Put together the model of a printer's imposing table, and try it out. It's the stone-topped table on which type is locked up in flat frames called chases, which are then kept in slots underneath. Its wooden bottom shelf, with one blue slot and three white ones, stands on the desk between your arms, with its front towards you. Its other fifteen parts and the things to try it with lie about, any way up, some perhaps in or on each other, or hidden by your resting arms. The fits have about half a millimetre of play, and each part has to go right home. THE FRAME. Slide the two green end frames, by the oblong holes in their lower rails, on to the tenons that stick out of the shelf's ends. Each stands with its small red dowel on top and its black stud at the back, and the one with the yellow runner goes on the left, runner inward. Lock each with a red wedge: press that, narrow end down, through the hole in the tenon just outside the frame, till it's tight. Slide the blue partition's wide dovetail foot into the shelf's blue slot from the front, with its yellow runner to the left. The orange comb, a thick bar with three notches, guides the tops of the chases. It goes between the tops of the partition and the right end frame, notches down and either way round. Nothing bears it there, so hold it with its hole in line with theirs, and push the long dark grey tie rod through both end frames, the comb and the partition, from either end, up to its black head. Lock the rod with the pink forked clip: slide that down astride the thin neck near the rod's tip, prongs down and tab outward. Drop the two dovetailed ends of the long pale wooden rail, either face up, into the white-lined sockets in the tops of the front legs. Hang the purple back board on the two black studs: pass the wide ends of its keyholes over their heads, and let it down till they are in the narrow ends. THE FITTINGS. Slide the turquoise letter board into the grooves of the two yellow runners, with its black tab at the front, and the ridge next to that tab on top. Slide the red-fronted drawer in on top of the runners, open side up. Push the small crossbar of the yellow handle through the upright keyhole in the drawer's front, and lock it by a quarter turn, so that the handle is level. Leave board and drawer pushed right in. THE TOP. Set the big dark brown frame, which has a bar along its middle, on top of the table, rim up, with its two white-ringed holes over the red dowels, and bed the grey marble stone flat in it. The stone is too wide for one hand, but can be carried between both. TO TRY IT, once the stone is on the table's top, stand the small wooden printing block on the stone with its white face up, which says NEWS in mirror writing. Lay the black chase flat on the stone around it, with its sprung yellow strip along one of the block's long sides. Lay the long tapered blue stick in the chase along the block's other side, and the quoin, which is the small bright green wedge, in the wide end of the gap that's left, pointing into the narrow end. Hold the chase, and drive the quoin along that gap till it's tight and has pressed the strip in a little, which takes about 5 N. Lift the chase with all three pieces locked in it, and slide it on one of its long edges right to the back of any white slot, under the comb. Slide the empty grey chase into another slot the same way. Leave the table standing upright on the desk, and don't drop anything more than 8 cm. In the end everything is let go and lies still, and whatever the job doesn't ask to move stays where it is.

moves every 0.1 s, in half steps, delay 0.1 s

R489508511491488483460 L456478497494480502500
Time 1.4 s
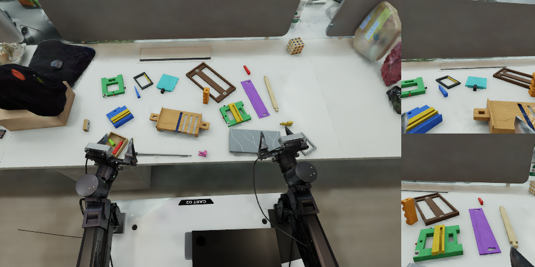C563 R563672342481500598598499519088 L431667335518494598598496482088

R476516522482478465460 L414456496486462505500
R466512526481468457463 L406450493486458505500
R464506526483466455483 L420464494486464505500
R464510526481466453494 L446478496488476503500
R464516526479466452500 L464484497492484503500
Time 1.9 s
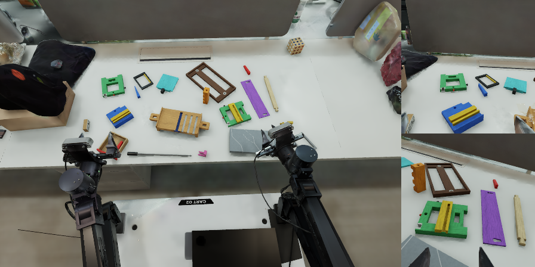C563 R558677347467524591590478538039 L413658334491504600600497509088

R466520524477466452500 L484492499496492504500
R468522524477468452500 L494496500
R468524522477468452500 L498496498
R472524522477468452500 L498494498
R474524522475468452500 L498494500
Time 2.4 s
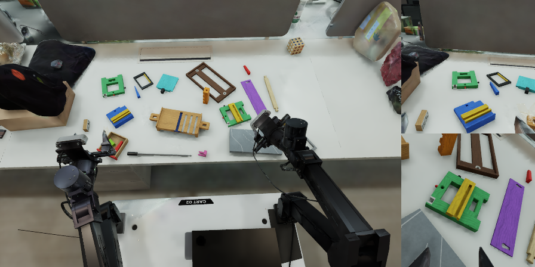C563 R551682353460554574565460564039 L410657334486507599599498514088

R475524520475468452500 L500494500
R475526518475468452500 L500496500
R475526518475468452500 L498496500
R477526518475470452500 L500496500
R477524516473470452500
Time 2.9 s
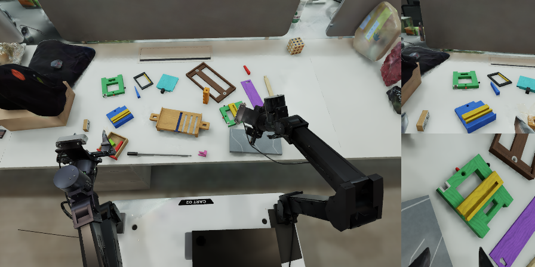C563 R544687360469580551531457585039 L410657334486507599599499515088

R479524515473468452500
R479524515473468452500
R481524513473468452500
R481522513473470452500
R483520513471470452500
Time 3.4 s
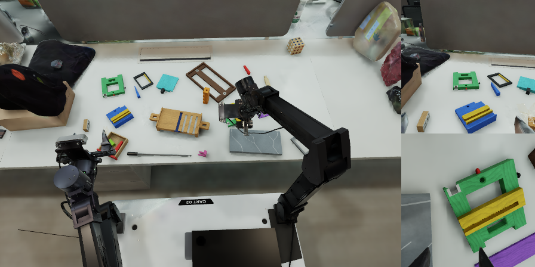C563 R538692366492595529495471595039 L410657334485506599599499515088

R483518511471470452500
R489516507473472456500
R492512503477474460500
R498506498482482473500
R502502494487488481500
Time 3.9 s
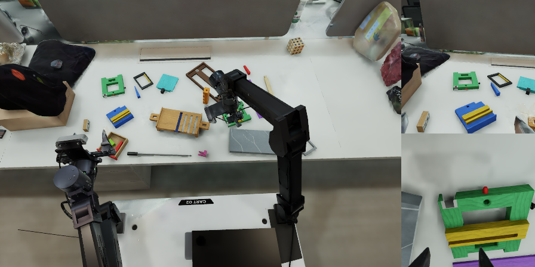C563 R532697372520597512467495594039 L410657334485506599599499515088

R507498492491494489500
R505496492494496494500
R505496490
R505494492
R505494492
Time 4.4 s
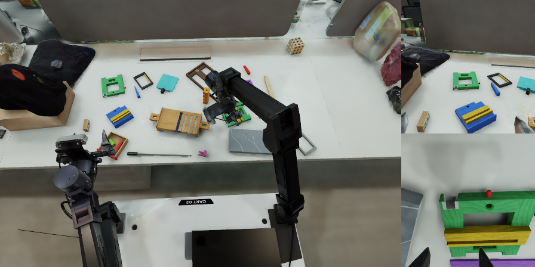C563 R532698372523597510465499594039 L410657334485506599599499515088

R505496492
R502496494
R500496496
hold
hold
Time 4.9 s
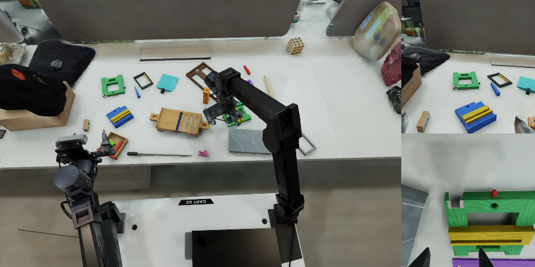C563 R533697371524597509464501593039 L410657334485506599599499515088

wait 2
R512524505
R522552508502500500500
R521560510
R515552513
R505536510
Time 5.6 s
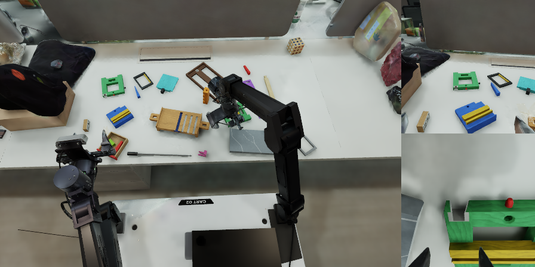C563 R536705371525596509464501593039 L410657334485506599599499515088

R503526508
R502518506
R504516502
R504512500
R502510500
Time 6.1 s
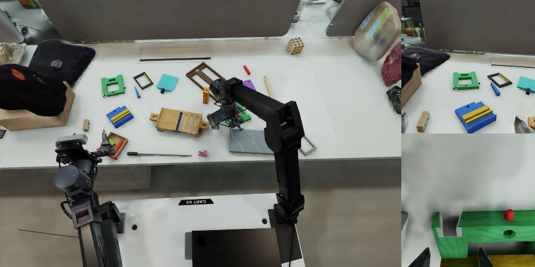C563 R536709372524597510464499593039 L410657334485506599599499515088

R502508502
R502508502
R502508500
R500506500
hold
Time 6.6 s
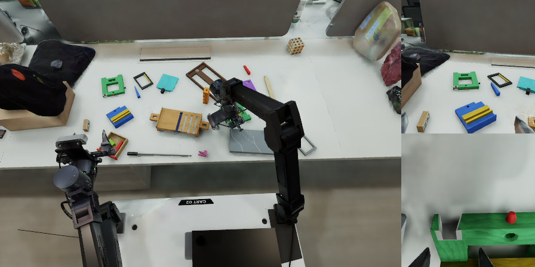C563 R537710372524597510464499593039 L410657334485506599599499515088

hold
hold
hold
R500500500500500500462 L456500471502486498500
R500500500500502500462 L414500444502472498500
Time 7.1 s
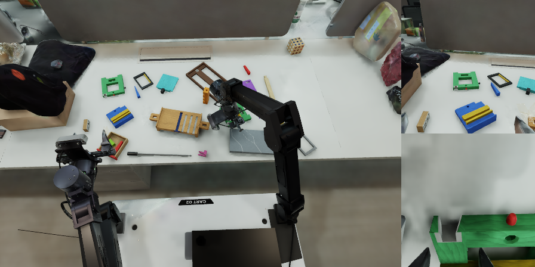C563 R537710372524597510464499593032 L409656333484505598599500517088

R500478500500500500476 L408506439498470496500
R500454500500500502480 L429510451498480494500
R476418498507506511480 L454508469498490496500
R452392497515512521480 L473504480500494498500
R424378495522518534490 L490504493
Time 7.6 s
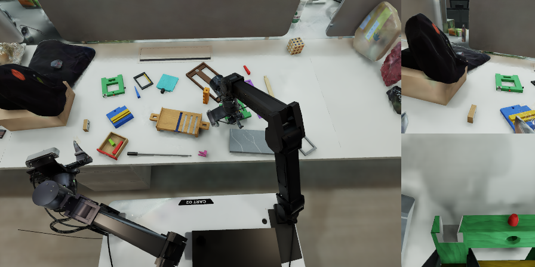C563 R534701373521597511466497594022 L390656321462505592592499538088

R412380492521520540490 L498506498
R408384492519522543490 L502508500
R406384493519522547490 L502508500
R400388493516522551490 L500506500
R392390494516522555490 L500506500
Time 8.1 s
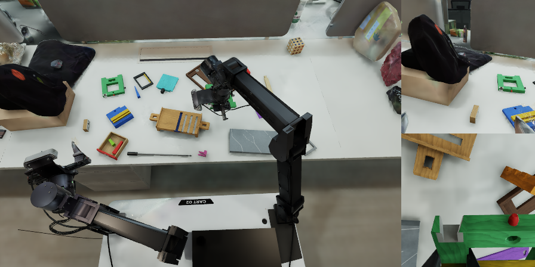C563 R514675372493597525485474595022 L389656320462504592592499539088

R384404494512520561490 L500506500
R378414495511518565490 L502504502
R374436499507514569490
R370452499505512571490
R366478501501508572490
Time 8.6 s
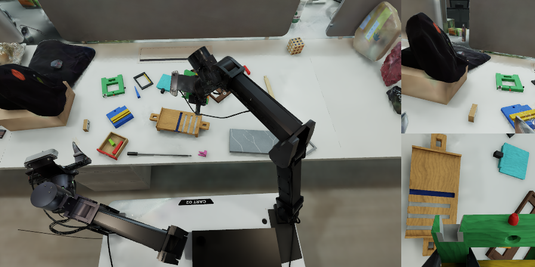C563 R488661370457584534512468594022 L389656321462505592593499538088

R361492502501504572490
R361512502499498574490
R363524502497494572490
R369542503495490568490
R376550501494486564490
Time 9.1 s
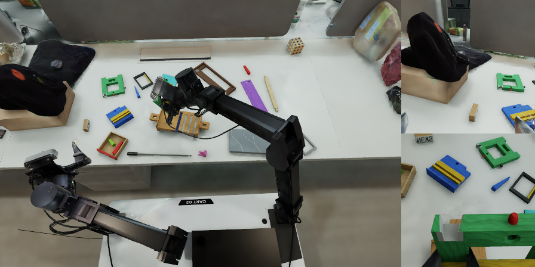C563 R460672369424557531526483595022 L389656321462505592592498538088

R382552500494484560490
R388552496494482558490
R434536495499486542490
R478518498502492526490
R502508502503498512490
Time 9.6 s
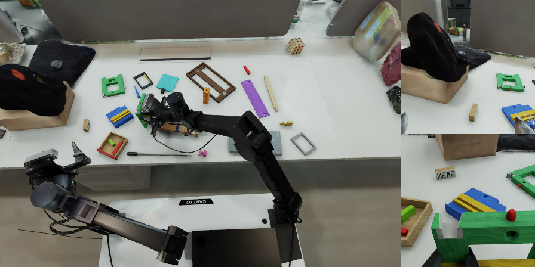C563 R439692368407530519520499598022 L389656321462505592592498538088

R502492504507500511490
R500488502506500506490
R498486502504500506490
R498486502
R496486502
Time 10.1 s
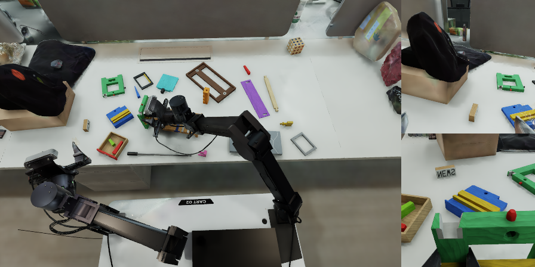C563 R440693368406527519520499598022 L389656321462505592592498538088

R496486502
R498486502
R498488502
R498488502
R498490500
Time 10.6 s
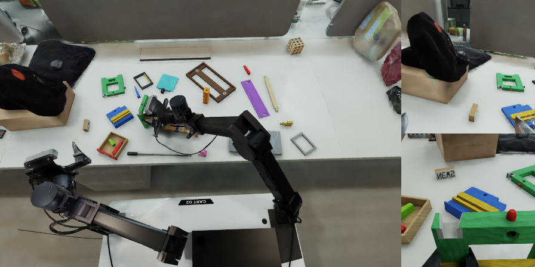C563 R440693369405526520520499598022 L389656321462505592592498538088

R498494500
R498496500
R498496500
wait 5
R500504498500498506490
R498508498499498512490
R500508498499500508490
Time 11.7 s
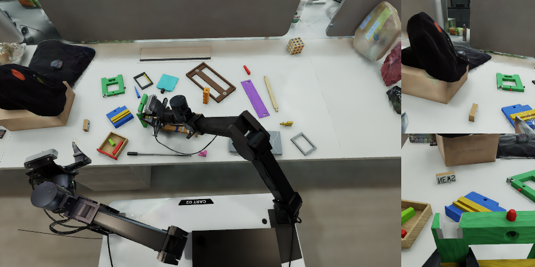C563 R439692369404523519519498598022 L389656321462505592592498538088

R502506500
hold
hold
R510502501
R516502499502500500490
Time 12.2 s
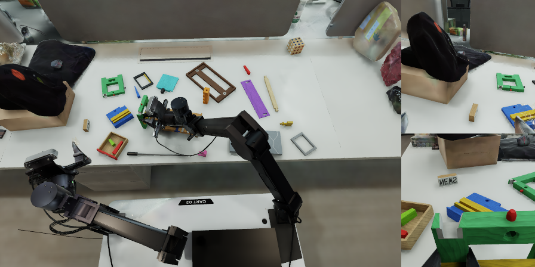C563 R439693368404521519519499598022 L389656321462505592592498538088

R520500499
R522498500
R520498499
R520498499500502498490
R526500498
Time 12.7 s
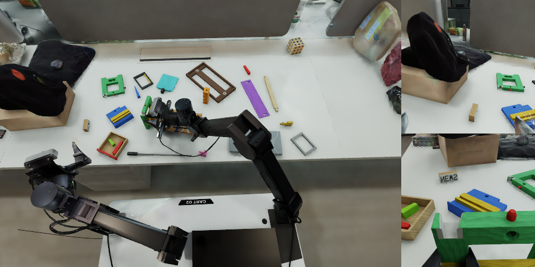C563 R443694368404520519519499598022 L389656321462505592592498538088

R528500496
R526500496
R518500499
R516500499
R516500497
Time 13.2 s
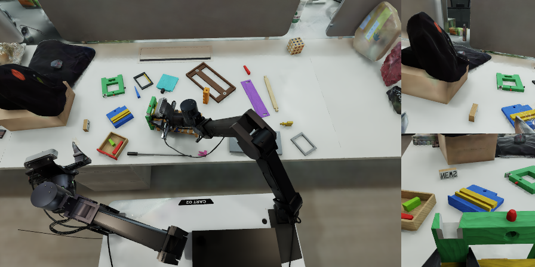C563 R448694367404520519519499598022 L389656321462505592592498538088

R518500497
R518500497
R518500497
R514500499
R508500501
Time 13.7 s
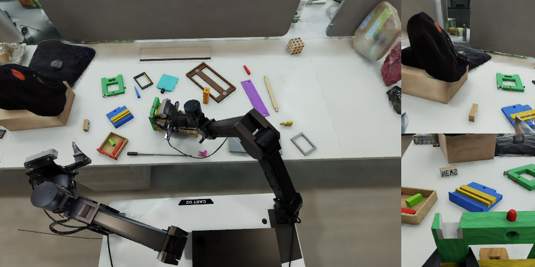C563 R451694366404520519519499598022 L389656321462505592592498538088

R504500500
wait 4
R502500500500500500514 L500500498
R502500500500500500511
R502500500500500500509
hold
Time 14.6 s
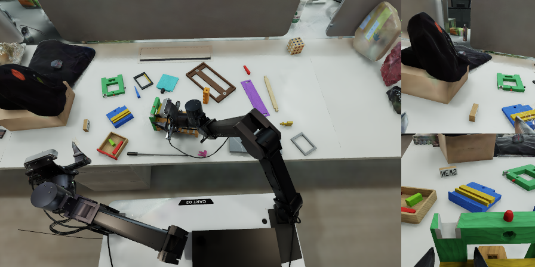C563 R452693366404520519520499598032 L389656320462505592592498538088

R514500495
R529496492
R555488494
R572482497500502500500
R594472531494516494500
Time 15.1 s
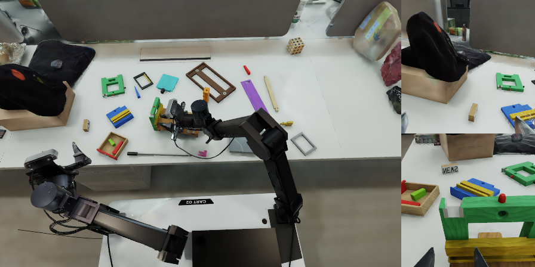C563 R459692365404521519520499598032 L389656321462505592592498538088

R606466562491528487500
R615470578485534483500
R617482580483536481500
R617490578481536481500
R619490581481536483500
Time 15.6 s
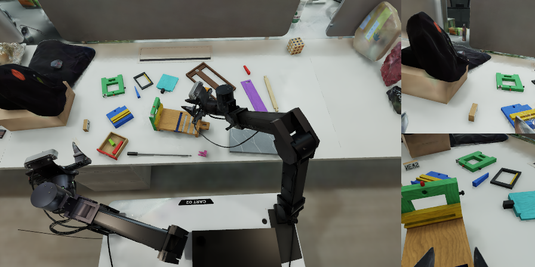C563 R485683380413531538541503591032 L389656320462505592592498538088

R619496581481536483500
R621504581481536481500
R619514579481536481500
R621520579483536483500
R619532579483536483500
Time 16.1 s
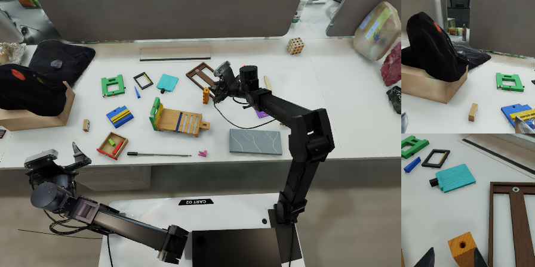C563 R513680400432546557566506575032 L389656320462505592592498538088

R619544579481536483500
R617550576481534483500
R617554576481534483500
R617560574481536483500
R615562572481536485500
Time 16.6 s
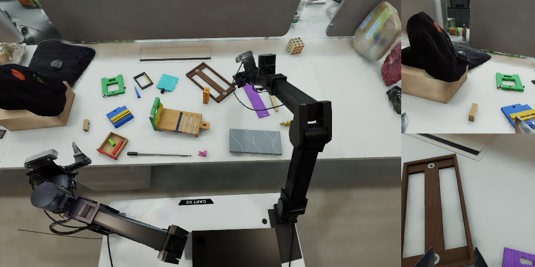C563 R541687419456560567585503553032 L389656320462505592592498538088

R604560563483532487500
R592556555485528489500
R564544537489520491500
R540532523490514493500
R515518509492506497500
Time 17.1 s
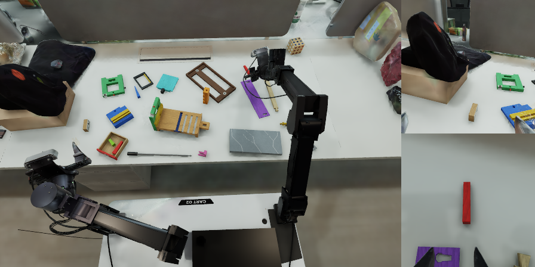C563 R562697433476569569594498534032 L389656320462505592592498538088

R506512502494504500500
R504512498
R502512498
R502512498
R502512498
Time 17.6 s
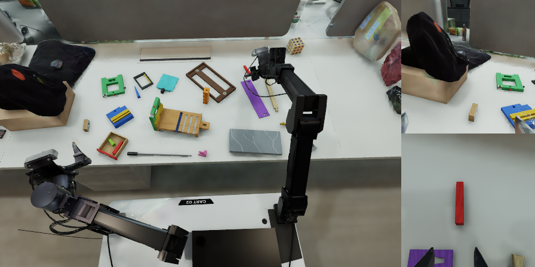C563 R563698434478570568594498533032 L389656320462505592592498538088

R502510498
R502504500
hold
hold
hold
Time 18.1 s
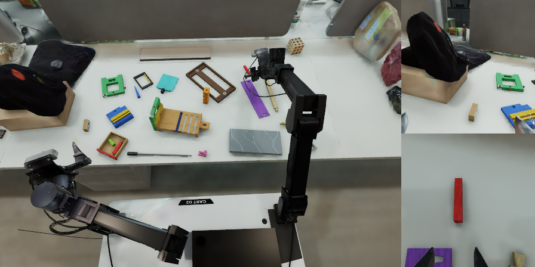C563 R563699433478571567595499532032 L389656320462505592592498538088

R491522519500498500494
R481544539500498500494
R477552542
R477542537
R486522527
R493514520
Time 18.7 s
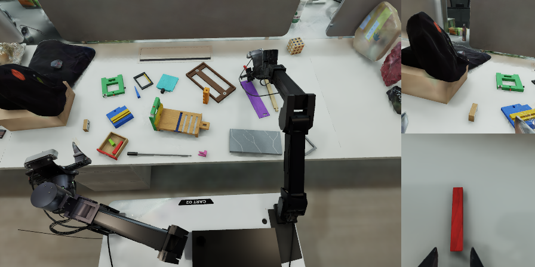C563 R560709442478571567594499533026 L389656320462505592592498538088

R493510510
R494506506
R494502502
R496500502
R496498500
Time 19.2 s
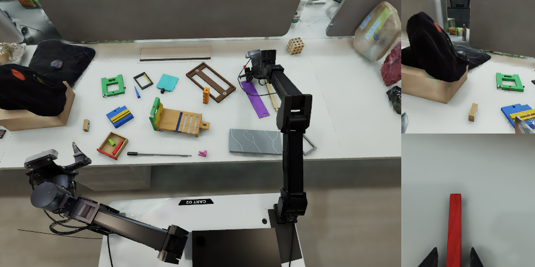C563 R559710443478571567595499532026 L389656320462505592592498538088

hold
hold
hold
hold
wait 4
R500500500500498500474
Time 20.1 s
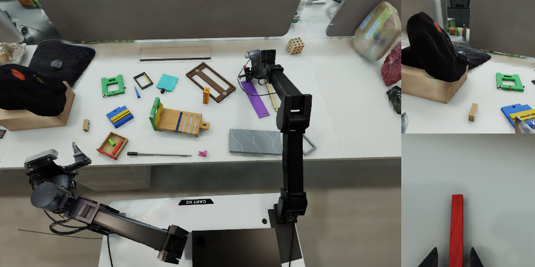C563 R559710443478571567594499533026 L389656320462505592592498538088

R500500500500498500474
R500500500500498500487
R500500500500500502492
R500500500500500502492
R500500500500500500492
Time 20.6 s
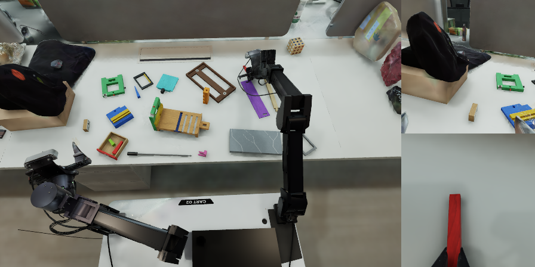C563 R559710443478571567594499533009 L389656320462505592592498538088

R500478500
R502456500
R488454473494518502492
R474460444486534503492
R457476421484548503492
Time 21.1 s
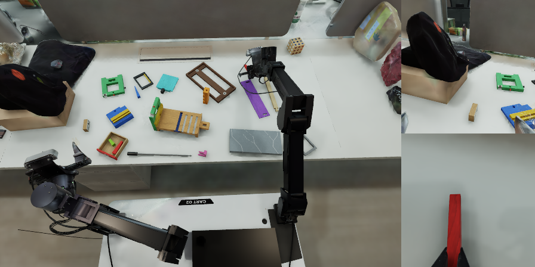C563 R558705440481574565596500527009 L389656320462505592592498538088

R452490412486554501492
R458496409492560499492
R462492409498564498492
R462488409508564497492
R461490405514564495492
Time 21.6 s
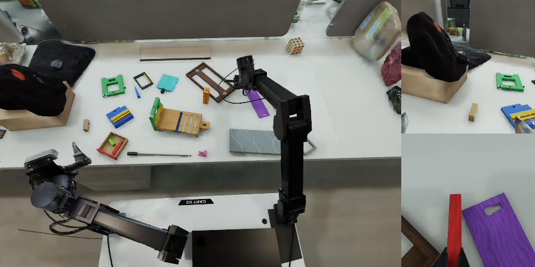C563 R545703418508580560599499488009 L389656320462505592592498538088

R466500413521558493492
R473508424525550494492
R491522459518532495492
R505530488512518499492
R514522507508510499492
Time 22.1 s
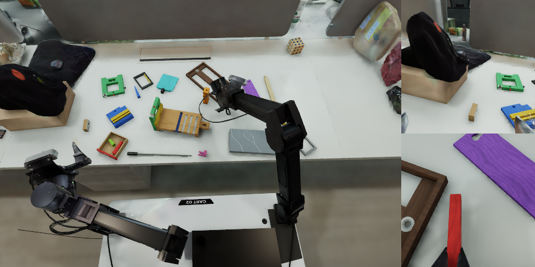C563 R537706401530573562590499457009 L389656320462505592592498538088

R516522505502508496492
R512510503502506496492
R510506501502504496492
R508502503504504496492
R510502501502504496492
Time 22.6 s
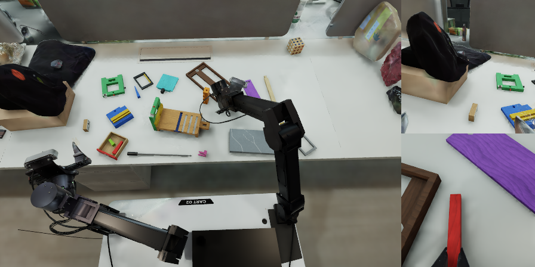C563 R538710401531572562589500455009 L389656320462505592592498538088

R510500501502504496492
R510502499502504494492
R508502499502504494492
R506500500
hold
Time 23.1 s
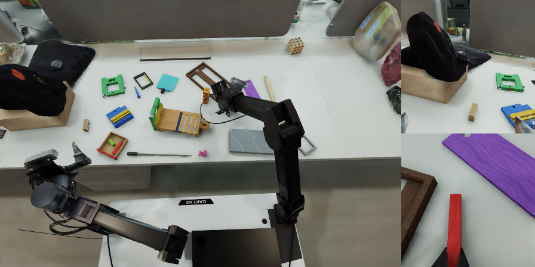C563 R539710402533571562589499454009 L389656320462505592592498538088

hold
hold
hold
hold
hold
R500500500500500500514 L545514521498508496460
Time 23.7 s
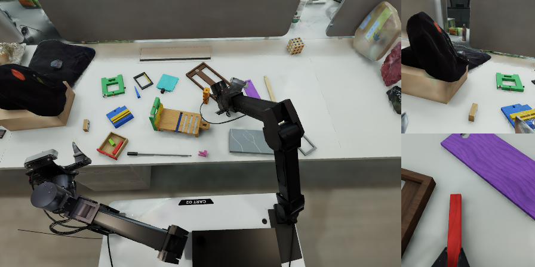C563 R539710402534571562588499453009 L389656320462505592592498538088

R500500500500500500512 L589528544497516490460
R500500500500500500509 L607542554493516483460
L595548549491508481471
R493490489 L589544546491504485483
R487480479 L589536550493504487494
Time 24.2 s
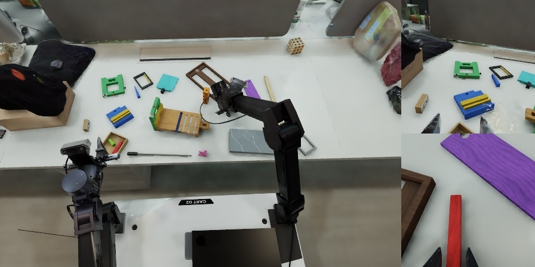C563 R539710401534571562588499453020 L414664332482512598598492519030

R485460461498500502500 L593526553495506490500
R485446451 L600522555497508490500
R529440432501506516500 L606520558497512490500
R568444417502510530500 L608518560497514488500
R592444414509510537500 L610514560497516488500
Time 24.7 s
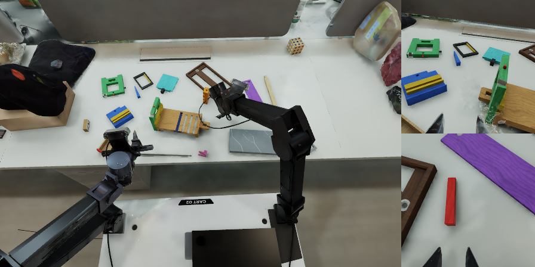C563 R539700390531572562588504452020 L440675345495525597599490508027

R588444418518506535500 L614518558497516490500
R580446419524500528500 L614520558494518494500
R580444421531498520500 L616524558494518496500
R582442422535496511500 L616524558492520497500
R584442422538494503500 L618528556492522499500
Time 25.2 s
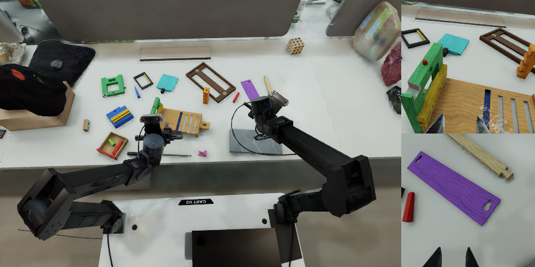C563 R562686369520566573581531450020 L467683359510532594599487494027

R584440422541492491500 L616528556492522501500
R582440422539492481500 L618532554492522503500
R582440422538492469500 L617532552491522507500
R582444420535492462500 L617536552491524511500
R582446420527492452500 L615536552491524513500
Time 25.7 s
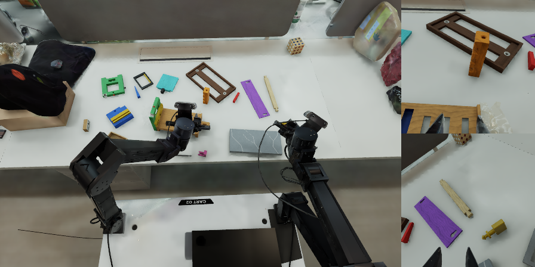C563 R584672349525536590585536462020 L495690373525539588597488478027

R576448419520490445500 L615536550493524514500
R559458432512488445500 L615536550495524514500
R542464443508486448500 L615536550495524516500
R520474465503484462500 L599532543497522514500
R505476482502486472500 L586528536499520514500
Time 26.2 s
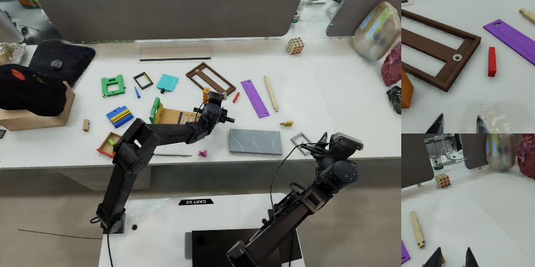C563 R605661331536511593593509463020 L523699387537546581592495461027

R494488496501488486500 L558520524499514510500
R494494500501492492500 L539512515499510508500
R494500504500494498500 L518504505500506506500
R496502504 L508500501
R496502502 L502498498
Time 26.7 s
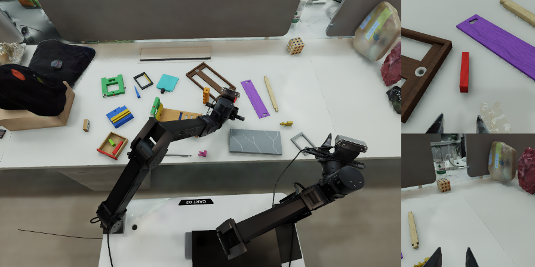C563 R605658329533507594594501467020 L533703392541550577588499453027

R496500502 L502496498
R496500502 L502496498
L502496498
L502496500
L502496500
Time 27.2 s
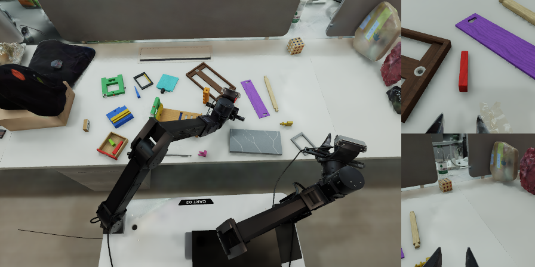C563 R605658330532507595595501468020 L534704391541550576588500453027

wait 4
L510510527
L522522554502498498500
L522534556
L515540547
L512526533
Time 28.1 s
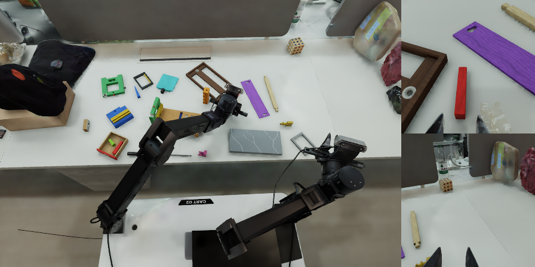C563 R605658330532507595595501468020 L538707400541548578589500454027

L511518521
L505512512
L501510508
L498508504
L498506502
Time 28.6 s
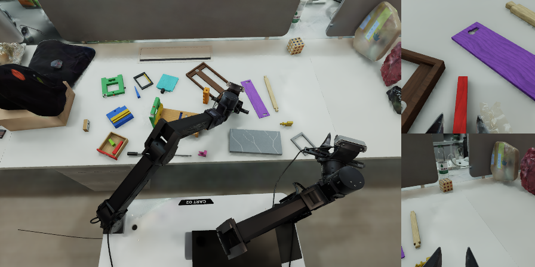C563 R605658330532507595595501468020 L540709404541548577589500453027

L498506502
L498506502
L496506502
L498504500
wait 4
L498500500500500500473
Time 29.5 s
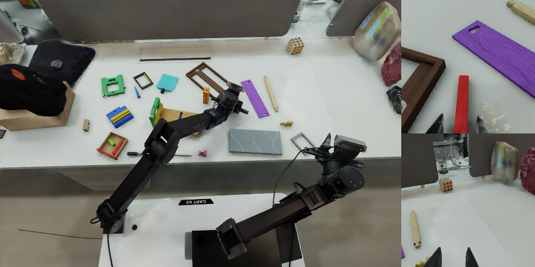C563 R605658330532507595595501468020 L540710404541549577588500453027

L500500500500500500473
L502476500500500500486
L502454498502500498492
L513420485498498498492
L526390472496496498492
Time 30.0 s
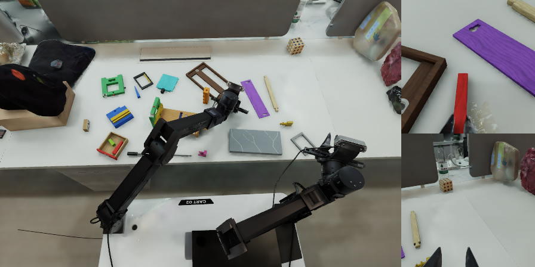C563 R605658330532507595595501468020 L540708403540550577588500453010

L483388461482488497492
L431402457468482496492
L392412462460474493492
L386418464458470493492
L391426454455470491492
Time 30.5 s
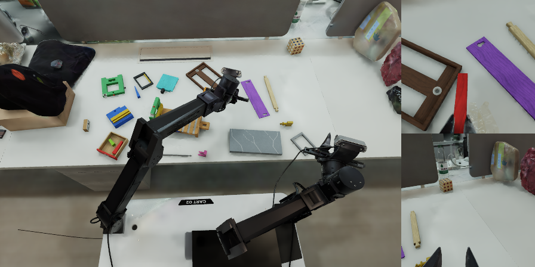C563 R605658330532507595595501468020 L530683396534562571593490464009

L395428447453470491492
L390432444453468489492
L384436444451464489492
L384448442451460487492
L386458440451460487492
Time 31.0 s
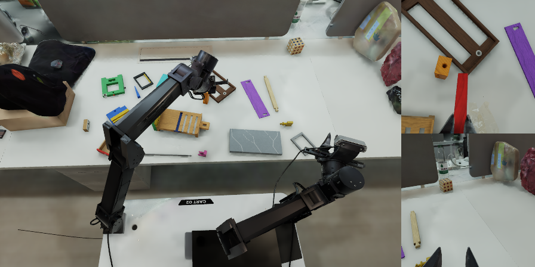C563 R605658330532507595595501468020 L505666385525581553596474495010

L390470440451458485492
L392476442451458485492
L394488442453458485492
L398496443453458485492
L402506445455456483492
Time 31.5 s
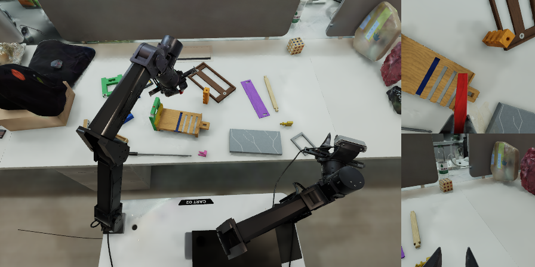C563 R605658330532507595595501468020 L479660374522593529588468536010

L403514447457456483492
L405520449457454483492
L409522450459454481492
L411530450459454481492
L413534450459454481492
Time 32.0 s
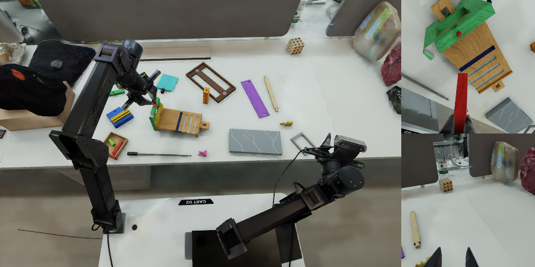C563 R605658330532507595595501468020 L456665364528596508564475573010

L415538452461454479492
L415540452461454479492
L428546471461456479492
L439554490461456479492
L491556537473470484492
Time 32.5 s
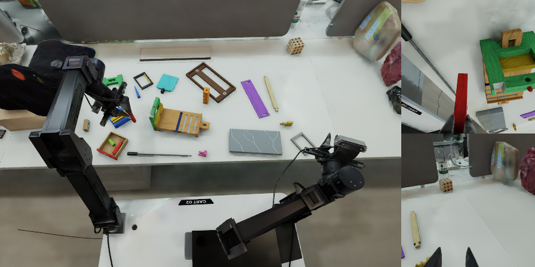C563 R605658330532507595595501468020 L435675357542591495530492595010

L537550579485484491492
L571542601492494493492
L571540597492496495492
L554538552492496497492
L543534509492496497492
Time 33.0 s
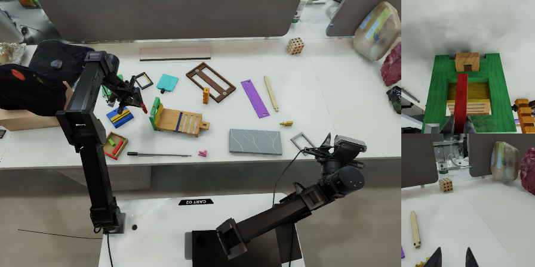C563 R605658330532507595595501468020 L443687377547588492521497598010

L529520492494496500492
L519510493
L511498493
L505494492
L503494492
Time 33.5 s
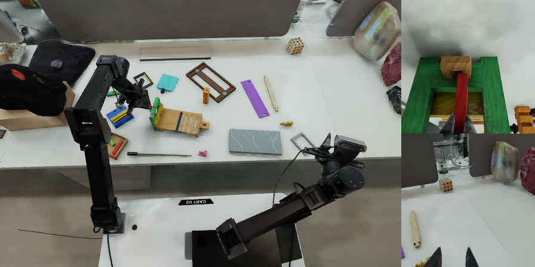C563 R605658330532507595595501468020 L448693378547588492520498598010

L503494490
L503494490
L503492490
L503494492
L502496494
hold
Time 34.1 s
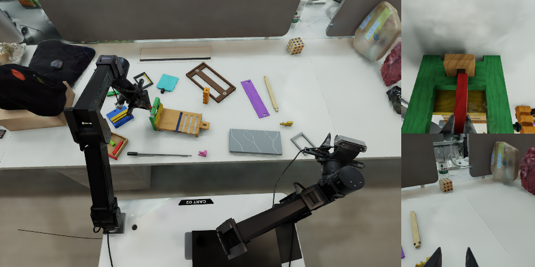C563 R605658330532507595595501468020 L448692377547588491520500598010

hold
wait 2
L500504500500500496492
L498510498498500494492
L498514498
L496516502
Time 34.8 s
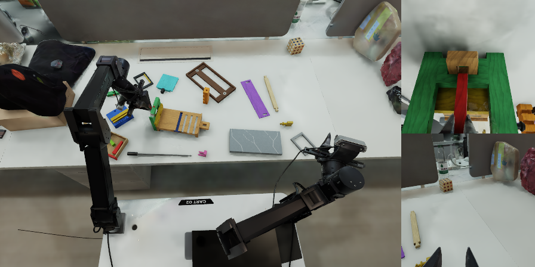C563 R605658330532507595595501468020 L449693376550586490519501598010

L498516502
L500518502
L498514502
L498508502
L498504502
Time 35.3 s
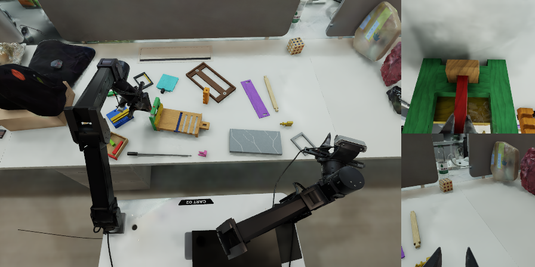C563 R605658330532507595595501468020 L449695377550586490519501598010

L498504502
L498504502
L498504502
L498504502
hold
hold
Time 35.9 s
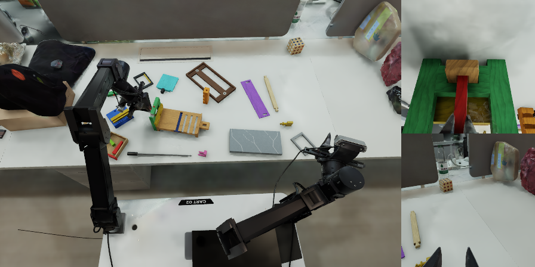C563 R605658330532507595595501468020 L449695377550586490520500598010

L502512500
L506520500
L506524498
L504522500
L502520500
L502518500
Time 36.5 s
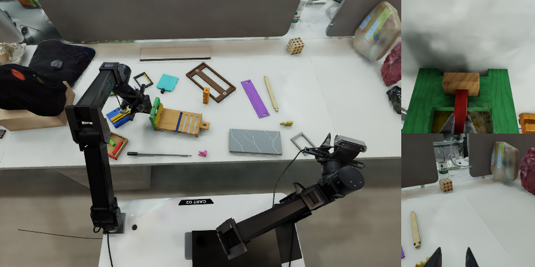C563 R605658330532507595595501468020 L449699377551586490520500598010

L500518500
L500522500
L500522500
L502520500
L502510500
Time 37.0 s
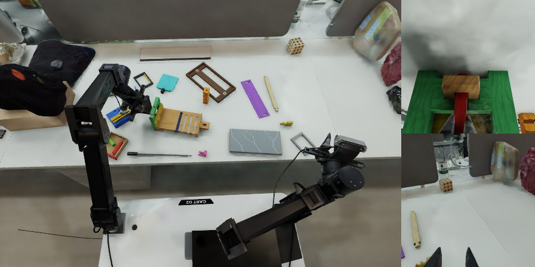C563 R605658330532507595595501468020 L449699376552585491519499598010

L502500500
hold
hold
hold
hold
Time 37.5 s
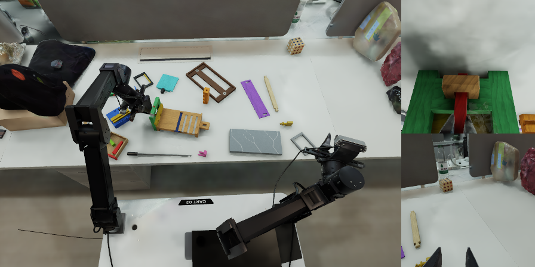C563 R605658330532507595595501468020 L449699376551586490520500598010

hold
hold
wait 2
L500502498498502500514
L500500498498502500512
L500500498500502500509
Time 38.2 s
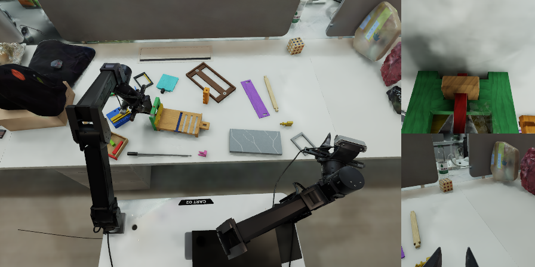C563 R605658330532507595595501468020 L449700377550586489520501598015

L500494498
L500492500
L500492500
L492480501
L484468503502498498500
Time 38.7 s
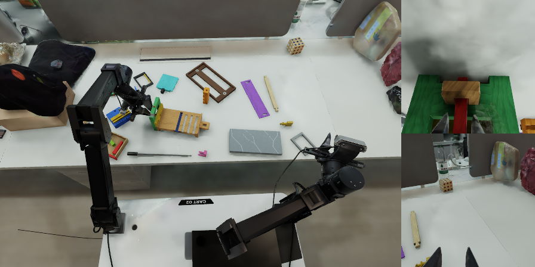C563 R605658330532507595595501468020 L449700377549586489520501598020

L470452506
L457442507502500502500
L443466518513514517500
L430500525524528532500
L423520535531536540500
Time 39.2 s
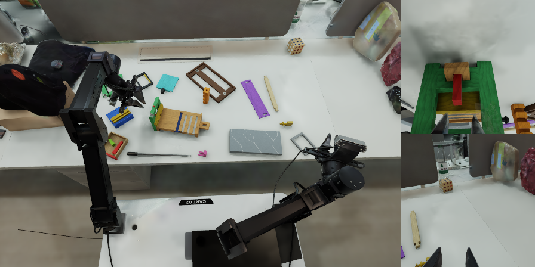C563 R605658330532507595595501468020 L440690380544589494524494597020

L421522541535538541500
L421520545537538541500
L421516547539538543500
L420510549541538543500
L420510551541538543500
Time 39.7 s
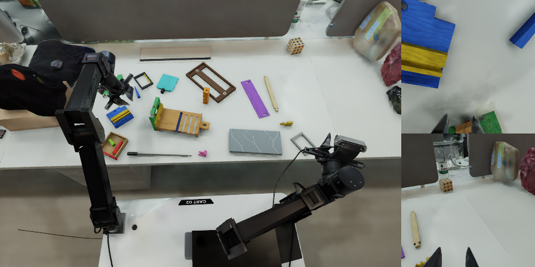C563 R605658330532507595595501468020 L424694388517598510554483582020

L418510552541536543500
L418508554543536545500
L418504556543538545500
L418500558545538545500
L418500558545538545500
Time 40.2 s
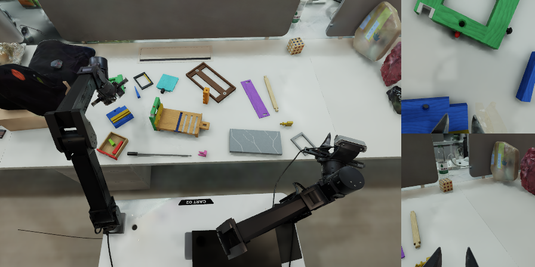C563 R605658330532507595595501468020 L407699397494593537581483557020

L420498559545536545500
L428494555541534541500
L436490550538532537500
L455488539528524528500
L470486530523516520500
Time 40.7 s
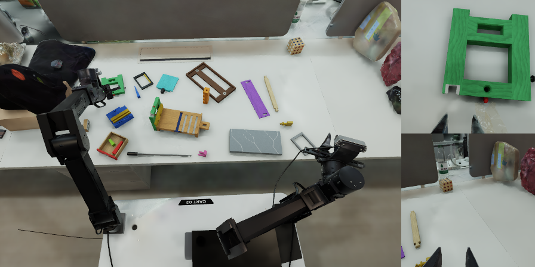C563 R605658330532507595595501468020 L391701406483576563595496531020

L487490519513508511500
L493494512508504505500
L495496510
L495496508
L493496508
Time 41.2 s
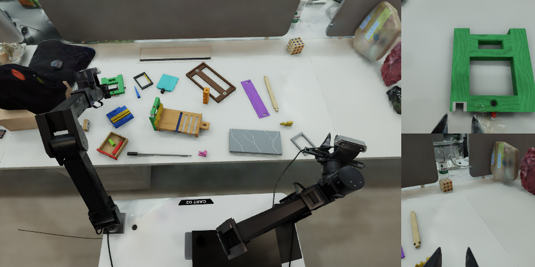C563 R605658330532507595595501468020 L389700408483571568597499525020

L493498508
L496498506
hold
hold
hold
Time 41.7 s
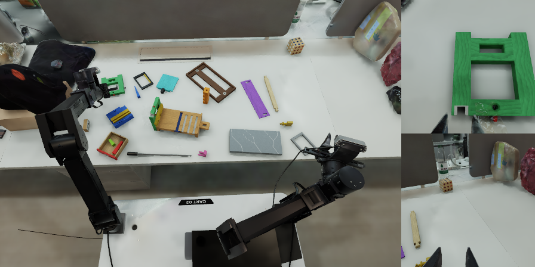C563 R605658330532507595595501468020 L389700409482570569597500525020

L492520522500500500518
L485542541500500500518
L485548543500500500511
L489540537
L494520530
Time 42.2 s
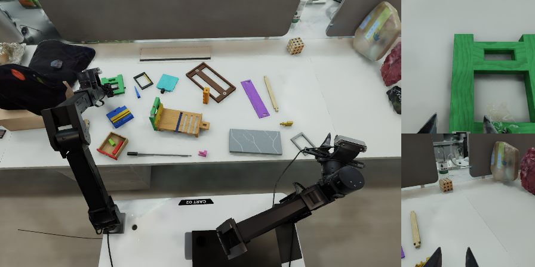C563 R605658330532507595595501468020 L386707415482570569597500525038

L497512520
L499506512
L499502508
L500500504
hold
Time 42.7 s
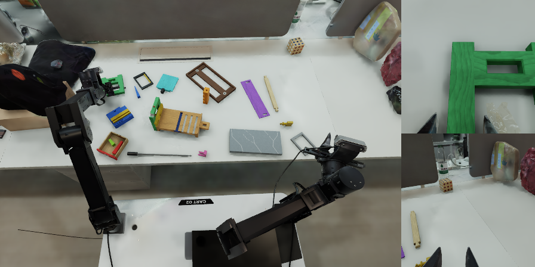C563 R605658330532507595595501468020 L385710419482570569597500525038

hold
hold
L502500500500500500462
L502500500500500500462
L500478500500500500476
L498454498500500500480
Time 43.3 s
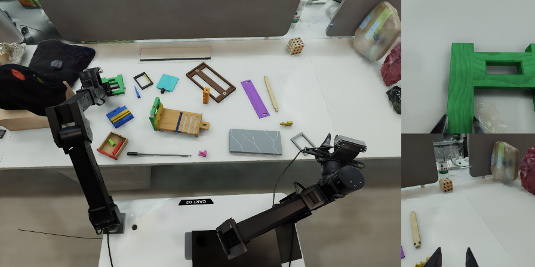C563 R605658330532507595595501468020 L385710419482570569597500525022

L531426480501500486480
L565400464502498474480
L592398448501496462490
L607410437495496456490
L605420429491494455490
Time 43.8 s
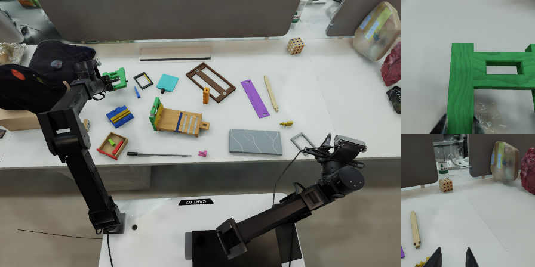C563 R605658330532507595595501468020 L397692412493572569596485526022

L602420425489492455490
L602424423487492455490
L606426421485492455490
L610434420481490455490
L610438420477490454490
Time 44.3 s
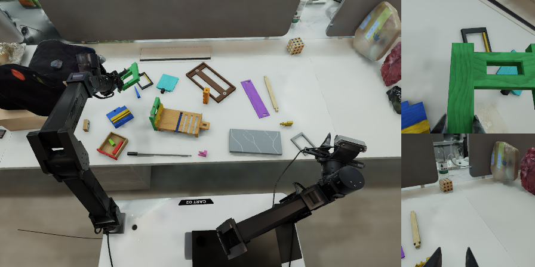C563 R605658330532507595595501468020 L424672394516577562583456533022

L612446418473490454490
L616448418471488454490
L622458418467486454490
L626466421463486453490
L628484425457484455490
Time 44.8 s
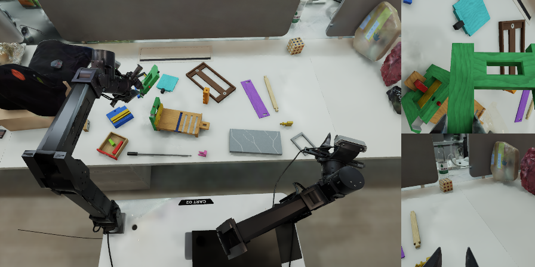C563 R605658330532507595595501468020 L449662378536579549564441549022

L629494429451484456490
L631514435447482460490
L630528441445482462490
L628550451440482468490
L623560459438482472490
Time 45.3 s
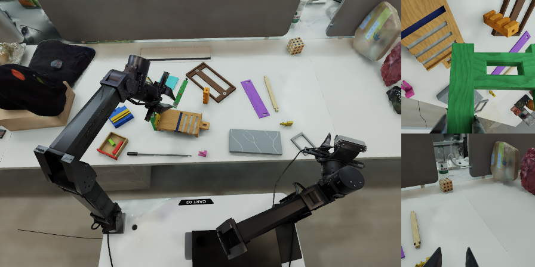C563 R605658330532507595595501468020 L480664363556579524540448576022

L619572466435482477490
L615576468435482479490
L606582471435482483490
L600584473435484487490
L557570484456488493490
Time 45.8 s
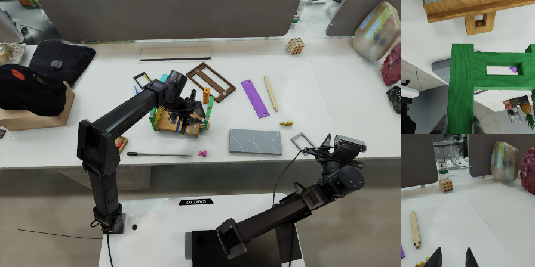C563 R605658330532507595595501468020 L506684356566575494524486596022

L517554493476494496490
L494530502492496497490
L492522499496498498490
L496508496
L500500494
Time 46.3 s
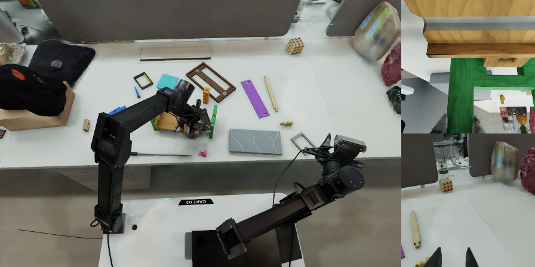C563 R605658330532507595595501468020 L510695356568573488519499598022

L500498494
L500498494
L500498494
L501498492
L500498494
L498500496
hold
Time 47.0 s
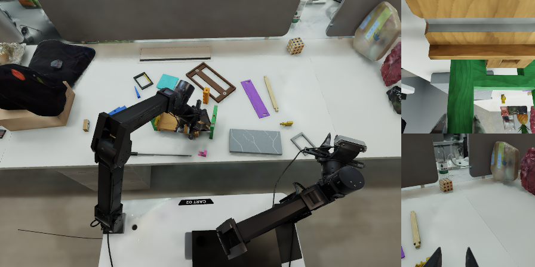C563 R605658330532507595595501468020 L510695355568572487520499598022

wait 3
L494498500
L486498501498498500490
L480498503
L480500505
L480500505
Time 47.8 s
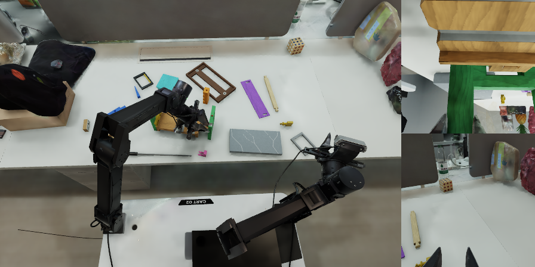C563 R605658330532507595595501468020 L508695355569571486519501598022

L480502505502502504490
L474502506
L467500508
L465500512502498502490
L473502512
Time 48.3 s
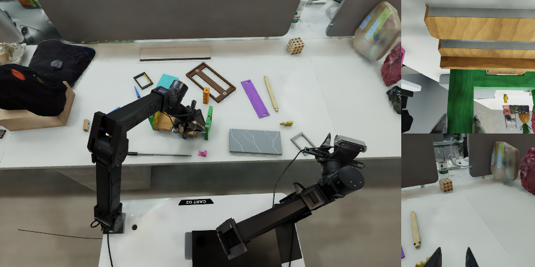C563 R605658330532507595595501468020 L504695355569571484521502598022

L475502512502496504490
L477502510502496504490
L473502512502496504490
L471502512504496504490
L469502512504496506490
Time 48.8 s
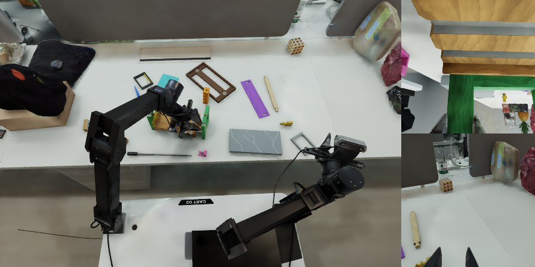C563 R605658330532507595595501468020 L501695355570570484521502598022

L475502510502496506490
L481502509502496506490
L485502509502496506490
L485502509502496506490
L485502509502496506490
L485502509502496506490
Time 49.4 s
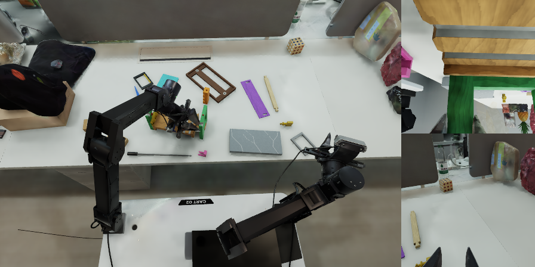C563 R605658330532507595595501468020 L499695356570570484521501598022

L487502509502496504490
L491502507
L496500506
L500500502
hold
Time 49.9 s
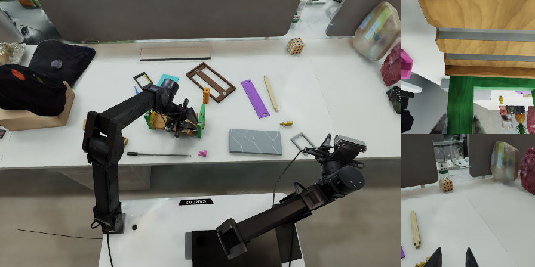C563 R605658330532507595595501468020 L498695357569571485520502598022

hold
L504500498502502504490
L506500496504506506490
L500498498502504504490
L494498500
L492500499
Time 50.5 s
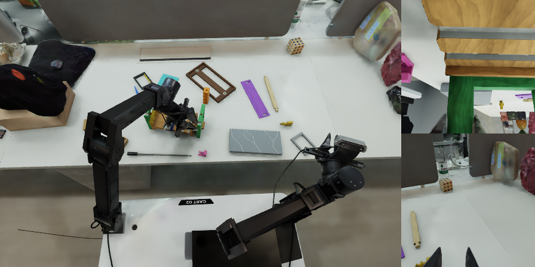C563 R605658330532507595595501468020 L497695357565574486520501598022

L490500501
L490500501
L490500499
L488500499
L488500499500504494490
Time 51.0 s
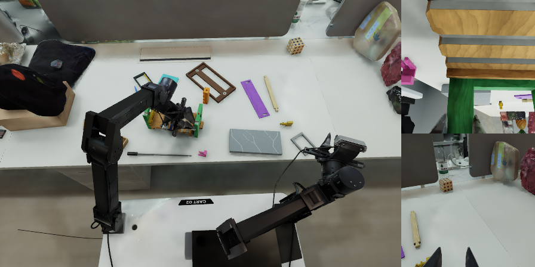C563 R605658330532507595595501468020 L494695358566574486520501598022

L488500499498502494490
L490500499498502494490
hold
L500500496
L504500494
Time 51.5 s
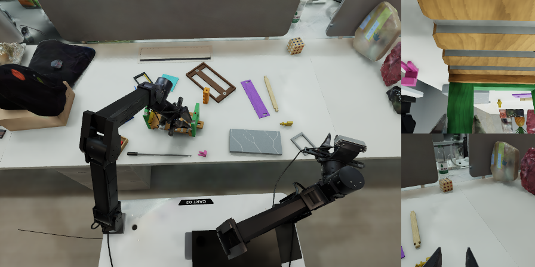C563 R605658330532507595595501468020 L492695358567573486520501598022

L504500494
L504500494
L504500496
L504500496
L504498496
L504498496
L504498496
L504498498
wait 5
R498498502 L502498498498500498514
R498500502500498500500 L502498498500500500511
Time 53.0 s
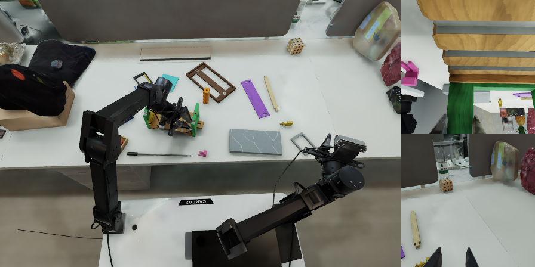C563 R605658330531507595595501469020 L492695358568572485521501598022

L502500498500500500509
L496506504
L483496507
L473486510
L471466508
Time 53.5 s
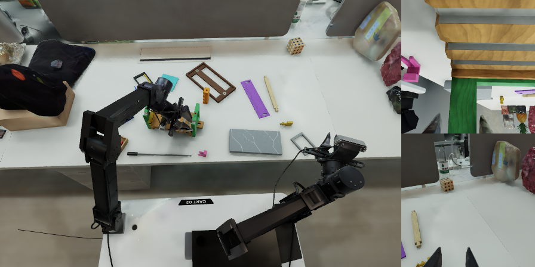C563 R605658330531507595595501469020 L492694358569571484521501598032

L474450506
L474428500506502504500
L470418496510506507500
L449424490525518512500
L431436485539528517500
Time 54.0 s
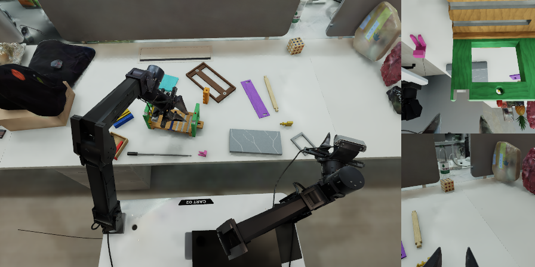C563 R604658330531507595595501469020 L486679359567573487524496597032

L421450484545536521500
L421454484545540521500
L421464484542544523500
L419470484542546525500
L419480484540548525500
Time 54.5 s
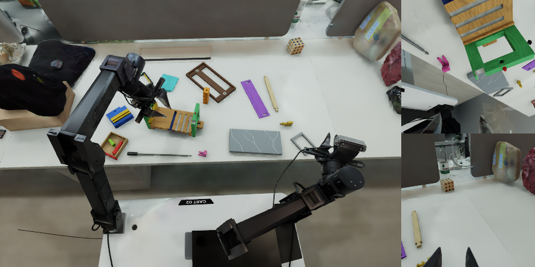C563 R604658330531507595595501469020 L469666356555584495551472581032

L419486486536548527500
L419498486534550528500
L419508486532552528500
L417522486528554530500
L417532488526554530500
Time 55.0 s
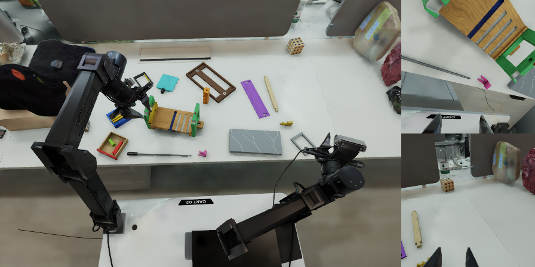C563 R604658330531507595595501469020 L452664353538592501581466548032

L418544490522556530500
L418552492522558530500
L418564492518560529500
L418570494516560531500
L416578496514560531500
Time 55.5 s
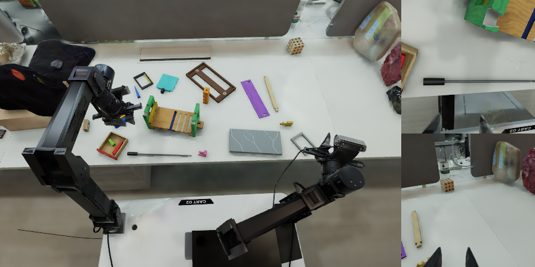C563 R604658330531507595595501469020 L434676349521598501598479505032

L416584496510560531500
L424578497506554526500
L434570497504550524500
L452550501503536518500
L464534501503524512500
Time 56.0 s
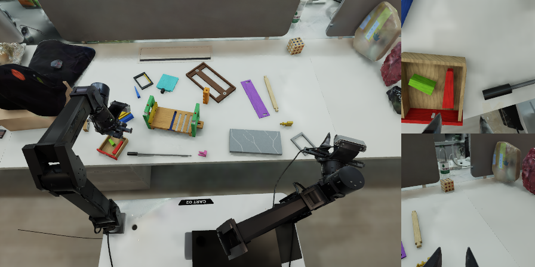C563 R604658330531507595595501469020 L419694346504600500594496465032

L480516503501512508500
L486508503500506506500
L492504501
L492502501
L492502501
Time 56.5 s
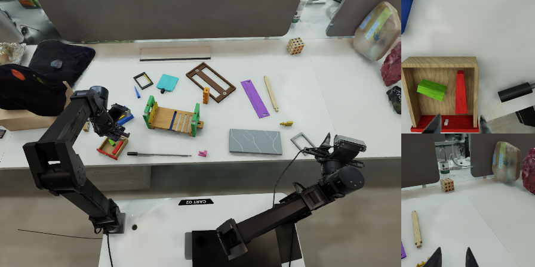C563 R604658330531507595595501469020 L416697346502600501591499458032

L492502501
L494502502
hold
hold
hold
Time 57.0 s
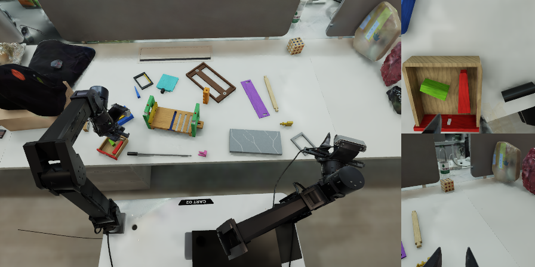C563 R604658330531507595595501469020 L415697346500600501590500457032

hold
L500530500502498500485
L502562500502498498485
L502568502500498498490
L502558506
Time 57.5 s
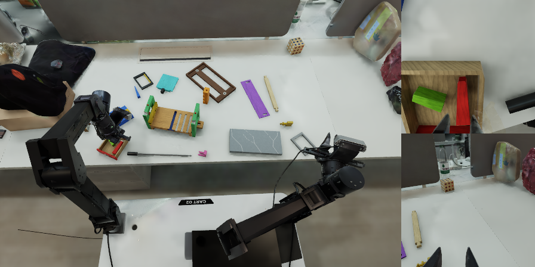C563 R604658330531507595595501469020 L415704346500600500590500457018

L504540504
L504528502
L504516502
L504510500
L504506498
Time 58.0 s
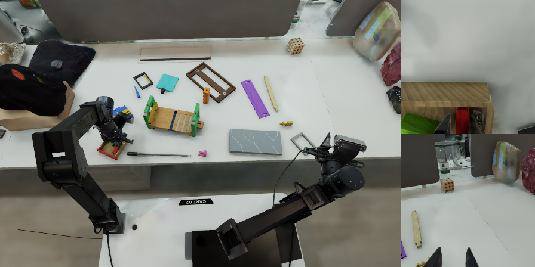C563 R604658330531507595595501469020 L415711347500600501591501457017

L504504496
L504502496
L504502496
hold
hold
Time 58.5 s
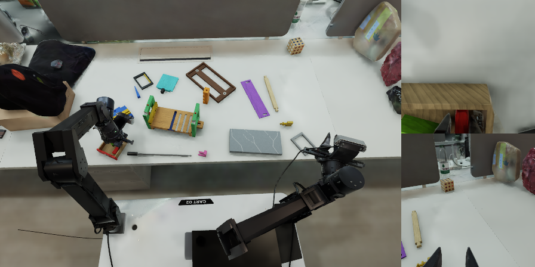C563 R604658330531507595595501469020 L415712346500600501591501458017

hold
hold
R495466542505492492506 L500500500500500500484
R492434584509486485506 L500500500500500500484
R480414607518488479500 L500476500500500500491
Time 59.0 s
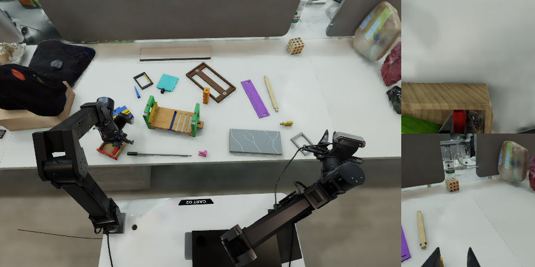C563 R603656335525506597597500475024 L415712346500600501591500458011

R472414608523490482500 L498452500500502500491
R451424603525490490500 L524430508495492490491
R437430598525492494500 L551422512489480481491
R418438586524492500500 L581428514480468469491
R408444578526494504500 L595438513475460462491
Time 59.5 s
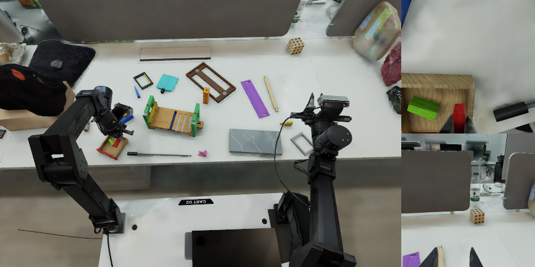C563 R590643361511492599599494488026 L421699350508600499593493465011

R395454565523492510500 L599442513471456458491
R390460554521494514500 L601440515471454458491
R383468538519492515500 L601438517471454458491
R378476526517492517500 L603438519473456458491
R375484507513492519500 L603436519473456458491
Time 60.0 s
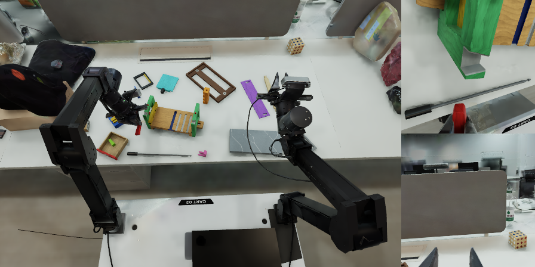C563 R562637376502481598600503498026 L444685356540591490591460500011

R374490497511494521500 L603436521473456458491
R377498481508494523500 L602434525473456456491
R378504471506494525500 L602434527473456456491
R383510458502492524500 L602432531473456456491
R387516448500492524500 L602430533475456456491
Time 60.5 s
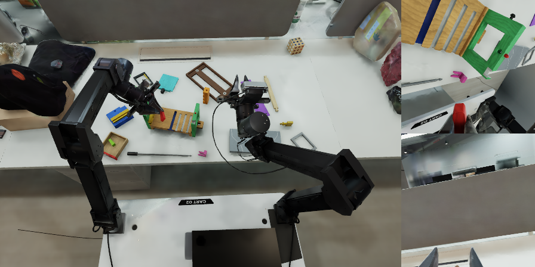C563 R529639373496476597598517508026 L467671362570571493568437538011

R394522436496492522500 L600426533475456456491
R397526429494492522500 L600422533477456456491
R415526430493492520500 L590430532479460460491
R430526435493494518500 L578434534483464463491
R457518453495498514500 L554450526488474473491
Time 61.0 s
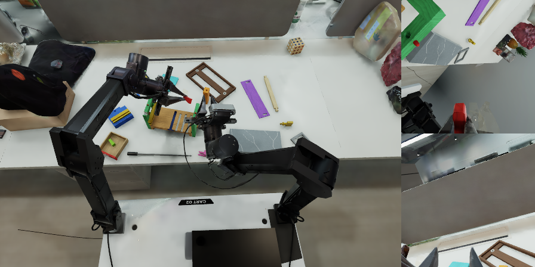C563 R503646358491480597594531515026 L490658368587548508530432567011

R472510468497498510500 L535460518493482481491
R491502485 L515476511499490490491
R496498494 L505486508502496494491
L502490504
L500490502
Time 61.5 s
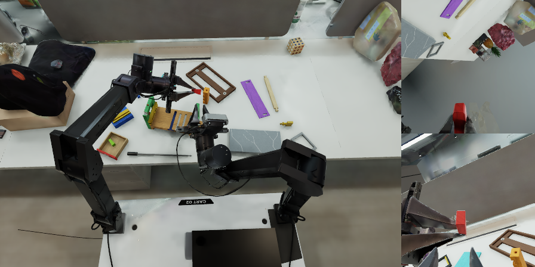C563 R498649353491481598592536516026 L496653371591539515516434574011

L500490502
L500490502
L502492502
L502492502
L500494500
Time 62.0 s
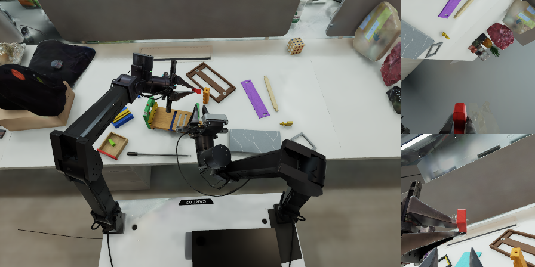C563 R498648353491481598592536516026 L496653371591539516516433573011

hold
hold
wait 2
R501494520
R499492536500498502500
R499492542
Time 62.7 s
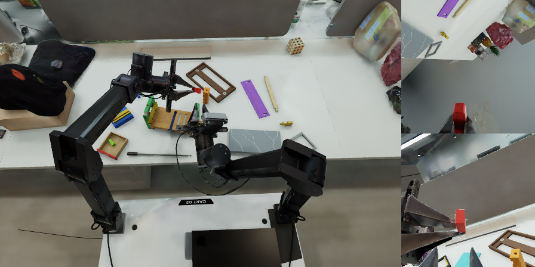C563 R498648355491481598592536515026 L496652371591538516516433573011

R494496526
R493496520
R495496520
R496496522
R495500520
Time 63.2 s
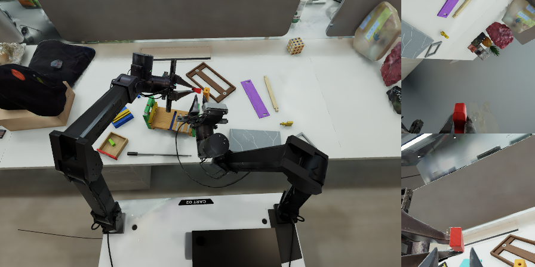C563 R498646361491481598592537516026 L496652371591538516516433573011

R493500518
R495502514
R495502514
R495500516
R495500512
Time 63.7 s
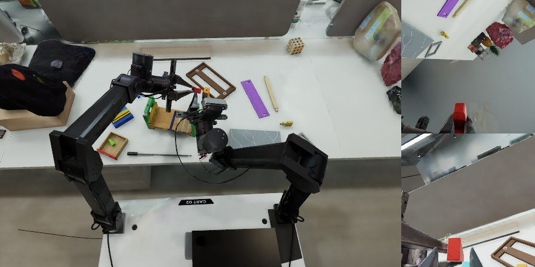C563 R498646364491481598592537516026 L496652371591538516516433572011

R496502506
R496504502
R498504502
hold
hold
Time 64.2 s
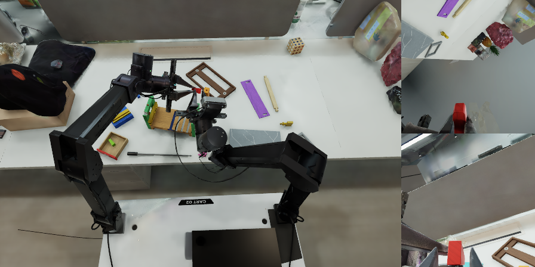C563 R497646365490481598591537516026 L496652371591538516516433572011

hold
hold
R500500500500500500475
R500500500500498500475
R500502500500500500487
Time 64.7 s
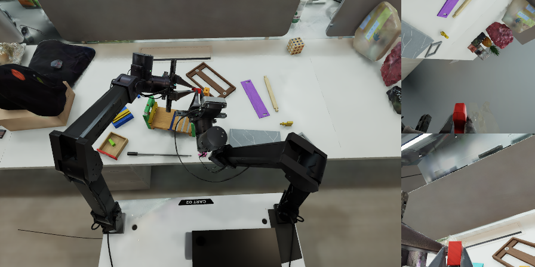C563 R497646365490481598591537517011 L496652371591538516516433572011

R498500498500498500492
R498500498500500500492
R500500500500500500492
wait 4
L500500500498500500514
L500500500500500500512
L500500500500500500509
L500504502
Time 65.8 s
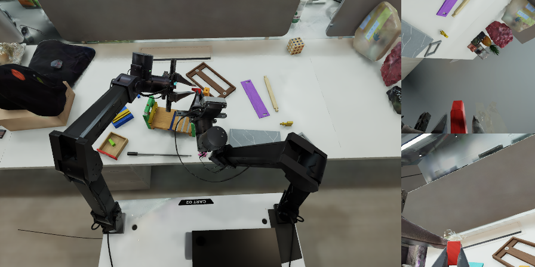C563 R497646365490481598591537517009 L496652371591538516516433572021

L500504502
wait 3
R500506500499492480492 L472492496
R502514500501482458492 L444480492
R504518502500476446492 L417478480505498508500
R502520504498474444492 L412480472513496517500
R500524502496472446492 L413494458522494534500
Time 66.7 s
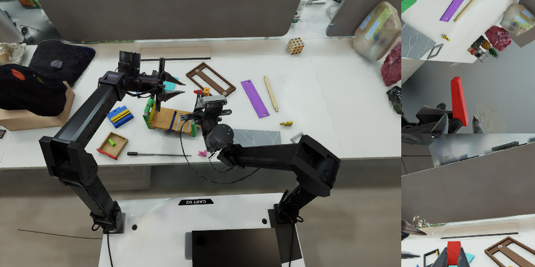C563 R498648365475486596595516527010 L485649370589541519516432571021

R500528502494470445492 L413510454529490546500
R500534502490468447492 L411520452530488552500
R502536502488466449492 L409522454530488554500
R502540502485464453492 L409522456532488554500
R502540500485462457492 L409520456532488554500
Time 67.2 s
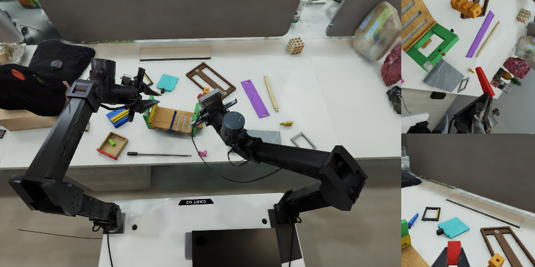C563 R499655366450508586584482551010 L465649359568562538536426557021

R502548498481458461492 L409518457532488554500
R502552498479456462492 L409516459532488554500
R504558498474454468492 L407516459532486554500
R504564496472454474492 L406516461532486554500
R504576494469452482492 L406512461532486554500
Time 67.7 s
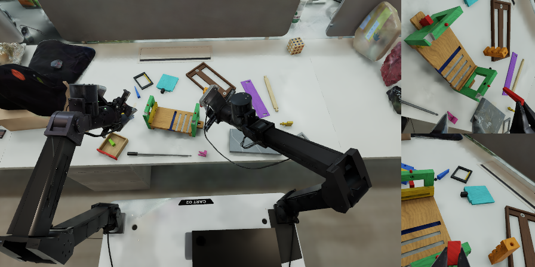C563 R501666366431538562556474579010 L444652348536571561561433543021

R504576494467450490492 L406510463532486554500
R502578494466452500492 L404508463534488557500
R500578494467454508492 L404508461534488557500
R486562495479470509492 L408506461534488557500
R474540498492484505492 L410504462532488554500
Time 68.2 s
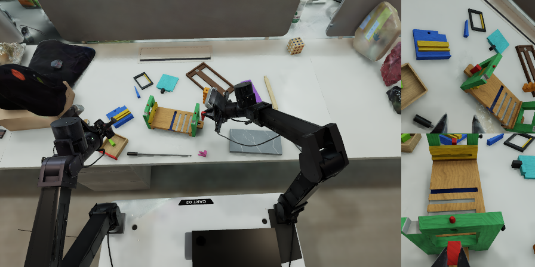C563 R502685366417552523525497597010 L423655337501559581581452534021

R472516502500494504492 L410502462532488554500
R480506505 L412500462532488556500
R490500505 L417500460532492556500
R496498504 L419498460532492556500
R498498504 L432496467528498552500
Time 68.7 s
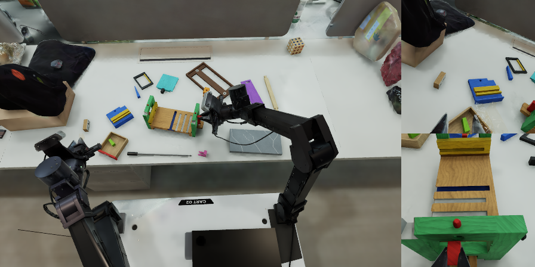C563 R498690366416551517520499598010 L400657326469530590590479538021

L444492472525500548500
L465490482518502535500
L481490489512502525500
L492492497507502513500
L496494500504502504500
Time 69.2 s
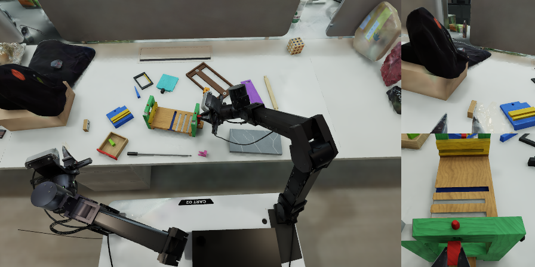C563 R498689366415550518520499598010 L389657320461507592592498539021

L498496500
hold
hold
hold
hold
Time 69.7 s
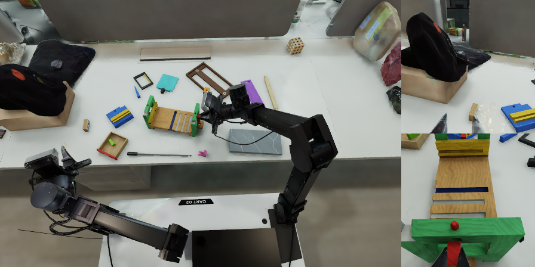C563 R498689366415550518520499598010 L389656320462505592593499538021

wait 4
R502504502
R506510504502502500492
R506510504
R504510502
R504514500
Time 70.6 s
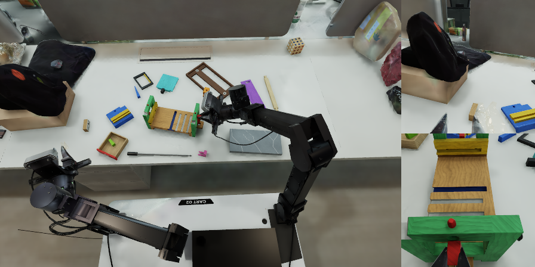C563 R498690367415550519520498598010 L389656320462505592592498538021

R504516500
R502516500498500500492
R502512500
R504508500
R504504500
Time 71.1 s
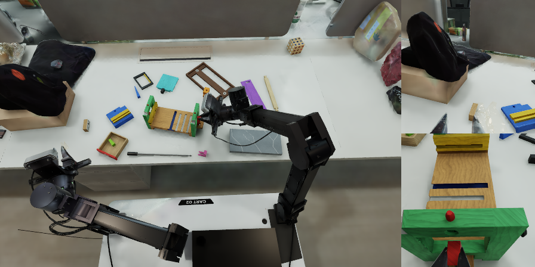C563 R498693367415550518520499598010 L389656320462505592592498538021

R504504500
R504502498
R504502500
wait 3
R498510500
R496518498
R496524500
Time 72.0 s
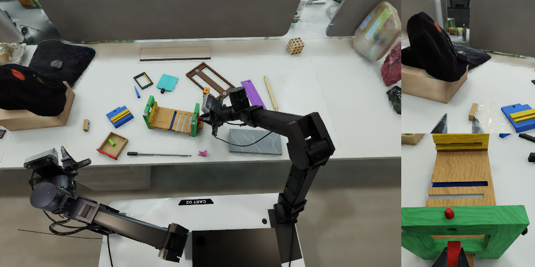C563 R498694367415550518520499598010 L389656320462505592592498538021

R494524500
R494520500
R496518500
R496518500
R496520500
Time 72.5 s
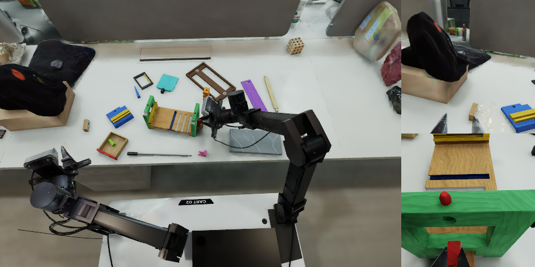C563 R497698367415549518520499598010 L389656320462505592592498538021

R498520500
R498518500
R500518498
R500508498
R500498498
R500500498498504496492
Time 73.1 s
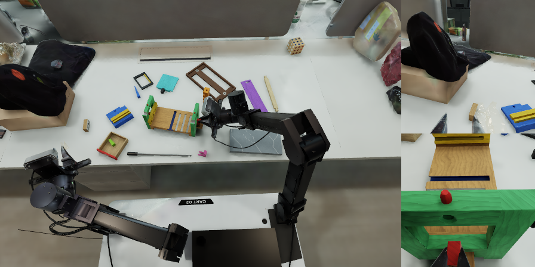C563 R497698367414548518520498598009 L389656320462505592592498538021

hold
hold
hold
hold
hold
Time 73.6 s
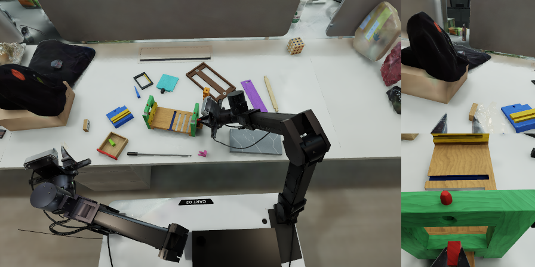C563 R497698367415549519521498598010 L389656320462505592592498538021

hold
hold
R500502498498500498514 L504512522495484484517
R500502498498498498512 L511526545490468465517
R500502500500498500509 L503536546485452455510
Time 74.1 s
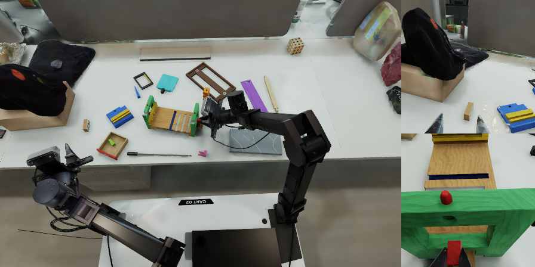C563 R497698366415550519521499598016 L392658324462509592592493539032

R498496504 L489540539483442453500
R510488503 L491536539485442455500
R524484498 L497530542487444455500
R543474491502498502500 L501528542489446455500
R553468486 L505530542491450453500
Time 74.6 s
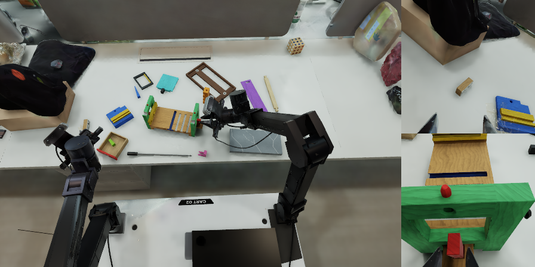C563 R501695366415549520522499598020 L394668339440543567562471573037

R563450462503504510500 L509534543489452453500
R570436441505512516500 L511536545487452453500
R571420431508516525500 L511536543487452455500
R569414433508518527500 L511538541485452455500
R569414433508520527500 L515538541485454453500
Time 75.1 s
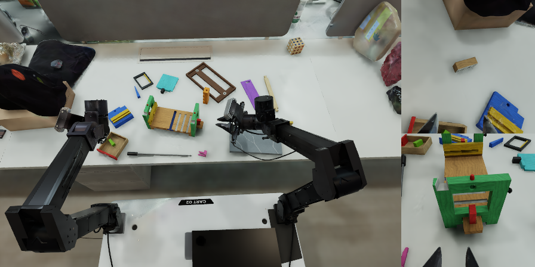C563 R516682355413539529530497595020 L397676351441569543525464590037

R569416431506520525500 L517538539483454453500
R560428438504518522500 L517536537483454453500
R552442446501514520500 L519536537483456453500
R535466462497510514500 L521536538481456455500
R522480475497506508500 L521534538481456455500
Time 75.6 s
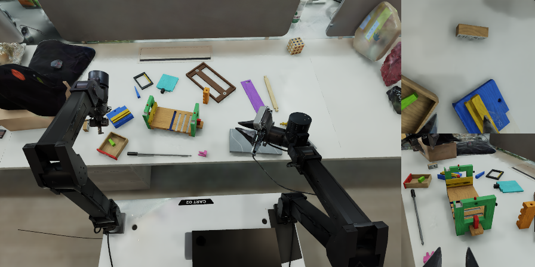C563 R531663341413521545545497589020 L401684364462591517480473594037

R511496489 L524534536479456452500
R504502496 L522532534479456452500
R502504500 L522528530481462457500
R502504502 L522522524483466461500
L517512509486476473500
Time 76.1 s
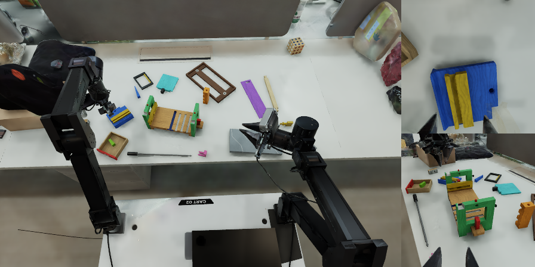C563 R533662339413519546547498588020 L405693377494600500445497584037

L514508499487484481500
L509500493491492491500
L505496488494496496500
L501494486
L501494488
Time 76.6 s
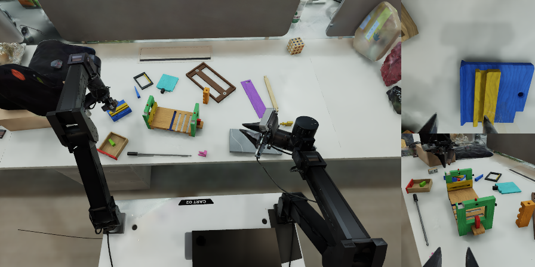C563 R533662339413519546547499588020 L407695380505600496438506578037

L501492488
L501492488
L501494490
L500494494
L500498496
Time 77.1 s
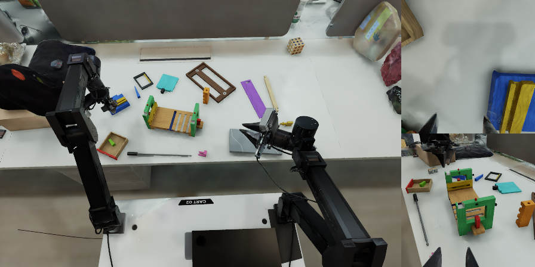C563 R533662339413519546547499588020 L407695379505600494438508578037

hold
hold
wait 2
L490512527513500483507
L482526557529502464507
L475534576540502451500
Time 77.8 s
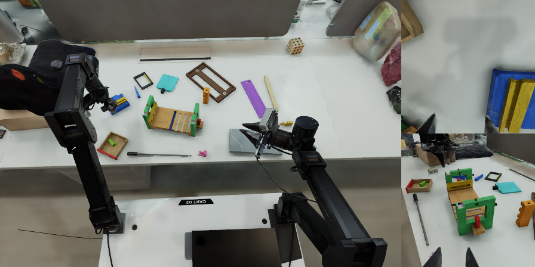C563 R533662339413519546547499588020 L406695380512599499437508578042

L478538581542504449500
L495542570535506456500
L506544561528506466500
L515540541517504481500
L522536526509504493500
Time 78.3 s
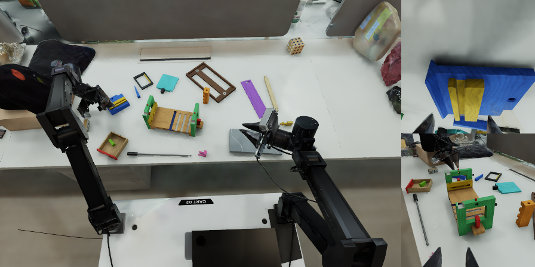C563 R533662339413519546547499588020 L402704394541588522439509579044

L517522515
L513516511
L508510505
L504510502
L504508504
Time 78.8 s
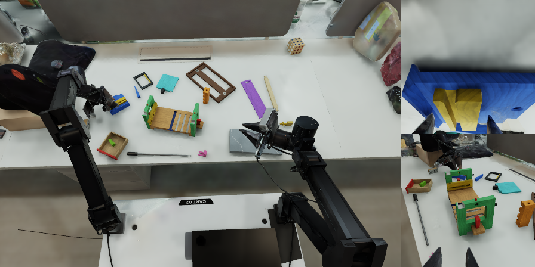C563 R533662339413519546547499588020 L405708396543587523441507580044

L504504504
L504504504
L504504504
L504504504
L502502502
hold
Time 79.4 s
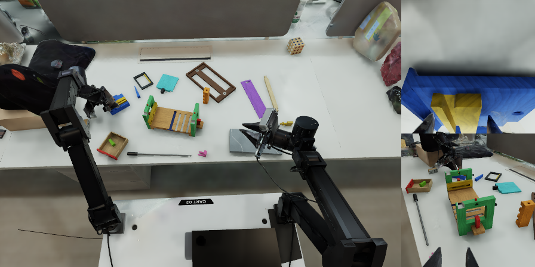C563 R533662339413519546547499588020 L405708397543587523441508580044

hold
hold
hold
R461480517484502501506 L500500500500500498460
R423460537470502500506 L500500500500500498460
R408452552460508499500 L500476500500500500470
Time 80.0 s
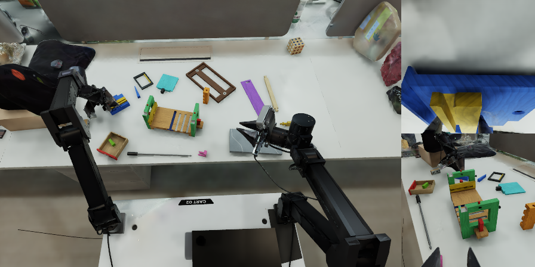C563 R528659341412521543545503589024 L405708397544587524441508580029

R410458554454512497500 L500450498500500502474
R410460552452512497500 L529422482514516501473
R408460550452510497500 L561404466528532500473
R410462548454510497500 L587390462542544499490
R413462544456508497500 L595392467548548497490
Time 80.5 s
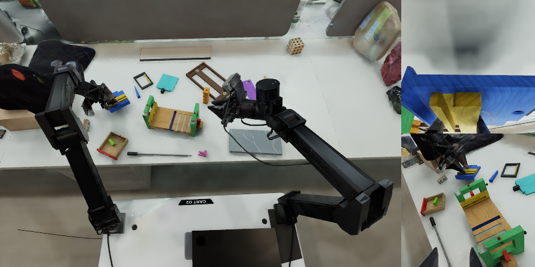C563 R504647353414536537549531582026 L411695392546585526450501587028

R425468537460508497500 L593402464548548497490
R438474530466506496500 L591406462550548500490
R461484519474506496500 L591412460550548500490
R475492510482504497500 L593414462552548498490
R490500503490504497500 L593420462552548498490
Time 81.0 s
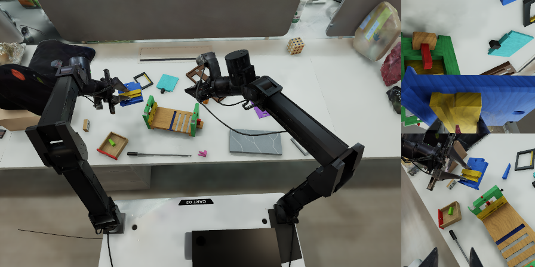C563 R489639361416546530552549570026 L433674383559573535483469594028

L591424460552548498490
L591428460552548496490
L591434460552548496490
L591438460555546494490
L589440458555544494490
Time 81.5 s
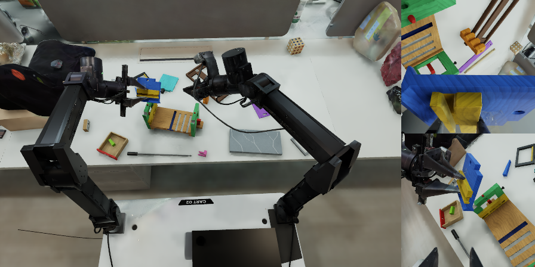C563 R488640361417547529553551568026 L454659373574558535514437577028

L581444464551540494490
L572450467549536493490
L552464478536526495490
L535472486526518496490
L516482495516510497490
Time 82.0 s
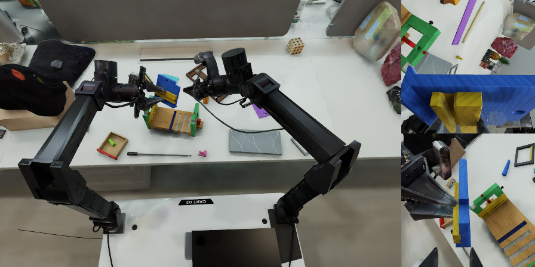C563 R488640361417548530553551568026 L471651365584545530527417549028

L506486498510506499490
L504488498508504499490
L504488498506502498490
L504488500506502498490
L504488500506502498490
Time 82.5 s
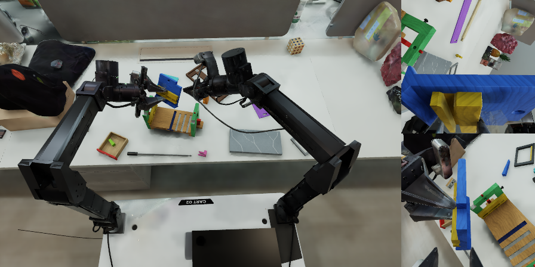C563 R488640361417548530553551568026 L472650365585544529528416546028

L502492500506502498490
L502492500
L500496500
hold
hold
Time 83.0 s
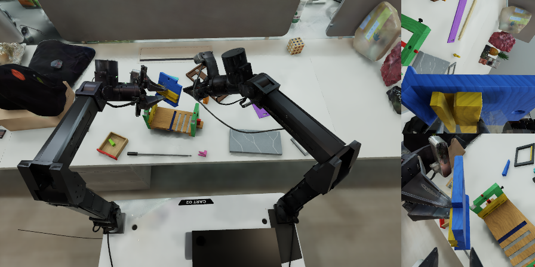C563 R488640361417548530553551568026 L472649365585543530528414543028

R483508507
R471514514
R465518516502498502500
R477512512
R481506511
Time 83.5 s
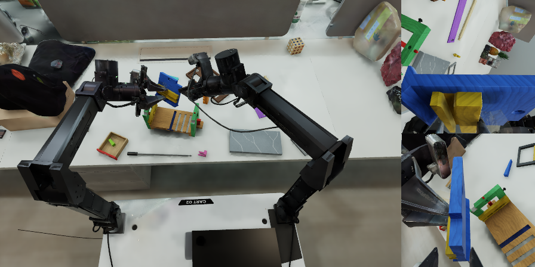C563 R483642363417548529553551568026 L472649365585543530528414543028

R481508511
R481510511
R483510509
R483508509
R487504507
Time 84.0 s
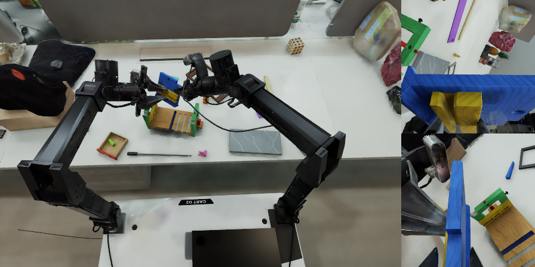C563 R480644364417547529552551568026 L472649365585543530528414543028

R487504507
R487504507
R490506505
R496502506
R498500504
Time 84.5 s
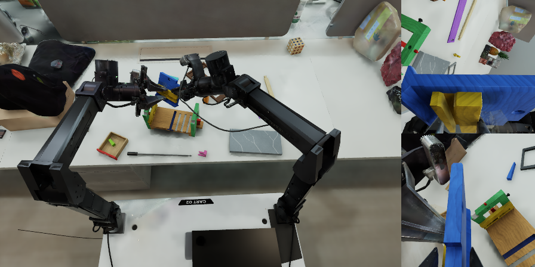C563 R477645365417547529552551568026 L472649365585543530528414543028

R498502504
R498502504
R498502504
hold
hold
hold
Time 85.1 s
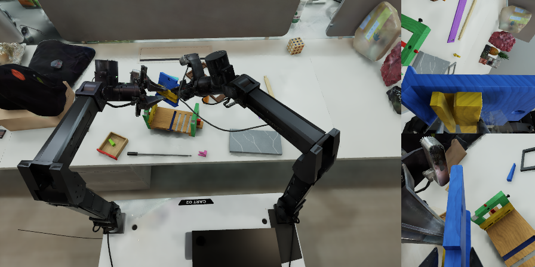C563 R477645365417547529552551569026 L472649365585543530528414543028

hold
R502502502
R504502504500502498500
R504502502
R504502502
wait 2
R502502500500500500474
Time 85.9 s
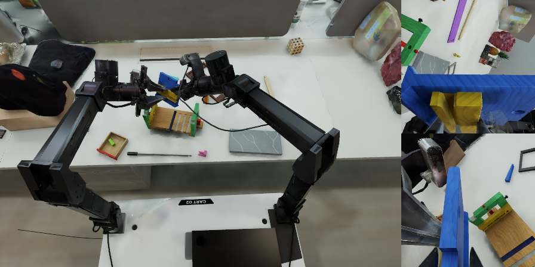C563 R477645366417547530553550568026 L472649365585543530528414543028

R502502500500500500474
R500500500500500500487
R502502500500500500491
R502502500500500500491
R500500500500500500491
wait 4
L502500498498500500514
L502498498500500500512
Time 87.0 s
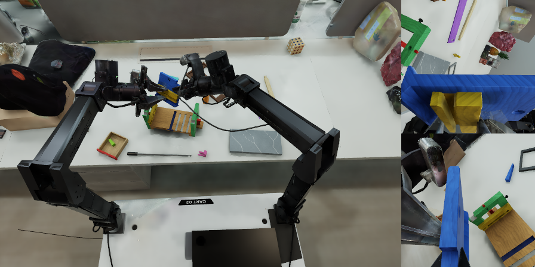C563 R477645366417547530553550568010 L472649365585543530528414543028

L500500500500500500510
hold
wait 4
L472490494
L445478484
R513512463505520492491 L422478468505496510500
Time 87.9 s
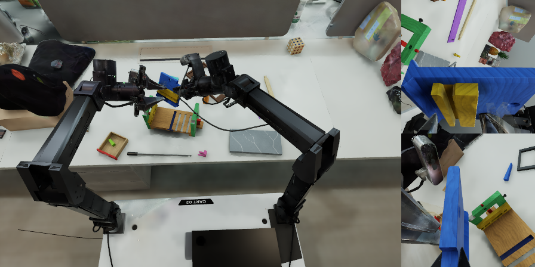C563 R478646366417547530554550568010 L469647364585543530528414543038

R525528428507540482491 L417482456513494521500
R528534416510556477491 L419500450522488536500
R529534434514562477491 L421516452527482548500
R522550449514566475491 L421526454530480552500
R513560455512566475491 L419526458532478552500
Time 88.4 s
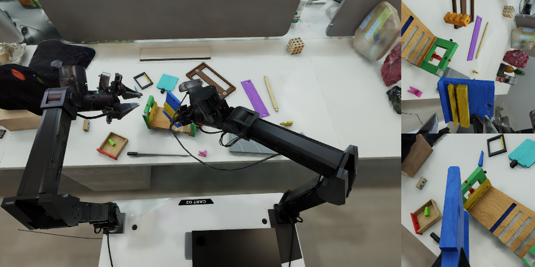C563 R481653348439556556578535552010 L450645355569556546544417534038

R496570466512566475491 L417524460532478554500
R486582475512566473491 L416520462532478554500
R467588486516566473491 L416520462532478554500
R458588493518566475491 L417520460532478554500
R450596500518566473491 L414516462532478554500
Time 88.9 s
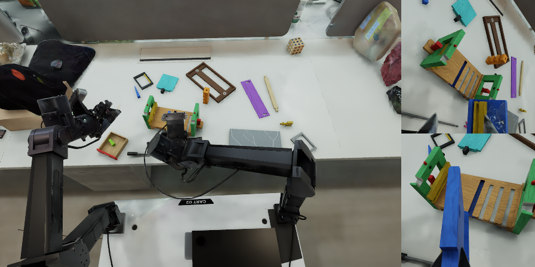C563 R470674339486558580599511509010 L430650343530562573572436525038

R450598504518564473491 L414516462532478554500
R483576515516544479491 L414514462532478554500
R518550523513522483491 L417512460532478556500
R522508530513510493491 L417510460532480556500
R514496527512504495491 L419510460532480556500
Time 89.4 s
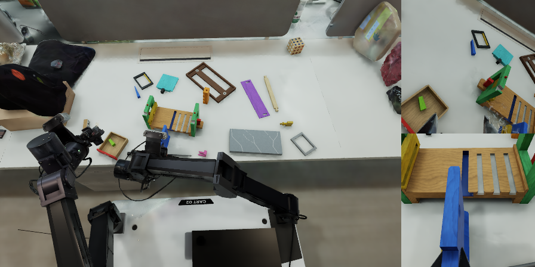C563 R462693340516555582598500481010 L412654333495547588588460526038

R511496515511502493491 L423508460532482554500
R511494509511500493491 L425506461532484556500
R511488509511502493491 L434502465530486552500
R511486509509502493491 L444500468527490548500
R511484509509500493491 L463496479520494533500
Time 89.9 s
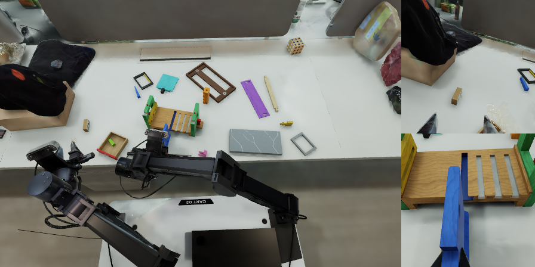C563 R462695342516554583598501480010 L393657323465517592592489537038

R514490507509500491491 L477494486512498523500
R510490507506500494491 L490494495507500513500
R506486504 L496496500
R504492502
R502494500
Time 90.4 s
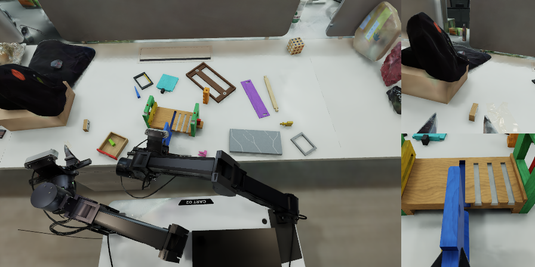C563 R463694343518550585598499480010 L389656320462505592593499538038

L494502498
L494502498
hold
hold
hold
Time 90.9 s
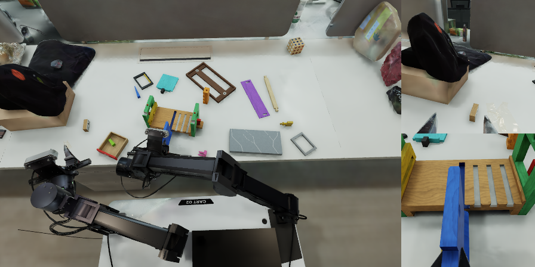C563 R464693343518550585598499480010 L389656320462505592592499538038

hold
R502500506
R503498512
R503500518
R501500518
R501502516
R503500518
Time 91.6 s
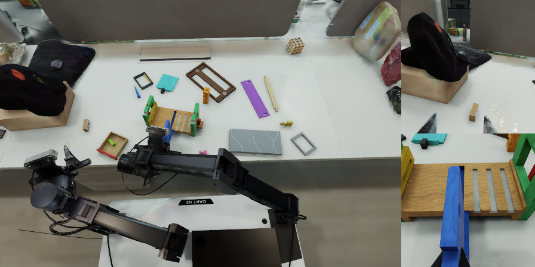C563 R464693345518550585598499480010 L389656320462505592592499538038

R506500528
R507500537
R507500541
R507502541
R507502539
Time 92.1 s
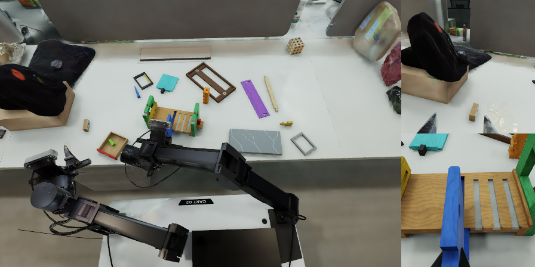C563 R466693352518550585598499480010 L389656320462505592592499538038

R507502539
R507502539
R507502539
R504502524
R502502522
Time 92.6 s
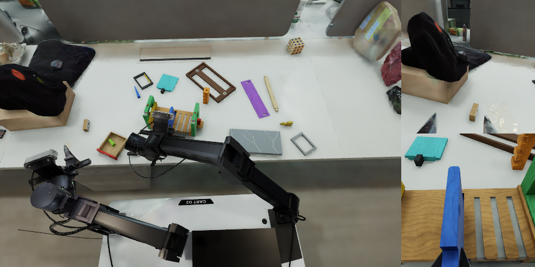C563 R468693360518550585598499480010 L389656320462505592592499538038

R503502520
R502502522
R503502518
R503502514
R503502516
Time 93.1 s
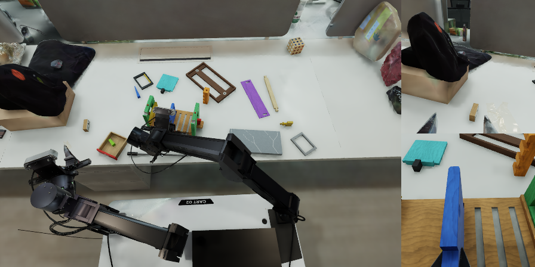C563 R468693364518550585598498480010 L389656320462505592592499538038

R503502518
R503502518
R501502512
R500502506
R500502504
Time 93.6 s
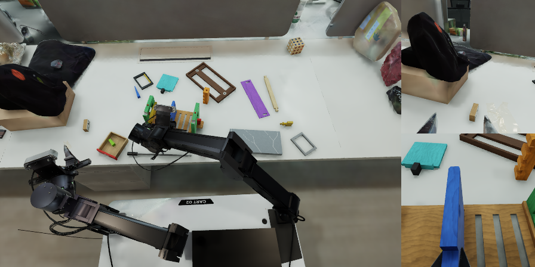C563 R469693367518550585598498480010 L389656320462505592592499538038

hold
hold
hold
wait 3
R500502502500502502514 L500500500500500500492
R500502502500502502511 L500500500498500500492
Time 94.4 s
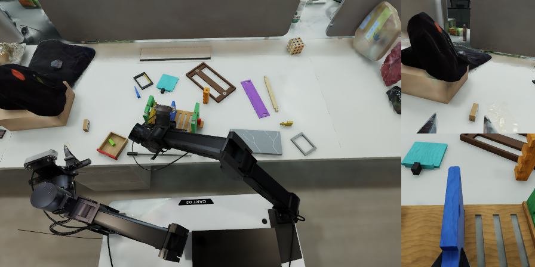C563 R469693367518550585598498481010 L389656320462505592592499538037

R500502500500502502509 L500500500498500500495
R494506494
R493504489
R494506494
R498506496 L521520512482510505500
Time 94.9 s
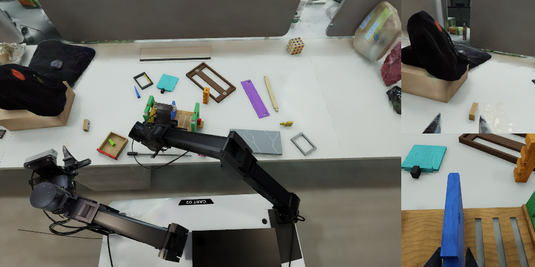C563 R469692368518550585598499480020 L389657320462505592592498538031

R500504498 L543542521461522507500
R497492486 L548556523451528511500
R494484474 L545560519449530514500
R494462468500498498500 L541556517451532517500
R498446472 L539552515453536519500
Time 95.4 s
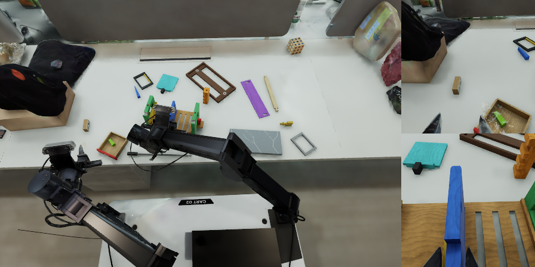C563 R468691365518551584598498480020 L398666325479531593598513518031

R513428481492498493500 L537548515457538519500
R527416484483498489500 L537544513459540519500
R548440479465492482500 L535540513460542521500
R564472476450488474500 L533540512462542521500
R570494473440480474500 L533538510465544520500
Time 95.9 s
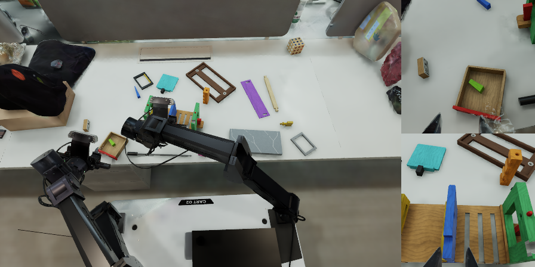C563 R472677360519560577598490484020 L407676329501560580594526479031

R572488473439478478500 L532536508467546520500
R570486469441472488500 L532536508469548520500
R570486467440468494500 L532536508471548518500
R568484469444464504500 L532534508471550518500
R567484467447462510500 L530532506471552518500
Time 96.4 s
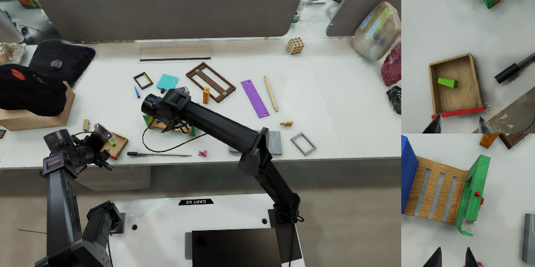C563 R489674354516588546597477510020 L415684332518580558575527440031

R567482467452458521500 L530532504473552516500
R565480466458456529500 L530532502473552514500
R562480468467454538500 L528530502475554514500
R560480468475452544500 L528528502475554514500
R558478470488454551500 L528528500475554512500
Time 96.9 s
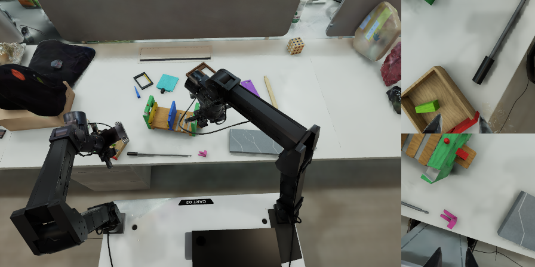C563 R507669347489598514591504541020 L421691335526592530540518410031

R556476472496456556500 L528528500475554510500
R552472474508458557500 L522524496477550508500
R550472475518460559500 L520520495479544509500
R550472475528466558500 L515514493484530505500
R548472477534470557500 L509510491488520503500
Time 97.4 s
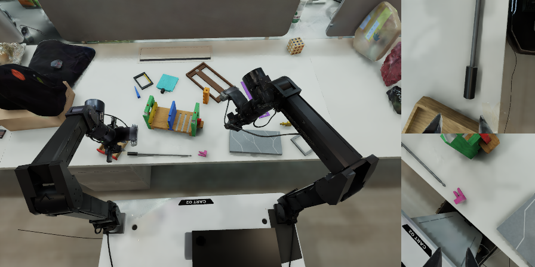C563 R524665340448585507568536564020 L427697337525597505502505400031

R546470479542474553500 L505504488492510501500
R546470479549478552500 L503500488494504500500
R544468479555484546500 L503500490
R543468481557488542500 L503500490
R543468481561492538500 L503500490
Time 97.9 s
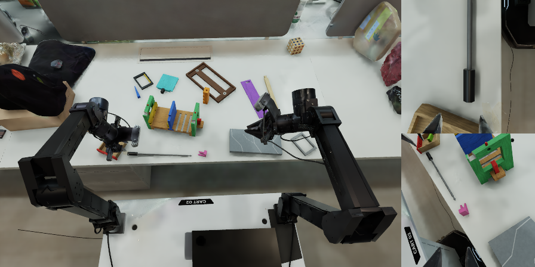C563 R538660336421557524548532582020 L427697337524597501496502400031

R543470481562496534500 L503500492
R537470483558498528500 L502500494
R531472484554500524500
R519476487541500519500
R511480491529500514500
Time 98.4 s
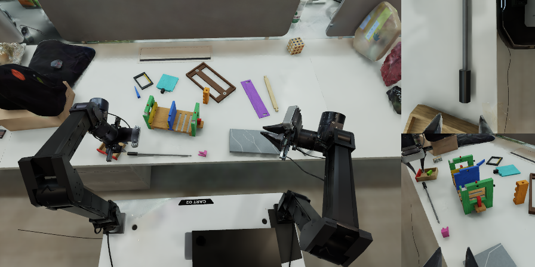C563 R549656333414527543546505589020 L427698336524597500496501400031

R504484494515498511500
R498488496507498509500
R496490496506498506500
R498488498506498506500
R498490498501498508500
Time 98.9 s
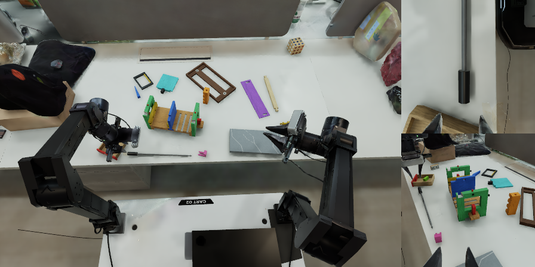C563 R550655332414521546546498589020 L427698336525597500496500400031

R496490498501498508500
R498492500504498506500
R500496500
hold
hold
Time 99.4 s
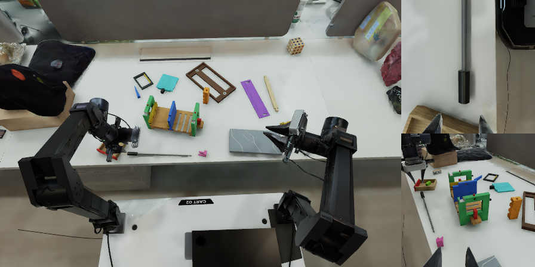C563 R550654332412518545545499589020 L427698336525597500496501400031

hold
hold
L508530501
L516560499
L516566503
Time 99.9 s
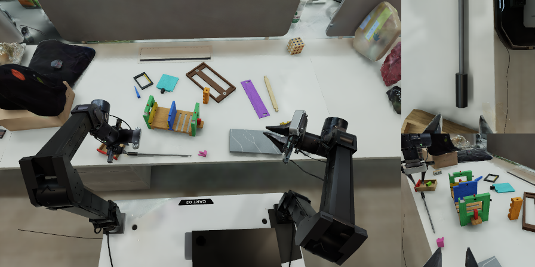C563 R550654332412518545545499589020 L429701335525597498495500400031

L513558509
L507540511
L506528506
L504516506
L502510504
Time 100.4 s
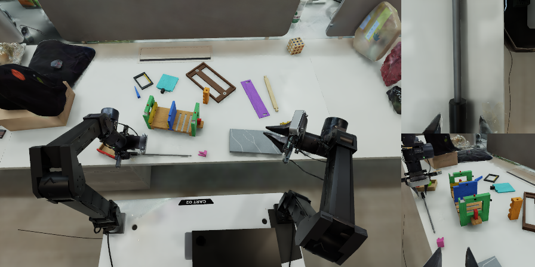C563 R550654332412518545545499589020 L431711335525597499495500400031

L500506504
L500504502
hold
hold
hold
hold
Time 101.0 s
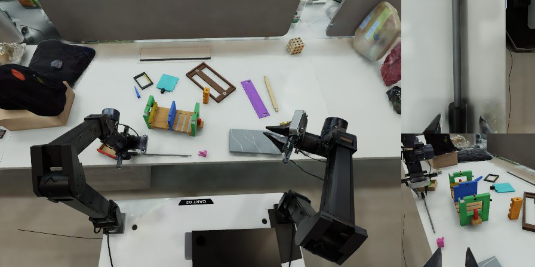C563 R550654332412518545545499589020 L431712335525597499496500400031

hold
hold
L500502500500500500469
L500500500500500500469
L500500500500500500483
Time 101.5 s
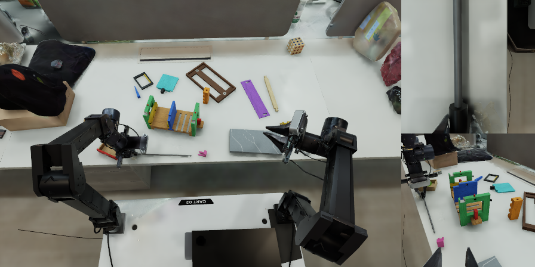C563 R550654332412518545545499589020 L431712335525597499496500400016

L500500500500500500488
L500500500500500500488
L500500500500500500488
L498478500
L498456500
L474442528512504499490
L450444555522506496490
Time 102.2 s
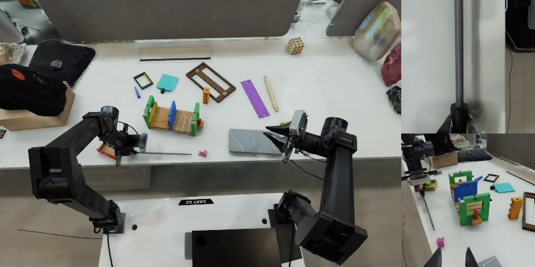C563 R550654332412518545545499589020 L431708336525597500496501400014

L426452581534508494490
L421458593538512495490
L417462598542514495490
L419460601544514495490
L419458601545514493490
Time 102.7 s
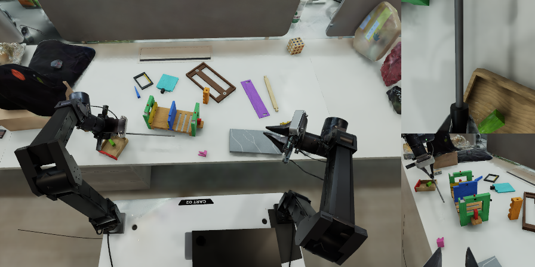C563 R550654332412518545545499589020 L413698355529593524493527404014

L419456601545514493490
L419456601544512495490
L421456601544512495490
L421454601544512495490
L412446606547510493490
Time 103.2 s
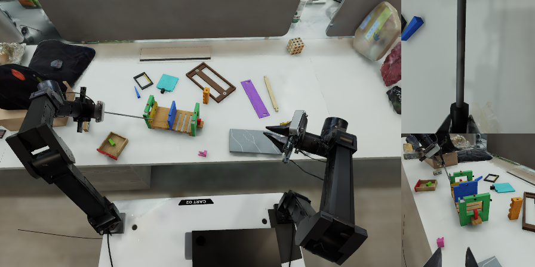C563 R550654332412518545545499589020 L394691378536581547487554417014

L440464582538506495490
L474486552528504496490
L502500524514502497490
L511500513508502499490
L510496507
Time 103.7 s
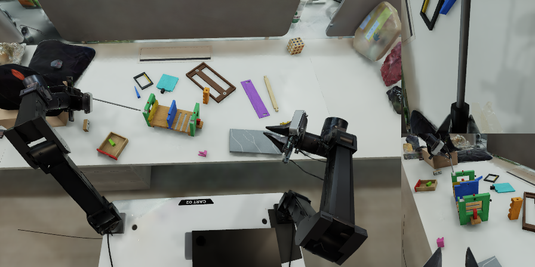C563 R550654332412518545545499589020 L384689391539569561486570429014

L504490504
L500488504
L500488504
L500486504
L500486504
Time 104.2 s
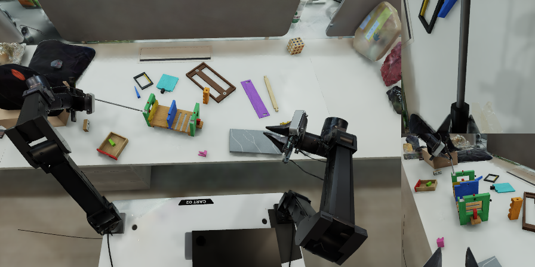C563 R550654332412518545545499589020 L385690391540569560486570430014

L500488502
L500490502
L500494502
hold
hold
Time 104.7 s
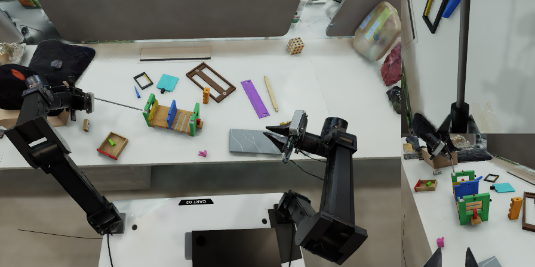C563 R550654332412518545545499589020 L385688391540568561486571431014

L498498506502490502490
L497498510504480502490
L495500510502484504490
L495502508500492504490
L496506502
L496506500
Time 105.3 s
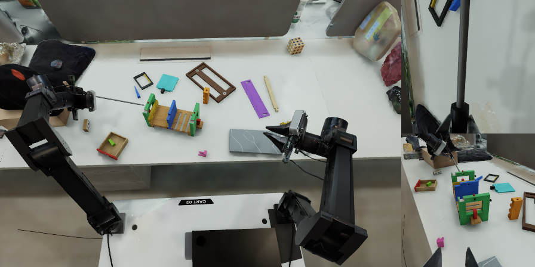C563 R550654332412518545545499589020 L385688393535567566491572431014

L496506500
L498504500
hold
hold
hold
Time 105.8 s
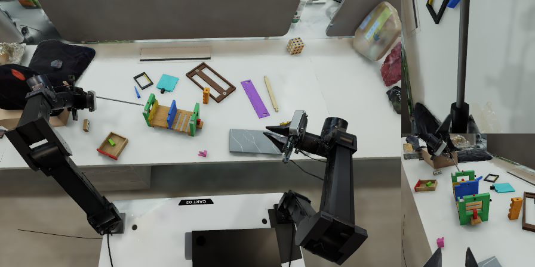C563 R550654332412518545545499589020 L385688393534568566491572431014

hold
L504500502
L508500505502502498490
L510500505
L512498505
L514498501
L514498499
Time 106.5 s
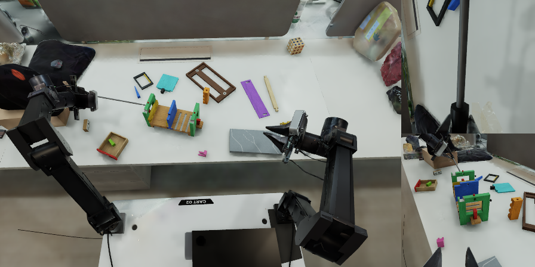C563 R550654332412518545545499589020 L386688393534567566490572431014

L514498497
L516498497
L516498499
L520498499
L524500498498504496490
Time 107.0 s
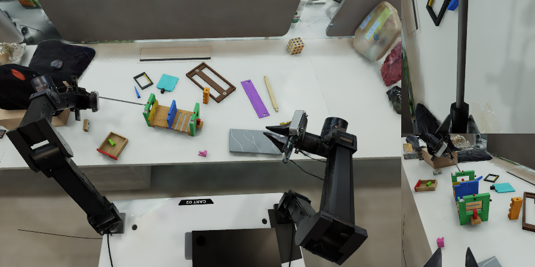C563 R550654332412518545545499589020 L387688393532568567490572431014

L524498498498504494490
L524498500498506494490
L524500500499506492490
L524498500499506492490
L524498500501506492490
L524498500501506492490
L522498500501506492490
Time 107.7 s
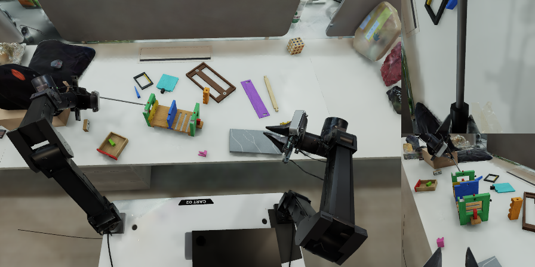C563 R550654332412518545545499589020 L387688393531568566490572431014

L520498497501506492490
L516498497500504494490
L512498499500504494490
L508496499
L506496500
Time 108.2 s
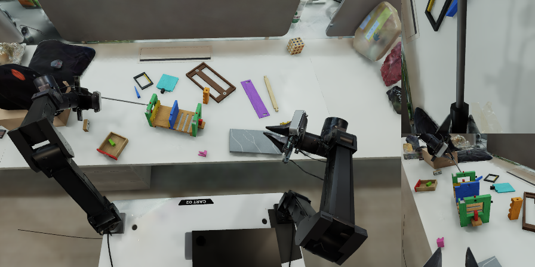C563 R550654332412518545545499589020 L389689392533568565490571431014

L502496502
hold
hold
hold
hold
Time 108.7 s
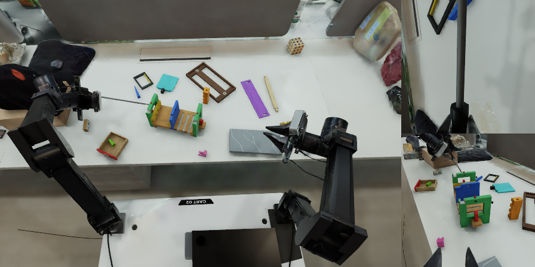C563 R550654332412518545545499589020 L390688393535567565490572431014

hold
L497500508500502502490
L497500516502504502490
L495504518500506502490
L491506509
L483508509499500508490
L463514511499496516490
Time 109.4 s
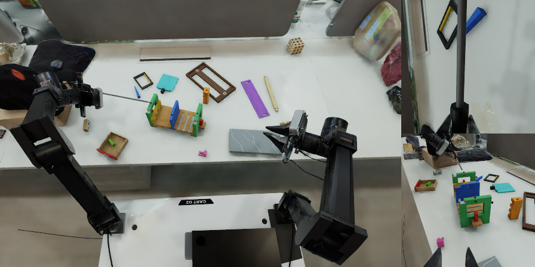C563 R550654332412518545545499589020 L395686396544563564490574433014

L459516515499494518490
L459516513497496518490
L461514509497494518490
L464516503497492516490
L466516500497492516490
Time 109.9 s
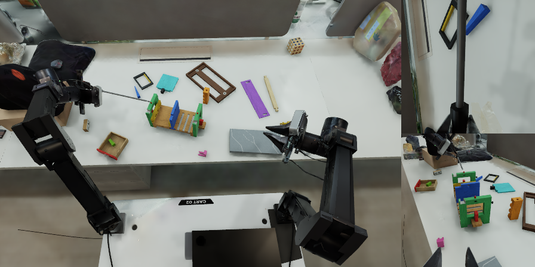C563 R550654332412518545545499589020 L394686398545564563488574434014

L464516499497492516490
L466516502499492516490
L464516501499492516490
L466514502497492514490
L474512498497492512490
L486508499497496508490
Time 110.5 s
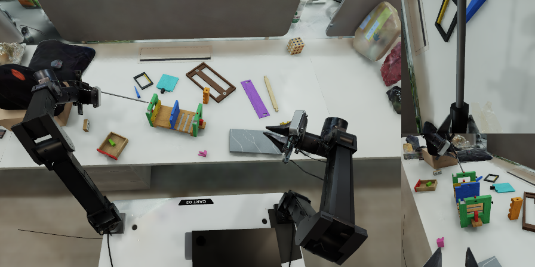C563 R550654332412518545545499589020 L391687398541566564486573433014

L494502500
L498496500
hold
hold
L504498500
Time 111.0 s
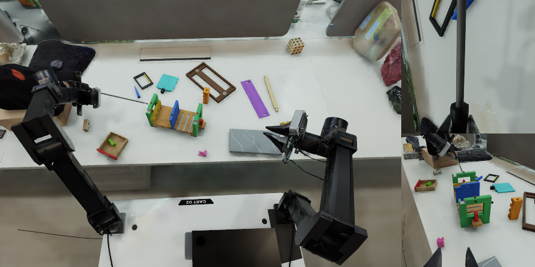C563 R550654332412518545545499589020 L389689398538567563485572433014

L510498499
L514498497
L516498497
L516500497
L516500497
L514498497
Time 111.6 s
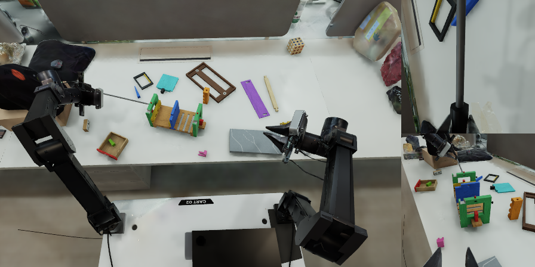C563 R550654332412518545545499589020 L392688397538568563484572433014

L514500497
L510500499
L506500500
hold
hold
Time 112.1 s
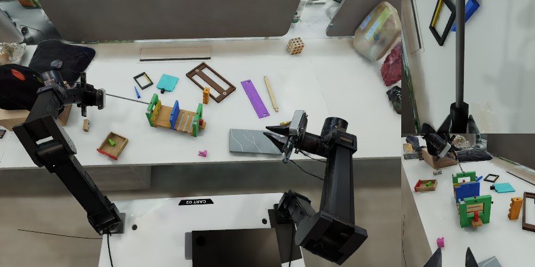C563 R550654332412518545545499589020 L394688397538567563484572433014

hold
L520500495
L539500491
L549498489
L549498489
L547500487
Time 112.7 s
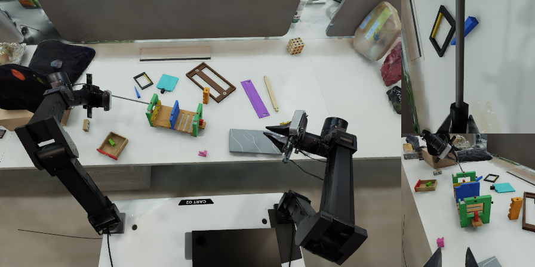C563 R550654332412518545545499589020 L401688395538568563484572432014

L545500489502500498490
L528498494
L524498496
L524500496
L528500496
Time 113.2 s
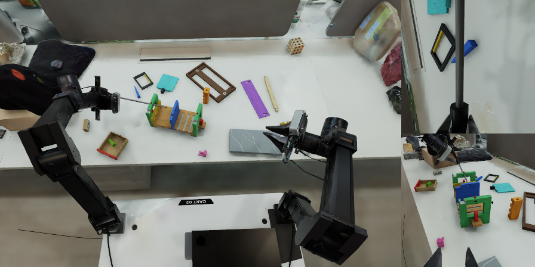C563 R550654332412518545545499589020 L410688392538567564484573433014

L520500497
L514498497
L510498499
L512500499
L516500499
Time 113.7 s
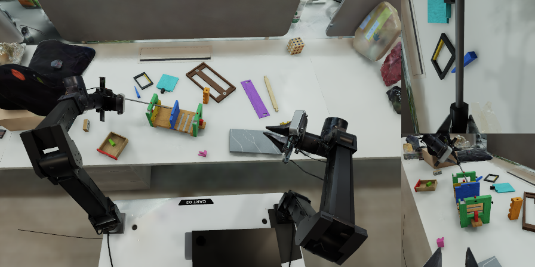C563 R550654332412518545545499589020 L414688391538567564484572433014

L514500497
L514498497
L508498501
L504500502
hold
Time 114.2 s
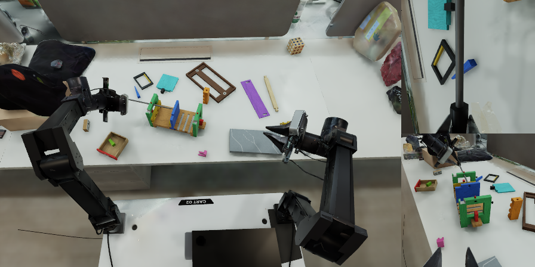C563 R550654332412518545545499589020 L417688390538567564484572433014

hold
R499516548493490489526
R499532594485482481526
R495550624488482473515
R487554621490486473500
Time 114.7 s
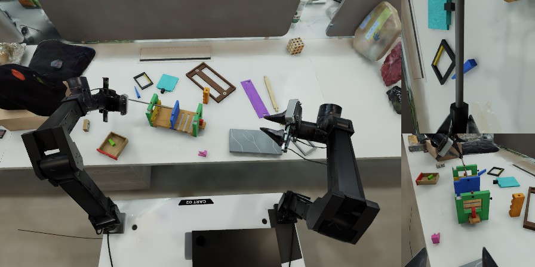C563 R549658343410525536538502593045 L417688390538567564484573433014

R476556619494490475500
R470558616496492478500
R460560613497496480500
R454562611499498482500
R444562606501500484500
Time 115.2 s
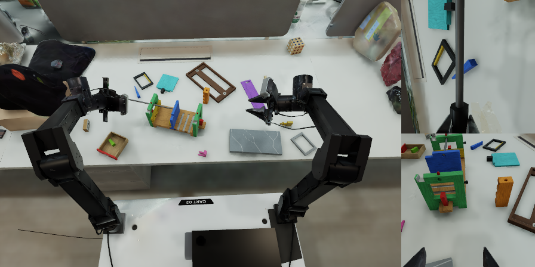C563 R541672369412541525529503596045 L417688390538567564484573433014

R441564602503500486500
R433564596505502488500
R429564591505504490500
R432556577505504492500
R437548566507506492500
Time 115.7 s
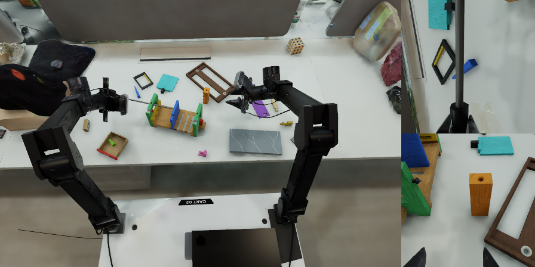C563 R525689390416549522527502596045 L417688390538567564484573433014

R457530545506506494500
R472516532506504496500
R488502521506504498500
R497498516504504498500
R499494510
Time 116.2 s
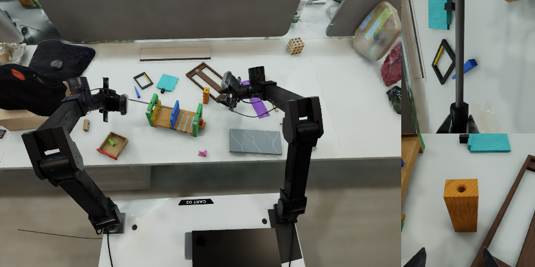C563 R518696397417550524528500596045 L417688390538567564484573433014

R499496508
R499496508
R499496508
R500496506
R500496504
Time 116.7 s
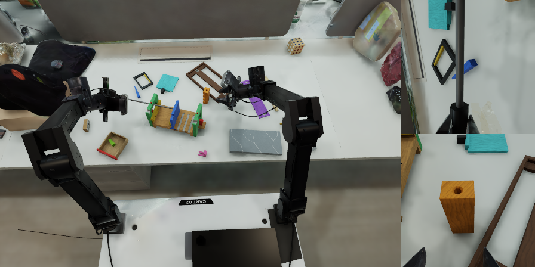C563 R518696397418551525529500596045 L417688390538567564484573433014

R500496502
hold
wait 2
R475514508
R451528517
R441534518
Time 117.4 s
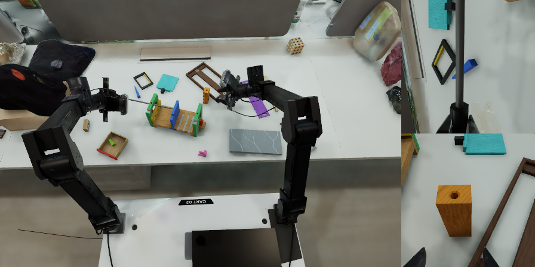C563 R515697399418551526529498596045 L417688390538567564484573433014

R451532515
R471520514
R481514513
R489510507
R494506504
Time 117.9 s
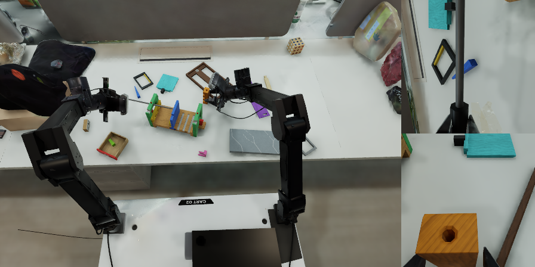C563 R506703401418551526529499596045 L417688390538567564485573433014

R498504502
R500504502
R500504502
hold
hold
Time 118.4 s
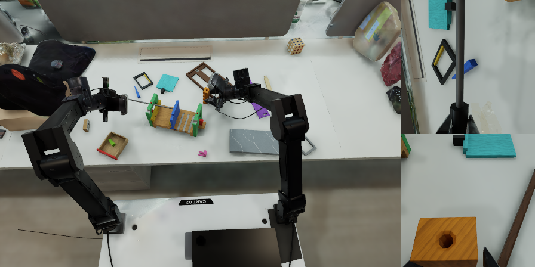C563 R505703401418551526529499596045 L417688390538567564485573433014

hold
hold
R500500500500500500460
R500500500502500500460
R500500500502500500468
R500500500500500500471
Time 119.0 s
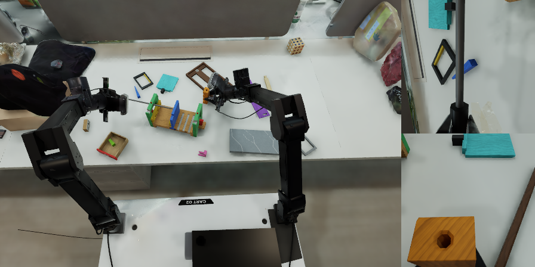C563 R505703402418551526530498596030 L417688390538567564485573433014

R500500498500500500471
R500500498500500500471
R500476498
R500454496498500500490
R495436490484514505490
R489428485473528510490
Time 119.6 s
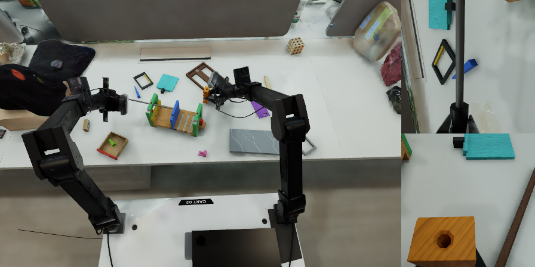C563 R505698401418551527532502595030 L417688390538567564485573433014

R485440481461540513490
R485450481457544515490
R487454483455548515490
R487452483457548515490
R487454483457548515490
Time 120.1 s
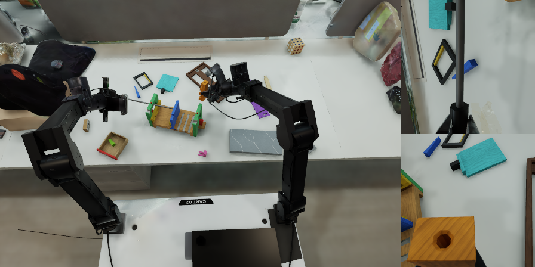C563 R502687396423554535556530577030 L417688390538567564485573433014

R487458481455548515490
R489462481455548515490
R489462481455548515490
R489462483455548515490
R489464481457548515490
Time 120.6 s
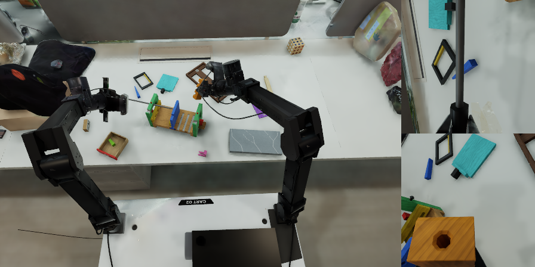C563 R498679392432560542573557537030 L417688390538567564485573433014

R491468481457548515490
R491472481455548515490
R491474481455548515490
R489478479455548513490
R489482479457548513490
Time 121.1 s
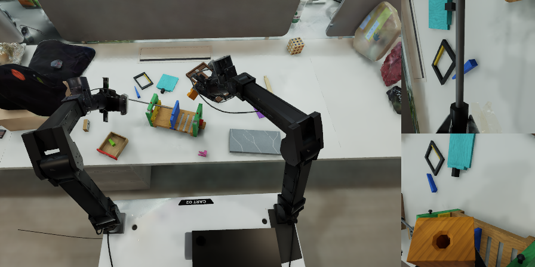C563 R494673387440568542571569488030 L417688390538567564485573433014

R489488479457548513490
R491498479455550513490
R491500479453550513490
R491502479455548513490
R491504479455548511490
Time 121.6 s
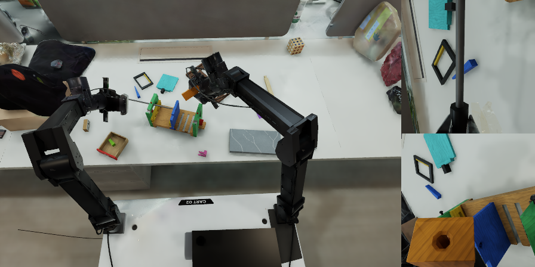C563 R490670382448576538551564442030 L417688390538567564485573433014

R490508477455548511490
R488508477453548513490
R490512477453548513490
R490512477455546513490
R488514475455546513490
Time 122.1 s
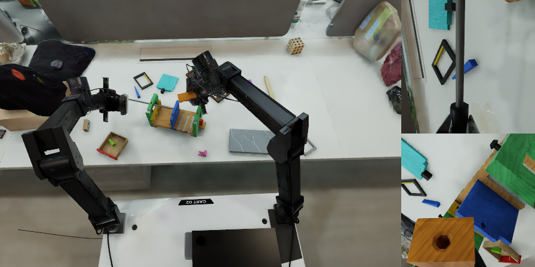C563 R487671377452583528519541411030 L417688390538567564485573433014

R486514475453546513490
R486516475453548513490
R488518473453548513490
R489526479465536510490
R493534487475524506490
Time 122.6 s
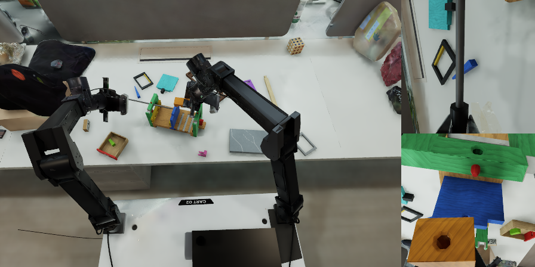C563 R483674372452586516483509402030 L417688390538567564485573433014

R498532496488514503490
R500524502494508502490
R502510504
hold
hold
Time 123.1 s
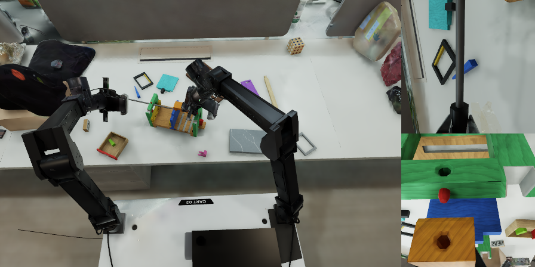C563 R483680371451586514474501403030 L417688390538567564485573433014

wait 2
R502508500
R502514498500502502490
R500514500
R498506502
R500506502
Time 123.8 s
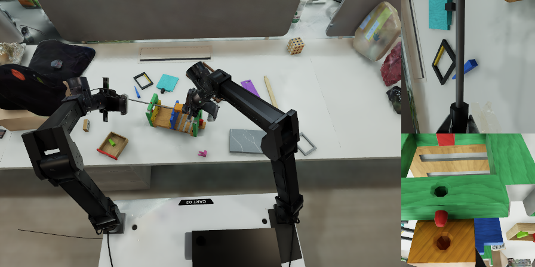C563 R483683371451586513474500404030 L417688390538567564484573433014

R502508500
R502508500
R502510500
R504508502
R504506502
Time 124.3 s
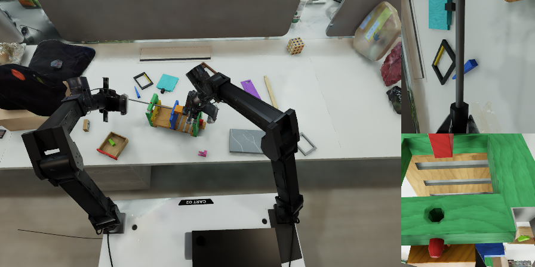C563 R483686371451586513474500404030 L417688390538567564484573433014

R504506502
R504508500502500500490
R504502500
R504496502
R504494502
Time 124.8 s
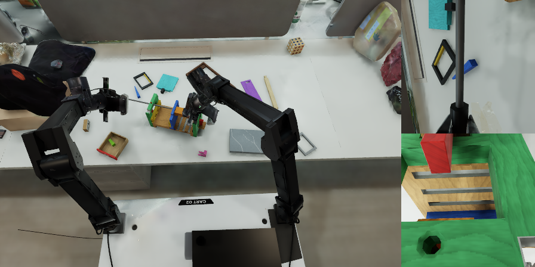C563 R483689371450586513474499404030 L417688390538567564484573433014

R504492502
R504492502
R504494502
R504494502
R502494500
R502496500
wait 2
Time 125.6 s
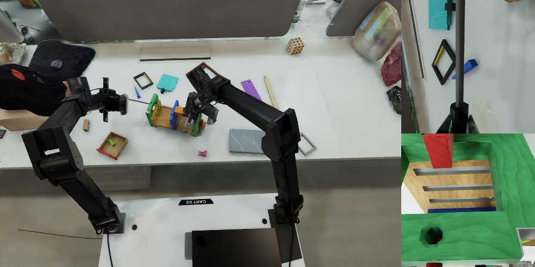C563 R483688371450586514474500404030 L417688390538567564484573433014

hold
L506500498
L510500497
L514500497502500500490
L518498497
L531498492
L543500489
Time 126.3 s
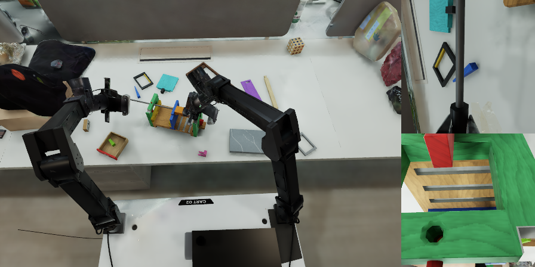C563 R483688371450586514473500404030 L419688390538566564484573434014

L551500486
L545500485
L545500485
L545500487
L545500487
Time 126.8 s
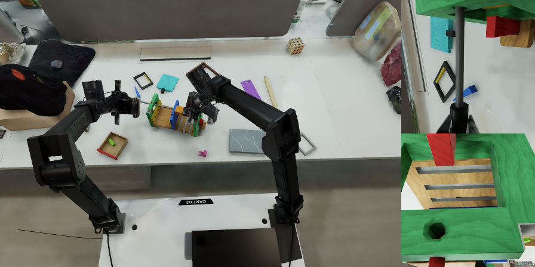C563 R483688371450586514473500404030 L430688387538566564484573434014

L545500487
L537500489
L527500492
L521500493
L519500493
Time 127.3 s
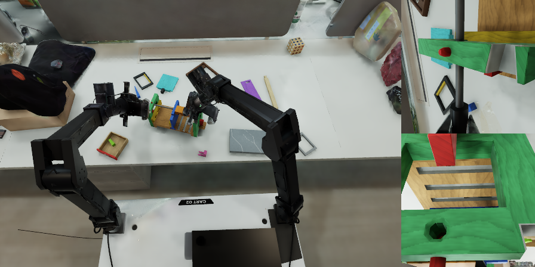C563 R483688371451586514473501404030 L437688385538566564484573434014

L521500493
L519500493
L519502493
L521502493
L514500495
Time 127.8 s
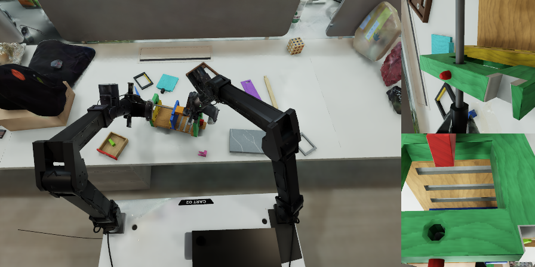C563 R483688371451586514473501404030 L441688384538566565484573434014

L512502495
L514502495
L519500493
L519502493
L512502495
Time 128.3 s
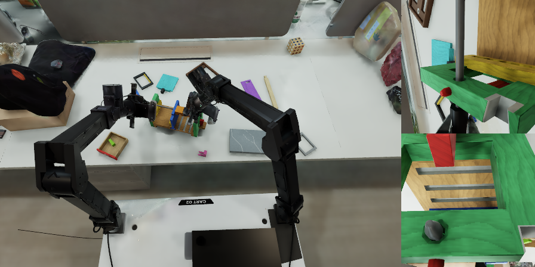C563 R483688371451586514473501404030 L445688383538566564484573434014

L506502496
L502502498
hold
hold
hold
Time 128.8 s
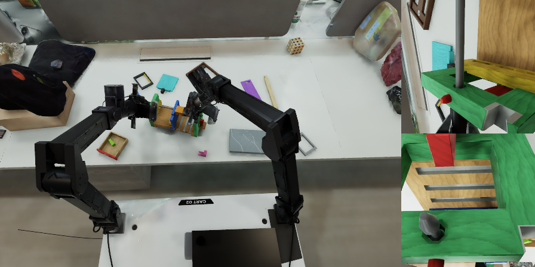C563 R483688371451586514473501404030 L445688383538566565484574434014

L502500498500500500514
L500500498500500500511
L498502498500502500509
L492502501
L492502501
L494502502
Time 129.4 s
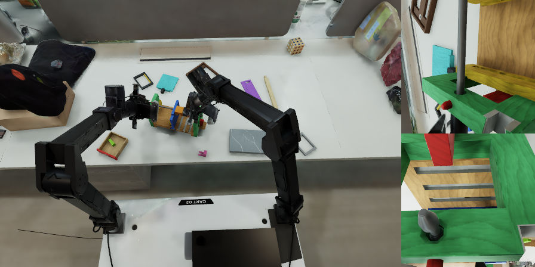C563 R483688371450586514473500404030 L446688383540566564485574434024

L488492493
L481482485
L472466468498498500500
L471458454494498498500
L476476468477494482500
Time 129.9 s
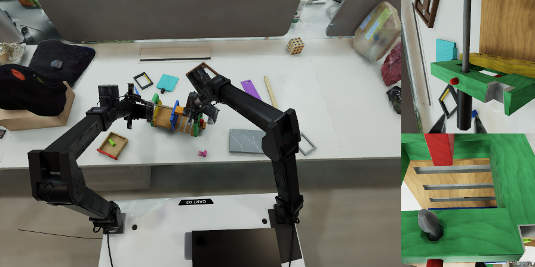C563 R483688371450586514473500404030 L442683379538565565485574435024

L483498491462492467500
L486514503451488456500
L490516501449488454500
L492512499449488454500
L494510500449486454500
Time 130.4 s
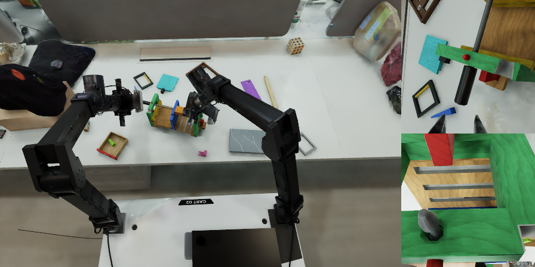C563 R483688371450586514473500404030 L437681379551570550507554416024

L494510500449486454500
L494508502449488454500
L492506501449488454500
L492506499449486454500
L494504500449486452500
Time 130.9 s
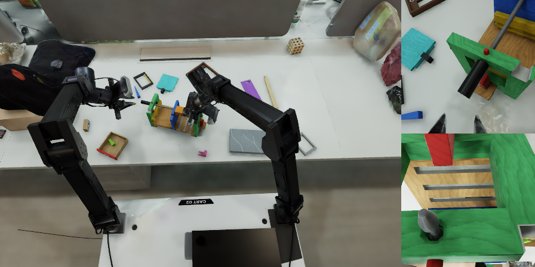C563 R483688371450586514473500404030 L434683382569565532529515406024

L494502500449486452500
L496500502449486452500
L496500502447486452500
L518506501462492465500
L538512499477496478500
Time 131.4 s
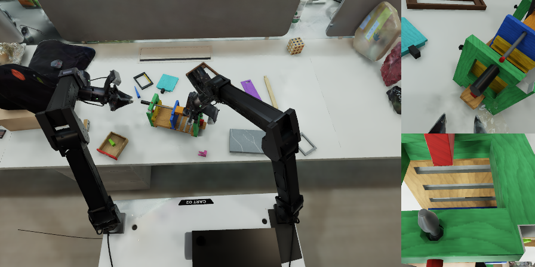C563 R483688371450586514473500404030 L431685384585550520537472412024

L538506503493500489500
L528502502496500494500
L512496501
L506494498
L506490496
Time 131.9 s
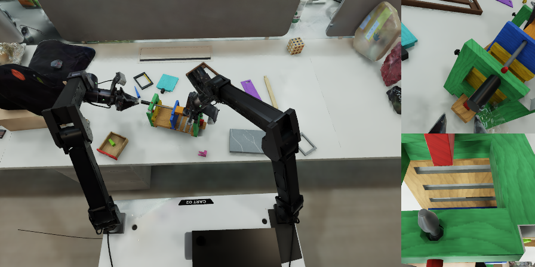C563 R483688371450586514473500404030 L436688385587546517536465414024

L506490496
L506490496
L504492496
L504492496
L504496498
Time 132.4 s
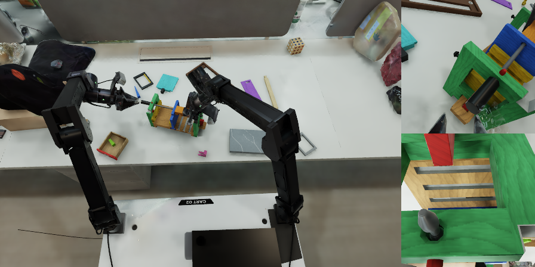C563 R483688371451586514473500404030 L436688385587546518536464414024

L502498498
hold
hold
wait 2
L504500498500500500476
L508500497500500500476
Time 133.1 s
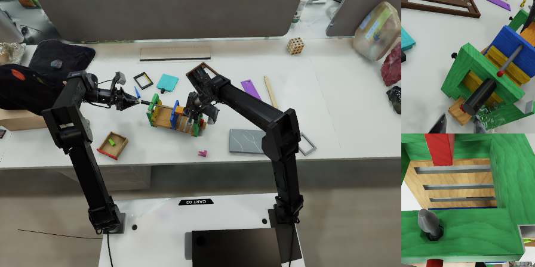C563 R483688371451586514473500404030 L437687384588545517536463414018

L510498499502500500489
L510498499
L504500500
L500500502
L504500502
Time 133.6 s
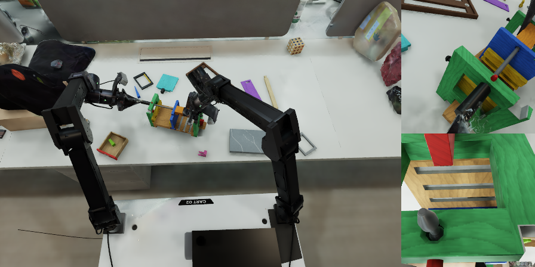C563 R483688371451586514473500404030 L439687384588545517536463414000

L508502501
L506502500
L504502500
L504502500
hold
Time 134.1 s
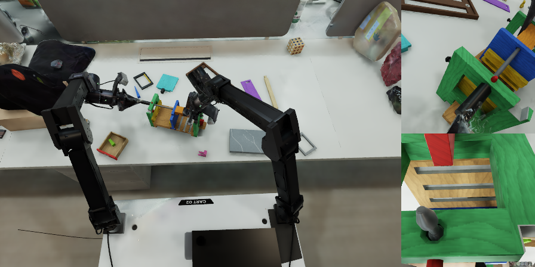C563 R483688371451586514473500404030 L439687384588545518536464414000

hold
hold
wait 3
R500500500500500500514 L478494500500500500520
R500500500500500500511 L454488501500500500520
R500500500500500500510 L428470491502492504515
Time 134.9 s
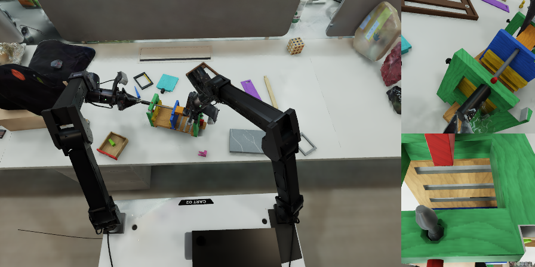C563 R483688371451586514473500404035 L438685384588545518536464414012

L411456480502482506500
R508490499 L404432469507470513500
R514478495 L403420459509460517500
R527460492 L405420447511450517500
R533446490 L406426441511446517500
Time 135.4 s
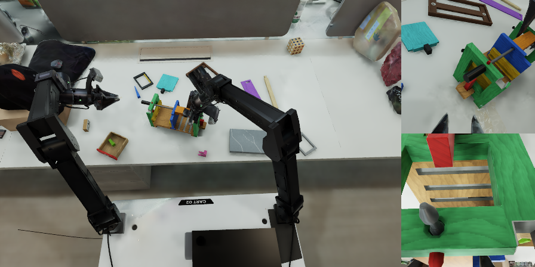C563 R485686371451586514473500404040 L420671377580548537554470421020

R543454455499498492500 L412434434511444517500
R552466421495498484500 L417440428511442515500
R557496396492498477500 L427450423513440513500
R560520390492500475500 L433458421515440513500
R557548396494500475500 L443468422517440511500
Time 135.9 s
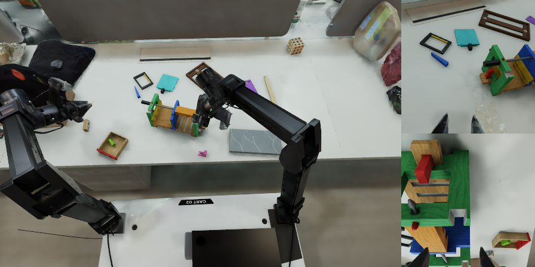C563 R495679356459591511475501403040 L404655358551549571585484450020

R551560403496500478500 L447474422517440511500
R541560425497500482500 L453484425519440509500
R532554442497502486500 L455490425521440510500
R521538463499502492500 L459500429526440508500
R514526477 L461504431528442508500
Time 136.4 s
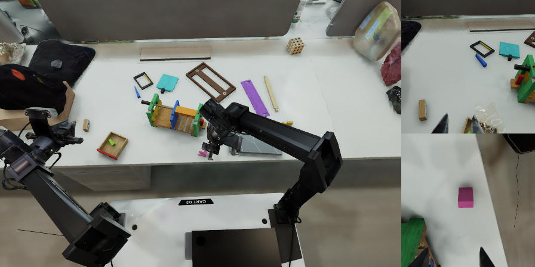C563 R505691336473596506476500403040 L397651339511537592599494490020

R507510490 L460510435531444510500
R504504498 L460512435533444510500
L462512445531450510500
L463510453527458510500
L468504466522468508500
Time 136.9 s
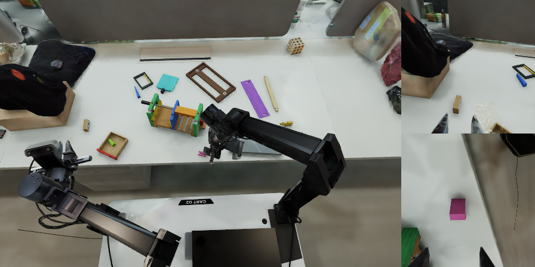C563 R506693334474596507476500403040 L393656324474514595596498527020

L472498476516476507500
L479492486508484505500
L481492491504488504500
L482492493502492504500
L484492495502492504500
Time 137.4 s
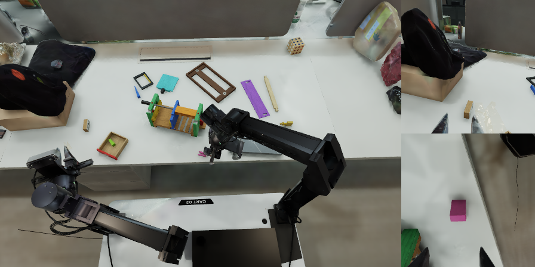C563 R507694334474596507475500403040 L391658321464506593593497536020

L486490497502492504500
L486492495500492504500
L488494495500494502500
L494494498
L498494500
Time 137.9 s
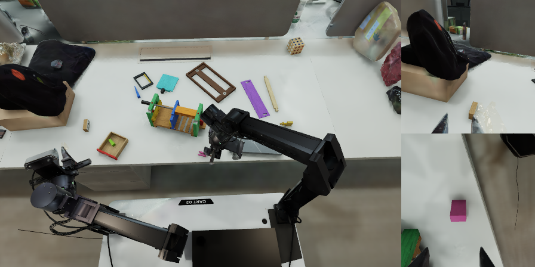C563 R507694334474596507475500403040 L389657320462506592592498538020

L498496500
hold
hold
hold
R492528503500500498494
R483558507500500498494 L502500500
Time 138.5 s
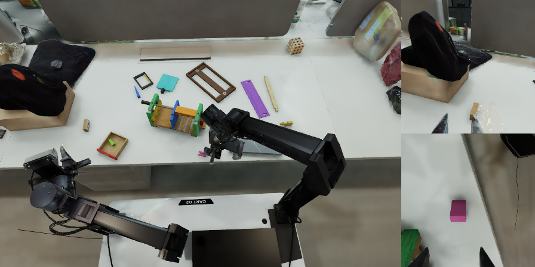C563 R507694334474596507475500403039 L389657320461505592592498539020

R479568507
R477556506
R481536507
R486526505
R490516503
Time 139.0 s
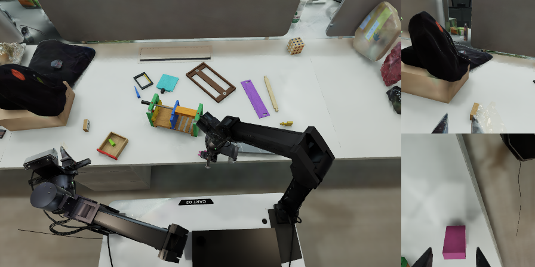C563 R504706335475597507475500403035 L389657320461505592592498539020

R492510501
R496506500
R496504500
R498504500
R496502500
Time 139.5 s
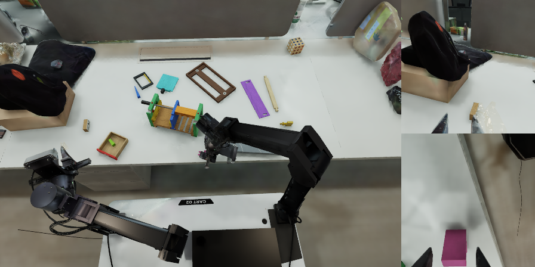C563 R503708335475597507475500403035 L389657320461505592592498539020

R496502500
hold
hold
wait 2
R500500500500500500466
R500500500500500500466
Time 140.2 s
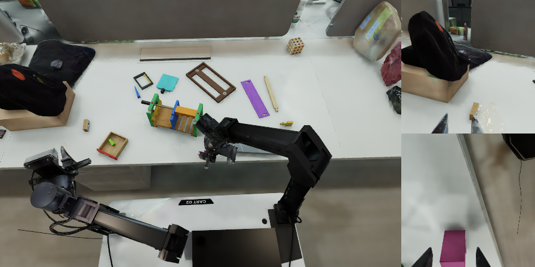C563 R503708335475597507475500403028 L389657320461505592592498539020

R500500500500500500479
R500500500500500500484
R500500500500500500484
R500500500500500500484
R502476500
R502450498
R506442506516484495490
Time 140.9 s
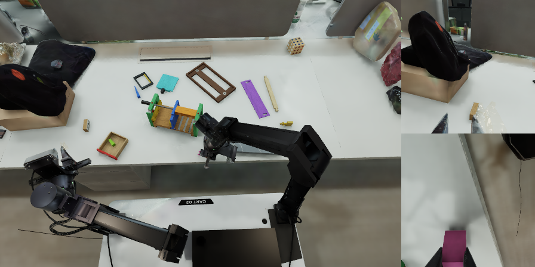C563 R503706335475597507475500403017 L389657320461505592592498539020

R507448511531468490490
R509460519539458485490
R508464523543454485490
R506466526545454485490
R504466526547452487490
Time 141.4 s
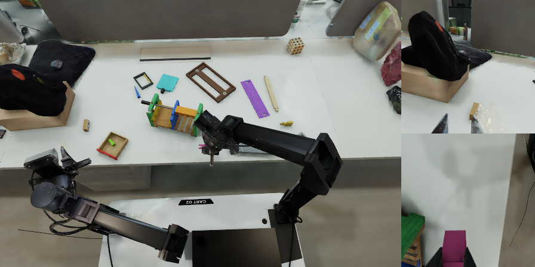C563 R504695338478594524501525403017 L389657320461505592592498539020

R504466528547452487490
R504466528547454487490
R504466530547454485490
R504466530547454485490
R502466530549454487490
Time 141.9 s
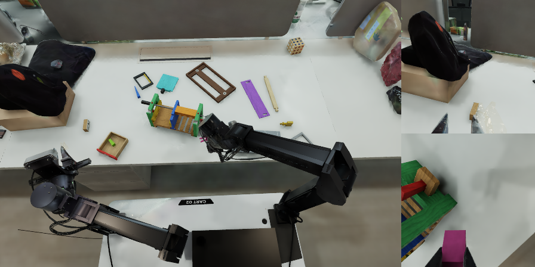C563 R505689343473585546537553424017 L389657320461505592592498539020

R500466530549454487490
R500466530549454487490
R498466530549452487490
R498468528549452487490
R494468528549452487490
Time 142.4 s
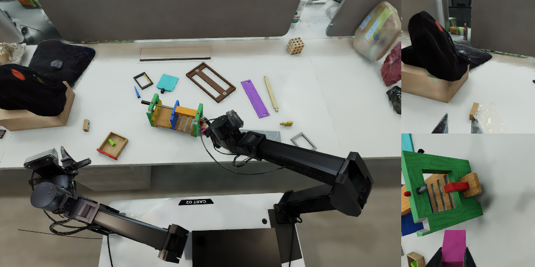C563 R506684348461569561564568464017 L389657320461505592592498539020

R494468526549452489490
R494468526549450489490
R494468524551450490490
R492468524551450490490
R494470522551450488490
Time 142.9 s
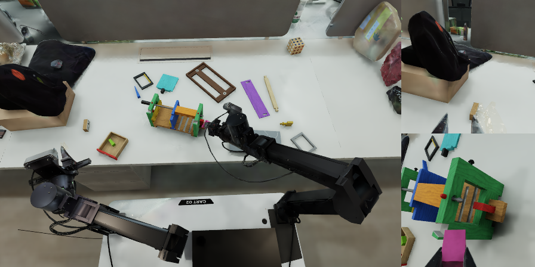C563 R507681353444552564575565512017 L389657320461505592592498539020

R494472522551450488490
R495476520551450488490
R493476518551450490490
R493478516553450490490
R495478516553450490490
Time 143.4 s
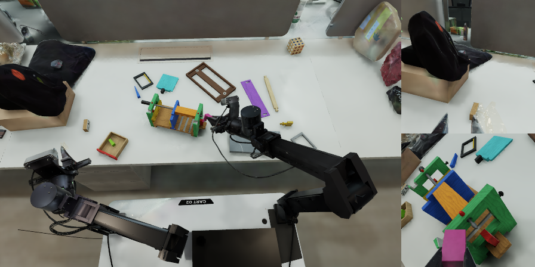C563 R507678359426538555567546558017 L389657320461505592592498539020

R495476516553450490490
R495474516553448490490
R497480514551448490490
R499484512551450488490
R487500507539460491490
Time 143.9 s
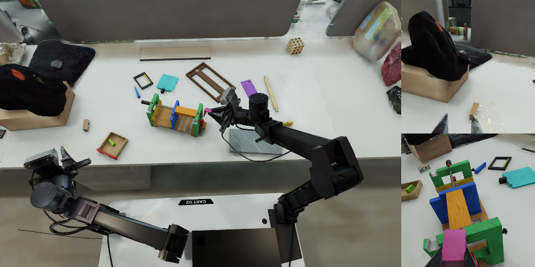C563 R507675364411528537542514590017 L389657320461505592592498539020

R476512502528470494490
R476514500514484499490
R482506501508492501490
R490496501506496502490
R496492502506498502490
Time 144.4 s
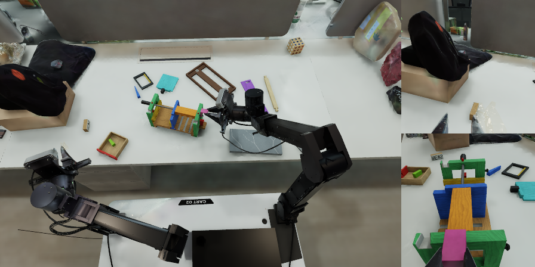C563 R504679365408528526528501596017 L389657320461505592592498539020

R498492502506498502490
R498492502
R498492500
R498492500
R498494500
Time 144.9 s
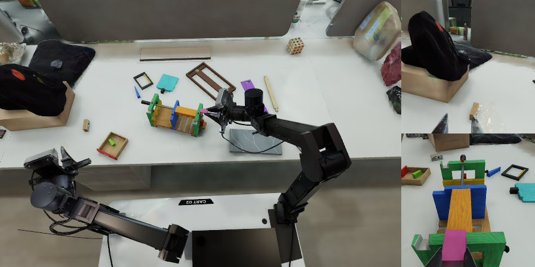C563 R503679365408527527528500596017 L389657320461505592592498539020

R498494498
R498496498
hold
hold
hold
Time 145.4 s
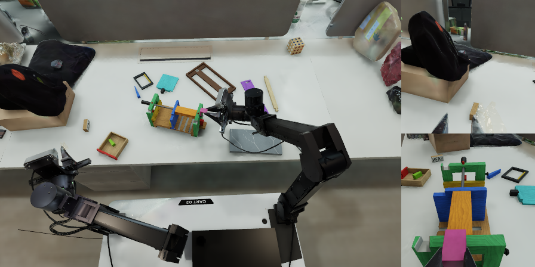C563 R503678365407527526527499596017 L389657320461505592592498539020

hold
R500502500
R500506500
R500510500
R502514500
R502520498
R502520498
R502522500
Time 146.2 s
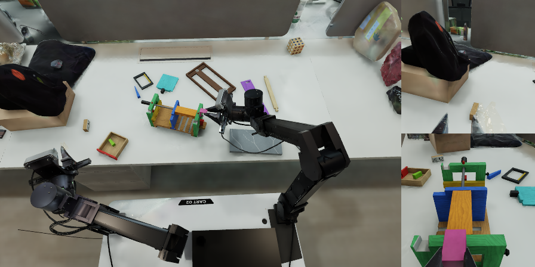C563 R503680365407526526527498596017 L389657320461505592592498539020

R504520502
R504522500
R504524500
R502524500
R502522500
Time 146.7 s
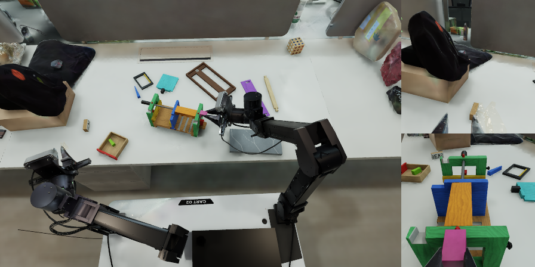C563 R503683365407526526526498596017 L389657320461505592592498539020

R502518500
R502518500
R502520500
R502518500
R502514500
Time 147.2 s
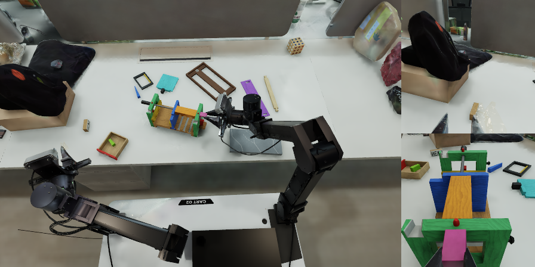C563 R503686366407526526526498596017 L389657320461505592592498539020

R504508500
R504508498
R504508498
R502508498
R502506500
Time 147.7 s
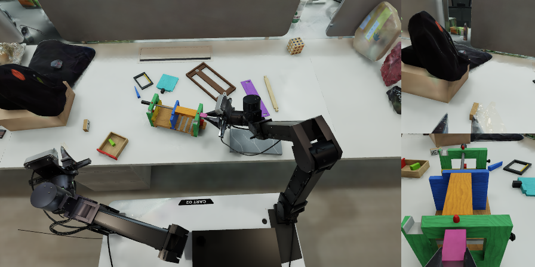C563 R503687365407526526526498596017 L389657320461505592592498539020

R502504500
R502504500
R502504500
R502504500
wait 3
R500504500500500500514 L533504512496524502500
R500504500500500500512 L564506525490546503500
R500502500500500500509 L588510534488562505500
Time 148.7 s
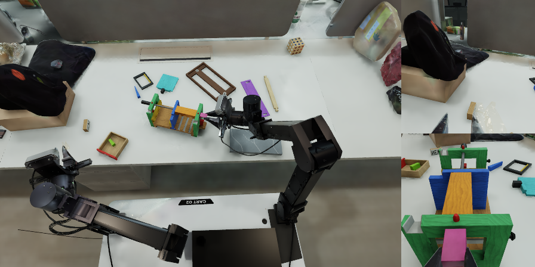C563 R503688365407526526526499596023 L392657321468507594595499532020

R498492502 L590512532488564505500
R512488499 L590512530488564503500
R525484494 L590512528488564503500
R547482487 L588512528488562505500
R557482482 L588512526488560505500
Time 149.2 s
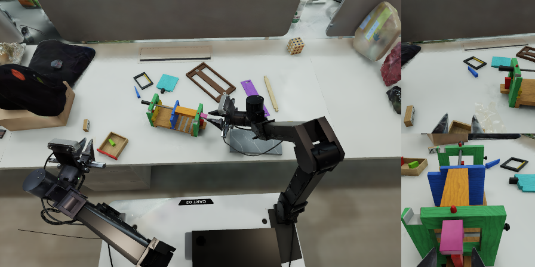C563 R507687365407526527528498596028 L412659329517517597598502482020

R581494514491516491500 L586510526490560505500
R597506545481532483500 L582512526490560505500
R606518568471546478500 L573512521490552503500
R605522572470548476500 L567510517492546503500
R603524571470550476500 L547506511494534502500
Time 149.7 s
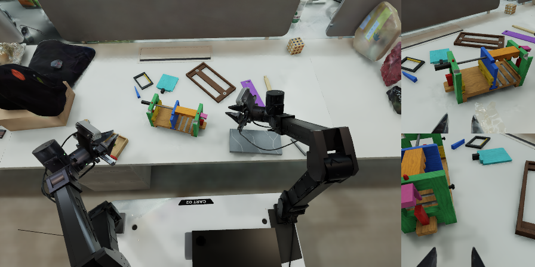C563 R528687374418539542548505588028 L431662336558527577580501440020

R603524571470550476500 L532502506496522502500
R605528572467550478500 L516500499498512500500
R605526572467550478500 L508500497
R607526570469552478500 L504500496
R607526570469552478500 L504498498
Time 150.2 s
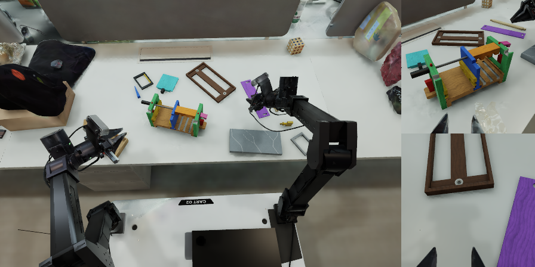C563 R553691392449564558579509560028 L437662337567530568571501430020

R608524568469552478500 L504498498
R608524568469552478500 L504498498
R596522559471546480500 L502498496
R585520548473542482500
R558514530481530489500
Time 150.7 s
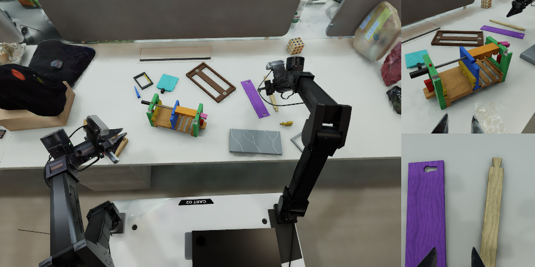C563 R576696409484582554597502524028 L437662337567529568571500430020

R539508517488520493500
R518504507494510498500
R506500502
hold
hold
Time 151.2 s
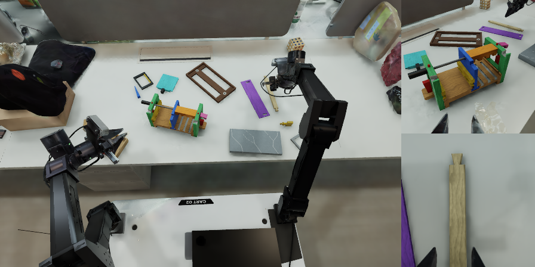C563 R583698412494587549599499513028 L437662337568529568571500429020

hold
R497524518500500498508
R492550533500500500508
R489558537500500500505
R492546533
R496524528
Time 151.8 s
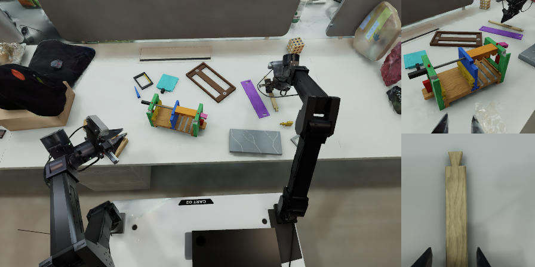C563 R582707416494588548599499513035 L437662337568529568571500429020

R499516520
R497508512
R497504510
R497500508
R498498506
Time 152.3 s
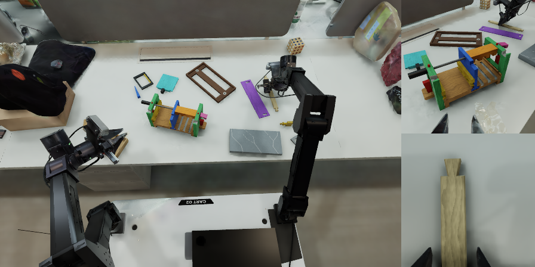C563 R582711419495587548599499513035 L437662337568529568571500429020

R498498504
R498498504
hold
hold
hold
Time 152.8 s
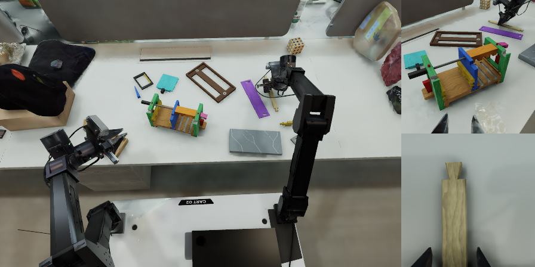C563 R581711420495587549599499513035 L437662337568529568571500429020

hold
R500500500500498500465 L468498492506476498500
R500500500500500500465 L435494481510454497500
R500476500500500500478 L419492476510442495500
R500454498500500500482 L418492474511442493500
R461440479500488500482 L418492474511440493500
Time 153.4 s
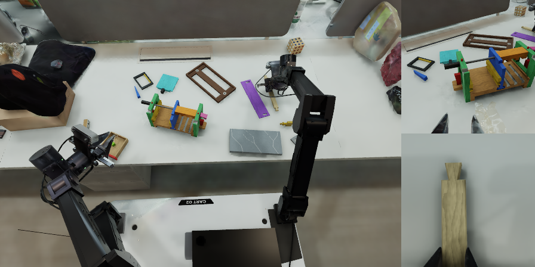C563 R581709420495587549599499513019 L425661333545523586588504452020

R421434460498476500482 L416492474510440495500
R385438448498468500490 L416492474511440493500
R376450441498464502490 L412494474511438493500
R380456439498464500490 L410492472511438493500
R382456442498464500490 L408490469512436495500
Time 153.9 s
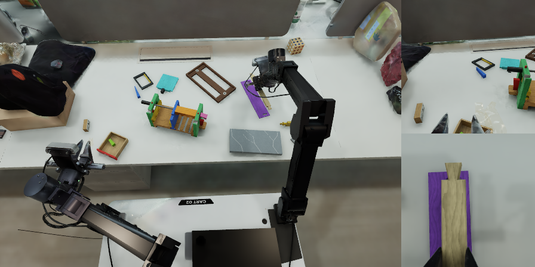C563 R561696411486587547595499531019 L406659326501513599600504498020

R380456439500462500490 L418490472512442495500
R378458437498462502490 L426490475512448495500
R378462437498462502490 L445492482508462495500
R378464439498464500490 L461494487506474496500
R378464439500462500490 L476496492504484498500
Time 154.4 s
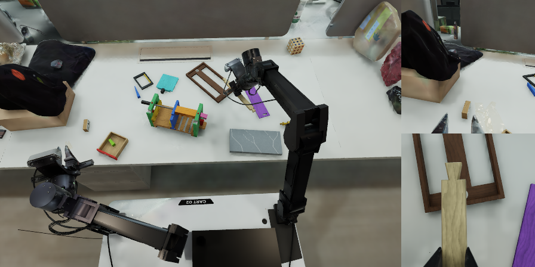C563 R532687398473587540582499557019 L391657321467506594594499534020

R378466439500462500490 L486498495502490500500
R380470437500462502490 L490498497502494500500
R378474437498462502490 L492500497
R376484437496462500490 L492500497
R378488435498462500490 L494500498
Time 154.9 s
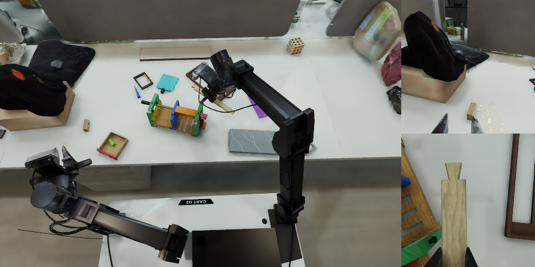C563 R502680385462587532561499579019 L390657321463505593593498537020

R378490435498462500490 L494498498
R378490435498462500490 L494500500
R378492435498462498490
R380494433496462498490
R419514450496472498490
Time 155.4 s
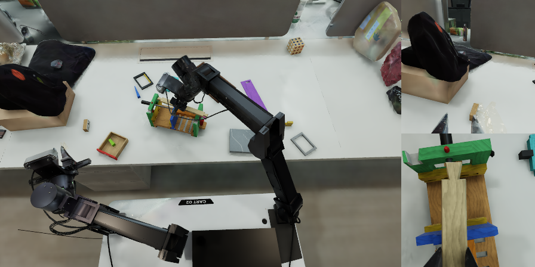C563 R472676372454586520536498593019 L389657320462505592592498539020

R460536465496484498490
R491532491498494498490
R498516506
R500502504
hold
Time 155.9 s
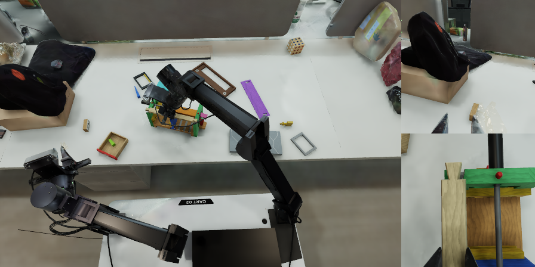C563 R463682366453587514526499596019 L389657320462505592592498539020

R502496500
R502490502
R502490500
R502492500
R500494498
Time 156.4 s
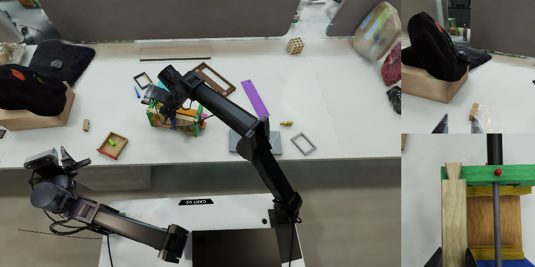C563 R464683367454587514526499596019 L389657320462505592592498539020

hold
hold
hold
R500500498498502502490
R500500498494502502490
hold
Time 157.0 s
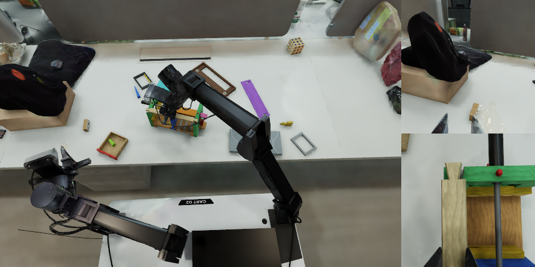C563 R464682366452587513526500597019 L389657320462505592592498539020

hold
R502512498
R500512498
R500510500
R500504500
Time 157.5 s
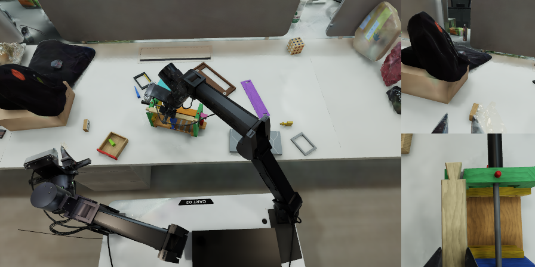C563 R464682366452587512526501597019 L389657320462505592592498539020

hold
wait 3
R500502500
R502506500
R502506500502500502490
R502502500
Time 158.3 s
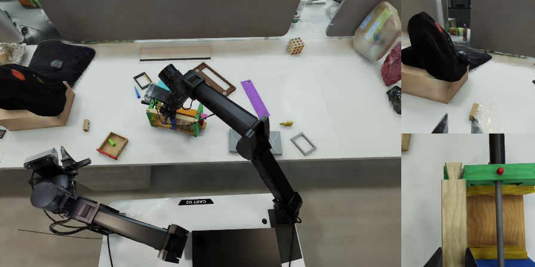C563 R464683366453587511526502596019 L389657320462505592592498539020

R500496502
R500502504
R498502500
R494500496
R496500500
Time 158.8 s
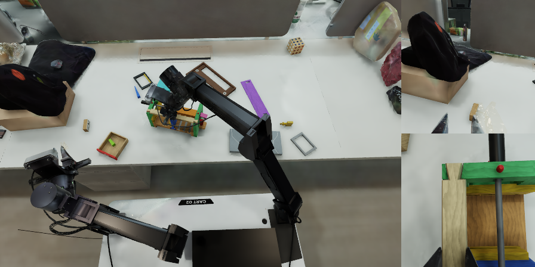C563 R464684366452587512527502596019 L389657320462505592592498539020

R498500506
R496500502
R494500496
R498502500
R502502504
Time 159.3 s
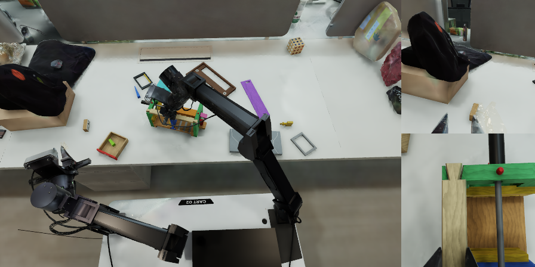C563 R464684366451587512527501596019 L389657320462505592592498539020

R504504498
R502504494
R504500498
R506498502
R504500500
R502502496
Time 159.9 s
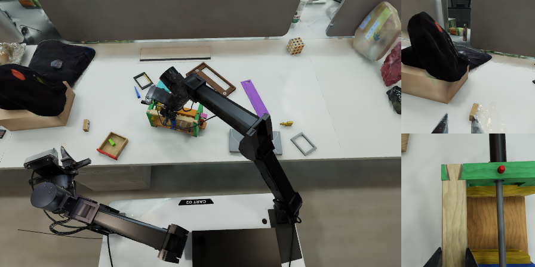C563 R464685366451586512527501596020 L389657320462505592592498539020

R500508498
R500510498
R500508498
R502506498
R502506498
R502506498
R502506498
R502506498
R502506498
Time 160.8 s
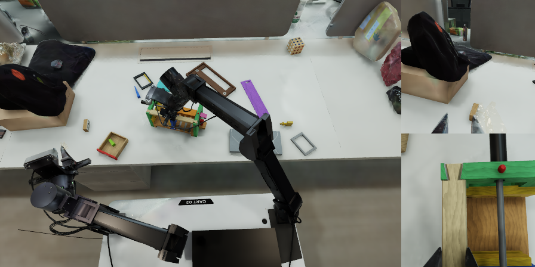C563 R463686366451586512526501596020 L389657320462505592592498539020

R502504498
hold
hold
hold
R502502498500500498514 L502500498
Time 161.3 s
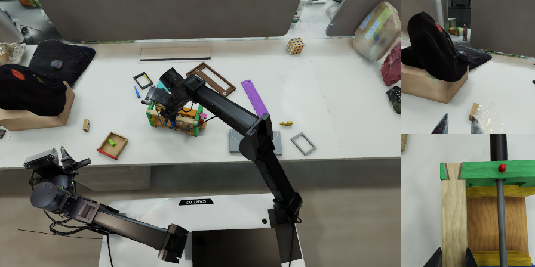C563 R464686366451586513526501596020 L389657320462505592592498539020

R502502498500500498511 L502498498498500502500
R500502498498500500509
R496494504
R502480504
R512468503
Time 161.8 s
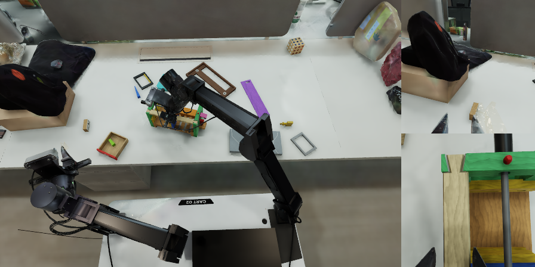C563 R464687366453587512526501596030 L389657320461505592592498539020

R530448498
R542430495
R579436516496516498500
R612454534491530489500
R637476548485538485500
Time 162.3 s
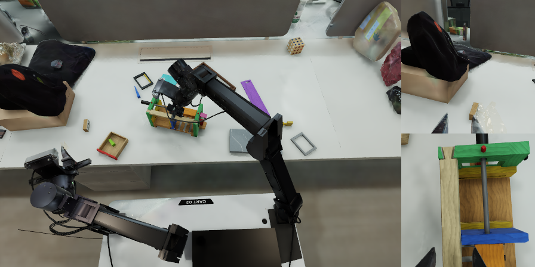C563 R475676367454588513532502595030 L389656320462506592592499538020

R641484548485540483500
R637490546485540483500
R635496544485540483500
R637512544483540483500
R635524544483540483500
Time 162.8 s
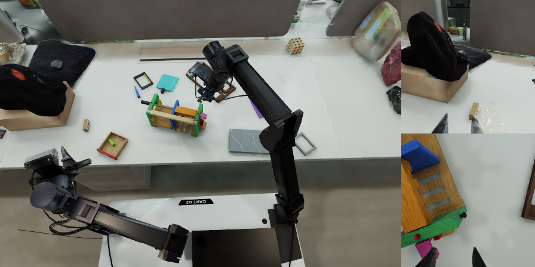C563 R507673379470594515560506579030 L389656320462506592592499538020

R631542543483538483500
R627548543483538483500
R623556543485536483500
R621564541485536483500
R617568540487534485500
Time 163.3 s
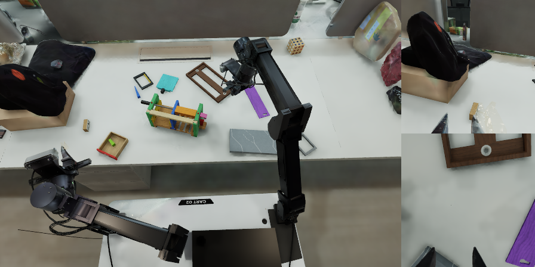C563 R537684390487599509582505557030 L389656320462506592592499538020

R617572540487534485500
R604566535487530487500
R592558531489528487500
R561540516491520491500
R541526509492512493500
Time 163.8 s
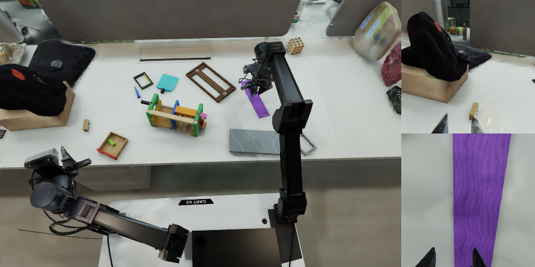C563 R561699399498600502594501535030 L389656320462506592592499538020

R518510501496506498500
R508504495
R504500496
R504492500
R504490500
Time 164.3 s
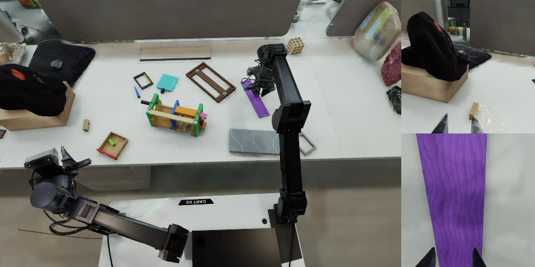C563 R564703400500600499595500532030 L389656320462506592592499538020

R504490500
R502494500
hold
hold
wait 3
R500500500500500500538
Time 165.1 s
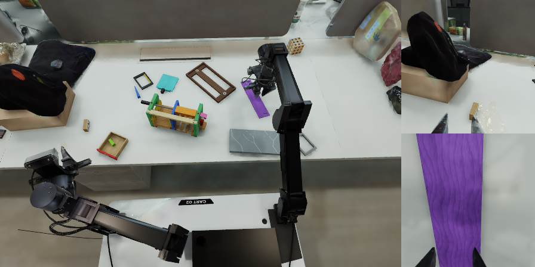C563 R565702400500600500595500531030 L389656320462506592592499538020

R500500500500500500538
R500500500500500500525
R500500500500500500506
hold
hold
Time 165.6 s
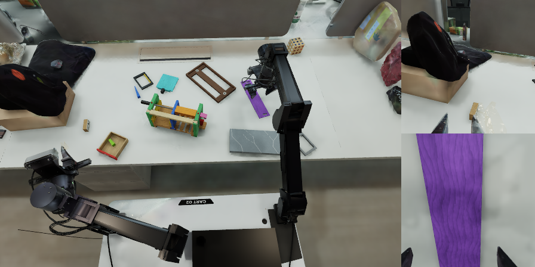C563 R565702400500600500595500531067 L389656320462506592592499538020

hold
R498526500
R496552502
R495552508
R495538510
R495518508
R496510506
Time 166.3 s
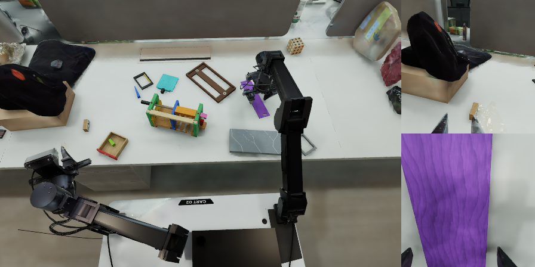C563 R565711399500600499595500531067 L389656320462506592592499538020

R498506504
R498502502
hold
hold
hold
hold
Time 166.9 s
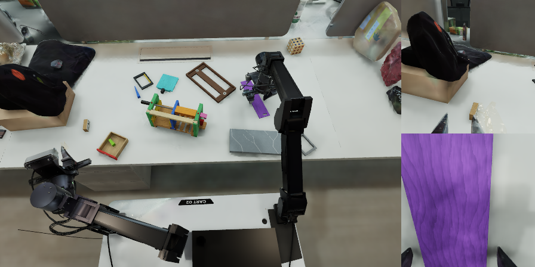C563 R565711400500600500595500531067 L389656320462506592592499538020

R498502502500498500460 L539478521494522502500
R498500502500498500460 L579458542488542501500
R502478500500500500460 L603446553484554503500
R504458496498502500460 L601452551482554503500
R483442489510486501460 L595454549482550503500
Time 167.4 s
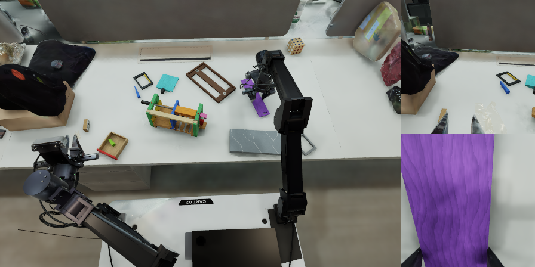C563 R564708401500600501595499531051 L404647328489512599599502511020

R460440477518470499460 L595452549482550503500
R435432483534456498490 L595450549482550503500
R424430493542450499490 L595450547484550505500
R428436493544450499490 L597450547484552505500
R430438493544452499490 L599450545484552503500
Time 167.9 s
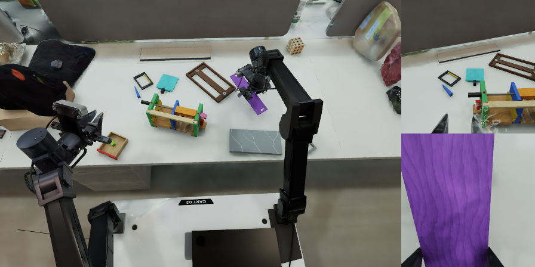C563 R553694394498598519584491554051 L428634340531525592594503467020

R430434493544452497490 L601450545482554503500
R426432495544452497490 L601450543482554503500
R426430493546452495490 L590456534486548503500
R426430491546454495490 L578464526488542503500
R424428491548456495490 L555476514490530501500
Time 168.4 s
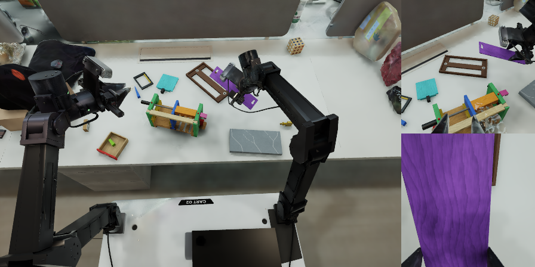C563 R536679390487587547558468575051 L450622352563537568574498432020

R422428491548456495490 L538486507492522501500
R421424488550458496490 L518494499496512500500
R421422488552458496490 L508498495498506500500
R421420488554460496490 L504498494
R421418488554462496490 L504498496
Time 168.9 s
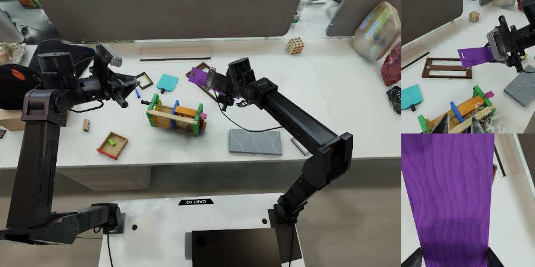C563 R518663385469567568530439574052 L456619354570540559566496425020

R419416486556464498490 L504500496
R417414484558466498490 L504500496
R415410484560470500490 L502500496
R415408482562470500490
R415404480562474502490
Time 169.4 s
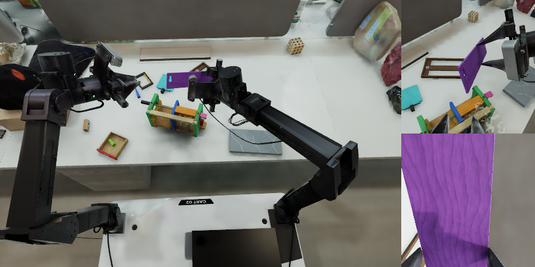C563 R499647379449537578510413548052 L457619354571540558565495424020

R413402478564476504490
R418410472550482506490
R426424469536488505490
R448444476520496503490
R467458484512500505490
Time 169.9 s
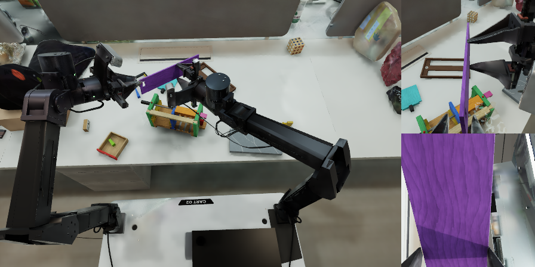C563 R480630372435509576505402516052 L457619354571540558565495424020

R486478497504502502490
R494488502
R498494504
R498496504
R498494504
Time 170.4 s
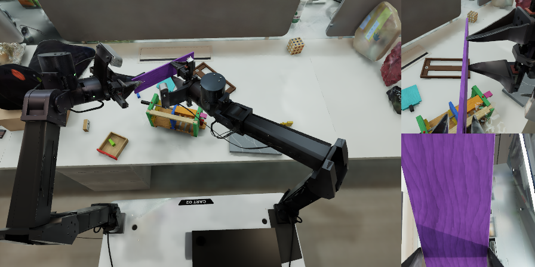C563 R478626370436507576506401514051 L457619354571540558565495424020

R498494504
R498492504
R498492504
R500494502
hold
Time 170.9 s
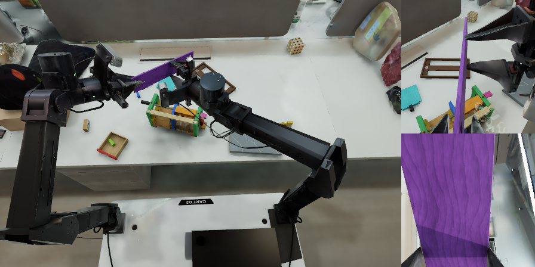C563 R477626371436506576506401514051 L457619354571540558565495424020

hold
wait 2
L513508513
L525514522498498498500
L526514528
L510506523498494500500
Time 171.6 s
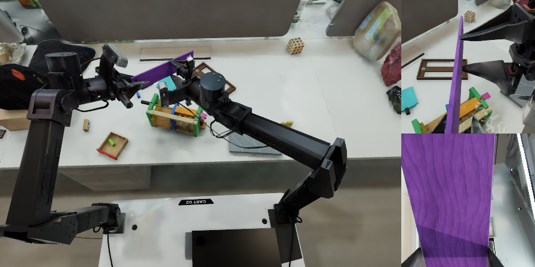C563 R477626371436506576507401513051 L461621355572540557564494423020

L509504519
L511506519
L511506519
L509506519
L509506517
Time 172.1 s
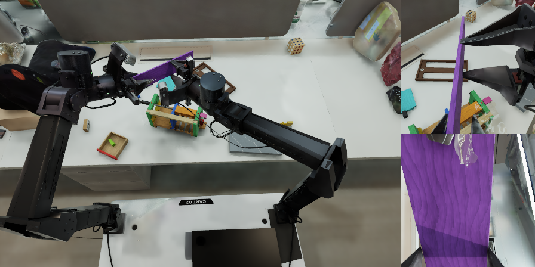C563 R477626371436506576507401513051 L463623358571541557564494424020

L505504512
L505504512
L507504515
L505504512
L499502510
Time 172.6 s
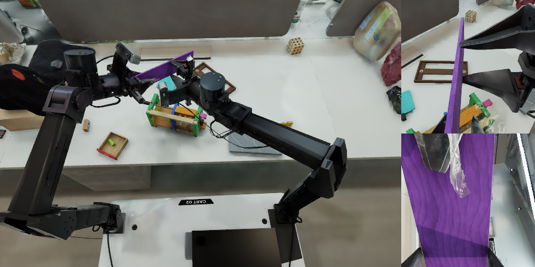C563 R477626371436506576507401513051 L465624360571541557564494424020

L497500508
L498500506
L498500506
L497500508
L498498506
hold
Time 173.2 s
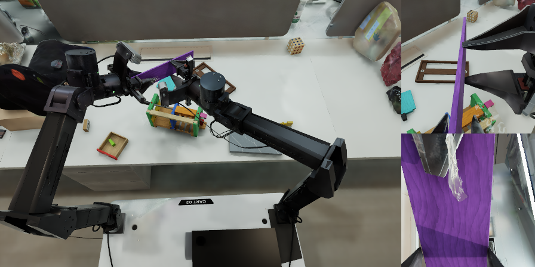C563 R477626371436506576507401513051 L465624361571541558565494424020

hold
hold
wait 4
L500500500500500500480
L502500500500500500480
L502500500500500500492
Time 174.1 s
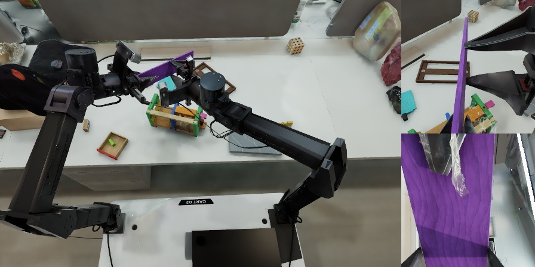C563 R477626371436506576507401513051 L465624361570541558565494425006

hold
hold
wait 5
R500500500500500500514
R500500500500500500512
R500502500500500500510
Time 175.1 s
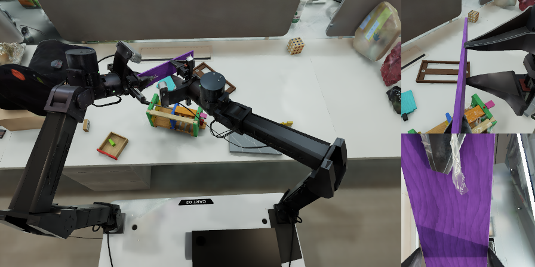C563 R478625371436506576507401513057 L465624361570541558566494425004

hold
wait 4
R518500479
R533498458
R548488445492496501500
R554486444482494503500
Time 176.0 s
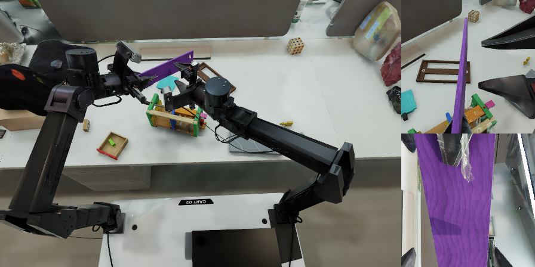C563 R483625365435506576507401514062 L465624361570541558566494425004

R551490453464488503500
R545494463450482504500
R540496467441480506500 L521496481510520507497
R539496463439478506500 L545492465517538513497
R539498463439478506500 L557492454523552518497
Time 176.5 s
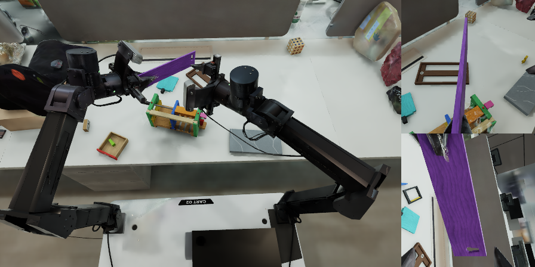C563 R493620357428524565509410542062 L468623359573540555561498421004

R539498461437478506500 L558496452523552520497
R539498459437478506500 L556500452523552522497
R537500458435478505500 L556500452523552522497
R537498456437478506500 L547502457519546519497
R539496455437478506500 L541502461515540517497
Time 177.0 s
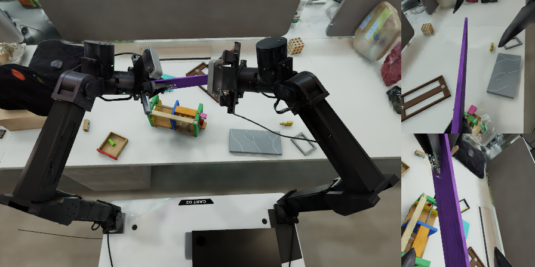C563 R504615351418542540505437577062 L481620350585544531524521405004

R535496458444478504500 L528504470509528513497
R529498460450480504500 L518506477505520508497
R518502467464484503500 L507506488502510504497
R512502475474488502500 L503504492
R505502482484492503500 L500504494
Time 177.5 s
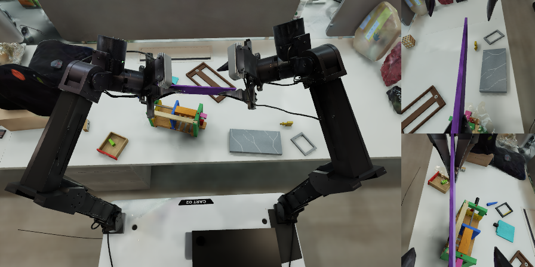C563 R511613345414548515497466594062 L486620345585548520506529405004

R501502488490496501500 L500504494
R499502490494496502500 L500504494
R499502492 L500504494
R499502492 L500504496
R499502492494498502500
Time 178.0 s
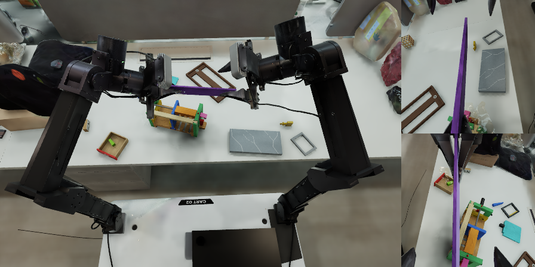C563 R511613344413548512496469595062 L486620345586548519505529404004

R498502494
hold
hold
hold
hold
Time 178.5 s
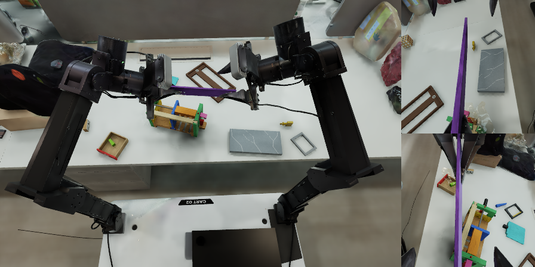C563 R511613344413548510495471596062 L486620345586548519505528404004

hold
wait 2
R500498500502500500460
R500498500502500500460
R500500502500500500471
R500500502500500500491
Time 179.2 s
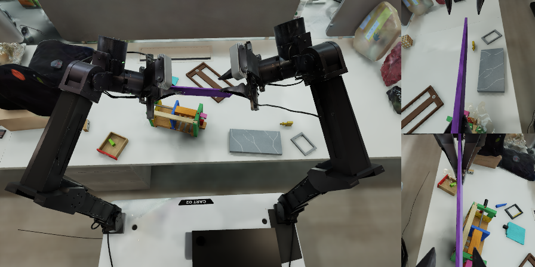C563 R511613343413548510495471596026 L486620345586548519505528404004

hold
hold
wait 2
R482510501
R468516502
R464516503502502498500
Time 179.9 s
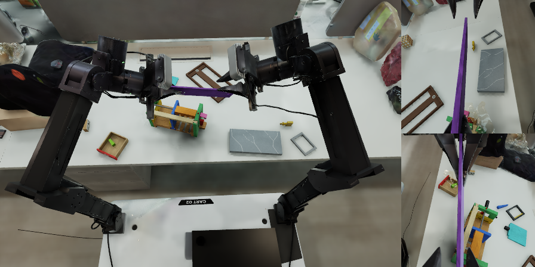C563 R509614343413548509494472596021 L486620345586548519505528404004

R479508507502506498500
R485506507502506498500
R485508507
R486508505
R488506505
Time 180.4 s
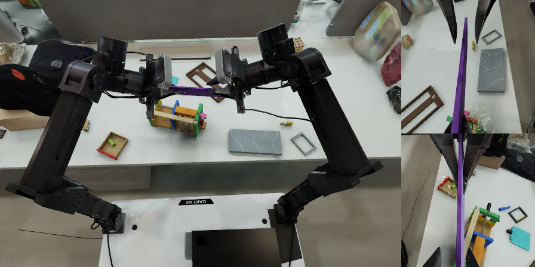C563 R503617343413548509495472596021 L486620345586548519505528404004

R488506505
R492504505
R492504505
R490504505
R494504504
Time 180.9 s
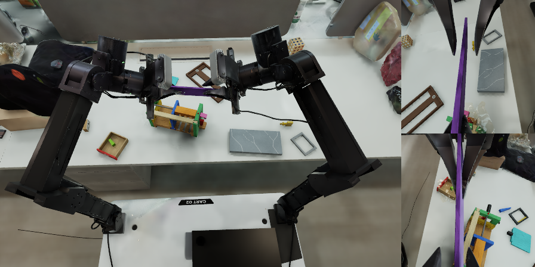C563 R501618344413548509495472596021 L486620345586548519505528404004

R498502506
R502502506
R502500504
R502500504
R502500504
hold
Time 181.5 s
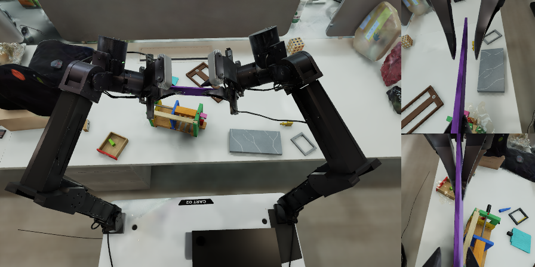C563 R500619344413549510495472596021 L486620345586548519505528404004

hold
hold
hold
hold
R500500500
R502500502
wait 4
R500500500500500500479
R500500500500500500479
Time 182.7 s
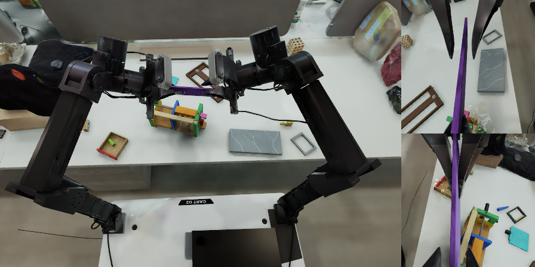C563 R500619345413549511496471596015 L486620345586548519505528404004

R500500500500500500491
hold
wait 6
L500500500500500500514
L500500498500500500512
L500500500500500500509
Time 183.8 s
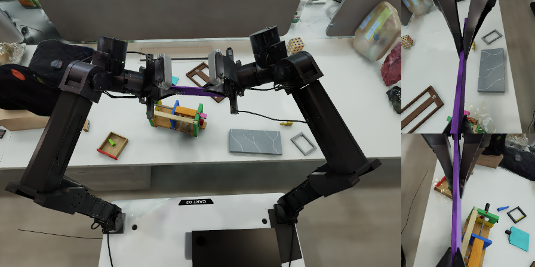C563 R500619345413549511496471596004 L487620345586548518505528404010

hold
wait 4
L474486496
L449472490
L429456481500492498500
L424450475500486494500
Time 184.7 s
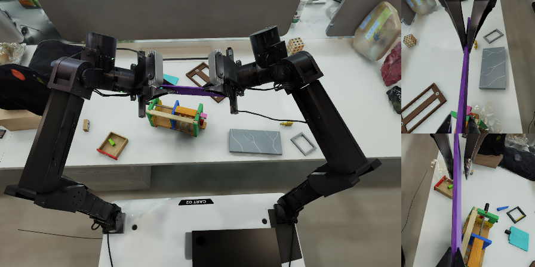C563 R500619345413549511496471596004 L480616344585548520507529405014

R511512547519508491497 L414438474505466488500
R523526594539518483497 L410428472507452484500
R533534629550524475497 L410428474507444480500
R535534631552524474497 L409438480506442478500
R531538630548524473497 L409454484506442478500
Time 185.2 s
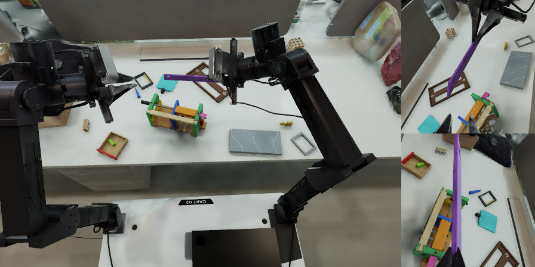C563 R505623361421553531502452588004 L459601338578538551540532414014

R527540628544526473497 L407466483508444478500
R502564610519522481497 L407486483508444478500
R480584591501520490497 L407502481508444478500
R454602557474514502497 L407526481510442479500
R438606532459510513497 L405542481510444479500
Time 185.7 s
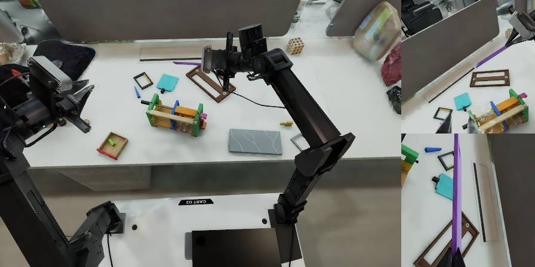C563 R505639386437558552507438578004 L436598332549523584580527446014

R431608515449510516497 L405564481511444481500
R427606509447510518497 L405578479511446481500
R427606507445510516497 L409592480511448483500
R427606507443512516497 L415598480509452485500
R438600502449512512497 L419604482509454487500
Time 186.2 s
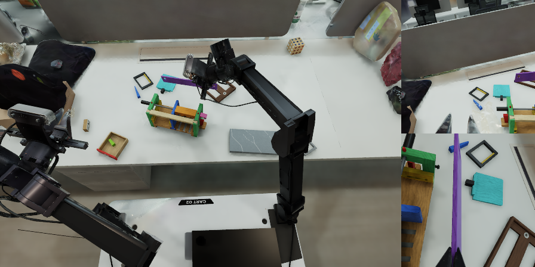C563 R490667391434568532519474595004 L414618327509511599598515489014

R444596496455510509497 L419606482509454487500
R465570489474506506497 L419608480509454489500
R481550485488502503497 L419608480509454489500
R491526487 L431596483509460491500
R495510492 L439584484507462492500
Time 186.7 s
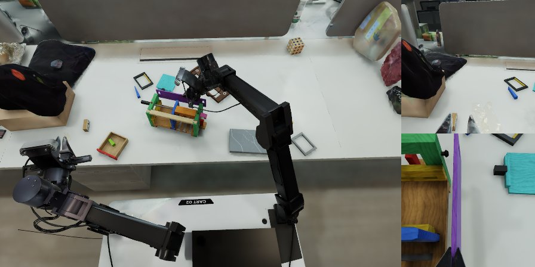C563 R482687390434573519526499596004 L397646322477507597597503523014

R496496496 L455554487506472496500
R496488498 L467534492504480498500
R496488496 L480510495504490500500
R496488496 L488500497502494500500
R496488496 L494496498
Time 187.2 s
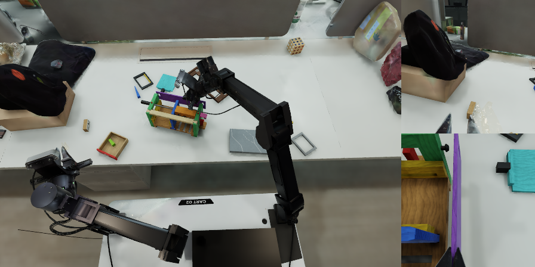C563 R481689389434572519527499596004 L390657320463506593593498537014

R496488496 L494498500
R498490496 L494498500
R498496496 L494498498
L494498498
hold
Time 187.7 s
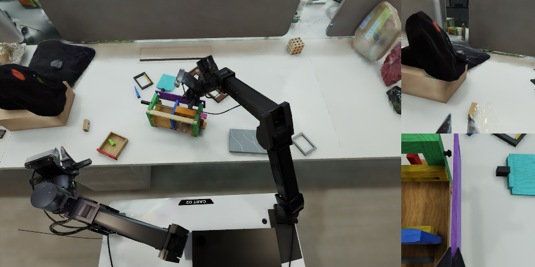C563 R481687389433572519526498597004 L389657320463505593593498538014

hold
hold
hold
R498498496500500502497
R497496492498502504497
R497496492
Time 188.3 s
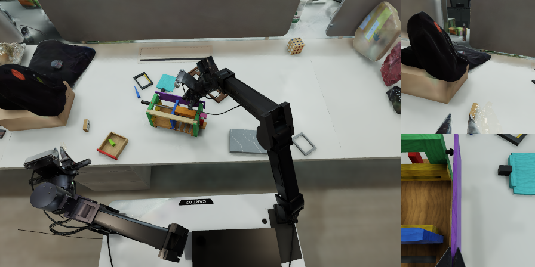C563 R481688388433572519526499597004 L389656320462505592592498538014

R496496494
R498498494
R498498494
R498500494
R497500492
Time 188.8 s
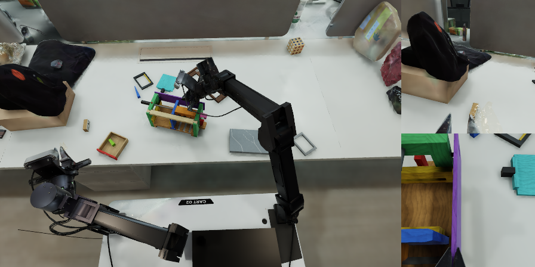C563 R481687387432571519527499596004 L389656320462505592592498538014

R497500490
R497500488
R497502488
R497502490
R497500490
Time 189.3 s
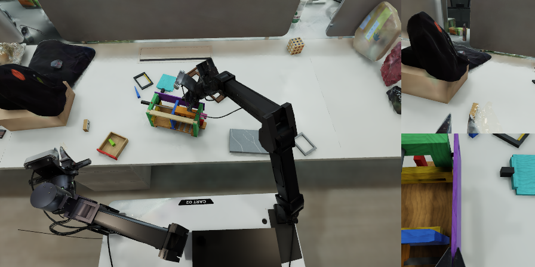C563 R480687387432571521528498596004 L389656320462505592592498538014

R497500490
R497500490
R497502492
R499502492
R498500494
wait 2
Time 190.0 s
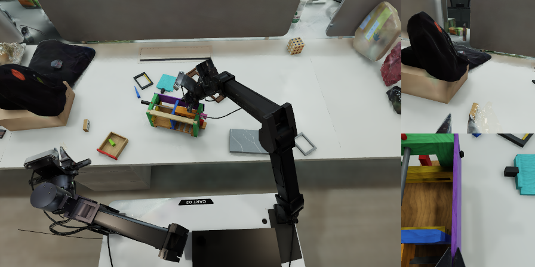C563 R480687385432571519527499596004 L389656320462505592592498538014

hold
R502504500
R502508500
R502514502
R502518502
R502520502
R502522502
R502516502
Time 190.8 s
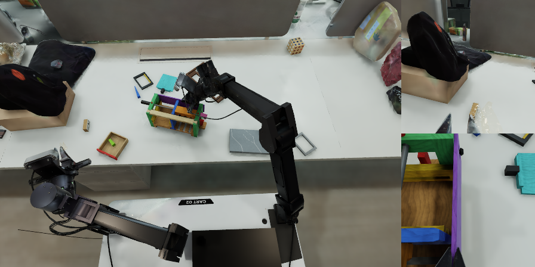C563 R480689385432570520527499596004 L389656320462505592592498538014

R502514502
R502512502
R502512502
R502514502
R502512502
R502512502
R502508502
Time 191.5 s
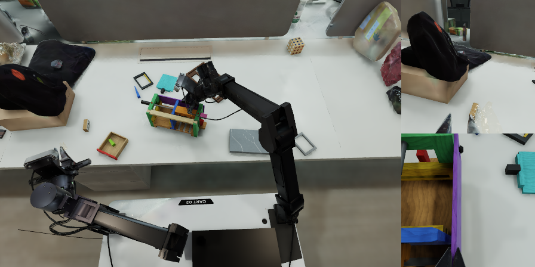C563 R480690385431570519527500596004 L389656320462505592592498538014

R502504502
R502504502
R502504502
R502504502
R502504502
R502502502
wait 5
R502502500502500498514 L499464540489512487514
R502502500502500498507 L497428578480522475514
L492428608472526474508
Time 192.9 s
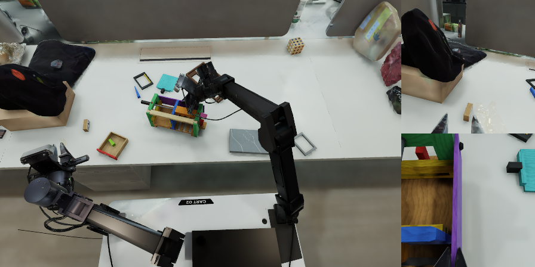C563 R480691385432571518527501596009 L389652325468511594594494533024

R500490506 L490454620467524478500
R508478503 L499486628465524482500
R518468499 L509498631465524487500
R541450493502500502500 L525516628466522494500
R557440486 L535526625468522498500
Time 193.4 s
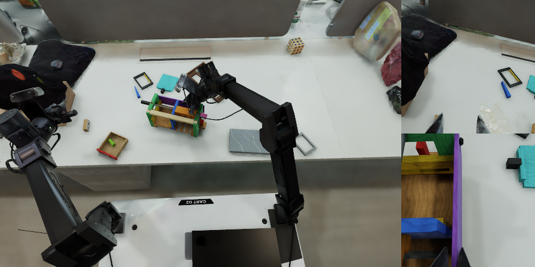C563 R483689385433571519527500596010 L389644356492539592597483516028

R590444476496496506500 L546538618470522500500
R617454468494492506500 L554544612472522502500
R629460457493492508500 L565550603472520504500
R628460449495492512500 L571554595474520506500
R617456434497492516500 L580560586475520508500
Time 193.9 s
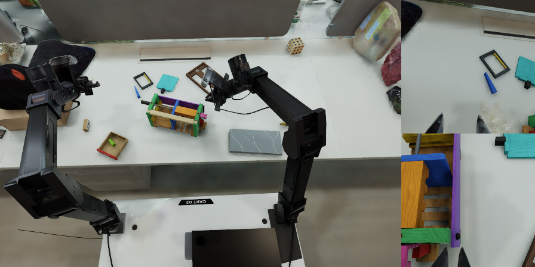C563 R508678379430570516526504596010 L401655384508560580599485502028

R613456426497492520500 L585564580477522510500
R604454415498496522500 L591568569477522512500
R597452407500498526500 L594570563477520512500
R585448398506502530500 L599574551479520513500
R578448391510506535500 L599574545481520513500
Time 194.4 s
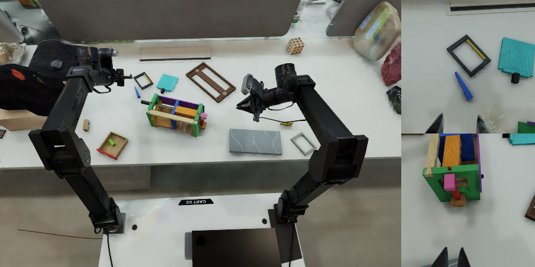C563 R535668362421559516526508596010 L423672403516574565599491486028

R566446386517514541500 L602576533481520515500
R556444384523520544500 L604576527483520517500
R537450402527522540500 L593570517485518515500
R522458421528524536500 L582564510487516513500
R511472451520518527500 L554540504491512509500
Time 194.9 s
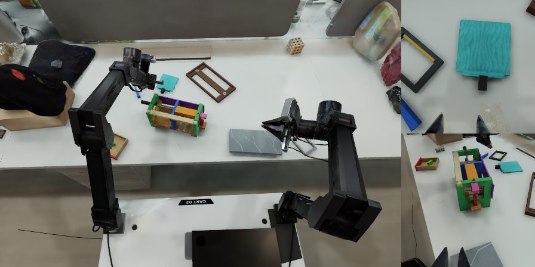C563 R551657336413529540542500591010 L449693411517585550596498470028

R504478470513512519500 L534524500493508508500
R501488486505504512500 L514506497498504506500
R498490494503502508500 L502500496
R498494498500500506500 L498496496
R498494500 L500496496
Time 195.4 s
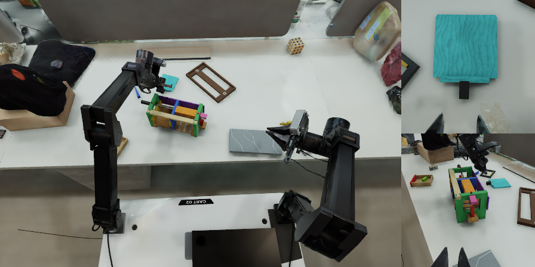C563 R551655332414521547547497588010 L453697412516586548595501468028

R498494500500500506500 L500496496
R498494498 L500496496
R498496498 L500496496
L502496498
L502496498
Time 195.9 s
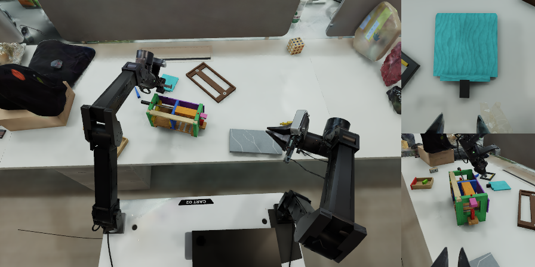C563 R551654332414519547547498588010 L453697411515587547595501467028

L500494500
L500496500
L500496500
hold
hold
hold
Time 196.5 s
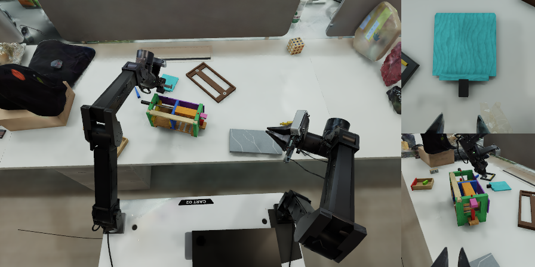C563 R551654332413519547547498588010 L453696411515587547594501467028

L505524516
L510550531
L512564535
L512562529
L508538523
L505526516
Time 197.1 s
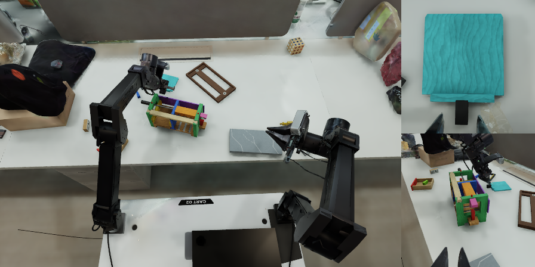C563 R551654332413519547547498588010 L455706416515587547594502467028

L503518510
L503514508
L502510504
L502510502
L502510502
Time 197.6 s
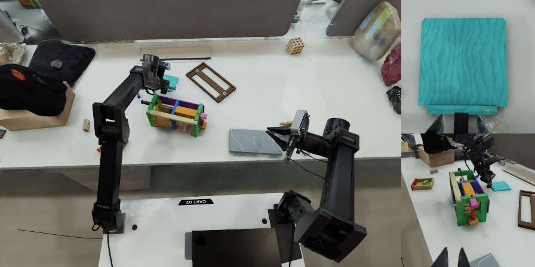C563 R551654332413519547547498588010 L456708418515586548594502467028

L502510502
L500510502
L500508500
hold
hold
hold
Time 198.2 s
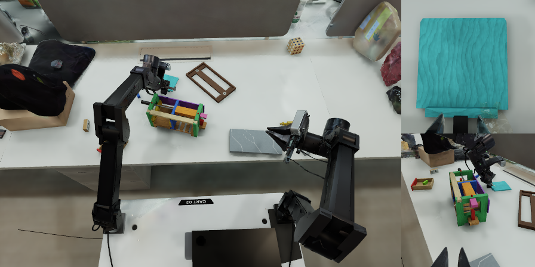C563 R551654332413519547547498588010 L456709419515586548594502467028

hold
R522504506489506481500 L500502500500500498472
R541510511479514462500 L500500500500500498472
R553520512475526454500 L500478500500500500485
R555524514479536454500 L500454498500502502490
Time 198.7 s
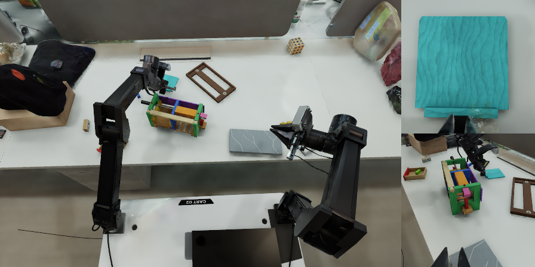C563 R557655334422536551554498584010 L456709418515587548594501467011

R557520518486548465500 L500420476500500502490
R559516520494554472500 L499400454500500500490
R557512522501558482500 L501380432500498500490
R557510522509560487500 L501376424
R556504524516562495500 L500384414
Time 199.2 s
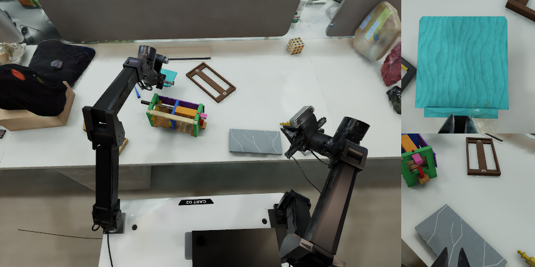C563 R566658336451550571578488562010 L456689410515587548595502467011

R554500524522560502500 L498390410498498500490
R552496524528558508500 L499396404
R551492522533556512500 L499400400498496500490
R551488520537552517500 L500412390
R551484520541550519500 L498422384498496500490
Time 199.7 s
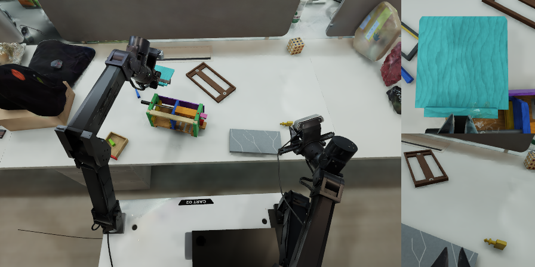C563 R575661339483535592596486523010 L457664389515587548595501468011

R545482515539542519500 L497448373
R539478513537536519500 L497468367500494500490
R532478508529526514500 L497502365500494500490
R524478506523518510500 L499524370502494500490
R518478503516512503500 L498550384502494498490
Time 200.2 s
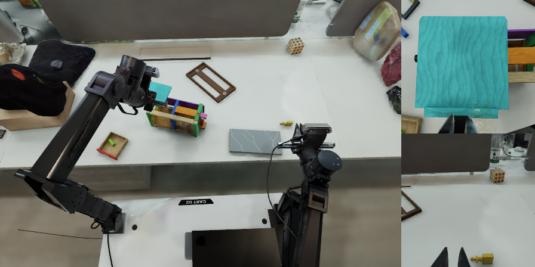C563 R581662341503513599600498498010 L457656357514587547595501470011

R512482501510508499500 L499564396504494498490
R510484501506506498500 L489592433504494498490
R510486501506506498500 L482612465504496498490
R510486501504506498500 L476622498506496498490
R508488501504506498500 L477620518506498498490
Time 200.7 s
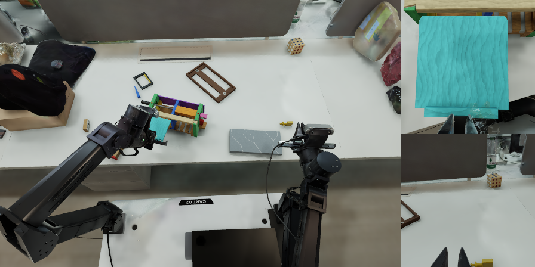C563 R582660342505509599600500495010 L454679337513588546596501473011

R504492500 L490588529506500496490
R502494500 L502558532506504496490
R502496500 L508530527506504498490
L507518517
L503506508
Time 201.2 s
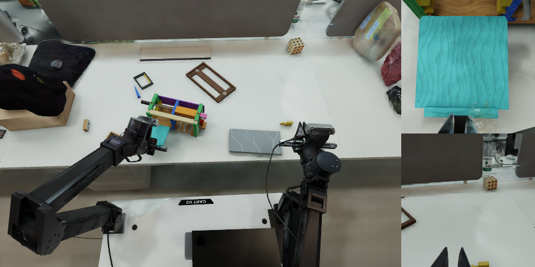C563 R583659342507508599600500493010 L452696341513587548597500474011

L500502504
hold
hold
L502500506
L503500508
L503500508502500502490
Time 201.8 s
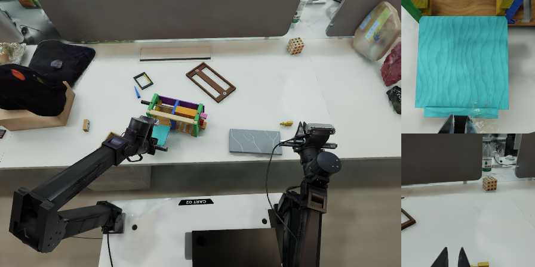C563 R583659342507508599600500493010 L452697341513587548596500473011

L503498510
L501498512
L501496512
L501496512
L501496512
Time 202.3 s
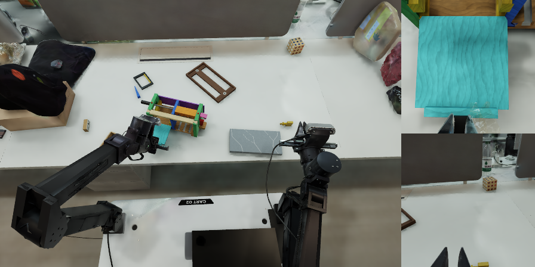C563 R583659342507508599600500493010 L453697343513587548596501473011

L501496512
L501496514
L503496520
L504494524
L504490522506500498490
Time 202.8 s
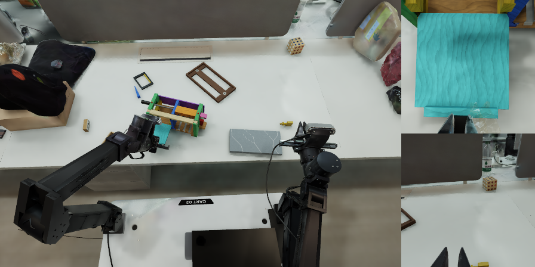C563 R583659342507508599600500493010 L453698344512588546596501473011

L505488520508498497490
L505488518508498497490
L505488518508498497490
L505488518508500497490
L505490514506500498490
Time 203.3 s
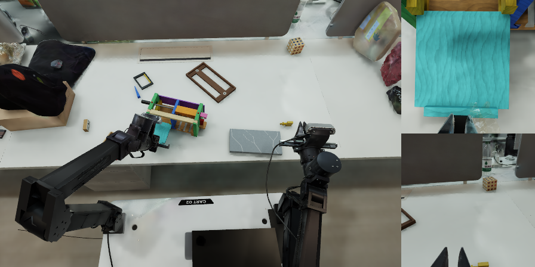C563 R583659342507508599600500493010 L453698345512588547596502473011

L503492510
L501492508
L500494506
L500496502
hold
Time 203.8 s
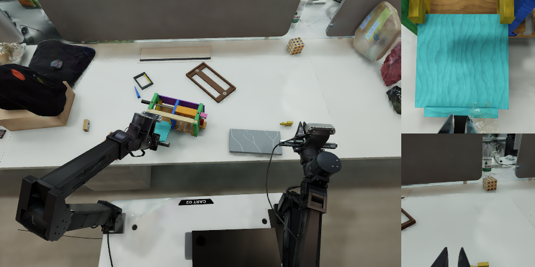C563 R583659342507508599600500493010 L454698346512587548596501473012

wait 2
L500498504498500500490
L500498504496500502490
L500496502
L498498496
L498504496
L498510494
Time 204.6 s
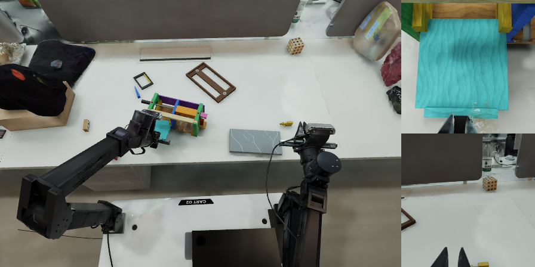C563 R583659342507508599600500493010 L454696347512587548596501473012

L498512494
L498514496
L498510496
L498506494
L498504494
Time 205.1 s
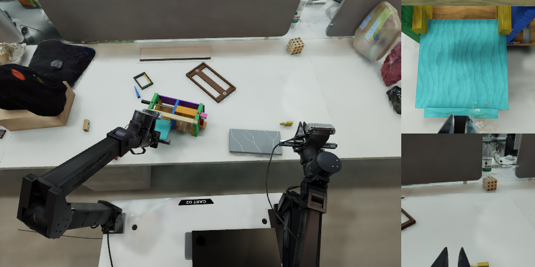C563 R583659342507508599600500493010 L454696348512586549596501473012

L498502494
L498506494
L498512494
L498514494
L498516496
L498512494
L501510492
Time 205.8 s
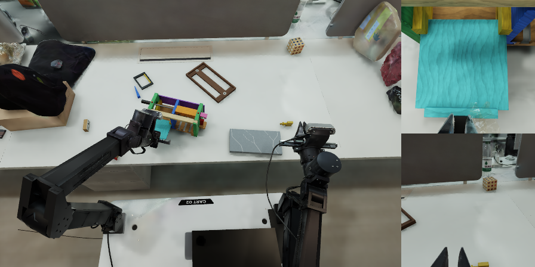C563 R583659342507508599600500493010 L454696348512587549596501473011

L499508492
L497508492
L496508494
L496508494
L498508494
L498508494
L498508494
L498508494
L498508494
L498508494
L498506494
L498506494
L498506494
L498506494
L498506496
L498504496
L500504496
L500504496
L500502496
L500502496
L498502496
L498502496
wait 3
L501502508
L505502520502500500490
L505500518
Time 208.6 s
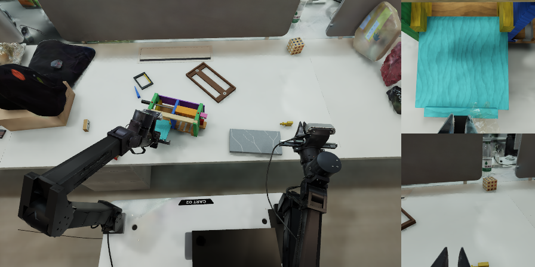C563 R583659342507508599600500493010 L454697348512588547596502473011

L506494525508500499490
L508492529508500499490
L510490533510500497490
L508488533512500497490
L509488537512500495490
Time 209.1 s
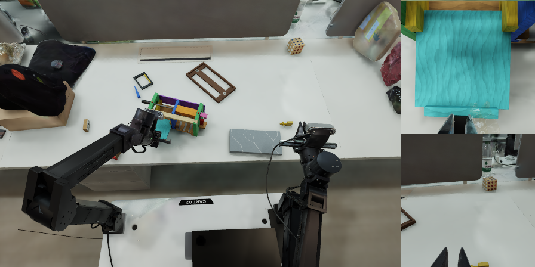C563 R583659342507508599600500493010 L454698349511589545596502473011

L511488543514500495490
L513488545514498495490
L513488543516498495490
L511488539514498495490
L510486535514498495490
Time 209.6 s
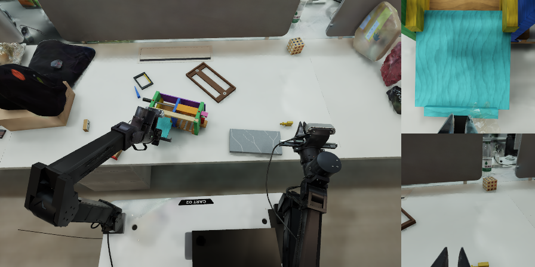C563 R583659342507508599600500493010 L455698351511588546596502472012

L510488533514498495490
L508488531514498495490
L508486531514498495490
L508486531512498497490
L508488531512498497490
L508488531512498497490
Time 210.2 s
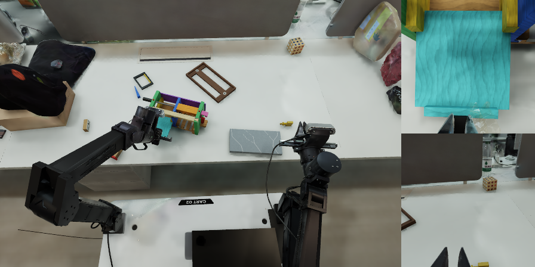C563 R583659342507508599600500493010 L455698351511588546596502472012

L508488529512498495490
L508488529512498495490
L508488529512498495490
L508488529512498495490
L508488529512498495490
L505494514506500498514
L500500500500500500512
L498486494500500500509
L499472488
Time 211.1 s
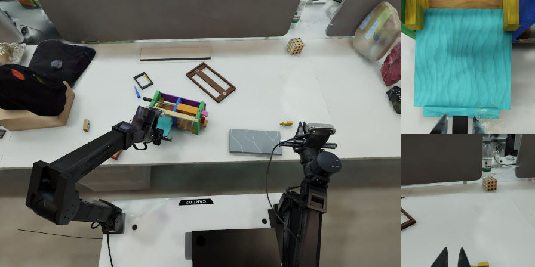C563 R583659342507508599600500493010 L455699351511589545596502472022

L497448484506498498500
L497432480510496497500
L497456486526480500500
L500488494540464503500
L502506504548454503500
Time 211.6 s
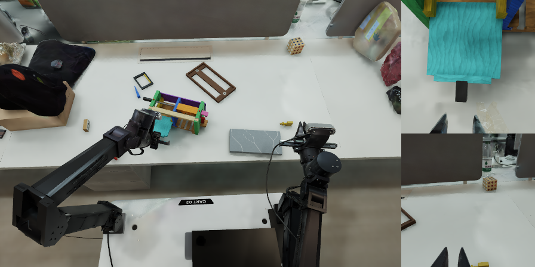C563 R583659342507508599600500493010 L454692344507586550597506477022

L501500514554452500500
L501498514556450498500
L501498512556450498500
L501498510556450498500
L500498506556450498500
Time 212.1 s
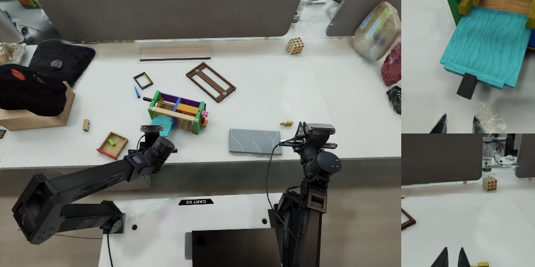C563 R583659342507508599600500493010 L454697342482564575598514512022

L500498502556450498500
L500500500556452498500
L495496508548460495500
L489496515538470495500
L489494517524482496500
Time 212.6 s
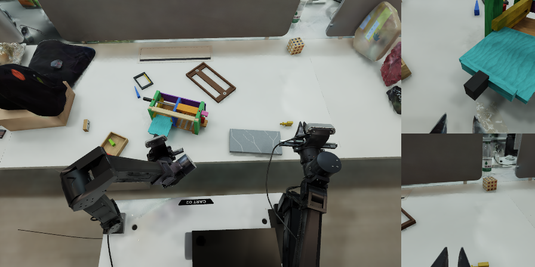C563 R583659342507508599600500493010 L453701342455536582589508545022

L491494517514492497500
L497490514510496497500
L501490510508498499500
L502488506508498501500
L502488506508498501500
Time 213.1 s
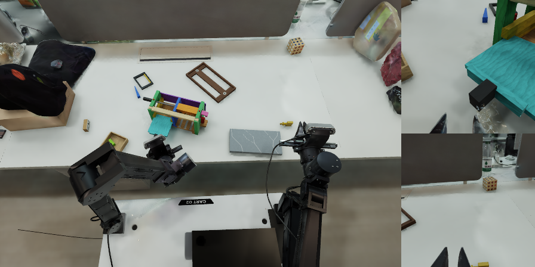C563 R583659342507508599600500493010 L452701344452533581586504550022

L502488506508498501500
L502488506508498501500
L500492504
L500496502
hold
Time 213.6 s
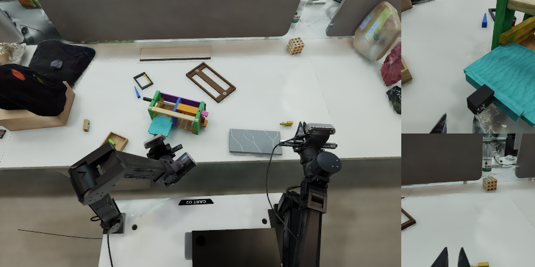C563 R583659342507508599600500493010 L452700344451530582586502551022

hold
hold
hold
L500500500500500500478
L500500500500500500478
L500500500500500500490
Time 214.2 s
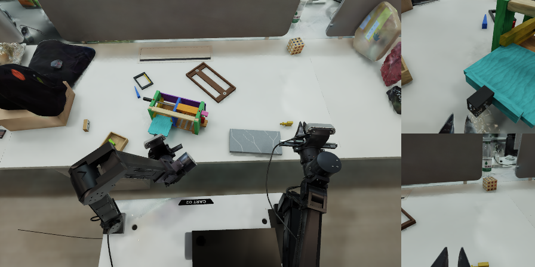C563 R583659342507508599600500493010 L452700344451530582586502551005

hold
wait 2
L502498504
L503498508
L505498512
L505498512
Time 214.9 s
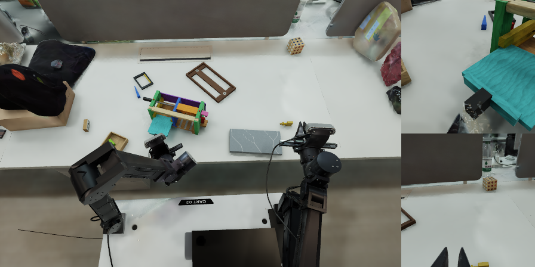C563 R583659342507508599600500493010 L452700345451529582586502551000

L503496512
L503496510
L505496512
L507494513
L509498517
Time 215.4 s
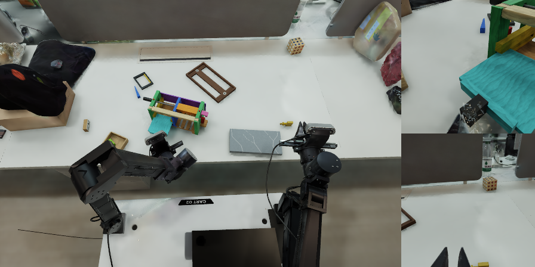C563 R583659342507508599600500493010 L452699348450528582586504551000

L511500519
L513502521498502494500
L515504521496504494500
L513506515496504494500
L513508515496504494500
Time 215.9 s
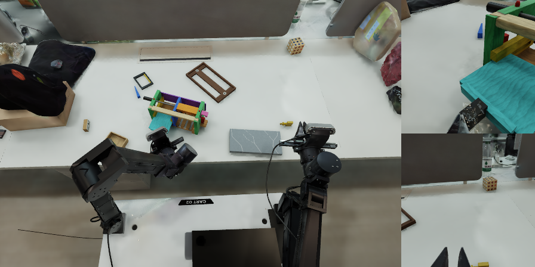C563 R583659342507508599600500493010 L453698351449527582585504552000

L515508517497504492500
L515508517497504492500
L511508509496504494500
L510506505496504496500
L510506503496504496500
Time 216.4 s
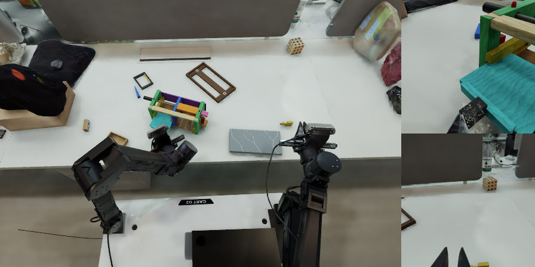C563 R583659342507508599600500493010 L454698353449528582585503552000

L510506503496504494500
L508506503496504496500
L508506503496504496500
L508506503498502496500
L508506503498502496500
L506506502
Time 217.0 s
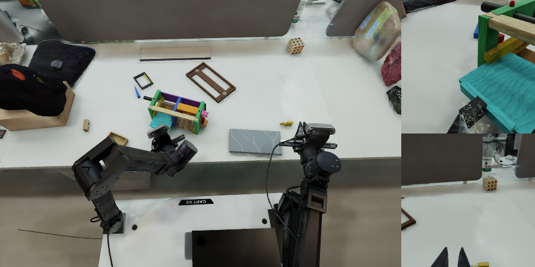C563 R583659342507508599600500493010 L455698354451530582586503551000

L496498498
L492496497
L492494497
L492494497
L494496498
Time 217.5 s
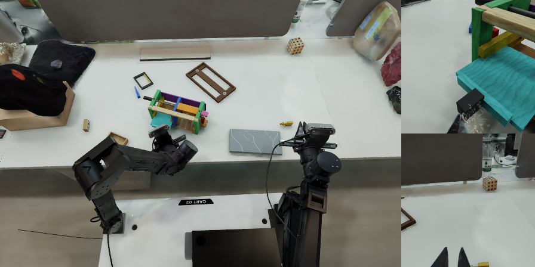C563 R583659342507508599600500493010 L455699354452531582587502550000

L496498500
hold
hold
hold
L503500510
L507500521
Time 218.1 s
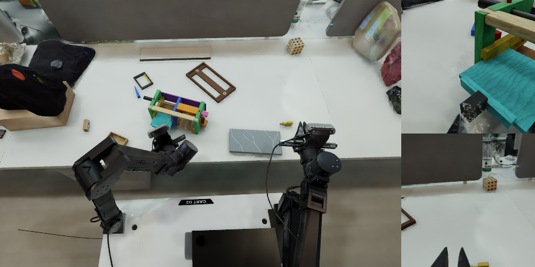C563 R583659342507508599600500493010 L455699354451530582586503551000

L510498529
L512498531
L511500521
L511502517
L513502519
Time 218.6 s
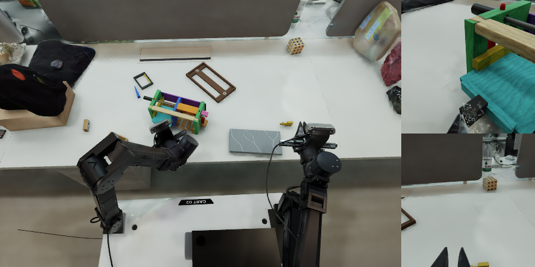C563 R583659342507508599600500493010 L455698359449528581585503552000

L513502521
L511502515
L509502513
L511504515
L511504515
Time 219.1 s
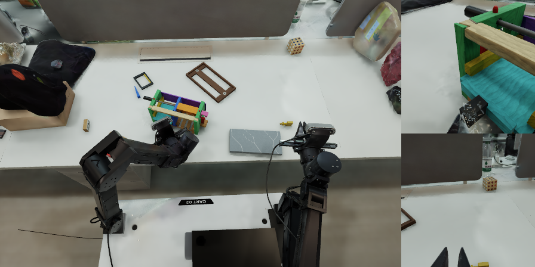C563 R583659342507508599600500493010 L456698362449528581585503552000

L513502515
L511502511
L510502507
L508504505
L508504505
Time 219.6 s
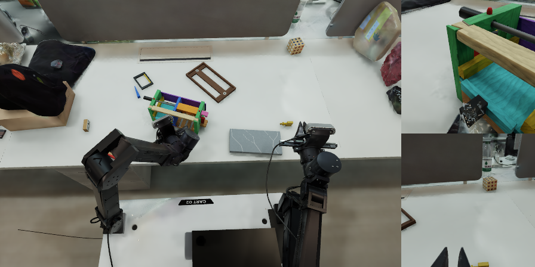C563 R583659342507508599600500493010 L457698363449528581585503552000

L506502504
L506502504
L506502502
L504500502
L504500502
L504500502
L504500502
L504500502
L504500502
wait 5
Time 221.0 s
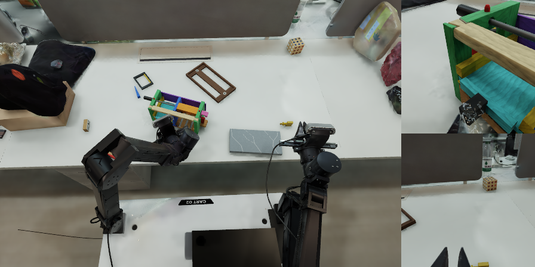C563 R583659342507508599600500493010 L457698364450530582586503551000

hold
hold
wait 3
L503488480500500500520
L505474462500500500520
L479472456489496491515
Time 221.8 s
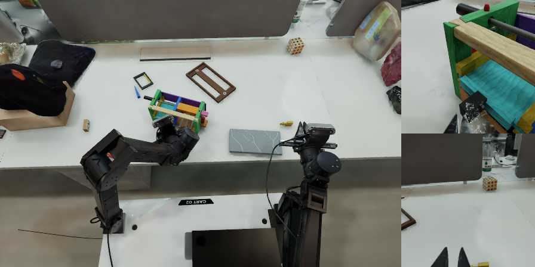C563 R583659342507508599600500493010 L459697362452531582587502550011

L443478460475490486500
L412494468461486483500
L402506473453488481500
L399512477450490476500
L401510477450492476500
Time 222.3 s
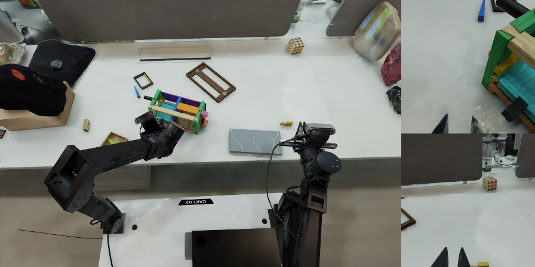C563 R583659342507508599600500493010 L447694357459559569584496554019

L404512473450494476500
L406512471448494476500
L408512469448494476500
L408514469446494476500
L408516465444496474500
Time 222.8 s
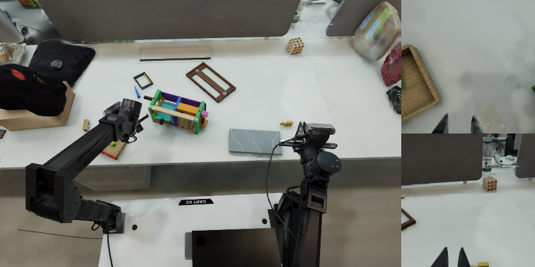C563 R583659342507508599600500493010 L427694355476588541579493561019

L410516464444496474500
L422514462450498476500
L435512461453498481500
L454510465465500487500
L468510468472500492500
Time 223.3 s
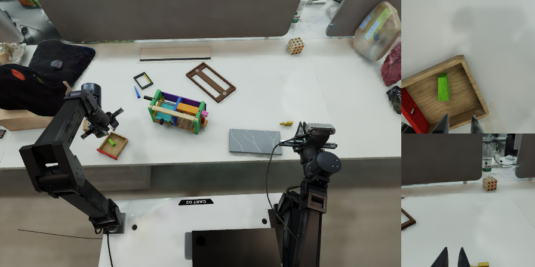C563 R583659342507508599600500493010 L410695352497599510575495566019

L484508473480500499500
L490508477486500503500
L492506477490500505500
L491506479490500505500
L491506479490500505500
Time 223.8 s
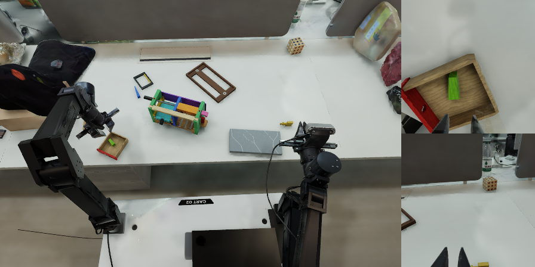C563 R583659342507508599600500493010 L408695351502600504575496566019

L491506479490498505500
L491506483492498505500
L495504488494500504500
L496504494
L498502496
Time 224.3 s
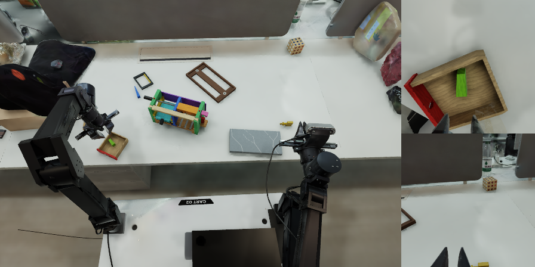C563 R583659342507508599600500493010 L407696349500600500575500566019

hold
hold
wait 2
L500530500500500500508
L500560502500500500508
L498568506502500502505
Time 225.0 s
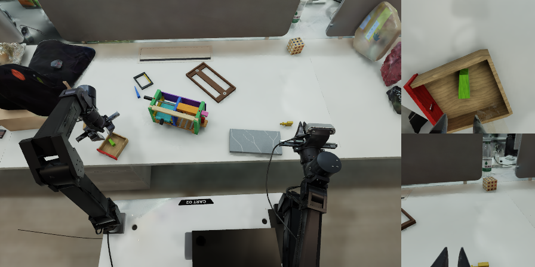C563 R583659342507508599600500493010 L407700348500600499575501566024

L495558510
L497540510
L501528508
L502514506
L502510504
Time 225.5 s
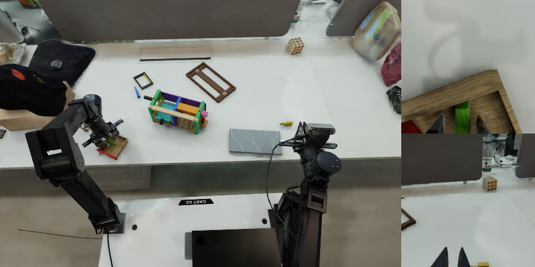C563 R583659342507508599600500493010 L407710348499600499575501566027

L502506504
L502504504
L502502504
hold
hold
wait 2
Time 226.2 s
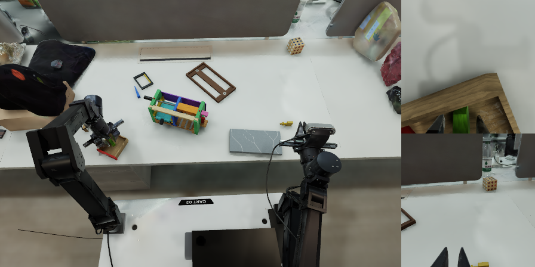C563 R583659342507508599600500493010 L407711348499600500576501565027

hold
hold
L500498500500500500473
L500498500500500500473
L500500500500500500486
L500500500500500500490
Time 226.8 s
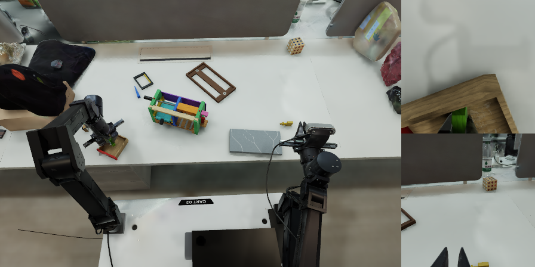C563 R583659342507508599600500493010 L407711348499600500576501566012

L500500500500500500490
L500500500500500500490
L500476498
L498454498
L529434480500504500490
L559428462500506500490
L592454442498508498490
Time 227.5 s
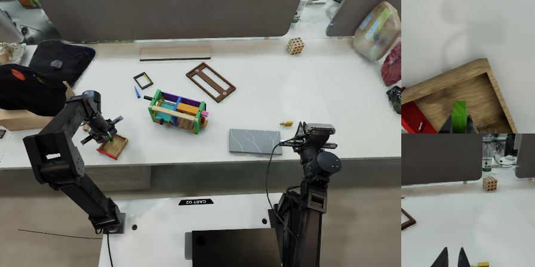C563 R583659342507508599600500493010 L410703347498600501577501564012

L603486433498508498490
L592528442498508498490
L575552457
L541558481
L516552497504498500490
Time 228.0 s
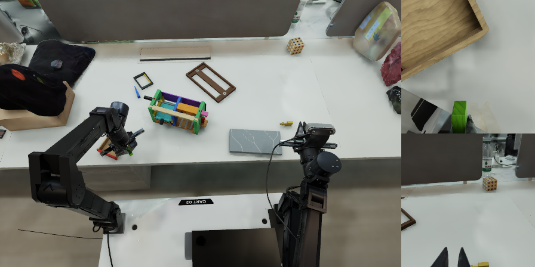C563 R583659342507508599600500493010 L430705334499600499581501558012

L502536506
L500524504
L500512504
L500510500
L498506498
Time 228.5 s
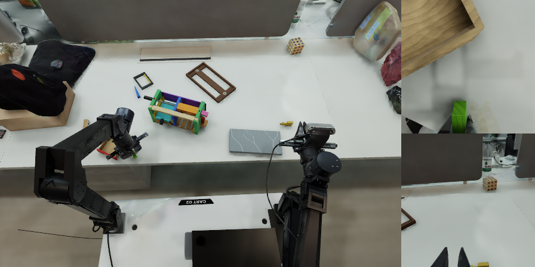C563 R583659342507508599600500493010 L431711335499600501581500559012

hold
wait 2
L500502498498502500514
L500500498498502500511
L500500500500500500508
hold
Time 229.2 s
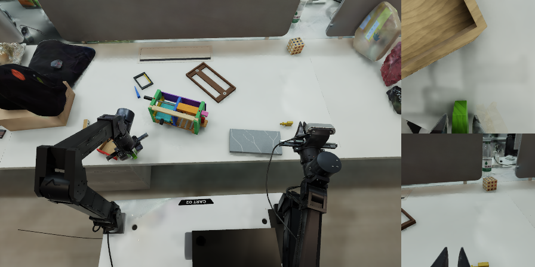C563 R583659342507508599600500493010 L431712334499600500581501559022

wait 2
L500486500
L500472502
L500452500
L498442498
L470446492498480500500
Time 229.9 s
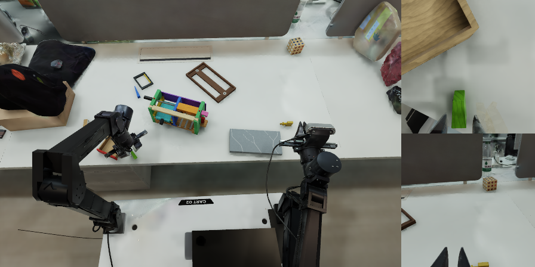C563 R583659342507508599600500493010 L431706335499600502581500559022

L441456488498462500500
L423468487498448498500
L421474488498444498500
L430482491498450498500
L442484492498458496500
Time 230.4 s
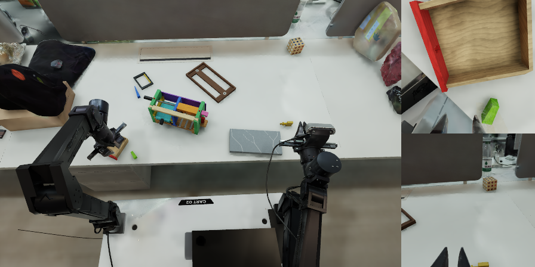C563 R583659342507508599600500493010 L416697334498600500558501582022

L462490495498472496500
L478494496498480496500
L494498498498490498500
hold
hold
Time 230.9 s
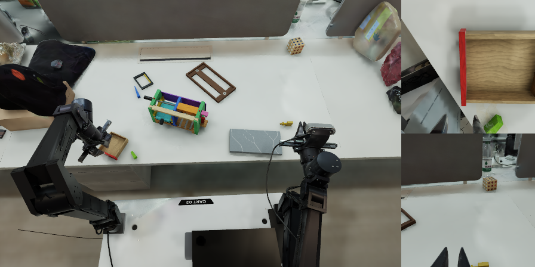C563 R583659342507508599600500493010 L408695333499600500542501591022

hold
hold
L502530500
L504562502
L502570504
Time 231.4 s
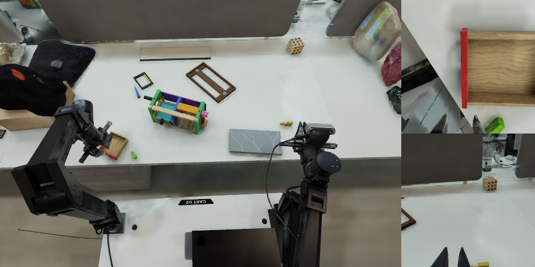C563 R583659342507508599600500493010 L409699332499600498542502591022

L501558508504502498500
L499540508
L500528506
L500516504
L500510502
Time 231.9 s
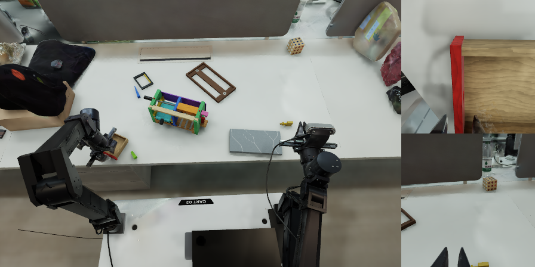C563 R583659342507508599600500493010 L409709333500600499542501591022

L500506500
hold
hold
hold
hold
hold
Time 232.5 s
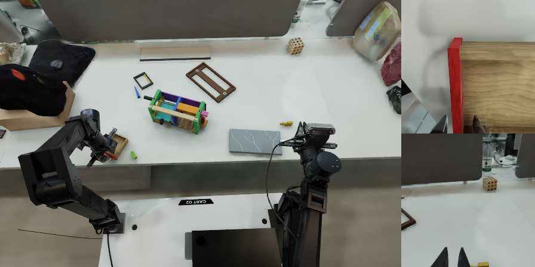C563 R583659342507508599600500493010 L409710333500600499542501591022

hold
hold
R533498486500510500500 L500500500500500500479
R568498473500520500500 L500500500500500500479
R560498476500516500500 L500476500500498500491
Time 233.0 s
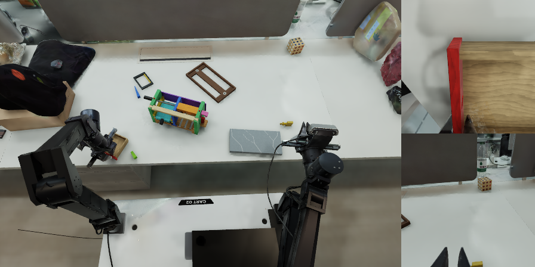C563 R588659340513508599599500487010 L409710333500600500542500591008

R531500486500506500500 L500454500500498500495
R510500495 L537440509500496500495
L579440512500494500495
L611446516498492500495
L619450518498486500495
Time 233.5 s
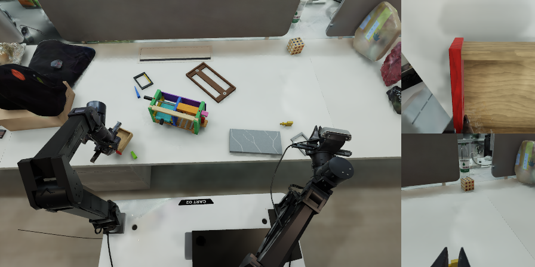C563 R595659337519507598598500481010 L418700335500600500543500590006

L621456519498484502495
L619458518498484502495
L617458518500484504495
L617456518500484504495
L579484520500486504495
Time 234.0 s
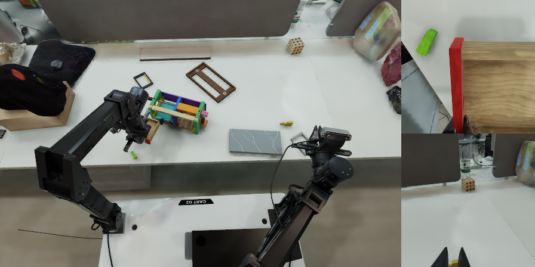C563 R595659337519507598598500481010 L449690341501600500537499593006

L541512519500488502495
L509522515500492504495
L503516514
L499506508
L498502504
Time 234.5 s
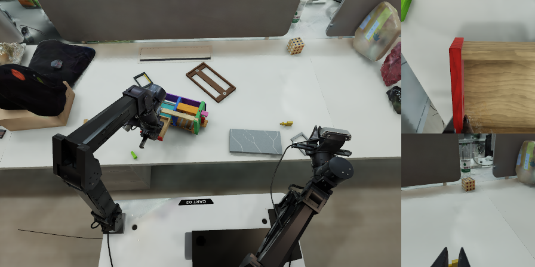C563 R595659337519507598598500481010 L457692344500600499533501594006

L498498502
L496498502
hold
hold
hold
hold
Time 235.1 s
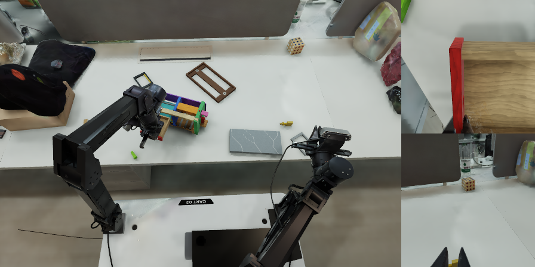C563 R595659337519507598598500481010 L457692345499600500532500595006

hold
hold
L504500504500500498495
L506500506
L508502507
L508502507
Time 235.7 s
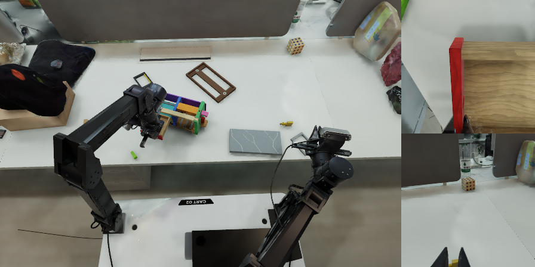C563 R595659337519507598598500481010 L457692346499600500532500595006

L507502509498500498495
L505502508
L505500508
L505500508
L505500508
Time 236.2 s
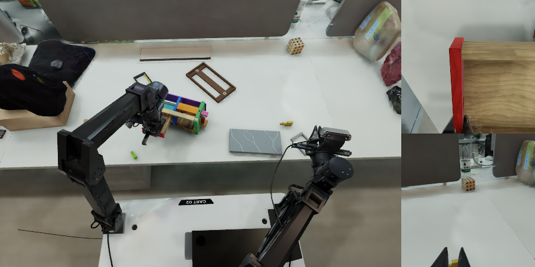C563 R595659337519507598598500481010 L458692348499600501532500595006

L505502510
L505502510
L504502504
hold
hold
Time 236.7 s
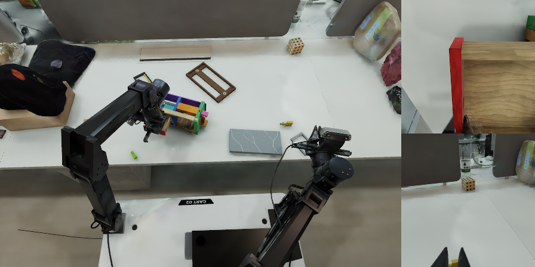C563 R595659337519507598598500481010 L459692351499600501532500595006

hold
L507500513
L510500527
L512500535
L510500533
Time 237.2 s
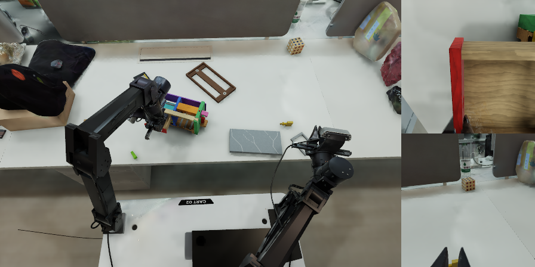C563 R595659337519507598598500481010 L460692354500600500531500595006

L507500521
L505500516
L505500516
L505500516
L505500514
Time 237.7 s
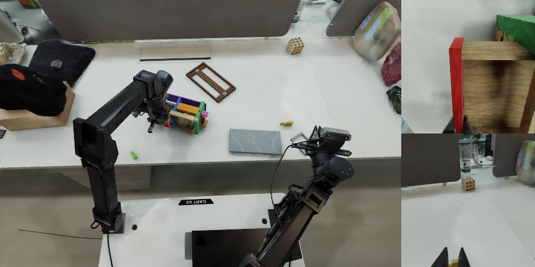C563 R595659337519507598598500481010 L462692360500600500531500595006

L503500508
L502502506
L503502510
L505502514
L501500508
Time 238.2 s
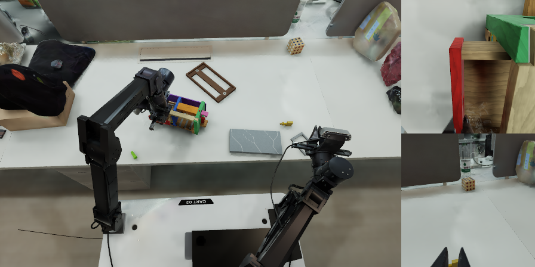C563 R595659337519507598598500481010 L463692363500600500531500595006

hold
hold
hold
hold
R499514514489516513516 L500500500500500500514
R498530530478530527516 L500500500500500500511
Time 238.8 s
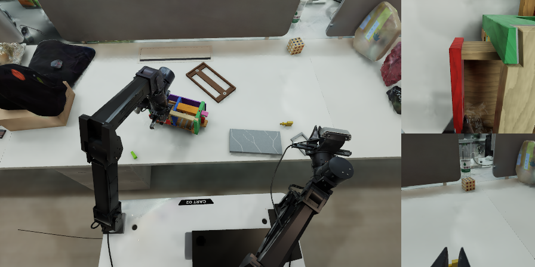C563 R594659338518508598598501481013 L463693364500600500532500595007

R508542533472546534510 L500500500500500500508
R518544529469552536500
R516540527471552536500 L500486500
R510536529473550536500 L500472500
R506538528474548534500 L498448496502502500500
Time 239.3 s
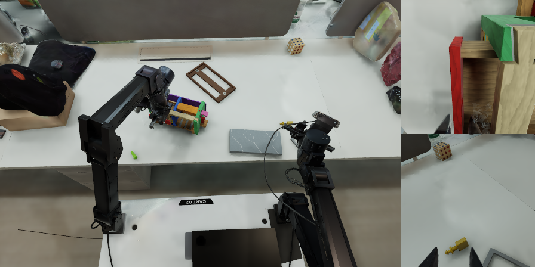C563 R593669347539538584586516452026 L463691364500600500532500595016

R506538528474546534500 L499434492502506502500
R504540528473546536500 L487446485518522507500
R500540528473546536500 L478466476531536510500
R500540526471546536500 L475478480541546513500
R500540522472546534500 L477478490547548511500
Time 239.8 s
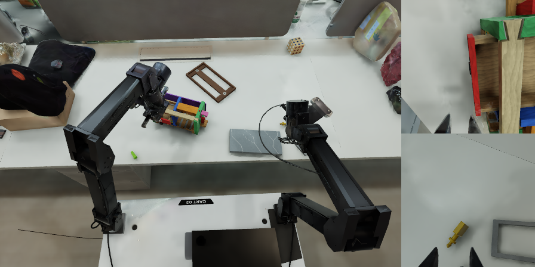C563 R592678356548568556560522423026 L460680359497599511545491589016

R498542522472544534500 L476480492547548511500
R496542522469544536500 L476478492547548511500
R494540522469544536500 L476478492547548511500
R495540518468544534500 L476476492547548511500
R495534512470538530500 L478474492547548511500
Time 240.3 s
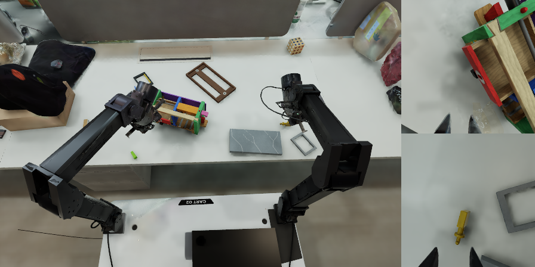C563 R591687366539589523525514404026 L454677354501590543575471559016

R495528508474534528500 L480474493547548513500
R496518502481524519500 L483472491547548511500
R496512496485516511500 L485472489547550511500
R497502490490508505500 L485472489547550511500
R501498488494504502500 L485472487547552511500
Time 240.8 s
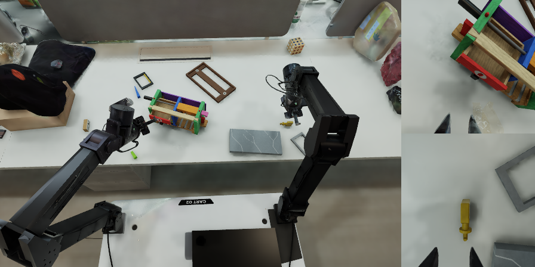C563 R590693370526597503504502400026 L447673349514572568592465518016

R503496488 L487470485547552511500
R501496488 L487468483547552511500
R501496488 L489468481549552513500
R503496490 L489470479549554513500
R503496492 L490470477549556513500
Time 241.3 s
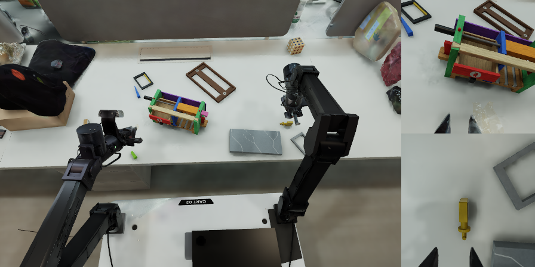C563 R590693369525597502502501400026 L441668343536550579593474474016

R502496496 L490470475549556513500
L494470475545550511500
L496474478541546511500
L499480484532534508500
L503486486522524506500
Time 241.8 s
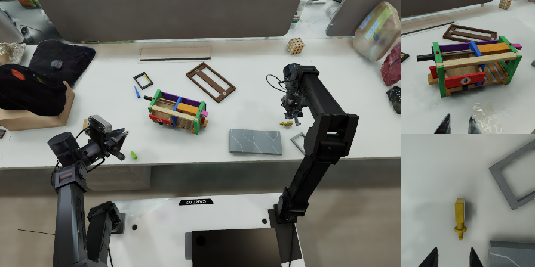C563 R590693369525597501502500400026 L437664338559531575579494440016

L505486492514514503500
L504490496508508503500
L504492500506506500500
L504494500504504500500
L504492500
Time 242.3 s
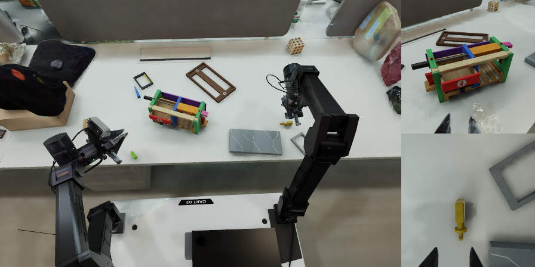C563 R590693369525597501502500400026 L437663337564528572575499434016

L504492500
L502494500
L502496500
hold
hold
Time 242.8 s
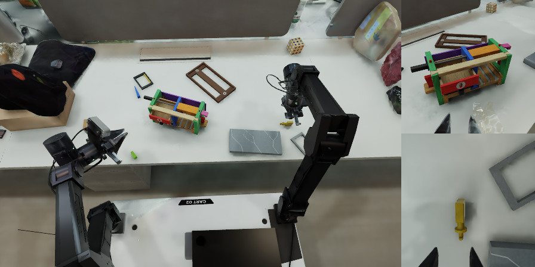C563 R590693369525597501502500400026 L438662337565527572574500433016

hold
hold
R506530500
R514560501500502500500
R518570503
R516562507
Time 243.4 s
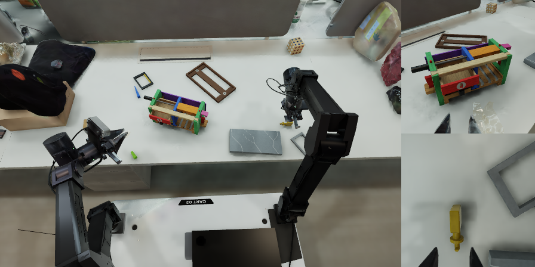C563 R592699368526597500501500400026 L438662337564527572574500433016

R510544507
R506532504
R504520502
R502516502
R500512500
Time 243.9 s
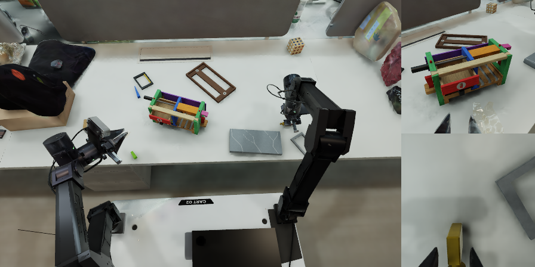C563 R594706369526597501500501400026 L438662337564526572574500433016

R498510500
R500508500
R500508500
R498508500
R498506500
R498506500
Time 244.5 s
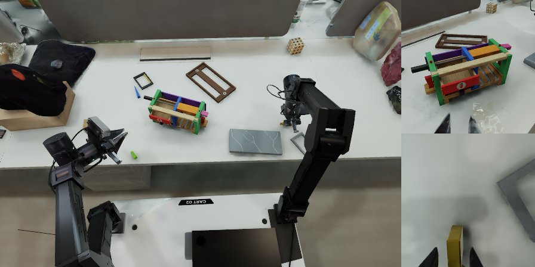C563 R594707369526597501500501400026 L438662337564526572574500433016

R500504498
hold
hold
hold
hold
R498500500500500502474 L517474513489500481510
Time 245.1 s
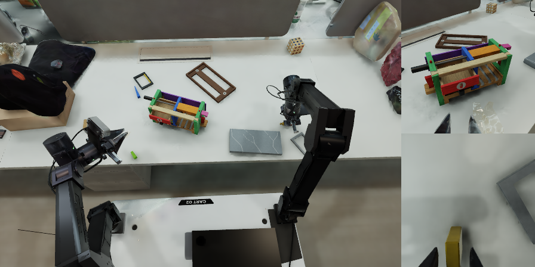C563 R594707369526597500501500400026 L438662337564526572574500433016

R498500500500500500474 L534450528479500462510
R500476500500500500487 L540436537471496452506
R502452500500500498492 L537436541468494448500
R480438501508480503492 L537434541468494448500
R456440499514462507492 L537432541468494448500
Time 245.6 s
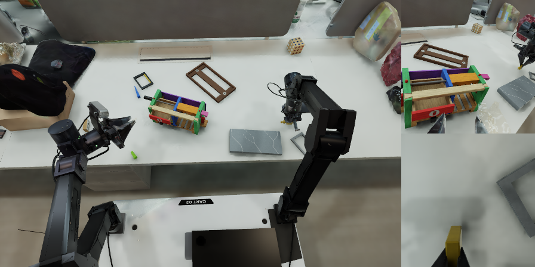C563 R594703369525597502502501400009 L447650343572517567568468434025

R436450500519446511492 L537432541468492448500
R434458503521442512492 L535432541468492448500
R435460505526440508492 L535430543468492448500
R435460507528438506492 L535430543470494448500
R435460507528438504492 L529438538473494454500
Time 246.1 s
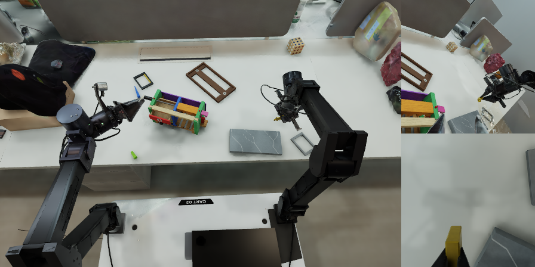C563 R580692368513596524540517410009 L457635351576504565548429448025

R435460509528438502492 L524446534477494458500
R435460509530440500492 L514462525484492471500
R435458509532440498492 L507474519489494481500
R435458507534442496492 L499486512495494490500
R435456507536442495492 L495494508498494496500
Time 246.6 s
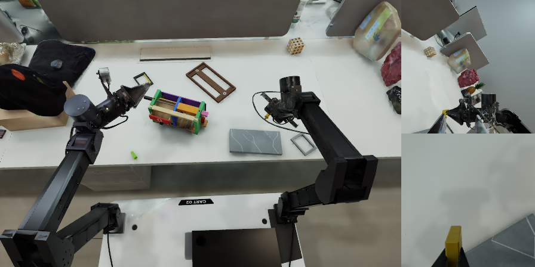C563 R566684367495589546575533443009 L463626356575495566529413460025

R435456507536442495492 L494496506
R435456509539442493492 L496498506
R435456507541444491492 L496498506
R435454507543444491492 L496498506
R435452507543446491492 L496498504
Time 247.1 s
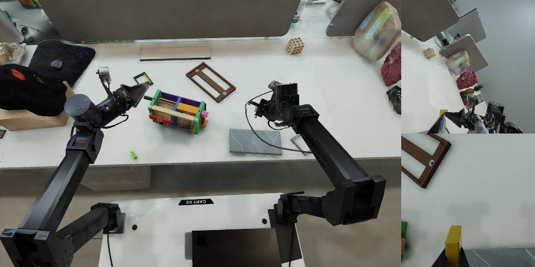C563 R553677367476575561592537490009 L462626357574495567529413461025

R435452507545448489492
R435452505547448489492
R435450505549450487492
R434448503551452488492
R436448503551452488492
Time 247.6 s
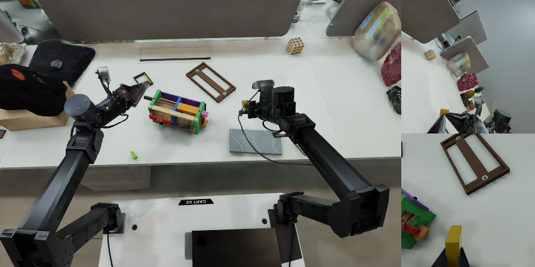C563 R540669367457558569590524536009 L462625357574495567529413461025

R458460503535468492492
R478474502520484497492
R492486503508496501492
R494488502506498502492
R494486502506498504492
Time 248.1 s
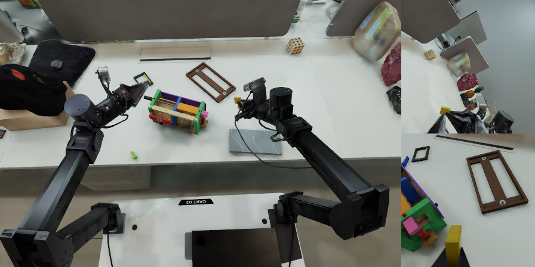C563 R534665367448549570584512553009 L462625357574495567529413461025

R494486504506498502492
R494490502
R496494500
R498494502
R498496502
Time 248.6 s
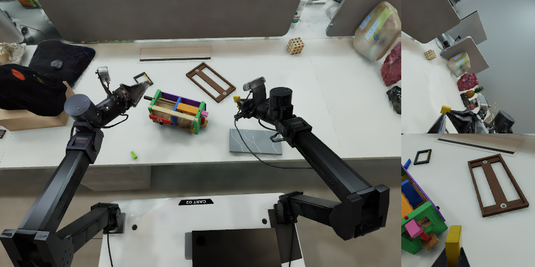C563 R533664368447547571583512554009 L462625357574495567529413461025

hold
hold
R478486498516484495492
R458474497535470490492
R444466496547462487492
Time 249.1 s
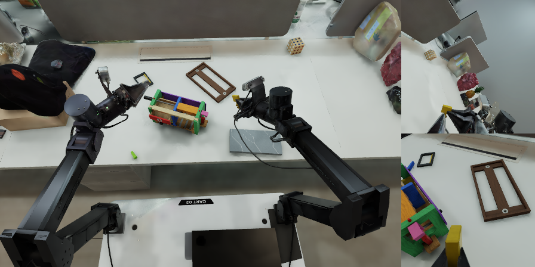C563 R531662368444543571580508559009 L462625357574495567529413461025

R444470498551462484492
R446468498553464484492
R446468496555466484492
R446466496555468486492
R446466496557468486492
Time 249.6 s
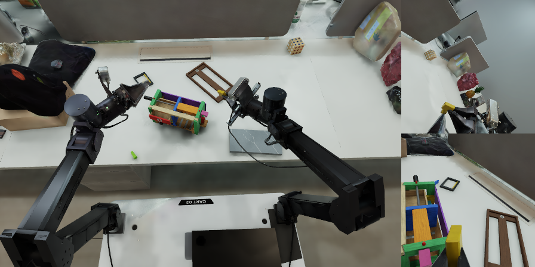C563 R518654367427522565559472576009 L462625357574495567529413461025

R446466496557470486492
R446464496559472486492
R448462496561474488492
R448464496563476490492
R448464494563478492492
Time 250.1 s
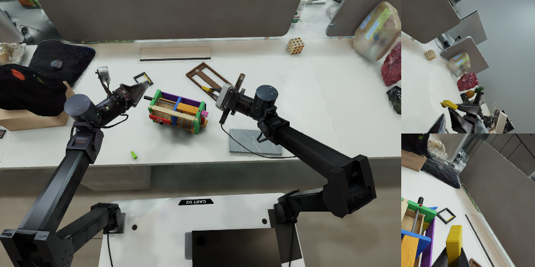C563 R505647367414504551537435566009 L462625357574495567529413461025

R448462494563480492492
R448462494563482494492
R450464496565482495492
R450468496564484497492
R450468496564486499492
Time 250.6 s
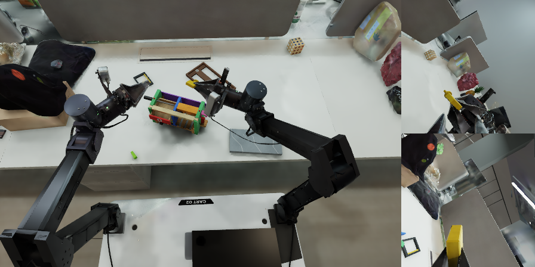C563 R492638366406487533524409533009 L462625357574495567529413461025

R450468494564486500492
R452466495564488500492
R452466495564490502492
R450468494564490504492
R456474497558492504492
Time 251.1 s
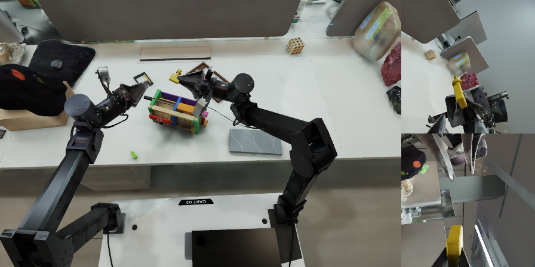C563 R480630365404474510524404487009 L462625357574495567529413461025

R462478497550494506492
R474486498536498505492
R482492501524500504492
R492498503510502501492
R496500504
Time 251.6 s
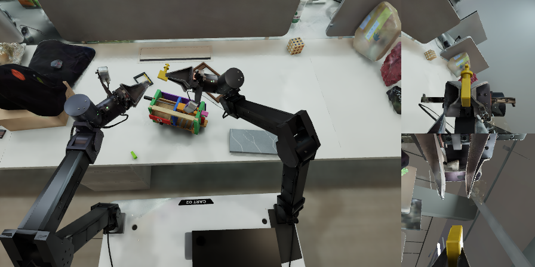C563 R473626364405470496529413459009 L462625357574495567529413461025

R498502504
R500504506
R500502506
R500502506
R500502506
R500500504
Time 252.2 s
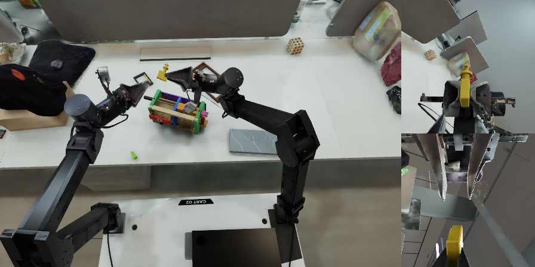C563 R472626364405470496529414459009 L462625357574495567529413461025

hold
hold
hold
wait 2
L513498513
L525496522502500498500
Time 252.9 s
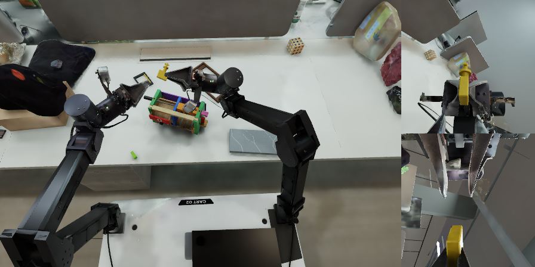C563 R472626364405470497528413459009 L462625358574495567529413461025

L528498526
L522496524
L519494519
L515496515
L513496511
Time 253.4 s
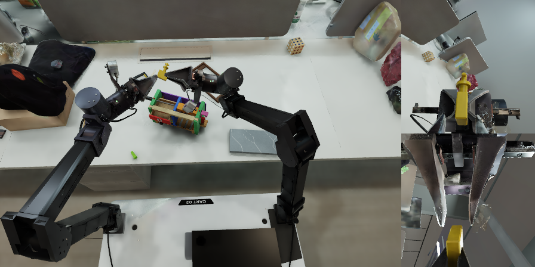C563 R472626364405470497528413459009 L468625363574494567529413461025

L511496511
L507498509
L507498509
L511498511
L508498507
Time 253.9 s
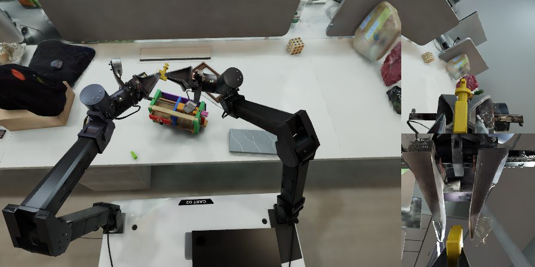C563 R472626364405470497528413459009 L470625365574494567529413461025

L504500504
hold
hold
L500498500502500500475
L500498500502500500475
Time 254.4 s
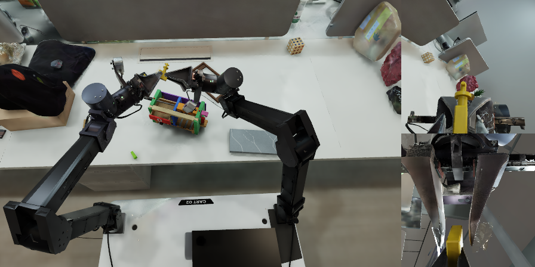C563 R472626364405470497528413459009 L471625365573494568529413461019

L500498500502500500487
L500498500502500500492
L500500500500500500492
L500500500500500500492
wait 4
R500500500500500500514
R500500500500500500512
R500500500500500500509
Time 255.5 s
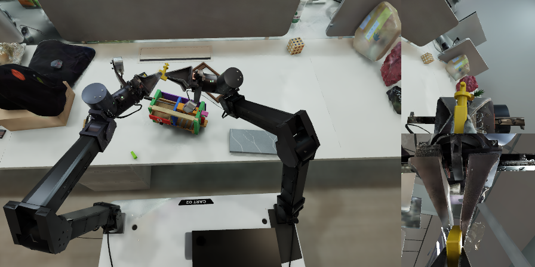C563 R472626364405470497528413459020 L471624365574494567529413460009

hold
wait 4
R528510502
R558520504
R584522502492504499500 L488542493502494522492
R593520494482510501500 L477582484505490544492
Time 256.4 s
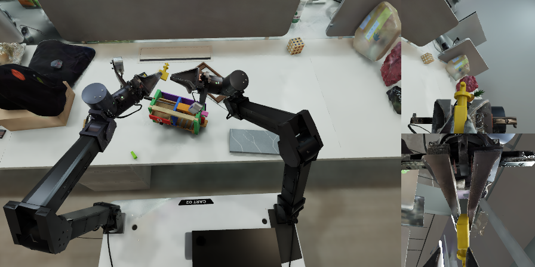C563 R479629365404471499527412460020 L471625365573494568531414460010

R593518483468516502500 L473610478504488558492
R594520481456524503500 L474614476506490561492
R593520483449530506500 L474614476506490563492
R593524487445532510500 L472612476508490563492
R593528488445532514500 L472610476508490563492
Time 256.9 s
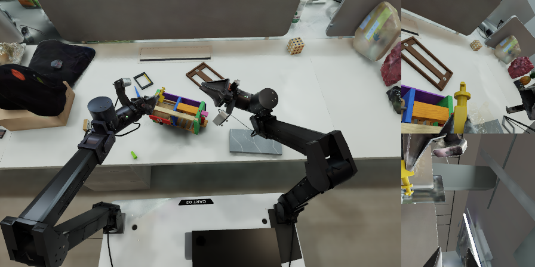C563 R502634360407473524524404483020 L465648360564521574567436461010

R593528488445532516500 L470610476508490563492
R593528487447532518500 L469608478508490561492
R593530487448532520500 L467606478508490561492
R593532487450534525500 L467604478508490561492
R593532487450534527500 L467600480510490561492
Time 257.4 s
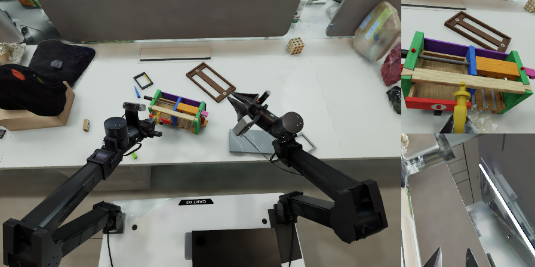C563 R524639355421477557536408513020 L458675354542544579591476465010

R593532487452534531500 L480578497507492543492
R593534485454534533500 L491556513504494522492
R593536485455534535500 L501528518506498506492
R593536485457534537500 L501516512
R593538485461536539500 L502506506
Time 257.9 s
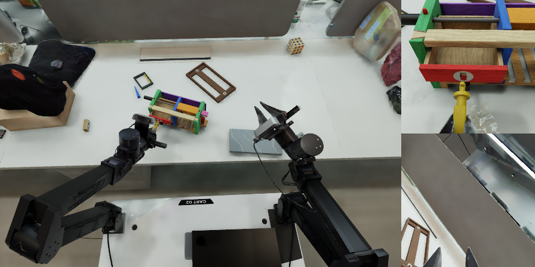C563 R546645349447484583563426526020 L455690354527550582595500469010

R591538482463536542500
R592536480467536544500
R590536480469534544500 L500504498
R588536480473536546500 L500504496
R586534478475534546500
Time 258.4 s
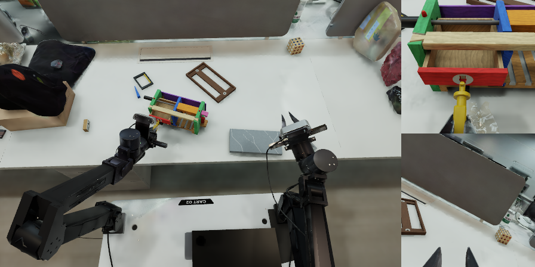C563 R569651344480493598589456515020 L455690355527549583595500469010

R586530478481536549500
R584528478485536549500
R572522479489532543500
R563518482491528537500
R541510489496518526500
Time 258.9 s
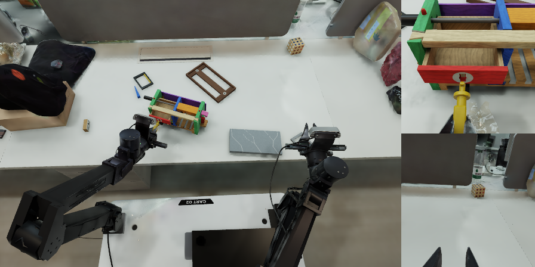C563 R590658339513505599599489488020 L455690355527549583595500469010

R526504494499510518500
R510500499499502510500
hold
R496496502
R498496502
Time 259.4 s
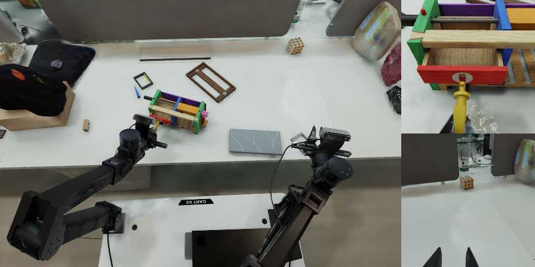C563 R595659337520508598598499480020 L455690355527549583595500469010

R498496502
R498496502
R498496500
hold
hold
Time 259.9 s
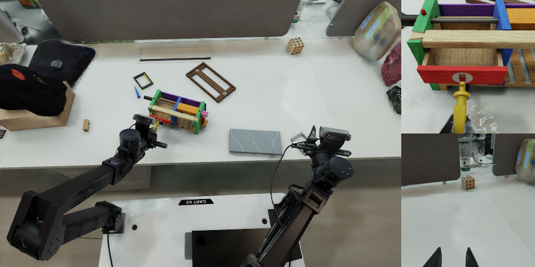C563 R594659337519508598598500481020 L455690355527549583595500469010

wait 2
L500500504
L502500506
L503498508
L503496512
L503496512
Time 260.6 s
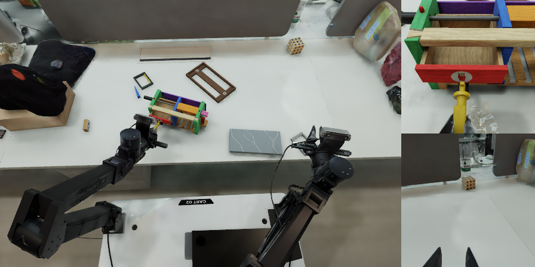C563 R594659337518508598598500481020 L455691355527550582595500468010

L503494514
L503492516
L505492516
L507492519
L508492523
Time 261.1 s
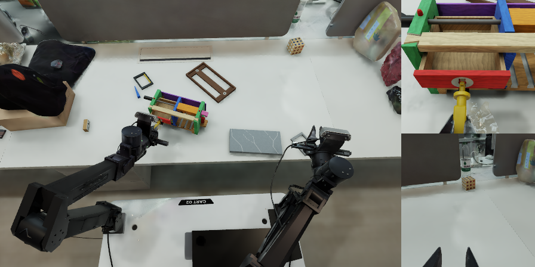C563 R594659337518508598598500481020 L456691357527550582595500469010

L508492525
L506494523
L505494518
L505492514
L505492514
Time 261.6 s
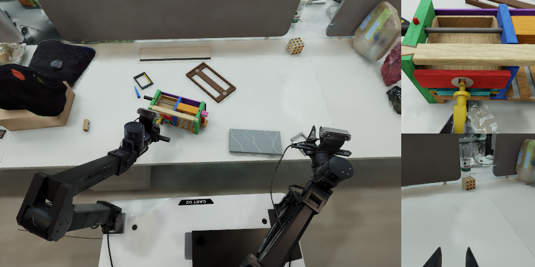C563 R594659337518508598598500481020 L457691361527550582595500469010

L505492516
L505492514
L505490514
L507490515
L505490512
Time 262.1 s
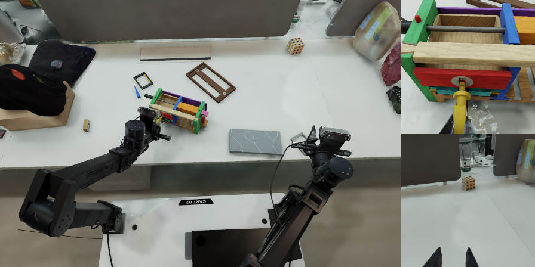C563 R594659337518508598598500481020 L457691363526551582595501469010

L505490508
L506490506
L503490508
L503490508
L504490506
L504492504
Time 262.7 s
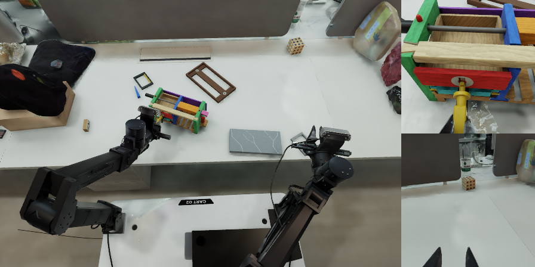C563 R594659337518508598598500481020 L457691363526551582595501469010

L504492504
L504492504
L502492504
L502492504
L502494502
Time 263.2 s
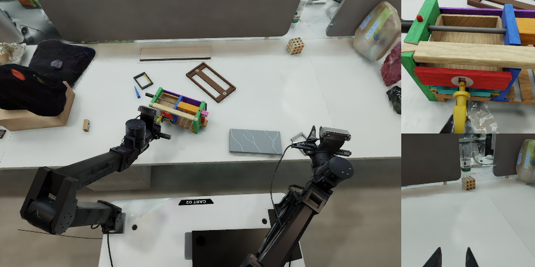C563 R594659337518508598598500481020 L457691364526550582595501469010

L502494502
L502494502
L502494502
L502494502
L502494502
L502496502
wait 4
L496498496500506500492
L493498491500510500492
L489502487500514502492
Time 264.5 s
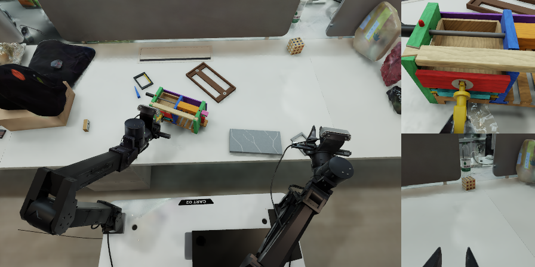C563 R594659337518508598598500481020 L457689364528548583595500468010

L489518483494510504492
L493520483494506504492
L493524485492500503492
L493524487490500503492
L493524487490500503492
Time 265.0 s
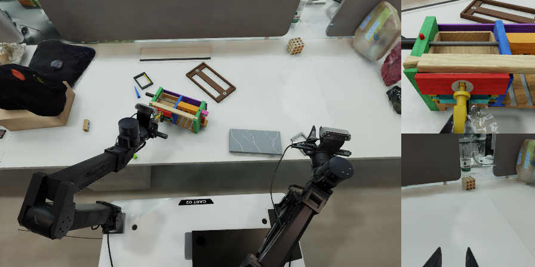C563 R594659337518508598598500481020 L457687364533545583593501462010

L495526486490500503492
L495524488492500503492
L495520490492498503492
L496514494494498504492
L496510496
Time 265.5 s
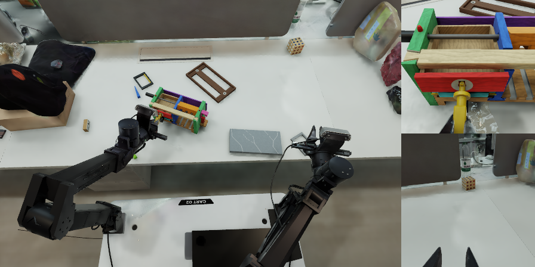C563 R594659337518508598598500481020 L456689363533548581593500462010

L498506498
hold
hold
L498504500
L496506500
L496504502
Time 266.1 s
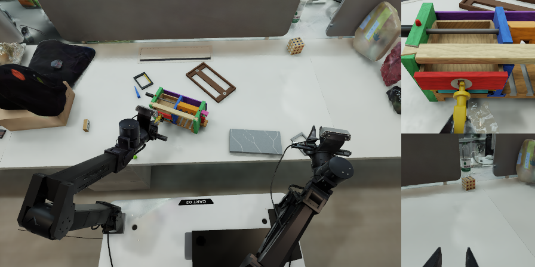C563 R594659337518508598598500481020 L456690362533549581593500462010

hold
L498498502
L498498502
L498498502
hold
hold
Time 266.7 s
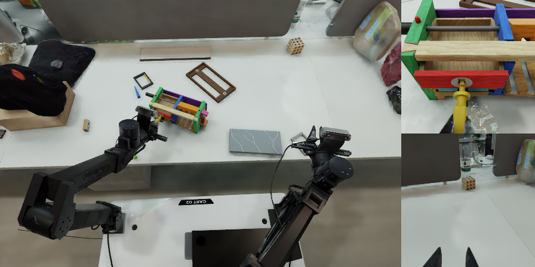C563 R594659337518508598598500481020 L456690362533549581593500462010

hold
L500500504
L502498506
L501498508
L503496510502498500492
L505498510
L505498510
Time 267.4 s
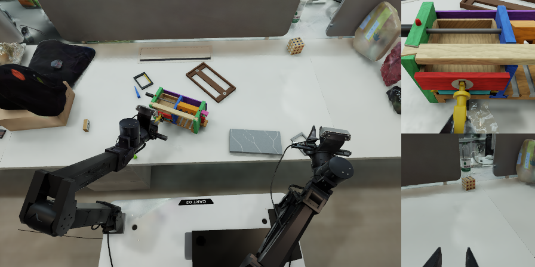C563 R594659337518508598598500481020 L456691364533549581593501462010

L505498510
L505498510
L502498504
L498500500
L500498502
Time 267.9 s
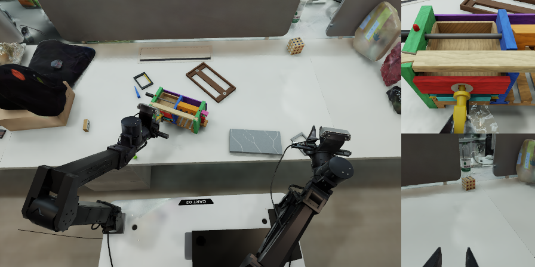C563 R594659337518508598598500481020 L457690365532549581593501462010

L504498506
L504498506
L504498506
L504498506
L504498506
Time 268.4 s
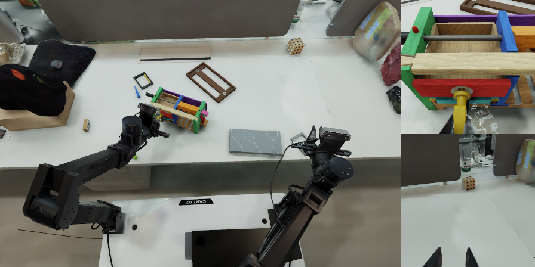C563 R594659337518508598598500481020 L458690366532549581593501462010

L500498504
L496498504
L500496502
L502496500
L502500500
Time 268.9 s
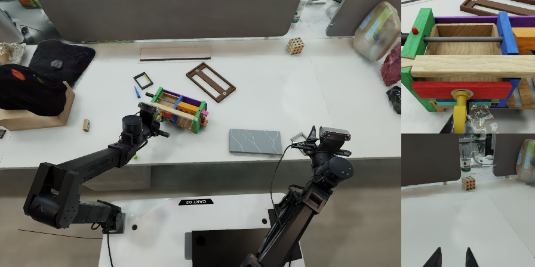C563 R594659337518508598598500481020 L458690367532549581593501462010

L500504502
L500502500500500502492
L500500500502500504492
L500500500502500506492
L500500500501498508492
L500500500501498508492
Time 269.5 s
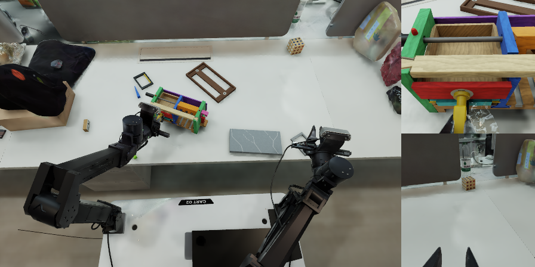C563 R594659337518508598598500481020 L458691367531549581593503462010

L500500500501500508492
hold
hold
hold
hold
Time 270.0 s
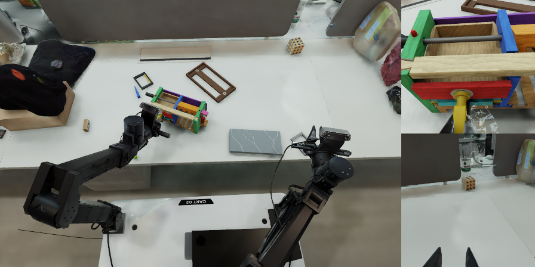C563 R594659337518508598598500481020 L458691367530549582592507462010

L500500500502498502492
L500500500502498504492
L500498502504500506492
L500498502504500506492
L498498502500500500492
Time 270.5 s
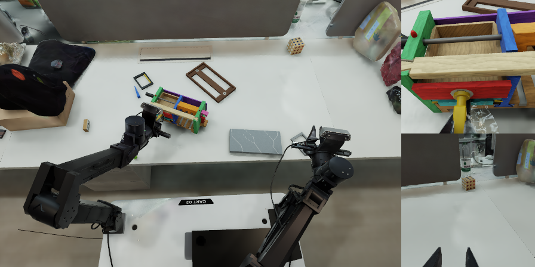C563 R594659337518508598598500481020 L458691367528549582592511462010

L498498502498498496492
L500500500499500492492
L500500500497500492492
L500498500497500490492
L500498500497498490492
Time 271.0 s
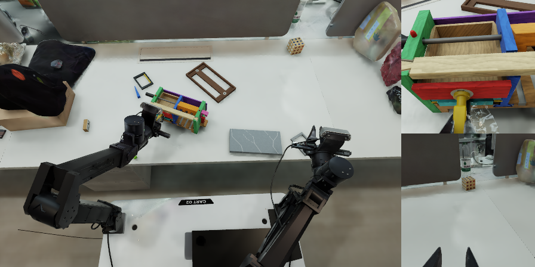C563 R594659337518508598598500481020 L458690367530549582592508462010

L500498500497498492492
L500498500497498492492
L500500500497500492492
L500500500497500490492
L502500500497500490492
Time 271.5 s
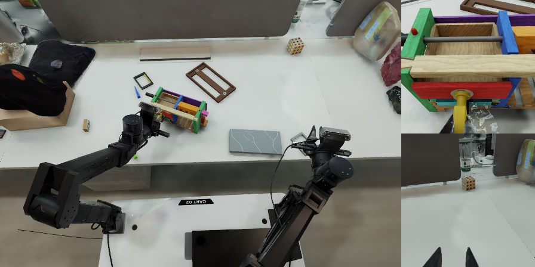C563 R594659337518508598598500481020 L458690367532550581593502462010

L502500500497500490492
L502498500497500492492
L502498500497500492492
L502500500497500490492
L502500500497500490492
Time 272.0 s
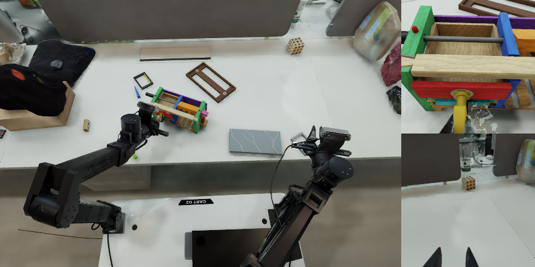C563 R594659337518508598598500481020 L458690367534550580593496462010

L502500500497498490492
L502500500497500492492
L502500500500500496492
L502498502502500502492
L502498502504500506492
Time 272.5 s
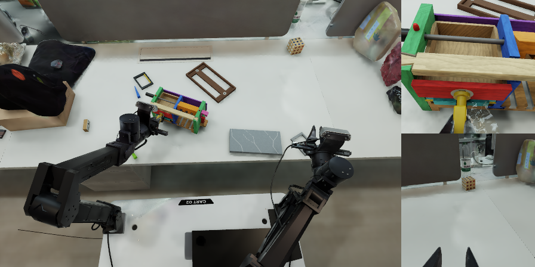C563 R594659337518508598598500481020 L458690367536550579592492463010

L502500502504500506492
L502498502503500508492
L502498502505500508492
L502498502505500508492
L502498502505500508492
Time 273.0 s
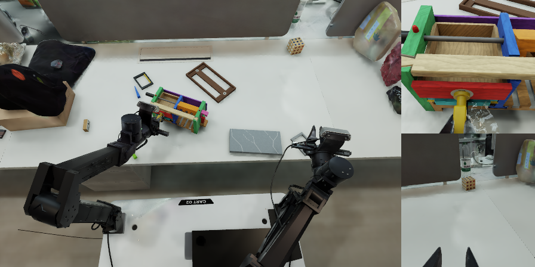C563 R594659337518508598598500481020 L458690367534550580593498463010

hold
hold
hold
hold
L500498502497500490492
L498500502493500481492
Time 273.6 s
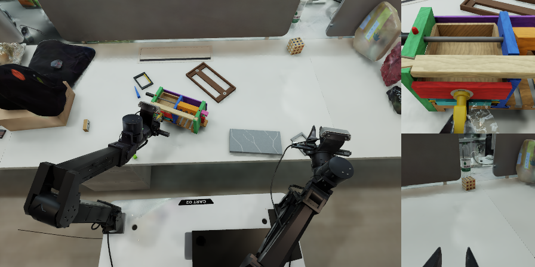C563 R594659337518508598598500481020 L458690367532550581593501462010

L498498502490500475492
L500498502490502473492
L500498502490502473492
L502498502490500475492
L502498502490500475492
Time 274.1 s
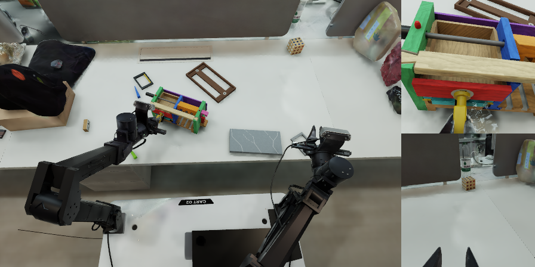C563 R594659337518508598598500481020 L457690367541549577591483462010

L502498502490500475492
L500500502488500473492
L500500500488500473492
L500500500488500475492
L500500500490500475492
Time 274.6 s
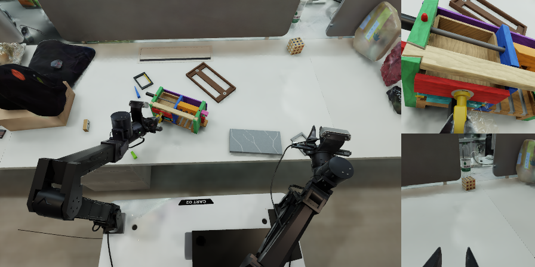C563 R594659337518508598598500481020 L457690367550546573586463464010

L500500500490500475492
L500500500490500475492
L500500500488500475492
L500500500488500475492
L500500500490500475492
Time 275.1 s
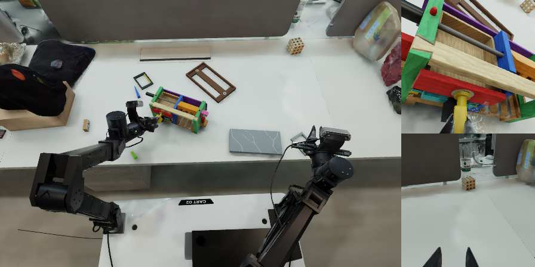C563 R594659337518508598598500481020 L457691367558541570577445468010

L500500500490500475492
L500500500490498475492
L500500500488498475492
L500500500488500475492
L500500500488500475492
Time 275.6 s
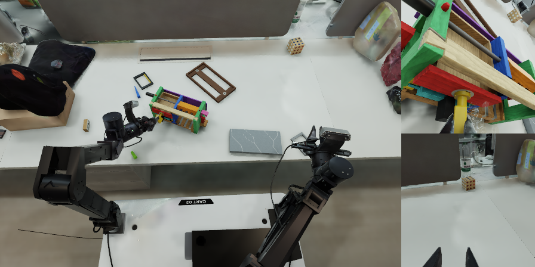C563 R594659337518508598598500481020 L457691367565535567566430473010

L500500500490500475492
L500500500490500475492
L500498500493500485492
L500498500496500494492
hold
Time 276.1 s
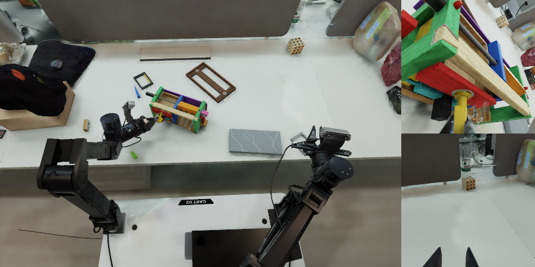C563 R594659337518508598598500481020 L457691367570529565554419477009

hold
L498500500498498498538
L498500500498498498538
L500500500498500500529
L500502498498500500509
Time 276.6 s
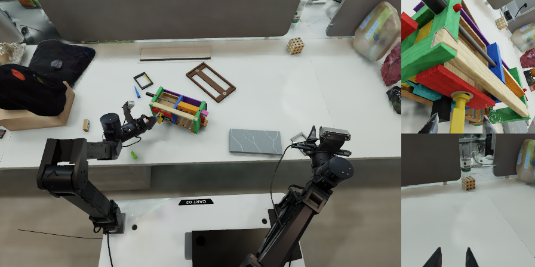C563 R594659337518508598598500481020 L457690368570529565554419478041

hold
hold
hold
L487494483500502502500
L472488468502502506500
L473480452504504528500
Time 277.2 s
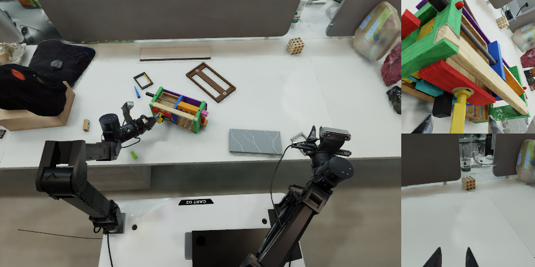C563 R594659337518508598598500481020 L455690366570530565554419478046

L484478445503506548500
L490482443502504558500
L490492445498504562500
L489496453498502564500
L491496459500502564500
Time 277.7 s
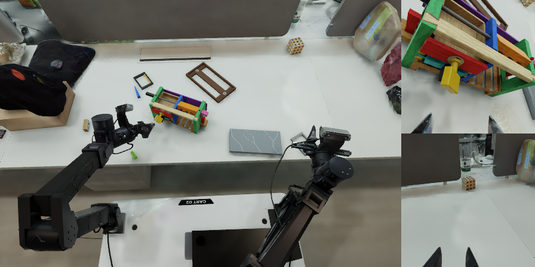C563 R594659337518508598598500481020 L452683355557551565579445474046

L492498469500502562500
L494500477500502562500
L495504492502502562500
L496506500501500564500
L501510514501500564500
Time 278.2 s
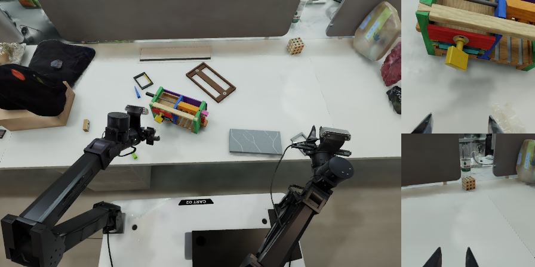C563 R594659337518508598598500481020 L453682349529571564595487471046

L502512522501500564500
L506516532504500562500
L507518539504500562500
L509520545506500563500
L511520549505500565500
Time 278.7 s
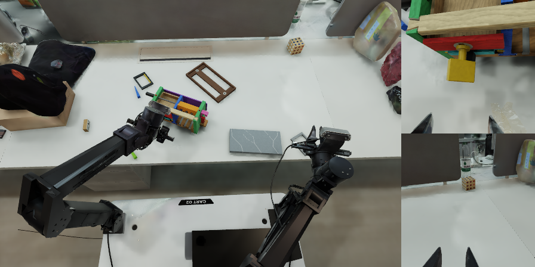C563 R594659337518508598598500481020 L456687356495576564589533468046

L503522546504498550500
L493522544504498534500
L486518533503498518500
L488514527503498508500
L491506517
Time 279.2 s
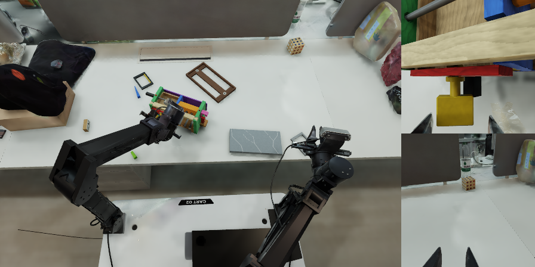C563 R594659337518508598598500481020 L457693365475571565576557468046

L493502512
L494500506
L494500504
L494500502
L494500502
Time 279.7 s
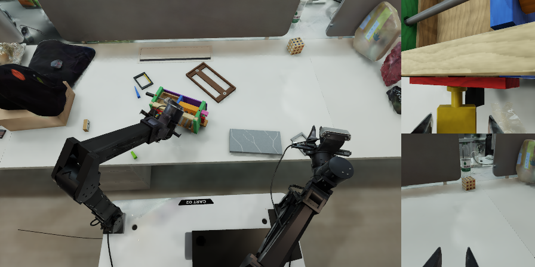C563 R594659337518508598598500481020 L456694366474571566576557469046

L494500502
L496500500
L496498500
hold
hold
hold
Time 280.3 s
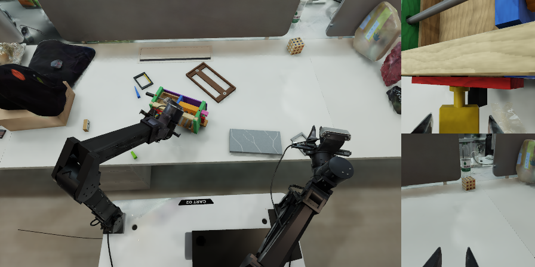C563 R594659337518508598598500481020 L456694366473570566575558469046

L500500500500500500460
L500500500500500500460
L500500500500500500468
L500500500500500500472
L500500500500500500472
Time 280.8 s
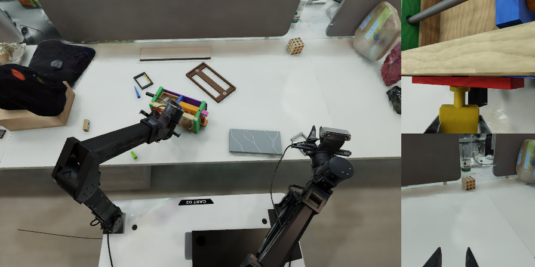C563 R594659337518508598598500481020 L456694366473570566575558469029

L500500500500500500472
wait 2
L500500500495500492490
L502500500491500483490
L504500500490500477490
L504500500490500475490
L504502500490500475490
L504500500490500475490
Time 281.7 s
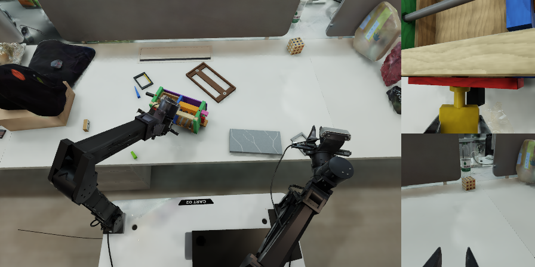C563 R594659337518508598598500481020 L456694366482577562581547466030

L504500500490500473490
L506500500490498473490
L506500500490498475490
L506500500490500475490
L506500500492500473490
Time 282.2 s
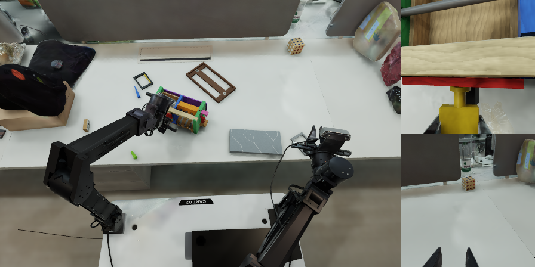C563 R594659337518508598598500481020 L456694366497584554589527463030

L506500498492500473490
L506500500492500473490
L506500498490500475490
L506500498490500475490
L506500498490500475490
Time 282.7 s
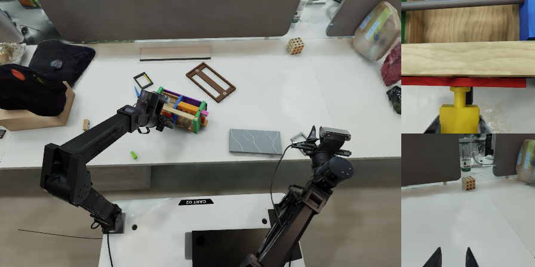C563 R594659337518508598598500481020 L457694366511586549592510462030

L506500500492500477490
L506500500491500479490
L506500500495500488490
L506500500497500492490
L504500500
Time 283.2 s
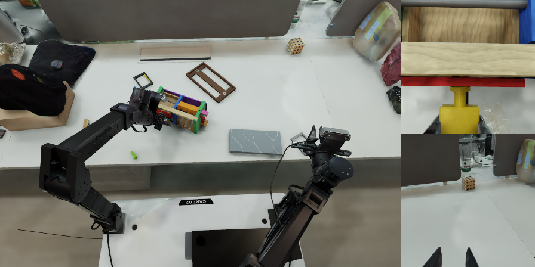C563 R594659337518508598598500481020 L457694366522587545592497462030

L504498500
L504498500
L504500502
L504500502
L504498502
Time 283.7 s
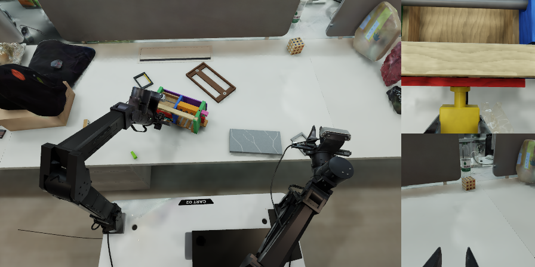C563 R594659337518508598598500481020 L457694366523587544592495462030

L504500502
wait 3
R485470541490486503500 L502498502502500500518
R470440582478472504500 L502498502502500500518
R460438611474466502500 L502498502502500500515
R460456619472466500500 L498500496
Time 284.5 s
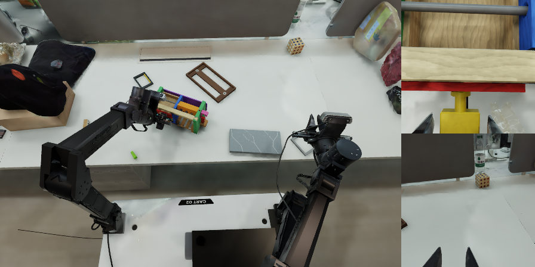C563 R590651348506517598600502494020 L457694367523586545592495462045

R451486621472468500500 L495490488
R445498620474470498500 L491478481
R436514616476472494500 L486458473
R432520612478474492500 L482446467
R423534603480474493500 L457440459516490499500
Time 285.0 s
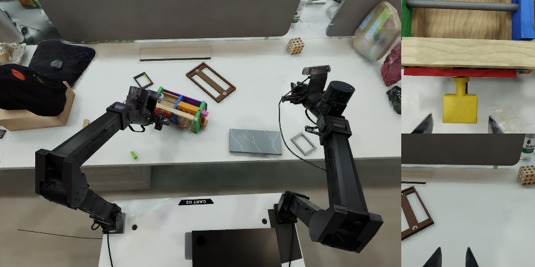C563 R578649377481538591598503519020 L456689364523586545593495462046

R419540599482476493500 L433444451532480498500
R412550588482476493500 L419448450546474499500
R408554582485476491500 L419448458552472498500
R403562569485476491500 L419448460554472496500
R399566563485478491500 L419448460554470496500
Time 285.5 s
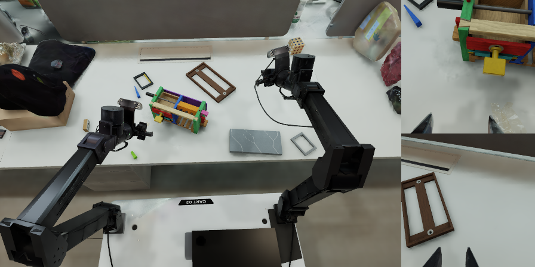C563 R557661400466551579592502539020 L441677352516569571597501477046

R396570553487478489500 L419446458554472498500
R396572547487478489500 L419446456554472498500
R395576537489480489500 L421448454552472498500
R396580529489480489500 L423448454552474498500
R392584519489480489500 L433454459546478497500
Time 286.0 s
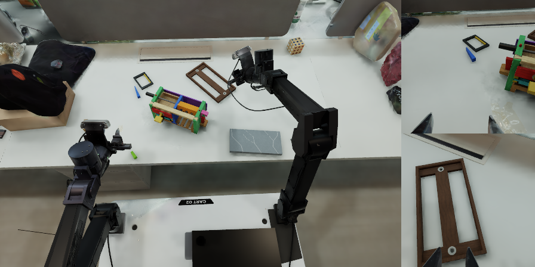C563 R532679412458562566584500554020 L421665340497532595600503502046

R395584513489480489500 L444460464540482497500
R407576506491482489500 L466470476528490498500
R418568500493484491500 L477478484520494499500
R444546496496488494500 L492488493510500501500
R464530495496492496500 L498494500
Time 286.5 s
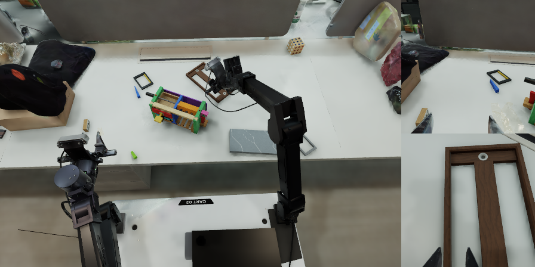C563 R509699414453571553575499567020 L410658334485507599599499515046

R484510499
R496500500
R498498496
R498500496
R498500496
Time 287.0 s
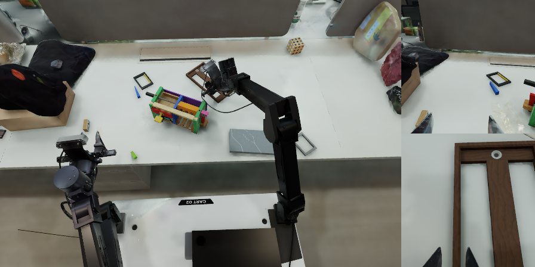C563 R507700415453571553574499567020 L410657334486507599599499514046

R498500496
R498498496
R498498498
hold
hold
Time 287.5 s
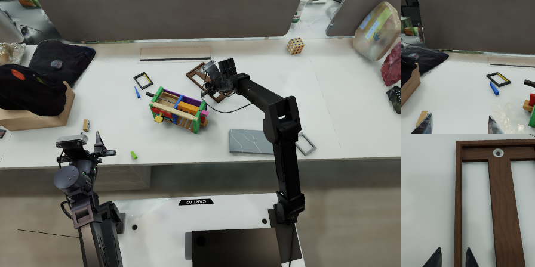C563 R507700414453572552574499568020 L410657334486506599599499514046

hold
R485518517
R470538532
R466552534
R472550528
R482528523
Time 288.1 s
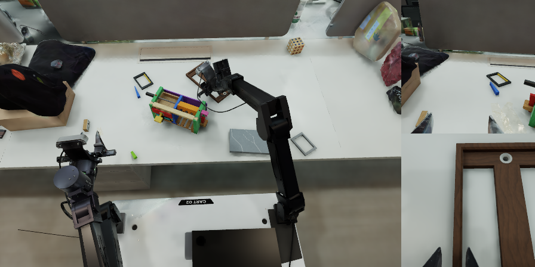C563 R501707420453571552573498569020 L410657334486506599599499514046

R489520515
R493514508
R496512504
R498508502
R500506500
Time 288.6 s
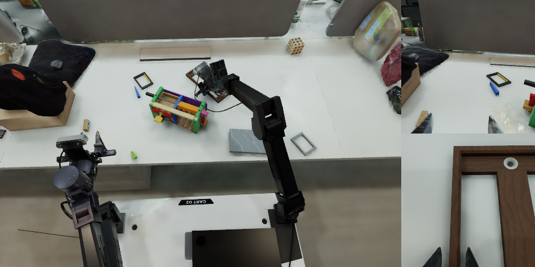C563 R500710422453571552573498568020 L410657334486506599599499514046

R500506500
R502506500
R500506500
R500506500
R500504500
hold
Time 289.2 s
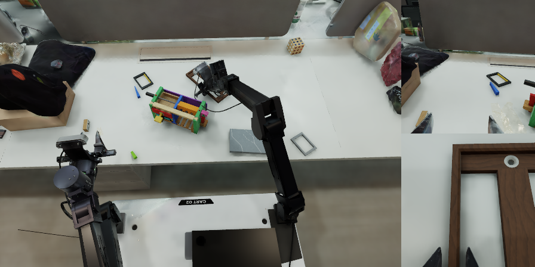C563 R500710422453571552573498568020 L410657334486506599599499514046

hold
hold
R500498500502500500480 L456498471500484500500
R500500500500500500480 L412498444500470500500
R500476500500500500492 L406500437500468500500
R500452498500498500493 L430500447500478500500
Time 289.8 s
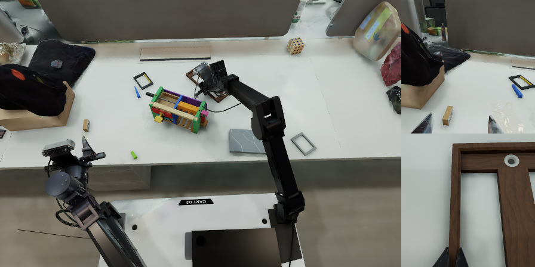C563 R500710422453572552573499568008 L398657327470506595595499530046

R499414484500498500493 L456498465500488500500
R498378472504496500493 L471498478500492500500
R474366446506490502493 L491498491
R455378427504482502493
R442404408500478500493
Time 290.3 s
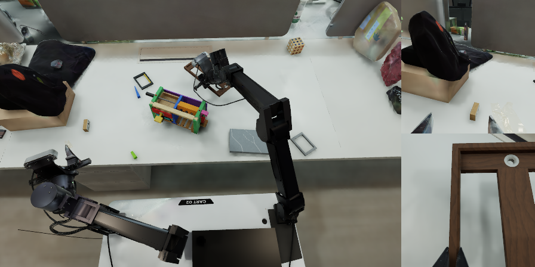C563 R498690416452572550571499570008 L389657320461506592592498539046

R441416402498476500493
R439424397500474502493
R437430393502472502493
R432456387502470502493
R428476383502470502493
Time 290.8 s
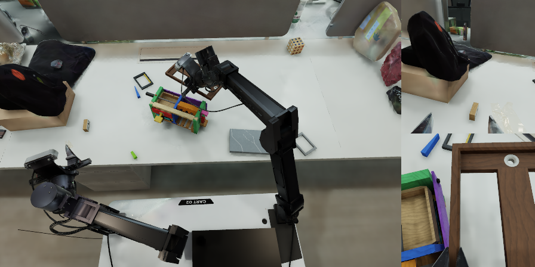C563 R483673392443572540557499582008 L389657320461506592592499539046

R426500385502470502493
R425510391504470504493
R449522428504478504493
R470526466504488504493
R492518497506498504493
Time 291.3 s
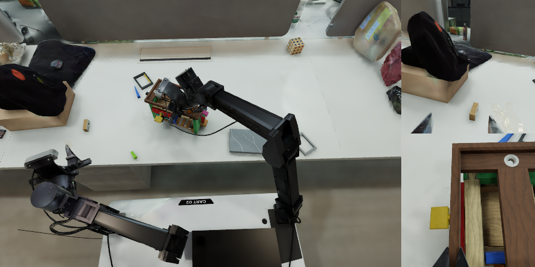C563 R468678368437573526538501592008 L389656320461505592592499539046

R499508508506500504493
R499496508506500504493
R500492504
R500490504
R500488504
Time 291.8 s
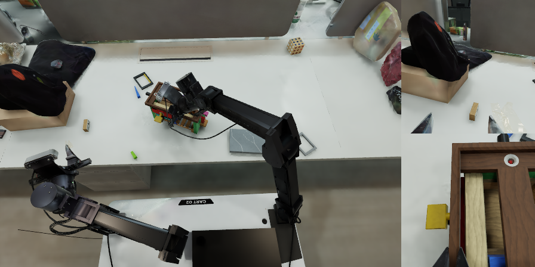C563 R468682368437573526539500592008 L389656320461506592592499539046

R500488502
R500488502
R500490502
R500494502
hold
hold
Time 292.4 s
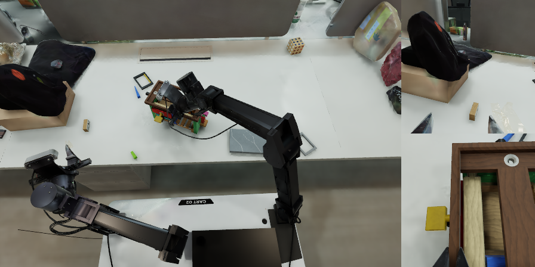C563 R468680368436572528538499592008 L389656320461506592592499539046

hold
R498502498
R498506498
R498508498
R496508498
R498508500
R500510502
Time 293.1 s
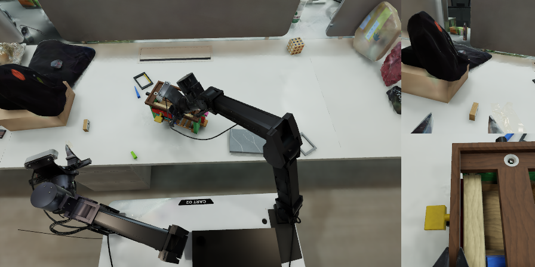C563 R468681368436571528538499592008 L389656320461506592592499539046

R500512502
R500512502
R500510500
R500508500
R500508502
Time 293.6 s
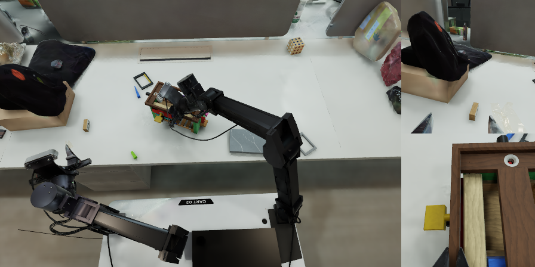C563 R468682368435571527538499592008 L389656320461506592592499539046

R502506502
R500506502
R500506502
R500506502
R502506502
R500504502
R500504502
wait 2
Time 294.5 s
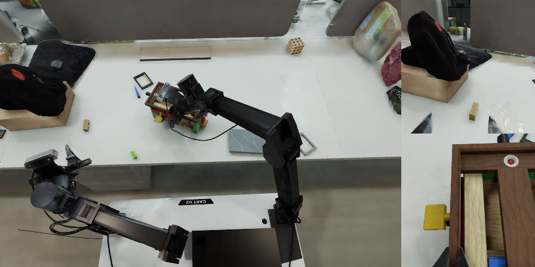C563 R468683368435571527538499592008 L389656320461506592592499539046

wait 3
R500500500500502502493
R502500500
R502500502
R500500500
R498500496
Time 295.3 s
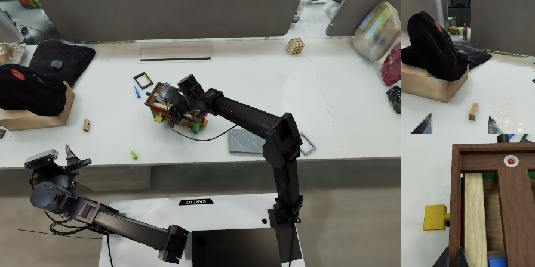C563 R468683368435571527538499592008 L389656320461506592592499539046

R498498496
R498498494
R502500496
R506500498
R502500498
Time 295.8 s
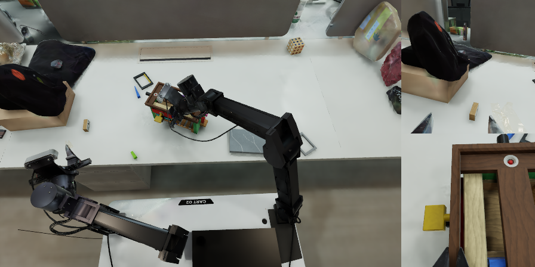C563 R468683368435570528538499592008 L389656320461506592592499539046

R498500498
R498500498
R496498500
R500500500
R502500500
hold
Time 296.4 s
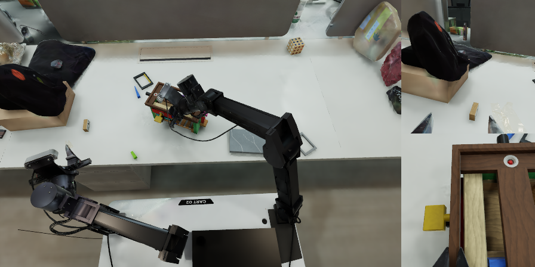C563 R468683368435571528538499592008 L389656320461506592592499539046

R502502500
hold
hold
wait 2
R500502498500498500514 L553500512499512482515
R500500500500498500510 L605502521496522466515
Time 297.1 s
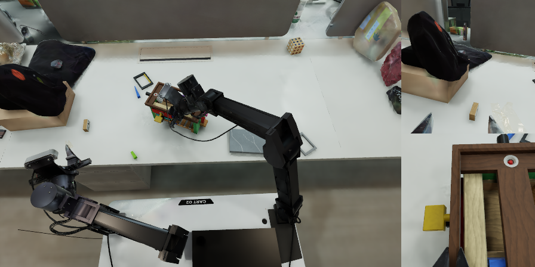C563 R468683368435570528538499592009 L391656321463506593593498538049

R500500498500500500508 L633508525491526455508
R498500496 L619520520485520453500
R496498494 L560518508488504469500
R507488490 L555514510486498473500
R517478489 L589512518482508469500
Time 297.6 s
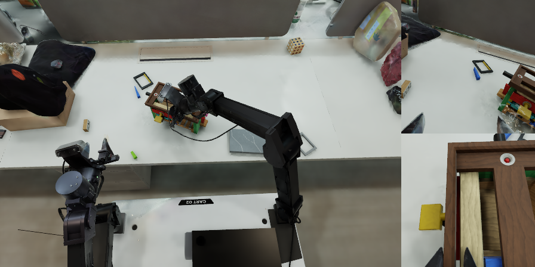C563 R469684369435571528539499592018 L419657326489520597595475516060

R533462484 L617514522478514466500
R545450481 L613518524476510468500
R580458474486512499500 L620520527474514472500
R608468470474522500500 L626520527474518474500
R630482469464532499500 L630526527473518478500
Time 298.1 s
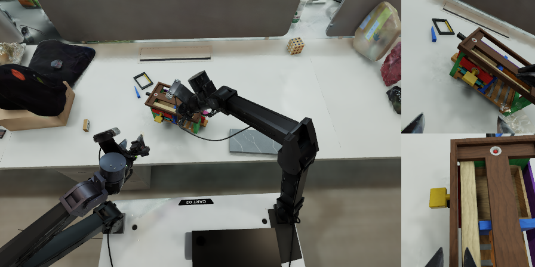C563 R480675365436571529543502590018 L448663332510540591591459508060

R632488471462536499500 L635532525471522482500
R631498467460536499500 L633536523473522486500
R631504465460534499500 L631538523473522490500
R631514465460534499500 L629542523474522496500
R631520465462534499500 L629546521476522500500
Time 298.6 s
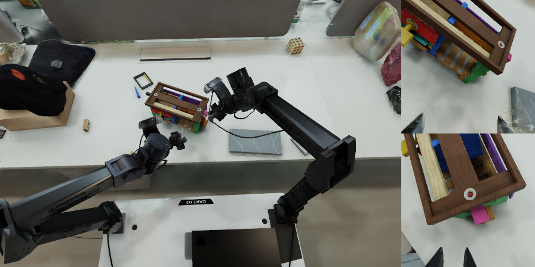C563 R512672360445579526567523571018 L479673338528560575589454503060

R627530465462534499500 L625552521480524505500
R625536465464532499500 L623556521481524507500
R621546464464532499500 L621558521483524511500
R619552466464530501500 L621560519485524513500
R613558466466530502500 L617562516489524517500
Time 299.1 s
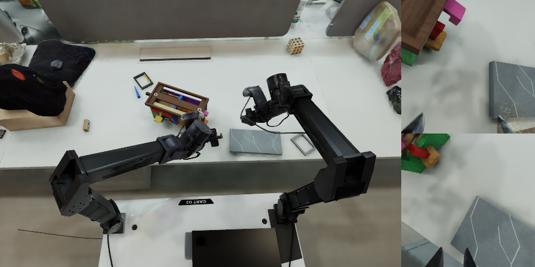C563 R543680354453586518584537539018 L508687344536573558591459494060

R611562468466528502500 L611566516491524519500
R607568467466526502500 L597560513495522520500
R607570467468526502500 L584554510497520518500
R592562470472524502500 L558536506499516514500
R580554474476520500500 L536522503499512510500
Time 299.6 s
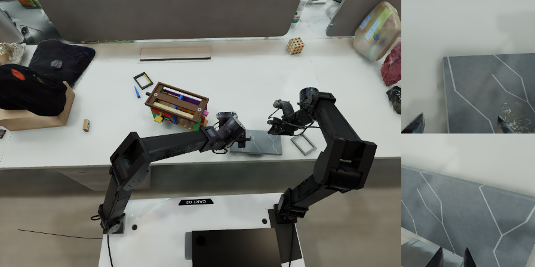C563 R570695349457590508590543507018 L533701348535581547594470481060

R552538480482512501500 L514508499500506506500
R533526484488508501500 L504502496
R513510489492504501500 L498500494
R505504490 L498500496
R499500492 L498500496
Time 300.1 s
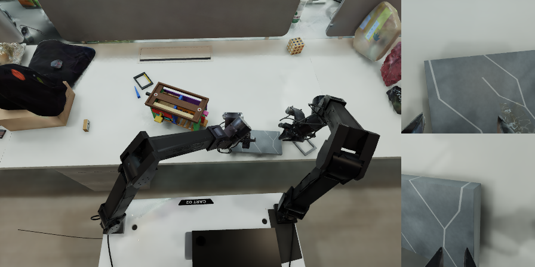C563 R580702347458591504591542495018 L536703349534582546594473478060

R497500492 L498500496
R497500492
R497500492
R496500494
R498500496
hold
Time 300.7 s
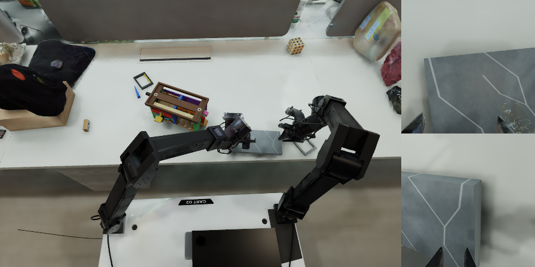C563 R580702346458591503590543494018 L536703349534582545594474478060

hold
hold
hold
R500500500500500500519
R500500500500500500519
R500500500500500500511
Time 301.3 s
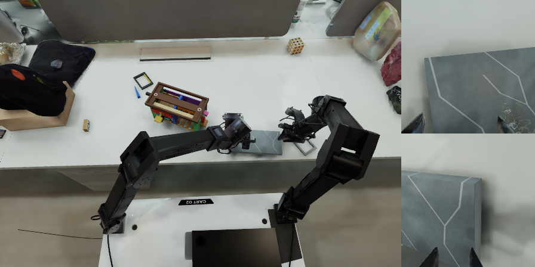C563 R580702346457590503590543494030 L536703348534583545594474478060

hold
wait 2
R498510500 L500510502
R494522500500500502500 L500522504
R494528502 L502526504502498498500
R494524504 L506528502
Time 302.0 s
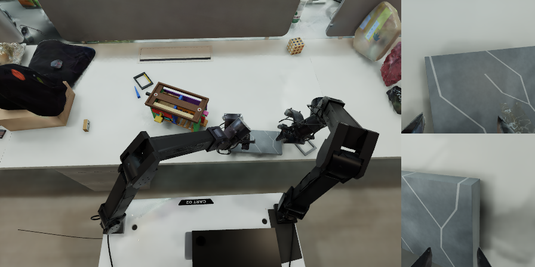C563 R579704345457590502590543494036 L536704348534582545594473477060

R492514503 L508520503
R490508503 L510512503
R488502503 L512508501
R488500503502500504500 L514506501498500498500
R488498501 L512504499
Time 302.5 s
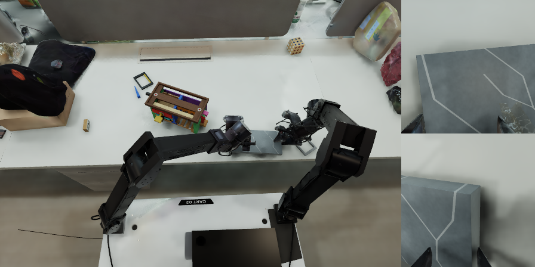C563 R578707345457590502590543494036 L537707348534582546594474477060

R488496503504500506500 L514500499498500494500
R488496501504500506500 L514502499498500494500
R488496501 L514502499498500494500
R488496501 L514502499
R488496501 L514500499
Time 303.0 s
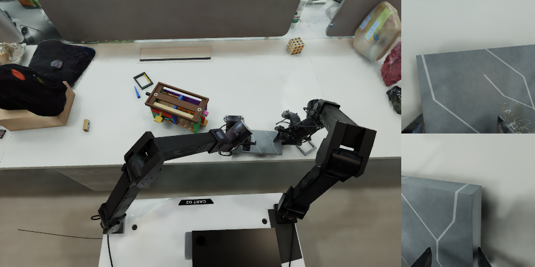C563 R578707345457590502590543494036 L537707348534582546594474477060

R488496501 L514500499
R488496501 L514502499
R490496503 L512500499
R490496501 L512498497
R490496501 L512498497
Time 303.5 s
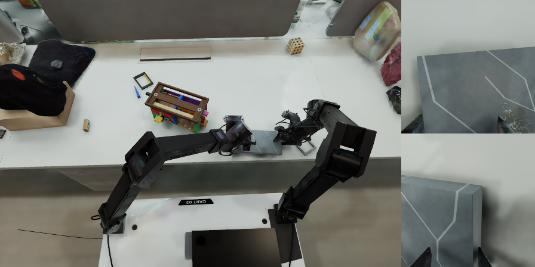C563 R578707345457590503590543494037 L537707349533582547594474478060

R490496501 L510498497
R490496501 L510498497
R490496501 L510498497
R492496501 L510498497
R492496501 L510498497
R492496501 L510498497
R492496501 L510498497
R492496501 L510498497
R492496501 L510498497
R492496501 L510498497
R490496503 L514494497500504494500
R488494503502500506500 L516490499501504492500
R490492503 L514488503500502494500
R494490504500502504500 L510486505500500494500
R494488502 L510484503500500494500
R494486500 L510480499500502494500
R494482498 L512474495500504494500
R496478498 L515468493500504494500
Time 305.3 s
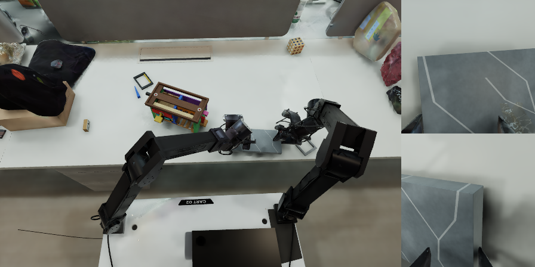C563 R577706346456590504589544494038 L537707350533582547594474479061

R496484498 L517470493502504494500
R498492498 L517472493502504494500
R498494498 L517474493502504494500
R498496498 L517474493503504492500
R498496498 L517474493503504492500
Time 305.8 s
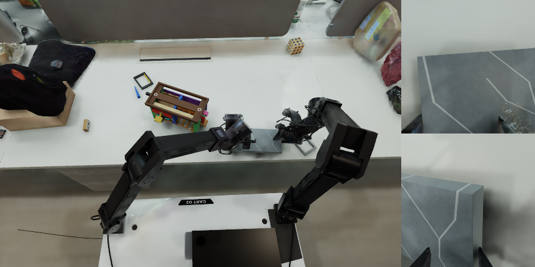C563 R577704346455589503589545494038 L536707350532582547595475480061

R498496500 L517474493503504492500
L517478493503504492500
L515484493500504494500
L515486493500504494500
L515486493500504494500
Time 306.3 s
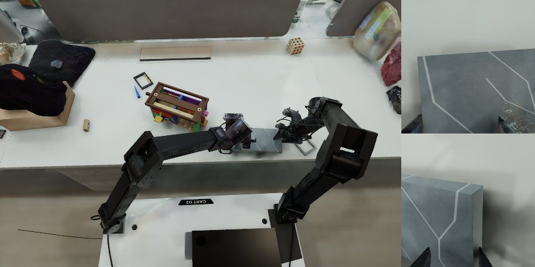C563 R577704346456589504589545494038 L537705350532582547594474480061

L515488493500504494500
L515488493500504494500
L515488493500504494500
L515488493500504494500
L515488493500504494500
L515488493500504494500
L515490493500504494500
L515490493500504494500
L515490493500504494500
R498488496 L515478493500504494500
R498478498500498500500 L515468493500504494500
R498464498 L515456493500504496500
R496458498 L515448493498504496500
R496452494 L513440491498504494500
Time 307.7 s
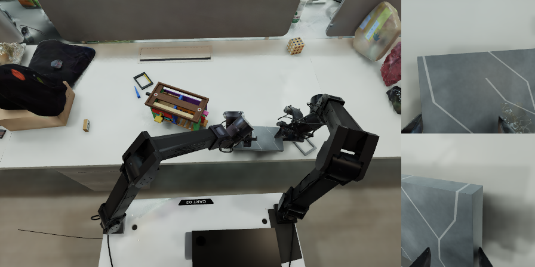C563 R577699347456590504589544494038 L537701350532582548595474480061

R496448494 L513436489498504494500
R494442494 L513432489498506494500
R492438493498500502500 L513430489498506494500
R484436495 L505430492498506494500
R478438496 L496432496498506496500
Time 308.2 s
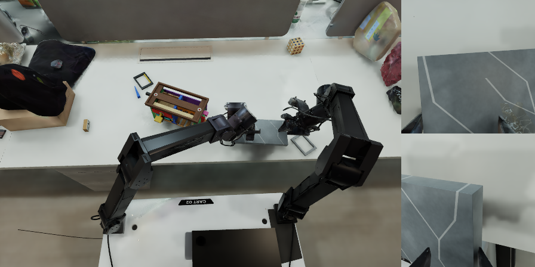C563 R577686347456590505589544494038 L536687351533581548594474480061

R464446501498502504500 L484440505498508496500
R455452507498504504500 L473450510498510496500
R447464510498506504500 L467464516496512494500
R445472514500506504500 L465474516496512494500
R449482516500506504500 L469488512496512496500
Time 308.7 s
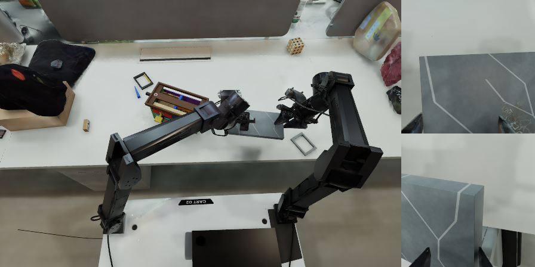C563 R569675348456590504589544492038 L529675354534581548594474477061

R454484521504506502500 L473496510496512496500
R462488521506506502500 L479498507496512496500
R466488522508506503500 L486500505496512496500
R481492521508504503500 L498502496494510496500
R491494519508502503500 L507506490494508496500
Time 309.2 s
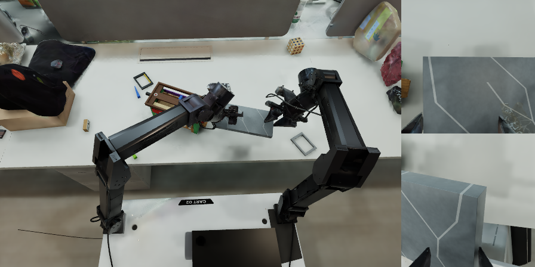C563 R560673349456590503589544487038 L520672359536580548593474474061

R497494520508500503500 L511506485492508495500
R497494518508500503500 L511506485492508495500
R497494518508500503500 L511506485492508495500
R497496518510500503500 L511508485492508495500
R497496518508500503500 L511506487494508498500
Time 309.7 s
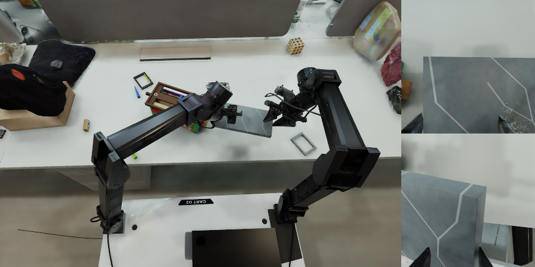C563 R560673349456590503589544486038 L520672359536580548593474473061

R497496516508500503500 L513506487494506498500
R497496514508500503500 L511506487494506498500
R497496514508500503500 L511506487494506496500
R497496514508500503500 L511506487494506496500
R497496514506500502500 L513506487494506496500
R497494514506500502500 L513504487494506498500
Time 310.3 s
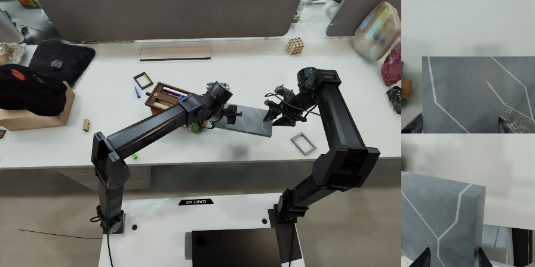C563 R560673349456590504589544487038 L520672359536580547593474473061

R497494514506500502500 L511504487494506496500
R497496514506500502500 L511504487494506496500
R497496512506500502500 L513506487494506496500
R497496512506500502500 L513506487494506498500
R497496512506500502500 L513504487494506498500
R489496515506500502500 L503504490494508498500
R479494519506500502500 L494504494494508498500
R466492524506502502500 L484502501494510498500
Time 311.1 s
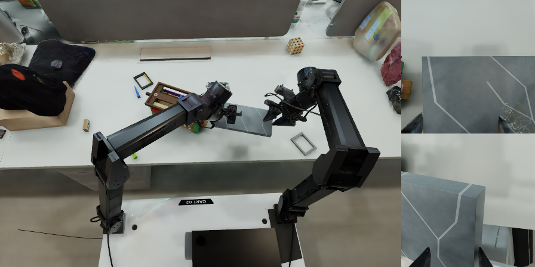C563 R559673350456590504589544486038 L519672359536580547593474473061

R462490525508504503500 L478500504494510496500
R456490527508504503500 L472500506494512496500
R454488531508506501500 L470498506494512496500
R452486533508506501500 L467496508496512498500
R453488535508506501500 L469498508494514498500
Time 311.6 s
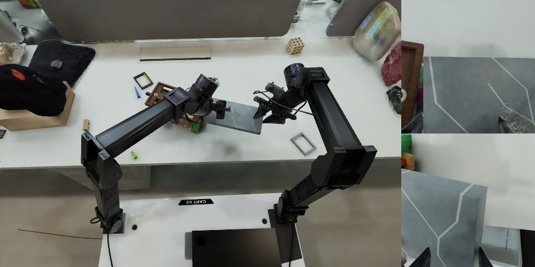C563 R550671352455589504588545484038 L510671364538580546592474470061

R459490537510506499500 L474500504494514498500
R463490540512506499500 L474504498492514497500
R471492538512506497500 L480506493490514497500
R477494538514506497500 L487506489490514497500
R489496535514504495500 L497510482490512497500
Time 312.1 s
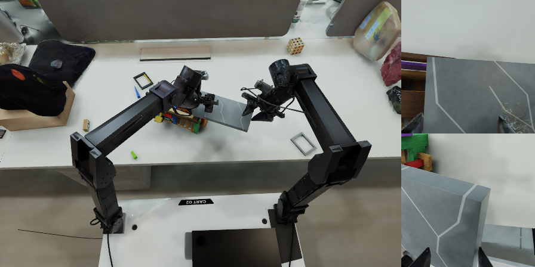C563 R540670353454589503587546480038 L502669369539579546591475466061

R499496536516504495500 L504510478490510497500
R506496534516502495500 L510512477488508497500
R506496534516502495500 L512512477488508497500
R506496534516502495500 L510512475488508497500
R506498534516502495500 L510512475488508497500
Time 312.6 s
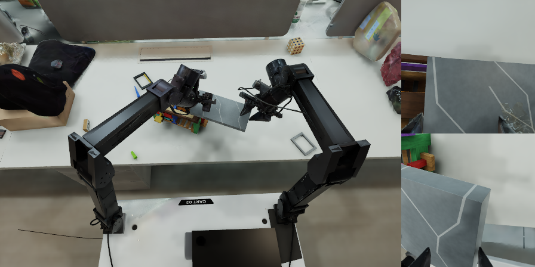C563 R539670353454589504586546479038 L501668369540579546590475465061

R502496530514502497500 L510512479490508497500
R502496528512502499500 L509510481490506497500
R500496526512500499500 L509510481490506497500
R500496526512500499500 L509510481490506497500
R500496524512500499500 L509510481492506497500
R500496524512500499500 L509508481492506497500
R500496524512500499500 L509508483492506497500
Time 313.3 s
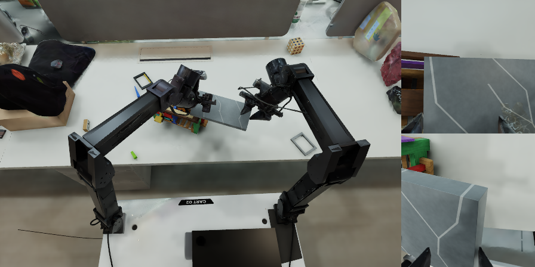C563 R539670354455589505587545479038 L501669369540580545590475465061

R500496524512500499500 L509508483492506497500
R500496524512500499500 L509508483492506497500
R500496524512500499500 L511508483492506497500
R500496524512500499500 L511508483492506497500
R500496524512500499500 L509508483492506497500
R500496524512500499500 L509508483492506497500
R490494527512502499500 L501506488492508497500
R482492531512502499500 L493504491492508497500
R467490536512504499500 L478502498492510497500
R459488537512506501500 L472500500492512497500
R453486539512506501500 L464498503494512498500
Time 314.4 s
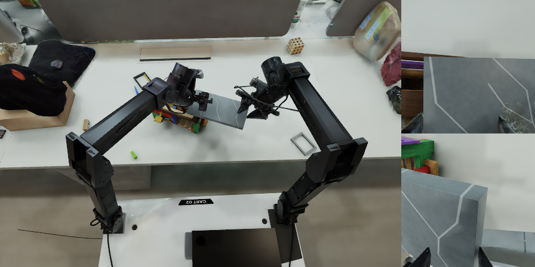C563 R535669356456589506587545478038 L497669371541580544590474464061

R451486541512508501500 L462496505494514498500
R449486543512508499500 L460496505494514498500
R449486545512510499500 L460500505492514499500
R453486545514510499500 L462500501492512499500
R457488545514510497500 L466502500490512499500
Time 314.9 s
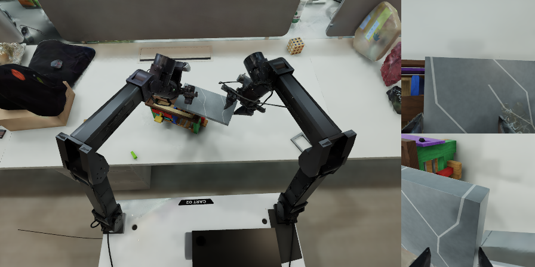C563 R523667359455589506586545475038 L486666376543579543588475459061

R467490546516508497500 L472510494488512499500
R475490542516508497500 L479514490488510499500
R489492539516508497500 L491518483486508499500
R499492538516506495500 L499518480486506499500
R503494538518506495500 L504520476486506499500
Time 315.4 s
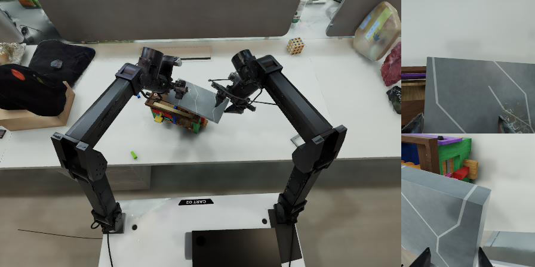C563 R516666360455589506585545472038 L480664380545579543586475456061

R503494538518506495500 L504520476486506499500
R503494538518504497500 L504518476486506499500
R505494538518504497500 L504520476486506499500
R502494532516504499500 L505516480488504499500
R500494530514502499500 L507512482490504497500
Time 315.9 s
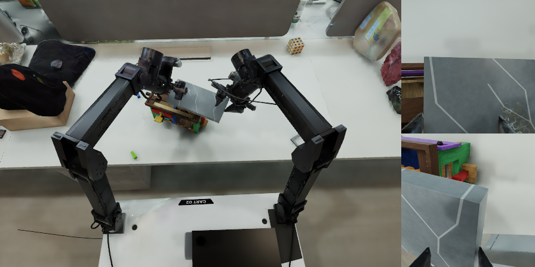C563 R517666361456590508585544472038 L480665379544580541586475456061

R498494522510502501500 L507510484492504497500
R497492518508500503500 L509506487494504498500
R495494514506500502500 L509504489494504498500
R493494510506500502500 L509502491496504496500
R493496510 L509502491496504496500
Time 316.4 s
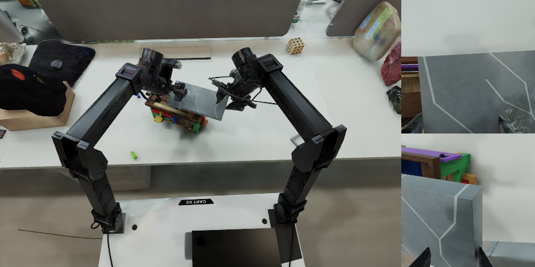C563 R518666364458590512586544473038 L479666378544581539586474456061

R493496508 L511500493
R493496508 L511498493
R494496506 L511500493
R494496506 L511500493
R494496506 L511498493
R494496506 L511498493
R494496506 L511500493
R494496506 L511500493
R494496506 L511498493
R483494509 L502498498498504496500
R475492512 L494496502498506496500
R463490515504502504500 L481494507498508496500
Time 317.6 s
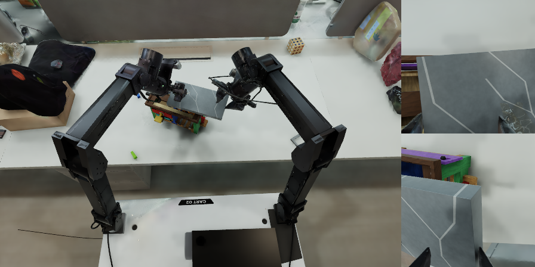C563 R517666365458590513585544473038 L478666378544581538586474456061

R457490513502504504500 L475494508498508498500
R449490514502506502500 L469494512498510498500
R447490516502506502500 L467494514498510498500
R443490516502506502500 L463494511496510498500
R443488516502506502500 L463494511496510498500
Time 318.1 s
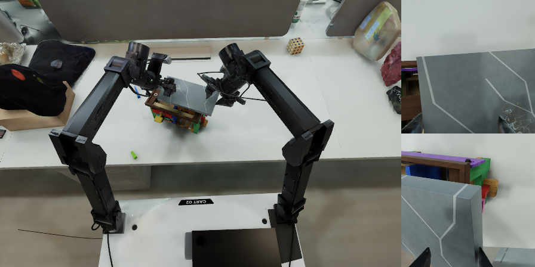C563 R508664368457589515584545470038 L469664383545581538585474454061

R443492518502506502500 L461496511496512496500
R443496518502506500500 L461500511496512496500
R455514517502506500500 L474520504494510496500
R469532514 L486536497494508498500
R487538517504504500500 L499544492494506498500
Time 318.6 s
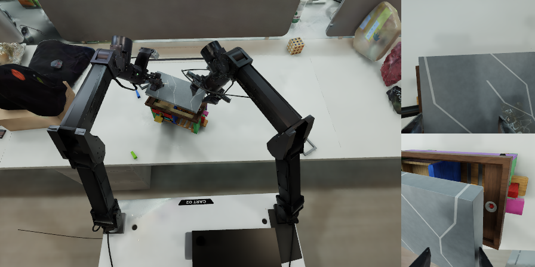C563 R496665370457589515583545467038 L459665388547580536583475450061

R493538520508504501500 L505544490494506498500
R497530518508504501500 L507536490494504498500
R497516518510502501500 L505528490
R497500518512502503500 L505518488
R499492518512502503500 L505510486
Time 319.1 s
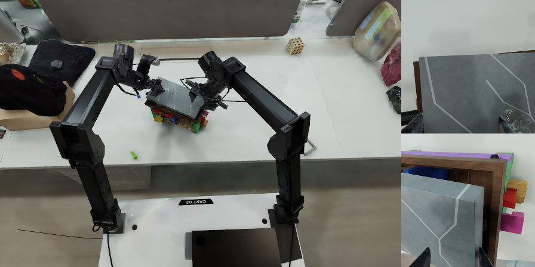C563 R495674370459590513583543465038 L459673389547581535582475448061

R499488516510502503500 L505504486
R499488516510502501500 L505502486
R499488516510502501500 L505502484494502498500
R499488516510502501500 L505502484494502498500
R497490514508502501500 L505502486
R497490514508502503500 L505500486
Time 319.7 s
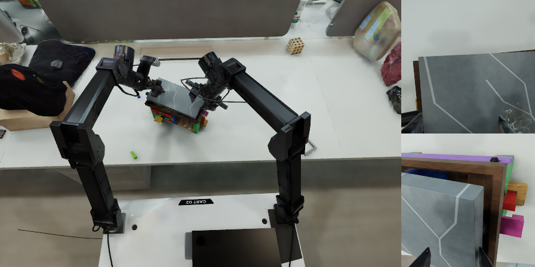C563 R495675371459590514583544466038 L458674389547581535582474449061

R497490514508502503500 L505502486
R497490514508502503500 L505500486
R497490512508502503500 L505500486
R497490512508502503500 L505500486
R497490514508502501500 L505500486
R497490514508502501500 L505500486
R497490512508502501500 L505500486
R497492510506502502500 L507500486
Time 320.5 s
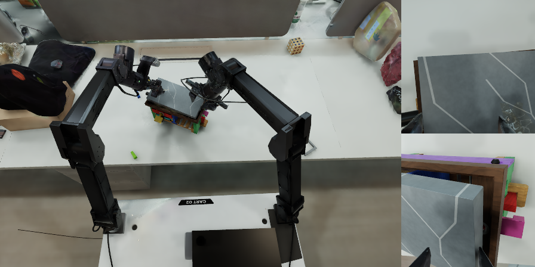C563 R495674371459590515583544466038 L458674389547581535582474449061

R497492512506502502500 L507500486
R497492512506502502500 L505500486
R497492512506502502500 L505500486
R497492510506502502500 L507500486
R497492510506500502500 L507500486
R497492512506502502500 L505500486
R497492512506502502500 L505500486
R497492510506500502500 L507500486
R499488512506500502500 L507506480
R503484514 L510510475
R501486512 L510508479
R497492510 L511504485
R495496508 L511502487
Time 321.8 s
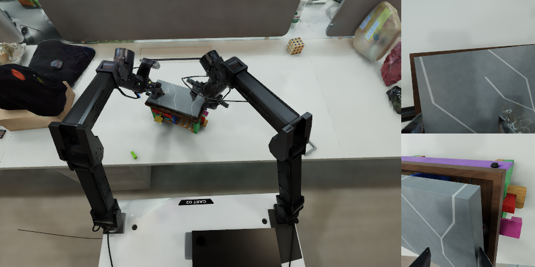C563 R496673372458590516583544466038 L458676387547581535582474449061

R495494508 L511500487
R495494510 L509500487
R495494508 L509500487
R495494508 L511500487
R495494508 L511500487
R495496508 L511500487
R495496508 L511500487
R495494510 L511500487
R495494508 L511500487
R495494508 L511500487
R495494508 L511500487
R495494508 L511500487
R494492506 L511494487
R492488501 L511490487
R492492501 L511494487
R494496502 L511502487
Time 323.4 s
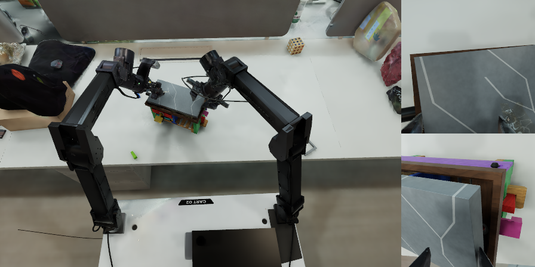C563 R496673371458590516583545466038 L458675387547581535582474449061

R494498504 L511506487
R494500506 L511506487
R493500508 L509506487
R495500508 L509508489
R495502508 L509510487
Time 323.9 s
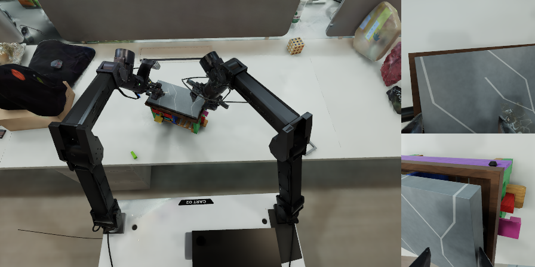C563 R496674371459590516583544466038 L458676387547581535582474449061

R497504508504502500500 L509514485494502500500
R497502508 L507512484494502500500
R497502508 L507510484494502500500
R497500508 L507508484492502499500
R497498508 L507506484494502500500
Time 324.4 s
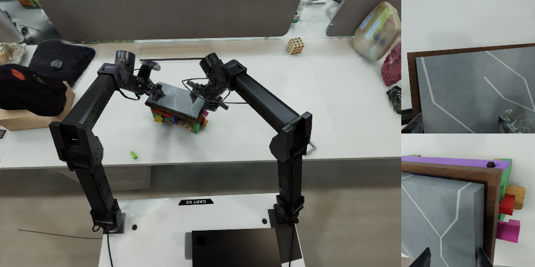C563 R496676371459590515583544466038 L459678387548581535582474449061

R497496508 L507506484494502500500
R497496508 L507506486494502500500
R497496508 L507504484494502500500
R497496508 L507504484494502500500
R497496508 L507504484494502500500
R497496508 L507504486494502500500
R497496508 L507506484494502500500
R497496508 L507504484494502500500
R497496508 L507504486494502500500
R497496508 L507504484494502500500
R497496508 L507504484494502500500
R495488508 L509494487494502498500
R495478508506500502500 L511482487494502498500
R494474506 L509480485494502498500
R492476501 L509486485494502498500
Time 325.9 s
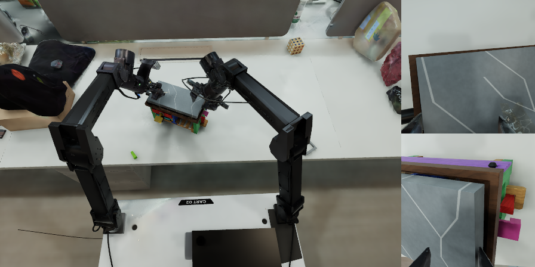C563 R496674371459590516583545466038 L459676387548580536582474449061

R492478501 L509490483492502497500
R492482503 L509488485494502498500
R492492503 L509496485494504498500
R492502503 L509504485494504498500
R492504505 L509506485494504498500
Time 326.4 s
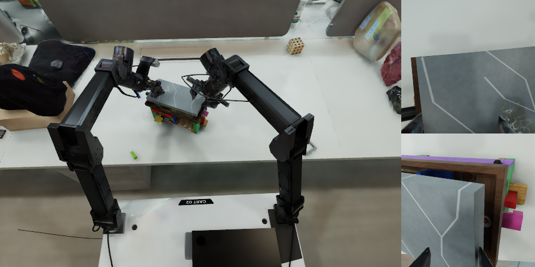C563 R496671371458589517583545466038 L459673387548580536582474449061

R492502505 L511504485494504498500
R492500505 L511502487494504498500
R492500505 L511502487494504498500
R492500505 L511502487494504498500
R492500505 L509504487494504498500
R492500505 L509504487494504498500
R492500505 L511504487494504498500
R492500505 L511504487494504498500
R492500505 L511504487494504498500
R492500505 L509504487494504498500
R492502505 L509504487494504498500
R492500505 L511504487494504498500
R491514507 L509512489496504498500
R491530507 L505520490
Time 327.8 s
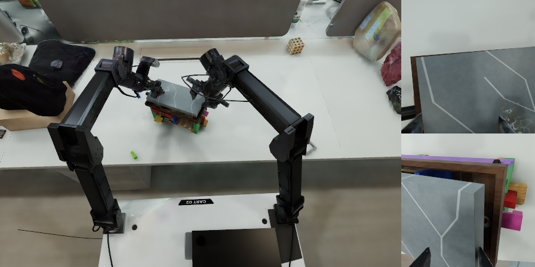C563 R496671371458589517583545466038 L459674387548581535582474449061

R491524507 L507520490
R491508509 L507512492
R491498507 L507508492
R492498505 L507508490
R493500508 L509510489
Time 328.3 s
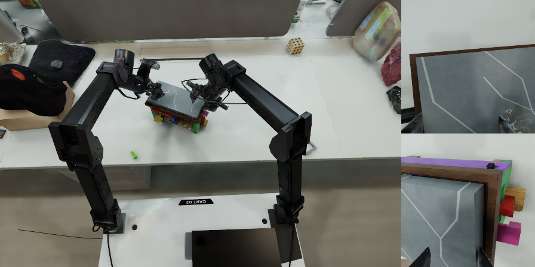C563 R496677371459590516583544466038 L458677387548581535582474448061

R495500508 L509510489494502498500
R497504508 L507512488494502498500
R498510506502500500500 L505516486494502500500
R498510506 L505518488494502500500
R498510506 L505516486494502500500
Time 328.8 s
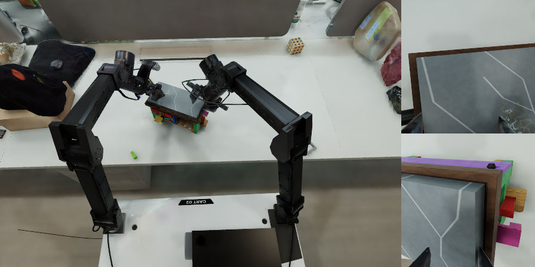C563 R496677371458589517583545466038 L458678387548580536582474448061

R498510506 L505514486492502499500
R498510506 L505514486492502499500
R498510506 L505514486492502499500
R498510506 L505514486492502499500
R498508506 L505514486492502499500
R497510508 L505514486492502499500
R498510506 L505514486492502499500
R498508506 L505514486492502499500
R498508506 L505514486492502499500
R498510506 L505514486492502499500
R498510506 L505514486492502499500
R498508506 L505514486492502499500
R498508506 L505514486492502499500
R506512502500502498500 L495516490492500503500
R514516499498502494500 L486516493492498505500
R518514497 L482516495492498503500
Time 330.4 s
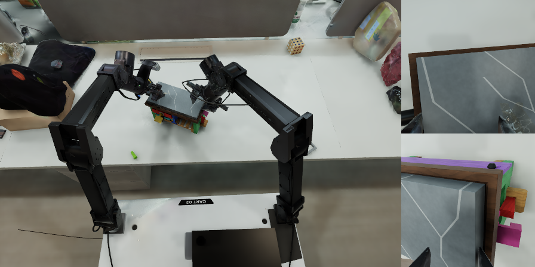C563 R496677371458589517583545467038 L458678387548580536582474448061

R523514494 L478516496494498504500
R526514494496502494500 L476514498494498506500
R529510492496502494500 L474512500495496508500
R525510492495502492500 L476512500495496510500
R523508494497504490500 L478510500495494512500
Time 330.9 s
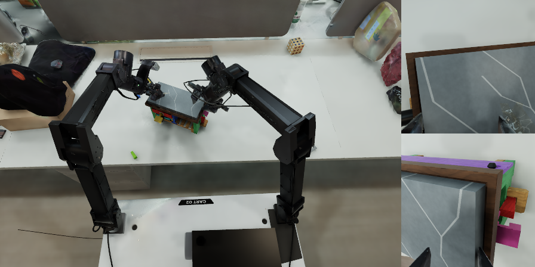C563 R496677371456588518582548468038 L458678387551579533580471447061

R523508494495504490500 L476510500497494512500
R522510496495504490500 L476512500497492512500
R523510494495504490500 L476512500497492512500
R523512494497504490500 L476512500497492512500
R522512496497504490500 L476512500497492512500
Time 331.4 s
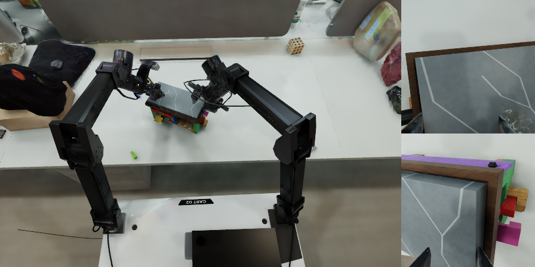C563 R496676371456588518582548468038 L458677387551580533580471447061

R520512495497504490500 L476512502497492512500
R520510495497504490500 L478512500497494512500
R520510495497504490500 L478512502499494510500
R514508497496502494500 L478510502497494510500
R508504501 L480510503499494508500
R504502500 L481506507502494506500
L485502511504496504500
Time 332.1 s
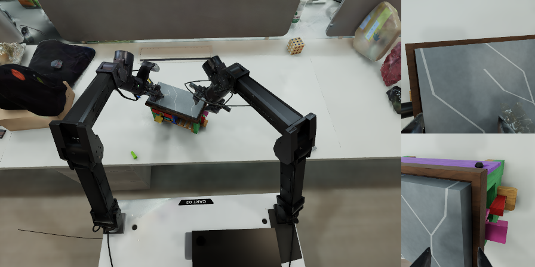C563 R498677370459590517583544466037 L458679386549582531581471448061

R502504500 L489500511504498504500
R502504500 L489500509504498504500
L494500506
hold
hold
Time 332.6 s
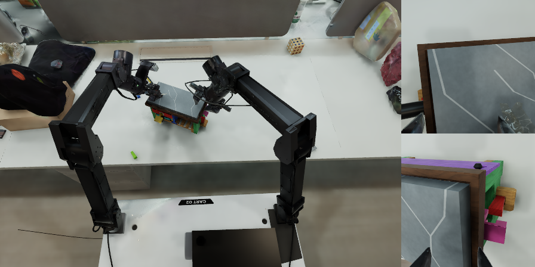C563 R499677370459590517583544466037 L456679387546582533582474449060

hold
R512474495506500496500 L490476497502502504500
R525446492512500495500 L478452496503502510500
R566434477531502484500 L443454488504510530500
R601440467548502477500 L413472476503516546500
R619452464558504472500 L398490469500522556500
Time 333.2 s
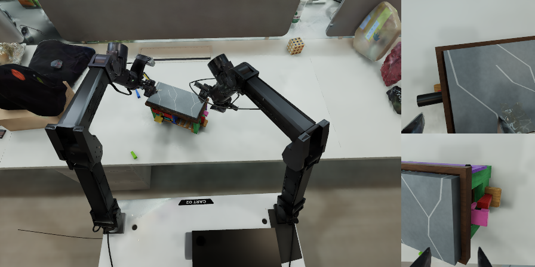C563 R507670366466590527586542470037 L450671387538586535583485446060

R618456472562504472500 L396494469498526558500
R618458474562504470500 L400498471494530556500
R620460472560504470500 L400506471490530553500
R620466472560504470500 L400522471484532553500
R620470472562504470500 L402530471480532551500
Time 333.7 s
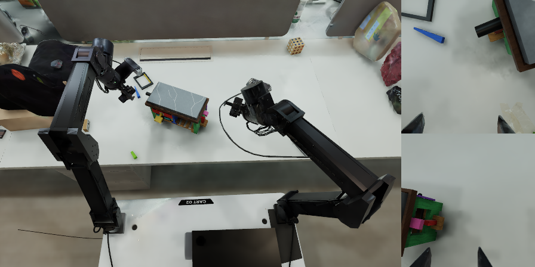C563 R536662356486575565594531485037 L426670381506596528569516430060

R618476472562504470500 L402538473476534550500
R618478470562504468500 L404546473475534548500
R617482468560504468500 L404558473471536546500
R615484468560502468500 L405562477469536544500
R598486471554498470500 L405568479467534540500
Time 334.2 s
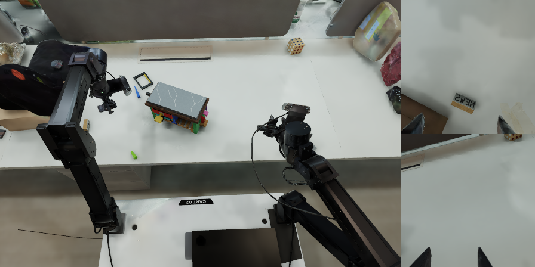C563 R567661347504539592599513490037 L404681375477596512541521411060

R580488474550494471500 L407570477465534538500
R547486481538492479500 L417564480466530534500
R523486488525490486500 L429556485468526528500
R504484496515492493500 L451538489477518520500
R498488500508494497500 L465524489483512515500
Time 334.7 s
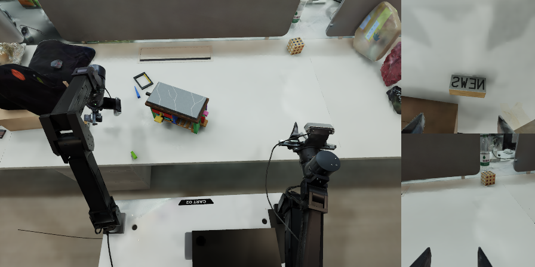C563 R583661341509511599600501491037 L386696371456590497517505402060

R494490502506496498500 L482510493491508507500
R498492502 L490504493494504504500
R498490502 L494500494
R498490502 L496498494
R498494502 L496498494
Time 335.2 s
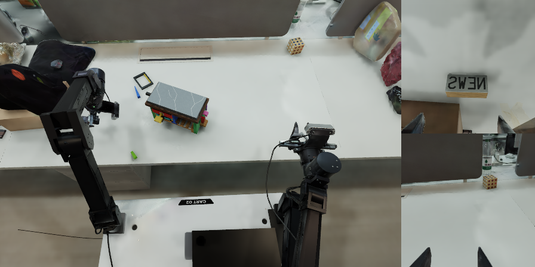C563 R583660341507509599600500493037 L383698371452588496512502401060

R498496502 L496500494
L496500494
L498500496
hold
hold
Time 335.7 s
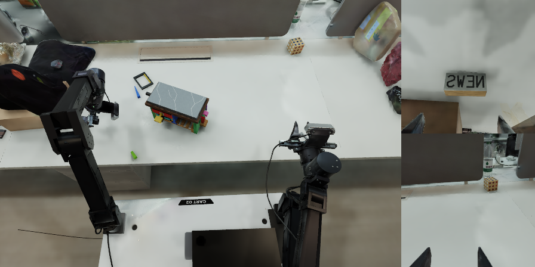C563 R583659342506508599600500494037 L383698370452587495512501401060

hold
hold
L486526497500500500506
L472554496500500500506
L464560497
L470552502
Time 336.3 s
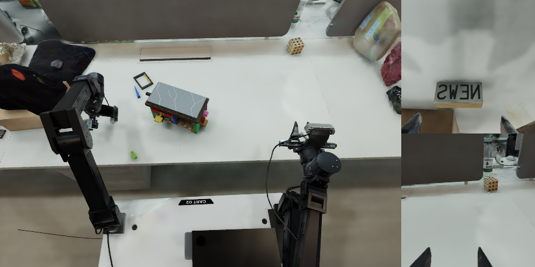C563 R583659342506508600600500494037 L380704368452587493512499401065

L482534505
L488524505
L494514504
L496510502
L500506502
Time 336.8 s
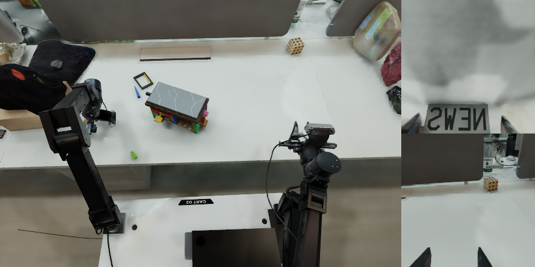C563 R583659342506508600600500494037 L376710368451587494512500401066

hold
hold
hold
R535498486500512500500 L500502502502500498460
R570498473500522500500 L500500502502500498460
R562500474500518502500 L502476500500500500460
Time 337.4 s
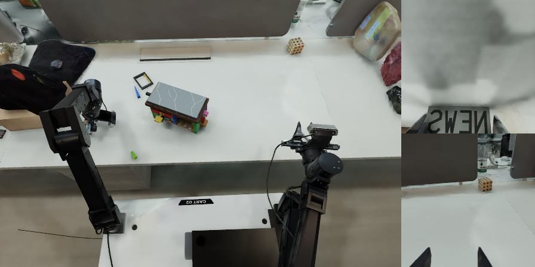C563 R588659340513507599599499487037 L376711368451587494512500401051

R531500484500506502500 L504450498500500500460
R509500493 L542428503509492483460
L582416510518486465460
L613420514525480452490
L623426513526478446490
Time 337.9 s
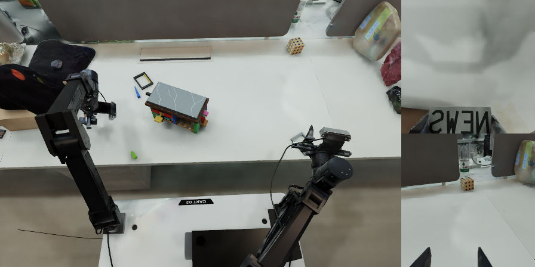C563 R595659337519507598598500481037 L384699370463593498517505402049

L626432511528476444490
L625432513528476444490
L625434517528476444490
L625438519528476444490
L627442519530476442490
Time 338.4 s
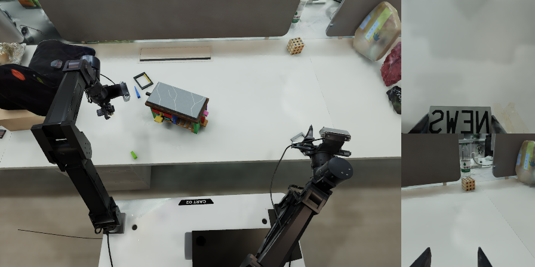C563 R594659337519507598598500481037 L412684374502599516537514408049

L625444521530476442490
L625446525530476442490
L624448527530476442490
L624450529532476440490
L624450531532476440490
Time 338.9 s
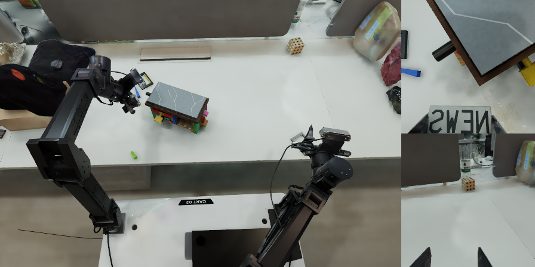C563 R594659337519507598598500481037 L443674378539582542561512421049

L622450533534476440490
L620448532534476440490
L592466529527480452490
L564484525521486463490
L529496516513490481490
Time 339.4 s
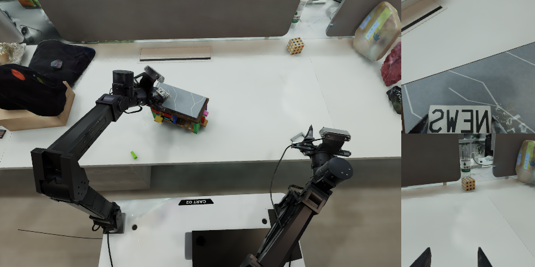C563 R594659337519507598598500481037 L465670382555556562574502432049

L511498513511496491490
L505494508506498494490
L504490506504500496490
L504488504
L504490504
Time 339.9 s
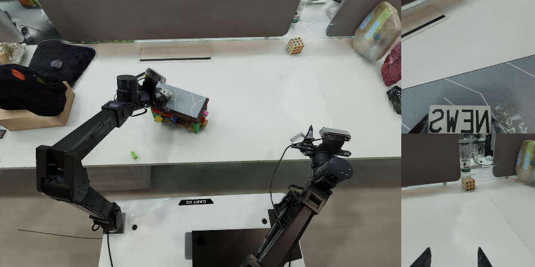C563 R594659337519507598598500481037 L467671383556551565576500435049

L504488504
L504488504
L504490504
L504492502
L502494502
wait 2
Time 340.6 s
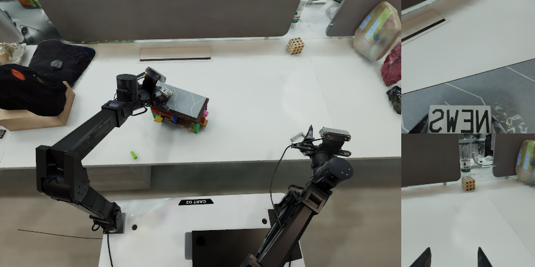C563 R594659337519507598598500481037 L468670384556550566576500435049

hold
hold
L502510500
L502516500
L500518498
L500516498
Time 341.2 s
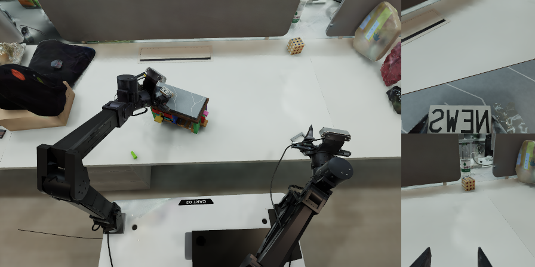C563 R594659337519507598598500481037 L468671384557549566576500435049

L500516498
L500518498
L500518498
L500514500
L500510500
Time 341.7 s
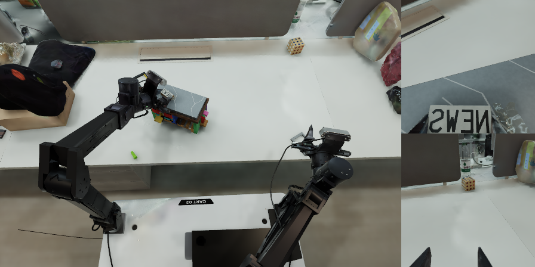C563 R594659337519507598598500481037 L468674384557549566576500435049

L500506498
L500504498
L500504498
L500504498
L500504498
hold
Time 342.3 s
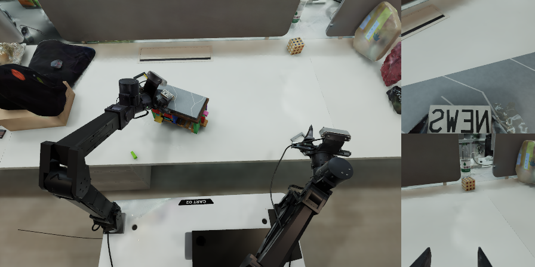C563 R594659337519507598598500481037 L468675384557549566576500435049

hold
hold
L498500500500500502514
L498500500500500502512
L498500500500500502510
hold
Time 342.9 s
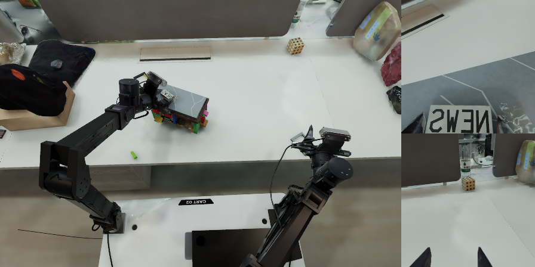C563 R594659337519507598598500481037 L468675384557550566576500435060

hold
hold
L491492491
L481484481
L468470470498498498500
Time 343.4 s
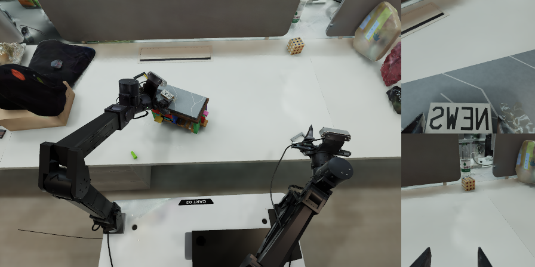C563 R594659337519507598598500481037 L467675383556550566576501435060

L458462465494496498500
L459464511482478497500
L464472558470462498500
L460486581464448497500
L456500579462444497500
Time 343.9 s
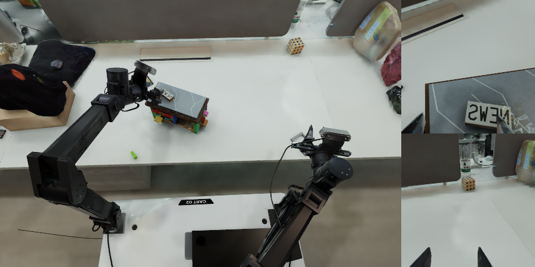C563 R594659337519507598598500481037 L458665387546556569585495448060

L455512573464444497500
L453520569466442500500
L449538563470440502500
L450550559474440502500
L448566554478438502500
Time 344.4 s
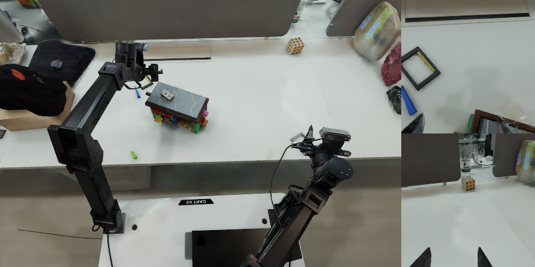C563 R594659337519507598598500481037 L448668406515572568599488491060

L444576550480438505500
L443592544483436507500
L441602538487436511500
L448600528491442511500
L453590519495448512500
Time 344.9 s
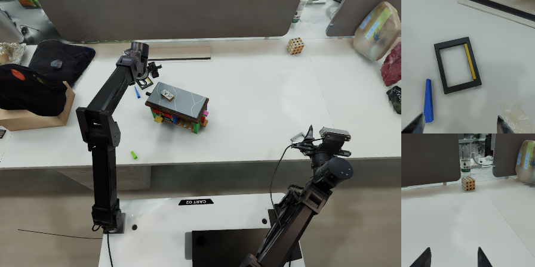C563 R594659337519507598598500481037 L436688418481580557593495537060

L465560512499462510500
L474540506501474508500
L486516501502486504500
L490504499502492502500
L494498500
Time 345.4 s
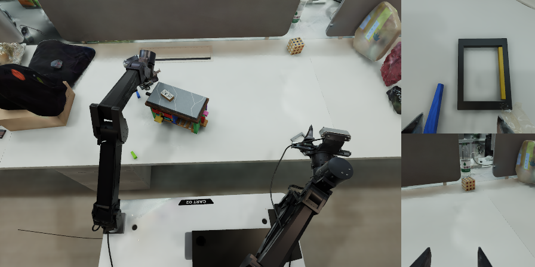C563 R594659337519507598598500481037 L431700420466580550583500556060

L494498500
L494498500
L494498500
L494500500
L496502498
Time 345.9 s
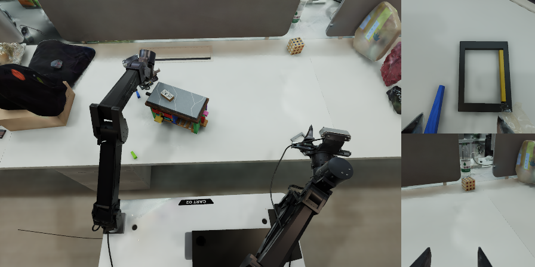C563 R594659337519507598598500481037 L430699420465579550582500557060

hold
hold
L500502498500500500463
L500502498500500500463
L500498500500500500476
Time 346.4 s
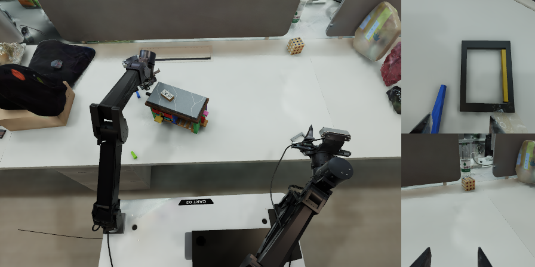C563 R594659337519507598598500481037 L430700420464579550582501557038

L500494502502500500495
L500496502
hold
hold
L489522515
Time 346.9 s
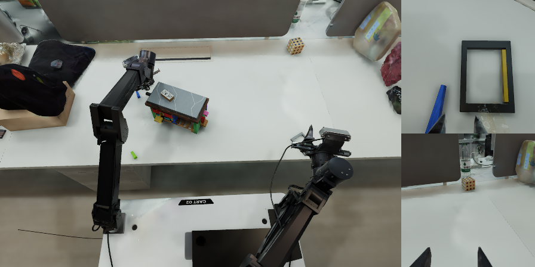C563 R594659337519507598598500481037 L430700420464579550582501557024

L476548530
L474558534
L476556528
L490534523
L497522518
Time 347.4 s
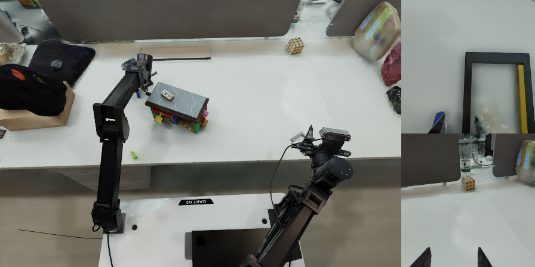C563 R594659337519507598598500481037 L425709425463579549581501559024

L501516510
L502512506
L502510504
L502506502
L502506502
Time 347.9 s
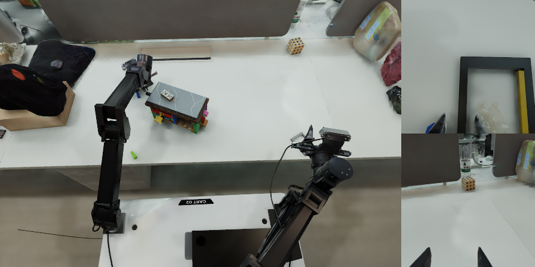C563 R594659337519507598598500481037 L425711427463578550581501558024

L504506502
L504506502
L502506500
L500504500
hold
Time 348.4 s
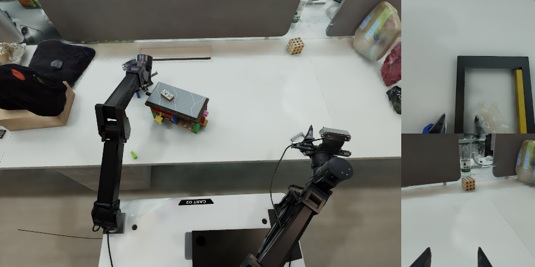C563 R594659337519507598598500481037 L425711427464579550582500558024

hold
hold
hold
hold
L500500500498500500477
L500500500498500500477
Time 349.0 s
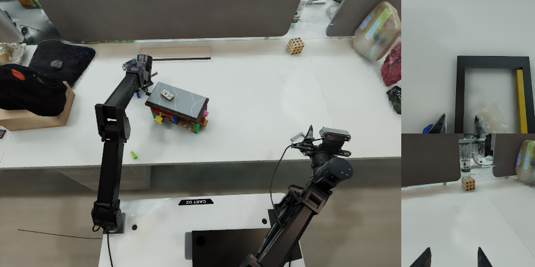C563 R594659337519507598598500481037 L425712427465579550582500557018

L500502496498500500489
L500502498500500500495
L500502498500500500495
L500502498498500500495
L498494498
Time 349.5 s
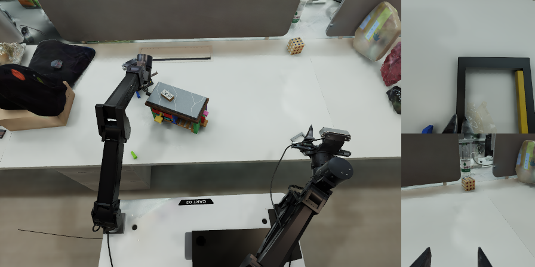C563 R594659337519507598598500481037 L425711427465579550582500557006

L498484498500498500495
L498470500
L498456502
L498462504
L498480502
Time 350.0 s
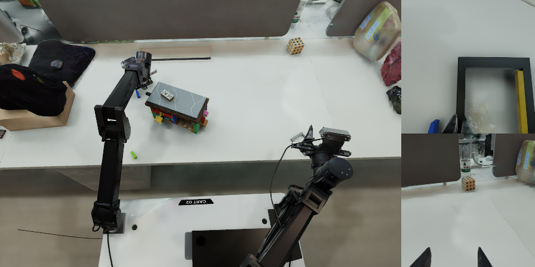C563 R594659337519507598598500481037 L425708427465580549582501557006

L498490502
L498490504
L498490504
L498488504
L498490504
L498490504
L498492502
L498494502
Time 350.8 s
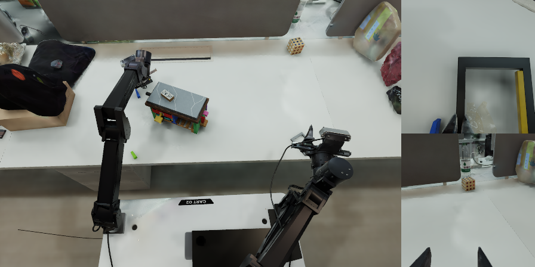C563 R594659337519507598598500481037 L425706427465580549582501557006

L498496502
hold
hold
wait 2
L522462473498496498495
L544422447496494496495
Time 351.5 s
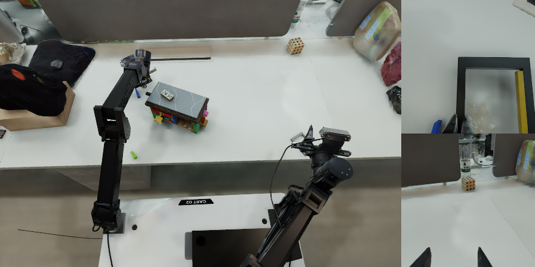C563 R594659337519507598598500481037 L425705426464579549581501558006

L557396428496490496495
L561398424496490496495
L554416416492488497495
L552418413492486499495
L555422408494486500495
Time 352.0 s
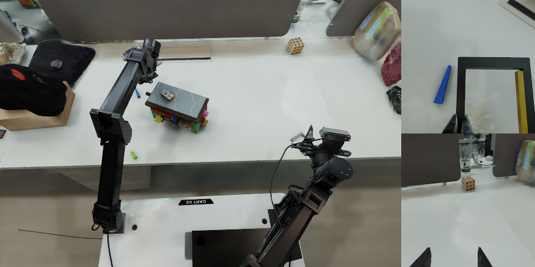C563 R594659337519507598598500481037 L437681412463581546577498564006

L561432400494486502495
L568450394494486502495
L568466390496484504495
L572484389500484506495
L572496389501484508495
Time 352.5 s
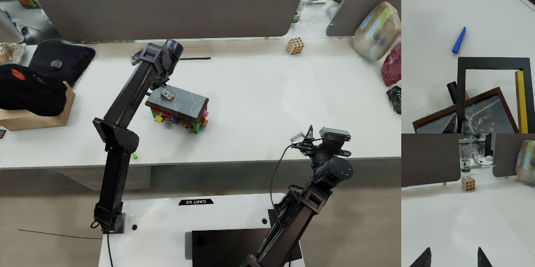C563 R594659337519507598598500481037 L456666387458580542570500572006

L550518421502488506495
L525534454502490504495
L503532484502494504495
L500522496
L500510498
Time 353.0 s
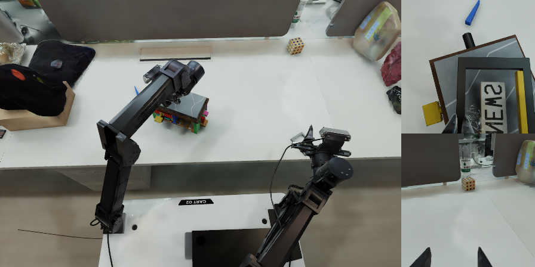C563 R594659337519507598598500481037 L463670376454579540566500576007

L498506498
L498504496
L498502496
L496502496
L496502496
L498504496
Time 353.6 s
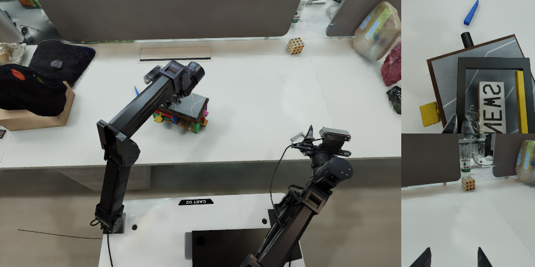C563 R594659337519507598598500481037 L463671376454579541565499576007

L498502496
hold
hold
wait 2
L498506500
L498512500498498500495
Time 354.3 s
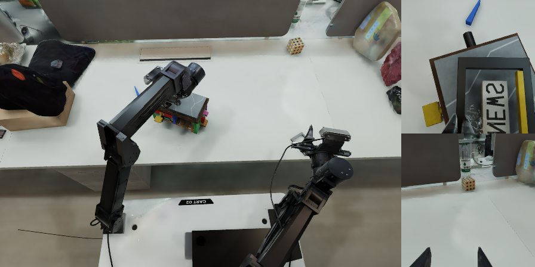C563 R594659337519507598598500481037 L463671376453578540566501575007

L500512502
L500514502
L502516502
L502514502
L502512504
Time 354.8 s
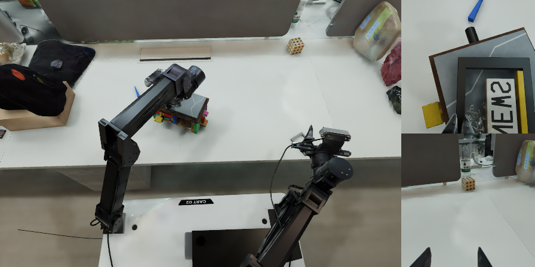C563 R594659337519507598598500481037 L463675375452578539565503576007

L502512504
L502508502
L502504502
L500502500
L500502500
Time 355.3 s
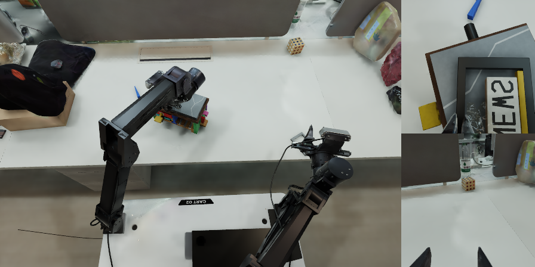C563 R594659337519507598598500481037 L463677376452578539565502576007

L498504498
L498504498
L498504498
hold
hold
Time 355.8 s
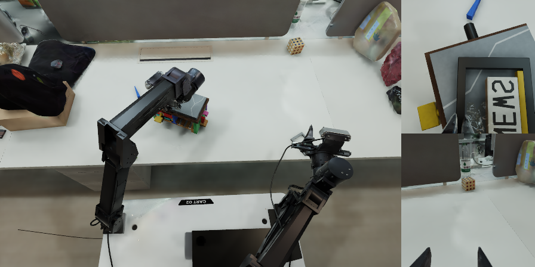C563 R594659337519507598598500481037 L463677376453578540565501576007

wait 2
L498502498498500498514
L500502500498500498512
L500502500498500498509
L504500500
L504500500
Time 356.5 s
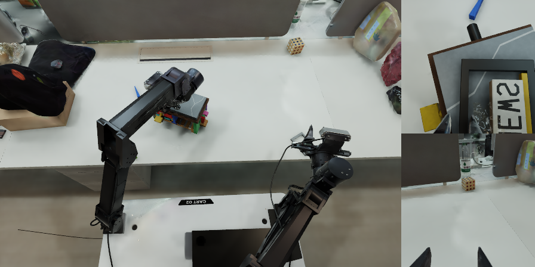C563 R594659337519507598598500481037 L462677375452579539565501576017

hold
L510488495
L517476489502500502500
L525462480
L526454476502502504500
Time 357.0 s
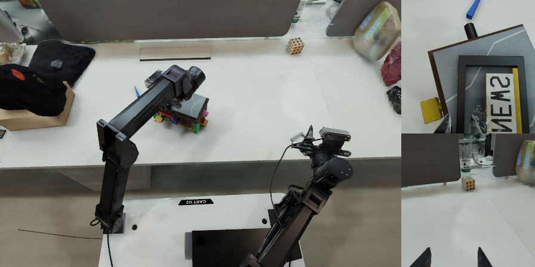C563 R594659337519507598598500481037 L465673374454579540565500576017

L492448497504522504500
L460450523508542505500
L445450546512556501500
L448454554514564499500
L456466555512566501500
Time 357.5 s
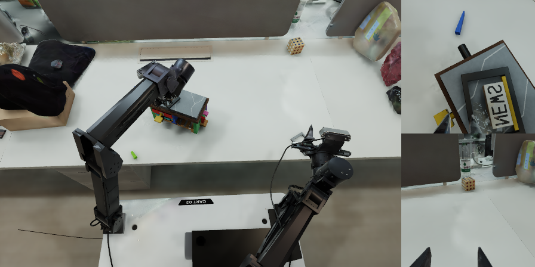C563 R594659337519507598598500481037 L459663376465577553582497558017

L458472555514568501500
L458482555514568501500
L458486553514568501500
L458498553514568501500
L458508551516568501500
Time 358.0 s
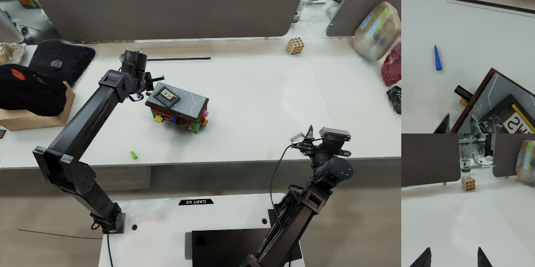C563 R594659337519507598598500481037 L445660387496574567599494513017

L458522549516568501500
L460530549518568501500
L460548549516568501500
L459560547516568501500
L459568545516570499500
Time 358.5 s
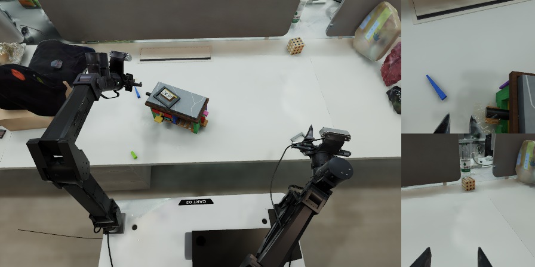C563 R594659337519507598598500481037 L432669397529569566594493466017

L457572545518570499500
L457584541518568499500
L457592537516568499500
L464586532514560497500
L468576522512554497500
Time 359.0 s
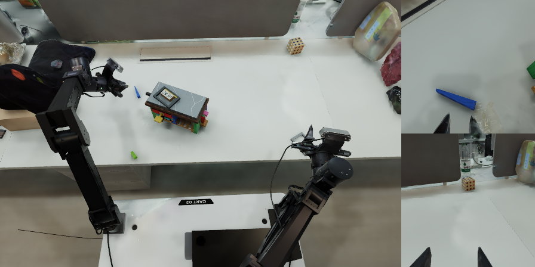C563 R594659337519507598598500481037 L419690407559564550567497426017

L483550513510540497500
L496530504506528494500
L504508500504516494500
L508498497504508494500
L506494498504504494500
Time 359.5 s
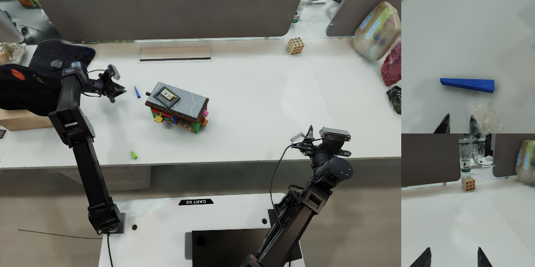C563 R594659337519507598598500481037 L415701410569562538548500412017

L506492500504502494500
L504488502504502494500
L504488502504502494500
L504490502
hold
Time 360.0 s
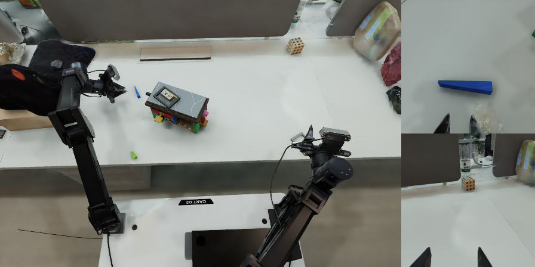C563 R594659337519507598598500481037 L415701410570560538547500412017

hold
hold
hold
L500500500500500500540
L500500500500500500540
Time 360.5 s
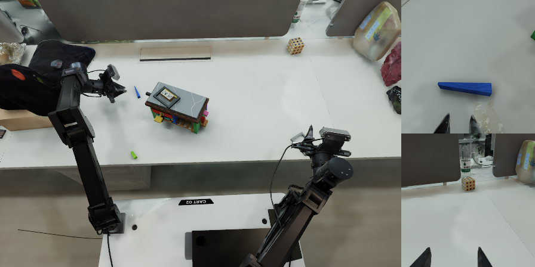C563 R594659337519507598598500481037 L416700410571560538547500412024

L500500500500500500540
L500500500500500500533
L500500500500500500520
L500500500500500500508
hold
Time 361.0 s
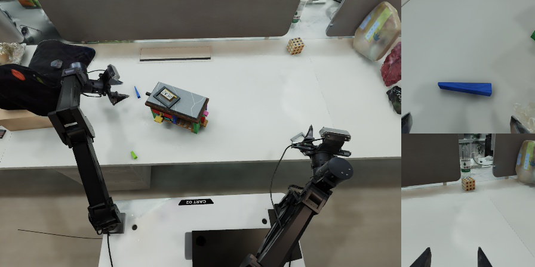C563 R594659337519507598598500481037 L416700410571560538547500412081

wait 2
L523520512
L547540521
L554542526
L544536527
L523530520
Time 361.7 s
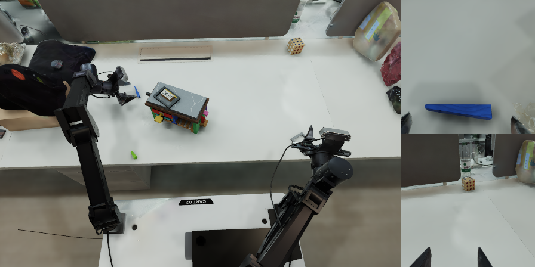C563 R594659337519507598598500481037 L424705413572558538546501411082

L509530513496496504500
L506520506496496504500
L504516504
L500510504
L498508502
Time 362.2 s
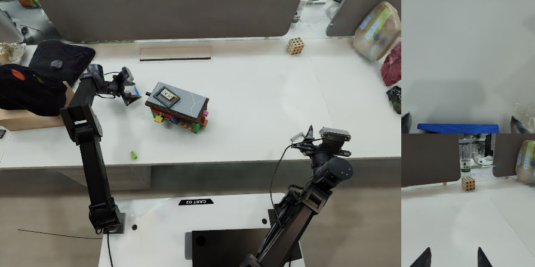C563 R594659337519507598598500481037 L427709415571559538546501411082

L496508502
L496510502
L496508502
L498506500
L500504500
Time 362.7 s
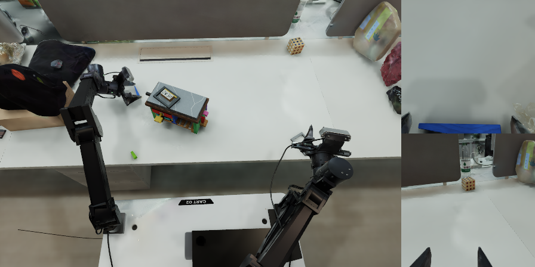C563 R594659337519507598598500481037 L427709416570560538547501412082

hold
hold
hold
L500502500500500500460
L500502500500500500460
L500500500500500500460
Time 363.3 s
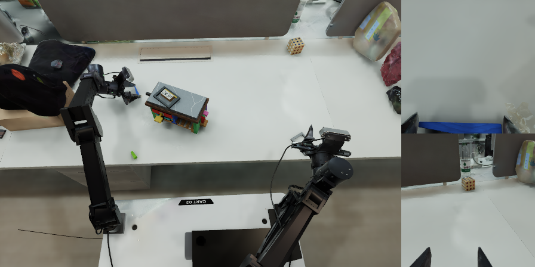C563 R594659337519507598598500481037 L426709416570560538547501412067

L500500500500500500460
L500500500500500500460
L500500500500500500460
L500476498
L500452498
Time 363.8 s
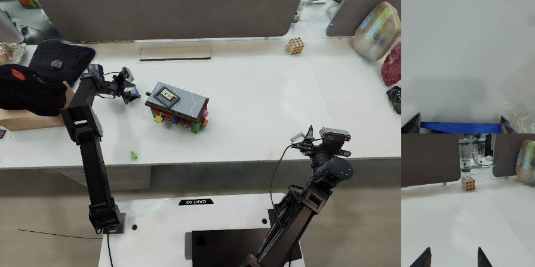C563 R594659337519507598598500481037 L426709416570560538548500412065

L519414481498496504490
L539384465498494506490
L557368454499490508490
L564374448497488508490
L564386442498484506490
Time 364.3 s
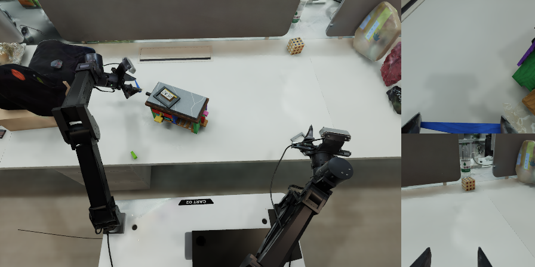C563 R594659337519507598598500481037 L434689409566564539551500414065

L564390438500480504490
L573404433502476502490
L581416430504472500490
L594446422506468494490
L596468421509464489490
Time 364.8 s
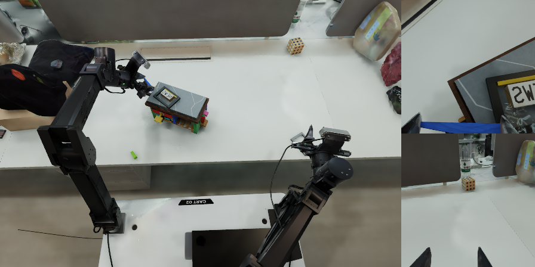C563 R594659337519507598598500481037 L453668391557567548564501423065

L570496447509470489490
L542512473511476489490
L512518497508484495490
L502508506506492496490
L499492510506498498490
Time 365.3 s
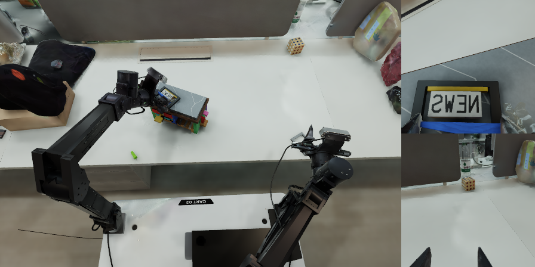C563 R594659337519507598598500481037 L466671380552562559575499434065

L497492508
L498492506
L498492506
L498492506
L498492506
L498492504
L500494504
L500496502
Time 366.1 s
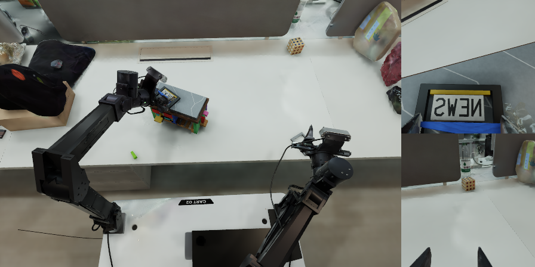C563 R594659337519507598598500481037 L466670381552561560576500435065

hold
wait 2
L498506500
L496514500
L496518500
L498518500
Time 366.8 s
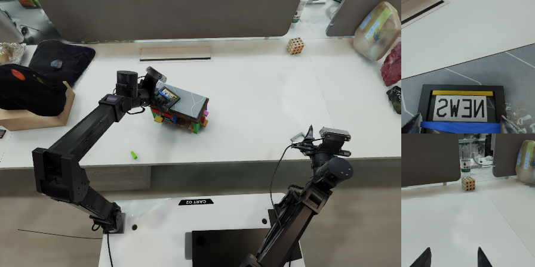C563 R594659337519507598598500481037 L466671381552560561576501435065

L502516500
L502518498
L502518498
L502514498
L504512500
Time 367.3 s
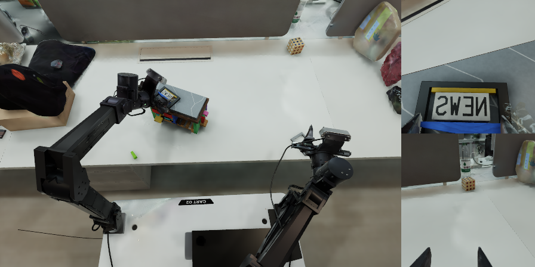C563 R594659337519507598598500481037 L465673381552560561576501435065

L508510501
L508510503
L508508505
L504506504
L504504500
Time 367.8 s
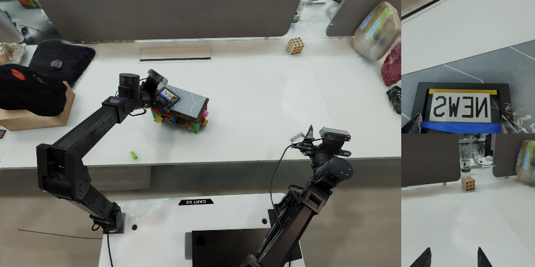C563 R594659337519507598598500481037 L466674382552560561576501435065

L502502500
hold
hold
L502504498
L502504498
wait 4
L500500500500500500514
L500502500500500500512
L500502500500500500510
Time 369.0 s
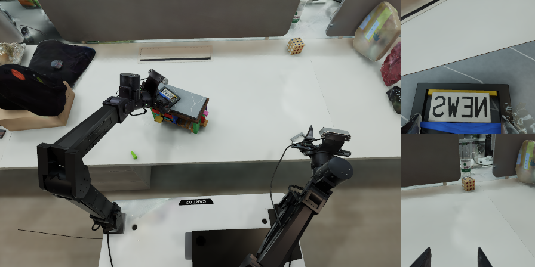C563 R594659337519507598598500481037 L466675382552560561576501435070

hold
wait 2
L491490491
L483482483
L470468466
L463460455500502502500
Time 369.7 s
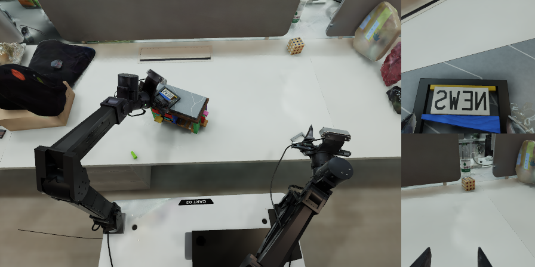C563 R594659337519507598598500481037 L465673380551560561576500435075

L456492441484508521500
L453526431469512536500
L449552422459514547500
L449558422458516549500
L451560422458516551500
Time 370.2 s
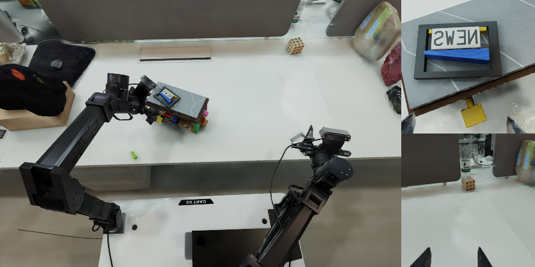C563 R594659337519507598598500481037 L455674367540579546572504431075

L449558422458516551500
L449554422458516549500
L447552422456516549500
L447550422456516549500
L445548422456516549500
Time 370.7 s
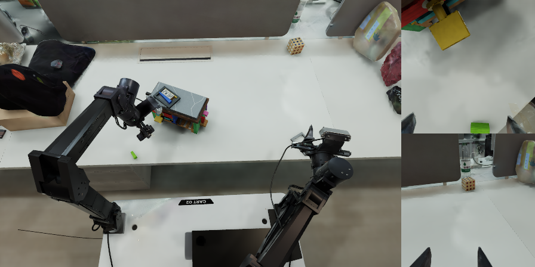C563 R594659337519507598598500481037 L444687350510598514561505421075

L449542430463514545500
L454538435465512542500
L465524451474508530500
L474514466482506521500
L483504479489504511500
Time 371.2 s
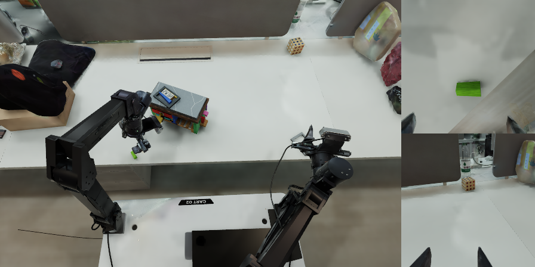C563 R594659337519507598598500481037 L436696338482598491553502415075

L489500485494502506500
L493498487494500504500
L493498489494500504500
L493496489496502504500
L493496489
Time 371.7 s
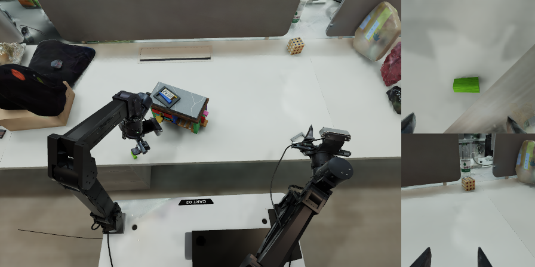C563 R594659337519507598598500481037 L435697337480597489552501415075

L494496494
L496498496
hold
hold
hold
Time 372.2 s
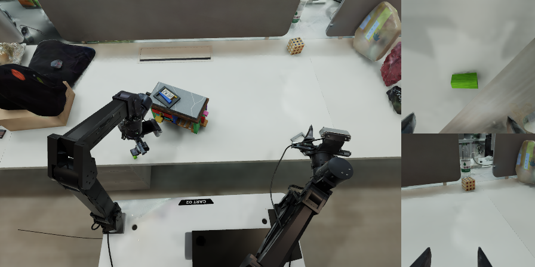C563 R594659337519507598598500481037 L434696336478597488552501415075

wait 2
L492528495498500500473
L485558491500500500473
L484566495500500500484
L490558501
L494542506
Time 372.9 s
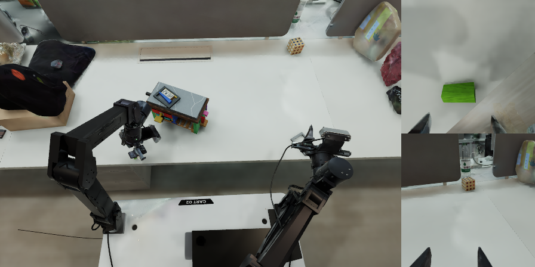C563 R594659337519507598598500481037 L432705334478597487552500414049

L496530504
L498518504
L498512502
L498508502
L498506502
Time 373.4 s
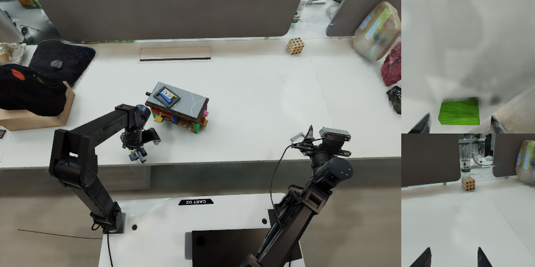C563 R594659337519507598598500481037 L431710334478597488551501414049

L500504502
L500504502
L500504500
hold
hold
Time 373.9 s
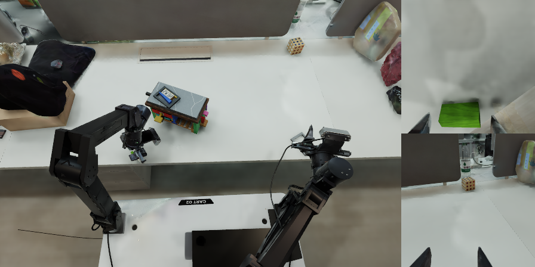C563 R594659337519507598598500481037 L431710334478597487551501414049

hold
L500502500500500500460
L500502500500500500460
L500500500500500500465
L500500500500500500469
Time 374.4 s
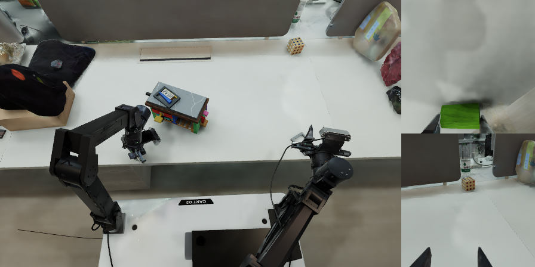C563 R594659337519507598598500481037 L431710334478597488551501414032

L500500500500500500469
L500500500500500500469
L500476500
L502454498
L506440498506480500490
L510440497512460499490
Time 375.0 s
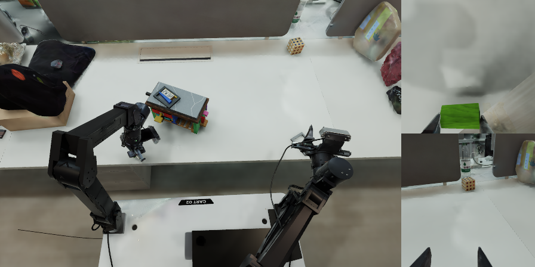C563 R594659337519507598598500481037 L431706334478597488553501415032

L512450495514446497490
L514456497516440497490
L516462499516436497490
L516462501516434497490
L518462501516434495490
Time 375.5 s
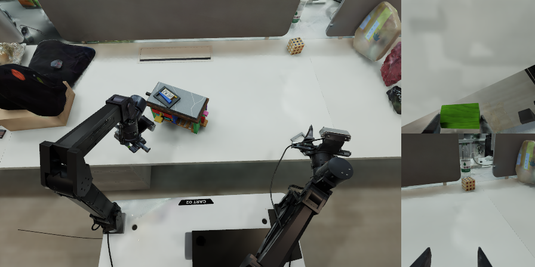C563 R594659337519507598598500481037 L433696335483598492582510444032

L518462503514434495490
L518462505515434493490
L518462507515434493490
L519464509513434493490
L519464511513434493490
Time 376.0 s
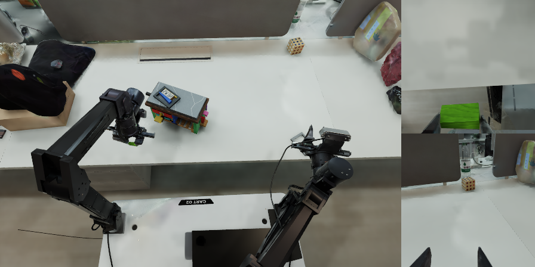C563 R594659337519507598598500481037 L436688337489599496599511491032

L519466513511434491490
L519468515511434491490
L521470518509434491490
L521474521507434490490
L522476524507434490490
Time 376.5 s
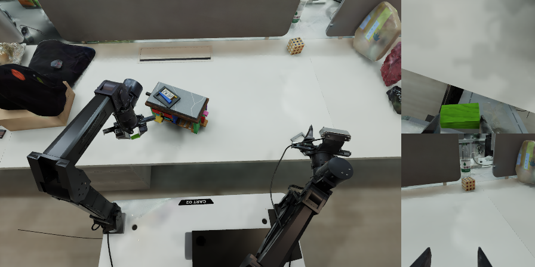C563 R594659337519507598598500481037 L440681341495600500592504540032

L522474528507434488490
L524476530505434488490
L526478532505434486490
L526480536503434486490
L525478538503434486490
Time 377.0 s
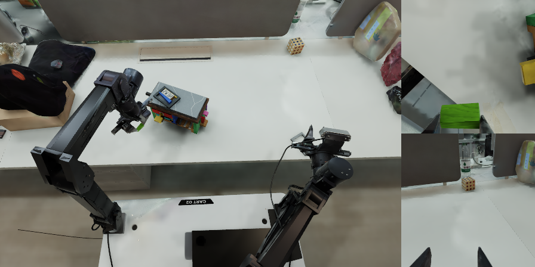C563 R594659337519507598598500481037 L445676348501600504562496579032

L525482540501434486490
L525482542501434486490
L527484546501434484490
L529484548501434484490
L529484548499436482490
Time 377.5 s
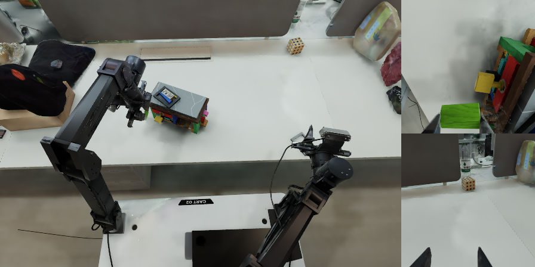C563 R594659337519507598598500481037 L450672359508599509516490598032

L531484550497436482490
L528486552495436480490
L526488552495434480490
L528488552493436479490
L528486554493436479490
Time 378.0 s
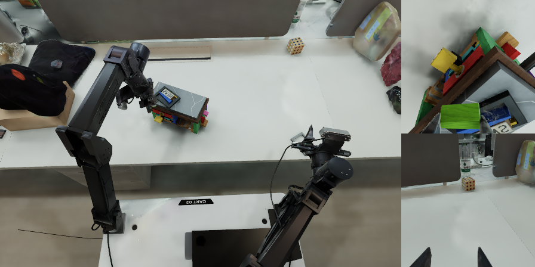C563 R594659337519507598598500481037 L456670372515598513467492594032

L525494546493444481490
L521498538493450483490
L515504521495470488490
L510510507498486494490
L506504500
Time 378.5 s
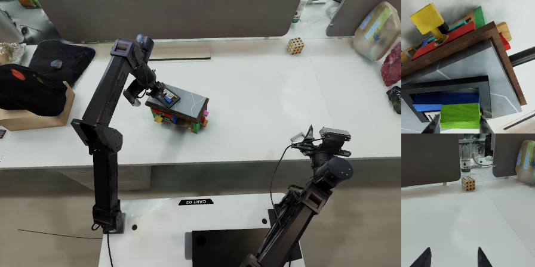C563 R594659337519507598598500481037 L460671382519597515436501577032

L504494502
L504486502
L502488500
L502488500
L504488500
L504490500
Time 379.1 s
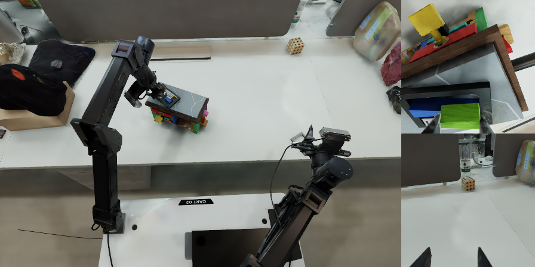C563 R594659337519507598598500481037 L460672382519597516435501576032

L502494500
L502496498
hold
hold
hold
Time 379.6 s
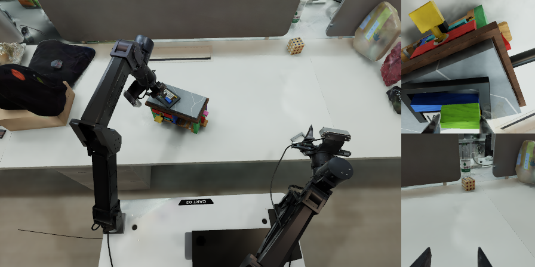C563 R594659337519507598598500481037 L460670382520597517435500576032

hold
L500506500
L502510500
L502510500
L502510500500500502490
L500510500
L500512502
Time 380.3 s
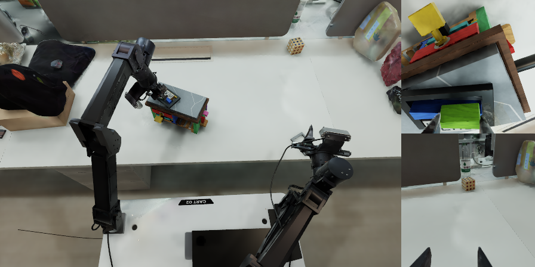C563 R594659337519507598598500481037 L461673382520597516435501576032

L498510502
L498508502
L496508502
L494506504
L494504504
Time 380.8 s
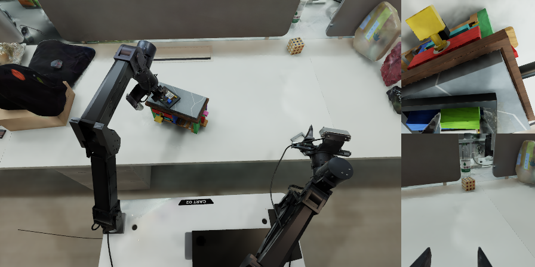C563 R594659337519507598598500481037 L461675381520597516435501576032

L496504502
L496504502
L496502502
L496502502
L496502502
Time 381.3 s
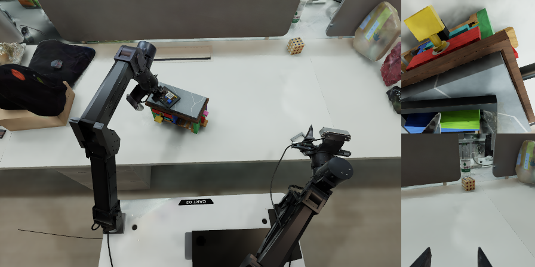C563 R594659337519507598598500481037 L461676382520597516435501576032

L496502502
L496502502
L496502502
L496500502
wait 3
L498500500500500502514
L500500500500500500511
L502500498500500500509
L504502498
L504502498
hold
L500488496500500498500
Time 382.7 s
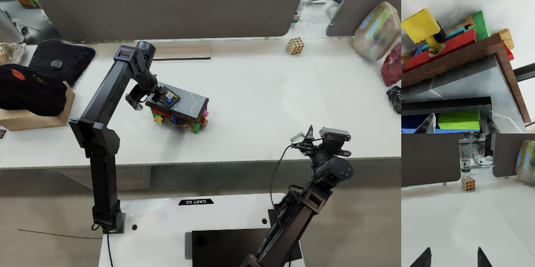C563 R594659337519507598598500481037 L460676382518597517435500576042

L500474494
L499466492500508498500
L497468490500516500500
L499486490501536508500
L503498492505552514500
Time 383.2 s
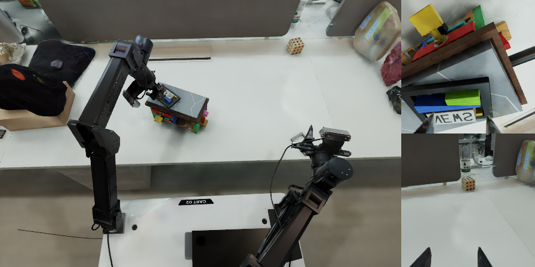C563 R594659337519507598598500481037 L460670381520596517440498580042

L504504494509562517500
L504504494511566517500
L504502496511566517500
L502502498511566517500
L502502496509564517500
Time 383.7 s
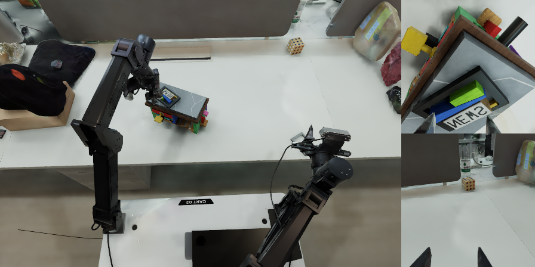C563 R594659337519507598598500481037 L461669380517597516482488598042

L502502496509564517500
L502502496511564517500
L502502496511566517500
L500500498511566517500
L500498498513566517500
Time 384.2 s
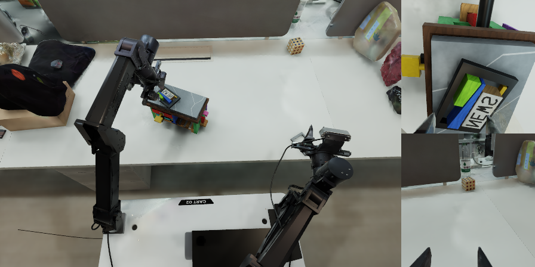C563 R594659337519507598598500481037 L462669379514598515532481593042

L502502498511566519500
L502500500513566517500
L502498500513564517500
L500498500513564517500
L502494500515566517500
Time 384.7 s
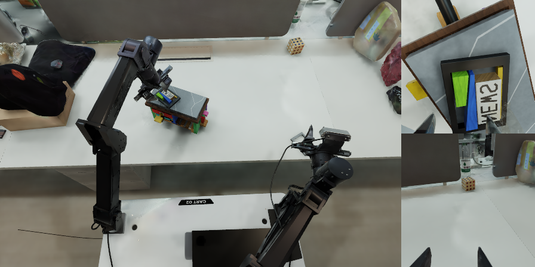C563 R594659337519507598598500481037 L462670378511598516577482561042

L502492500515566517500
L502494502515564515500
L502494502515564515500
L504494502515566515500
L504492502515566517500
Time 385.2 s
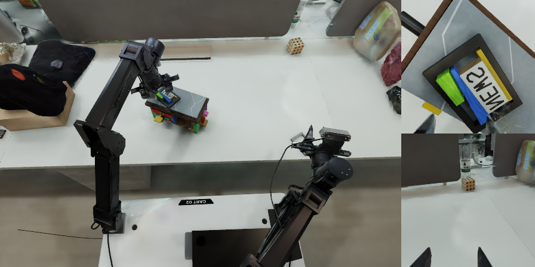C563 R594659337519507598598500481037 L463670378510598519597487520042

L504492502515566517500
L502494502515564517500
L504494502515564515500
L504492504515566515500
L506492504515566515500
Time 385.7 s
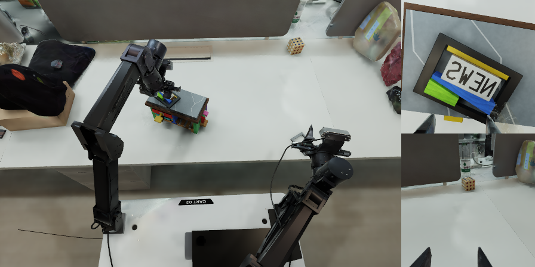C563 R594659337519507598598500481037 L464670377509597522595498470042

L506492502513566515500
L506502502511552511500
L506510502510538507500
L506512504508520503500
L506506506506510500500
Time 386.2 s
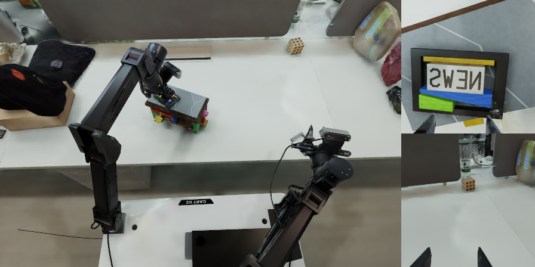C563 R594659337519507598598500481037 L464672377510597524577508436042

L506500504
L504496504
L504494502
L504494502
L502494502
L502494504
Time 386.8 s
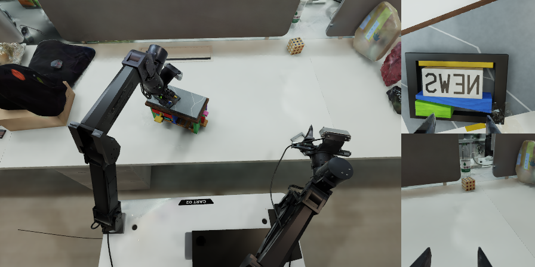C563 R594659337519507598598500481037 L464673377511596525575509434042

L502494502
L502496502
L502496502
hold
hold
hold
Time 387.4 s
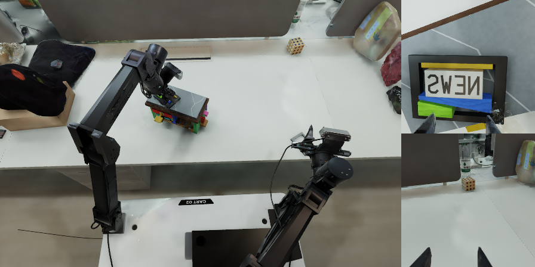C563 R594659337519507598598500481037 L465672377511596526575509434042

hold
L498502500500500500540
L494502502500498500540
L494504502500498500532
L498504500500500500513
L498504500
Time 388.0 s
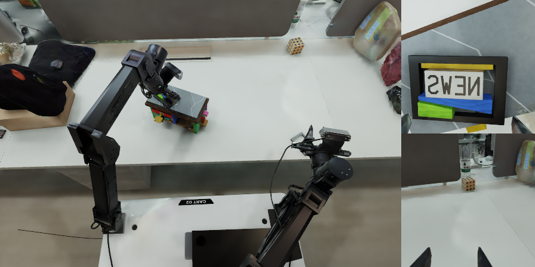C563 R594659337519507598598500481037 L464673377511596526575509434085

hold
L498506500
L498512500
L498514500
L498514502
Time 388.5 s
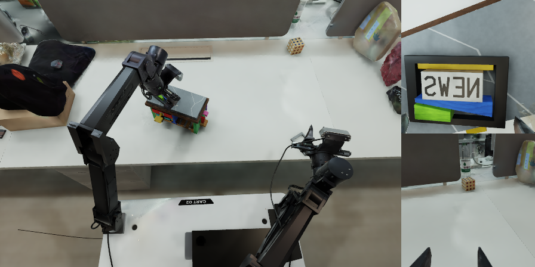C563 R594659337519507598598500481037 L464674377511596526575509434087

L498510502
L498508502
L498506502
L498506500
L498504500
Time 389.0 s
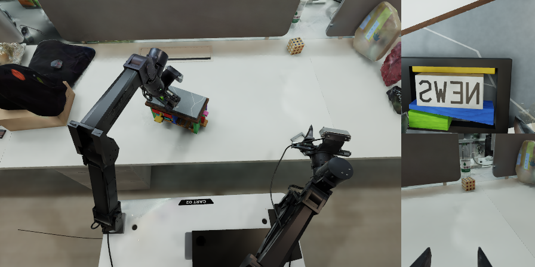C563 R594659337519507598598500481037 L465677378511596526575509434087

hold
hold
hold
L498502500500498500494
L498502500500498500494
L498502500500500500489
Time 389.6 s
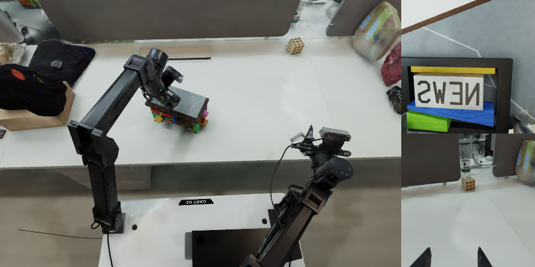C563 R594659337519507598598500481037 L464677377511596526575509434084

L498502500500500500489
L498502500500500500489
L500504500500500500489
L500502500500500500489
L500500500500500500489
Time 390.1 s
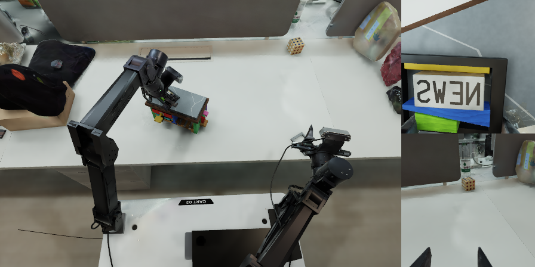C563 R594659337519507598598500481037 L464677377511596526575509434065

L500500500500500500489
L498500500500500500489
L500500500500500500489
L500502500500500500490
L500502500498500500493
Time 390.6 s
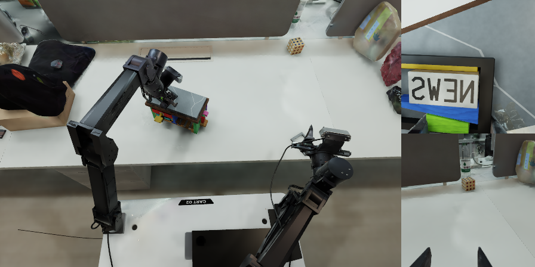C563 R594659337519507598598500481037 L464677378511596527575510435047

L500502498498500500495
hold
hold
hold
L502500500500494500507
L500498500500488500500
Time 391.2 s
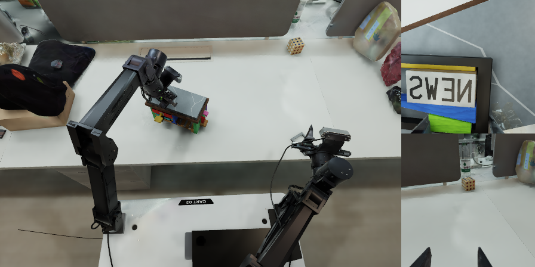C563 R594659337519507598598500481037 L464677378511596526575509435046

L500496500500484500500
L500496500500484500500
L496496504502478500500
L496498506502472500500
L493498508502468502500
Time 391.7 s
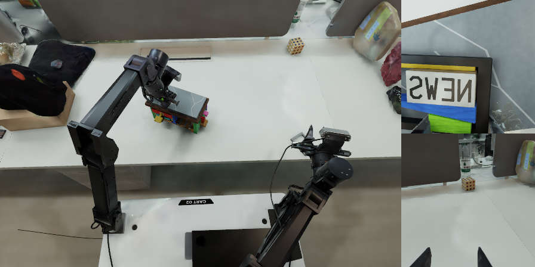C563 R594659337519507598598500481037 L464677377509596527582508444046

L495500508502466502500
L494500506502466502500
L494500504502466500500
L492498505502466500500
L491498507500466502500
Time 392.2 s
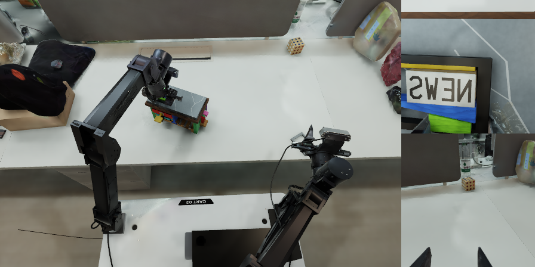C563 R594659337519507598598500481037 L463677378502596529593509465046

L491498507500466502500
L492500505502466502500
L490498505502466502500
L491498507502466502500
L490498505502472502500
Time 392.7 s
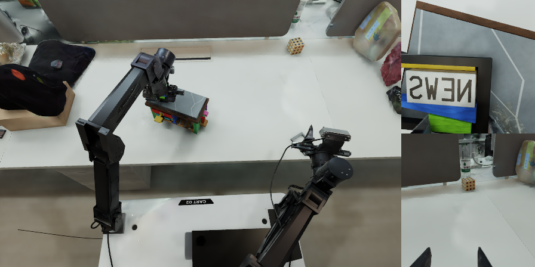C563 R594659337519507598598500481037 L462677380495596528599508489046

L492500503502478502500
L492500505502482504500
L492500505502482504500
L492500503500488504500
L492498501500492504500
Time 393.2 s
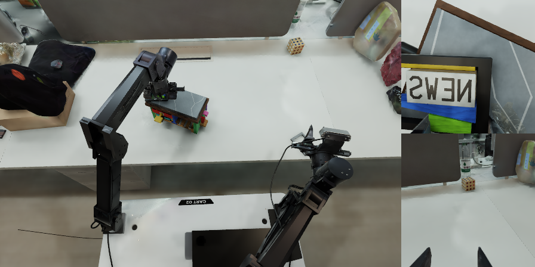C563 R594659337519507598598500481037 L462677381491596527600508503046

L494500500
L494498500
L494498502
L494498502
L496500502
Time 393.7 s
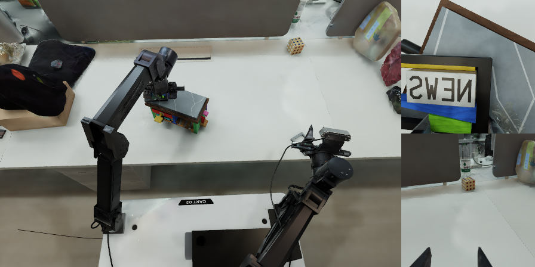C563 R594659337519507598598500481037 L461677380490596526599509506046

hold
hold
hold
hold
L500500500500500500514
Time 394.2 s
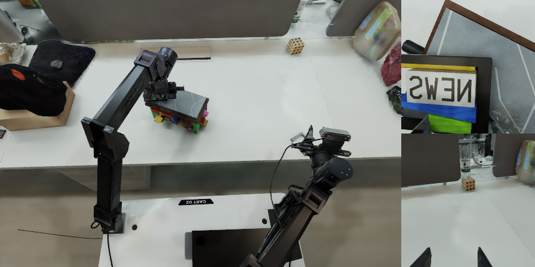C563 R594659337519507598598500481037 L461677381489596527599510506046

L500498500500500500510
L500490500500500500505
L500482498
L496460496504506502500
L492444495508512507500
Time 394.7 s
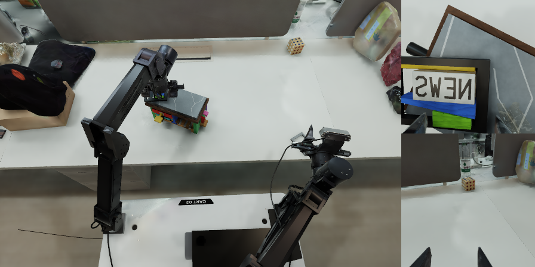C563 R594659337519507598598500481037 L461674381489595528599510506056

L484438499521528514500
L476438498533540518500
L474436506543546519500
L475438514547548519500
L477444516547548521500
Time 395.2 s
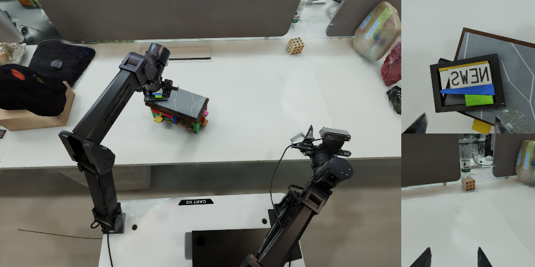C563 R594659337519507598598500481037 L456662380488586549597521486056

L479448517547550521500
L481450517547550521500
L483454515547550521500
L485460513545552519500
L487466513547552519500
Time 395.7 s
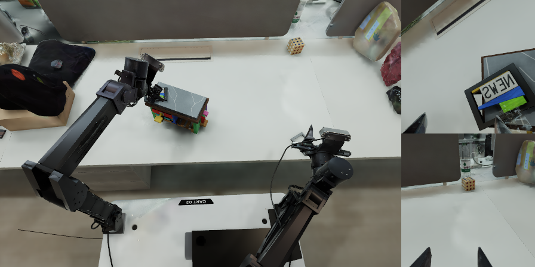C563 R594659337519507598598500481037 L450654381499564576582545464056

L489472511547552521500
L491478509549554521500
L489486509549554521500
L489490507551554522500
L492498505551554522500
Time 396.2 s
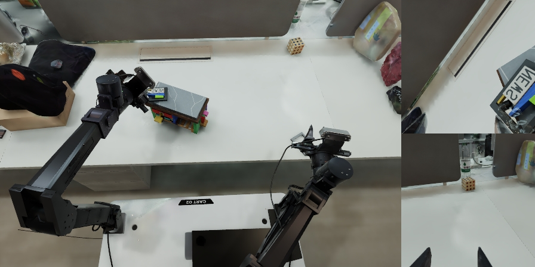C563 R594659337519507598598500481037 L444653382522540589558568455056

L492504501551554522500
L492514499550554524500
L492524499550554524500
L492530497550554524500
L490536493550554524500
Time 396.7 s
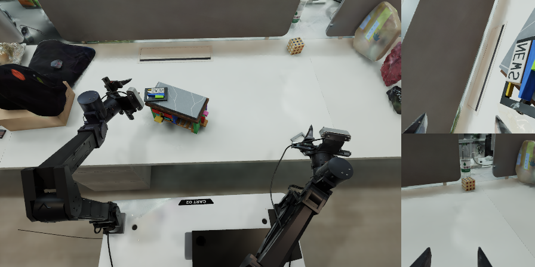C563 R594659337519507598598500481037 L439661383551517584530589465056

L489542491550554524500
L487548489550552524500
L489544489547548521500
L491538487545544519500
L495526488533532514500
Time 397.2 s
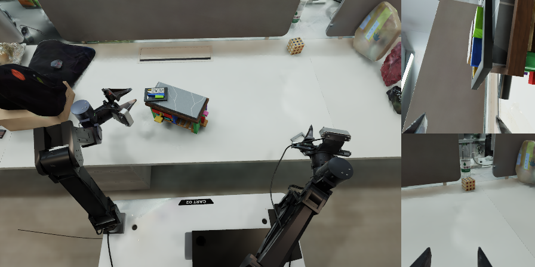C563 R594659337519507598598500481037 L435674383577502564507599489056

L497516488523524512500
L501504492514514507500
L500502494506508504500
L502500494
L500500494
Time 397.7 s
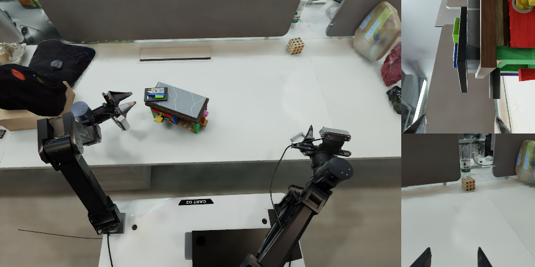C563 R594659337519507598598500481037 L435677382584499554501600500056

L500500494
L500498494
hold
hold
hold
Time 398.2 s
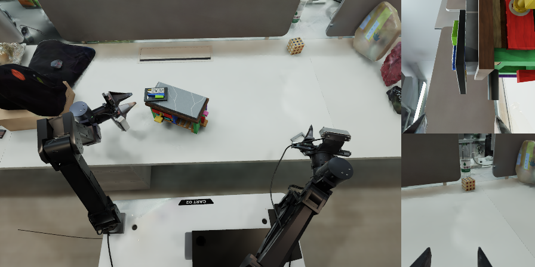C563 R594659337519507598598500481037 L435677382585499553500600501056

hold
hold
L527500518500498498469
L556500534500498498469
L561500538498496498481
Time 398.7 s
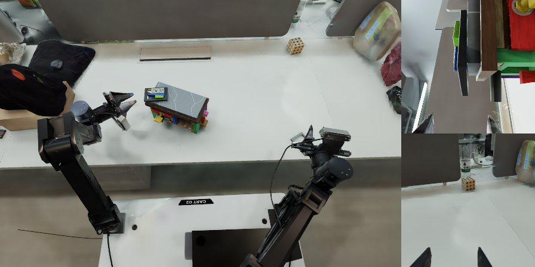C563 R594659337519507598598500481037 L437676383585499552500600502036

L548504535
L528506526
L521506519
L513508513
L507506511
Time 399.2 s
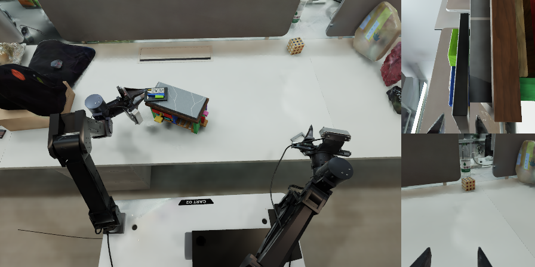C563 R594659337519507598598500481037 L447676389585499553501600501025

L504506506
L502506504
L500506502
L500506502
L502504502
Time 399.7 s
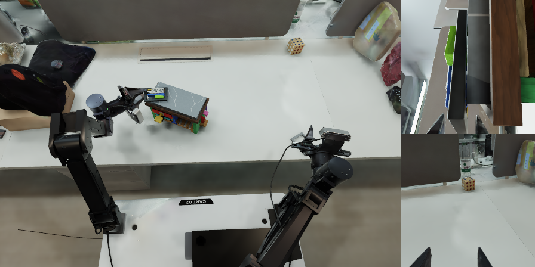C563 R594659337519507598598500481037 L447676389584499554501600501025

hold
hold
hold
hold
L500500500500500500475
L500500500500500500475
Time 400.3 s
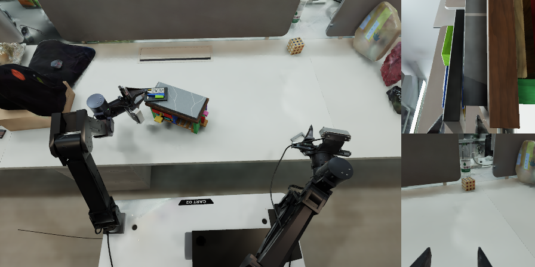C563 R594659337519507598598500481037 L448677390584499554501600500019

L500500500500500500488
L500500500500500500494
L500500500500500500494
L500500500500500500494
L500494500
L500490500
L498472500
L498452500
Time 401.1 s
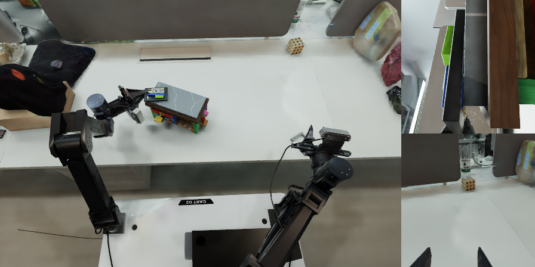C563 R594659337519507598598500481037 L448676390584499554501600500008

L498460500
L500480498
L500496498
L500494498
L500494498
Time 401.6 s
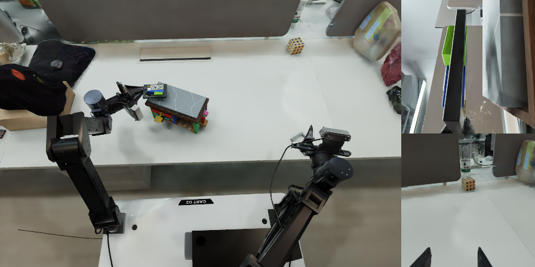C563 R594659337519507598598500481037 L448671390584499554501600500008

L500494498
L500494498
hold
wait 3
R532498478500512500500 L502488466485492489493
R561496454500522500500 L507474430471482480493
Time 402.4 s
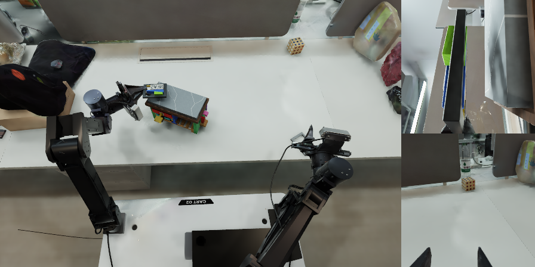C563 R596659337520507598598500480037 L448671388584499555502600499008

R553498458500518500500 L510464416466476474493
R526498474500506500500 L508464420464474473494
R509500491 L505476424460474471494
L507482428458474471493
R496498502 L509490432456474471493
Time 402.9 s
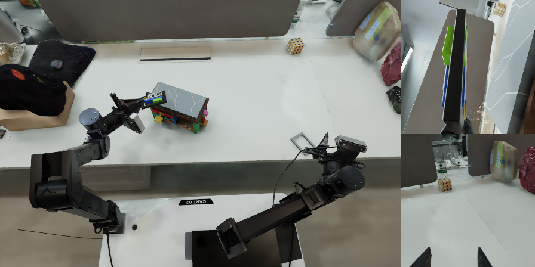C563 R605658329532507595595501468037 L450662368573500568522595476008

L510494437456474471493
L512506443456474471493
L512514449456472471493
L515524455456472471493
L517528459456472471493
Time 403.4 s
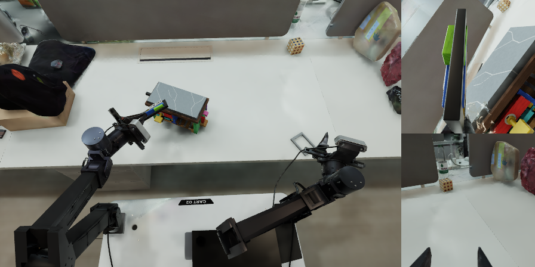C563 R605658330531507595595500469037 L454661352560509580547577457008

L518538467456472471493
L520542473458472471493
L523550480458470471493
L525554486460470471493
L527558492460470471494
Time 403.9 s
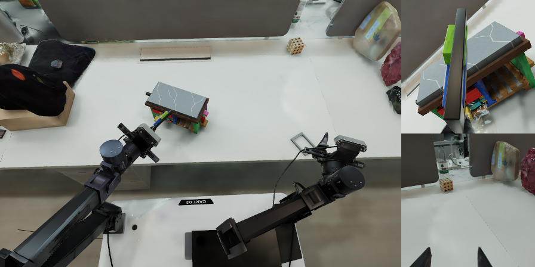C563 R605658330531507595595500469037 L461670344547524585569549447008

L530562496462470471493
L534566500464470469493
L536564505466470470493
L537566509466470468493
L541566511466470468493
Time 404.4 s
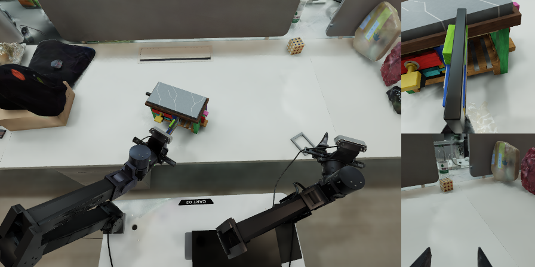C563 R605658330531507595595500469037 L469688342536544582586518452008

L533554518480478475493
L520542523491486483493
L512522523501492492493
L509510517502496496493
L505500512
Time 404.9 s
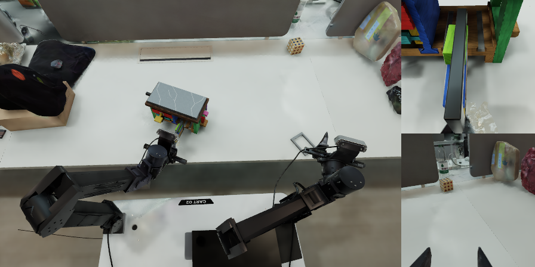C563 R605658330531507595595500469037 L474701344533552579592501461008

L503494510
L502494506
L502494506
L502494506
L502496504
L502496504
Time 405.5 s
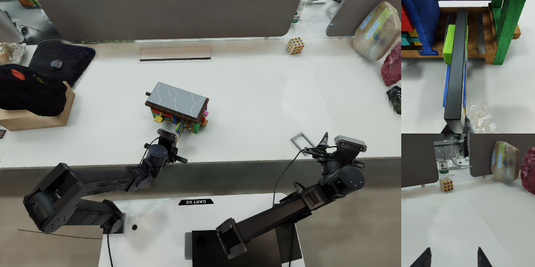C563 R605658330531507595595500469037 L474701345533551579592501461008

L502498504
L500498502
hold
hold
hold
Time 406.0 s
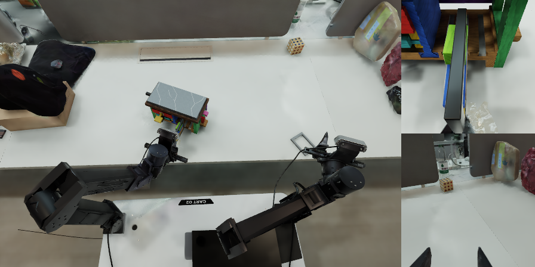C563 R605658330531507595595500469037 L474700345532551580593501462008

hold
L502498504
L503498508
L507500513
L507504515
L507502515
L509500515
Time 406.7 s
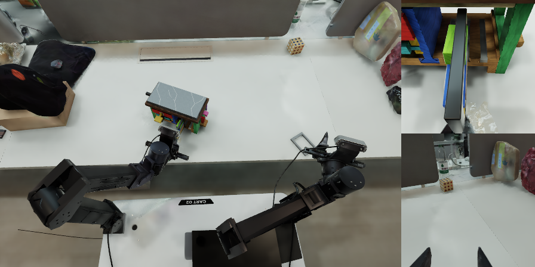C563 R605658330531507595595500469037 L475700348532551580593501463008

L509502509
L510504503
L510504499
L510504501
L504504500
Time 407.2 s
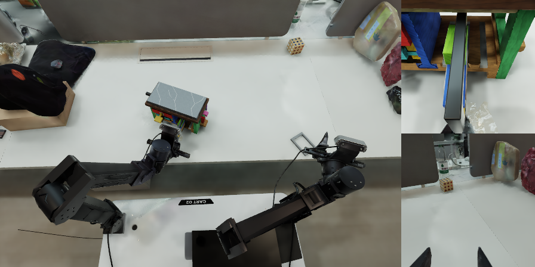C563 R605658330531507595595500469037 L476700350532551580593500463008

L498504502
L498504502
L498506500
L498506500
L496506500
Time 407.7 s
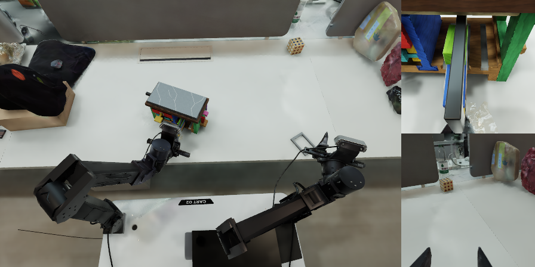C563 R605658330531507595595500469037 L476700351532550581593500463008

L502506498
L508506497
L510504495
L510504495
L504506500
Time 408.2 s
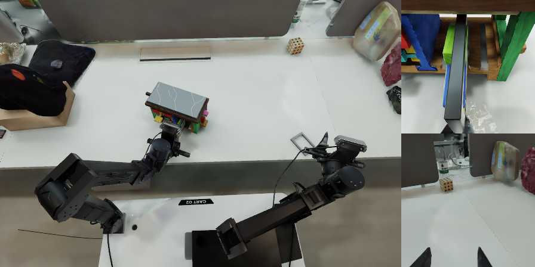C563 R605658330531507595595500469037 L477701351532550580593500463008

L498506504
L498506502
L500506500
L502504498
L502504498
L500504498
L500504498
hold
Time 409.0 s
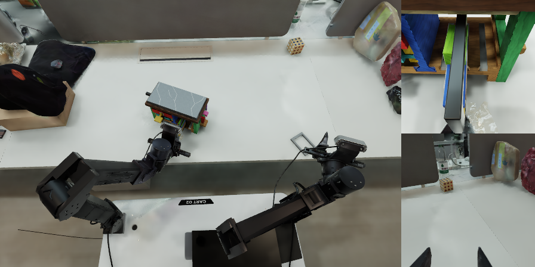C563 R605658330531507595595500469037 L477701351532550580593500463008

hold
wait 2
L502502504
L504502506
L503500510
L503500510
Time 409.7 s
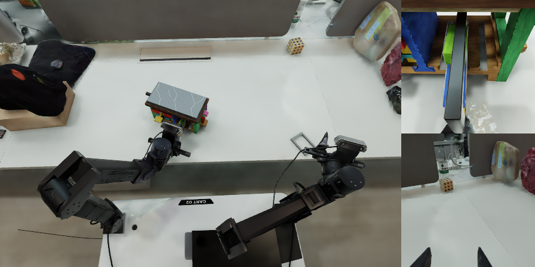C563 R605658330531507595595500469037 L477702352532551580593500462008

L505500512
L505500514
L505500512
L505500510
L505500510
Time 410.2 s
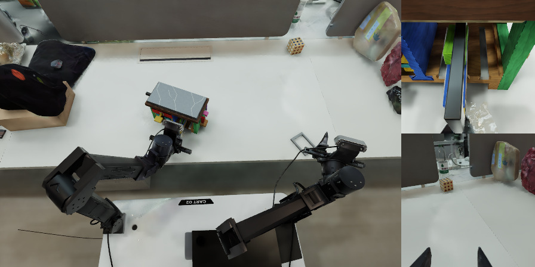C563 R605658330531507595595500469037 L478702354533551580593500462008

L505500512
L505500512
L502500506
hold
hold
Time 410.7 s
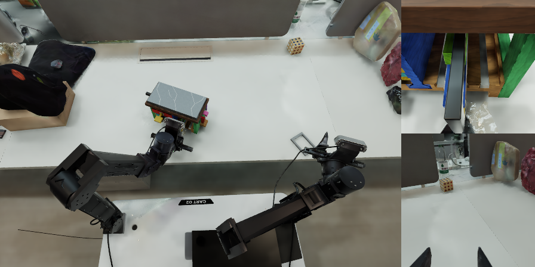C563 R605658330531507595595500469037 L479702357533551580593500462008

hold
L502500506
L503500510
L505500512
L505500512
L509500519
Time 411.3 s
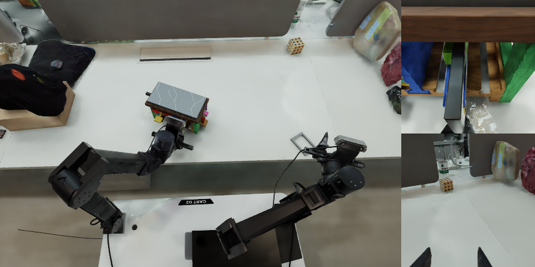C563 R605658330531507595595500469037 L480702358533551580593500462008

L510500525
L507502517
L505502514
L507500515
L507500517
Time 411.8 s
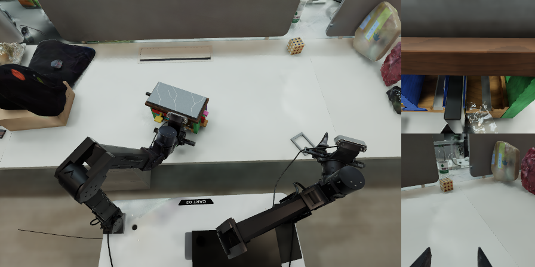C563 R605658330531507595595500469037 L482702363533551580593500462008

L505500510
L503502510
L505502510
L505500512
L505500512
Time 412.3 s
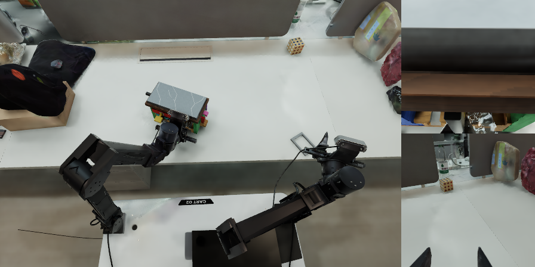C563 R605658330531507595595500469037 L483702366533551580593500462008

L503500508
L502500504
hold
hold
hold
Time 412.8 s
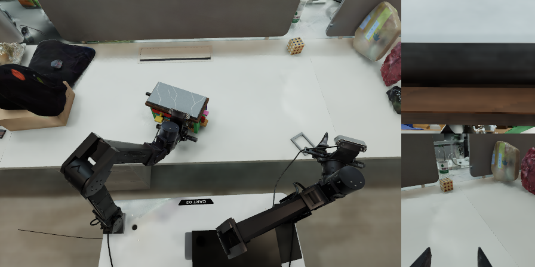C563 R605658330531507595595500469037 L483702367532551580593500462008

hold
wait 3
R501518508480492497540 L502500502502502500514
R501536518460482495540 L502500502502502500511
R500550522448476492530 L500500502502500500508
R499554520445476490511
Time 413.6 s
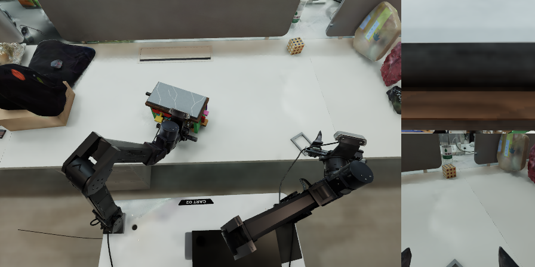C563 R605661332525521595597495476073 L483702367533551580592501462018

R501554518445476490500 L497492488
R501556516445476490500 L492486475498498500500
R501556514445476490500 L485476461
R501554514445476490500 L477474450
R503552512446476492500 L452460446494504500500
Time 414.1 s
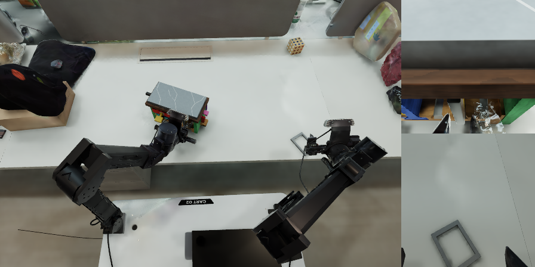C563 R605673337509558581599484500080 L482698363533550580592501461018

R501552512446476492500 L430448445492512499500
R501550512444476492500 L414440446494520496500
R501550510444476492500 L412444444494526496500
R501550508444478492500 L412442442500528494500
R499548508444478492500 L414442440507528492500
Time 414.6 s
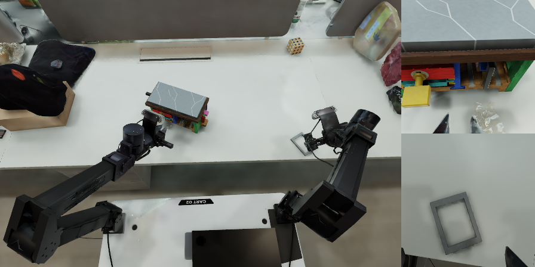C563 R606684342500587550595485527080 L463682352543548576588496453018

R502546506444476492500 L416442440515528491500
R502546504444476494500 L420440440519528489500
R500540502450480494500 L434446445523526490500
R500534500456482495500 L447450452525522490500
R500522496470488496500 L468464466519518493500
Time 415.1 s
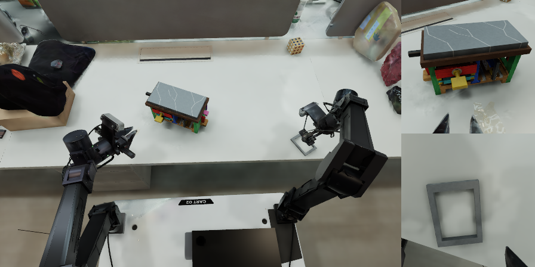C563 R607694346499599512588495548080 L442666341557532575580497440018

R499514492478492498500 L484476477514514495500
R499504490488496499500 L497490486506510496500
R497504490492498501500 L503496492502506498500
R497502490 L504500494
R497500492 L504500496
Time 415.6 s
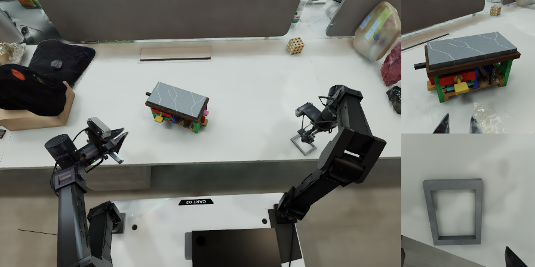C563 R607696347501600501585499552080 L438662337562525574576501435018

R497500492 L504500496
R497500490 L504500496
R497500492 L504500498
R498502494
hold
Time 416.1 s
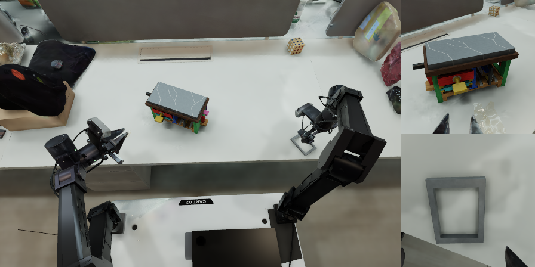C563 R607696346500600500585500553080 L438662337563525574576501435018

hold
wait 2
R500530500
R498560502
R500568506
R501558510
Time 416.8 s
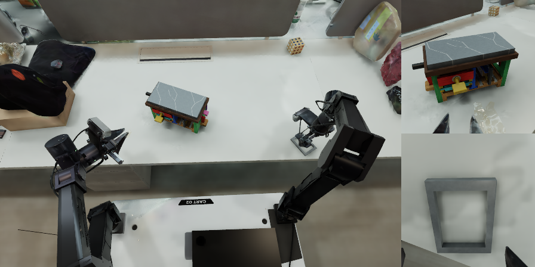C563 R606703344499600498585502553080 L438662337563525573576501435018

R503540508
R504528506
R502516506
R502510504
R502506504
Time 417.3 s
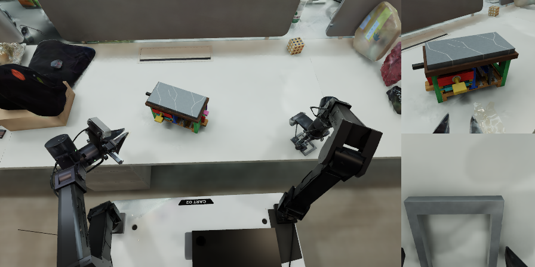C563 R607711345500600499585500553080 L438662337563525573576501435018

R500504502
hold
hold
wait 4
R500502500500500500460 L538470507486496499506
R500500500500502500460 L575438513474494500506
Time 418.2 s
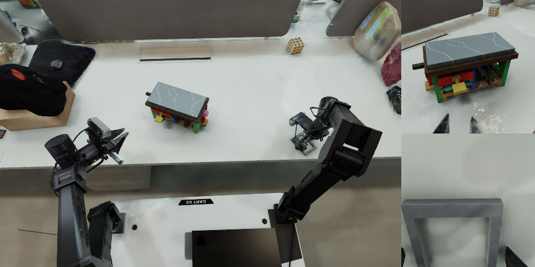C563 R607711345500600499585500553074 L440661337564525573575500434019

R500476500500500500460 L591422518468486500500
R500452498500498500460 L587432522464478499500
R466424506512512507460 L585440524466474500500
R433410513525526514460 L584440526472472500500
R400404523534536526490 L588442526478472498500
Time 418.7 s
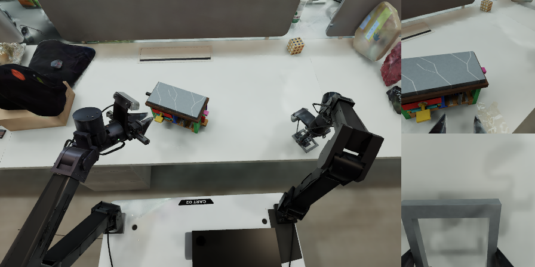C563 R604702346499600504587499550063 L464643341561540569578488438023

R392404528536542533490 L590442528482470497500
R388406528533542540490 L592446529486468495500
R390404530531540544490 L594450529490468493500
R389402532527536550490 L598454529495470488500
R389398532524532554490 L600456529497470484500
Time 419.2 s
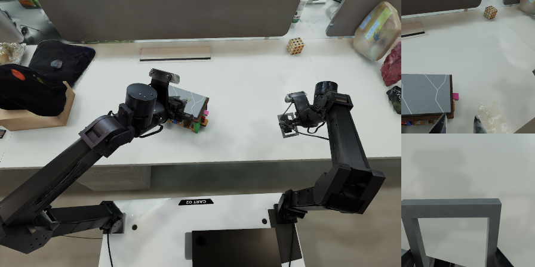C563 R579680352480593532596513524063 L490629346551546573586478453023

R389398532518526557490 L588462526501472482500
R389394534516522561490 L574468525503474482500
R389394534510516563490 L547474519503480486500
R389392532505512565490 L527480514505484488500
R388392530498506564490 L505486510504490494500
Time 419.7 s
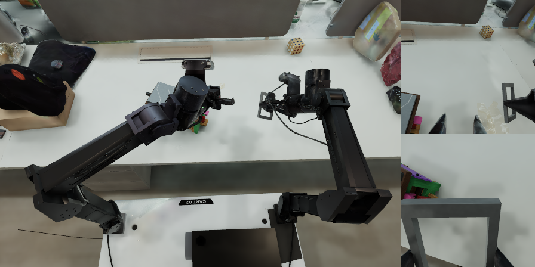C563 R554658359451573547585551510063 L511622351545541579588468466023

R388392530493502566490 L497490508502492498500
R390392528487496565490 L492492505502494498500
R390388528486492563490 L490496505502494500500
R400398523482488555490 L492498505
R413406518483486549490 L490496505
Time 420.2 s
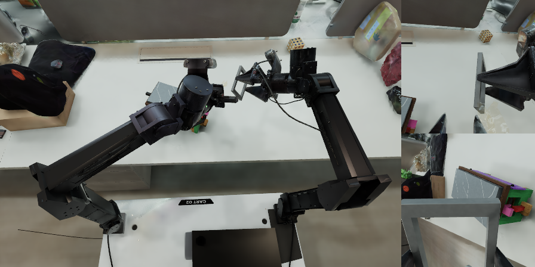C563 R528636366422547540553585503063 L512622351545539580588467467023

R441432512488488533490 L492496503
R459450507492490524490 L494498502
R480470503497494512490
R490480499502496506490
R496484498506498504490
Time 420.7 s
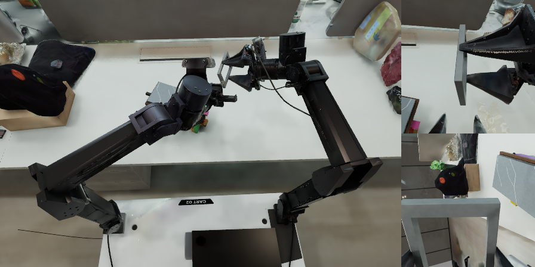C563 R518626368412535531536593496063 L511621352543539581589467469023

R498486498506498502490
R498486498506498502490
R498486498506498502490
R498488498506498502490
R498490498
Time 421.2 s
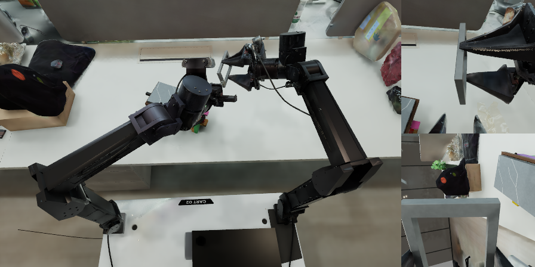C563 R517625368411534531535594496063 L511621352543539582589467469023

R500494498
hold
hold
hold
L509506517
L514510531
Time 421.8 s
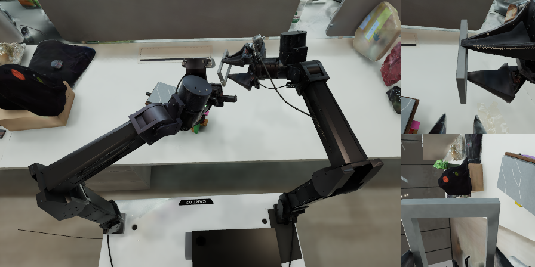C563 R517624368411533531534594498063 L511621352543539582589467469023

L520514535498502500500
L517510519
L515506513
L515506515
L515508515
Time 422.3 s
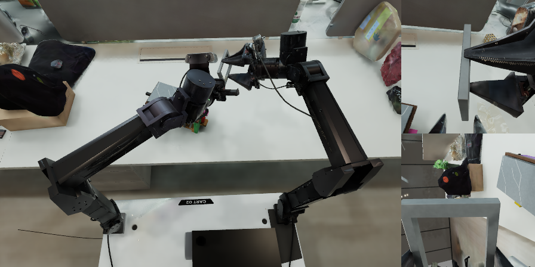C563 R517624368411533531534594498063 L513623358542539582589466470023

L513508515
L513506513
L513504509
L513504509
L511506509
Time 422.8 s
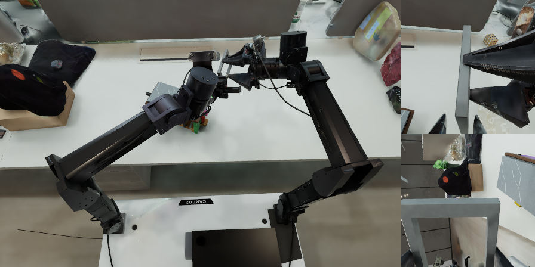C563 R517624368411533531534594498063 L515625361542539582589466470023

L510506507
L508504503
L508502501
L506502500
L506502500
L506502500
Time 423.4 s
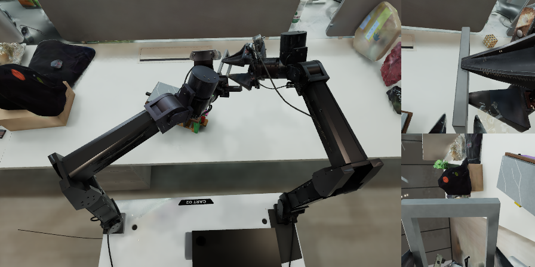C563 R517624368411533531534594498063 L515625362543539582589466470023

L504502500
hold
hold
hold
L502500500500500500477
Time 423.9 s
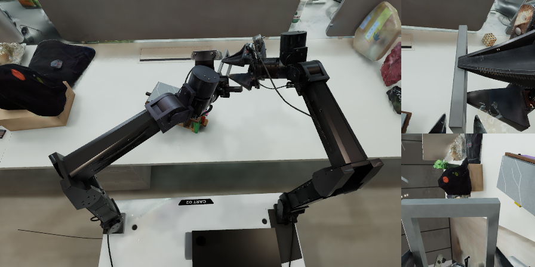C563 R517624368411533531534594498063 L516626362543539581589467469023

L500500500500500500477
L500500500500500500489
L500500500500500500494
L500500500500500500494
L500500500500500500494
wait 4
R500500500498500500514 L458506465502500506494
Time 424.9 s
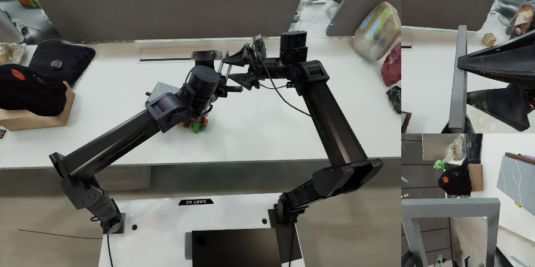C563 R517624368411533531534594498063 L516626362543539581589467469008

R500500500498500500512 L419510428501502512494
R505500508500504500510 L388522410501500518494
R502500506 L388524416503500518494
R525492494 L397554427505500520493
R549486483 L404576435504500522493
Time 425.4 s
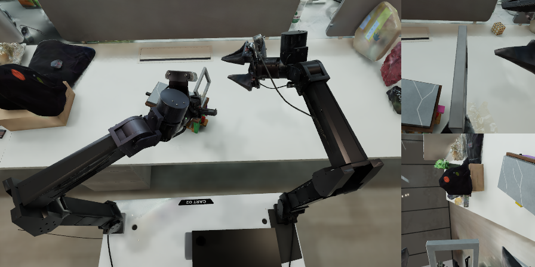C563 R518624368411533531534594498074 L496630346541542581591475466008

R572488469505504492500 L427602457503500520493
R577496459509506487500 L444614476505500518493
R579520455516516473500 L464628495505500514493
R579540455523522463500 L474628506505500512493
R583550458525528458500 L487626515505502510493
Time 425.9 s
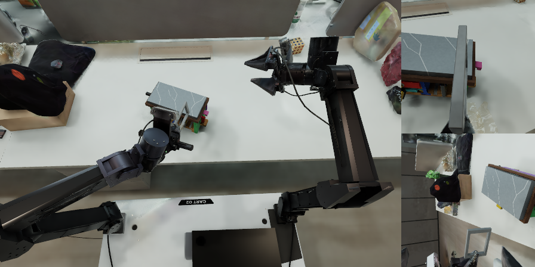C563 R535623362419539543544590502074 L481658337535548580593491465008

R587550464527530458500 L497624518505504508493
R587552464527532456500 L504626522505504508493
R587548466529530456500 L506626525505502508493
R586546468529530456500 L508590525
R586544468529530456500 L510556525
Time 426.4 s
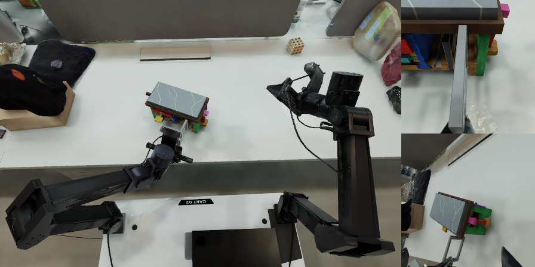C563 R556634351448549570572569505074 L479690341531551580593501463008

R586544468529532456500 L511524521504500494493
R589542466529530456500 L507518513
R589542466527530456500 L504508506
R585540466527528456500 L500504502
R585540466527528456500
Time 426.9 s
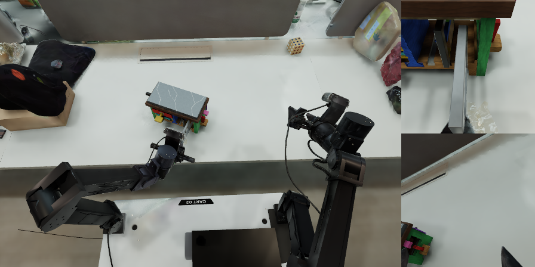C563 R576645342486542590591541495074 L481696344532549581593500463008

R585538466527528456500
R581536466529526456500 L498504498
R579534465529526456500
R566528469525522460500
R558522474521518463500
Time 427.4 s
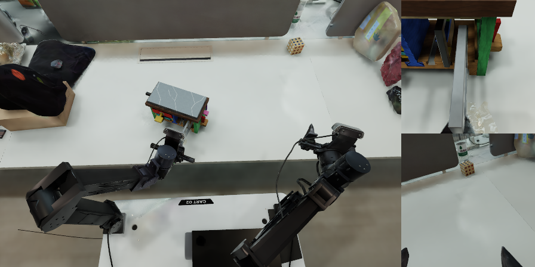C563 R597655333522520595596512475074 L481696344532549581593500463008

R537512483516510475500
R525506490511506485500
R508500497507500492500
hold
hold
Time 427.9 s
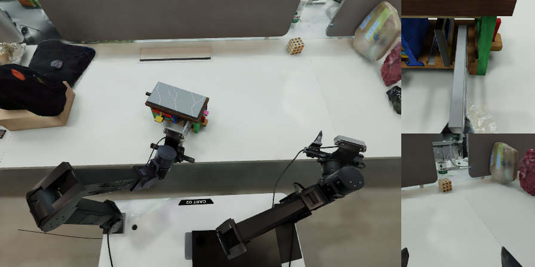C563 R605658329532506595595499468074 L481697344532549581593500463008

R500504502
R502504502
R502504500
hold
hold
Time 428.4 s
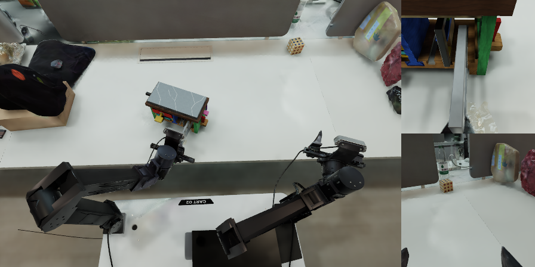C563 R605658330531506595595500469074 L481697344532549581593500463008

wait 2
L502498504
L501498508502500500493
L505496512
L509494517
L511494517
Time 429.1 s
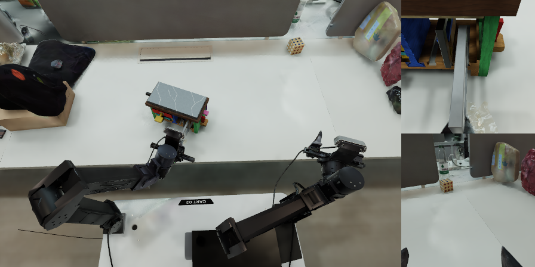C563 R605658330531506595595500469074 L481697345532549581593500464008

L511496517
L511498511
L512498505
L510500501
L510500501
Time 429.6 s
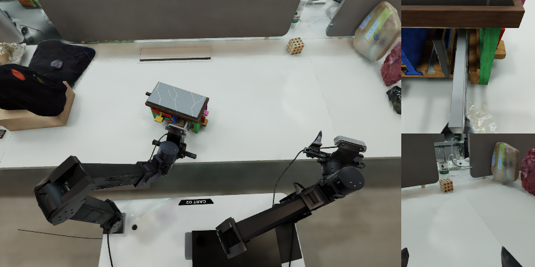C563 R605658330531506595595500469074 L482697348531549582593500464008

L506500500
L500500502
L498500504
hold
L498500504
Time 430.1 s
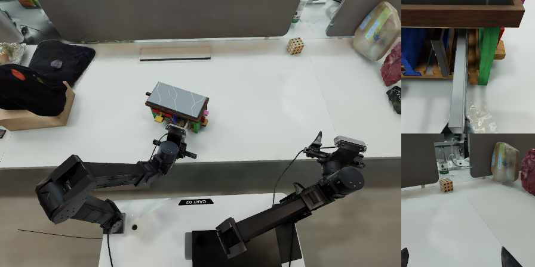C563 R605658330531506595595500469074 L482697348532548581593500464008

L496502504
L500500502
L504500500
L506500498
L506500498
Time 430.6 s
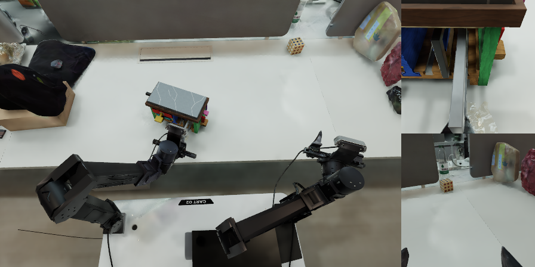C563 R605658330531506595595500469074 L482698349532549581593500463008

L504500502
L502500506
L502498506
L502498504
hold
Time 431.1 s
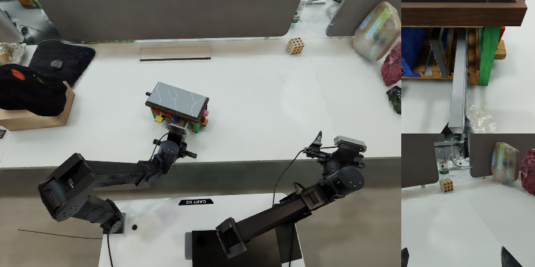C563 R605658330531506595595500469074 L483698349532549581593500463008

hold
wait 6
L507500513
L510502525498502502493
L510500523
L507502513
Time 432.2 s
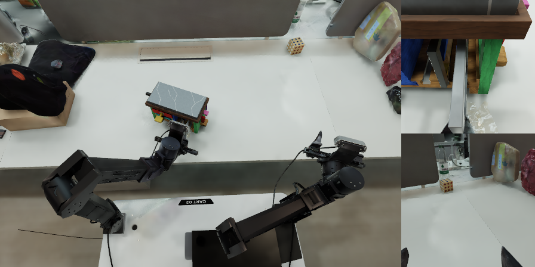C563 R605658330531506595595500469074 L484698352532549581593500463008

L505502508
L505502508
L507502517
L510502523
L512502527
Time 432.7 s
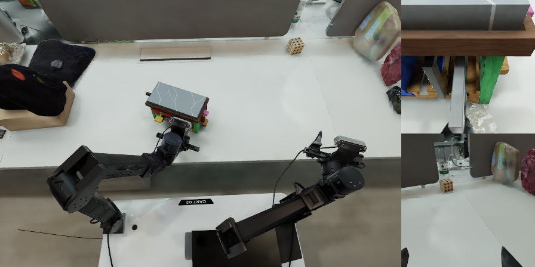C563 R605658330531506595595500469074 L485698356532549581593501463008

L512500527
L507502515
L507502513
L507502515
L509500515
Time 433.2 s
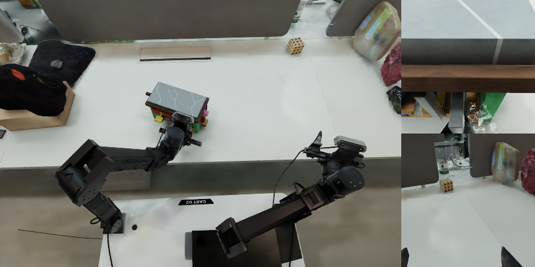C563 R605658330531506595595500469074 L488698362532549581593501463008

L505500508
L505502508
L505502510
L505502510
L505500510
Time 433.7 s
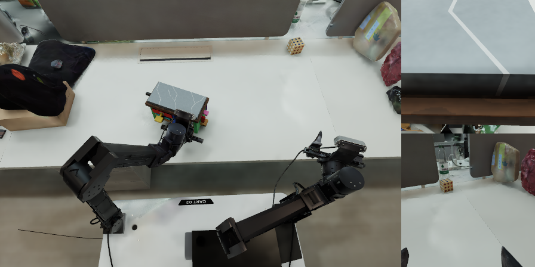C563 R605658330531506595595500469074 L489698364532549581593501463008

L504502506
L504500504
hold
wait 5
L502500502500500498514
L502500502500500498508
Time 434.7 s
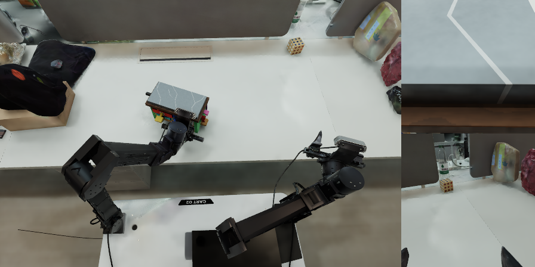C563 R605658330531506595595500469074 L489698365532550581593501463009

R500500500 L502500500500500498505
hold
L497494486
L492488475
L483476459
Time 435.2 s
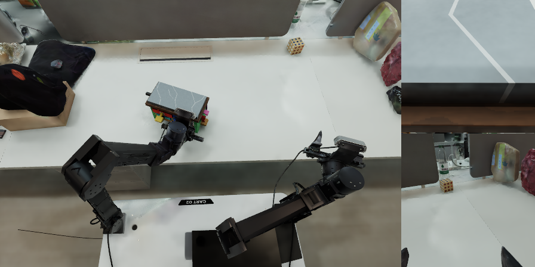C563 R605658330531506595595500469074 L489697364533549581593500462016

L475470450
L446460448494504504500
L417452448490512503500
L399448451490520499500
L399452447492526497500
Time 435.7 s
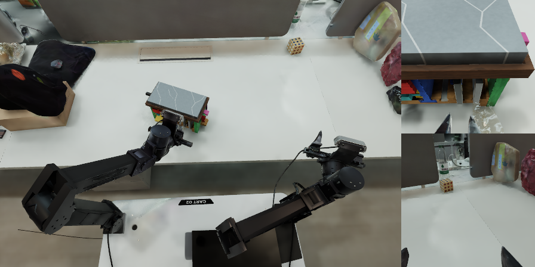C563 R605658330531506595595500469074 L477685354537549579591498458016

L399454447500528494500
L402452445507528492500
L404450445515528491500
L410448444521528489500
L423456449523526492500
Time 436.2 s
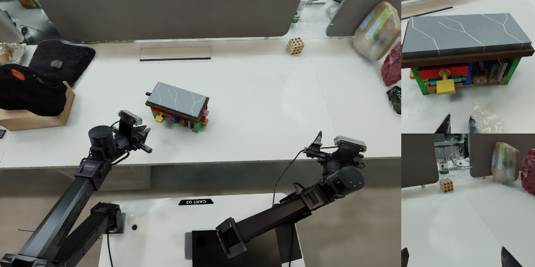C563 R605658330531506595595500469074 L451670345552540576583495445016

L439460456525524492500
L462470467521518493500
L480476477516514495500
L495488486508508499500
L501496492
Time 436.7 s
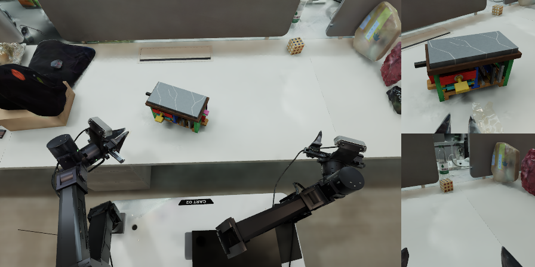C563 R605658330531506595595500469074 L438662338562525575577501436016

L504500496
L504500496
L504500496
L504500496
hold
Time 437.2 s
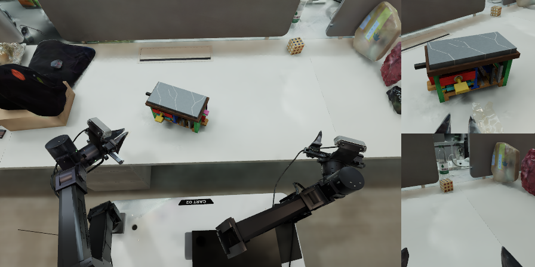C563 R605658330531506595595500469074 L438662337562524574576501436016

hold
hold
hold
hold
hold
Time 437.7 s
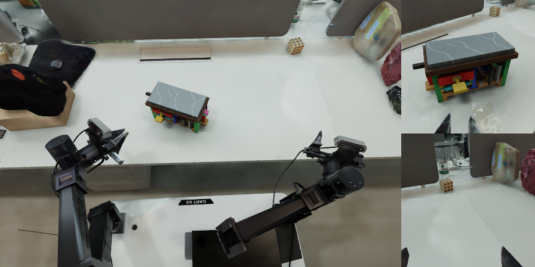C563 R605658330531506595595500469074 L438662337563524574576501435016

hold
hold
hold
hold
hold
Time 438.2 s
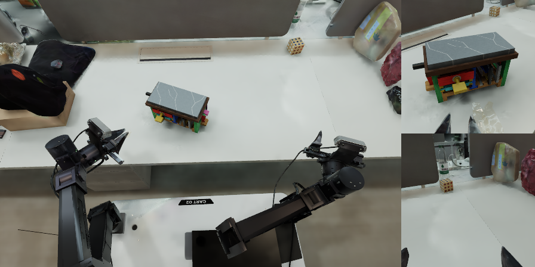C563 R605658330531506595595500469074 L438662337563524574576501435016

hold
hold
hold
hold
hold
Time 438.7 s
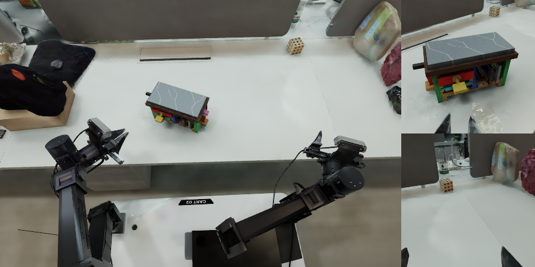C563 R605658330531506595595500469074 L438662337563524574576501435016

done
